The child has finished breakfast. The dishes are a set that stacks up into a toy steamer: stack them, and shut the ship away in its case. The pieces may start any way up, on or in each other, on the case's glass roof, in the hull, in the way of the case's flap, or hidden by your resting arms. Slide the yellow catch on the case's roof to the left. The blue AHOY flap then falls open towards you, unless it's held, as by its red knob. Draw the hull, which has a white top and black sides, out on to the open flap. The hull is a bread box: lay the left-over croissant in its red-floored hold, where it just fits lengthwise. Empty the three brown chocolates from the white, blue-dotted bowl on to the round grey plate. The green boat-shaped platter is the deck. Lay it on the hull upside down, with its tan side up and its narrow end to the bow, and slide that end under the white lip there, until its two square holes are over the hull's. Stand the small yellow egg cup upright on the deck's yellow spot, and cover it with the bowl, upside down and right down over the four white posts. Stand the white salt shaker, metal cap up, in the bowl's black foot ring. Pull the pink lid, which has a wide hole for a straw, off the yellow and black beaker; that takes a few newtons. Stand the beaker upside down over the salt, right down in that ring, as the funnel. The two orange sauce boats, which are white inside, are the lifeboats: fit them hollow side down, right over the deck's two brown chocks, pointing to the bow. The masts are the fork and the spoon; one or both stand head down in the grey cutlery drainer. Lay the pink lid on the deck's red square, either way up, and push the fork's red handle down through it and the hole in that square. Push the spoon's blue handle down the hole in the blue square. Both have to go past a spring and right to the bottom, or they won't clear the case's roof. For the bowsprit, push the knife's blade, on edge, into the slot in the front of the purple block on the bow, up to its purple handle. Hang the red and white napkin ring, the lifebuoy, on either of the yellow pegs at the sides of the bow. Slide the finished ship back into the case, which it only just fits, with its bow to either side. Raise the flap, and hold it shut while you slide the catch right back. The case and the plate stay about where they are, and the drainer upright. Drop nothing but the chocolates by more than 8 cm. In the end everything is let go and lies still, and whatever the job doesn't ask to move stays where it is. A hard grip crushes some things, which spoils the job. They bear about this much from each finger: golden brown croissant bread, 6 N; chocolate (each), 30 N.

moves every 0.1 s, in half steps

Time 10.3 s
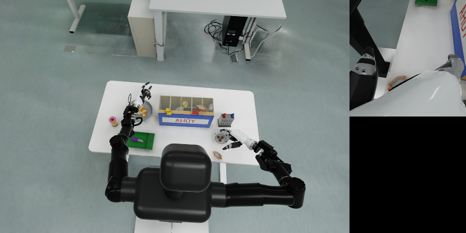C562 R576775357421561491490501599095e623711277 L469774450566451557477559577097e433754339

L510496488500508516500
L521492478502516533500
L521484468503524547486
L528480463503528557486
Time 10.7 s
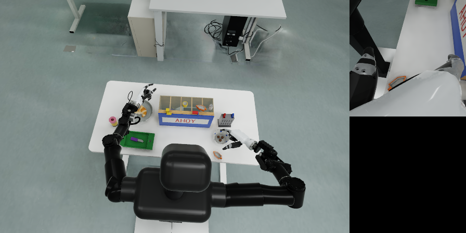C562 R576775357421561491490501599095e623711277 L475773444584472546473552581087e424748339

L529472462506530559478
L532470461506530559484
L533470460503530559478
L536470460503532559484
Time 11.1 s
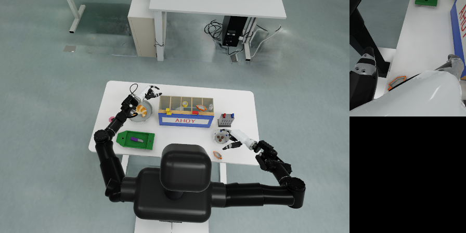C562 R576775357421561491490501599095e623711277 L482770435596513525472539588054e418734340

L536470462506532559478
L539472462506530559484
L542474459504530558479
L547476459504532558484
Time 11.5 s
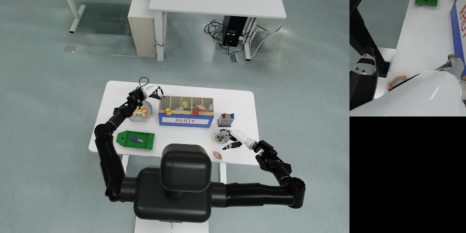C562 R576775357421561491490501599095e623711277 L488767428587549507477527593023e421721342

L547480459504534558486
L546480460504534558492
L544484459504532561495
L546488457504532561500
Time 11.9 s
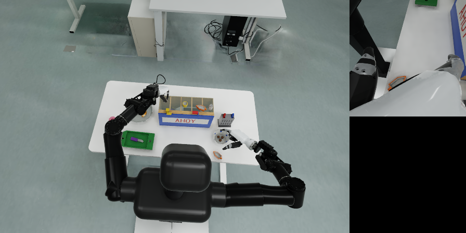C562 R576775357421561491490501599095e623711277 L495764419557582491490518598000e435710344

L547496459503532559500
L544502459503532559500
L537522461503528549500
L530540467502524541500
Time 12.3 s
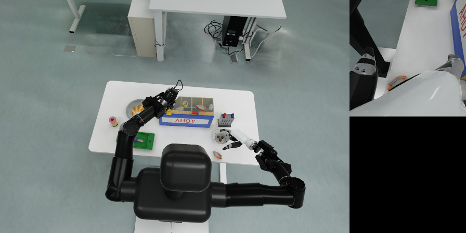C562 R576775357421561491490501599095e623711277 L503766411517597485505515599000e454705343

L510550482499514523500e538504495
L501550493501504506500e510506500
L492526501
L496510499
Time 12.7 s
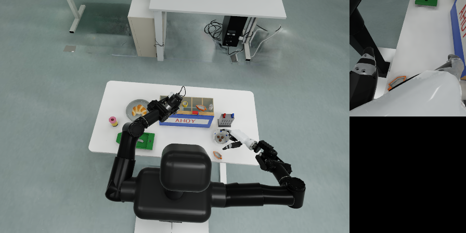C562 R576775357421561491490501599095e623711277 L504774409506599484509515598000e458707343

hold
hold
hold
hold
L498504499
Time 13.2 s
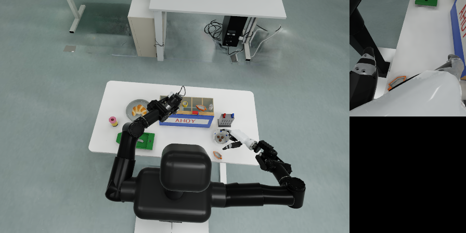C562 R576775357421561491490501599095e623711277 L503774409506599485509515599000e458707343

L498506499
L500506500
L499506502
L499506502
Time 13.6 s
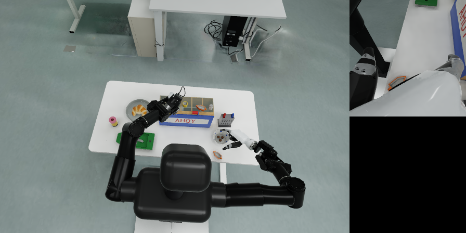C562 R576775357421561491490501599095e623711277 L503775409506599484509515598000e458707343

L500506500
L500506500
L500508500
L500500500
hold
L500500497
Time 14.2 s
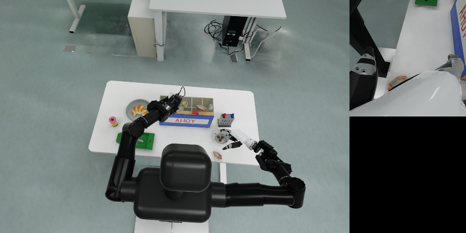C562 R576775357421561491490501599095e623711277 L503776409506599485509515599000e458708343

L500498497
hold
hold
hold
L493490489
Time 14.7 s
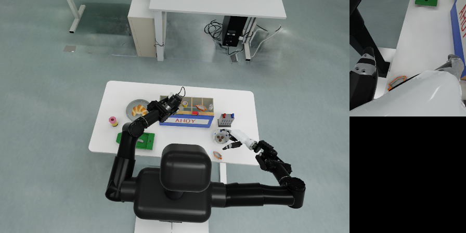C562 R576775357421561491490501599095e623711277 L503776408506599484509515598000e457707343

L488480480
L476482491
L467492502
L462498505
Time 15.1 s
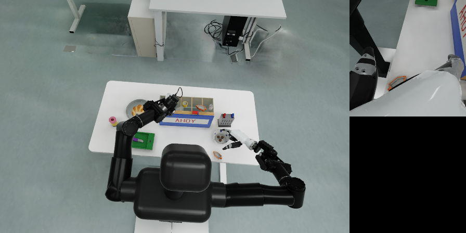C562 R576775357421561491490501599095e623711277 L498774406506599484509515598000e452704343

L462498505e475480495
L476498504e489484494
L492496504
hold
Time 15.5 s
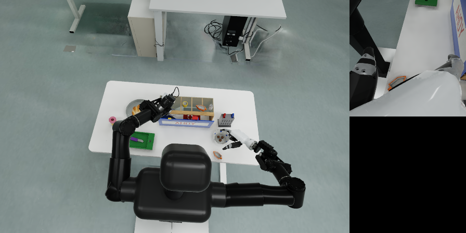C562 R576775357421561491490501599095e623711277 L494774406506599484509515598000e449701342

hold
hold
hold
hold
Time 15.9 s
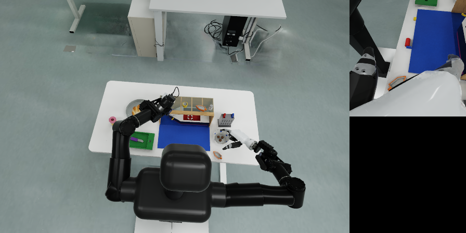C562 R576775357421561491490501599095e623711278 L494774406506599484509515598000e449701342

hold
hold
R479526501497494495500 L508476499
R456552503495488491500 L516452500
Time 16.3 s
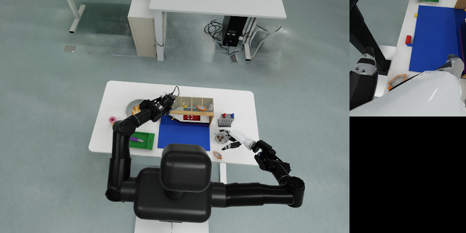C562 R574779357423563489488503599095e623713280 L495771407506599484508515598000e449700342

R427570507496484486479 L512426502
R411580510498482483479 L500412503
R398572520506486484474 L454454527505504497516
R395566533512490482482 L412506547511508496516
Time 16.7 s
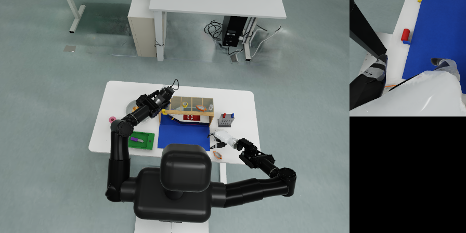C562 R559795361435575484481504598060e622723291 L490759410506599488512511599006e447696340

R396544554518502484474 L394554547508506496535e425508503
R397526571524514486481 L402572541508506496528e437520505
R420506587527530489490 L410584537507506498537
R440492598529542493500 L414590535505504497528
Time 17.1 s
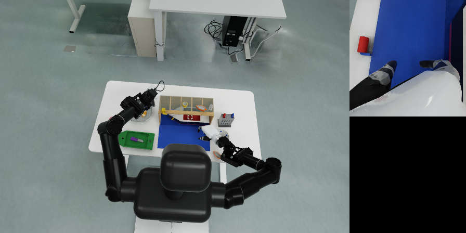C562 R545800379445583511499487599034e616735306 L472773420508600495518503598052e434701341

R468494595522544495500 L418600531504504498522
R483502590513544500500 L422602529504502498513
R485514568507524501500 L437604523503502500507
R476526542 L449604518503502500500
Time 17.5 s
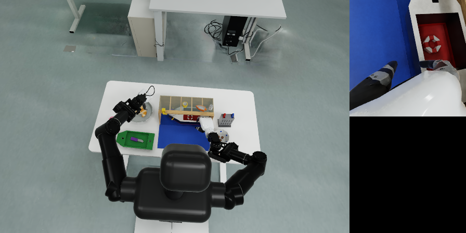C562 R542802395452582531522478595034e607745316 L458792427509600500521498598068e428712344

R485518521 L475586505
R492504506 L491570495
L503536497
Re498508496 L500516497
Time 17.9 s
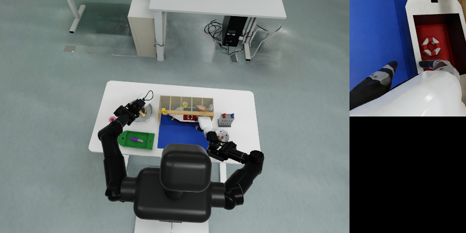C562 R541803397451582531522478595034e605746317 L456803427509600499521499598068e429720345

Re498508496
R500506497
hold
hold
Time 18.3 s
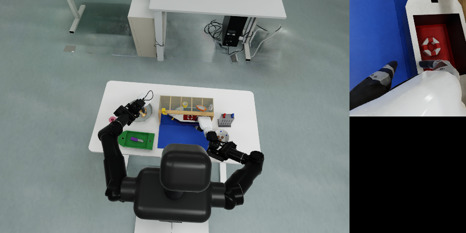C562 R541803397451582531522478595034e605747317 L455803427509600499521499598068e429720345

hold
hold
hold
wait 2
R494510516
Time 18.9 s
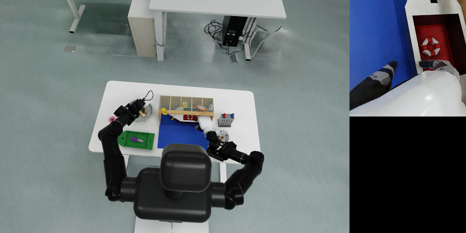C562 R541803398451582531522478595034e605748317 L455803427509600499521499598068e429720345

R492522532
R490516525
R491506514
R495500509
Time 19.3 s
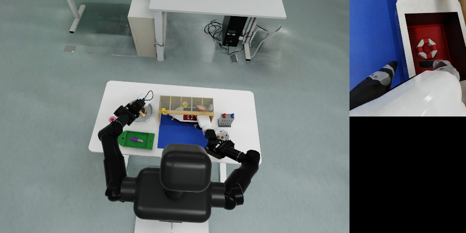C562 R540807402451582531522478595034e601750319 L455803427509600499521499598068e429720345

R498498506
R499498502500502500469
R499498502499502502469
R497498500499500502495
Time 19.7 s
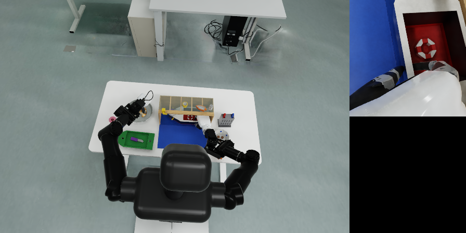C562 R539807402452582530523478595010e601750319 L455803427509600499521499598068e429720345

R497498500500500500495
R499498502500500500495
hold
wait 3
R499498473
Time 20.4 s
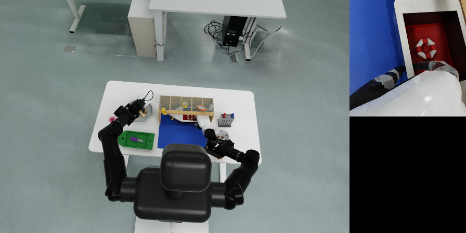C562 R539807402451582530523479595010e601750319 L455803427509600499521499598068e429720345

R498498446
R496502432500502500495
R499502432
R502536406492504501495e483620367
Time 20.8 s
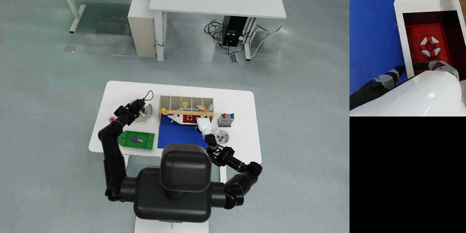C562 R539802392453581535523474594010e603763304 L455803427509600499521499598068e429720345

R494548397487502503495e476586382
R487526409492502504495
R486516416495502503495
R490510424
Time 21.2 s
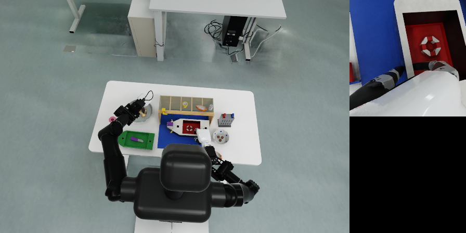C562 R538805377453582533525476594010e599774287 L455803427509600499521499598068e429720345

R493508424
R495506434497502503495e480516421
R496506442e478512430
R492508462
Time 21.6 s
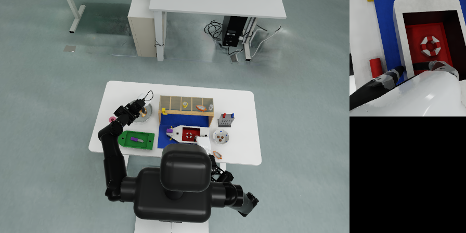C562 R537806364452582533526477594010e596777272 L455803427509600499521499598068e429720345

R497504485
hold
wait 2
R498500499500502500514
R498500499500502500513
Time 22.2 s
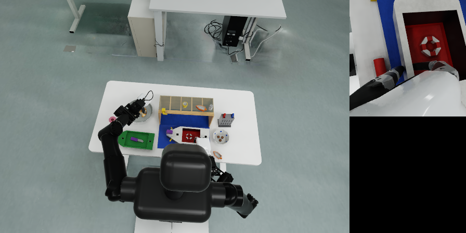C562 R536806363452582533526478594011e596777270 L455803427509600499521499598068e429720345

R498500499500500500508
hold
hold
hold
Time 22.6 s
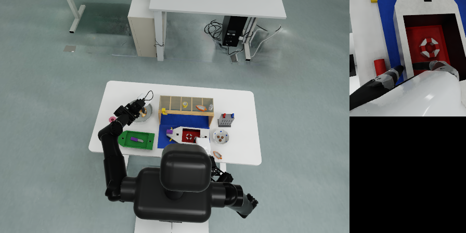C562 R536806363452581533526478594012e596777270 L455803427509600499521499598068e429720345

R501502498498500499513
R500502500498500499513
R500500500500500500507
hold
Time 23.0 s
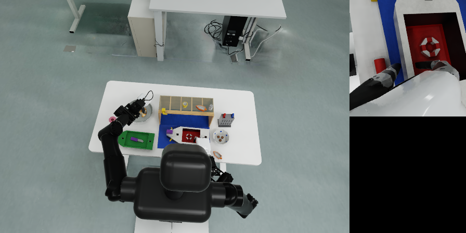C562 R536806362453582533526478594022e596777270 L455803427509600499521499598068e429720345

hold
hold
R508486494500500500506
R517470488500500500506
R514462480502492501500
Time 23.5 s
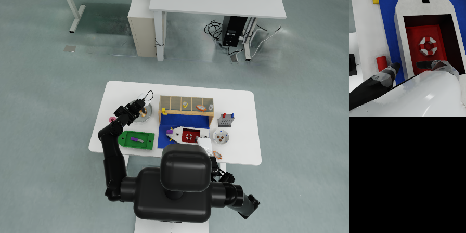C562 R538802361451581532525478594025e598775270 L455803427509600499521499598068e429720345

R506458474502484504500e520480467
R467460478504462508500e525478492
R423468478503444513500
R416456488511440506510
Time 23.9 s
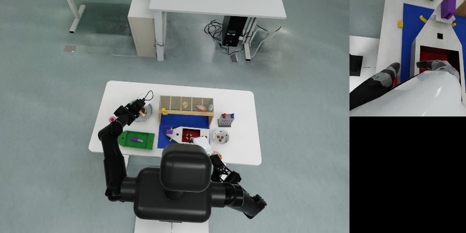C562 R527793356438576517497476597027e603771271 L455803427509600499521499598068e429720345

R411446489515440504510
R407444478517442498512
R409444472519444492510
R420450465521444487512e500478601
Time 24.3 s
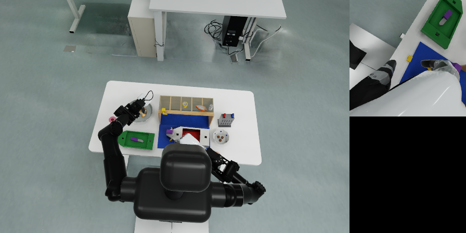C562 R508784348437577496455468584040e604769287 L455803427509600499521499598068e429720345

R430456463525446479509e495468607
R462472471527450468511
R481482476525452464509
R514498499524458458512
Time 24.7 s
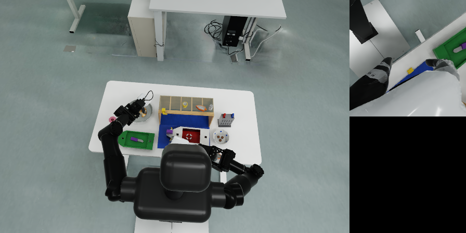C562 R500781341456589488425471559050e604762305 L455803427509600499521499598068e429720345

R537510518524462455509
R565518543523464454511
R581518565524464455509e520384548
R590518582525468464506e520390529
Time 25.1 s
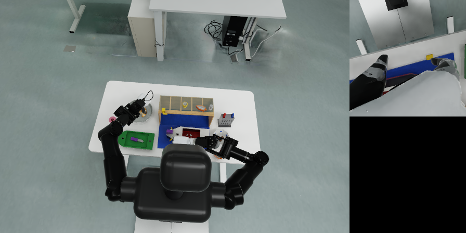C562 R514788347494600494404495527064e606743317 L455803427509600499521499598068e429720345

R593508598529472472500
R584522596525474482500
R574534592523474491500
R554554579519480495500e493478512
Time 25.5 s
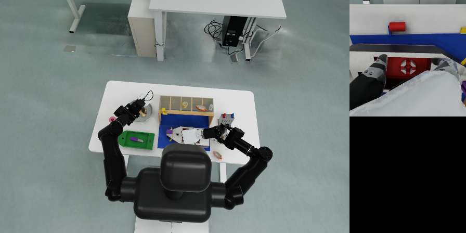C562 R529794362504599509400504508065e607733319 L455803427509600499521499598068e429720345

R537556577521484499500
R514558553513488500500
R499552538508494499500
R491526521504496501500
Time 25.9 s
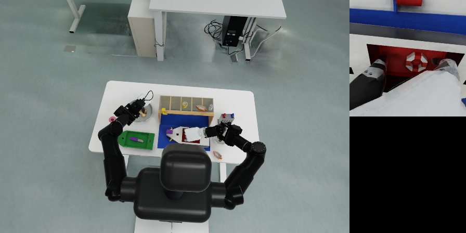C562 R534807374504598520400504499065e603732324 L455803427509600499521499598068e429720345

R492502509
R496496502
hold
hold
R497500503
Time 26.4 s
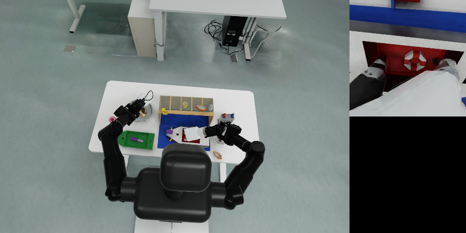C562 R533807375503598520400504499065e602732325 L455803427509600499521499598068e429720345

R499504507
R498504509
R499506507500502500500e488478511
R499506507e486472514
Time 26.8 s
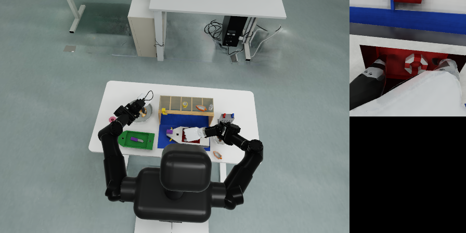C562 R534809375504598519400504500065e600730326 L455803427509600499521499598068e429720345

R496492517
R497498513
R499504507
R499506504e485478511
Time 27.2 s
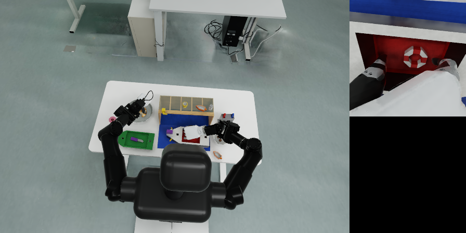C562 R534810377504598520400504500065e599729328 L455803427509600499521499598068e429720345

R499506504e483472514
R493492518
R500500500500500500500
R500500500500500500500
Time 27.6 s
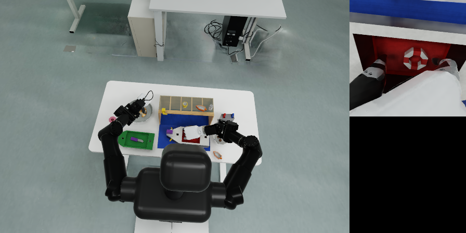C562 R534810378504598520400504499065e596726329 L455803427509600499521499598068e429720345

R499498504
R499498504
hold
hold
R499502504
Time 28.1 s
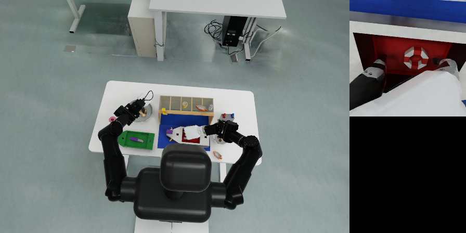C562 R534810378504598520400504500065e596726329 L455803427509600499521499598068e429720345

R498504506
R499506504
R499508504e484484510
R500506503e483480512
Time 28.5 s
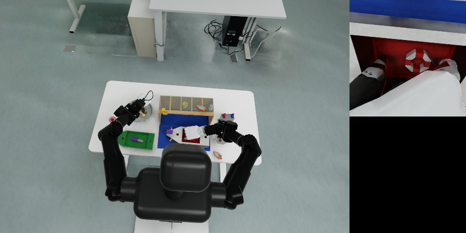C562 R534812379504598519400504500065e594725331 L455803427509600499521499598068e429720345

R492496509
R496504505
R502510501502502501500
R501508498
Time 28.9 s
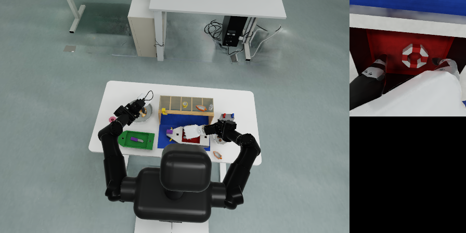C562 R533812380503598521400503500065e593725332 L455803427509600499521499598068e429720345

R503510497e489490507
R504510498e485490509
R493500505
R496502502
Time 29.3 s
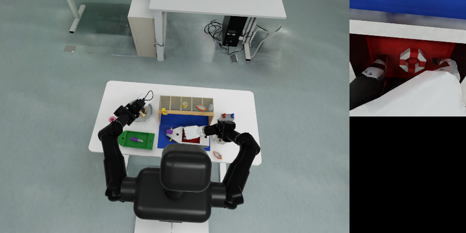C562 R533813380503598521400503501065e592724332 L455803427509600499521499598068e429720345

R500506500
R502508501
R501510498
R501510498
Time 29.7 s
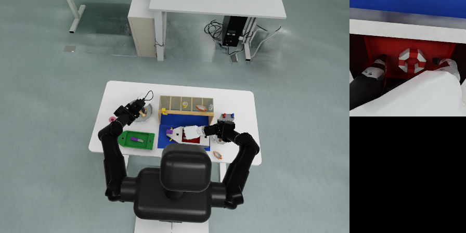C562 R533814380503598521400503501065e591724333 L455803427509600499521499598068e429720345

R501510498
R501508498
R500500500
hold
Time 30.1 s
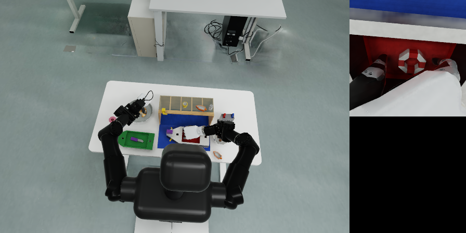C562 R533814380503598521400503501065e591725333 L455803427509600499521499598068e429720345

hold
hold
R500502500500500500460
R500500500500500500460
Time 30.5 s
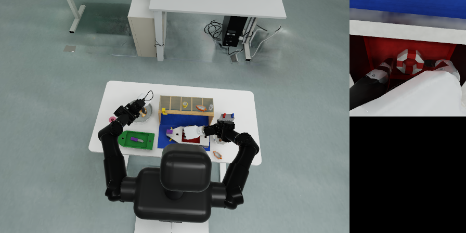C562 R533814380503598521400503501042e591724333 L455803427509600499521499598068e429720345

R500500500500500500460
R500500500500500500466
R500500500500500500466
R500500500500500500466
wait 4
R500474500 L482500503504500493506
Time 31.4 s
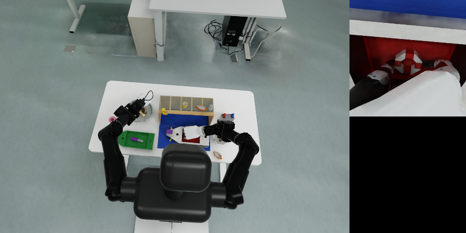C562 R533814380503598521400503500039e591723333 L455803427510599500522498598069e428721345

R500446500 L464500506509500486506
R501426506 L447502508510498485508
R503424505 L450502508510498485507
R488424495498502509490 L450502508510498485509
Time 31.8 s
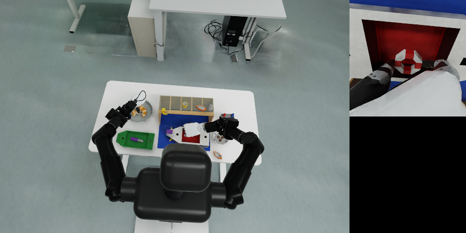C562 R532800379502598520400502501039e594716330 L447803429521597507521488597077e421723342

R473424483493504515490 L450504508510498485507
R446450455479508532490 L466514503505496491500
R424472435471512548490 L486526499
R424488422467514553490 L503516500
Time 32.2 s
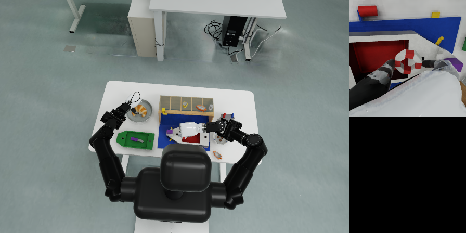C562 R519790369475597505404475509039e598717328 L441806430526596511519484597080e418727341

R426484423467516553490 L503506500
R437468432468520554490
R449456440470522555490e539572465
R479442459475526555490e550570448
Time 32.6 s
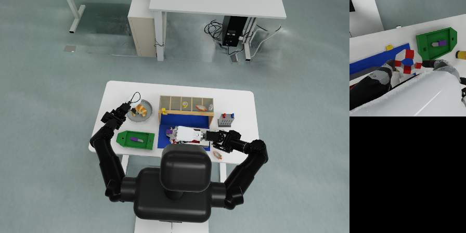C562 R505781358442581494421445526039e603727324 L442806430526596511519484597080e418727341

R507446469474532551490
R549442494480540546490
R582442508485542540490e567556381
R616476507484544526490
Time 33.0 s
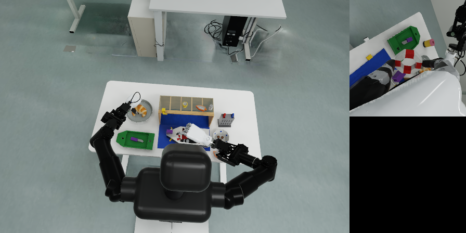C562 R515763358415552507458425551039e616738305 L442806430526596511519484597081e418727341

R626500498486542514490
R619504494491538508490
R609518484487534503490e521500377
R582524479487526500490
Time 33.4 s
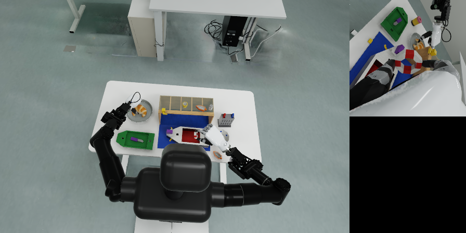C562 R536758359416546527477423560039e622740282 L442806430526596511519484597081e418727341

R559530476487518497490
R531514487494508498490
R509514492
R501504498
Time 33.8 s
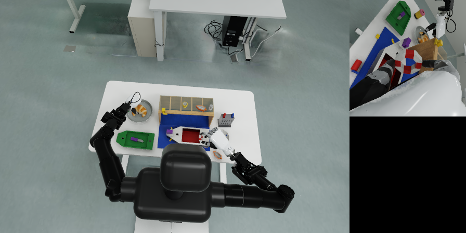C562 R543762356418549531481427565039e623738275 L442806430526596511519484597081e418727341

hold
hold
L500506500
L500512500
L501514498
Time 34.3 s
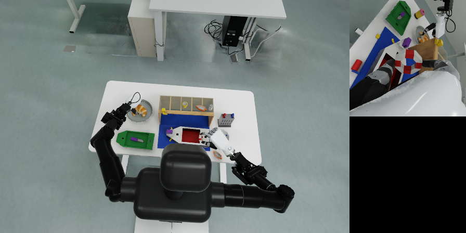C562 R543762356418549531481427565039e623738275 L442808430526596511519484597081e418728341

L503514500
L502514501
L501512498
L501514498
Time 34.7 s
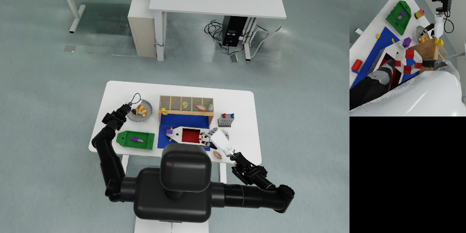C562 R543762356418549531481427565039e623738275 L442810430526596511519484597081e419730342

L500514500
L501512498
L503510500
L503508500
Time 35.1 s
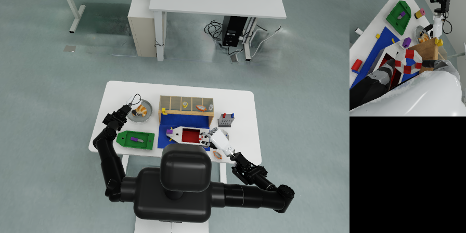C562 R543762356418549531481427565039e623738275 L442812430526596511519484597081e420732342

L501508498
L500508500
L500508500
L503508500
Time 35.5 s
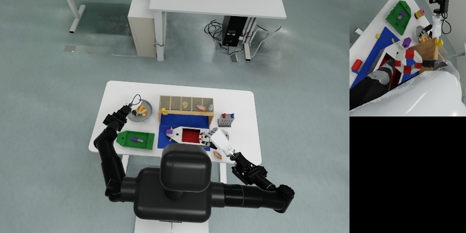C562 R543762356418549531481427565039e623738275 L441813430526596511519484597081e420733342

L503508500
L500500500
L500500500
hold
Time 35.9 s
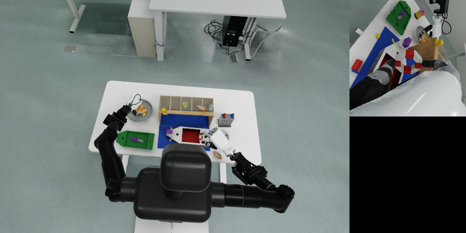C562 R543762356418549531481427565039e623738275 L442813431527596511519483597081e421734342

hold
hold
hold
L503494497494500501496
L505488497487502503500
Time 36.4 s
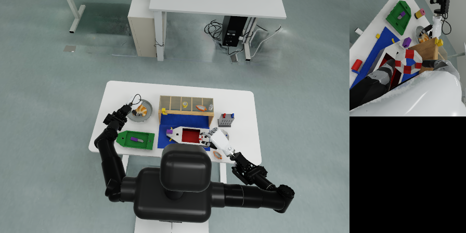C562 R543762356418549531481427565039e623738275 L442813430526596507519488597081e421733342

L506480499485504503494
L506476502485502503500
L503484503490500502500
L505490504
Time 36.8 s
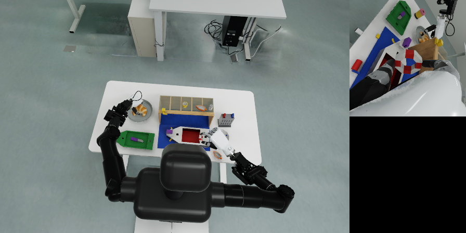C562 R543762356418549531481427565039e623738275 L443810430525597498520497598077e424732343

L502496501500502500486
L499498502500502500485
L499498502502500501495
hold
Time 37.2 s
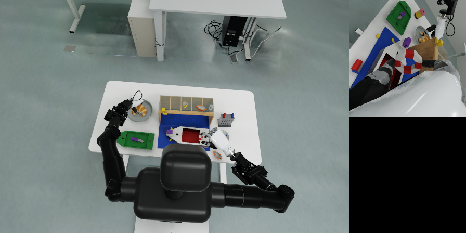C562 R543762356418549531481427565039e623738275 L443810430525597498521497598062e424732343

hold
L496498502
hold
hold
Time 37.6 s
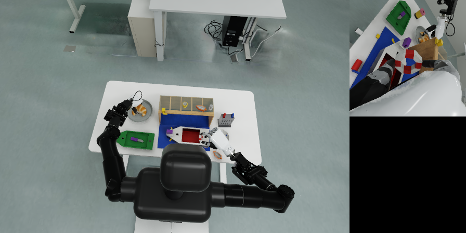C562 R543762356418549531481427565039e623738275 L443810430525597498521496598062e424732343

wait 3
L500504500
L500506500
L500510500
L501512498
L503514497
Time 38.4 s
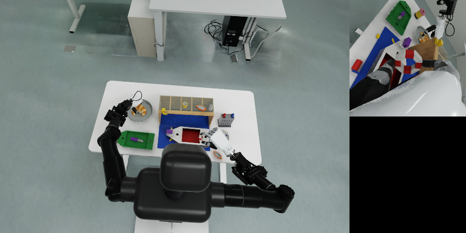C562 R543762356418549531481427565039e623738275 L442811430524597499521496598062e425733344

L504514495
L504510495
L504508495
L504506495
L504506495
L504506495
L504504495
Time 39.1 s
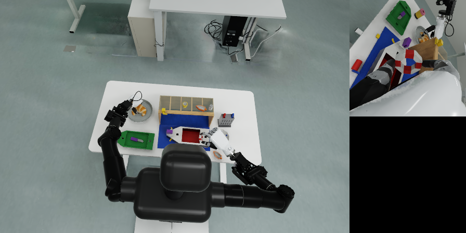C562 R543762356418549531481427565039e623738275 L442811430524597499521496598062e425733344

L504504495
L503504497
L503502497
L503502497
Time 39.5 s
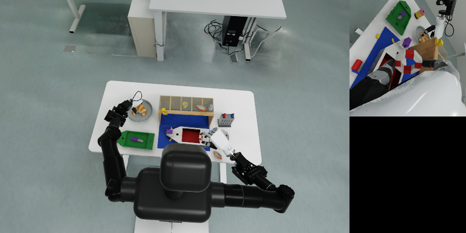C562 R543762356418549531481427565039e623738275 L443811430524597499521496598062e425733344

hold
hold
hold
L500500500
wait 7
L500492500
L500482500
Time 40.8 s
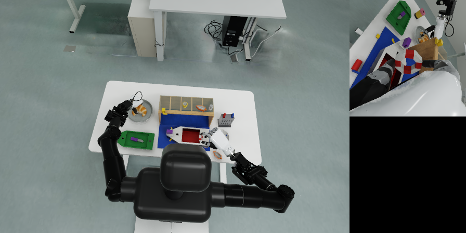C562 R543762356418549531481427565039e623738275 L443811429525597498521497598062e425732343

L501470498
L499460502
L500456500
L501458498
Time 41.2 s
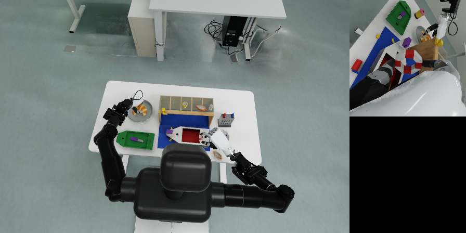C562 R543762356418549531481427565039e623738275 L445805428525597497521497598062e422726343

L499470502
L495484506
L492492506
L493494505
L493494505
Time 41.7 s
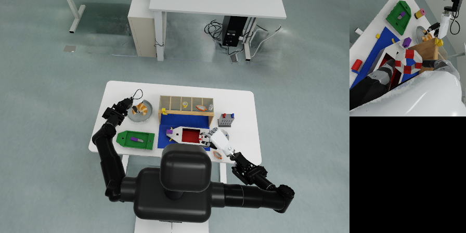C562 R543762356418549531481427565039e623738275 L445803428525597498521497598062e421724343

L495494503
L496494505
L497496503
hold
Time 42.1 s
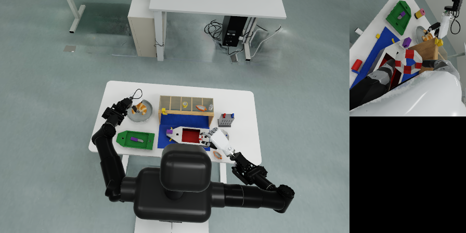C562 R543762356418549531481427565039e623738275 L444803428525597498521497598062e421724342

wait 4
L511496470513506497500
L523490441525510495500
L525488417525512492500
L524484414528512492500
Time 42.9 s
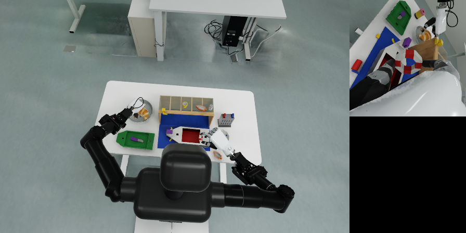C562 R543762356418549531481427565039e623738275 L448801419527596511527481594062e411718337

L529488412526512490500
L531490412523512491500
L536494413519510490500
L539500415516510490500
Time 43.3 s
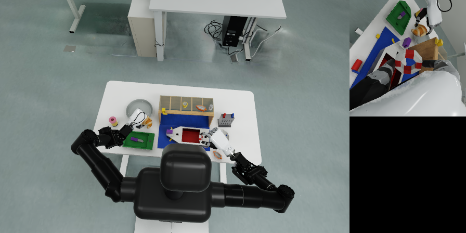C562 R543762356418549531481427565039e623738275 L457798399536589528535459584062e403716330

L543504416510510490500e468532473
L545506418506510492500e468540473
L544508422502508491500
L551510426500508490500
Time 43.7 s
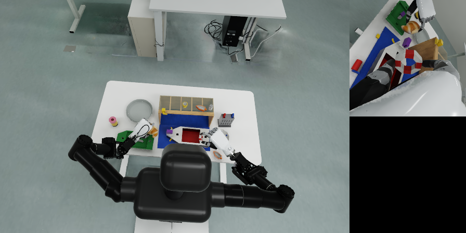C562 R543762356418549531481427565039e623738275 L468797383544585530540452578062e398724325

L559508429498508490500e466576456
L554516428492504491500
L563510433489504491500
L572504441486504491500
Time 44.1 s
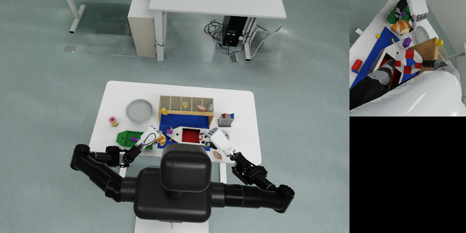C562 R543762356418549531481427565039e623738275 L481798370549583525540452578062e395738319

L582494451484502492500
L586488459482498490500e529592490
L591478474480494489500e547608487
L592476483476492491500
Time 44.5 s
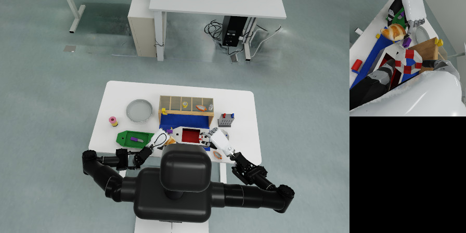C562 R543762356418549531481427565039e623738275 L497795365552584517536461585062e403756318

L595468495476490491500
L596464506478488489500e636626477
L596474519479488491500
L595482526479488491500
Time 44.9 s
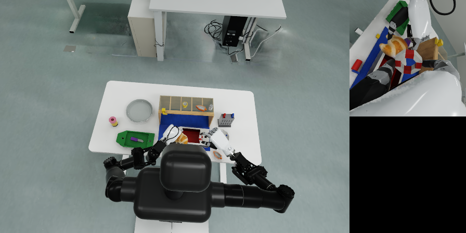C562 R543762356418549531481427565039e623738275 L514790368554584509526473592062e426776317

L587496539488494495500
L582514545494498495500
L560522544
L546524535
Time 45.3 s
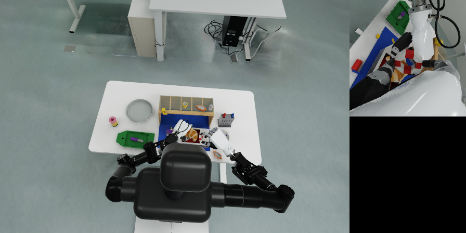C562 R543762356418549531481427565039e623738275 L528793377556583507524476594062e441776321

L524514518e511482525
L507504504e497488516
L498498506
L499500502
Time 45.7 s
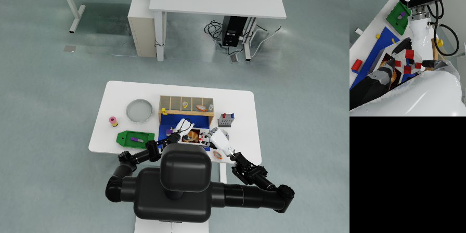C562 R543762356418549531481427565039e623738275 L530794379556583507524476594062e442774324

hold
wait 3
R478492521498502499490 L500474500500504500500
R457484542 L500448500500508500500
R440460554500502503490 L465466492490508490500
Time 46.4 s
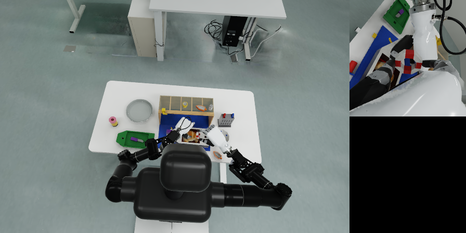C562 R538761362420551531481429568039e622742278 L530788378557582503527477593062e440773325

R435446560499502504490e474564551 L427502481479506478500
R448466548500504500490e476554545 L420512483463500472500
R464496535498506496490 L437498482453498466500
R482500519 L462482484451496465500
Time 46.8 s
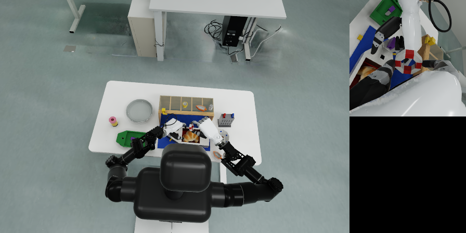C562 R530758370422553533482431570039e618751286 L518787373575564481526498597062e427775319

R492492506 L472482487450494466500e473498488
L483476489450492466500e477492497
L480474496452488471500
L488470493450486469500
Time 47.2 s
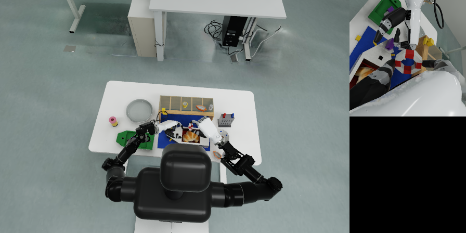C562 R529757371422553533482431570039e618751287 L514780370589533467524529593062e424775317

L495472491449486468500e484496494
L499470492451486465500e473490496
L493474499453484469500
L497472497456484466500
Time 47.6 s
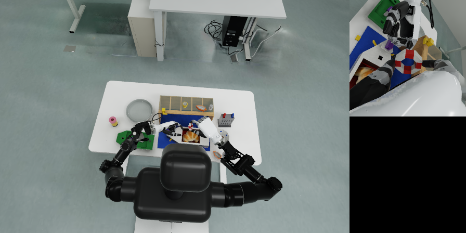C562 R529757371422553533482431570039e618751287 L514773368596496471526554580062e422776314

L501470498457482462500e485508474
L504470498459482456500e481508469
L502476501466480456500
L506482508472482456500
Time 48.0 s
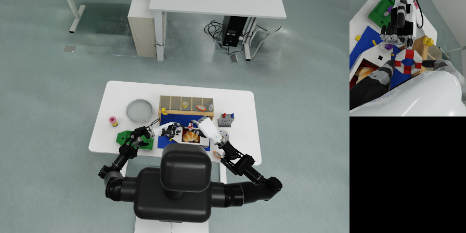C562 R529757371422553533482431570039e618751287 L515767368593464488534564568062e421779308

L511480512479484454500e511518470
L518484512487490471500e500500497
L526490506495498493500
L517488504
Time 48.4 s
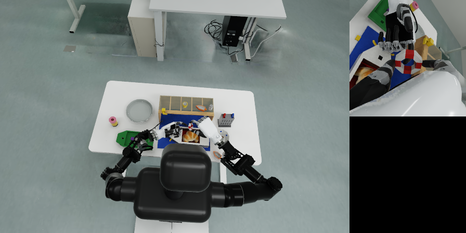C562 R529757371422553533482431570039e618751287 L519763370583445499543563565062e423781306

L508494499
hold
hold
L518488500
L538476498
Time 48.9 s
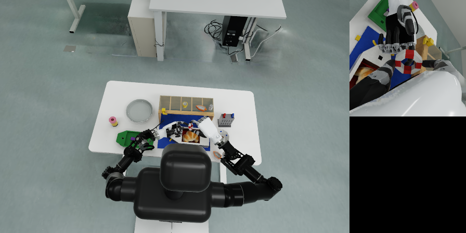C562 R529757371422553533482431570039e618751287 L522761370583445499543563565062e424780307

L538472495
L529478496e492480535
L517488498e479476532
L504496501
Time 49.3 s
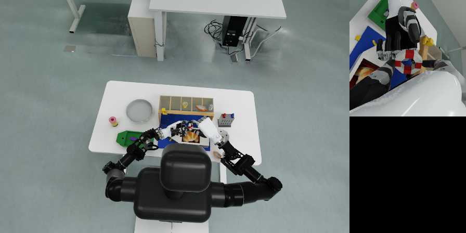C562 R529757371422553533482431570039e618751287 L527758370583444499543563565062e425778312

hold
hold
hold
hold
L500498500501500498460
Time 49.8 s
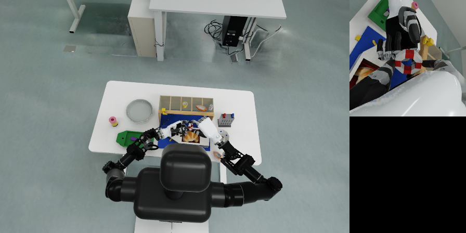C562 R529757371422553533482431570039e618751287 L527758370583444499543563565050e424778312

L500498500501500498460
R503502503 L501500498500500500466
R503502503 L501500498500500500466
R503500503 L501500498500500500466
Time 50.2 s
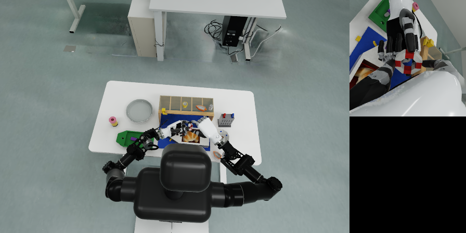C562 R529757370422553533482430570039e617751287 L527758370583444499543563565039e424778312

R503500503
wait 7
R502500501500500500514
R500500500500500500509
R500500500500500500515
R500500500500500500511 Le492494506
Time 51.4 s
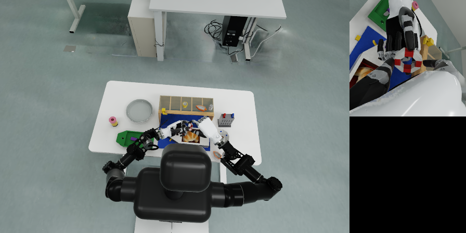C562 R529757371422553533482431570045e617751287 L527757370583444498543562565039e424778313

R498500496500500500506 Le492494506
R498498496 L496500505
R497500495
hold
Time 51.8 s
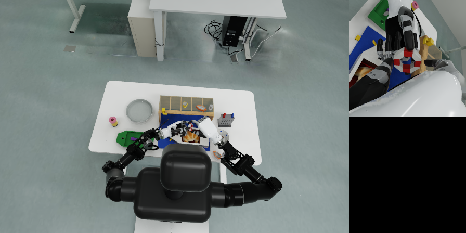C562 R529757371422553533482431570047e618751287 L527757370583444498543562565039e424777313

R508494494500498500508
R518486491500498500508
R533480488500500500505
R541476482
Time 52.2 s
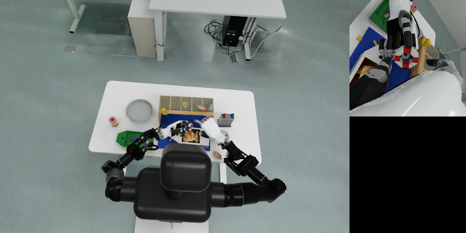C562 R532754369421552532482430569052e620747285 L527757370583444499543563565039e423777313

R527490489 L497506497497504497490e488490508
R509504495 L494510498493506496490e485490506
L478530492476514491490
L464544484460524485490
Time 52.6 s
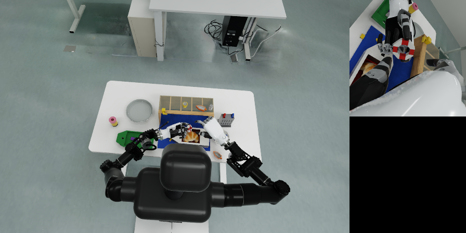C562 R536753368422553533482430569052e621743282 L524760367579438499553567552039e421776313

L455562486449522486490
L453560485443518487490
L453562482440514492490e461482491
L454562483440510494490e454474496
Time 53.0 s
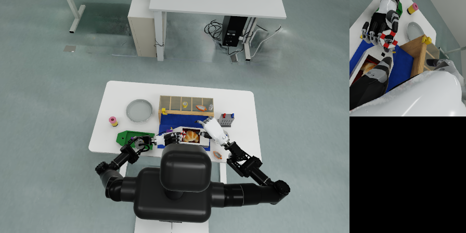C562 R536753368422553532482430569052e621743282 L516770364573433514565574517039e416775310

L454562483440506500490
L456558484439502502490
L458558481439496502490
L461556481439492504490e454470483
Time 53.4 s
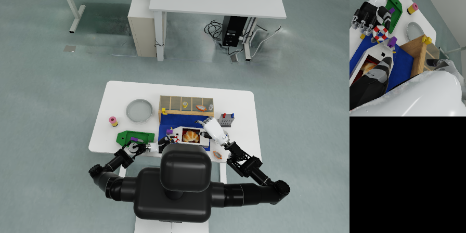C562 R536753368422553532482430570052e621743282 L507783361572447545566572478039e408772305

L464554481438488506490e449460489
L461552488441486511490
L465548486443482510490
L466548488443480510490
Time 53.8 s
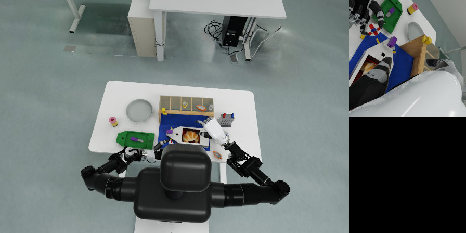C562 R536753368422553532482430570052e621743282 L500794359567479571566560456039e400766301

L471546491444476511490e474476484
L474544497446474512490e479480491
L483540504450476513490
L490534515456474513490
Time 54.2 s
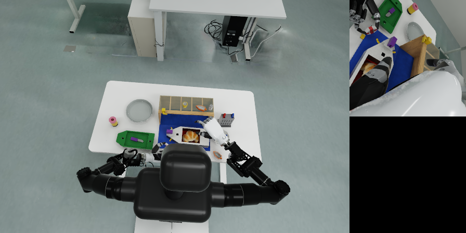C562 R536753368422553532482430570052e621743282 L494803360551516584571547448039e397764299

L510518526475484505490
L526504534492494501490
L517498527
Re498510496 L508492509e502494517
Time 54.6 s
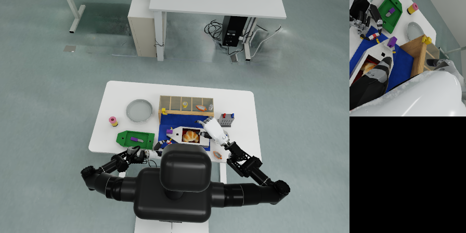C562 R536752368422553533482430570052e621743282 L497805364546524585573544448039e400767302

Re498510496 Le497492510
hold
hold
hold
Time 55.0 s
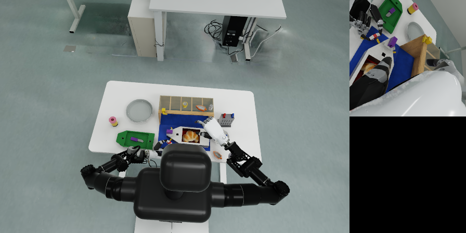C562 R536753367422553532482431570052e621744282 L497805365546524585573545448039e400766303

hold
hold
hold
hold
L501502506500500497490
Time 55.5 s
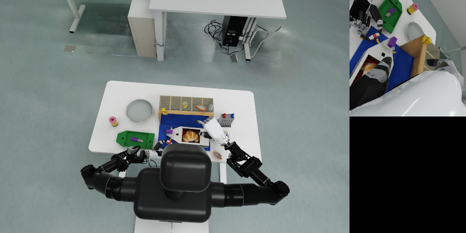C562 R536753368422553532482431570052e621744282 L497805365546524585573544448039e400766303

L500502510501498496490
L503502515
L509502515
L512500517e508496525
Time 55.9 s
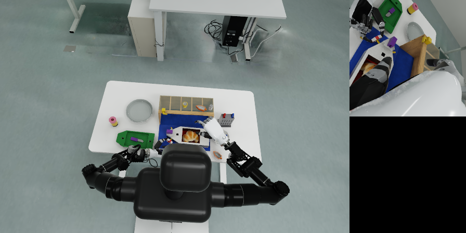C562 R536753368422553532482431570052e621744282 L498805367545523586574544449039e401766304

L513500519e508494528
L510504516
L506508508
L503512503
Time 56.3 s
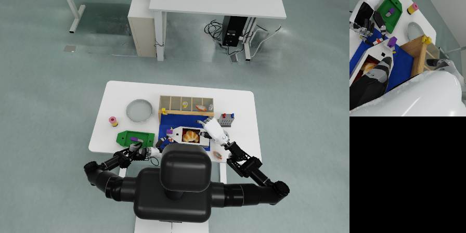C562 R536753368422553532482431570052e621744282 L499806370546523586574544449039e403766307

L502512501
L503508500
L501504498
hold
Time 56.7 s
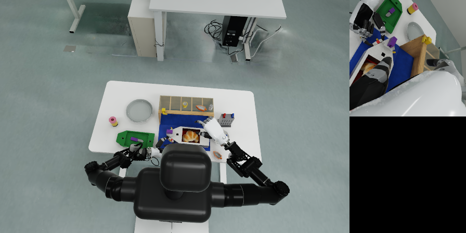C562 R536753368422553532482431570052e621744282 L500807370546522586574543449039e403767308

hold
L500502500500500500514
L500500500500500500509
L500500500500500500515
L500500500500500500511
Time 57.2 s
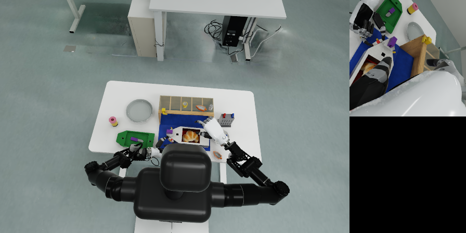C562 R536753368422553532482431570052e621744282 L500807370546522586574543449044e403767307

L500500500500500500506
hold
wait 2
L495498491500500500508
L489494478500500500508
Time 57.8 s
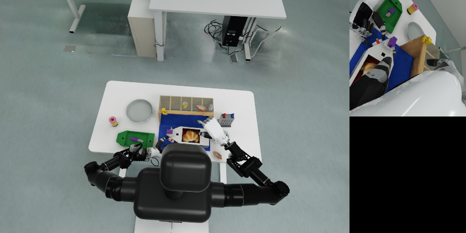C562 R536753368422553532482431570052e621744282 L499807369546522586574543449049e402766306

L473488454500500500505
L461482437
L443476456516506521500
L430466481532512542500
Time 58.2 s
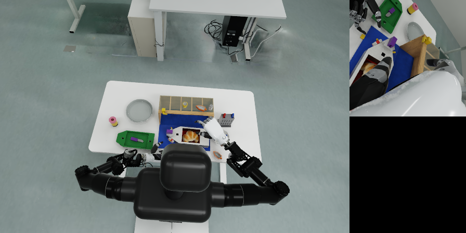C562 R536753368422553532482431570052e621744282 L491802359547520586568554450051e394758300

L432466501540516549500
L442470507544520547500e467420512
L450474510546520545500e475428511
L450474513548520542500
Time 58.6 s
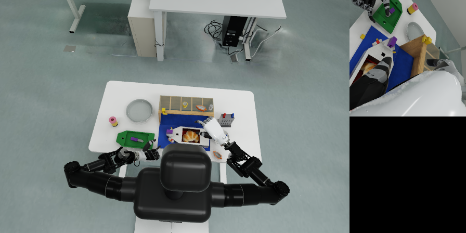C562 R536753368422553532482431570052e621744282 L479797360554509584537587467051e387744301

L454480511548522539496
L455482510548522539500
L457482511548522539500
L457484511549524538500
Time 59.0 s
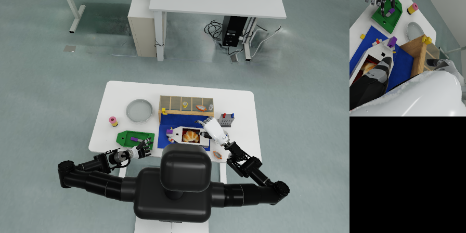C562 R536753368422553532482431570052e621744282 L470793363567497574505600499051e384734299

L459486512548524537500
L457490511548524537500
L459490512548528537500
L457492511545528537500
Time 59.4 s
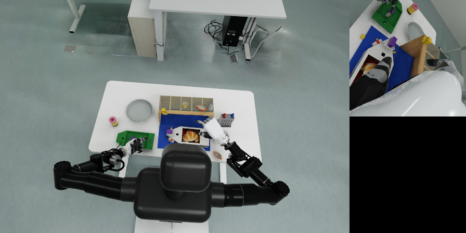C562 R536753368422553532482431570052e621744282 L462791365583494556482592536051e383728297

L456492516545528537494
L457494514543530538494
L459494515542530537500
L459494515541532539500
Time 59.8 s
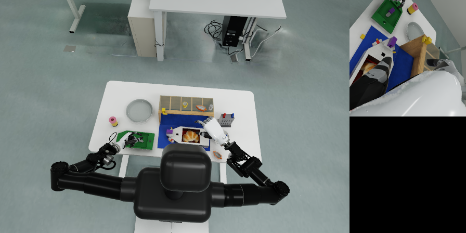C562 R536753368422553532482431570052e621744282 L454790367594504534473567569047e383723295

L458496517539534540500
L459496518537534541500
L459500518535534542500
L462500518534536544500
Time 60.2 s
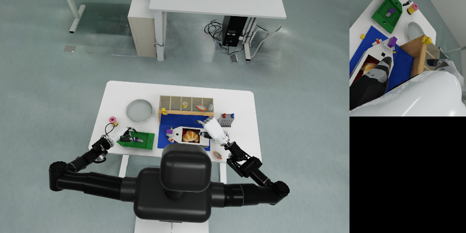C562 R536753368422553532482431570052e621744282 L447790370596524514477540588047e383721295

L462502518531538544500
L462500521528538544500
L464504522527538546500
L467508522527538546500
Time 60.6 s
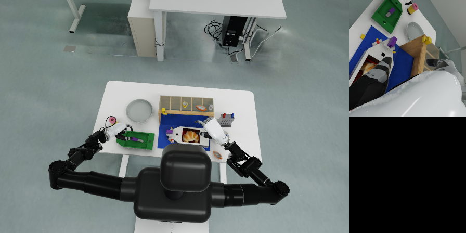C562 R536753368422553532482431570052e621744282 L438792373580559493499513599047e383720296

L469518521524538543500
L471526520523540545500
L479548516520536542500
L488570511516530537500
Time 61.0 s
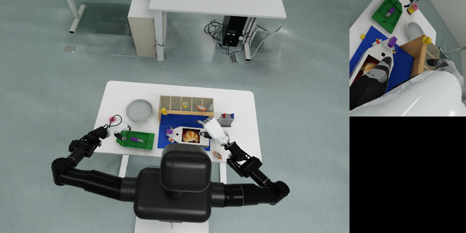C562 R536753368422553532482431570052e621744282 L431801376553584486524501597047e384723300

L510564503509516518500
L527548496
L518528494
L508510496
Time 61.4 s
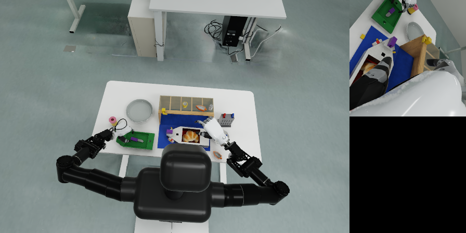C562 R536753368422553532482431570052e621744282 L434809376548586486528500596046e385728304

hold
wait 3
L510516498
L518534494499502502500
L516530493
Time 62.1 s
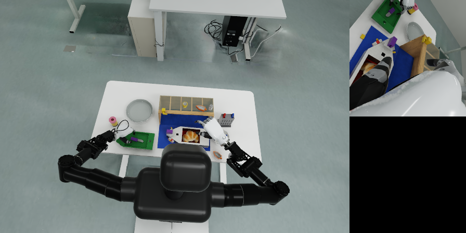C562 R536753368422553532482431570053e621744282 L436813375548587485529500596046e385730305

L510516498
L503506500
L501504498
L498502499500500500460
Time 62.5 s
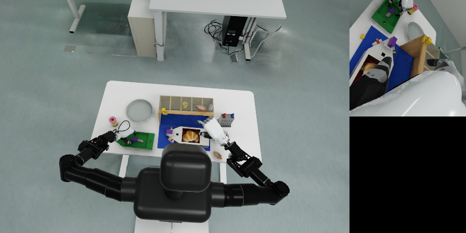C562 R536753368422553532482431570053e621744282 L437815375548586485529500596032e386731306

L498502499500500500460
L498502499500500500486
L498502499500500500486
L498502499500500500486
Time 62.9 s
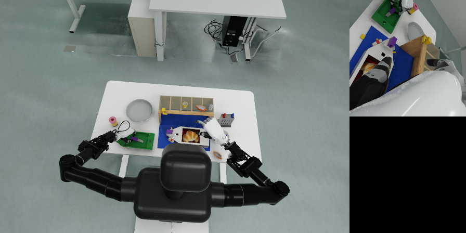C562 R536753368422553532482431570053e621744282 L437815375548586485529500596018e386731305

hold
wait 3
R481492479508488494496 L498474499
R463486459516476487500 L500448500
R444486436525462482481 L509418505503500497490
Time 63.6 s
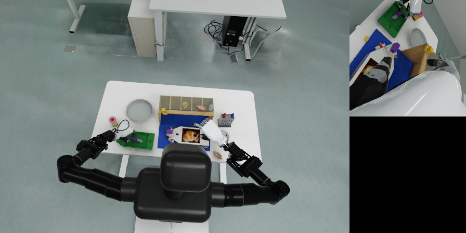C562 R530752361421556527469427561048e621744283 L437809374548586484529501596018e385728304

R434490420531454479482 L516402503502502494490
R431504433527460480491 L546404491503510487490
R430520450523468485500 L572410485504514480490
R442522476514482493500 L590424476500518474490
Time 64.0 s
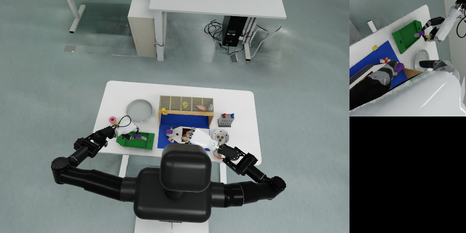C562 R517755348424563516445425537034e619747288 L448791371557580480536498593018e384722301

R457520498506494499500 L596432475502520473490
R478508505 L601438472501520470490
R492498504 L605442470501520470490
L607446471501522470490
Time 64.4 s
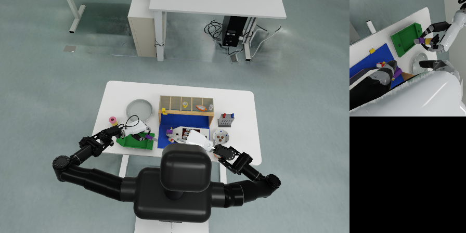C562 R512757348424563516445424534034e617752290 L468780365568567471547490588018e385724304

L609446468501522467490
L610448467501522467490
L612452465501522467490
Re503490505 L604454469500520469490
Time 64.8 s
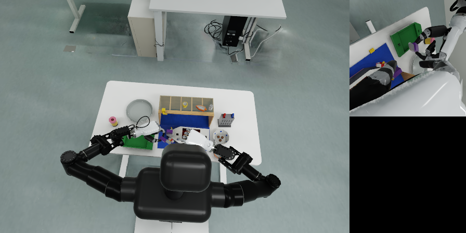C562 R512757348424563516445424535034e617752291 L490771358576551460556479580018e389731312

Re503488505 L594458471499518473490
R503496503 L572466479501514480490
L554472485501510483490
L528482494500506490490
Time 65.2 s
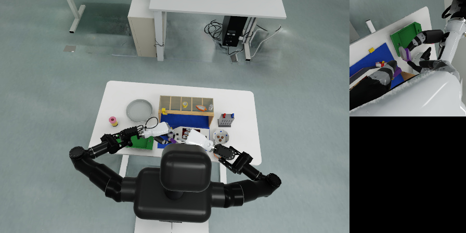C562 R513757349424563516445424534034e617751291 L503766354579540453559472575018e393737318

L511490499
L503492503
L503492500
L503492500
L502494501
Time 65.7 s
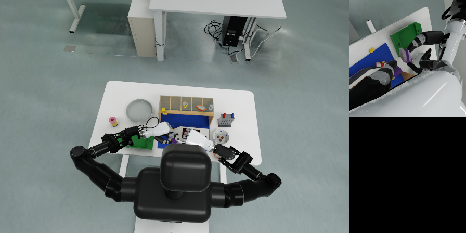C562 R513757349424563516445424534034e617750291 L503766354578540453560471575018e394738319

L500496500
L500496500
hold
hold
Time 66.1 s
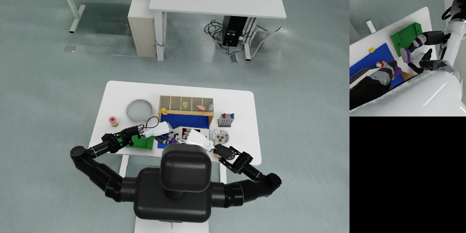C562 R513757349424563516445424534034e617751292 L504765354579540453560471575018e394738319

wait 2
R482514503500502500500
R466530506503506500500
R465524505
R472518503502502501500
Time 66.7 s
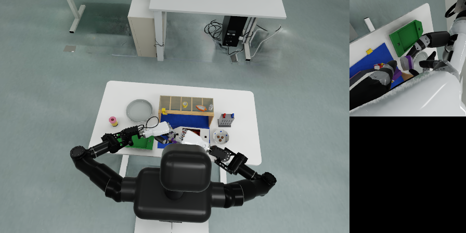C562 R507762350425563519445424535034e614755293 L503765354579540453560471575018e394738319

R485510503
R492504501
R497504500e502492507
Re505490507
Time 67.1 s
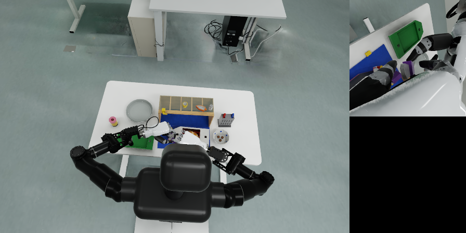C562 R506763350425563520446424535034e613757294 L503765354579540453560471575018e394738319

R502498504
hold
hold
hold
hold
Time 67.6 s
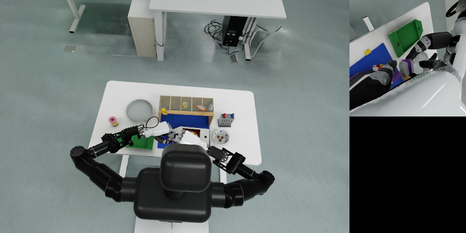C562 R506763350425563520446424535034e613756295 L503765354579540453560471575018e394738319

R498500499500500500469
R498500499500500500469
R500500500500500500494
R500500500500500500495
R500500500500500500495
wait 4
L500500500500500500514
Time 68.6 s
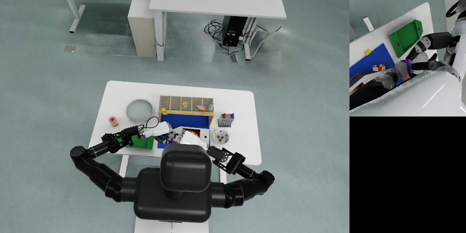C562 R506763350425563520446424535010e613756295 L504765354579540452560471575018e394738319

L500500500500500500513
L500500500500500500509
hold
hold
hold
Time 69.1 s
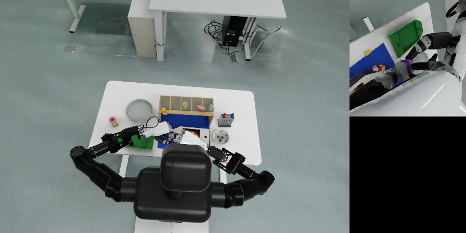C562 R506763350425563520446424535010e613756295 L503765354579540452560471575021e394738319

L500500500500500500513
L500500500500500500513
L500500500500500500507
hold
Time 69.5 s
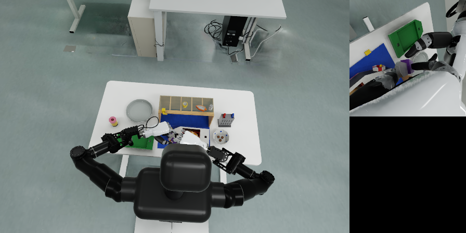C562 R506763350425563520446424535010e613756295 L503765354579540452560471575031e394737319

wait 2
L484492510500500500505
L468484520500500500505
L447474536
L435468545499496502500
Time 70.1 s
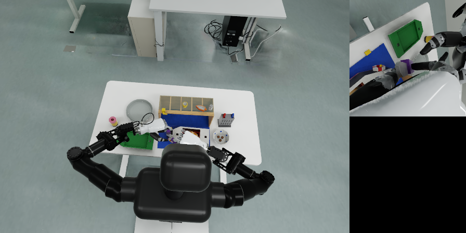C562 R506763350425563520446424535010e613756295 L498762357578539451560471574033e392735317

R504500501484502510495 L458480532
R506502502469504519495 L487496513
R507506504455504523495e503494500
R507504504445502529495e503496500
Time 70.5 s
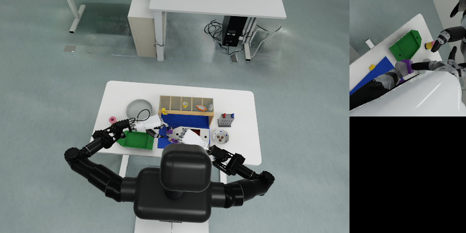C562 R506763350417556508456427552010e613756294 L492759361579539453559472576033e391732316

R512502510447502529495
R511504506446502528495
R509506505443502528495
R510506503443502531495
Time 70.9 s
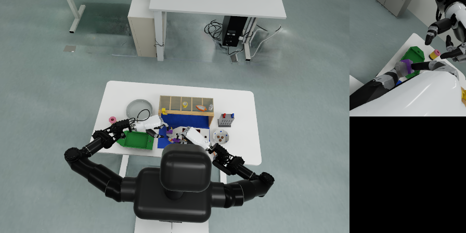C562 R509763352407536490471447580009e613757293 L492759361579539453559472576033e391732316

R510506503443500531495
R509506505443500531495
R509506505445500532495
R509506502445500532495
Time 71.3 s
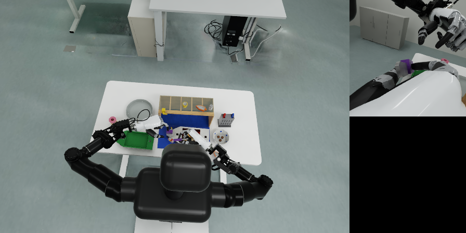C562 R511763354402502481481483597009e612760290 L492759361579539453559472576033e391732316

R509506502445500532495
R507506504445500532495
R509506505445500532495
R510504503445500535495e498504490
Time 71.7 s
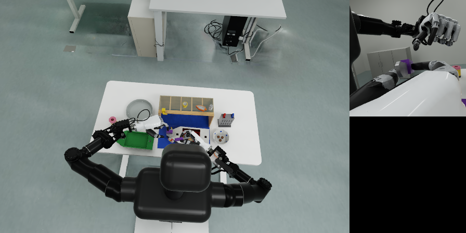C562 R513764355405470487481520596009e611763287 L492759361579539453559472576033e391733316

R509506502445500535495e499504489 Le500512497
R509506505448498532495 Le500512497
R509504502448498535495
R509502502447500536495
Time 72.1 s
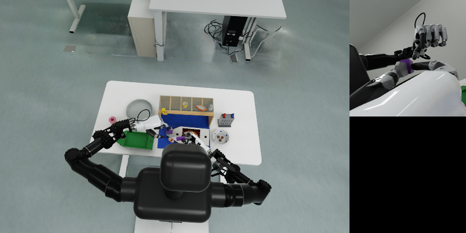C562 R516765356417445504471550582009e610764284 L492759361579539453559472576033e391734316

R507504501447500536495
R507502501448500538495
R507502501448502538495 L519494521472492506500
R507502501448502538495 L539490540445484509500
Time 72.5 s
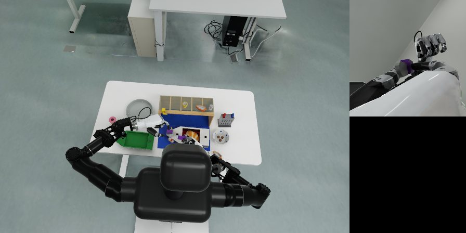C562 R518765357435430530455567558009e609766280 L495759364581534452555486582033e393734318

R507504501448504538495 L568490530448486509500
R507502501448504538495 L584498515453488510500
R507502501447504539495 L573504490472494506500
R509502502450504539495 L558508477492500501500
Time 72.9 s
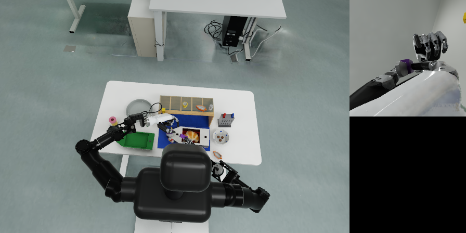C562 R520766359456432559436570533009e608767276 L508760367583525451548512587033e401736328

R507502501454504537495 L531506481
R504502501456506534495 L510500490
R503500500467506524495e498502493
R503498500478504518495e501498498
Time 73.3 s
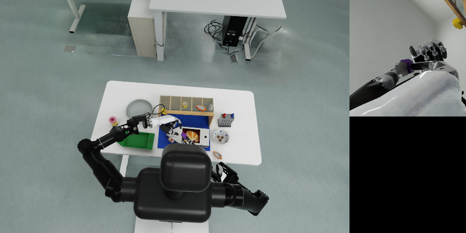C562 R521766359473444579423561517009e607768273 L511760365583524450548513587033e402737329

R503498500488500508495
hold
hold
hold
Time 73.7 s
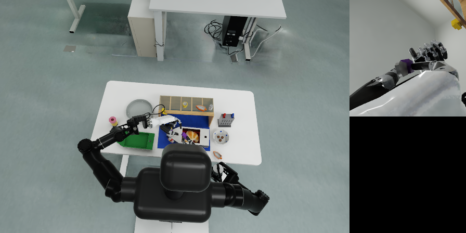C562 R521766359474446580421560515009e607768273 L511760365583524450549513586033e402737329

hold
L517506488501498498500
L535512480504496498500
L534514474503498497500
L528512479
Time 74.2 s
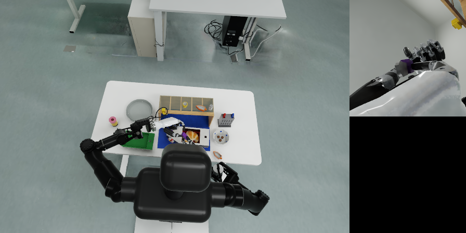C562 R521766359474446580421560515009e607768273 L516761363585524453546510588033e403739330

L516510487
L508504491
L503504497
L501504498
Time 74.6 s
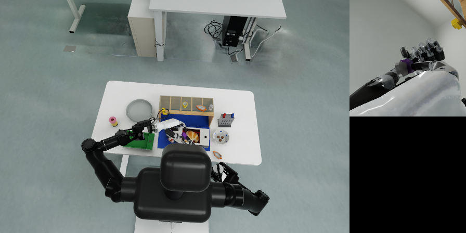C562 R521766359474446580421560515009e607768273 L518762361585524452547510588033e404740330

hold
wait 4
L500500500502498501464
L500500500502498501464
L500500500500500500486
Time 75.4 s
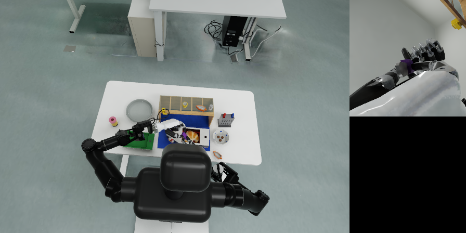C562 R521766359474447580421560515009e607768273 L518762361585524453546510588018e405741330

L500500500500500500486
L500500500500500500486
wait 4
R500500500500500500514
R500500500500500500512
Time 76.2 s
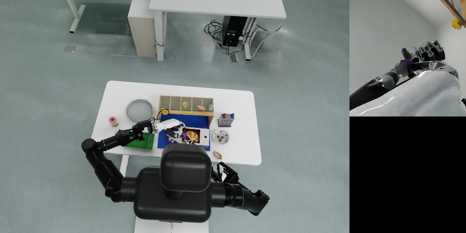C562 R521766359474446580421560514010e607768273 L518762361585524453546510588018e405741330

R500500500500500500507
hold
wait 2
R500500500500500500512
R500500500500500500512
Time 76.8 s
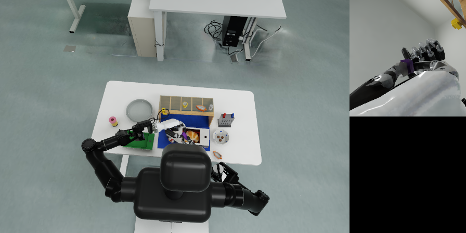C562 R521766359474446580421560514018e607768273 L518762361585524453546510588018e405741330

R500500500500500500507
hold
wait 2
R502506491500500500508
R504512483500500500508
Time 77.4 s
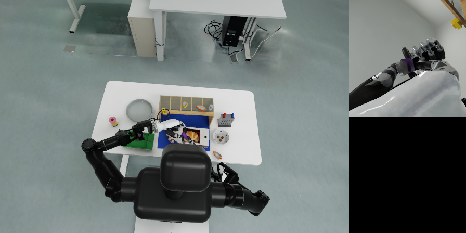C562 R521766358474446580421560515024e607767272 L518762361585524453546510588018e405741330

R510526466500500500505
R516534456
R517538457 L497492503
R515534460 L494486508
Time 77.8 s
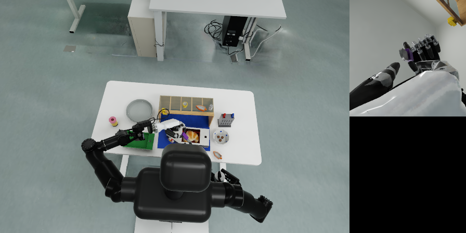C562 R524771350474445580421559515025e609764266 L518762361585524453546511588018e404740330

R509522476 L473462530487492503490
R505512494 L455446548476486504490
L434470557465476505490
L423504553452468505490
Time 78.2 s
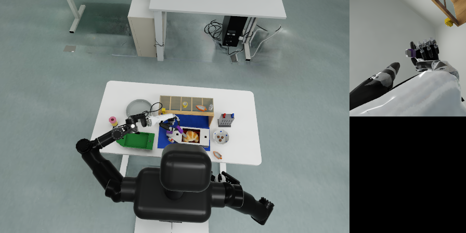C562 R524773348474446580421560515025e609763264 L510755368589517457538528588018e401735329

L422530544449466502490
L425542537449464499490
L427554528446464499490
L429560527446466499490
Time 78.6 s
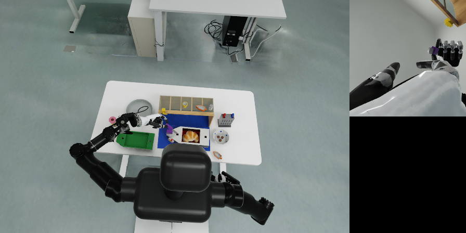C562 R525773348474446580421560515025e609763264 L493765376598502479515566574018e395734322

L433564525446464499490
L435566522448464501490
L436566517448464501490
L439566517449462502490e494484492
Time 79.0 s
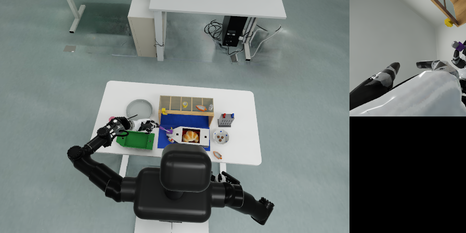C562 R525774348474446580421560515025e609763264 L481779379600498506499590543018e393734319

L443568515452458505490e494480495
L445560517456456506490
L455550510462458505490
L465548505466460506490
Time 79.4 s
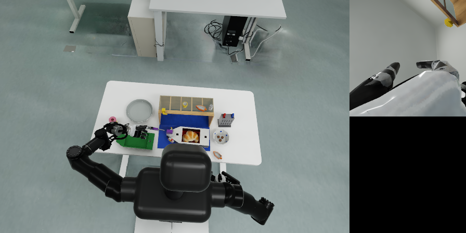C562 R525774348474446580421560515025e609763264 L471791382593508537488599511018e392732318

L498528499480476502490e505484509
L525514495492492501490e512482520
L522496502
L509494502
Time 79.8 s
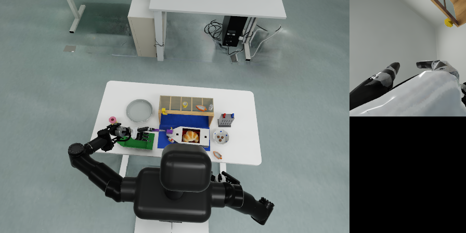C562 R525774348474446580421560515025e609763264 L473794381590511542486599503018e393730320

hold
hold
L505498504500504503490
L509498505501510506490
L513498503502508504490
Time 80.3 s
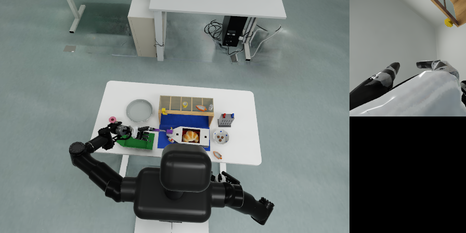C562 R525774348474446580421560515025e609763264 L474794382591514539484599503018e394730321

L514498501e510482516
L514500499e509478515
L514496501
L510498500
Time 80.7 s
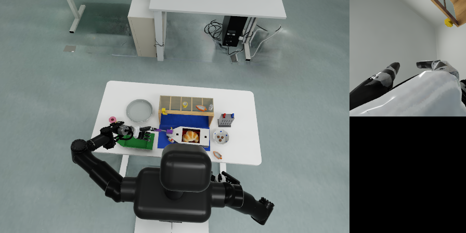C562 R525774348474446580421560515025e609763264 L476794382591514539483599504018e396728324

L504498501
hold
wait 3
L510502500
L520504498
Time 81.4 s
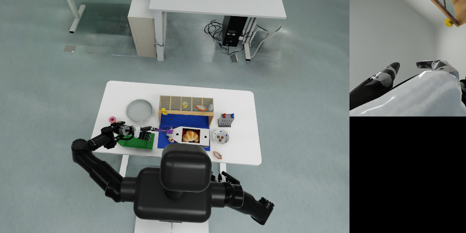C562 R525774348474446580421560515025e609763264 L478794382591514539483599504018e396728324

L525502498
L527502496
L527502496e516486518
L525502498e518484520
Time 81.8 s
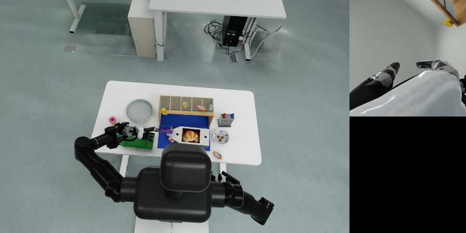C562 R525774348474446580421560515025e609763264 L482795381591514539484599503018e399728327

L518500500
L514500499
L508500499
L504500498
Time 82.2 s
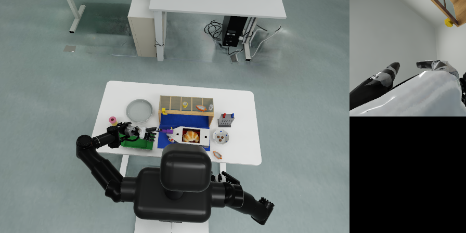C562 R525774348474446580421560515025e609763264 L485795381591514539483599504018e400727329

hold
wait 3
L500500500500500500514
L500500500500500500513
L500500500500500500509
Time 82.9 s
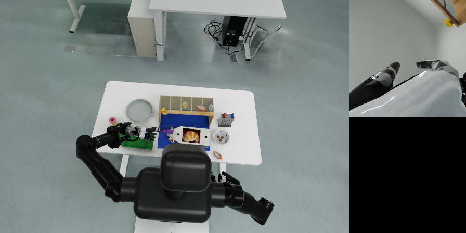C562 R525774348474446580421560515025e609763264 L485795381591514539484599504021e400727329

hold
hold
hold
L500500500500500500513
L500500500500500500513
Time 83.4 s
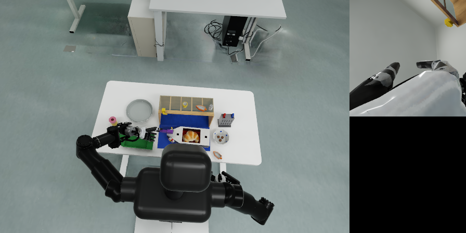C562 R525774348474446580421560515025e609763264 L485795381591514539484599504029e400727329

L500500500500500500507
hold
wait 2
L481498492500500500505
L461496481500500500505
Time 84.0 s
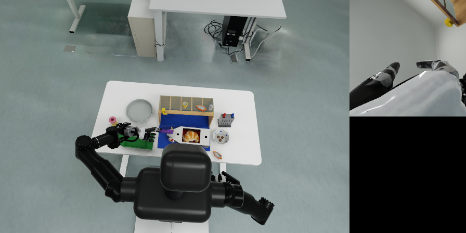C562 R525774348474446580421560515025e609763264 L483794379592513538484599504032e399726327

L429496473503502503500
L412494469506504505500
L402498487523518513500
L403502501538534523500
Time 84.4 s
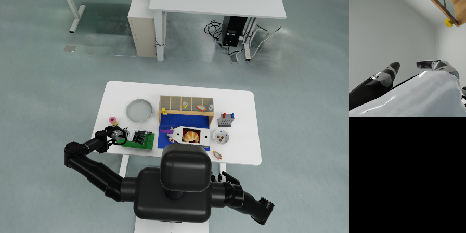C562 R525774348474446580421560515025e609763264 L469794374594515531480597514033e392722318

L415504515544538526500e488474477
L428502521545538524500e495480488
L441502524545540524496
L444506524544540526500
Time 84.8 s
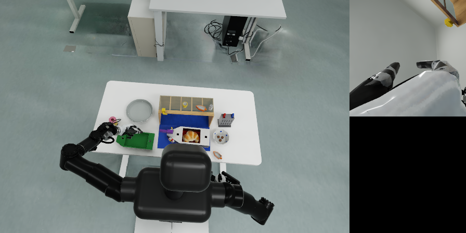C562 R525774348474446580421560515025e609763264 L452795378596529505473578557033e390718314

L450510523544540526500
L452510523544540526500
L457514521542540524495
L460518524542540524500
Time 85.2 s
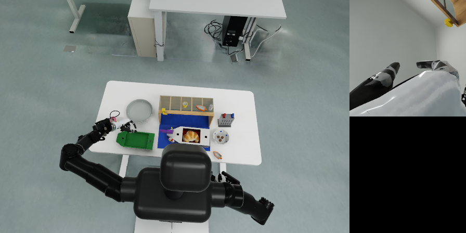C562 R525774348474446580421560515025e609763264 L443797383587548489484549586031e390719315

L465524523542540524500
L471526520542540524500
L486538514541536523500
L500548513537534521500
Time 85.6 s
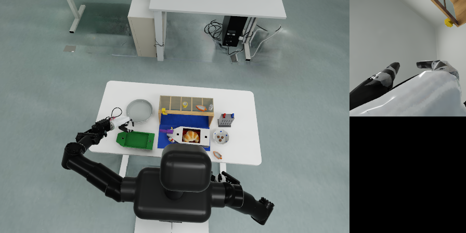C562 R525774348474446580421560515025e609763264 L438804388572567484505517598030e391722317

L520548498518520512500
L530544491503504503500
L522526492
L507510495
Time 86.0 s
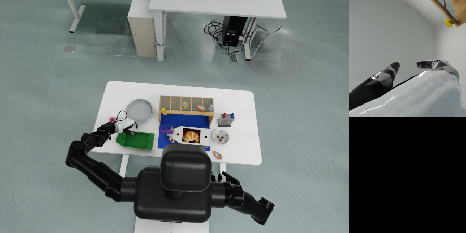C562 R525774348474446580421560515025e609763264 L442810387570570484510513599030e393726320

hold
hold
L511516496
L525530492499500502500
L523528488
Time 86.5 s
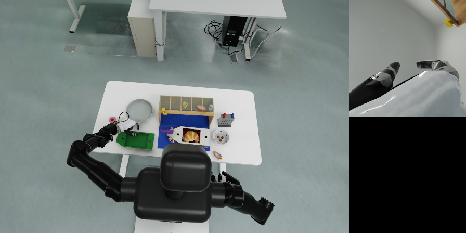C562 R525774348474446580421560515025e609763264 L445813386569570484510513599030e394727321

L514516493
L504508498
L503504497
L500502500500500500473
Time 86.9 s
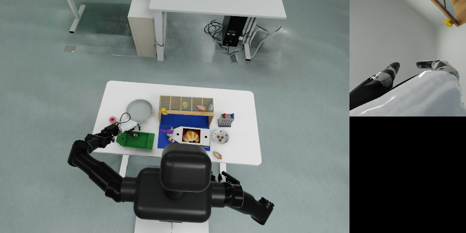C562 R525774348474446580421560515025e609763264 L446815386569570483510513599018e394728322

L500502500500500500473
hold
hold
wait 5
R501496506517494498500 L498474499
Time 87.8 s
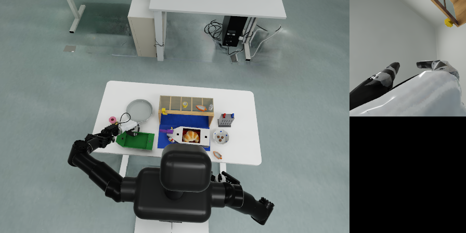C562 R525773348473444579421559515025e609764265 L446814385569570483510514599005e394727321

R501494508534488497500 L498446499
R503492518551484495500 L504416501502502501499
R501488524561480496500 L510400500503504500499
R498486527561480496500 L532390490500512497499
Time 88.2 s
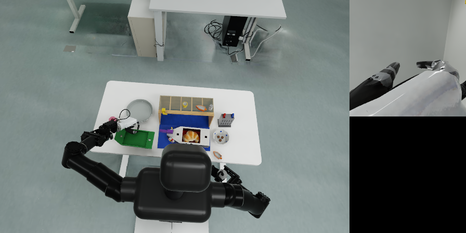C562 R525772350462421549420554526025e607768272 L448799383568570479513516598006e392719317

R496480527557480497500 L548390480497520497499
R487468525535488498500 L566394474498528493499
R481458523516496500500 L574402467500532490499
R487470510507498501500 L582414464506534487499
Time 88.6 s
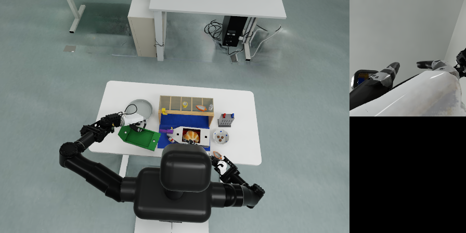C562 R523766355458413528419549531025e604771281 L462780376566566464533516593006e392713315

R495488503 L587420460508536484499
R499496502 L591432456514538480499
L595436454519538477499
L598444451522538474499
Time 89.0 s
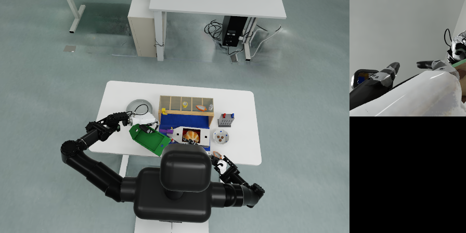C562 R523766355458413527419549532025e604771282 L481766368565561454558499581006e394712319

L599448452526538475499
L602456449529538475499
L605460449532536474499
L607466446532536477499e536528548
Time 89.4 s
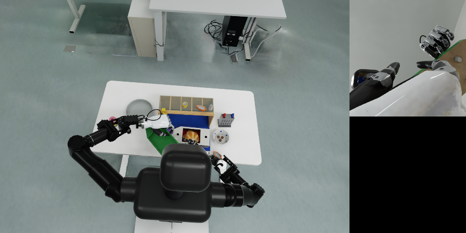C562 R523766355458413527419549532025e604771282 L502757358563560451574471560006e399714326

L609470447532536480499e546528554
L600478451527534486499
L594482456526530493499
L574488470521524497499
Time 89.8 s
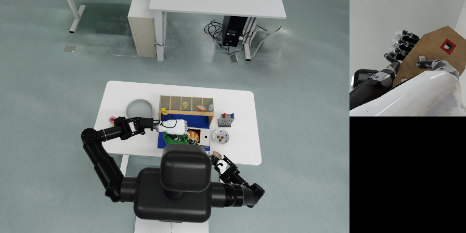C562 R523765355458413527419549532026e604771282 L521753350557566450582455535006e410718336

L556496479514520499499
L529498490507510501499
L511496493
L503496500
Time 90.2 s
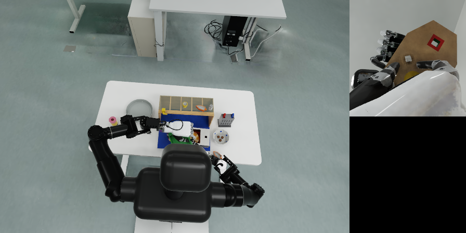C562 R523765355458413527419549532026e604771282 L526754348554568450584454528006e415718339

hold
hold
hold
hold
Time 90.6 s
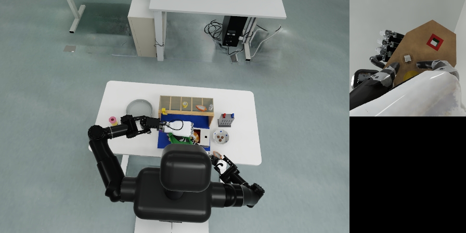C562 R523765355458413527419549532026e604771282 L526753348554568450584454528006e415718339

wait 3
R491482505
R483464512
R484464510
R489474507
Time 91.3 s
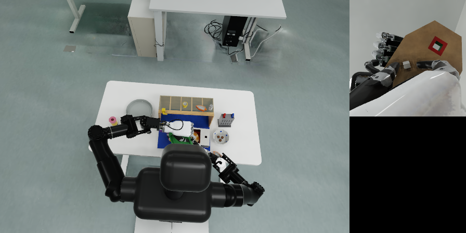C562 R520760357459413527419549532026e604771284 L527753348554568450584454528006e415718339

R495486503
R497492500
R498496499
R498496499
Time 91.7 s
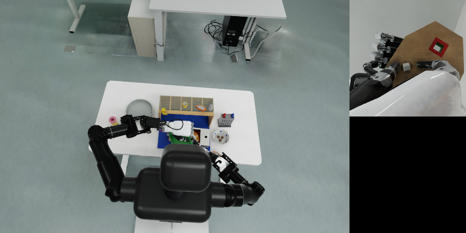C562 R520759358458413527419549532026e604770284 L526753348554568450584454528006e415718339

R498496499
R498498499
R498498499
R500498497
R498498496
hold
R500498497
R500500497
R498500499502500501471
R500500500502500501471
R498504499500500500495
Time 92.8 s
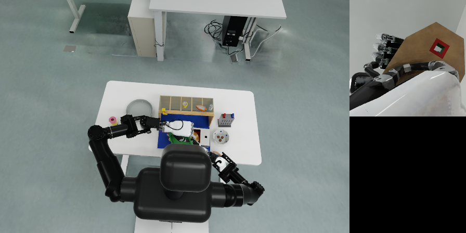C562 R520758358459413527418548533008e604770284 L526753348554568450584453527006e415717339

R498504499
R498504499
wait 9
L500502500500500500514
L500500500500500500509
L500500500500500500512
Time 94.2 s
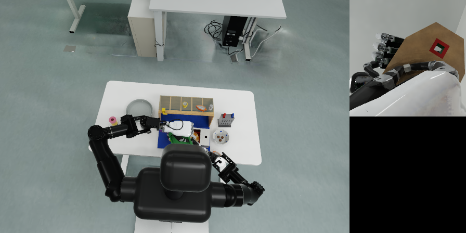C562 R519758357459413526418548533008e604771284 L526753348554568450584454527010e415717339

L500500500500500500512
L500500500500500500507
hold
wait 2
L495494503500500500509
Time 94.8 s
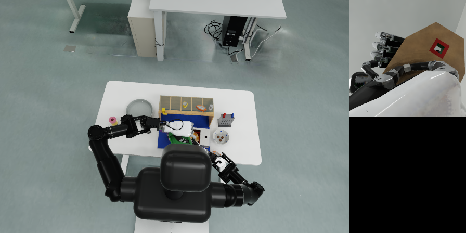C562 R519758357459413526418548532008e604771284 L526753347554568450584454527017e415717339

L490488510500500500509
L477470525500500500506
L466456534
R500502503503500497497 L454446534500496500500
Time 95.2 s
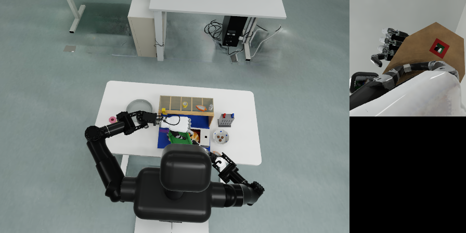C562 R519759357459413526419548532008e604770285 L521746352553567449585454527022e412715337

R499506507507500495497 L446442525497494500500
R500508513525496479497 L435456519474482500500
R500508516540492468497 L429472514454472499500
R505500519549492463497 L421510539458464491500
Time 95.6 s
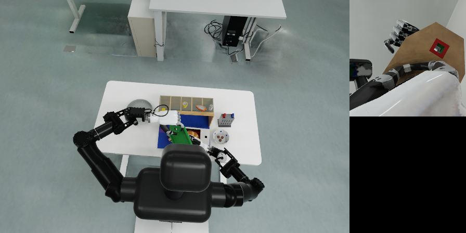C562 R520761359444417508426554540008e604769290 L508738355562555443578461548022e403713329

R506498518552490460497 L420538566466460485500
R506496518553490458497 L411552570475454492500
R507496516553492458497 L405550564486452504500e449518437
R509494515553492458497 L401530553497454513500e451500428
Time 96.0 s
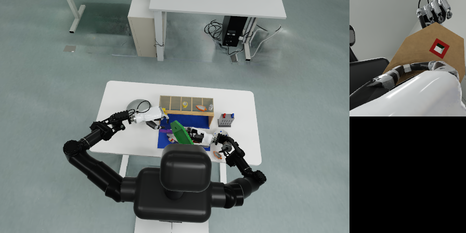C562 R521761362425438479438556555008e606764298 L493746368578545456560466573022e394717320

R510496513553490458497 L401518545503456518500
R510496513552490460497 L415500534504470514500
R510498513552492460497e514454533 L431490524501482508500
R510500513552492460497e515452528 L463492513502492504500
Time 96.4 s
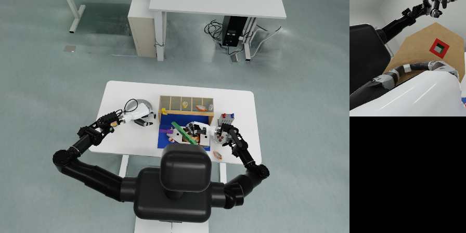C562 R523763364413481455452548573008e608756305 L476748375581553475545471584022e388714308

R513500513553490458497 L486496504
R510504510553490458497
R508508509552490460497
R508514506552488460497e515456513
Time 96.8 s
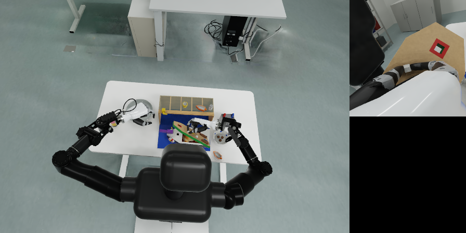C562 R525765367416521450458534584008e609751308 L475747375581553476545470584022e388714308

R508518506552488460497e518452510
R513522513554490459497
R511534509553490458497
R507558504552490460497
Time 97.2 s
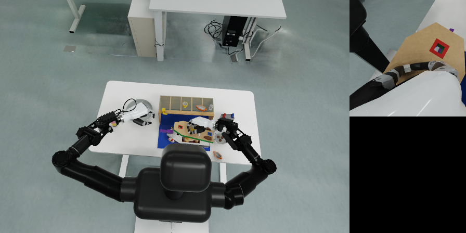C562 R526772368433563460459513590008e612745309 L475747375581554476545470584022e387714308

R506576505550488461497
R506592499533490473497
R501592498524494484497
R500574497509498492497e498516493
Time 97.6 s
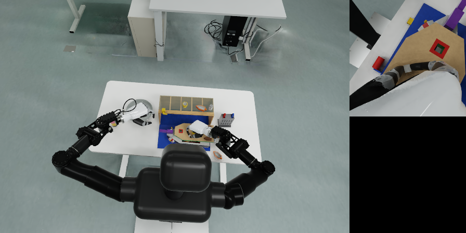C562 R528791369452585479454496589008e612748307 L475747375581554476545470584022e387714308

R497552495e496510499
R502522504
R500508500
hold
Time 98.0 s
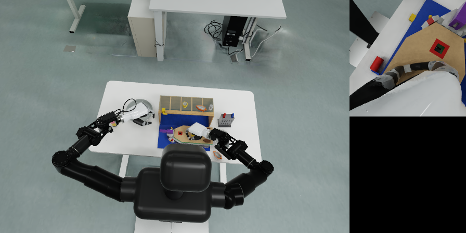C562 R527796369452585478454496589008e611749306 L475747375581554476545470584022e387714308

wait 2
R502508501499502502497
R500516503497504503497
R500520500
R500516500
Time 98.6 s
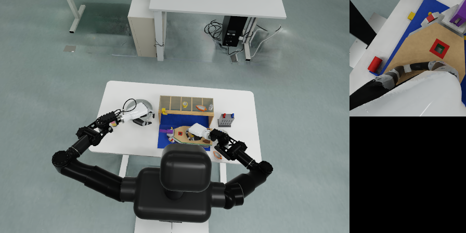C562 R527799369450584478455496589008e611751306 L475747375581554476545470584022e387714308

R500508500
R501506498
R501504498
R501504498
R501504498
R501504498
R501504498
R501504498
R498502499
R494498498
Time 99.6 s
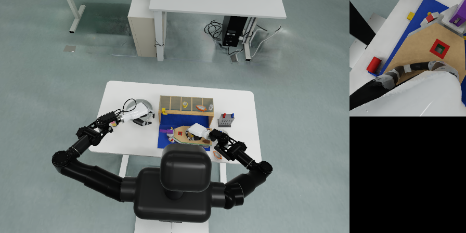C562 R527799370450584479455496589008e611751306 L475747375581554476545470584022e387714308

R491498498
R488498498
R488498498
R488498498
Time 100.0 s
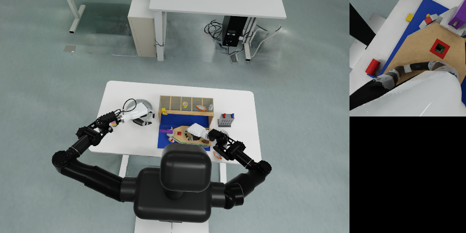C562 R526799370450584479456497590007e610752307 L475747375581554476545470584022e387714308

R488500498
R488498498
R490498500
R490500500
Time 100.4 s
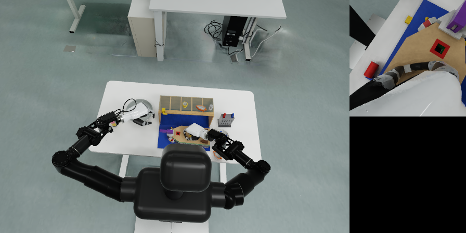C562 R524799369450584478456497589007e609752308 L475747375581554476545470584022e388714308

R493500499
hold
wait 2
R500498500502498501514 L523504516500498503500
R500498500502498501512 L546508533
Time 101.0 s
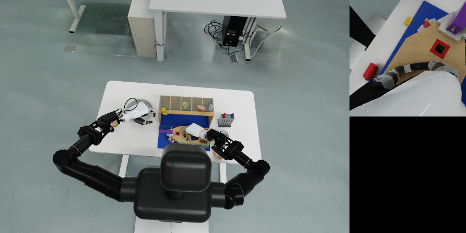C562 R523799369450584478455496589008e609752308 L477748378581554478543470585022e389714311

R500500500500500500514 L574512546501498506507
R502498501500500500511 L589516558502496507507
R507484504500500500510 L602514558504498508509
R515472507500500500507 L603516557504498508507
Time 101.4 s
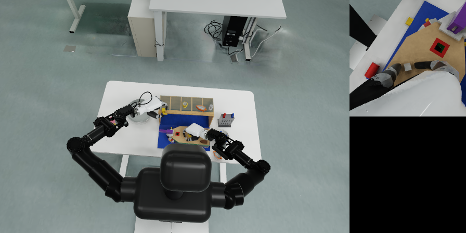C562 R524798369450584477455497589019e609752308 L491751389579559482541471586029e397717324

R527450514 L603518554502498507509
R536438516 L602524553501498508508
R552428494 L603528551501498508509
R565424468 L606528551501498508507
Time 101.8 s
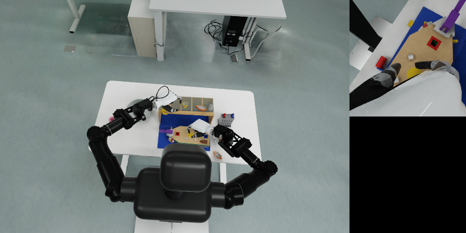C562 R531784369449583478454496589021e614744304 L513756404576563486539472588038e417720340

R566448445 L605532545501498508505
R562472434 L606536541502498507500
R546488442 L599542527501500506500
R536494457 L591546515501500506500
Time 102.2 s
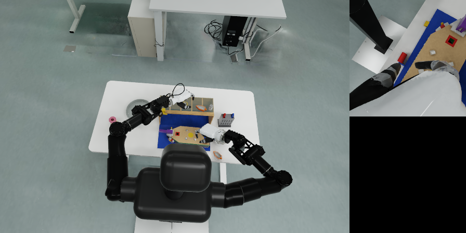C562 R541777358450584478455496589021e622733292 L532763413574567489538473588039e437724347

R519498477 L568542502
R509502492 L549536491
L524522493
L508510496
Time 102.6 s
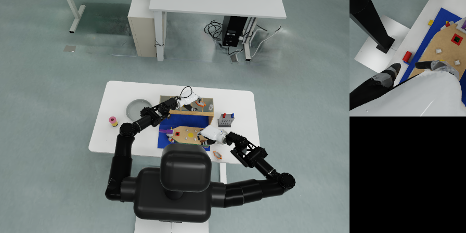C562 R543777356450584478455497589021e623731289 L540768412573567488539473588039e447728347

hold
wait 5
L468490507492490494500
L436480515486480486500
L398472522478468482500
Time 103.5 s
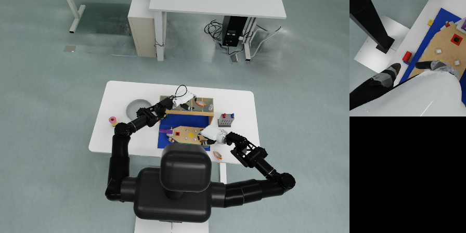C562 R543777356450584478455496589021e623731289 L532766413578562491528478593039e439728347

L380472520473462480500
L387486511471462481500
L402504502470462483500
L467518496483478489500
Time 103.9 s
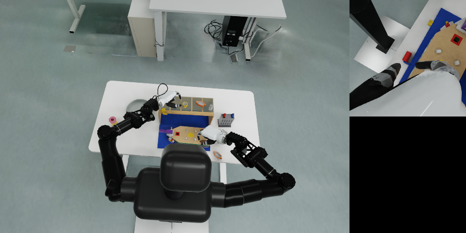C562 R543777356450584478455496589021e623731289 L512765415586550502501495600039e423728343

L518524500497494497500
L531516494
L513504497
hold
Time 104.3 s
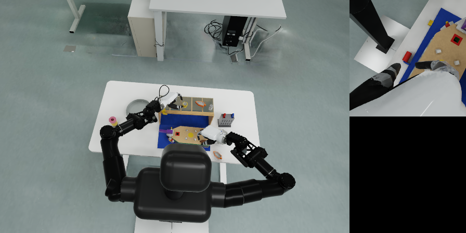C562 R543777356450584478455496589021e623731289 L516767415587550502500496600039e425730344

hold
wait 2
L517510498
L535518498
L531518494
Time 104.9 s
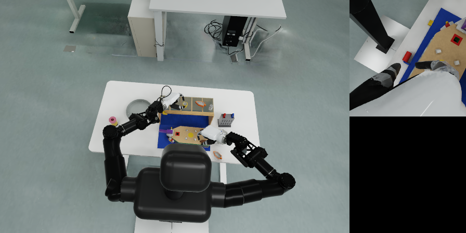C562 R543777356450584478455496589021e623731289 L520769415587550502500496600039e428731345

L519512495
L506506499
L503504500
L500502500500500500460
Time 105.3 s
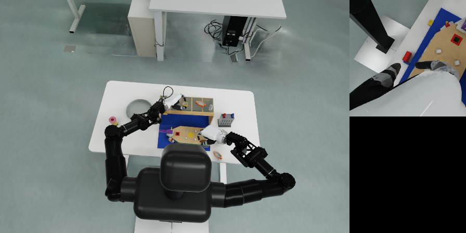C562 R543777356450584478455496589021e623731289 L521770415587550502500496600039e430732345

L500502500500500500460
L500502500500500500477
L498502499500500500477
L498502499500500500477
hold
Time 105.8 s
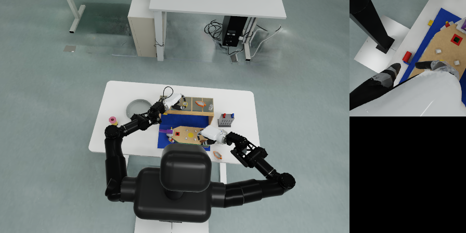C562 R543777356450584478455496589021e623731289 L521770415587550502500496600028e430732345

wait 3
L500472500
L500444500
L502426481497500497490
L503428459495500496490
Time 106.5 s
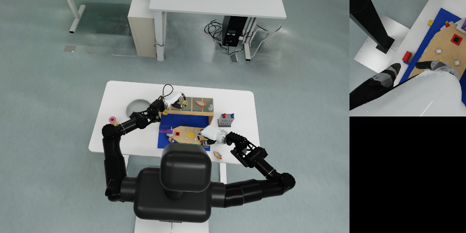C562 R543777356450584478455496589021e623731289 L521761411587550501499499600028e428727345

L512468422495502496490
L521506396493504496490
L529544389497510497490
L530564401506512499490e502506501
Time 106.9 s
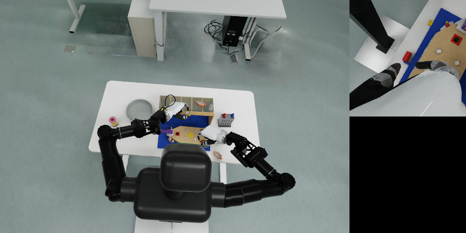C562 R543777356450584478455496589021e623731289 L525762394588548497502501600028e423727343

L531584412506512502490e516510506
L534586421509514502490
L528592438504510501490
L521596453499506502490
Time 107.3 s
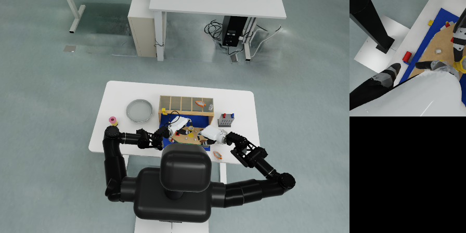C562 R543777356450584478455496589021e623731289 L530781379586550493510496599028e427733344

L512574476
L508554491
L503524500
L503506500
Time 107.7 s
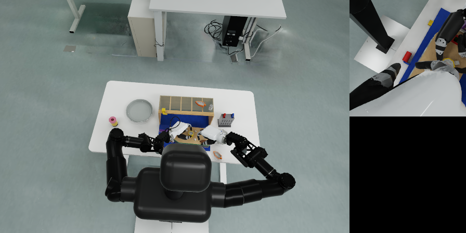C562 R543777356450584478455496589021e623731289 L531793376586550492511497599028e430740344

L504496501
L504496501
L503496500
L502496501
L502496501
L502496501
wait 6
L500506500
L500510500
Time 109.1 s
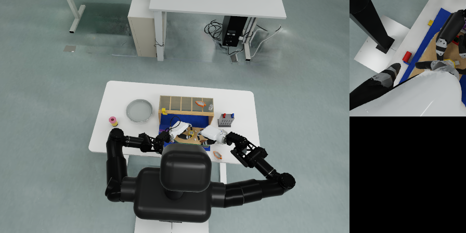C562 R543777356450584478455496589021e623731289 L532793376586550492511496599028e430740344

L500512497
L500512497
L498510499
L498506499e495512496
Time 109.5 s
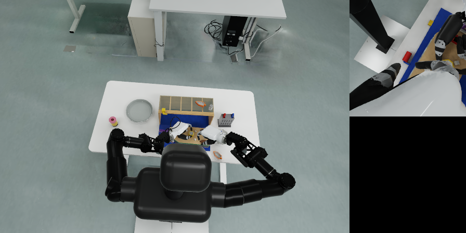C562 R543777356450584478455496589021e623731289 L532794376586550492511496599028e431741344

L498504499
L497504500
L497504500
L497504500
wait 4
R484468500494498501500 L500500500500500500514
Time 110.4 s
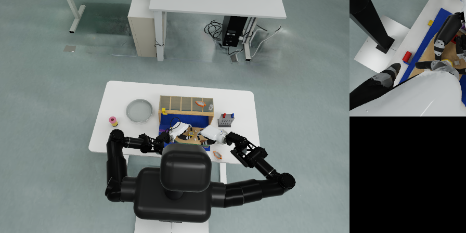C562 R543776355450584477455498589021e622731291 L532795376586550492511496599028e430742343

R467436499487496500500 L500498500500500500510
R446412518477492499506 L500498500500500500515
R435404535464490496506 L501498498500500500510
R426424568467498493509 L494484501500500500510
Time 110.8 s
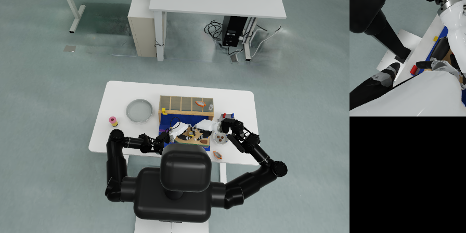C562 R536764357452577458453518587024e617732305 L532795376586550492511496599035e430742343

R425450591473508488507e409444632 L486470501500502500507
R461490600494520479509e431436583 L469444506501500498505
R502504611517528473507 L458426507e448456491
R535518602521532471509 L434416521
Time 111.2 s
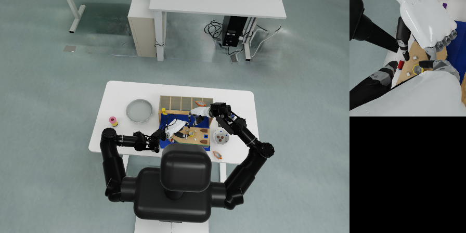C562 R531763380458582461475530592033e603722324 L525783376586550491512497599039e421735341

R549518595523532472507e481464513 L415414531
R559504592524532474507e485456509 L398420542
R565478598528532476505 L391430547
R564472595525534476500 L392446549
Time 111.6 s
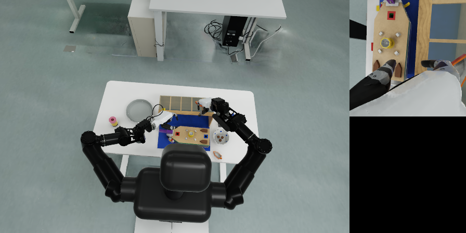C562 R542765397467593483500518598038e600717326 L508770381586550490513497599039e406725334

R563472591522536477500 L398452548
R536480576522536479500e453444519 L420464540
R513494563521536481500e426396514 L440474531
R488488542518516491500 L472486515
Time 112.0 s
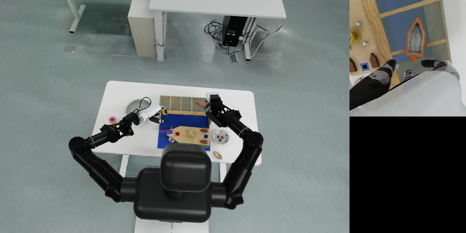C562 R553765413481598504530502595038e591707330 L491763389586550492512496599039e397720325

R476496526513502497500 L491492508
R489520504e482490506 L503496500
R498512499e489486501 L503496500
R493486505 L503496500
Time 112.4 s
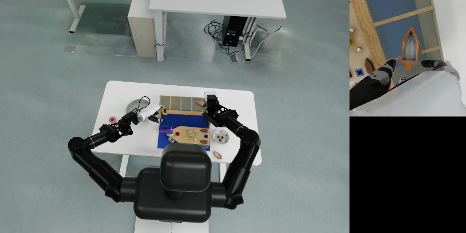C562 R551767415482598506531500595039e587704331 L490763390586550492511496599039e397719325

R496494502
hold
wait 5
R497518503
R493538505
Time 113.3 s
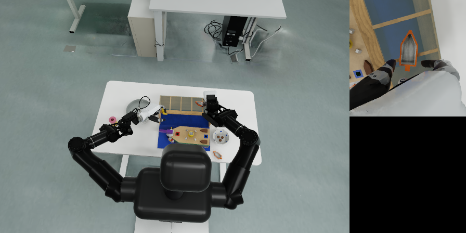C562 R550767416482598508530498595039e587704331 L490762390586550492511496599039e397719325

R494538501
R497524497e483488502
R500510500e482476500
R492490504
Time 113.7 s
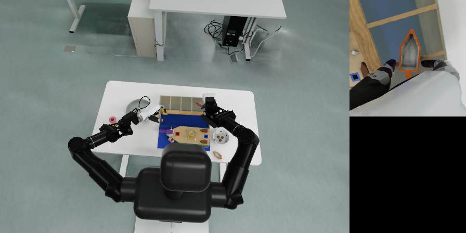C562 R550773415482598507531499595039e584703332 L490762390586550492511496599039e397719325

R496496502503498500460
R500500500500500500460
R500500500500500500477
R500500500500500500477
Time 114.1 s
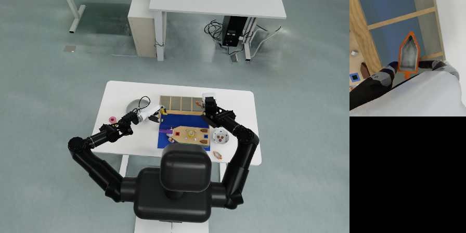C562 R550772416482598507530498595028e584702332 L490762390586550492511496599039e397719324

R500500500500500500477
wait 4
R500474500 L500496490488494490500
R500448500 L501492483475488477500
R493418496499500507490 L499490476467482468500
R489406488497500513490e496442471 L499488470461480460500
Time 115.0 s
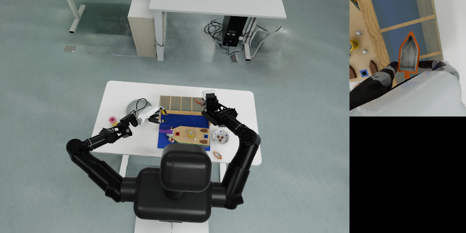C562 R549763414479598504530503595028e585698329 L492759385595530493503515599039e395721322

R462424461492498532490e513444462 L501488467458480457500
R431438436486496551490 L503488468458478457500
R430472421481496557490 L511488470459480461500
R435492418480498559490 L519490471462482464500
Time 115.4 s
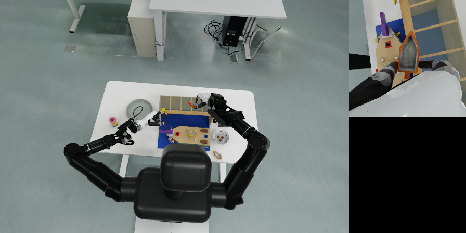C562 R534753400445583492521523595028e591693323 L494756379600498504498545590039e393724319

R435510415477496559490e551512472 L532494483477488478500
R435516415477496559490e546520479 L546498491489496491500
R436514424478496555490 L532496496
R443520427479498550490 L513496497
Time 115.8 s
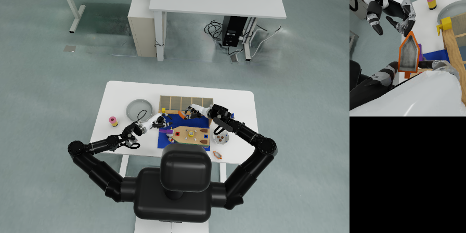C562 R518755383417551478503543590028e600697319 L500755377599491508498552586039e395727322

R459522446484500538490
R472518459487498525490
R487508481493500512490
R498504496
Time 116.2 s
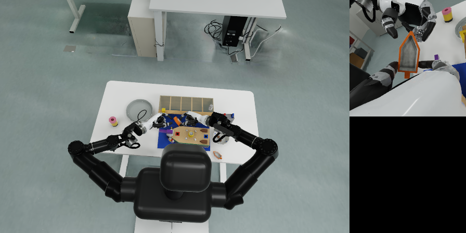C562 R513757376410536474495549587028e603702319 L500755377599491508498552586039e395727323

hold
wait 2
L521498499500498500500
L543496502497496500500
L548494495
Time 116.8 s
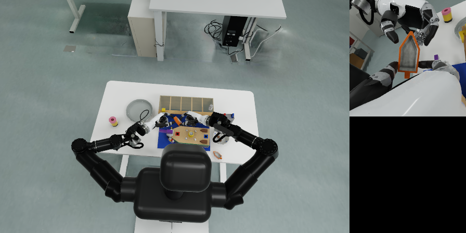C562 R513757376410536474495549587028e603702319 L505755378599492510496553585040e398728326

L538492495499502502500
L520496498
L511496499
hold
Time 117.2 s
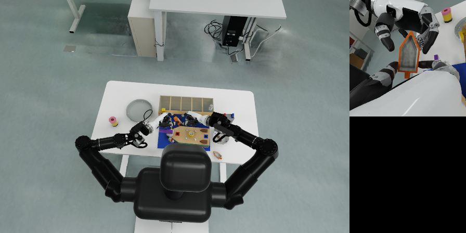C562 R513757376410536475495549587028e603702319 L509754378599492510496553585040e401728329

hold
hold
hold
L500502500500500500460
L500502500500500500460
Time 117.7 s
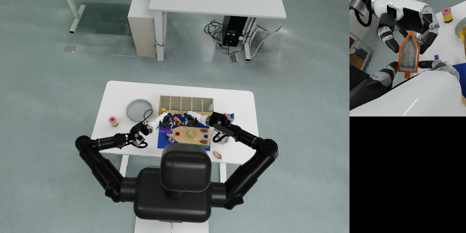C562 R513757376410536474495549587028e603702319 L509754378599492510496553585027e401728329

L500502497500500500477
L500502497500500500477
L500502500500500500477
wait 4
R500500500500500500514
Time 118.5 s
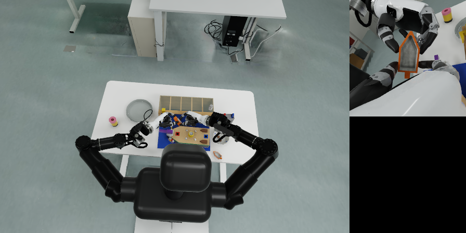C562 R513757376410536474495549587028e603702319 L509754378599492510496553585027e401728329

R500500500500500500512
R500500500500500500508
hold
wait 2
R500500500502500501511
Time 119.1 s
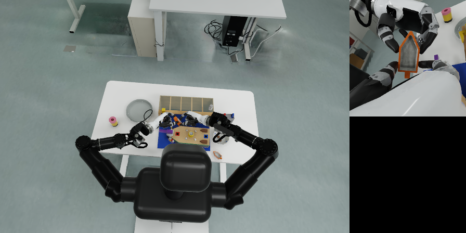C562 R513757376410536475495549587029e603702319 L509754378599492510496553585027e401728329

R500500500502500501511
R498502496500498500506
R498502496
hold
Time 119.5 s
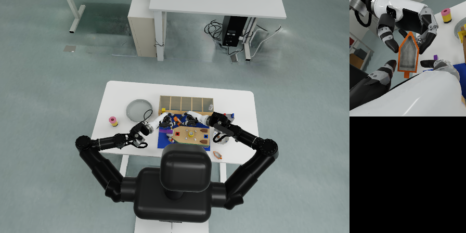C562 R513757376410536475495549587037e603702318 L509754378599492510496553585027e401728329

hold
R517494504500500500505
R535486508500500500505
R560474521 L500500500
R572466526 L501502498497500500490
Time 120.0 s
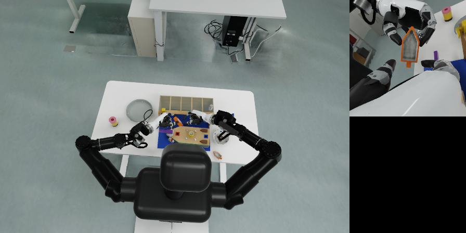C562 R521755377411536473494550586039e606702315 L509754378599492510495553584027e402728330

R552476525524494486500 L506532499479498503490
R524486518547484474500 L511558499464496506490
R505488507553478471500 L519560502451492503490
R503492505553478471500 L522558505442488498490
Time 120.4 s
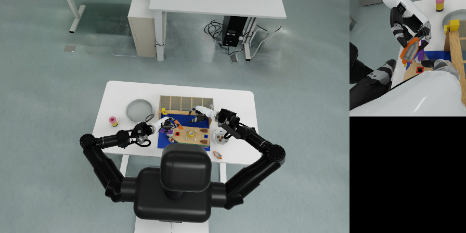C562 R527753380423560479490521597039e608700312 L511766378599499517490577563027e405731333

R500492503553476471500 L523544506441482490490
R500494503551478470500 L522538505443478484490
R499494504553478471500 L522530505444476480490e524514515
R499496504553478471500 L521526507445474475490e521510512
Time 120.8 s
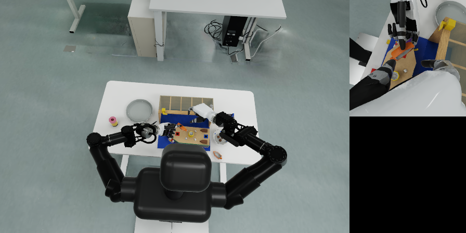C562 R527752382440579493476490597039e608698310 L515774378595498531493596527027e410735336

R499498502551478470500 L519514515451474475490
R499496504552478468500 L518512512449474471490
R499496504553476471500 L518506512449474468490
R496498505553476471500e504508501 L514504514449472468490e510524498
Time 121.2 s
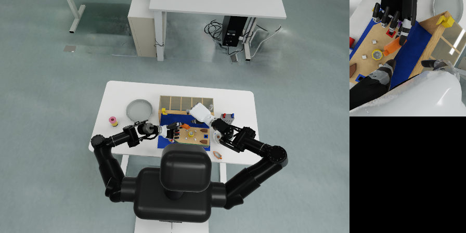C562 R527752383461590522451460577039e608697310 L519775381585494552516597484027e414743336

R496502505549480473500e503512505 L512498517450472469490e508514499
R500510503542482475500 L509492520452474471490
R495522506523490485500 L506488521450474469490
R489530514509496495500 L505488519449474471490
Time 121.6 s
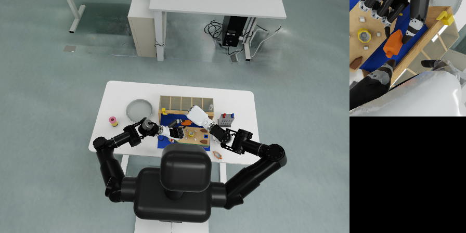C562 R526755384471586542437450560039e607699312 L521773385572499570543579456027e415748335

R492522509 L498486519452476473490e501506498
R496510502 L493484515455478476490e494492501
L481482513467482486490
L476480504478486489490
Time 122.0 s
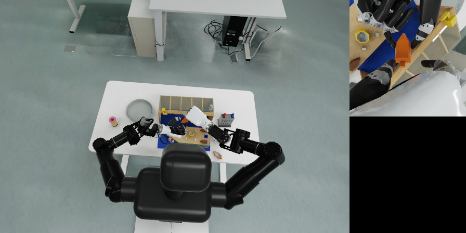C562 R525757385472586542437451559039e606700314 L520769387562511578561555443027e415749334

L483490502489492494490
L493500502e492484501
Le496482505
L496498505
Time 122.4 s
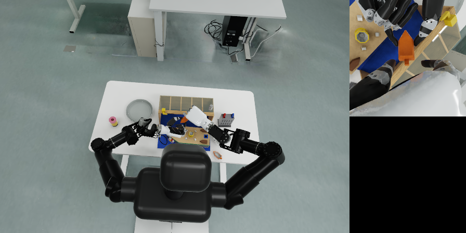C562 R526757385472586542437450559039e606700314 L519768386561512579563552443027e413748334

L497500503
hold
hold
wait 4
R496518507
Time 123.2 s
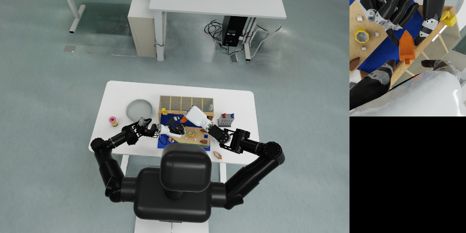C562 R525757386472586542437450559039e606700315 L519768387560512579563553443027e413748334

R490538515497498500500
R490544512494496498500
R491534508
R495520503
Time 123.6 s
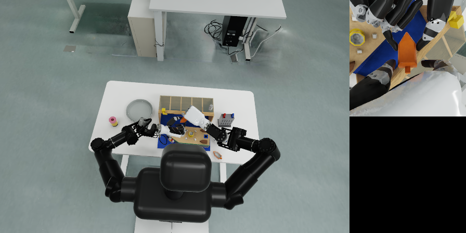C562 R524763388471587540435451559039e603703319 L519768387560512579563553443027e413748334

R499512502
R500506500
hold
hold
hold
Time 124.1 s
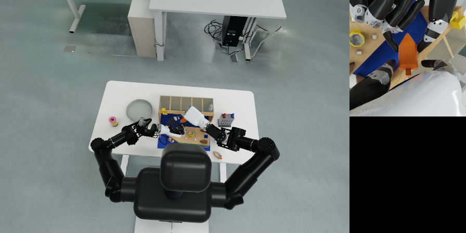C562 R523764388471587540435451559039e603703320 L519768387560512579563553443027e413748334

R500502500500500500460
R500500500500500500460
R500502500500500500477
R500500500500500500477
R500500500498500499477
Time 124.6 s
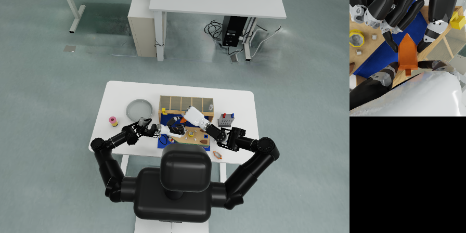C562 R523764388471587540436451559027e603703320 L519768387561512579563552443027e413748334

hold
hold
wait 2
L500498500500500500514
L500498500500500500512
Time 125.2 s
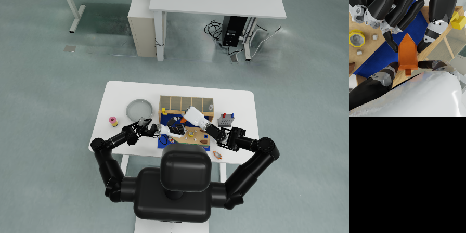C562 R523764388472587540435452559027e603703320 L519768387561512579563552443028e413748334

L499500502500500500508
L499498502
hold
hold
L500500500500500500511
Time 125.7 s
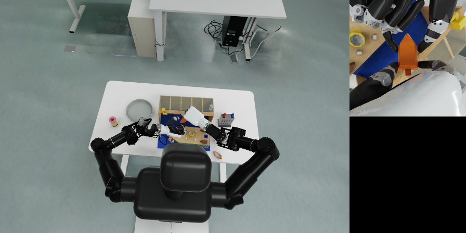C562 R523764388472587540435452559027e603703320 L519768387561512579563552443031e413748334

L500500500500500500511
L500500500500500500506
hold
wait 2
L487498481500500500505
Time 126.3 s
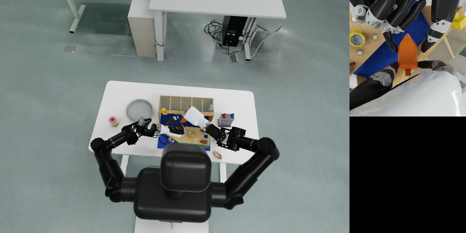C562 R523764388472587540435452559027e603703320 L518768387560512579563553443036e413748334

L474496463500500500505
L466496456e454470477
L465496458e453458479
R511506499495506506490 L475498477
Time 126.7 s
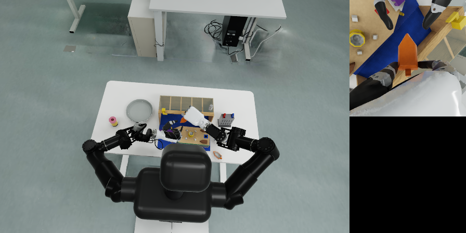C562 R524764388471587539436452560027e603703319 L512767378560512579564552443038e405743330

R521510497488510511490 L489502494
R546520491474522522490
R561526488463532532490 Le500472510
R571530489459536534490 Le500466510
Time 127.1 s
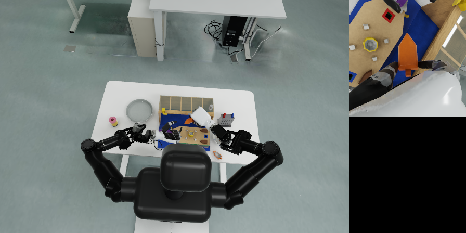C562 R533768387461588527457457579027e608706315 L512767378560512579564552443038e404740330

R573532487458536535490
R574536489459536537490
R574540489458536535490
R576550490459536534490 Le501472508
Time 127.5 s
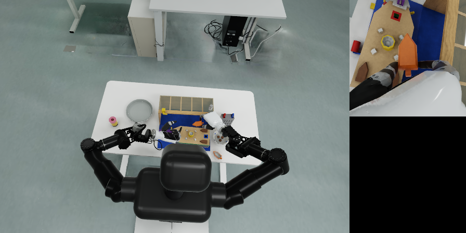C562 R547776384442581512490478597027e614710308 L512767378560512579563552443038e404738330

R574558489459536534490 Le502470510
R563574490464530528490 L499496504
R550584490472524521490
R525574492485512511490
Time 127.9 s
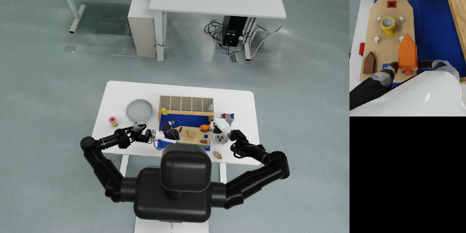C562 R559790383430571509512500599027e616715306 L512767378561512579563553443038e404735331

R506560492
R497532495 Le502482504
R497514495 Le502484504
hold
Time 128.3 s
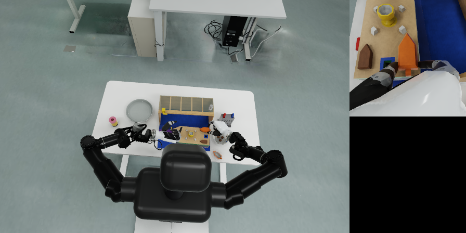C562 R559795382430571508512501599027e616718308 L512767378560512579563553443038e404734331

hold
hold
hold
hold
hold
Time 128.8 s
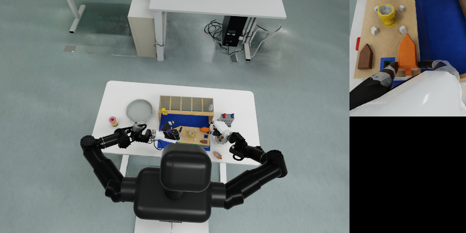C562 R559795382430571508512501599027e616718308 L512767378560512579563553443038e404733331

hold
hold
R499504502
R497506503497500500490
R497506503
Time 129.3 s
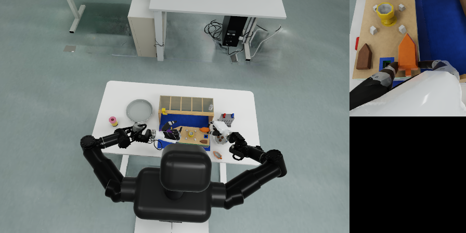C562 R559796383430571507512502599027e616718309 L512767378560512579563553443038e404733331

R499504502
R500504500
R501506498
R500508500
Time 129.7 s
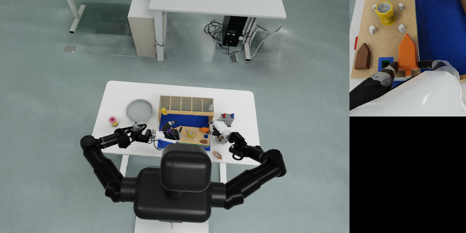C562 R559797383430571507512502599027e615719309 L512767378560512579563553443038e404733331

R500510500
R498510499
R501508498
R501504498
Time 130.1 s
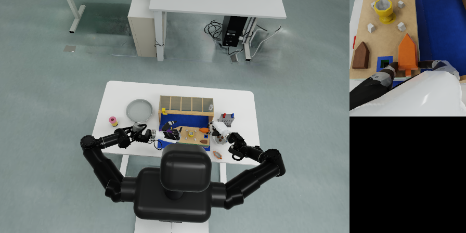C562 R559798383430571507512502599027e615720310 L512767378560512579563553443038e404733331

hold
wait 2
R500502500500500500514 L485516477
R500500500500500500512 L469532456
R500500500500500500516 L451554434
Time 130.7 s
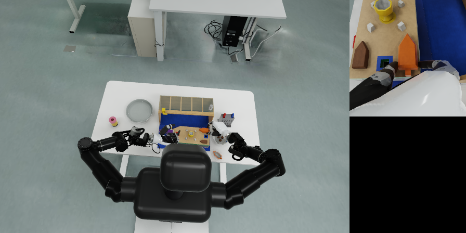C562 R559798383430571507512502599028e615720310 L509769374561511579563553444038e401734329

R500500500500500500511 L440562422
R513488497500500500509 L436568414
R524476496500500500506 L435568415
R543456499 L440564419
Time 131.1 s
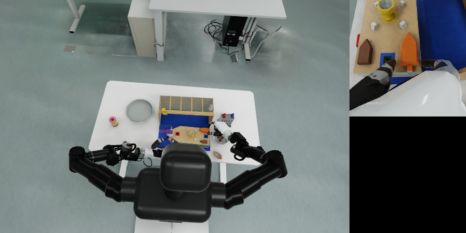C562 R561797382430571506511503599039e616718308 L497782357561510579563553444038e392735316

R554444498 L443560427
R566468461483512499500 L458546444
R568498424463522498500 L469534459
R562504406467530499500 L487516479
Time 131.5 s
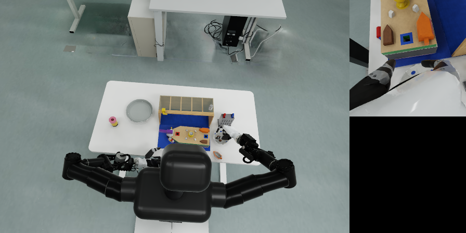C562 R572793373430572500518518597039e620712296 L488791346561511579563553444038e387734309

R556496404478536498500 L496506492
R548502395502542504500
R541504394528546507500
R531528391529550503500
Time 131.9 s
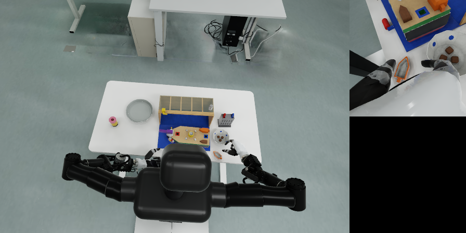C562 R583794350433569527549514586039e622708275 L488792345560512579563553443038e387734308

R532530402503538503500
R516522427496522502500
R498518480521520494500
R482534524532524483500e482690355
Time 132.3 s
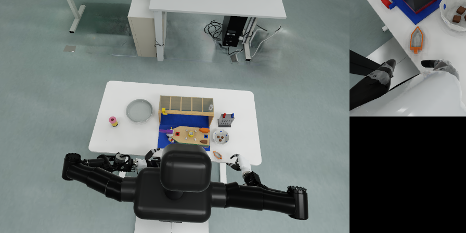C562 R591801333441573533563516576039e621710266 L488792344560512579563553443038e387734308

R463566539535532480500e466752365
R423576558532524493500e476754431
R386572585530512504500e486734504
R382544589526502509500e491680536
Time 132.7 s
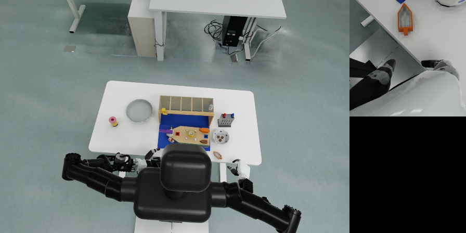C562 R591812332453576545574506567039e619729253 L488792344560512579563553443038e387734308

R404514584523494506500e494622545
R450484567520494504500e496558530
R489486530509500502500
R501496506
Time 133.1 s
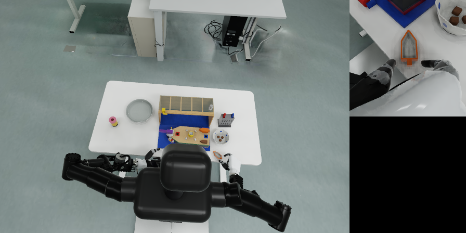C562 R582812341450571550572501569039e619743258 L488792344560512579563553443038e387734308

hold
hold
hold
R490512512
R481524523494496501500
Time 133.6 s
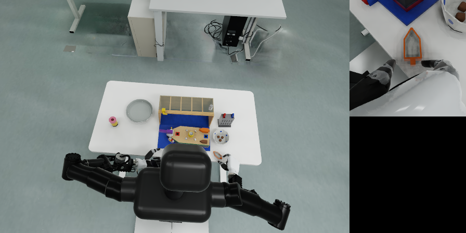C562 R580815341449572547572504570039e619743260 L488792345560512579563553443038e387734308

R491506529
R499494520
hold
hold
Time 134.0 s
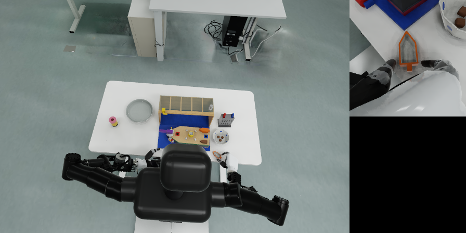C562 R579815344449572547571504571039e620744264 L488792345560512579563553443039e387734308

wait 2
R497502503498492499500
R496504505494482498500
R498504506493478496500
R499504507493480496500e502488491
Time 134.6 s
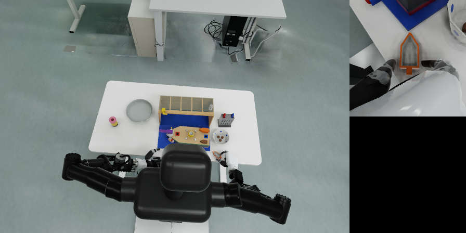C562 R578816346445574538562505579039e621742265 L488792345560512579563553443039e387734308

R500504503494488498500e496500483
R499510489494496501500
R499506492497498500460
R500502497498498499460
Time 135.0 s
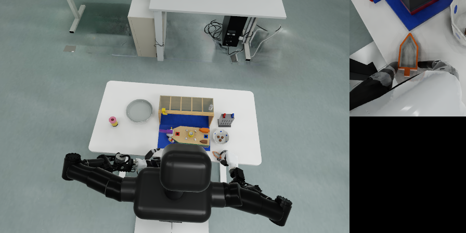C562 R578816345444575535559507581028e620742263 L488792345560512579563553443039e387734308

R501502498500500500477
R501502498500500500477
R501502498500500500477
hold
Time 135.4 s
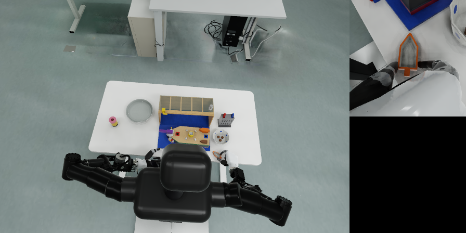C562 R578816345444575535559507581028e621741263 L488792345560512579563553443039e387734308

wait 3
R498474499 L499496504513506506500
R498448499 L498492509528512513500
R514428501498500499490 L496484515543516517500
R530426501e511418493 L493480518552520519500
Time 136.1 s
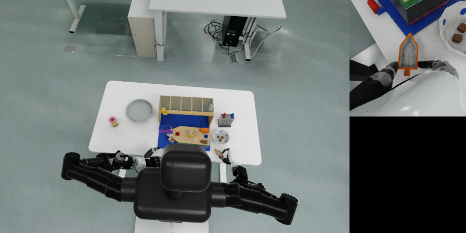C562 R580804347444574536560506580027e622730266 L487790346568500573552571453039e387732308

R562434510497504495490e505396504 L493480521553522521500
R585464495484510497490 L495480522555520522500
R584450520490504487490 L492480522555520522500
R570444532491494477490 L495480519553522521500
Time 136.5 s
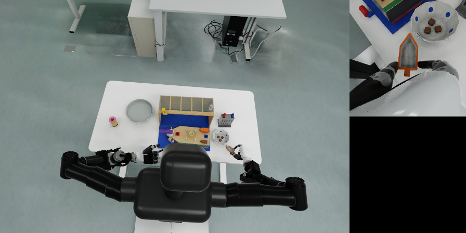C562 R596795349447578535566511574027e621704277 L486786349580484557533592479039e387729309

R519416578504478473490 L495480522555520522500
R465412598512470476490 L495480522555520522500
R430454566506472487490e501506514 L495478519553520521500
R411480548504472493490e506520531 L493480521553520521500
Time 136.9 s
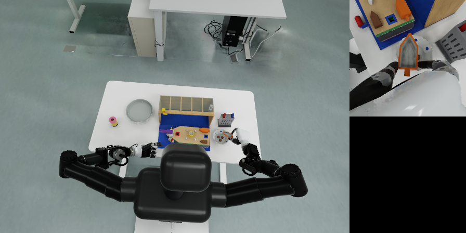C562 R587778367452582531550496587027e615693288 L485782353591479536517597515039e387726309

R403508521496478502490 L495480522555520522500
R394524506491478505490 L497480523556520520500
R386522499491476508490e479510573 L498480522556522520500
R382520496492476509490e482520563 L496482520555520522500
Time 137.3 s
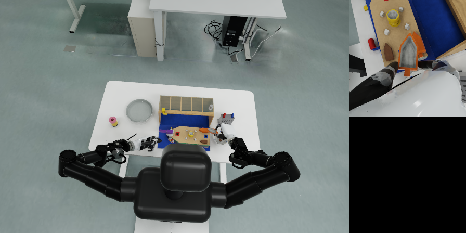C562 R564778372443579522535499594027e611695301 L485779356598484511508585552039e387724309

R389524484488480511490 L499480520553520521500
R384520480489480514490 L500480518553520521500
R381510477490480518490 L501480521556520520500
R382508473489480520490e485536547 L502482520556520520500
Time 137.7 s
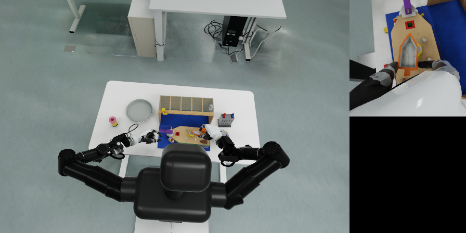C562 R540779369432573509522508597027e606698313 L485775360600499492507558581039e387722310

R385502467488482521490e490544541 L508482519553520521500
R394506462484486523490 L510484516553522521500
R400498461484486523490 L518486512550520518500
R404490462487486523490 L525490510544518516500
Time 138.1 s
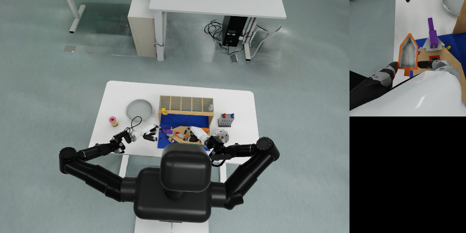C562 R518778363420560495509520598027e603705320 L487772363596520480515525596039e389722312

R425488469489490520490e492540522 L536500501525510510500
R444490474492492516490e500542516 L541508495509504505500
R479504485494498508490 L526506490
R492504494 L510500498
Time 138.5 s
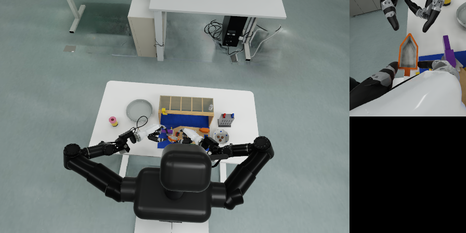C562 R509776359415552489503525597027e602711323 L493772362594525478518517597039e391724316

hold
hold
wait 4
L521508494501496498500
L541514488504494498500
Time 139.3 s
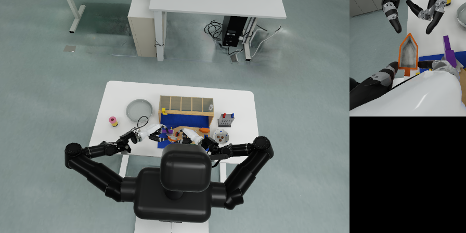C562 R508776359415552489503525597027e602711324 L495773363595525482515516598039e392725318

L545514480503498497500
L536510485
L520508491500500497500
L511504493
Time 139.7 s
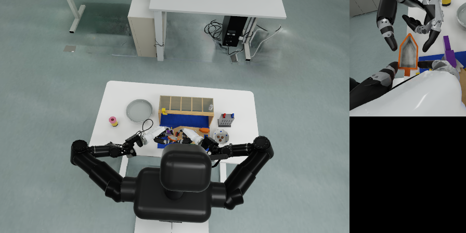C562 R508776359415552489503525597027e602711324 L501775361596524483514515598039e395728323

L504502495
hold
hold
hold
L501500498500500500460
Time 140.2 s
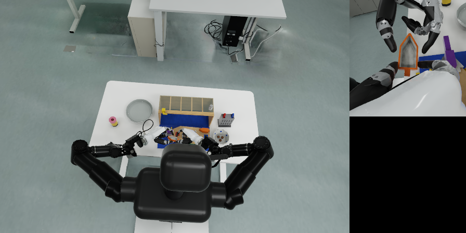C562 R508776359415552489503525597027e602711324 L502775360596523483514515598033e395729323

L500500500500498500460
L500500500500500500477
L500500500500500500477
L500500500500500500477
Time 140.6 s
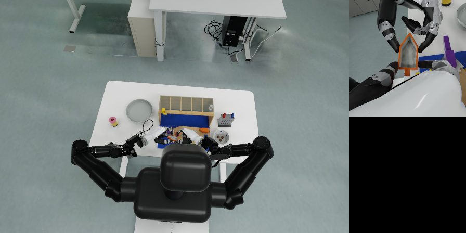C562 R508776359415552489503525597027e602711324 L502775360596523483514515598027e395729323

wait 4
R500500500500500500514
R500500500500500500512
R500500500500500500508
hold
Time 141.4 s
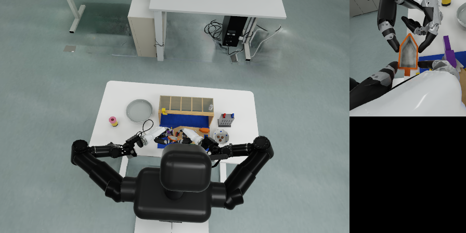C562 R508776359415552489503525597029e602711324 L502775360596523483514515598027e395729323

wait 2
R500500500500500500511
R500498500500500500511
R500498500500500500507
hold
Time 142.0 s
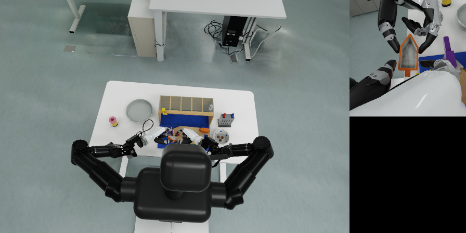C562 R508776359415552489503525597037e602710323 L502775360596523483514515598027e395729323

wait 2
R517492501500500500505
R533482504500500500505
R554466511 L497496500
R567458514 L494492501
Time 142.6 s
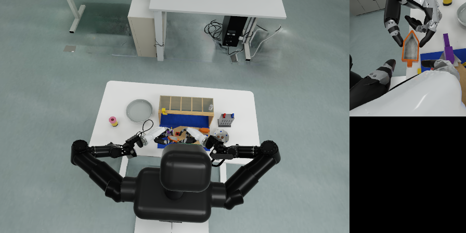C562 R514773358416552487502526597039e607708318 L501775360596523483514515598027e395729323

R544514500506502499500 L474456500488498498490
R515574481510500498500 L456424500477496497490
R503602453518488494500e503580521 L451408506463492495490
R509600445531480494500e509594508 L454410506447490495490
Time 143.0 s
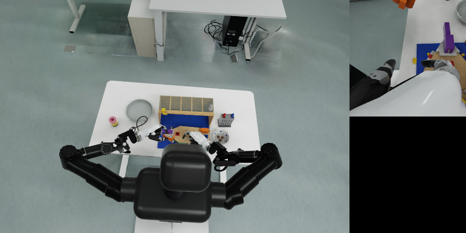C562 R520783355418557492497509600039e611715315 L494762358597515480512542590027e390719314

R536558457538480492500 L469424503444488493490
R549500473547476490500 L480438502444484490490
R560444500555476491500 L494454495443486487490
R569426508554478488500 L501462493445486485490
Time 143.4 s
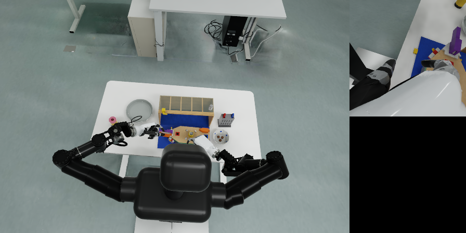C562 R528781349423564497476475594039e617717304 L491751357599499488509577563027e389713310

R566402518557478487500e538460391 L510472488443486484490
R562392523556478489500e528466391 L521476484442488483490
R564402517549482488500 L527480483441488480490
R552392519551482488500 L532480483443488478490
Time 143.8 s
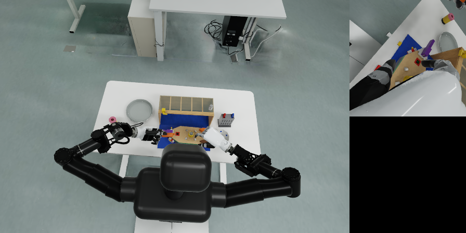C562 R538758352427568509457444571039e622710286 L495746353598482502517595525027e390714313

R534382518554480488500 L537484484441488477490
R524380515554478488500 L541486485441488474490
R486410504549480491500 L547490487446484471490
R451438493543482492500 L554492488447480470490e515516528
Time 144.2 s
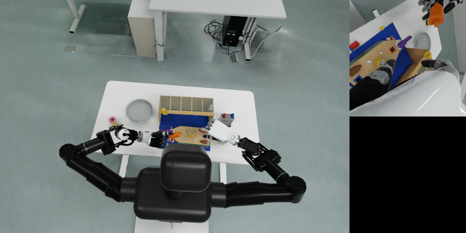C562 R539737353430567524443427539039e622708281 L504742351591467525537592487027e392718318

R441482490522486495500 L562504491456478466490e524532540
R449514499508494499500 L568512499467476465490
R470516499 L562524500473484473490
R488508495 L557530500483492483490
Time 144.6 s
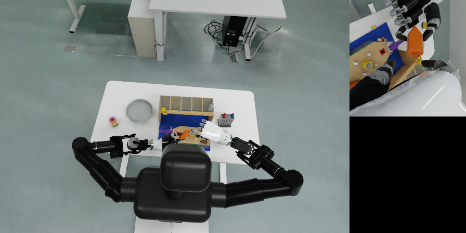C562 R531737353430566526441426531039e622708287 L517745352577456546558577476027e398726326

Re503510497 L532518503494496492490
Re503510497 L511506496
R504518498493502499500
R503506500
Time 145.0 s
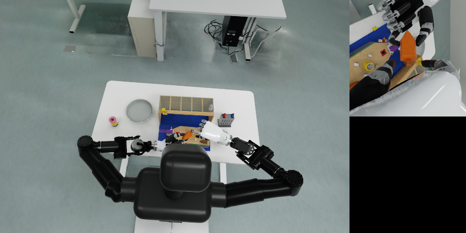C562 R531738353430567525441426532039e622709287 L520746351576455547560576475027e401730329

hold
hold
hold
hold
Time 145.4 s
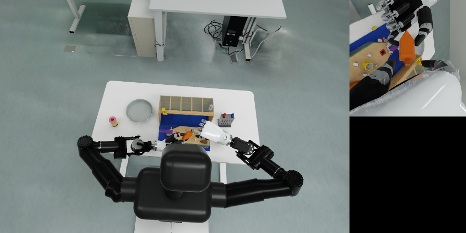C562 R530738353430567526441426531039e622709286 L520746351576455547560576475027e401730329

hold
hold
R486514504
R474530510501504498500
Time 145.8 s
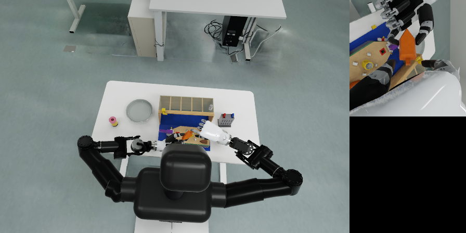C562 R529740354431567527441426532039e622710288 L520746351576455547560576475027e401730329

R471530504
R474520500
R486512499
R491506498e502518504
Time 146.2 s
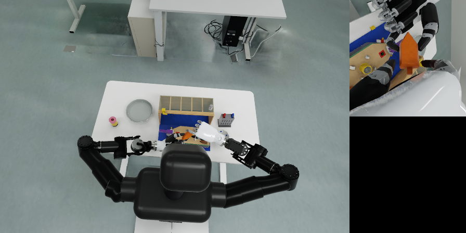C562 R525742355431567528441426531039e621712292 L520746351576455547560576475027e401730329

R497502500e503516500
R503518497
R498504499
hold
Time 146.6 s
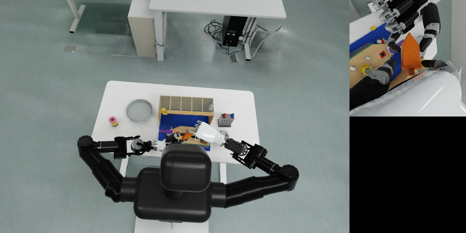C562 R526744355431567527441426533039e622713292 L520746352576455547561576475027e401730329

hold
hold
hold
hold
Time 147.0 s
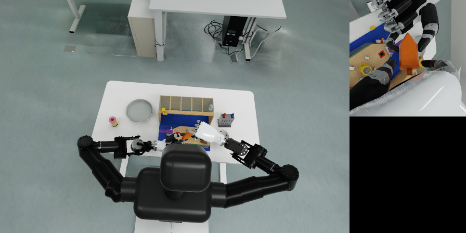C562 R525743355431567527441426532039e622713292 L520746352576455547560576475027e401730329

R500500500500500500460
R500500500502500501460
R502502501500502500477
R502502501500502500477
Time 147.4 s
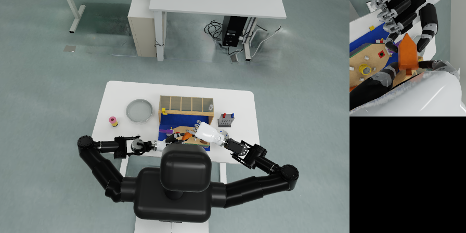C562 R525743355431567528441426532027e622713293 L520746351576455547560576475027e401730329

R502500501500500500477
hold
hold
hold
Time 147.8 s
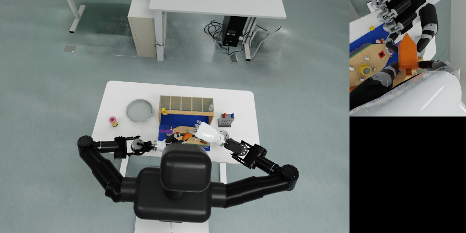C562 R525744355431567527441426532027e622713292 L520746351576456547560576475027e401730329

hold
L500498500500500500514
L500500500500500500509
L500500500500500500514
L500500500500500500510
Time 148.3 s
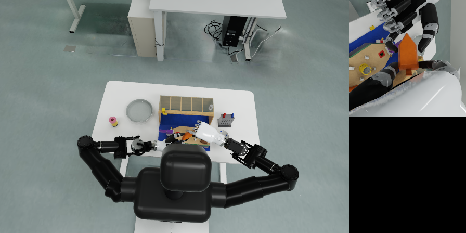C562 R525744355431567527441426532027e622713292 L520746351576456547560576475031e401730329

L500500500500500500506
hold
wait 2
L489506494500500500507
L479512488500500500507
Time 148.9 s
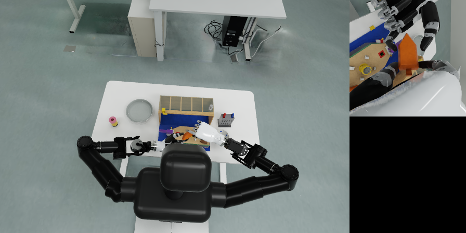C562 R525744355431567527441426532027e622714292 L518747351576455547560576475037e400730328

L462526477
L450532469
R503504500497502500490e505514491 L429544470
R506508499494504501490e506516489 L413550470
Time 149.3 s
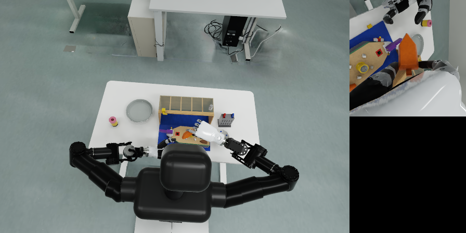C562 R525742355431566529441425531027e622714292 L509752345576454546561575475038e394729321

R529544503472518506490 L405550492
R542550509460530508490 L402546512496496502500
R552560512451536509490 L420536515
R554562513450538510490 L442526507
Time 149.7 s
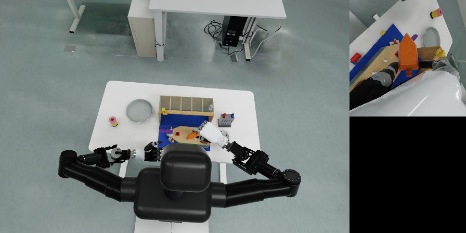C562 R534753358432570523457437564027e623714287 L490760344576455547561575474038e387725308

R557566513448538509490 L472512503
R555568512447538511490 L490506502
R557570513450540510490
R554574513450538510490
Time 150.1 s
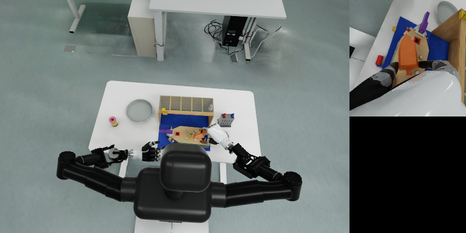C562 R546768361432572515484465593027e623714284 L488761345576455548561576475038e386724307

R552584512449538512490
R551592514450536510490
R539594509460528508490
R528592507471520507490
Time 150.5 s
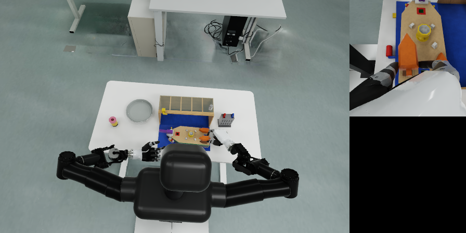C562 R555784363430571509508494600027e623717287 L488762345576455548560576475038e386724307

R512574502483510504490
R500556500
R496528499
R495510496e501514498
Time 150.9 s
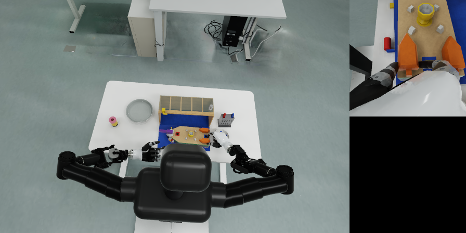C562 R557795364429570508512501599027e623722292 L488762345576455548560575475038e386724307

Re502510494
R502512491
R500504497
hold
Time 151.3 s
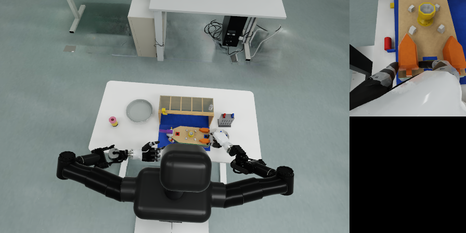C562 R557796364429570507512502599027e623723291 L488762345576456548560575475038e386724307

hold
hold
hold
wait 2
R501506498
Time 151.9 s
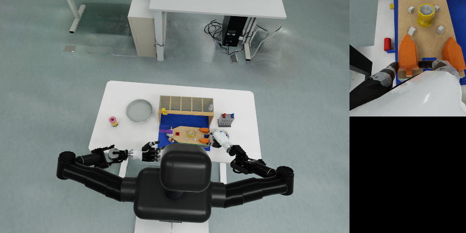C562 R557795364429570507512502599027e623723291 L488762345576456548560575475038e386724307

R503508497
R503506497
R501504498
R500506500
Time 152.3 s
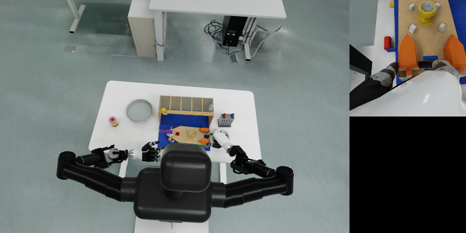C562 R557797364429570507512502599027e623723291 L488762345576456548560575474038e386724307

R500508500
R500508500
R500508500
R501510498
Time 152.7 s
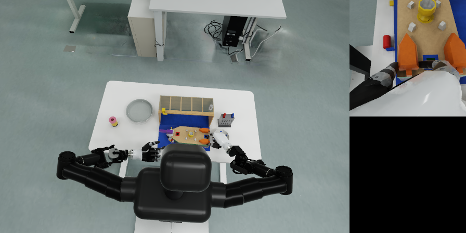C562 R557798364429570507512502599027e623724292 L488762345576456548560575474038e386724307

R500506500
R498504499
hold
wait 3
R500500500503500500514 L479500501
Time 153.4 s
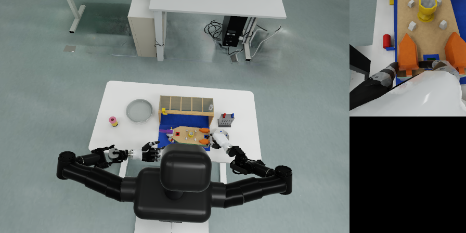C562 R557799364429570507512502599027e623725292 L488762345576456548560575474038e386724307

R500500500503500500511 L459500502
R501500498500500500516 L444504508
R500500500500500500511 L437504507
R511488499500500500509 L447504508
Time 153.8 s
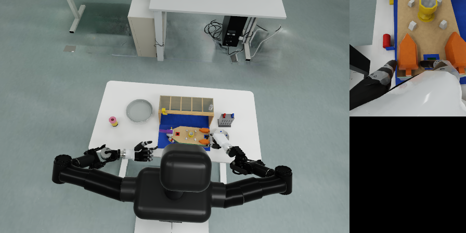C562 R557799363429570508512501599035e623725292 L478761345576455547561575474038e385721302

R521478499500500500506 L461502507
R541460500 L479500503
R554448498 L493502502
R574468491509496476500
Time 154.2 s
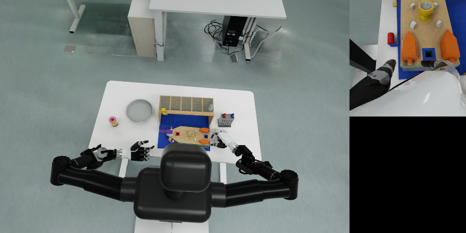C562 R563792362429570506511502599038e623719286 L473762345576456548560575474038e384719300

R587496486516490456500
R577514488519486448490
R566522495522486445490
R551522501528486448491
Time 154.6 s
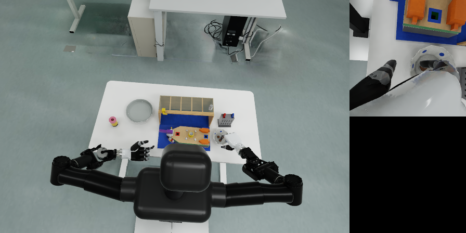C562 R580795360462592514496483598033e623714281 L473762345576456548560575474038e384719300

R543522504529484449494
R528532510526484456500
R516538516525486464500
R503546515514492483500
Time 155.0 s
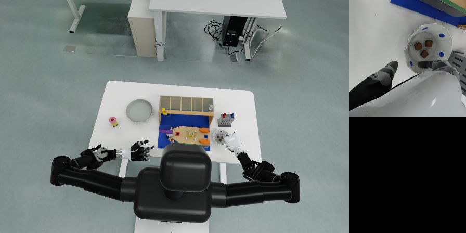C562 R587800363489595530479469593029e624717283 L473762345576456548560575474038e384719300

R490550512
R492530506
R494510501 Le502492507
Le502492507
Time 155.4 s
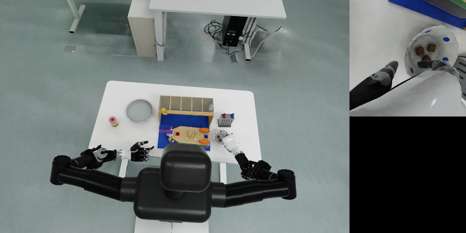C562 R586806364489595530479468592029e624722287 L473762345576456548560575474038e384719301

L502494504
hold
hold
hold
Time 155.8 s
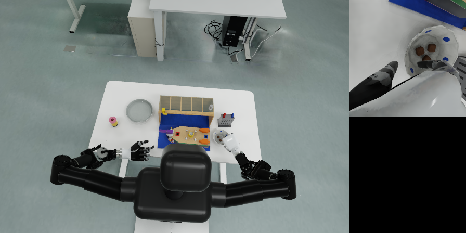C562 R586806364489595530478468592029e624722287 L473762346576456548560575474038e384718301

hold
hold
hold
R496518505
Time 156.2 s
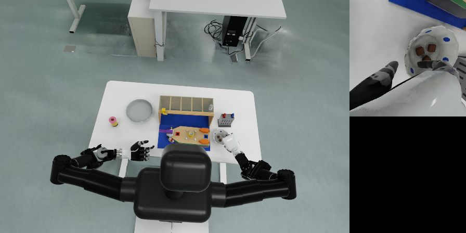C562 R586807365489595531478468592029e623723288 L473762345576456548560575474038e385718301

R494538513
R492532509
R493518505
R497506503
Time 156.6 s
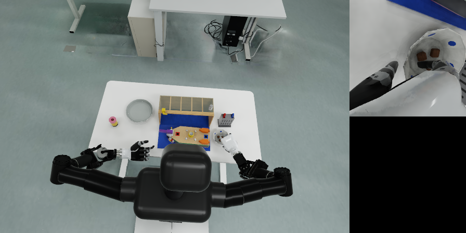C562 R585812366489595530478468592029e623727291 L473762346576456548560575474038e385718301

hold
R500500500500500500474
R500500500500500500474e502506491
Re502506491
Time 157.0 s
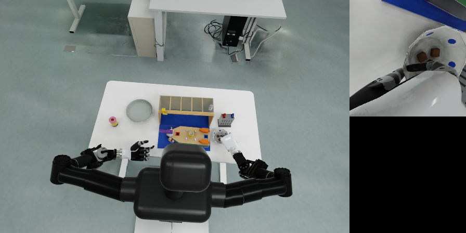C562 R584811367488594531478467592000e623727290 L473762346576456548560575474038e385718301

R504508493
hold
R500498503
hold
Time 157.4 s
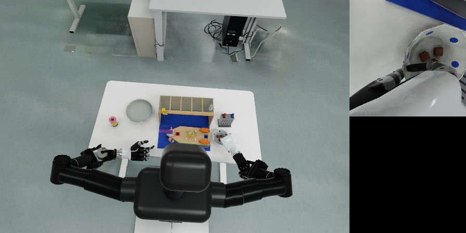C562 R585812366489595530478468592000e623728290 L473762346576456548560575474038e385718301

hold
hold
hold
R500472500 L483536502506500502500
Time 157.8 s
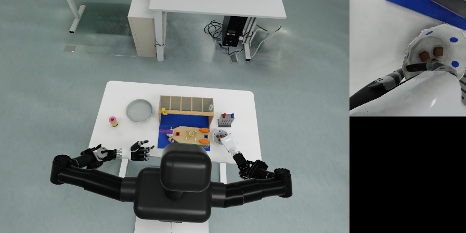C562 R585811366489595530478468592000e623727289 L472763346576455547560576476038e385719302

R500446500 L466572503510498503500
R503424505 L457598511522492508507
R505416504 L455606520532486511507
R482408509501496498500 L469582531544482513509
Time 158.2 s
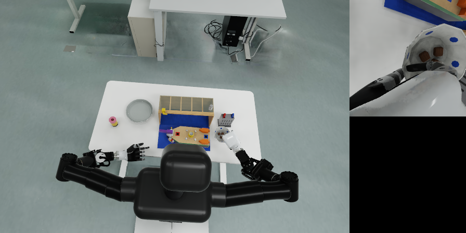C562 R584800366488595529478469592000e624719285 L464779349576451543557582493042e386727306

R461404512501492498500 L484556538553480515508
R439410514503486503500 L494528545555478515510
R429422514503482503500 L503512544557480516508
R415438512502482501500 L511492546558480517510
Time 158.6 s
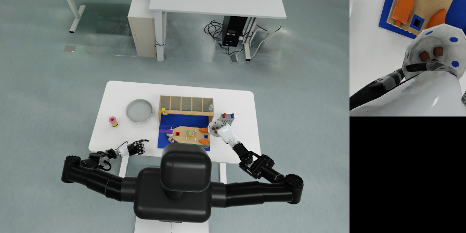C562 R572781368486595527469470590000e623714282 L463786359578444530542581542053e387738306

R405448512500484503500 L517484545557480516509
R395460511499484504500 L523474545558480514510e506540489
R392468512502486504500 L524472546558480514508e509546486
R386474509502486504500 L524472543558480514507
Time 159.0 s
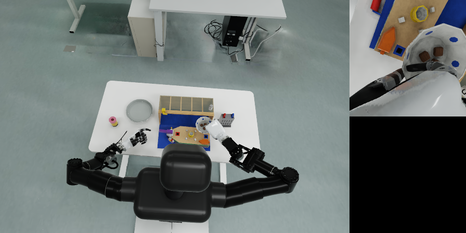C562 R555775370483595526463470588000e622717291 L466781368581443518526561575062e388744304

R383478507499486504500 L527470543558480514505
R383478507499482504500 L528466544558480514500
R383478507501478506500 L527468543558480514500
R386478509500474503500 L521480538555480512500
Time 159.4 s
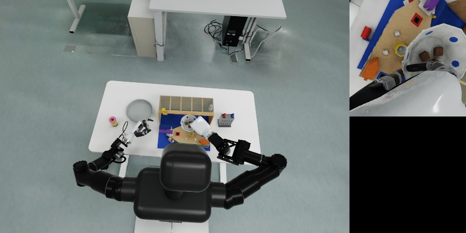C562 R531771373478595522452470583000e615723309 L472773379587450503507517598064e394756304

R387478508500470503500 L518490535550480508500
R387470508500466503500e448512566 L521498522529484503500
R391470509500464503500 L526500509510490498500
R396468510500466503500 L517498501
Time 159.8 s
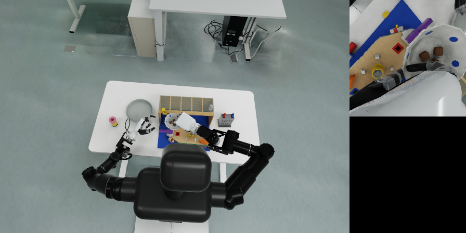C562 R510766375472595515435470570000e605725323 L477772382588452501498498600064e402769301

R399462510500470503500 L506498499e516520484
R416462508502478501500 Le514522480
R432468504502486501500
R462480499502494501500
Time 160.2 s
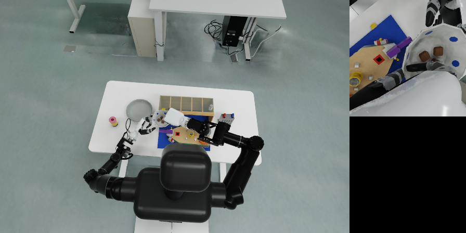C562 R496761377470595511427469561000e595723330 L477772382588452501498498600064e404771299

R484492497
R496498499
R497498497
hold
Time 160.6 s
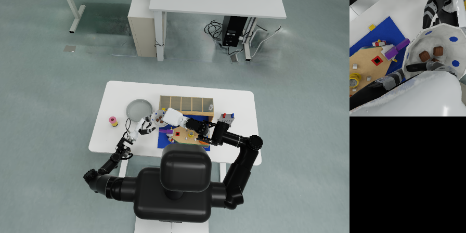C562 R494760376469595511426469560000e594723331 L477772382588452501498498600064e404771299

hold
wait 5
L517488501509490502500
L534476500516478503500
L534474497516480500500
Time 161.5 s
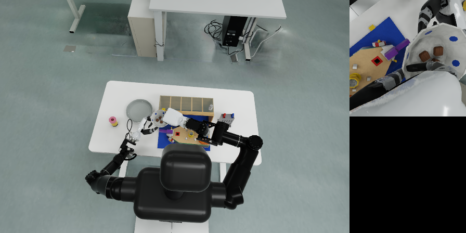C562 R494760376469594511426469560000e594723331 L481769383589454506488490599064e406774298

L527480496511486499500
L517490498507492501500e524522486
L510494498e521518487
L504496498
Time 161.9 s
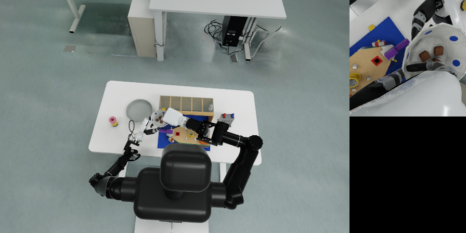C562 R494759376469594512427469560000e594723331 L484767383589454509483486597065e410777296

L504496498
L501496498
hold
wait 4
L501498498501498498460
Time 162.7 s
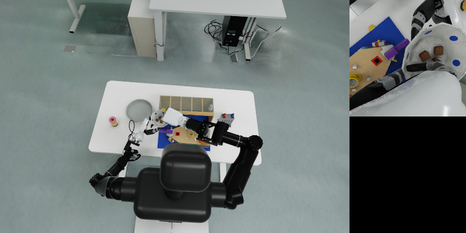C562 R494759376469594512426469560000e594723331 L484767382588454509483486597060e410777295

L501498498501498498460
L502500501500500500460
L502500501500500500460
L500500500500500500460
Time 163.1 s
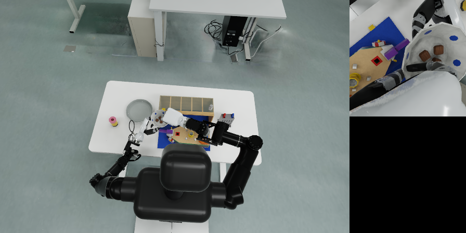C562 R494759376469594512426469560000e594723331 L484767382588454509482486597055e411777295

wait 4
R500500500500500500514
R500500500500500500513
R500500500500500500509
hold
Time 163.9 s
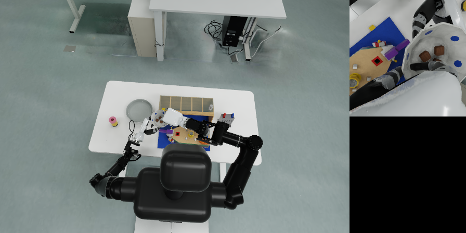C562 R494760376469594511426469560007e594723331 L484766382588453509482485597055e411777295

hold
hold
R500500503500500500514
R500500503500500500514
R500500503500500500508
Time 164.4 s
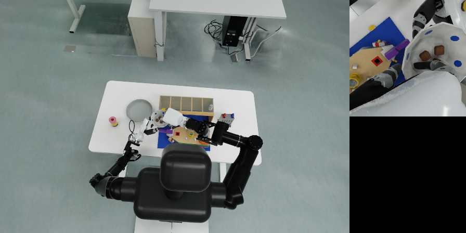C562 R494760376469595511426469560017e594722331 L484767382588453509482485597055e411777295

R500500500
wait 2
R507480498500500500505
R514460496500500500505
R519438495
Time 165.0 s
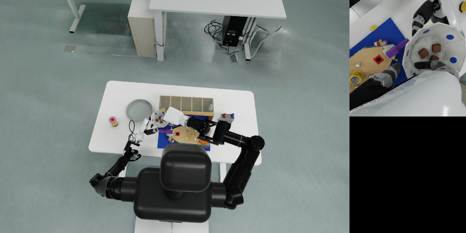C562 R495754375469595510426469560020e596720330 L484767382588453509482485597055e411777295

R524428493
R552428506496510505500 L480500518498494499490
R578434518492518509500 L459498534498488499490e508506494
R606464535486530514507 L442504551495482496490e514510496
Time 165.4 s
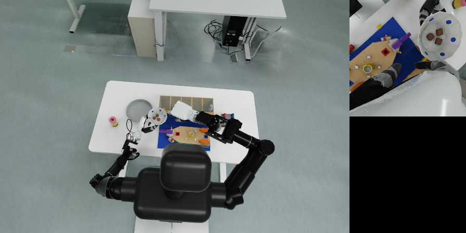C562 R504742376466594509431469565020e601715325 L480766386588453513478486597055e411778295

R618488546479538519507 L435514560491478492490
R624510553475540521508 L445534563481478485490
R625516556475542521507 L458548564477480478490
R623526555475542521508 L475562555472484474490
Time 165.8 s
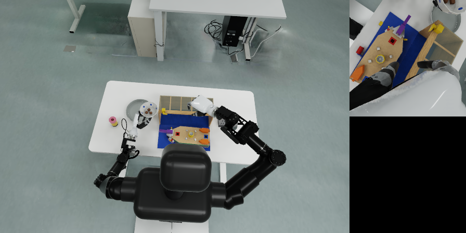C562 R530742387452588504459474587028e612717313 L467775400577447535461505592055e416781296

R622528554477542522507 L485566550469488472490
R617534553475542521508 L499544523462496464490
R616538554475542521506 L507520498456502459490
R609546556474542522500 L505512491458504457490
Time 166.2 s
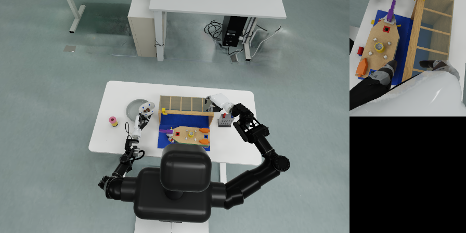C562 R553748398440580505490486599034e616720308 L466784405560442555465542584055e421783294

R606552557474542522500 L497514495456504459490
R583564553475538521500 L493512499456504459490
R560574550476534519500 L490508502458504460490
R510564529485518511500 L486508507458502463490
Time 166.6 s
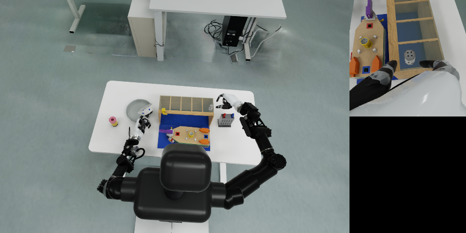C562 R569760409431572510517503599034e615724310 L465788405545447572486576564055e420783291

R474548512495506503500 L485508511458502466490
R473524501 L485504511464502468490e482490516
R490510497 L484500513469502472490e481488520
L483502517471502476490
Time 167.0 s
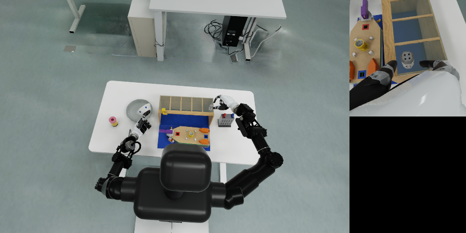C562 R566764410430571510518504598034e614727312 L462790407536459584505591542055e418782293

L482500519469502475490
L481502520468502473490
L478502523469502475490
L478496523469502475490e469468544
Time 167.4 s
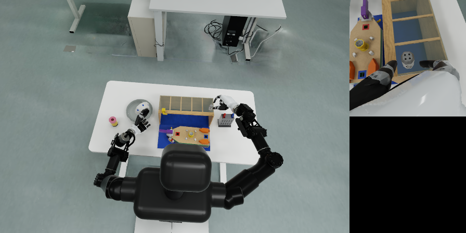C562 R565764410430571510518504598034e614727312 L459792410530476592528595515055e415778301

L477490525469500475490e461458548
L473486527471502479490
L476482526471502479490
L478480526473500480490
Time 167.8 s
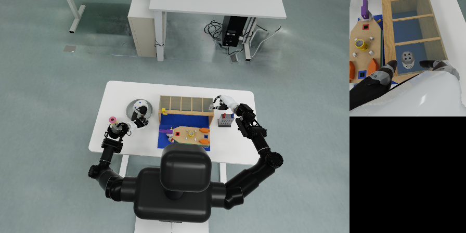C562 R565764410430571510518504598034e614727312 L455790415528493596546589493055e409771310

L481482523477502484490
L483490514489500494490
L486492507
L500498500
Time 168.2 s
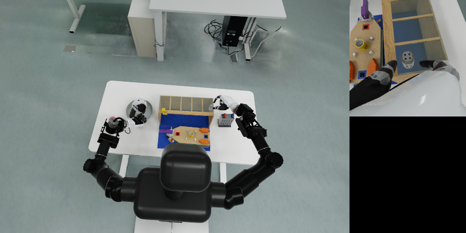C562 R565764410430571510518504598034e614727312 L453788417528499596550585486055e405764314

hold
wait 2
L499494502499488489490
L499486504496476476490
L506482502494468466490
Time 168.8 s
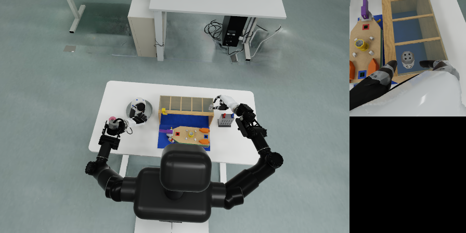C562 R565764410430571510518504598034e614727312 L452787418519498598558581490055e407767312

L507480501492464462490e502516478
L506480499492464465490e502512481
L499482502493464468490
L505478504494464464490
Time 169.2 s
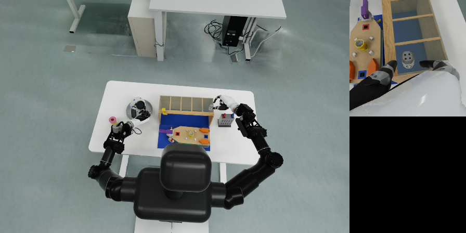C562 R565764410430571510518504598034e614727312 L452781419487503599580560509055e411773308

L509478502494464464490
L509468505496468468490
L511458506496474471490e538514513
L522422508499488479490e510490532
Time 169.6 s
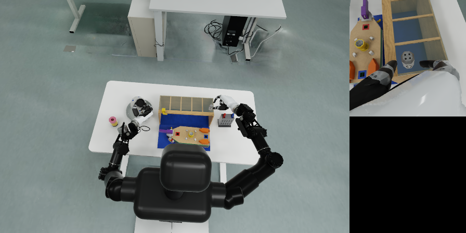C562 R565764410430571510518504598034e614727312 L453774420468513594588542524055e421778309

L529392509505502488490
L549384497510512485490
L565392484511514478490e500480534
L583414465506518474490e501486521
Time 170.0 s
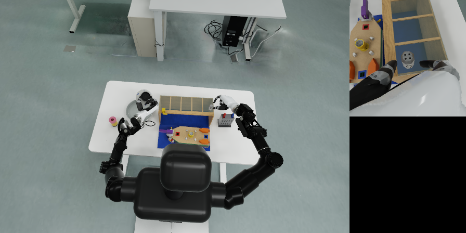C562 R565764410430571510518504598034e614727312 L464753418477514596594528518055e422775316

L589432455503520474490
L599452447499520473490
L605466442494520472490e504494511
L608482436489520475490e469472519
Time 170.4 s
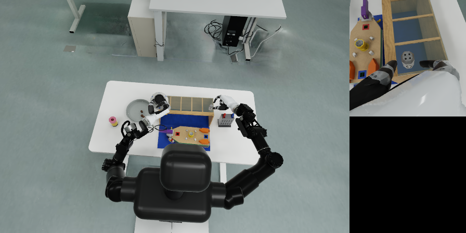C562 R565764410430571510518504598034e614727312 L486745406495520598600508503055e424774319

L598492435488516483490
L596504437486514489490
L600514435482516490490e489452545
L595526438481512498490
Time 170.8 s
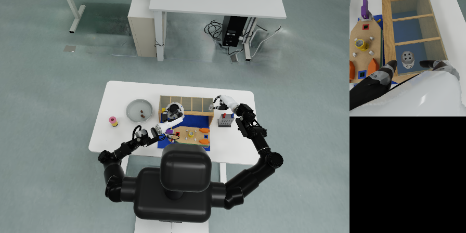C562 R565764410430571510518504598034e614727312 L506749392507534594600498493055e421766326

L592532439483510502490
L591548440483508504490
L587560442484506507490
L576576452485504509490
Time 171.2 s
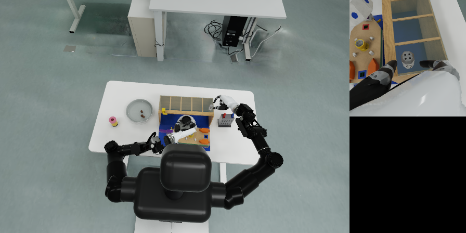C562 R565764410430571510518504598034e614727312 L524761381509546588599501489055e428760334

L566586458488504508490
L547594469491502505490e530508501
L529590480493500502490e514502501
L509568495
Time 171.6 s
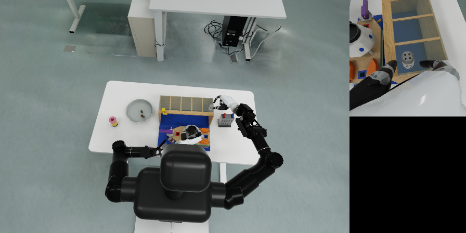C562 R565764410430571510518504598034e614727312 L532779375508552585599504488055e434762334

L504552498
L500528500
L501510498e499492507
Le500488510
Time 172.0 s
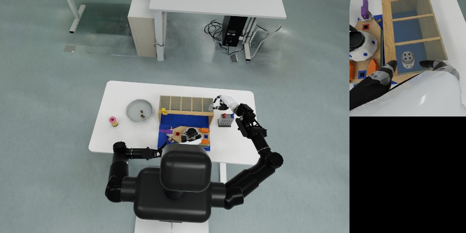C562 R565764410430571510518504598034e614727312 L532785375509553585599504488055e434763333

L499496504
L499498502
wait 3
L499506502
L499514502497500503490
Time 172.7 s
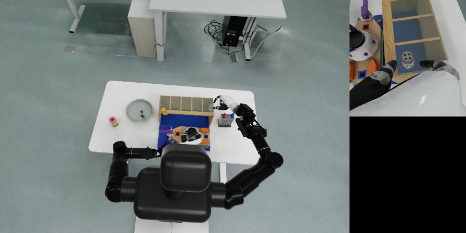C562 R565764410430571510518504598034e614727312 L532784375509552585599504488055e434763334

L497520500
L500518500
L501510498e501492506
L501504498e499490507
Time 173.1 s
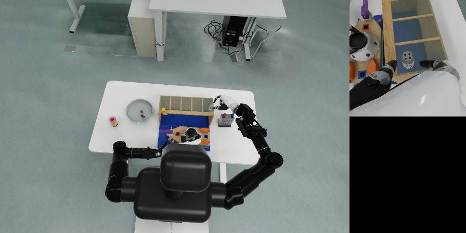C562 R565764410430571510518504598034e614727312 L532787375508553585599505488055e434762334

hold
hold
hold
R485516503 L500502500500500500514
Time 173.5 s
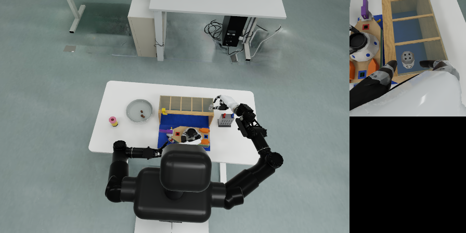C562 R565765410430571510519504598034e614727312 L532787375508553585599505488055e434762334

R472530506 L500500500500500500511
R472528500 L498498499500500500515
R482514500 L498496499500500500510
R493506502 L498480483500500500507
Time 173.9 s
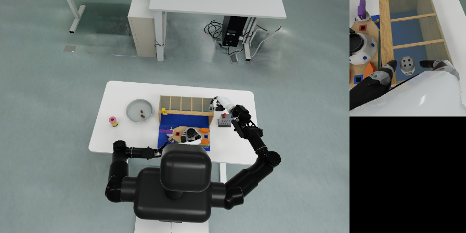C562 R561769410430571510518504598034e612729314 L531787375507553584599505488063e434761335

R497502500 L497464466
R500502500502498501462 L497444463507504501500e498462524
R500500500502498501462 L494434466513506500500e496448530
R502502501500500500484 L493426499536516506500
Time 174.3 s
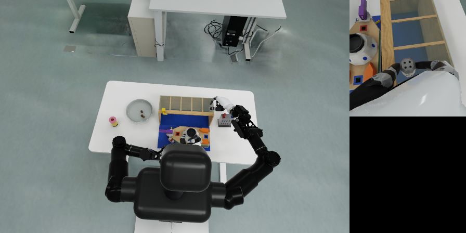C562 R561769410430570510517504598020e612729314 L530776368510546588599508485064e433754339

R502500501500502500484 L495426525555526512500
R502500501500500500484 L495436525560528516500
L498446512558530517500e469430516
L500458497556532520500e473432511
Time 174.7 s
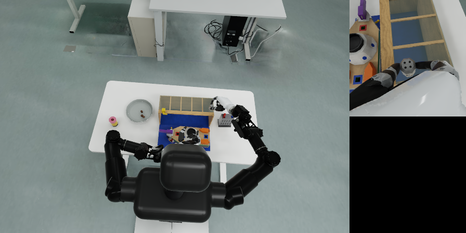C562 R561769410430570510518504598020e612729314 L531765371525514596593525472064e427743342

L498464490555532522500
L495480481552534525500
L495492475550536528500
L488506474547536531500
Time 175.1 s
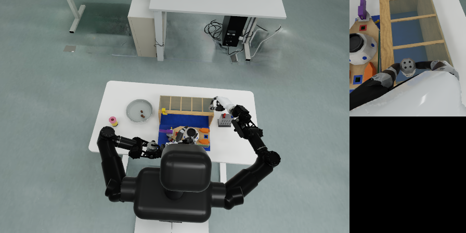C562 R561769410430570510518504598020e612729314 L530761365554482583574557464064e421730342

L482512475546536533500
L474526476544536534500
L467534478543534536500
L454546483539534540500
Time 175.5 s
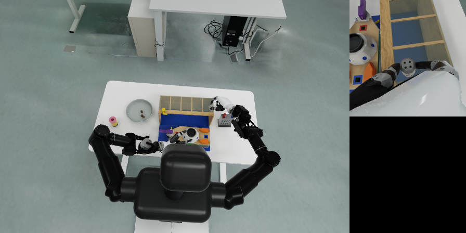C562 R561769410430570510517504598020e612729314 L524768359579477557546584470064e416720340

L447550485538534542500
L433558496536532545500
L425562500534532546500
L413560511533530548496
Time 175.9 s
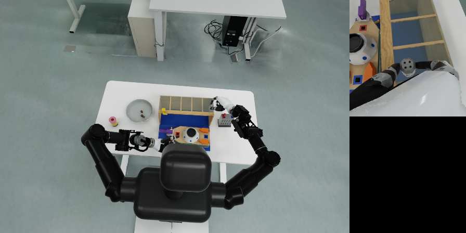C562 R561769410430570510517504598020e612729314 L510782356595496530509599487064e414711337

L405562518530528548500
L399556528529526547500e488472483
L396552531527524549500e490478484
L394546537524520546500
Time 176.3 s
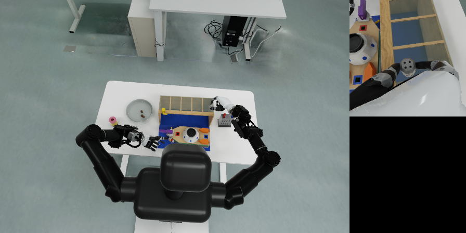C562 R561769410430570510517504598020e612729314 L488794361596526513472596509064e412704334

L393540539521520543500
L392530543521518543500
L392524546520516542500
L391518550520516542500
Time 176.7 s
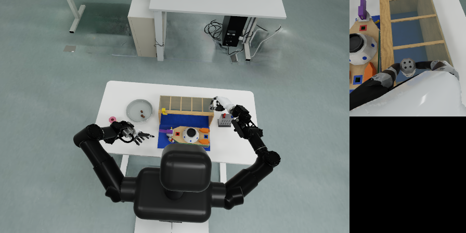C562 R561769410430570510517504598020e612729314 L464801370584554507446579528064e413700332

L390514549518516541500
L391504550517514540500
L391498550517512540500
L393490551517512540500e526478503
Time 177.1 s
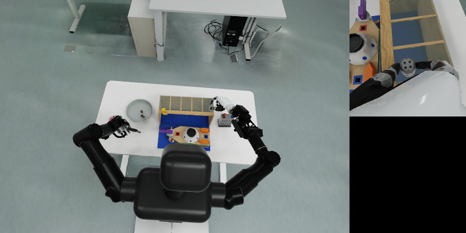C562 R561769410430570510517504598020e612729314 L444803379567574507431559542064e414697331

L391486553515512538500e529480506
L396476557517514540500
L397474552515512538500
L395466551515510538500
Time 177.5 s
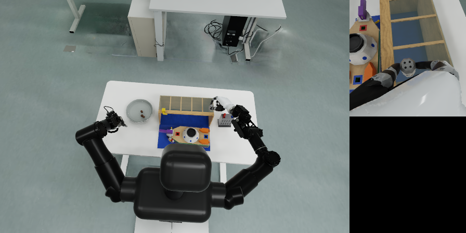C562 R561769410430570510517504598020e612729314 L420799390545589511422533553064e419694332

L395462551517510540500
L415472544518512541500
L431486534518514544500
L470520517510508526500e540520530
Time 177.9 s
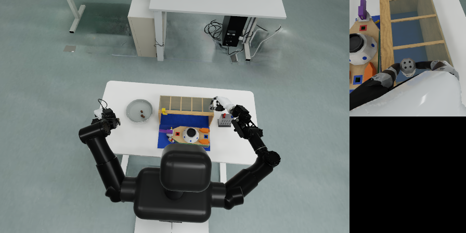C562 R561769410430570510517504598020e612729314 L401792400517596522422500562064e422694334

L502548507499502507500e534534534
L509534505
L504512501
L504502501
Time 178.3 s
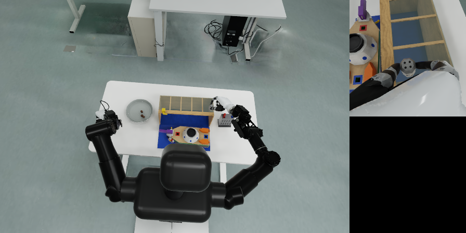C562 R561769410430570510517504598020e612729314 L400798401514597521422497563064e426698338

L504502501
L504500501
L504502501
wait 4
R500472500
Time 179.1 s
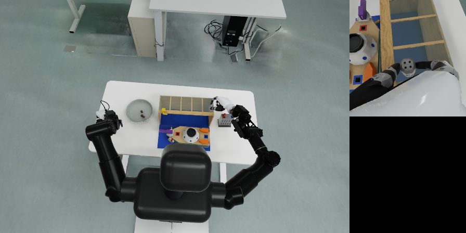C562 R561769410430571509517505598020e612729314 L401798401514597521422498563064e426698338

R500444500
R488416493503498500490
R476408482503494497490
R447452454504484495490
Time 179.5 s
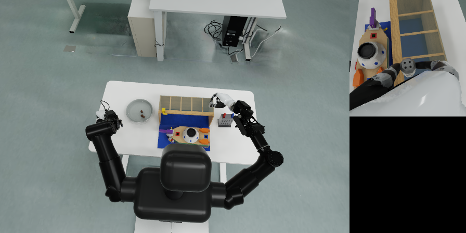C562 R557756407431572506514505599020e613724313 L401798401514597521422498563064e426698338

R425498428504478495490
R422536412500476500490
R429548413499478502490
R436560414499480502490
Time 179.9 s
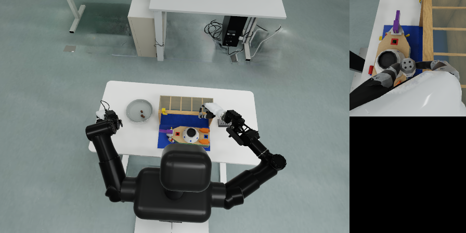C562 R541762390431573495497504600020e616725309 L401798401514597521422498563064e426698338

R439562413499482504490
R452570426498486506490
R463576441498488506490
R480566465497494503490
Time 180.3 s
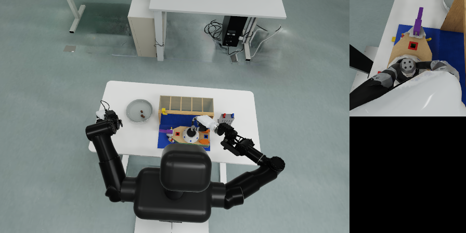C562 R532777376431571488487504599020e617730307 L401798401514597521422498563064e426698338

R491552485
R497524497
R497506500
R497496503
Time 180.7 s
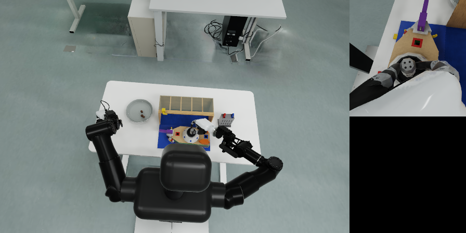C562 R532782375431571487487505599020e616733307 L401798401514597521422498563064e426698338

R500496503
R500496503
R500496503
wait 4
R500508500
R498516499500500503490
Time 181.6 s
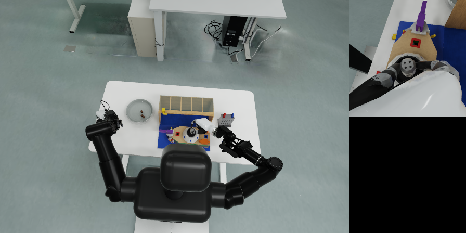C562 R532781376430571488487504599020e616733307 L401798401514597521422498563064e426698338

R497520497
R497518497
R497510497
R498504499
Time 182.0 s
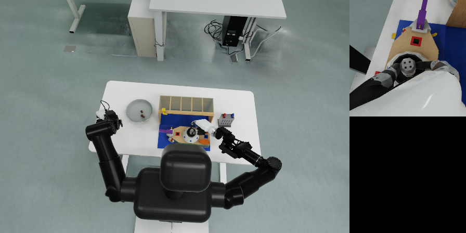C562 R532784376429570488487504599020e616735307 L401798401514597521422498563064e426698338

hold
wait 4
R498502499500500500514
R498500499500500500513
R498500499500500500509
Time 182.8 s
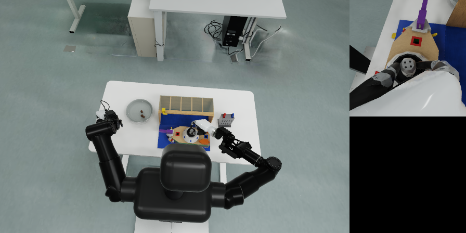C562 R531785376429570488487504599022e616735307 L401798401514597521422498563064e426698338

hold
hold
hold
R500500500500500500513
R500500500500500500513
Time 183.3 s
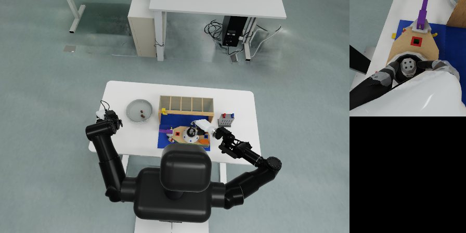C562 R531785375429570488487504599030e616735307 L401798401514597521422498563064e426698338

R500500500500500500507
hold
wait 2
R514486501500500500505
R527474504500500500505
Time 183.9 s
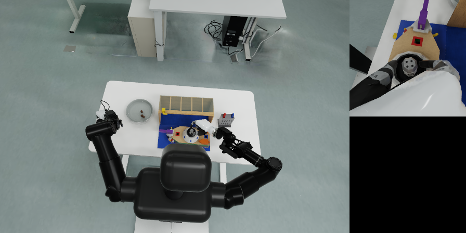C562 R533783375429569487486504599033e617733306 L401798401514597521422498563064e426698338

R546454510
R559440513
R555424499
R543414479
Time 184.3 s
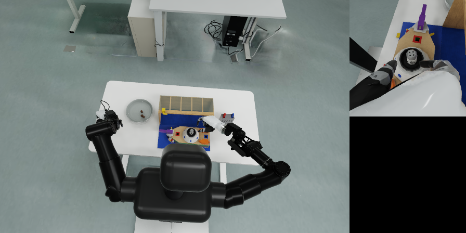C562 R541770374429569487486505599034e620726300 L401798401514597521422498563064e426698338

R523430472
R515452479
R507476488
R504490498
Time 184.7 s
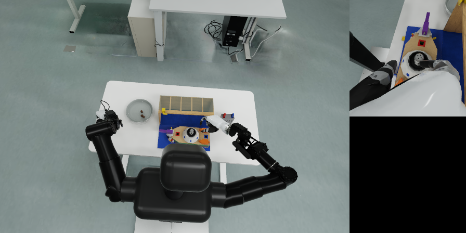C562 R544762371429570488487504599034e622720294 L401798401514597521422498563064e426698338

hold
hold
hold
L502518504
L506538508
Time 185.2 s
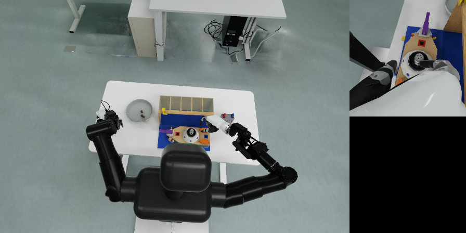C562 R544762371429570488487504599034e622720294 L401799402514597522422497563064e426699338

L505534504
L503520500
L502508501
hold
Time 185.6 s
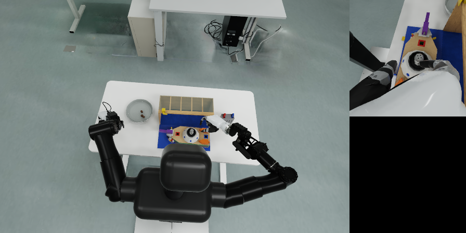C562 R544762371429570488487504599034e622720294 L402804402514597521422497563064e427703340

L500500500503500500460e513500503
L500500500503500500460e513498503
L500500500499502502460
L500498500500500500460
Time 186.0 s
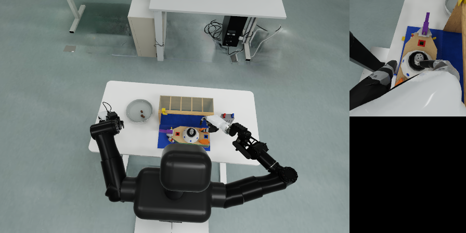C562 R544762371429570488487504599034e622720294 L402804402514597521423497563045e428703341

L500500500501500498460
hold
hold
hold
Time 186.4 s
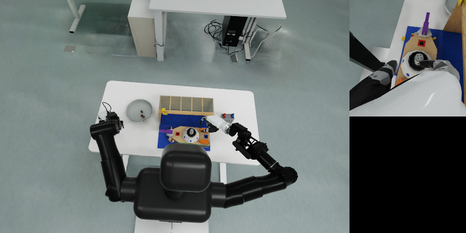C562 R544762371429570488487504599034e622720294 L402804402514597522423497563045e428703341

hold
hold
L500472500
L500446500
L496430499498500490490
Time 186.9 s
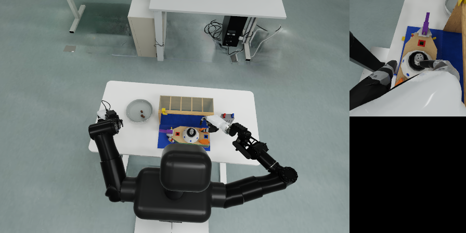C562 R544762371429570488487504599034e622720294 L402798402516597520423499564045e428698338

L492430494494500482490
L523438488488502464490
L561448483482502446490
L584450486484500438490
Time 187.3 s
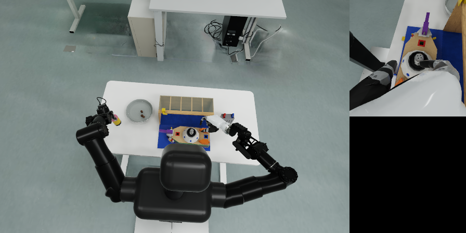C562 R544762371429570488487504599034e622720294 L408789398539591510427525564045e421690331

L591450490487500437490
L593452488487500440490
L594454487487498440490
L597456487487496437490
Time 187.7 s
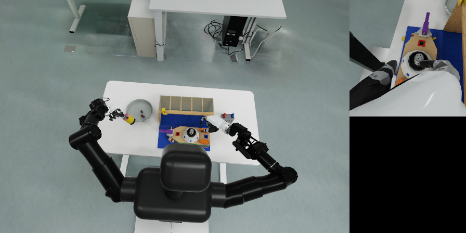C562 R544762371429570488487504599034e622720294 L432777394580560501451565558045e415691327

L596458484487498437490
L596462484486498439490
L596464484484496440490
L595464482484496440490
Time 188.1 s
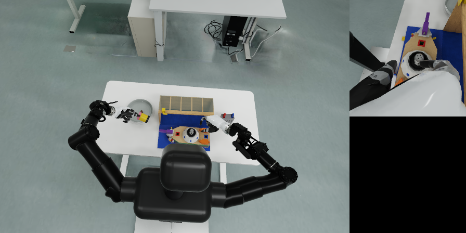C562 R544762371429570488487504599034e622720294 L454768391598518499485586549045e411696328

L597464479484496438490e476540507
L599466478484494438490e476544507
L594468477483494439490
L594466477486492439490
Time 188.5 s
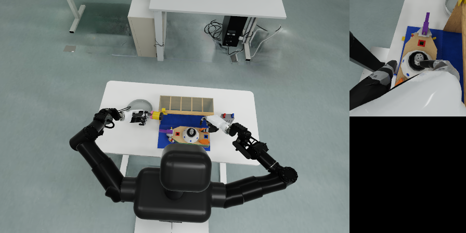C562 R544762371429570488487504599034e622720294 L475759388596472504524588541045e409704331

L600468473486492439490
L597470471487490440490
L597470471488488439490e504574524
R490478512504492508506 L591472469494484438490e507594524
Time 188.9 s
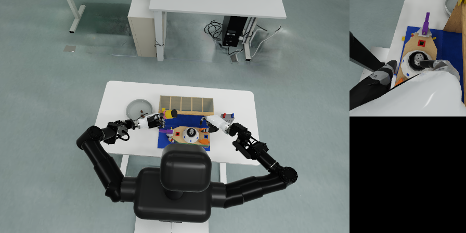C562 R544762371429570488487504599034e622720294 L493751384577437513554574539045e409713335

R477454525509484518506 L581476468498480439490
R465426539515478526513 L563484464501482446490
R458410541516472531512 L552488462505482453490
R454400534515470536515 L516498472504482464490e490654453
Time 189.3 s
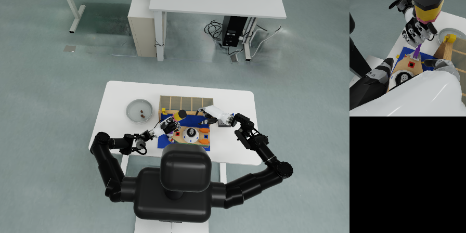C562 R537745378419555480469489595049e619724302 L508744376541410516573544552045e413741336

R447400526515470538511 L487512479499486473490
R437424510513474534506 L488512490499492486490
R429450495510478529500 L496508499e495536475
R436482486504488517500 Le492528478
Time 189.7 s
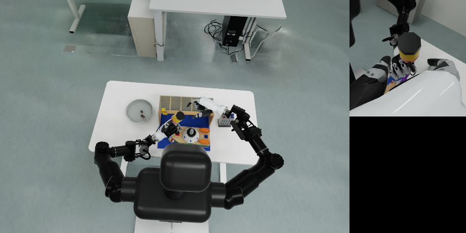C562 R526731379413539470459474587055e614728312 L507745374532407518575537556045e412754330

R449504486501496506500 L496504502
R472510490
R491506495
R500504500
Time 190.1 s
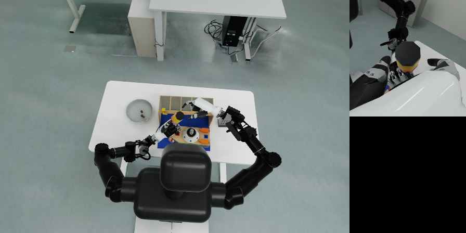C562 R520731377413537469458472586055e612729314 L506746374532407519574537556045e412756328

hold
hold
hold
hold
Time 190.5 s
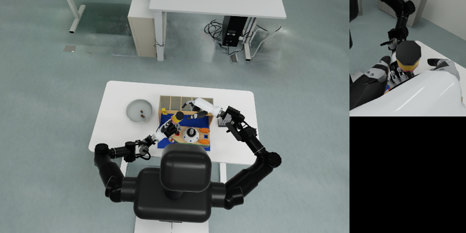C562 R520731377413537469458472586055e612729314 L506746374532407519574537556045e412756328

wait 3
R479506493501500498500
R460514485503500497500
R461514481502496494500
R470510486
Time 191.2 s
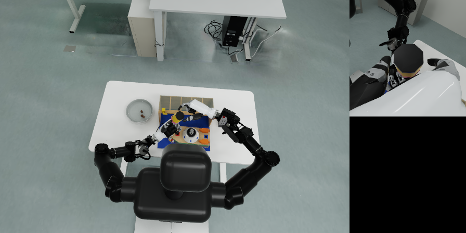C562 R514734375413539469457473586055e611730315 L506746374532407519574537556045e412756328

R482502493
R489500494
R497500497
hold
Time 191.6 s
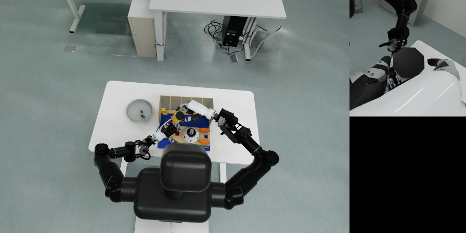C562 R512734375414540469456473586055e611731316 L506746374532407519574537556045e412756328

hold
hold
R498500499501500498460
R500498500501500498460
R500500500501500498461
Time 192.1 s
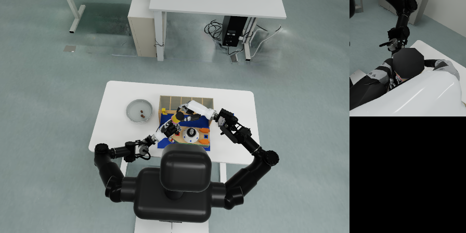C562 R512734374414540469456473586044e611731316 L506746374532407519574537556045e412756328

R502500501500500500461
R502500501500500500461
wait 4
R503492500 L497508500
R506484499 L493514502
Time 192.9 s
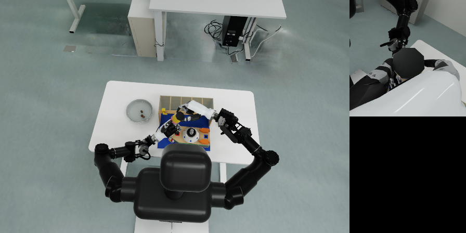C562 R512733374414541468456473585044e611730316 L506746374532407518574537556045e411757328

R510480500 L492520504
R510480500 L493522502e496532473
R506486499 L498514499e496530473
R500494500 L496510502
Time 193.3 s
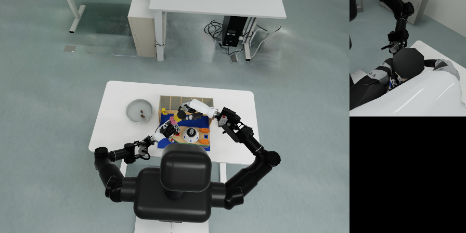C562 R514730374414541469456472585044e612729315 L504749374532407519574537556045e411760324

hold
hold
hold
L481508466508496506490
L460512436516492508490
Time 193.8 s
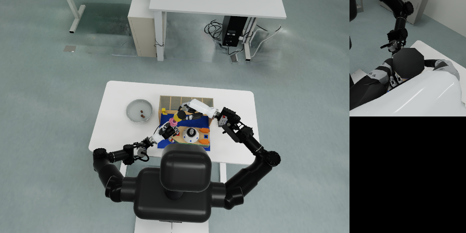C562 R514730374414541469456473586044e612729315 L502749369534407514572535559045e408761321

L447524425529478519490
L447528423541468526490e451536390
L457532439543468530490
L469538453539470537490
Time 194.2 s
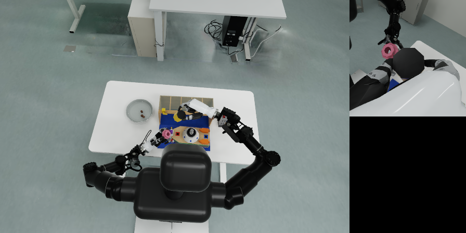C562 R513730374414541469456473586044e611729315 L494754355552415494552526582045e400764305

L481530466541480544490
L489530473540486549490e467474462
L498530483538496552490e471468476
L502532491534502554490
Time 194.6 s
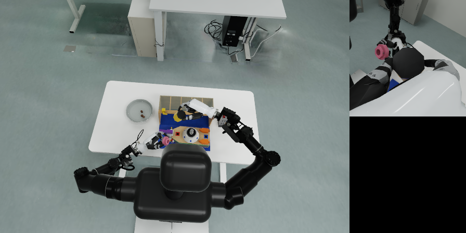C562 R513730374414541469456473586044e611729315 L493761349579444476539516591045e393759299

L510528500535510555490
L515524507534516556490
L520522514534524554490
L523522516535528552490
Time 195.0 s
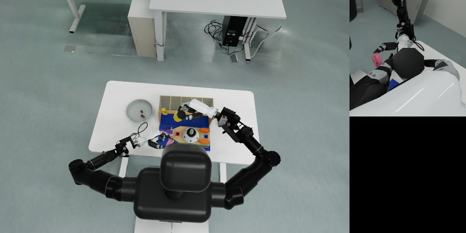C562 R513730374414541469456473586044e611729315 L497768350588487455546511588045e391749307

L525522523537528549490
L527520527537530546490
L530520533540532543490
L533518535544532541490
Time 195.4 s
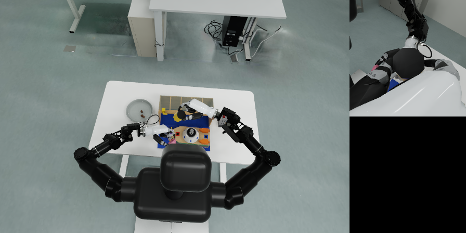C562 R513730374414541469456473586044e611729315 L501775355573532440562507578045e398744321

L536518538546530538490
L536518538548528537490
L535520539550526536490
L534522544552524535490
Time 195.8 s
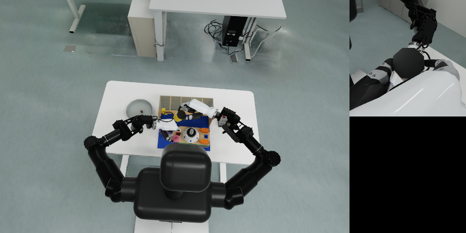C562 R513730374414541469456473586044e611729315 L507781364547571447575501567045e409738334

L529524547553518533490
L523524550556514533490
L512526554551510529490
L504530558545506524490
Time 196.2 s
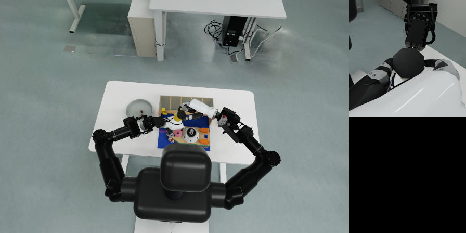C562 R513730374414541469456473586044e611729315 L510787377524594477580494559045e417734340

L502538535524502512490
L503542505505502504490
L500530497
L501510498
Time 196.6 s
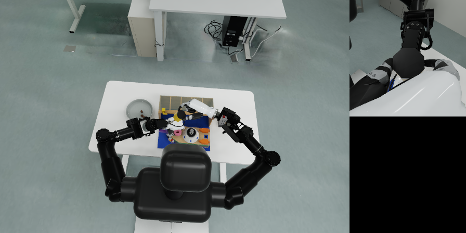C562 R513730374414541469456473586044e611729315 L510793379520596483581494558045e420735341

hold
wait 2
L501506498
L500512497
L498514499
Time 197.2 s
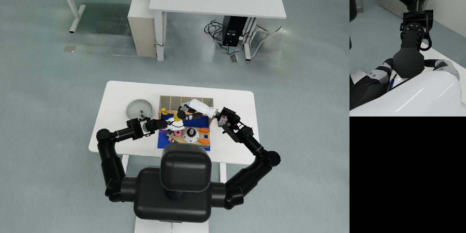C562 R513730374414541469456473586044e611729315 L510795379520596483581494558045e420736341

L498514499
L500508500
hold
hold
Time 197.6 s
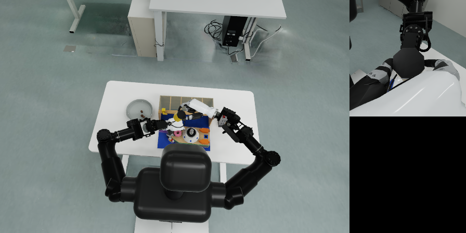C562 R513730374414541469456473586044e611729315 L510796379520596483581494558045e420736341

hold
R515524504499502489490 L500500500500500500514
R529550509498504477490 L500500500500500500512
R551576511497506466490 L500500500500500500518
R564590511493506461490 L500500500500500500513
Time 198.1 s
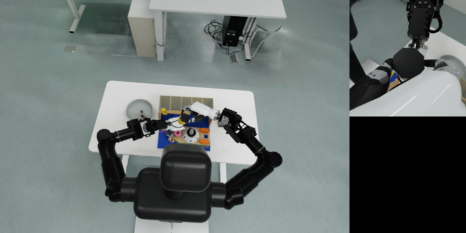C562 R520743375423555469453483587044e613727313 L510796379520596483581494558053e420736341

R566594508494506464490 L495476503500500500508
R561594504493506468490 L491452508
R550594500493504476490 L476422514
R538590501496504483490 L463408511
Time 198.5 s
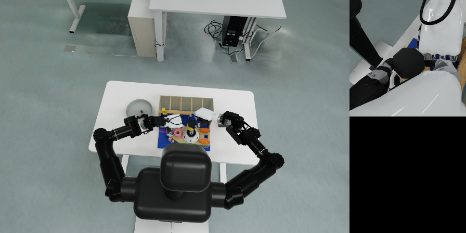C562 R530760376434568469453495588044e614726311 L508788379520596481582495558057e418732341

R521572499496502492490 L433430494
R508554499 L408458476
R501530498 L416484472
R503514497 L438494480
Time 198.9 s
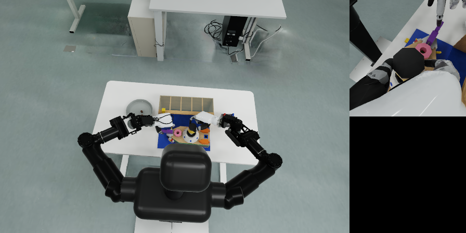C562 R532770376436570468454498589044e614729311 L492778375520597483581494558057e405725333

R503504500 L468498489
R503504500 L488498498
R503504500
R503504500
R503504500
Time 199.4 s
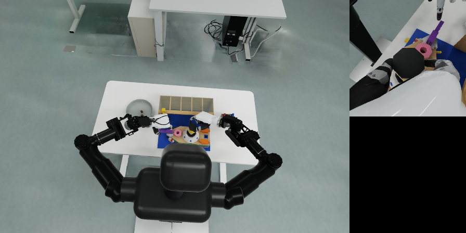C562 R532771376436570468454498589044e614729311 L489778375520597483581494558057e402724330

hold
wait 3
R502512501498500499490
R502524501496500499490
R497524497504500498490
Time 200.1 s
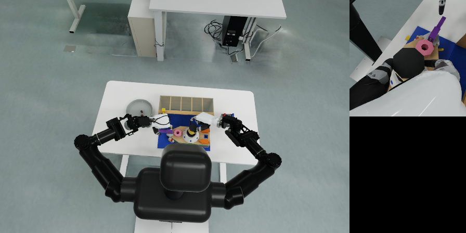C562 R533774376437571468454499589044e614730311 L489778375520596483581494558057e402724330

R497520495513500497490
R498512490521500494490
R499508489528500492490
R499506489524500493490
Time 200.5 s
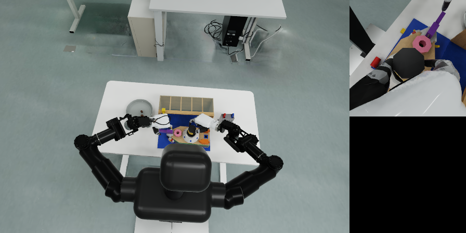C562 R532776375440578481454486588044e616731308 L489777375520596483581494558057e402724330

R500508490514500496490
R499508494507500498490
R500510497
R500510497496500502490
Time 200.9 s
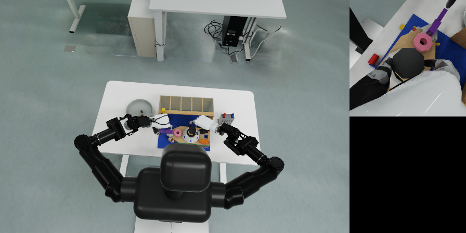C562 R533778374441579485454482587044e617731306 L489777375520596483581494558057e402724330

R498508496493500502490
R497506500486500504490
R499506502482500506490
R498502506483500504490
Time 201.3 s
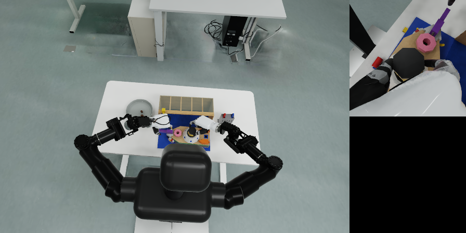C562 R533780374439576477455491589044e616732308 L489777375520596483581494558057e402724330

R498502506483498504490
R496500507482498506490
R496502507482500506490
R496502505492500504490
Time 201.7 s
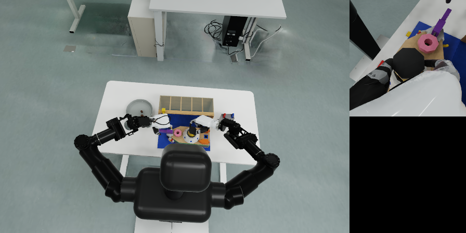C562 R533781375436570468454500589044e614733311 L489777375520596483581494558057e402724330

R496504505
R497502503
hold
hold
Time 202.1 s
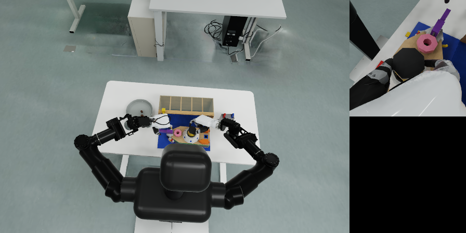C562 R533781375436570467454500589044e613734311 L489777375520596483581494558057e402724330

hold
R498502499498500499514 L479500501
R498502499498500499511 L459500502
R498500499500500500515 L442500507
R500500500500500500511 L435500506
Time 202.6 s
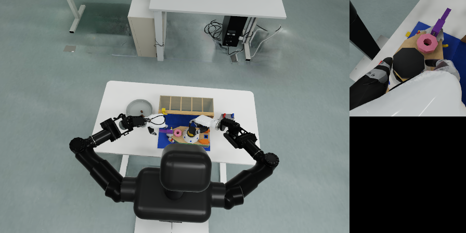C562 R533781375436570467454500589048e613734312 L483777374520596482582494557057e398723326

R511488506500500500509 L444502508
R522476511500500500506 L458502507
R537456521 L479502503
R548444527 L492502501
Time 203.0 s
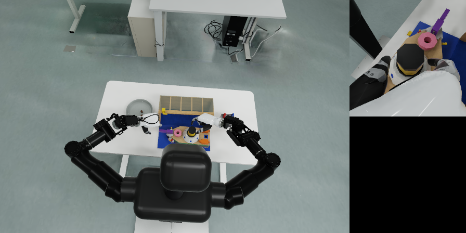C562 R538776377437570466454501589055e614731311 L475777376520596483581494558057e394722322

R571448549504510493500
R587458564504518483500
R596470569505524478492
R596480569506526474492
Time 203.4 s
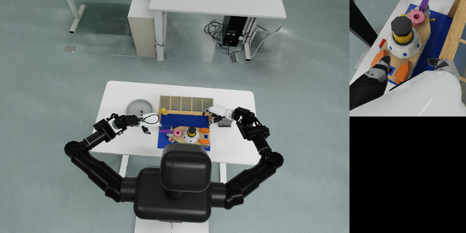C562 R553770388441576474464504593055e614726311 L474777376520596483581494558057e394722322

R601492563504530473490 Le502488501
R599490559506532474491 Le502486501
R606498551504534473490 L499494504
R605498545503534471493
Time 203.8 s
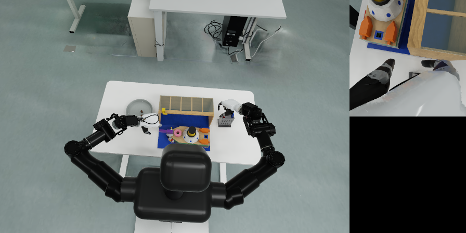C562 R578770401456589489491507599039e614722312 L474777375520596483581494558057e394720322

R608504535501534470500
R608508529503534471500
R593528520502530476500
R575544510501526480500
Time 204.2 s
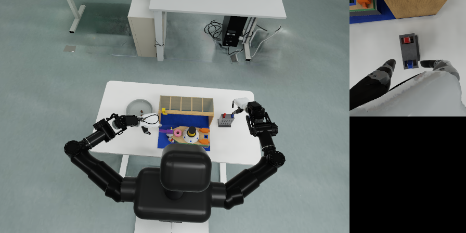C562 R597773406472596499513505599037e614721312 L474777375520596483581494558057e394720322

R533552501499514492500
R497552497
R488532498
R494512498
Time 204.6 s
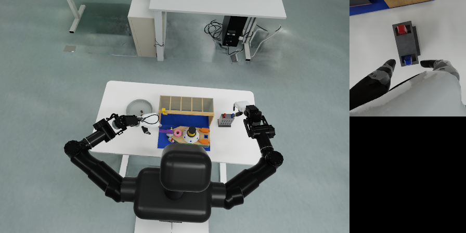C562 R601782406476597500520505598037e614724312 L474777375520596483581494558057e394720322

hold
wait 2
R494518501
R490538500
R490536497
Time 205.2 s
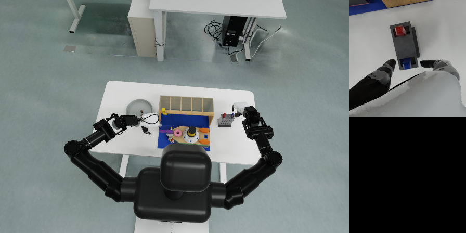C562 R600786407476597500520505598037e614726312 L474777375520596483581494558057e394720322

R493522496
R496508499
R497504500
R497502500500502500465
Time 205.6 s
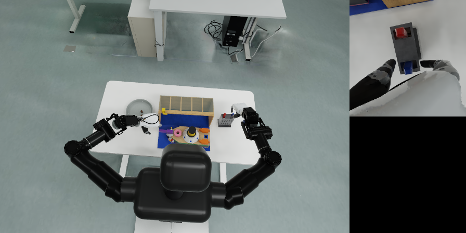C562 R599788406476597500520505598023e613727313 L474777375520596483581494558057e394720322

R500502500500502500465
hold
hold
hold
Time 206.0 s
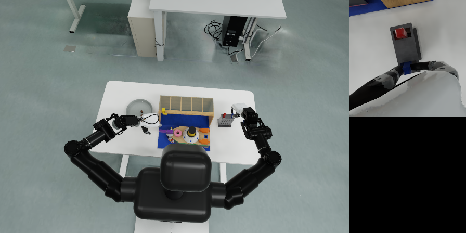C562 R599788406475597500520505598008e613727313 L474777375520596483581494558057e394720321

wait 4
R500472500 L483482483486494501500
R500444500 L466464466471488504500
R499422504 L458446476463474503490
R499418504 L460440485456462503490
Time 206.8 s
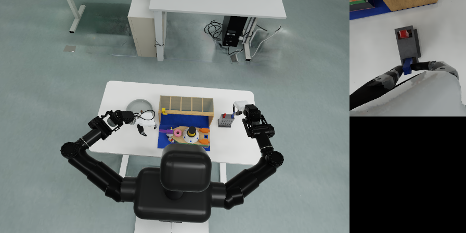C562 R599781406475597499521506598008e614724312 L469772370521592466575508566057e393716320

R499418504 L478430505461456491487
R499418504 L498422522469454477490
R499416504 L514430546472462464491
R498414506 L528440567476472454494e518502525
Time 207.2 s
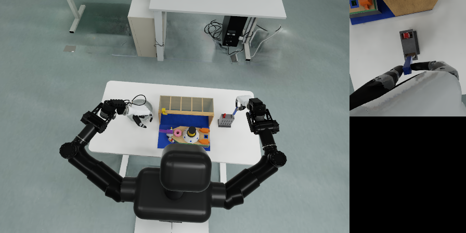C562 R599764406475597499521506598008e613717312 L468755376552571453552517583038e395715321

R472412503504500498496 L537466580479484457500e537510549
R448410501507502498496 L537482590485492464500
R409426495510502498496e489466504 L542504550491498477500
R388444488512506495496e486466507 L539522512495500491500
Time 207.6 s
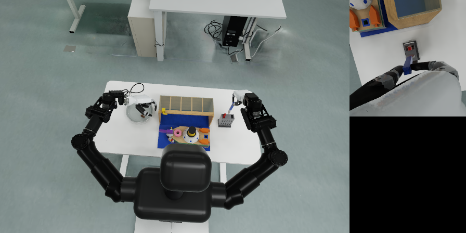C562 R587749405477597504525502597008e611712313 L475752389569553451550514585036e402718330

R376450483515496494496 L523516498
R372464480517484496496 L510504498
R374480476517472498496 L504500498
R374488474514464501496e489476504
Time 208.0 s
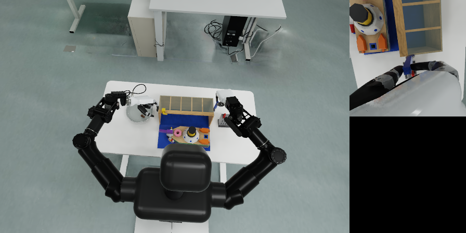C562 R561744401477597511513491599008e609709315 L477753389569552450551514585036e403719330

R377496473515456504496e492478501
R372484472519448508496
R378498469516446508496
R380510466515444510496
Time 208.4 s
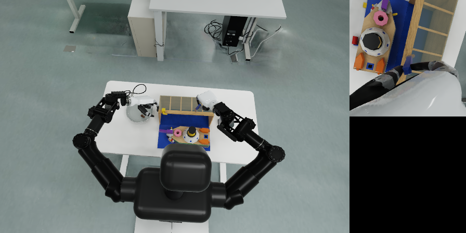C562 R535742395467593514477478595008e608709317 L477753389569552450551514585036e403719330

R382514464514444514496
R382518464513444516496
R382518464512448517496
R381516462510452519496
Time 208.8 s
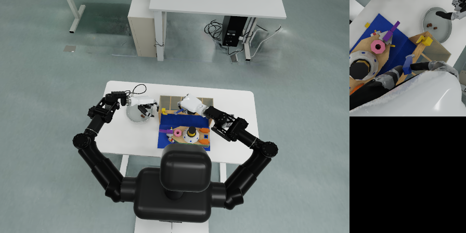C562 R511744388451587508446463576008e604715322 L477753389569552450551514585036e403719330

R387512461506460518496
R396508463504466517496
R417500468504476511496
R439496473501486506496
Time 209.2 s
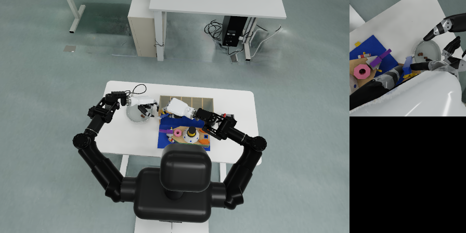C562 R494745382442582500437455563008e597720329 L477753389569552450551514585036e403719331

R467494486500494503496
R488494495
R497496500
R498496499
R498496499
R498496499
R498496499
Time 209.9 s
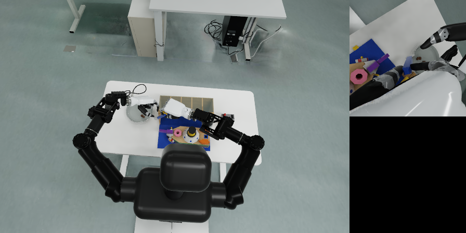C562 R490745381441581499436454561008e595720330 L477753389569552450551514585036e403719331

hold
hold
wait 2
L515512489
L528522479500498503500
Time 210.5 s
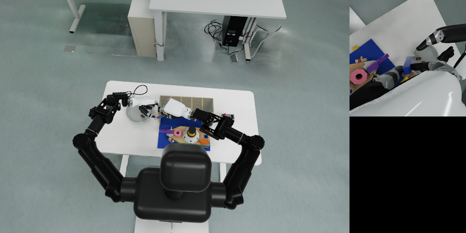C562 R490745381441581499436454561008e595720330 L479754388569552450551514585036e402719330

L523522478
L517516483
L509510492
L503504497
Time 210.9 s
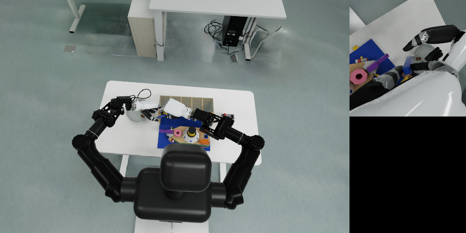C562 R490745381441581499436454561008e595720330 L483758384569553450550515585036e401721330

hold
hold
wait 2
L499500502500500500466
L500500500500500500466
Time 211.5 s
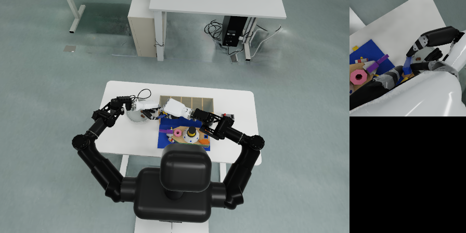C562 R489744380441581499436454561008e595720330 L483758385569553451550515585009e401721329

L500500500500500500495
L500500500500500500495
L500500500500500500495
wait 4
R500500500500500500515
R500500500500500500515
R500500500500500500506
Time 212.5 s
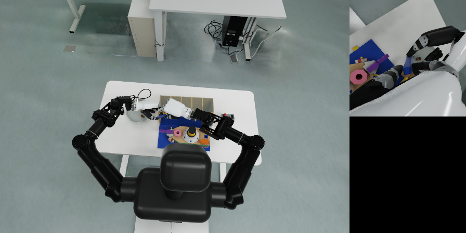C562 R489744380441581499436454561012e595720330 L483758385569553451550515585010e401721329

hold
hold
hold
R500500500500500500515
R500500500500500500515
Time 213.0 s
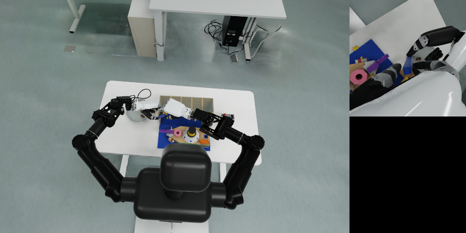C562 R489744380441581499436454561021e595720330 L483758385569553451550515585010e401721329

R500500500500500500508
hold
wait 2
R510486500500500500507
R520474501500500500507
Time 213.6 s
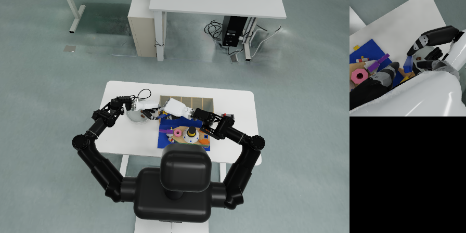C562 R491743381441581498435454561027e596719330 L483758385569553451550515585010e401721329

R532456503502500501505
R538448501
R552436494507496498500 L495498481494502495495
R564430483511492496500 L491494461488504490495
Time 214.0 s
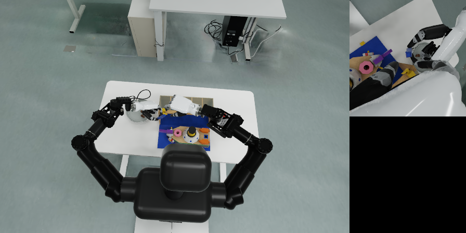C562 R499732379442581499433453558028e601714324 L483757382570550448552516584010e400721328

R568446452529484490500 L498494439469506477495
R567468425546474486500 L507492425453506466495
R557488412550468484500 L516500430447506464495
R550504414550468484500 L523502438446504465495
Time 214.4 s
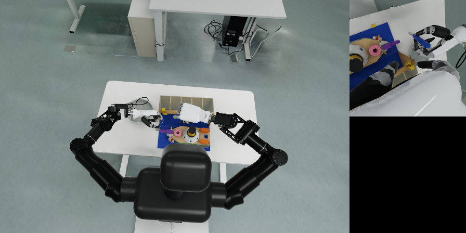C562 R510726363449585515419447525028e612710312 L485754368575512435560528575010e397726326

R539522415548468483500 L529506443441500467495
R533532419548470483500 L530506447441500467495
R518550434543472486500 L531508453442498470495
R504564451536476488500 L534508456440494472495
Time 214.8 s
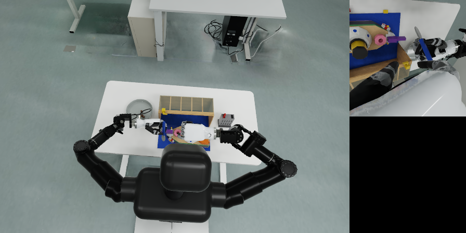C562 R515734348454582534412455488028e618711302 L492753358574466442568541561010e397734325

R492558478518486491500 L535506461442492470495
R484546500 L533506463442492470495
R486524504 L535504467442490470495
R494508498 L534504468442490470495e503560477
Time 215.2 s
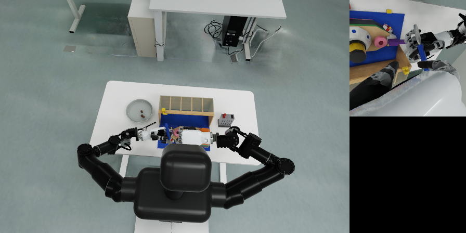C562 R513741347455582536411458482028e617713304 L499753352565430470574548548010e398743322

L532502474443490469495e510568475
L531498481443488466495
Re498488499 L529494490445490463495
Re498486499 L528494494447492461495
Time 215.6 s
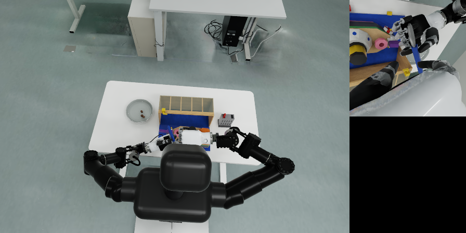C562 R513742347455582535411458482028e617712304 L504752351545411508582545535010e402756318

R499492502 L522492511452494461495
L518490522458498460495e546568479
L508488535470498470495e537550484
L501488540478500479495
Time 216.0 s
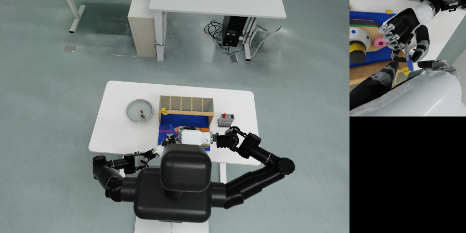C562 R513742347455582535411458482028e617712304 L506750357523409534591533527010e409767315

L498492524490500490495
L502496504
hold
hold
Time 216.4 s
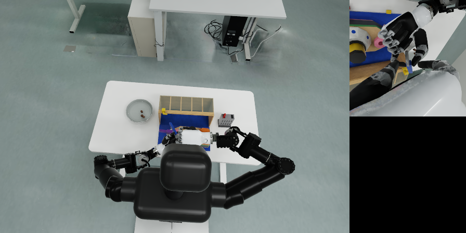C562 R513742347454582535411458482028e617712304 L506749359520409536592531526010e410768316

hold
R491518508502500501500
R482536516
R478538511500500500500
R482530506
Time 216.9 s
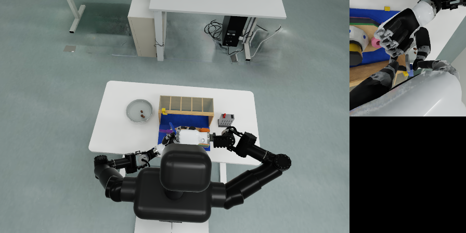C562 R510747350454581538411458482028e616713307 L506749358520409536592530526010e410768316

R490520502
R494510501
R497504500
R498504499
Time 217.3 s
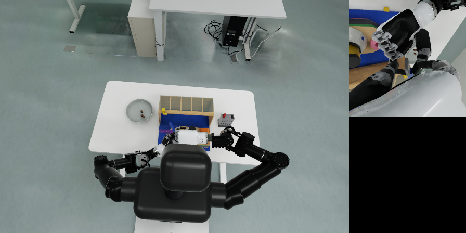C562 R509748350454581537411458482028e615714309 L506749358520409536592530526010e410768316

R500504497
R500504497
R500504497
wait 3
R500500500500500500468
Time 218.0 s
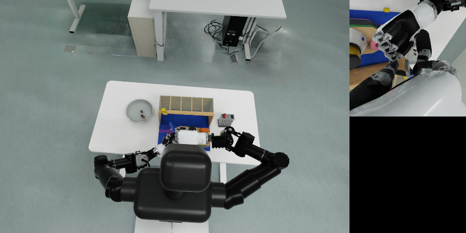C562 R509749350454581537411458482028e615715309 L506749358520409536592530526010e410768316

R500500500500500500468
R500500500500500500495
hold
hold
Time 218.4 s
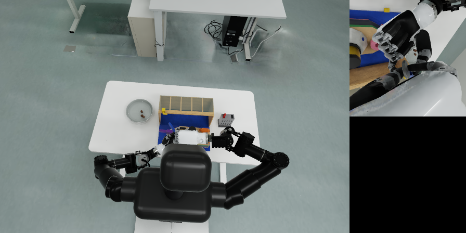C562 R509749350454581537411458482000e615715309 L506749358520409536592530526010e410768316

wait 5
L500500500500500500514
L500500500500500500513
L500500500502500501507
hold
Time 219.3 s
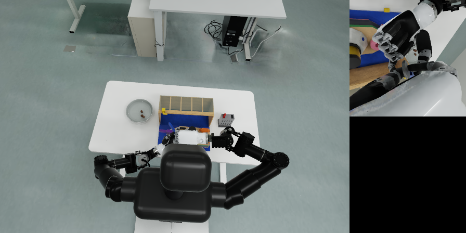C562 R509749350454581537411458482000e615715309 L506749358520409536592530526013e410768316

hold
hold
L500500500500500500514
L500500500500500500514
L500500500500500500508
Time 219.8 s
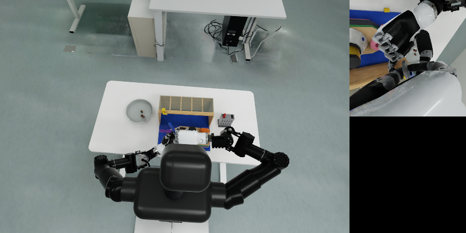C562 R509749350454581537411458482000e615715309 L506749358520409536592530526023e410768316

hold
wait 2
L497514495500500500507
L493526489500500500507
L491540485
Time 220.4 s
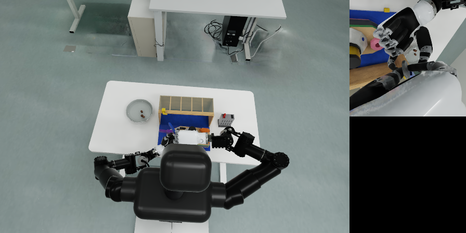C562 R509749350454581537411458482000e615715309 L506751358520408535592530526028e410768315

L493546484
R521494507488514505500 L496530489
R540486515475526511500 L498510496e502514478
R556494526467538514500 Le501512480
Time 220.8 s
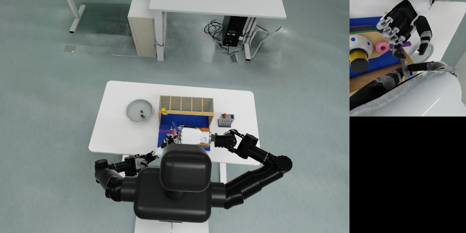C562 R514747352454583532413451499000e617714304 L505757356521409535591531526028e411771311

R563502531462544515500
R564512529459548515500
R560514531462550515500
R557518529460548514500
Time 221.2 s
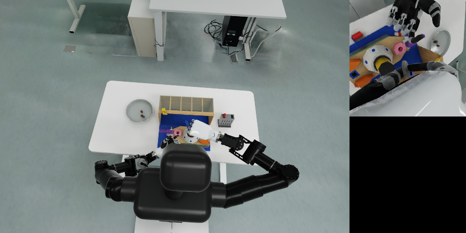C562 R526749358453585523426448543000e621713294 L504757355520409536592531526028e411772310

R555518527459548515500
R555520527462550515500
R552522528463550516500
R549524525462548518500
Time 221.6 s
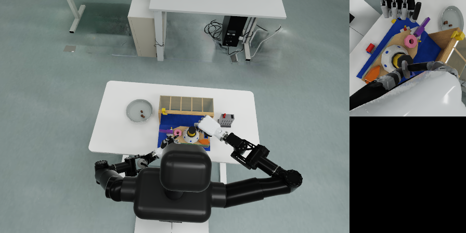C562 R536752364450585517451456575000e622712289 L505757355520409536592530526028e411772310

R549526525462548518500
R549526525462546518500 Le500506490
R548526524461544519500 Le500506490
R550530528459544521500
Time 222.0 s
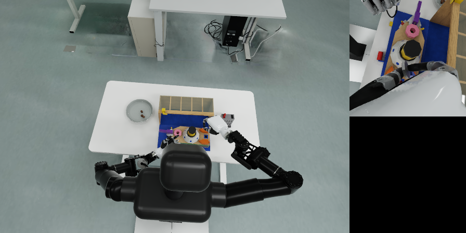C562 R547758370441580510492481598000e622712288 L505757355520409536592530526028e411772309

R548532529460542524500
R537538521461532525500
R528542513464522525500
R513546506480512512500
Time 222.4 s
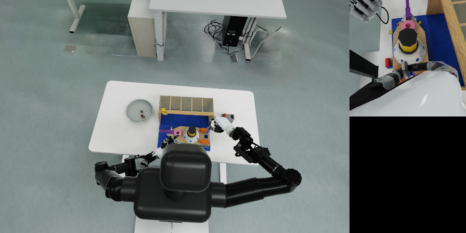C562 R555766374429571504514508599000e622713290 L505757355520409536592530526028e411772309

R503546503494502501500
R497528497
R498510499
hold
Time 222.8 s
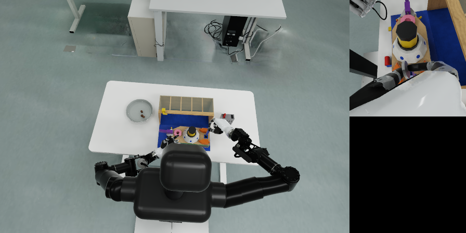C562 R555771374429571503514510599000e622714292 L505757355520409536592530526028e411773309

hold
R499504502496504499500
R500506503490506500500
R496504502492504501500
R497504503496502499500
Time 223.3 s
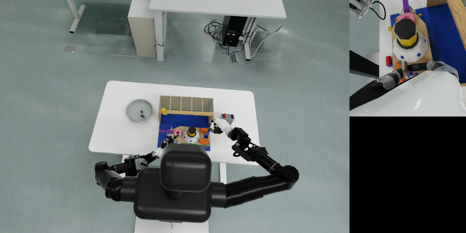C562 R555772374430571502518515597000e622715293 L505757355520409536592530526028e411773309

R497504500496502499500
R499506502
R497506500
R500508500
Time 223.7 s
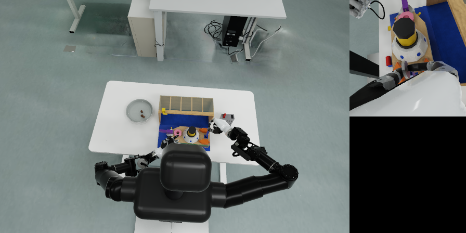C562 R555773374430571502519516597000e621715294 L505757355520409536592530526028e411773309

R498510499
R500508500
R500506503
R501504506
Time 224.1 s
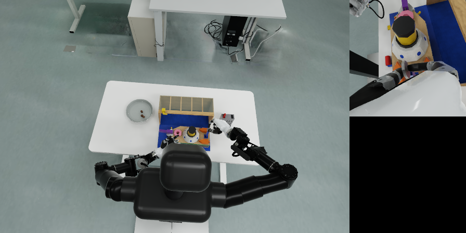C562 R555774374430571501518516597000e621715294 L505757355520409536592530526028e411773309

R502504507
R502502507
R502506504
R499508502
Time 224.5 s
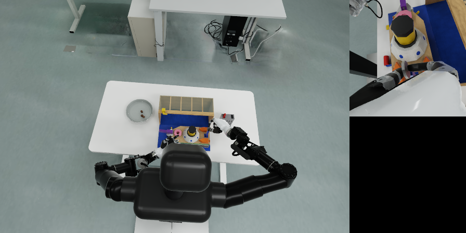C562 R555775376430571501518516597000e621716295 L505757355520409536592530526028e411773309

R500510500
R500510500
R500508500
R500510500
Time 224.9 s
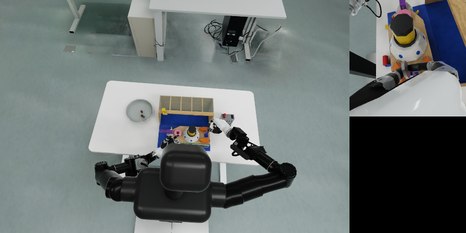C562 R555776376430571502518516597000e621716296 L505757355520409536592530526028e411773309

R500514497
R500500500500500500500
R500500500
hold
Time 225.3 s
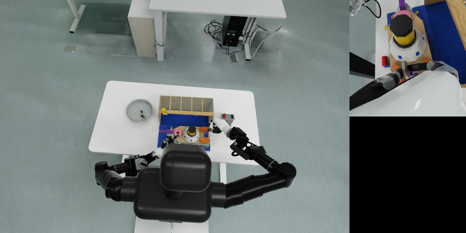C562 R554776376429571502518515597000e621717296 L505757355520409536592530526028e411773309

hold
hold
R500490500
R500480500
R502472501
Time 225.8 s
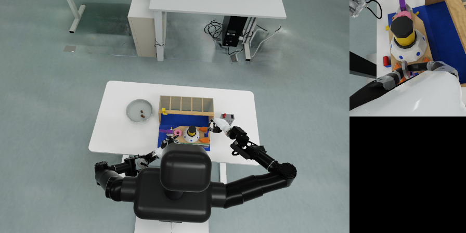C562 R555774376430571501518516597000e621716296 L505757355520409536592530526028e411773309

R500470500
R500480500
R499490502
hold
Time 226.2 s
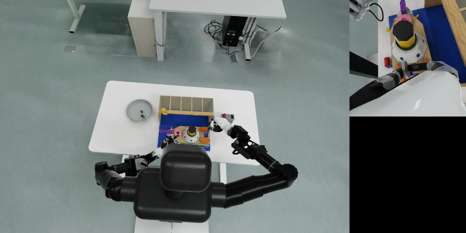C562 R555771376430571502518516597000e621715295 L505757355520409536592530526028e411773309

hold
R500500500502502501500
R500504500500504503500
R501510498497504500500
R501508498
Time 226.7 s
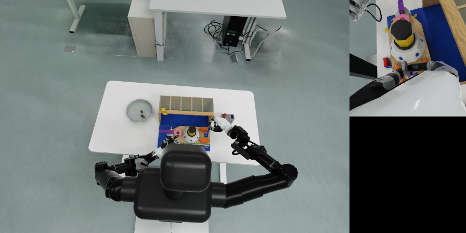C562 R555772376430571503521516596000e621715295 L505757355520409536592530526028e411773309

R497506500
R497508500
R498510499
R500510500
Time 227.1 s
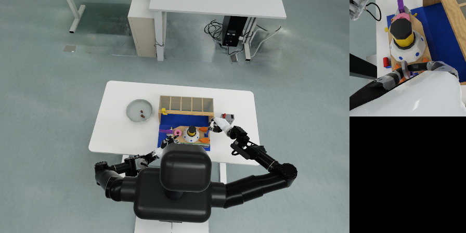C562 R555773376430571503521516596000e621715295 L505757355520409536592530526028e411773309

R500508500
R500506497
R499506494
R499506492
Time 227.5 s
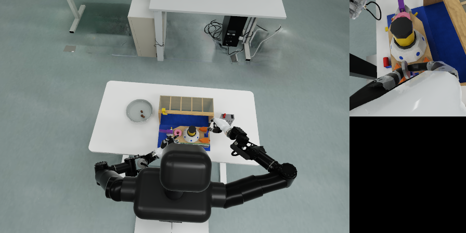C562 R555774376429571503521516596000e621716295 L505757355520409536592530526028e411773309

R502506491
R502508494
R501510498
R500510500
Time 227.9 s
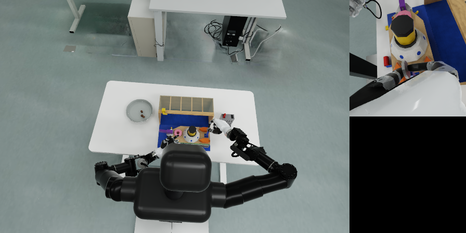C562 R555776375429571503521516596000e621716295 L505757355520409536592530526028e411773309

R500510500
R500508500
R500508500
R500510500
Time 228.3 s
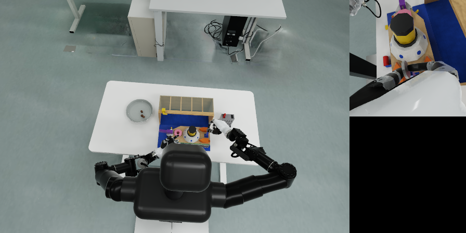C562 R555777375429571503520516596000e621716295 L505757355520409536592530526028e411773309

R500512500
R502512501
R503510500
R503510500
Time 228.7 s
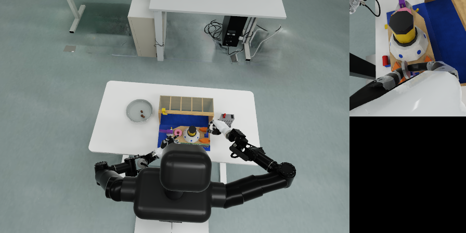C562 R554779375429571503520516597000e621717296 L505757355520409536592530526028e411773309

R503510500
R502510501
R502512501
R502510501
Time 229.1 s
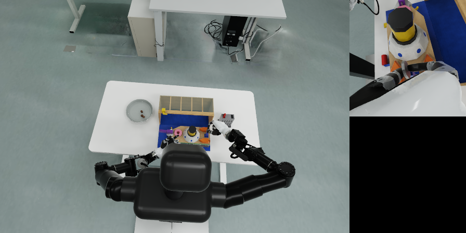C562 R555781375429571503520517596000e621718296 L505757355520409536592530526028e411773309

R502508501
R502510501
R502510501
R502510501
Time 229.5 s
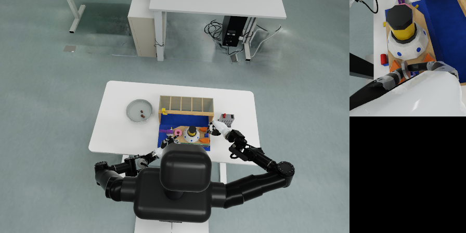C562 R555782375429571503520517596000e621718297 L505757355520409536592530526029e411773309

R502508501
R500508500
R500510500
R500512500
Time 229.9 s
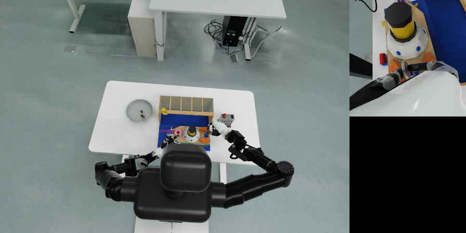C562 R555784375429571503521516596000e621719297 L505757355520409536592530526029e411773309

R501512498
R501508498
R503510500
R502512501
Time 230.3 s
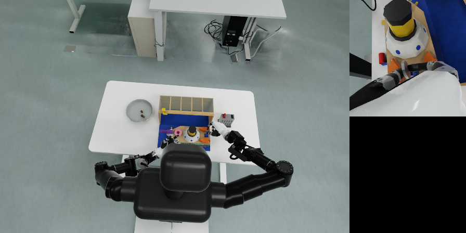C562 R555785375429571503520516597000e621719298 L505757355520409536592530526029e411773309

R502512501
R500512500
R501510498
R501510498
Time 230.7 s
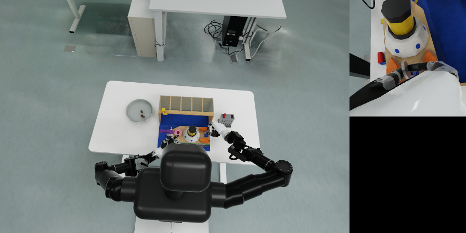C562 R555786375429571503521516596000e621720298 L505757355520409536592530526029e411773309

R501510498
R500510500
R502510501
R501512498
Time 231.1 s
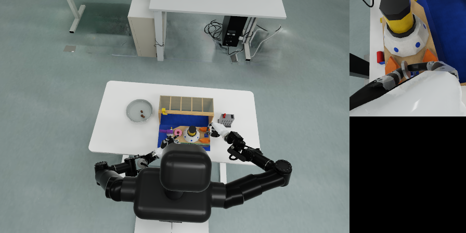C562 R555788375429571503520517596000e620721299 L505757355520409536592530526029e411773309

R501512498
R501512498
R501514498
R500500500
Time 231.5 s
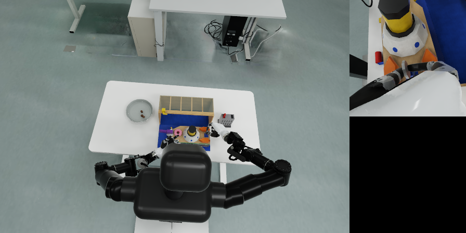C562 R554789376429570504520515597000e620721299 L505757355520409536592530526029e411773309

R500500500500500500500
hold
hold
hold
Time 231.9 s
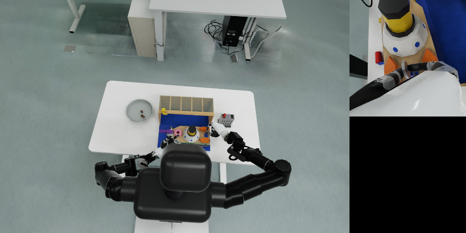C562 R554789376429570504520515597000e620721299 L505757355520409536592530526029e410772308

hold
R500502500500500500515 L477506487
R500502500500500500515 L453512472
R500502500500500500521 L434520464
R500500500500500500516 L426522457
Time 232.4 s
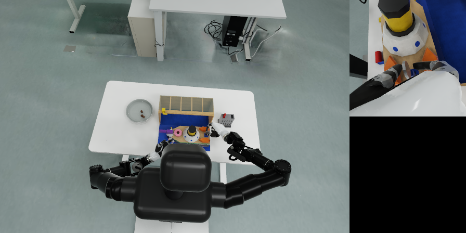C562 R555789376429570504521516597015e620722299 L497759350520408535592530526029e406771304

R511488499500500500513 L440520466
R523476498500500500508 L454516477
R543456502502500501505 L475506490
R554442501 L491502498e497502479
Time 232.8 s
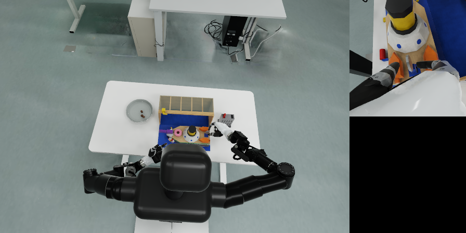C562 R559784375428570502519517597025e621718295 L488762345521409535592531526029e400768298

R573434531507496485500 Le501506483
R579430558512490473500
R573438584512488466505
R563454596510490459505
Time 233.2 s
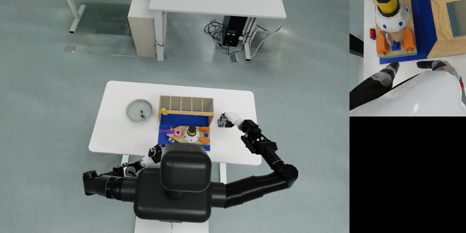C562 R576773387445584501515508599027e620715296 L487762345520409536592531526029e400768296

R555470600506494458500
R553482599502500457500
R538520576495506465500
R521550556493508474500
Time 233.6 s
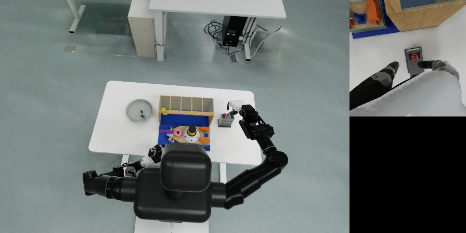C562 R588772403469595502518504598027e615715309 L487762345520409536592531526029e400768296

R501560527496504486500
R482552509
R488532498
R495512496
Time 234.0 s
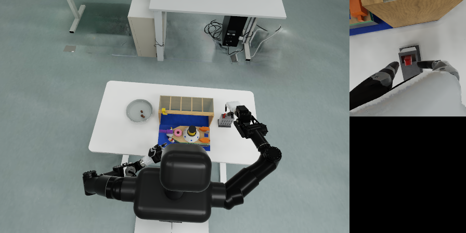C562 R587782406475597501520505598027e612719315 L487762345520409536592530526029e400768296

hold
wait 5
R494518501
R490536500
R488536498
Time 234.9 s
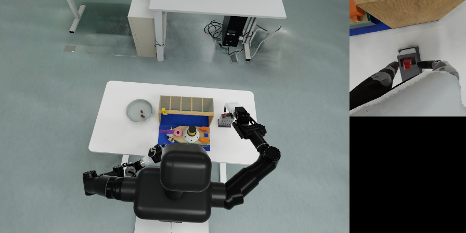C562 R587785406475597502521504598027e612720315 L487762345520409536592530526029e400768296

R491522498
R497508500
R500504500
R500502500498500499469
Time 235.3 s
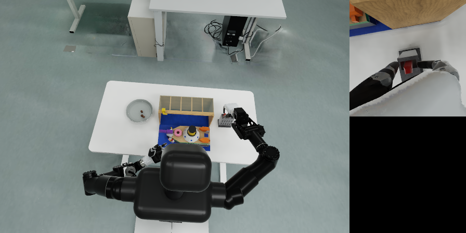C562 R586788406475597501520505598018e611721316 L487762345520409536592530526029e400768296

R498502499498500499469
R499500502500500500495
R499500502
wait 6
R500474500
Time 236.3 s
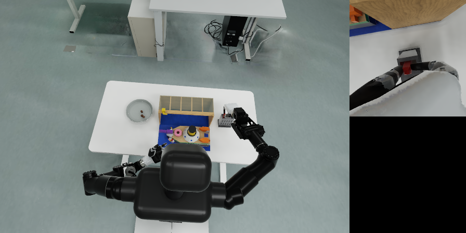C562 R586788406475597500520505598008e611721316 L487762345520409536592530526029e400768296

R500448500
R500426503
R503424503
R503422503
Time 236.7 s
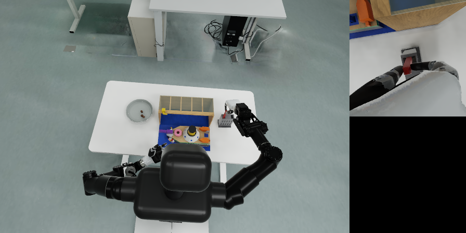C562 R585777406475597499520506598008e611716315 L487762345520409536592530526029e400768296

R503424503
R502422504
R503422505
R493410505503500503496
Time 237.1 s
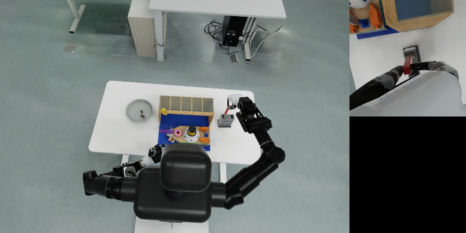C562 R585760406475597499520506598008e611711314 L487762345520409536592530526029e400768296

R482400506505498504496
R447406508509492508496
R413420508511488515496
R394444503511482515496
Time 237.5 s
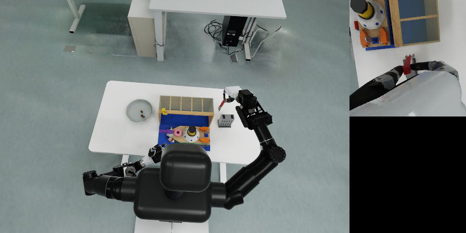C562 R573743407467594503514502599008e608706315 L487762345520409536592530526029e400768296

R388460501511478515496e481484513
R383474494509472515496e483488514
R381474490511470515496
R380484482509468515496
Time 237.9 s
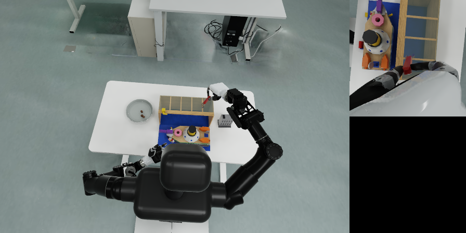C562 R548737406456590503494494600008e605705319 L487762345520409536592530526029e400768296

R383494476506466515496
R384498471506466515496
R386500465506464515496
R388500457504464517496
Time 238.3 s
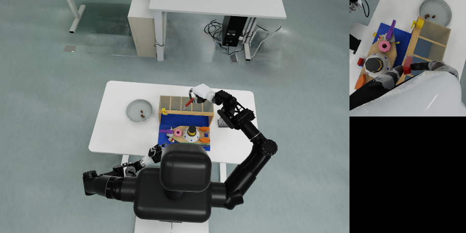C562 R524736399446584494470487595008e601707323 L487762345520409536592530526029e400768296

R392502452503464518496
R394504446505464522496 L483510527514494511500
R396506440505464525496 L467520553525488523500
R409516438504468524496 L450530583539480535500e498492522
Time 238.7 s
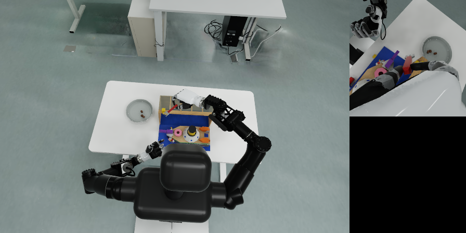C562 R505735390437576484452478585008e598711327 L484764350526408529588535533029e400767298

R419520438504470524496 L442534595548476539500e507498526
R446530453503480518496 L443530603548474539500
R467536468501488511496 L449522603548474539500
R487524484501494506496 L465502596546476538500
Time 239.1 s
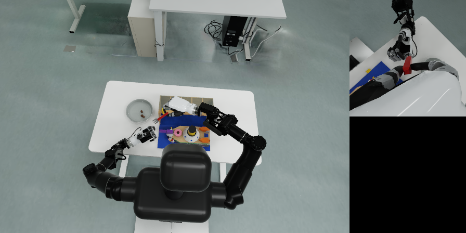C562 R492740380431568476443468575008e596719329 L472771371554416501565542563029e402767306

R497508495 L481486588542478534500
L506466552527488520500
L525454520512494507500
L520472501e497500495
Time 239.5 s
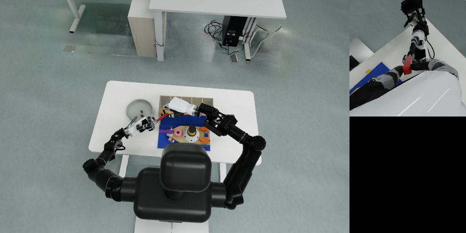C562 R492741380430567476442468575008e596719330 L474766381564424493554539575029e403764311

L503490500e502506494
hold
hold
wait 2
L515486497
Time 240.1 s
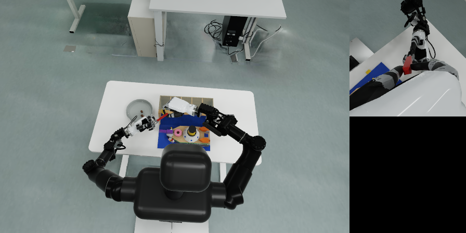C562 R492741379430567476442468575008e596720330 L475764381565424492554538575029e403765310

L528468494
L525466495
L518474497
L510484498
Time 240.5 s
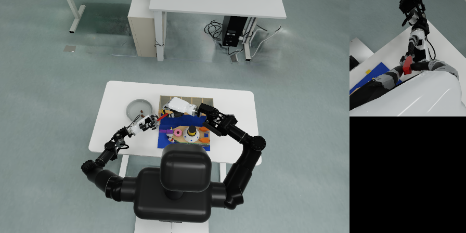C562 R492741380430567476442468575008e596719329 L479759380565424493554539575029e402764309

L504490498
L502496501
hold
hold
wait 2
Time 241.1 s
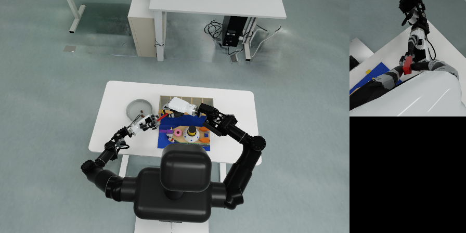C562 R492741380430567476442468575008e596719329 L480758379565424492554538575029e401764309

L499498502499500502468
L499498502499500502468
L500500500500500500494
hold
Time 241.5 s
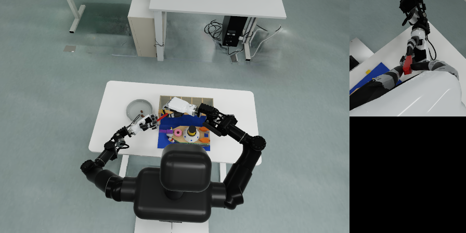C562 R492741379430567476442467575008e596719329 L480758380565424493554539575002e401763309

hold
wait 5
R500500500500500500514
R500500497500500500511
R501500498500500500518
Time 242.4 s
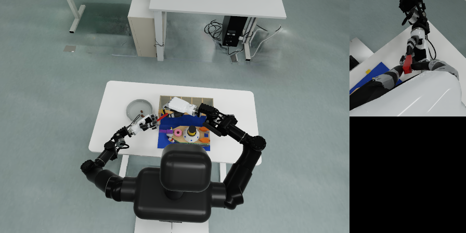C562 R492741380430567476443467575012e596719329 L480758380565424493554539575002e401763309

R500500497500498500514
R497500497500498500508
hold
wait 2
R504494501500500500510
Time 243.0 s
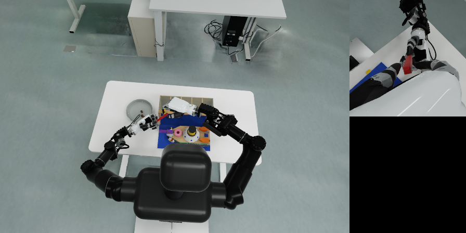C562 R492741379430567476442467575020e596720329 L480758380565424493554539575002e401763309

R513488503500500500510
R530470511500500500506
R543456517
R557444522 L510498498503502503500
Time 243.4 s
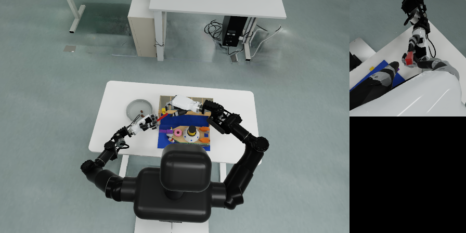C562 R498735381431568474441469574027e599717327 L480758380565425492554539575002e401763310

R566440518 L518498494508504506500
R576464480 L554490485523512519500
R581492440 L587484476537518531500
R573524418 L595478470546520533500
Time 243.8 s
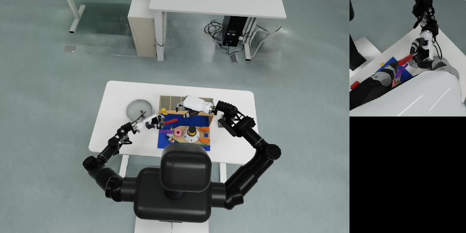C562 R511730375431568474441468574027e607714319 L490758376574437477554535576002e403762314

R564538410 L592482467552522535500
R555550405 L581486468553522533500
R551554407 L572488469554522532500
R546554413 L561492473555522530500
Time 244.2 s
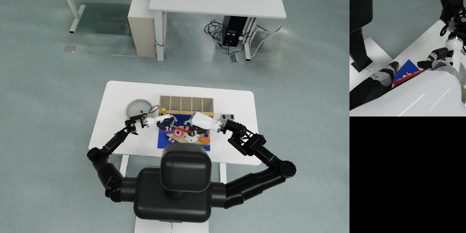C562 R522740353431568475441467574027e620714299 L509757369580478444560519578002e409756326

R539548421 L554492475558522527500
R528536440 L545496477556520526500
R523526457 L538498479558522524500
R512514479 L530500486558522524500
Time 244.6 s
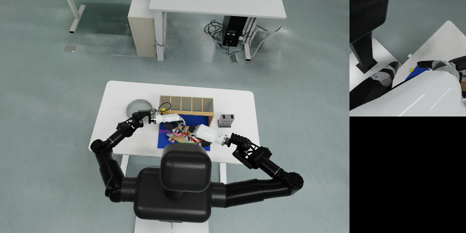C562 R527746342431568475442468574027e623712286 L517759364570521432570500572002e414749334

R507504495 L526498490556522523500
L518500494559524523500
L513500497559526523500
L506500505556526523500
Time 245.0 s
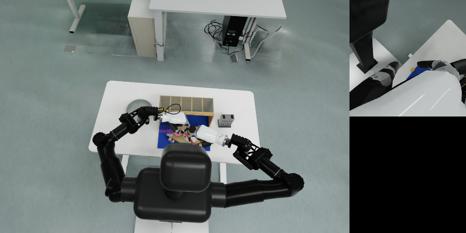C562 R527747342431568475442468575027e623712285 L520761364551561439582487555002e418738340

L504500508556526523500
L497498516557526522500e516428516
L494496516556528523500e514424511
L484494526558526527500
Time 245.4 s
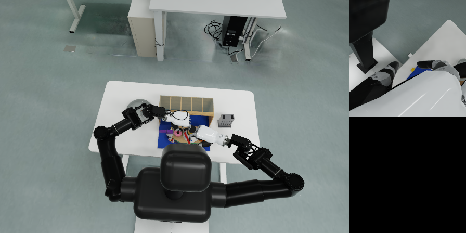C562 R527747342431568475442468575027e623712285 L518763367527589462594485532002e422725343

L483492527556528526500
L479492532554528526500
L476492535552528528500e514424493
L476500535548526527500e513426490
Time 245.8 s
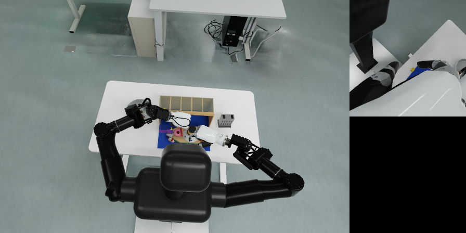C562 R527747342431568475442468575027e623712285 L514763374503600496600497508002e425714343

L474504538546522525500
L486520520525512513500
L497534503506504502500
L498526499e504488498
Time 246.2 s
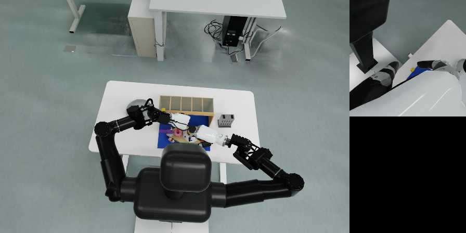C562 R527747342431568475442468575027e623712285 L511767378495599513600505501002e426710342

L500510497e505482497
L502494501
hold
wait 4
L500504500
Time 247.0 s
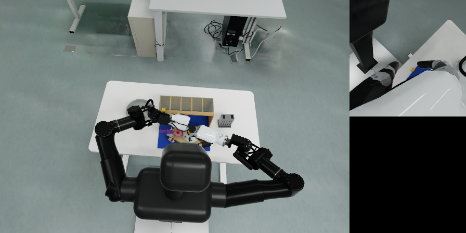C562 R527747342431568475442468575027e623712285 L511768378495599512600505501002e426707342

L498510499500500503500
L500516497e511480496
L500516497e514476496
L500508500
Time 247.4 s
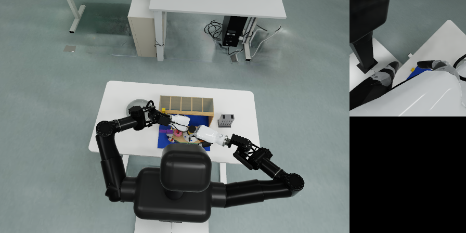C562 R527747342431568475442468575027e623712285 L511771378494599512600506501002e428705341

L501512498
L501516498
L501516498e511488499
L501516498e513484497
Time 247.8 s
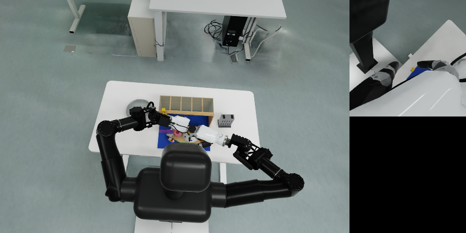C562 R527747342431568475442468575027e623712285 L511774377494599512600506501002e429704341

L500510500
L501512498
L501514498
L500516497
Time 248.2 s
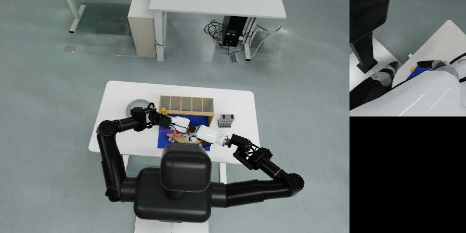C562 R527747342431568475442468575027e623712285 L511776378494599513600506501002e429704341

L500514497e508494499
L500510500e511490499
L501506506
L501508506
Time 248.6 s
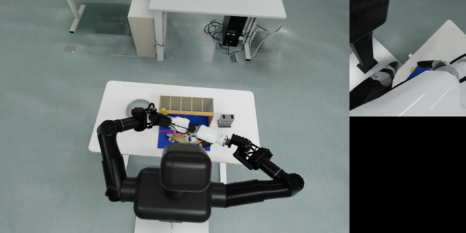C562 R527747342431568475442468575028e623712285 L511777378494599512600506501002e431703341

L500514500
L500516497
L500516497
L500516497
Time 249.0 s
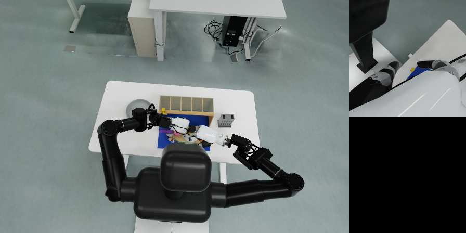C562 R527747342431568475442468575028e623712285 L511780378494599513600506501002e431704342

L500516497e510496500
L500516500e510496500
L500514500
L498514499
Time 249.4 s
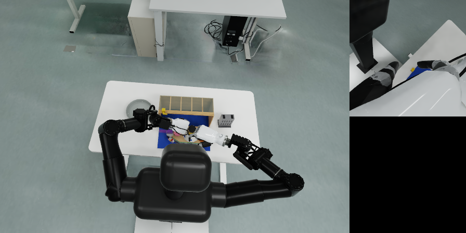C562 R527747342431568475442468575028e623712285 L511783378494599512600506501002e432704342

L498516499
L498518499
L498516499
L498516499
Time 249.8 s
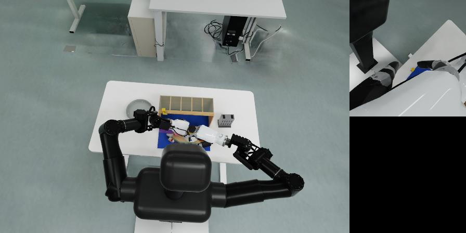C562 R527747342431568475442468575028e623712285 L511785378494599513600506500002e433705343

L498518499
L498518499
L498516499
L498518499
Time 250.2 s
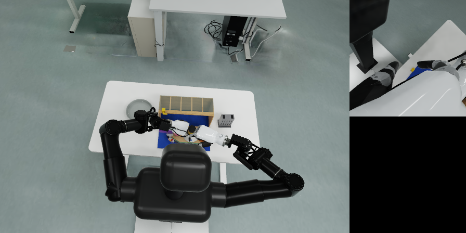C562 R527747342431568475442468575028e623712285 L511788378494599513600506501002e433707343

L498516499
L498516499
L498516499
L498514499
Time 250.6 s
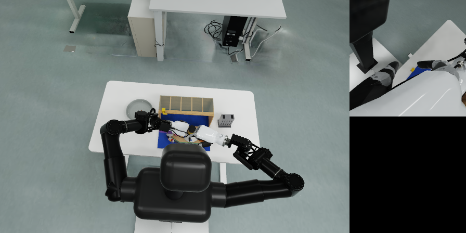C562 R527747342431568475442468575028e623712285 L511790378494599513600506501002e433708344

L500512497
L500514497
L498514499e510498500
L498514499e510496500
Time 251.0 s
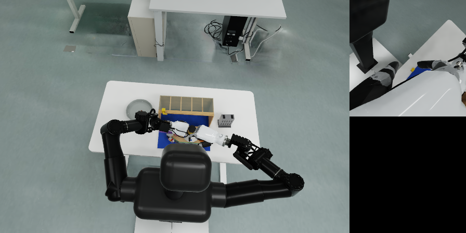C562 R527747342431568475442468575028e623712285 L512791379495599513600505501002e434708344

L500500500500500500500
L500500500
hold
hold
R496500486484504513500 L498502499500500500515
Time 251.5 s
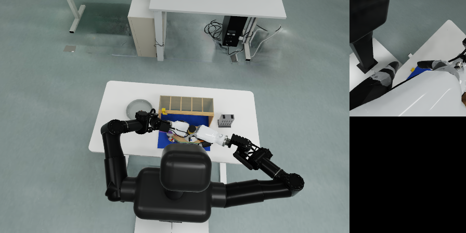C562 R527747342431568475442468575028e623712285 L512791379495599513600505501002e434708344

R492498472470508524500 L498502499500500500515
R493488476459510531500 L498502499500500500521
R496472486452512536500 L500500500500500500516
R503464500449514536500 L501482498500500500512
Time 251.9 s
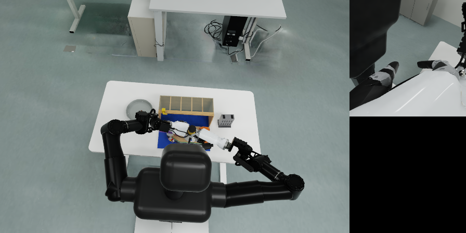C562 R526742338414536464456482588028e623712283 L511791378495599513600505501022e434707343

R509462508448516535500 L501462496500500500507
R518464520449518533496 L505436491498500499500
R522466526452520533500 L507424485494498498500
R532474540450522532500 L518442456471494491500
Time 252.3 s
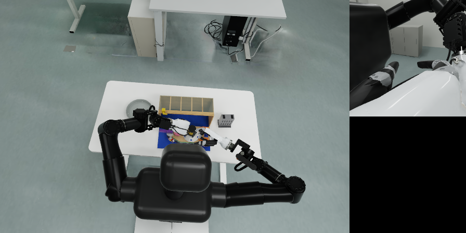C562 R529734341405502469469504595028e623711280 L512781376495599509600505501025e433702341

R538480545450522532500 L526466425449490486500
R549494551450524532495 L528472416442486486500
R555506553450524532495 L529468418439482486500
R559522554452526530495 L530456426440480484500
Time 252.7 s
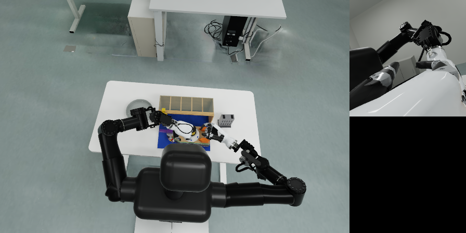C562 R540732353406466495482537591024e623710278 L519772356509592462599496514025e431704342

R560534552452526530500 L529450433443478484500e487510500
R560548547452526533500 L526442444443474484500e478510498
R558558540454524534500 L524436452445472485500
R553570530452524536494 L517430467446472484496
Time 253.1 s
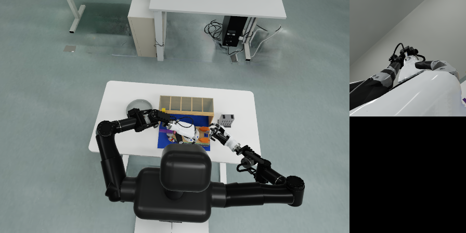C562 R553742363420448528485563576020e623712279 L525759344530566431594495535025e426707341

R549576522452524536494 L512430476447472482500
R539580512453524539495 L508430494447470482500
R535582505454522540500 L503432503444470483500
R524580496456520541500 L496436517446470481500e458534488
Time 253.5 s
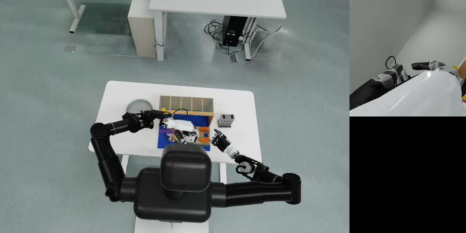C562 R562758366444443560476581554012e624716282 L527743343553529420583502556025e419710340

R520580491456522541500 L490442525447470482500e458536488
R511576486457520542500 L485452537444470483493
R507572482456520544500 L480458543446472481493
R499566479457518545490 L475472552444474483500
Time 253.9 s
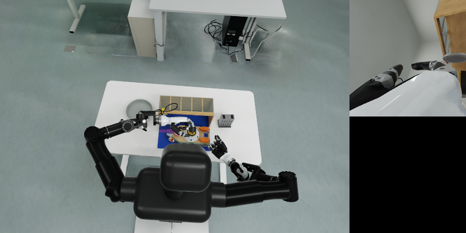C562 R566772364471452583459585535012e624720285 L525734349569493428572515567019e412716337

R495560478459518547490 L473480555443474481500
R489556478459518547500 L467496559443474481500
R487550479459518547500 L464506559443476481500
R487526487476510526500 L479510535466486490500
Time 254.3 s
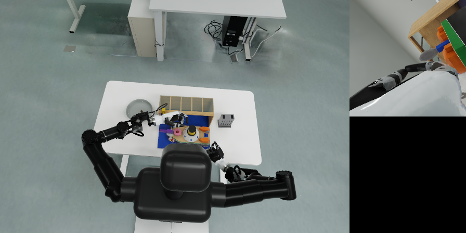C562 R565785359498476597435574517000e624724287 L518731362576455454563536569019e407723335

R491504495495500506500 L494508508493498499500
Re501506493
Re501506493
R502508494
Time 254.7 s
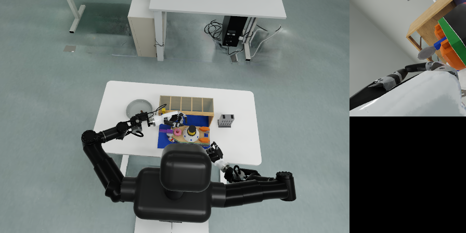C562 R565785359499477597433573516000e624725286 L518732363577454455562537569019e407723334

hold
R500496503
hold
hold
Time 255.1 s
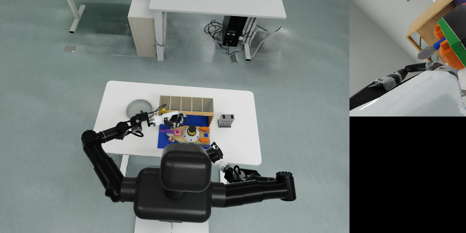C562 R565785359498477597433573516000e624725286 L518732363576454455563537569019e407724334

hold
R495520493483508520500 L485512521474492491494
R491538485464518540500 L469526544449484484494
R481540482459518547500 L462550546439482483500
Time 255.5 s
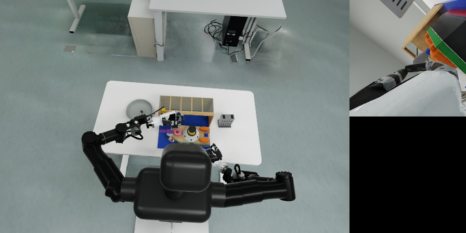C562 R564790357510495599422561511000e624726286 L514734368574439473562547563013e406727333

R477538484459518547500 L460556542437482485500
R477536487461518548500 L463564529437486485500
R473536488461518548500 L465566523437488485500
R472540493460518545500 L470572514437488485500
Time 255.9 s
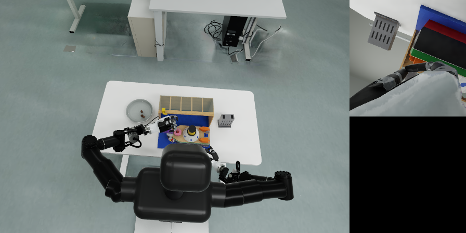C562 R560798355520530593406534509000e623729288 L507746375566426513563564543013e403734330

R467540496460518545500 L472572508437490485500
R464546506467516537500 L476574501436492483495
R460554514475512531500 L480572496436490483495
R470552514488506518500 L485572487436492483495
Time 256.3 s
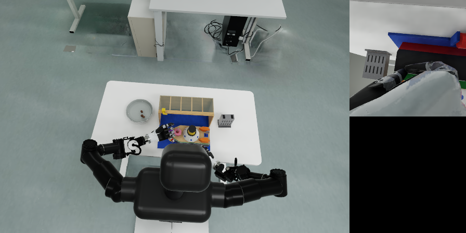C562 R554808357520554582402512515000e622736291 L502760376555434551570570516002e401740327

R484548513496500505500e488552498 L488572483437494485500
R493528505e494536485 L492568478437494485500
R497522487 L498564475436494483500
R498506493 L503562471436494483500
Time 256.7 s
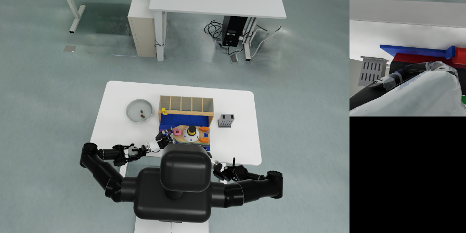C562 R553813358519555581402512515000e620742290 L500773373544459580578561488000e400745324

L505558468437492485500
L510556466437492482500e498530480
Re500512482 L512552466437492482500e500532482
Re499514479 L517552467437492482500
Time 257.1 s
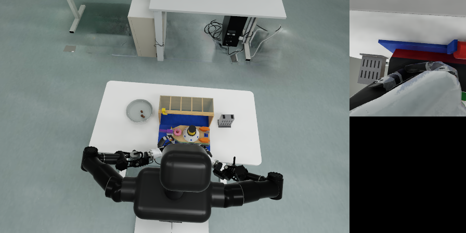C562 R553812358519555582402512515000e620743289 L502785367534496594587540470000e400750321

R499512486 L520546467438492480500
L527546468438490480500
R499494507 L531546469440490482500
R499496504 L543550470438488480500
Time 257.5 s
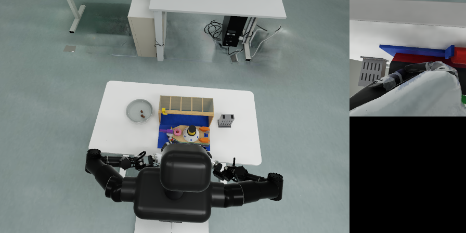C562 R553813358519555581402511515000e620743288 L506794363529530591593515465000e403755320

Re498514480 L550552471440488479500
Re499514479 L556558476454492483500
R500510490 L557562485468494489500
L537556497484496494500
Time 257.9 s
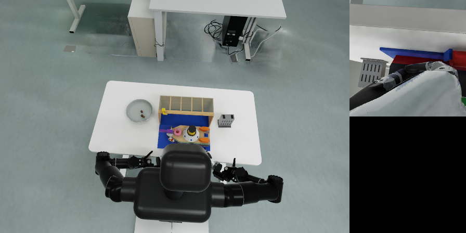C562 R553813357518556581402512514000e620745286 L517807359527556578596493472000e412766320

R501496506 L515546507
R502496504 L502530504
L500512497
L502502494
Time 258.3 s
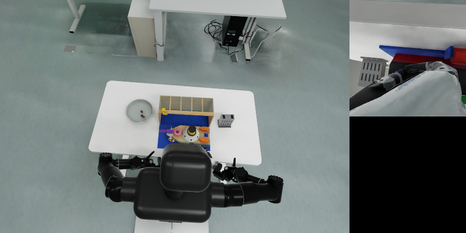C562 R553813358519555581402511515000e620745286 L518812360527557578596492472000e414768320

L501502496
hold
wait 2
R498500509 L499500507
R499500517 L499500517
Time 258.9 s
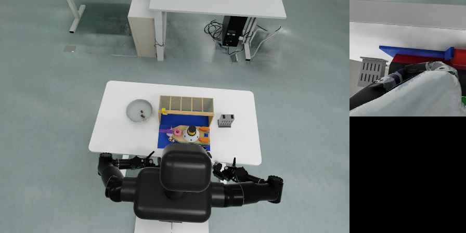C562 R553813358519555581402512514000e620745286 L518812360528557577596492472000e414768319

R500498526 L501498527
R503498528 L503496528
R503498531e494518498 L504496529
R505498535e493522496 L504496532
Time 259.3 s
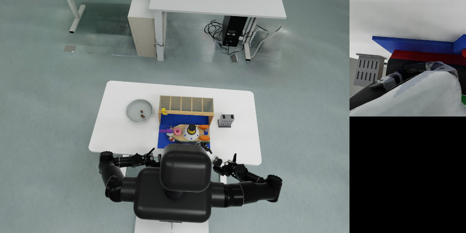C562 R553812365519555582402512515000e619748287 L518812365528558577596492472000e416767321

R500508528 L502496538
R501504537 L501496545
R500496544 L500496550
R500496544e487524510 L502494548
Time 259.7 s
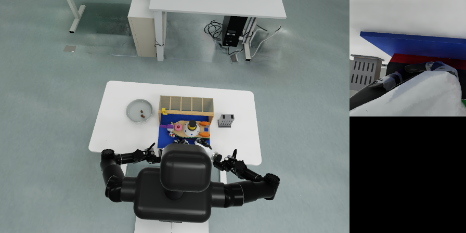C562 R554813372519555581402512515000e617751290 L519812373528558577596492471000e418766324

R500496544e485528506 L500494547e513504503
R498506534 L500494547e514508501
R498504522 L500498528
R497496510 L501498511
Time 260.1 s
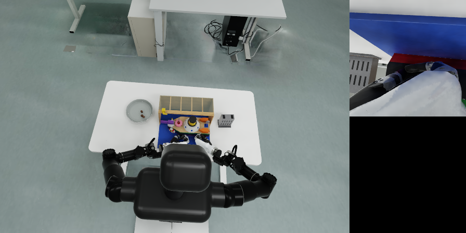C562 R554813378519555581402512515000e615754291 L519812379528557577596492472000e420767325

R497496503 L500498503
R499498502 L500496503
R499496502 L499496504
R497496503 L499498504
R499498502 L500498503
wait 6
R499500507 L499500507
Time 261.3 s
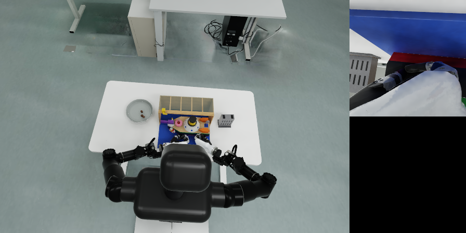C562 R554813378519555581402511515000e615754292 L519812380527557577596492472000e420767325

R497500513 L497500513
R496500520 L495500522
R495498525e484526500 L497500526
R497498532e480530502 L499500533
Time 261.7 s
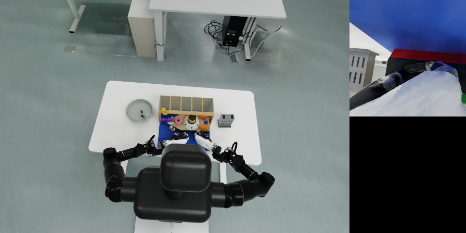C562 R554812383519555582402512515000e613757293 L519812385527557577596492472000e421766326

R496510527 L501502537e516506503
R500506534 L499502538e519508502
R500498541 L502504535
R500498541e474524515 L502502535
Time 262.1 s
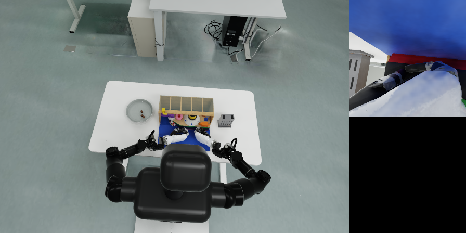C562 R554813391519555581402512515000e610760297 L519812393527557577596492472000e425766328

R500496541e471528513 L502500538
R495506532 L502500538
R496504536 L502500538
R497496526 L502500523
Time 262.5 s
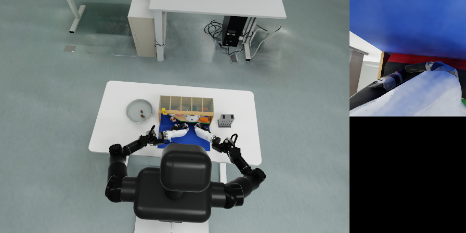C562 R555813398519555581402512515000e605763300 L519812400527557578596492472000e429765331

R497496510e490508502 L501502506
Re495508496
R498506496
R501506496
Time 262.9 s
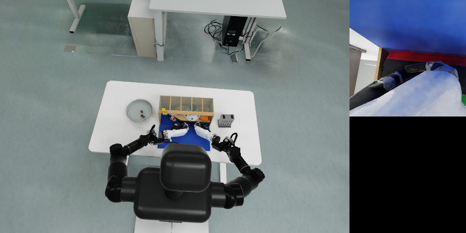C562 R554812399519555581402511515000e604764301 L519811401527557578596492472000e430765331

R500504497
hold
hold
R499494479 L499496479
R499486457 L499488457
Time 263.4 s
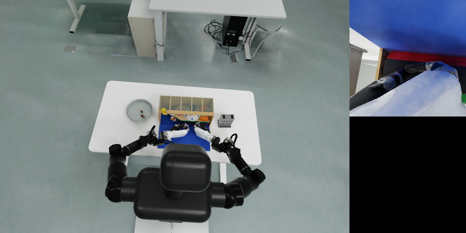C562 R554812397519555581402511515000e605764300 L520811399528557577596492472000e429765331

R500476443 L495476447
R501466439e520500444 L493466445
R502458432505498494500e522496435 L482460449510512513500
R497464419509494489500 L473458451520524527500e448472494
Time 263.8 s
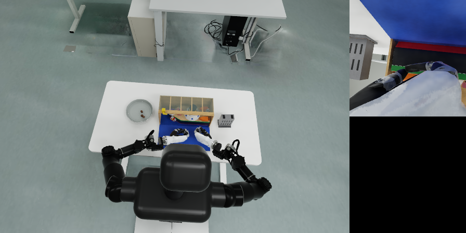C562 R553804385519553583402512514000e610763289 L519805387529556578595496468000e420764328

R501468436524488474500 L466460469529532537500e454458506
R505476453537482458500 L467462480532534540500
R501484462540478458514 L467464493537534541500
R501486470541476456506 L470462496541536539500
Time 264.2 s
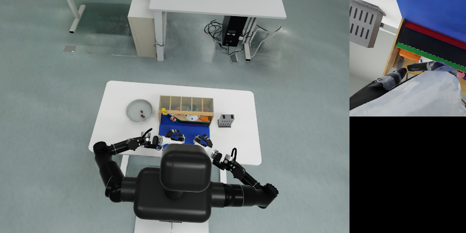C562 R553797375516520597408539508001e615758279 L512797381535545582577535447000e412752331

R502490476540476458505 L470464499542536537500
R501490477540476458500 L472464500542534537500
R502492481540474458505 L473464501543534536500e486420520
R501492483540472458505 L472464503544534534500e489414517
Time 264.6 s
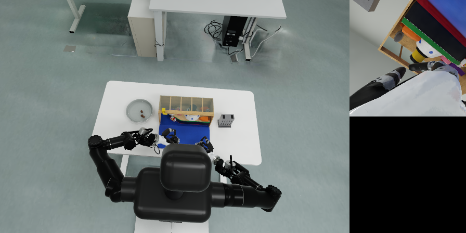C562 R552795370497486599423564507003e617754277 L506791380547531583548569447000e409739334

R504494485540472458506 L472460508547532534500
R503494487537472458506 L474462507547532534500
R502494488537470458508 L475466505546534533500
R500492490538468457507 L474466507546532533500e498424499
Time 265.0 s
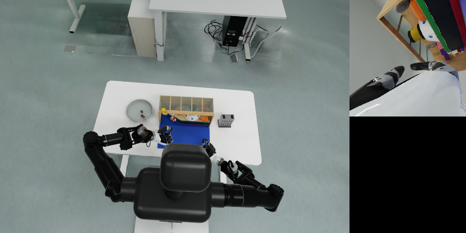C562 R552794367467464587445582513009e619750277 L501785381561517577516593467000e407727334

R502494491538468457508 L472466508546530533500e501418498
R501492493538468457506 L477458512549532532500
R499492494537470455508 L477462512547532531500
R499492494537470455507 L475468511544532531500
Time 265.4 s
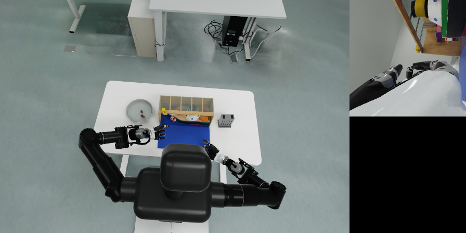C562 R551793364435459564469591528016e621746280 L496779383576509565488599500000e407714333

R499492494538468457508 L476468514546532533500e509436486
R499494494537468455506 L477466515546532533500e513434487
R498494496537470455508 L479462519546532533500
R497494495537470455507 L476466519544532534500
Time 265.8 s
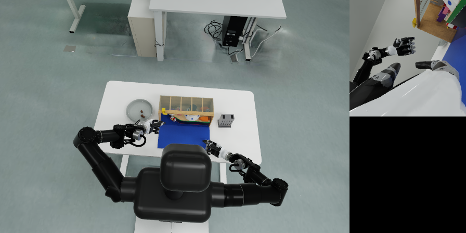C562 R551793362411472535491587548023e622742282 L490773386587511548469587537000e409703330

R494494495537470455508 L477468522544532534500
R494494495538470454507 L477468525543534533500
R492494494538472454507 L476472532543534533500
R491496492538472454505 L475472539543532533500
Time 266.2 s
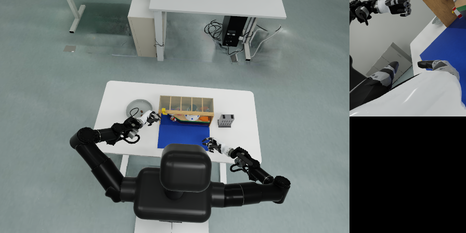C562 R549793360401496513505574567029e622738284 L486768391593520531463564567000e409697328

R488498493537472455500 L478478552544534531500
R488500493538474454500 L480482562545536530500
R486502491540474455500 L488504565532526521500
R485502490541474456500 L495522566521516515500
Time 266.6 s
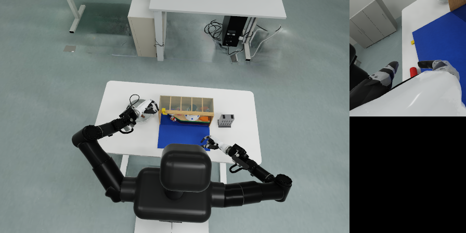C562 R547795358406534495511544589029e623735286 L482765405593532517473531591000e413697330

R483506489541476456500 L505542535508508509500
R479510488541476456500 L511550506
R473518486543476458500 L508532496
R467522483543478460500 L503510497
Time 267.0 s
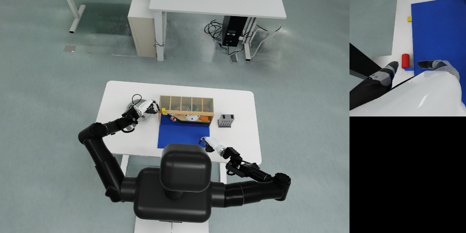C562 R544799355425566497504510599029e622737287 L483772408592535516474529592000e417701335

R458536478540480468500
R451550475534482474500
R459550484516492487500
R470542496
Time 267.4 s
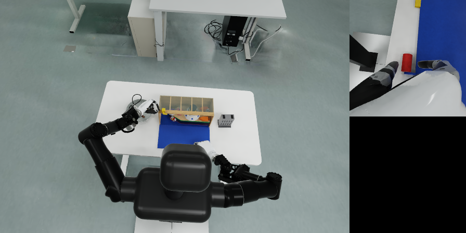C562 R537808352437577504495491599029e620745289 L483772408592535516474529592000e417701335

R484524500
R494508498
hold
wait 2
R492518501
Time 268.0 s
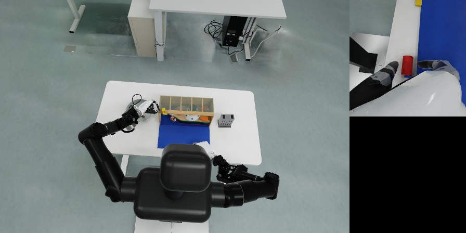C562 R535811352436577504495491600029e618748290 L483772408592535515474529592000e417701335

R484538500
R486530499
R490516500
R494506501
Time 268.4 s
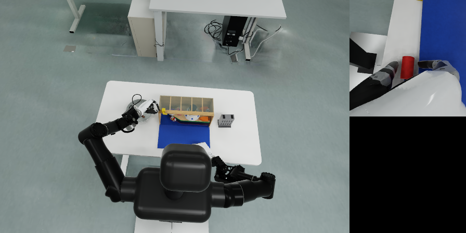C562 R533816352437577504495491599029e616753291 L483772408592535515474529592000e417701335

R496502499
hold
hold
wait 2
R500500500500498500467
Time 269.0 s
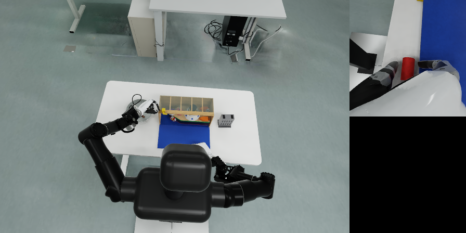C562 R533816352436577504495491599024e616753291 L483772408592535515474529592000e417701335

R500500500500498500467
R501502498500500500487
R501502498500500500487
R501500498500500500487
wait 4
R502470504
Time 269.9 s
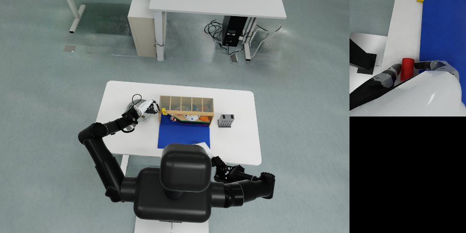C562 R533815352436577504495491599018e616752291 L483772408592535515474529592000e417701335

R502440507
R502422517
R502418523
R503416534
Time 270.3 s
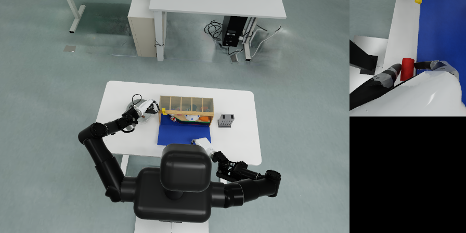C562 R533803355436577503495492600018e619746292 L483772408592535515474529592000e417701335

R502418541
R503422549
R504424558
R505428566
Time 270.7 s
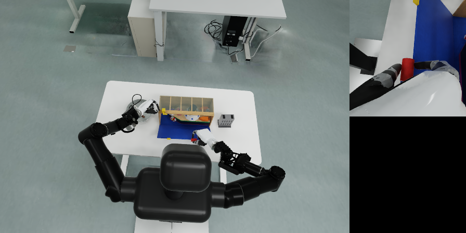C562 R534786364436577502495493600018e619739297 L483772408592535515474529592000e417701335

R504434571
R504444576
R503450581
R504460583
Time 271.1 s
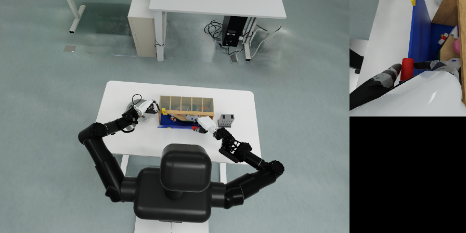C562 R534775379436577503494491599018e617736305 L483772408592535515474529592000e417701335

R505468585
R504480583
R504486583
R503494562
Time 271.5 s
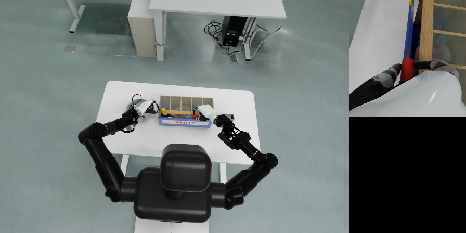C562 R535770394435576503494491599018e612736313 L483772408592535515474529592000e417701335

R502498538
R502502525
R502502523
R503502513
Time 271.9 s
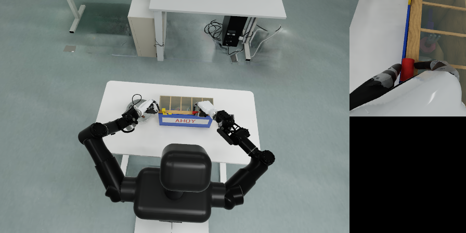C562 R535770401435576504495491599018e609736317 L483772408592535515474529592000e417701335

R502502504
hold
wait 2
L513500500
L527500499
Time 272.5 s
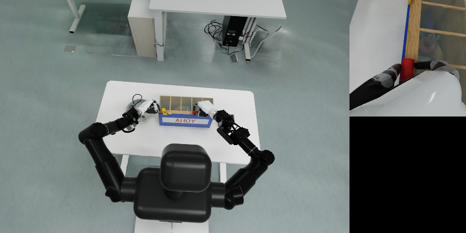C562 R535770401436577504495491599018e609736317 L484772408593535516474529592000e417701335

L534502497
L534502497
L534502497
L534502497
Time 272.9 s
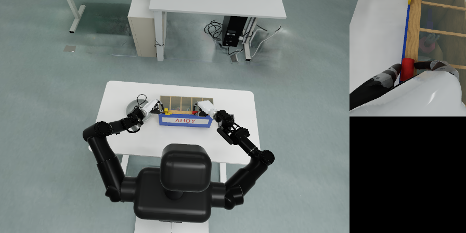C562 R535770401436577504495491599018e609736317 L490772407592535516474529592000e421701337

L521502497
L508502499
hold
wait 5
R500502500500500500514 L490492500
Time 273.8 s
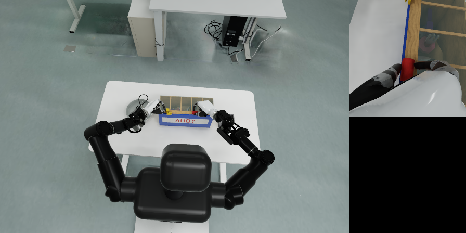C562 R535770401436577504495491599018e609736317 L492772407593535515474529592000e422700337

L476484501
R502502501500500500509 L466464503
R497496500 L466450503
R498488499502500501512 L473450504
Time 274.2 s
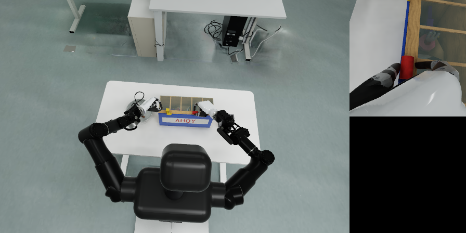C562 R536771401437577504495491599023e609736317 L487764407593535515474529592000e418697333

R501482498502500501512 L479460503
R513460500500500500507 L487482503
R520438501 L493496502
R522434502 L497504500
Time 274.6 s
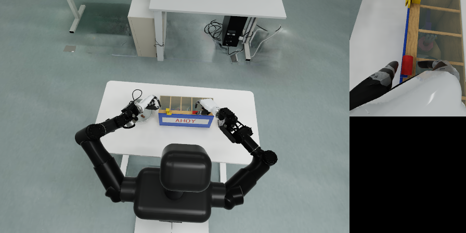C562 R538765401436577503495492600029e610733316 L485760407593534515474529592000e416694331

R517442501 L497502500
R510466500 L497502500
R503484503 L497502500
hold
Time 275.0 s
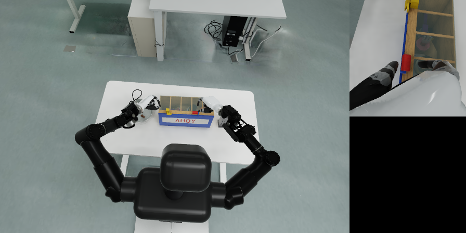C562 R540758401437577504495491599029e611729315 L485761407593535515474529592000e416694331

hold
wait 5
R506486489500500500523 L494490492501500498524
R512472479500500500523 L489480485501500498524
R518464476503500500532 L486474486500500500539
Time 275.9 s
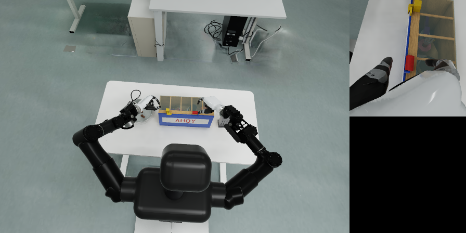C562 R541755398436577503495491599049e612728314 L483759406593534515474529592017e414693329

R519466474501500498524 L487474484500500500528
R518470476500500500529 L487474484503500500537
R518468478501500498522 L486474483500500500528
R511482486501500498510 L486474483500500500536
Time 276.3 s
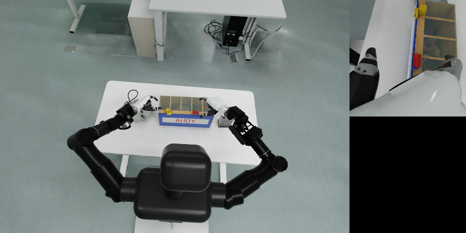C562 R544748393436577503494491599090e616724309 L480753402593535515474529592072e411690324

R504492498 L487472484501500498527
L493484489501500498512
L498492499
hold
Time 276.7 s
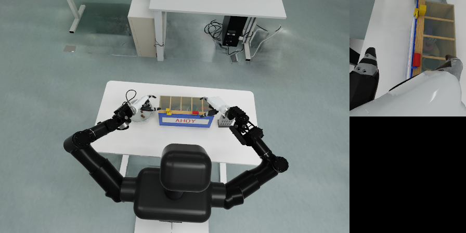C562 R545747393436577504495491599090e616724309 L479751400593534515474529592090e409689321

hold
hold
hold
hold
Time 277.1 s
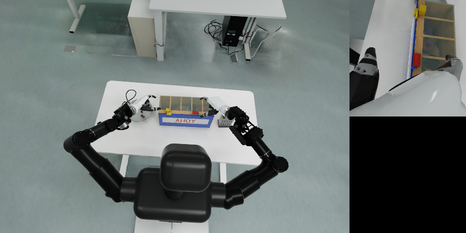C562 R545747393436577504495491599090e616724309 L479751400593534515474529592090e409689321

hold
hold
hold
hold
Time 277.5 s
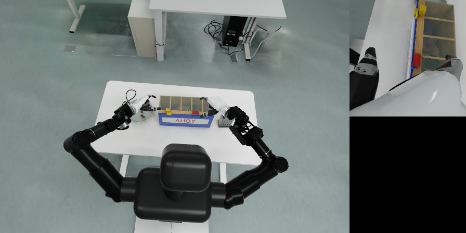C562 R545747393436577504495491599090e616724309 L479751400593534516474529592090e409689321

hold
hold
hold
hold
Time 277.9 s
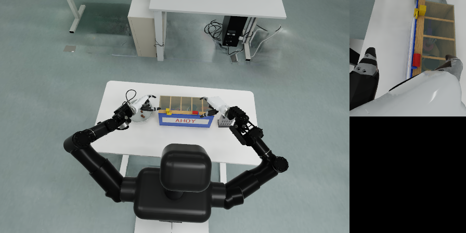C562 R545747393436577504495490599090e616724309 L479751400593534516474529592090e409689321

done
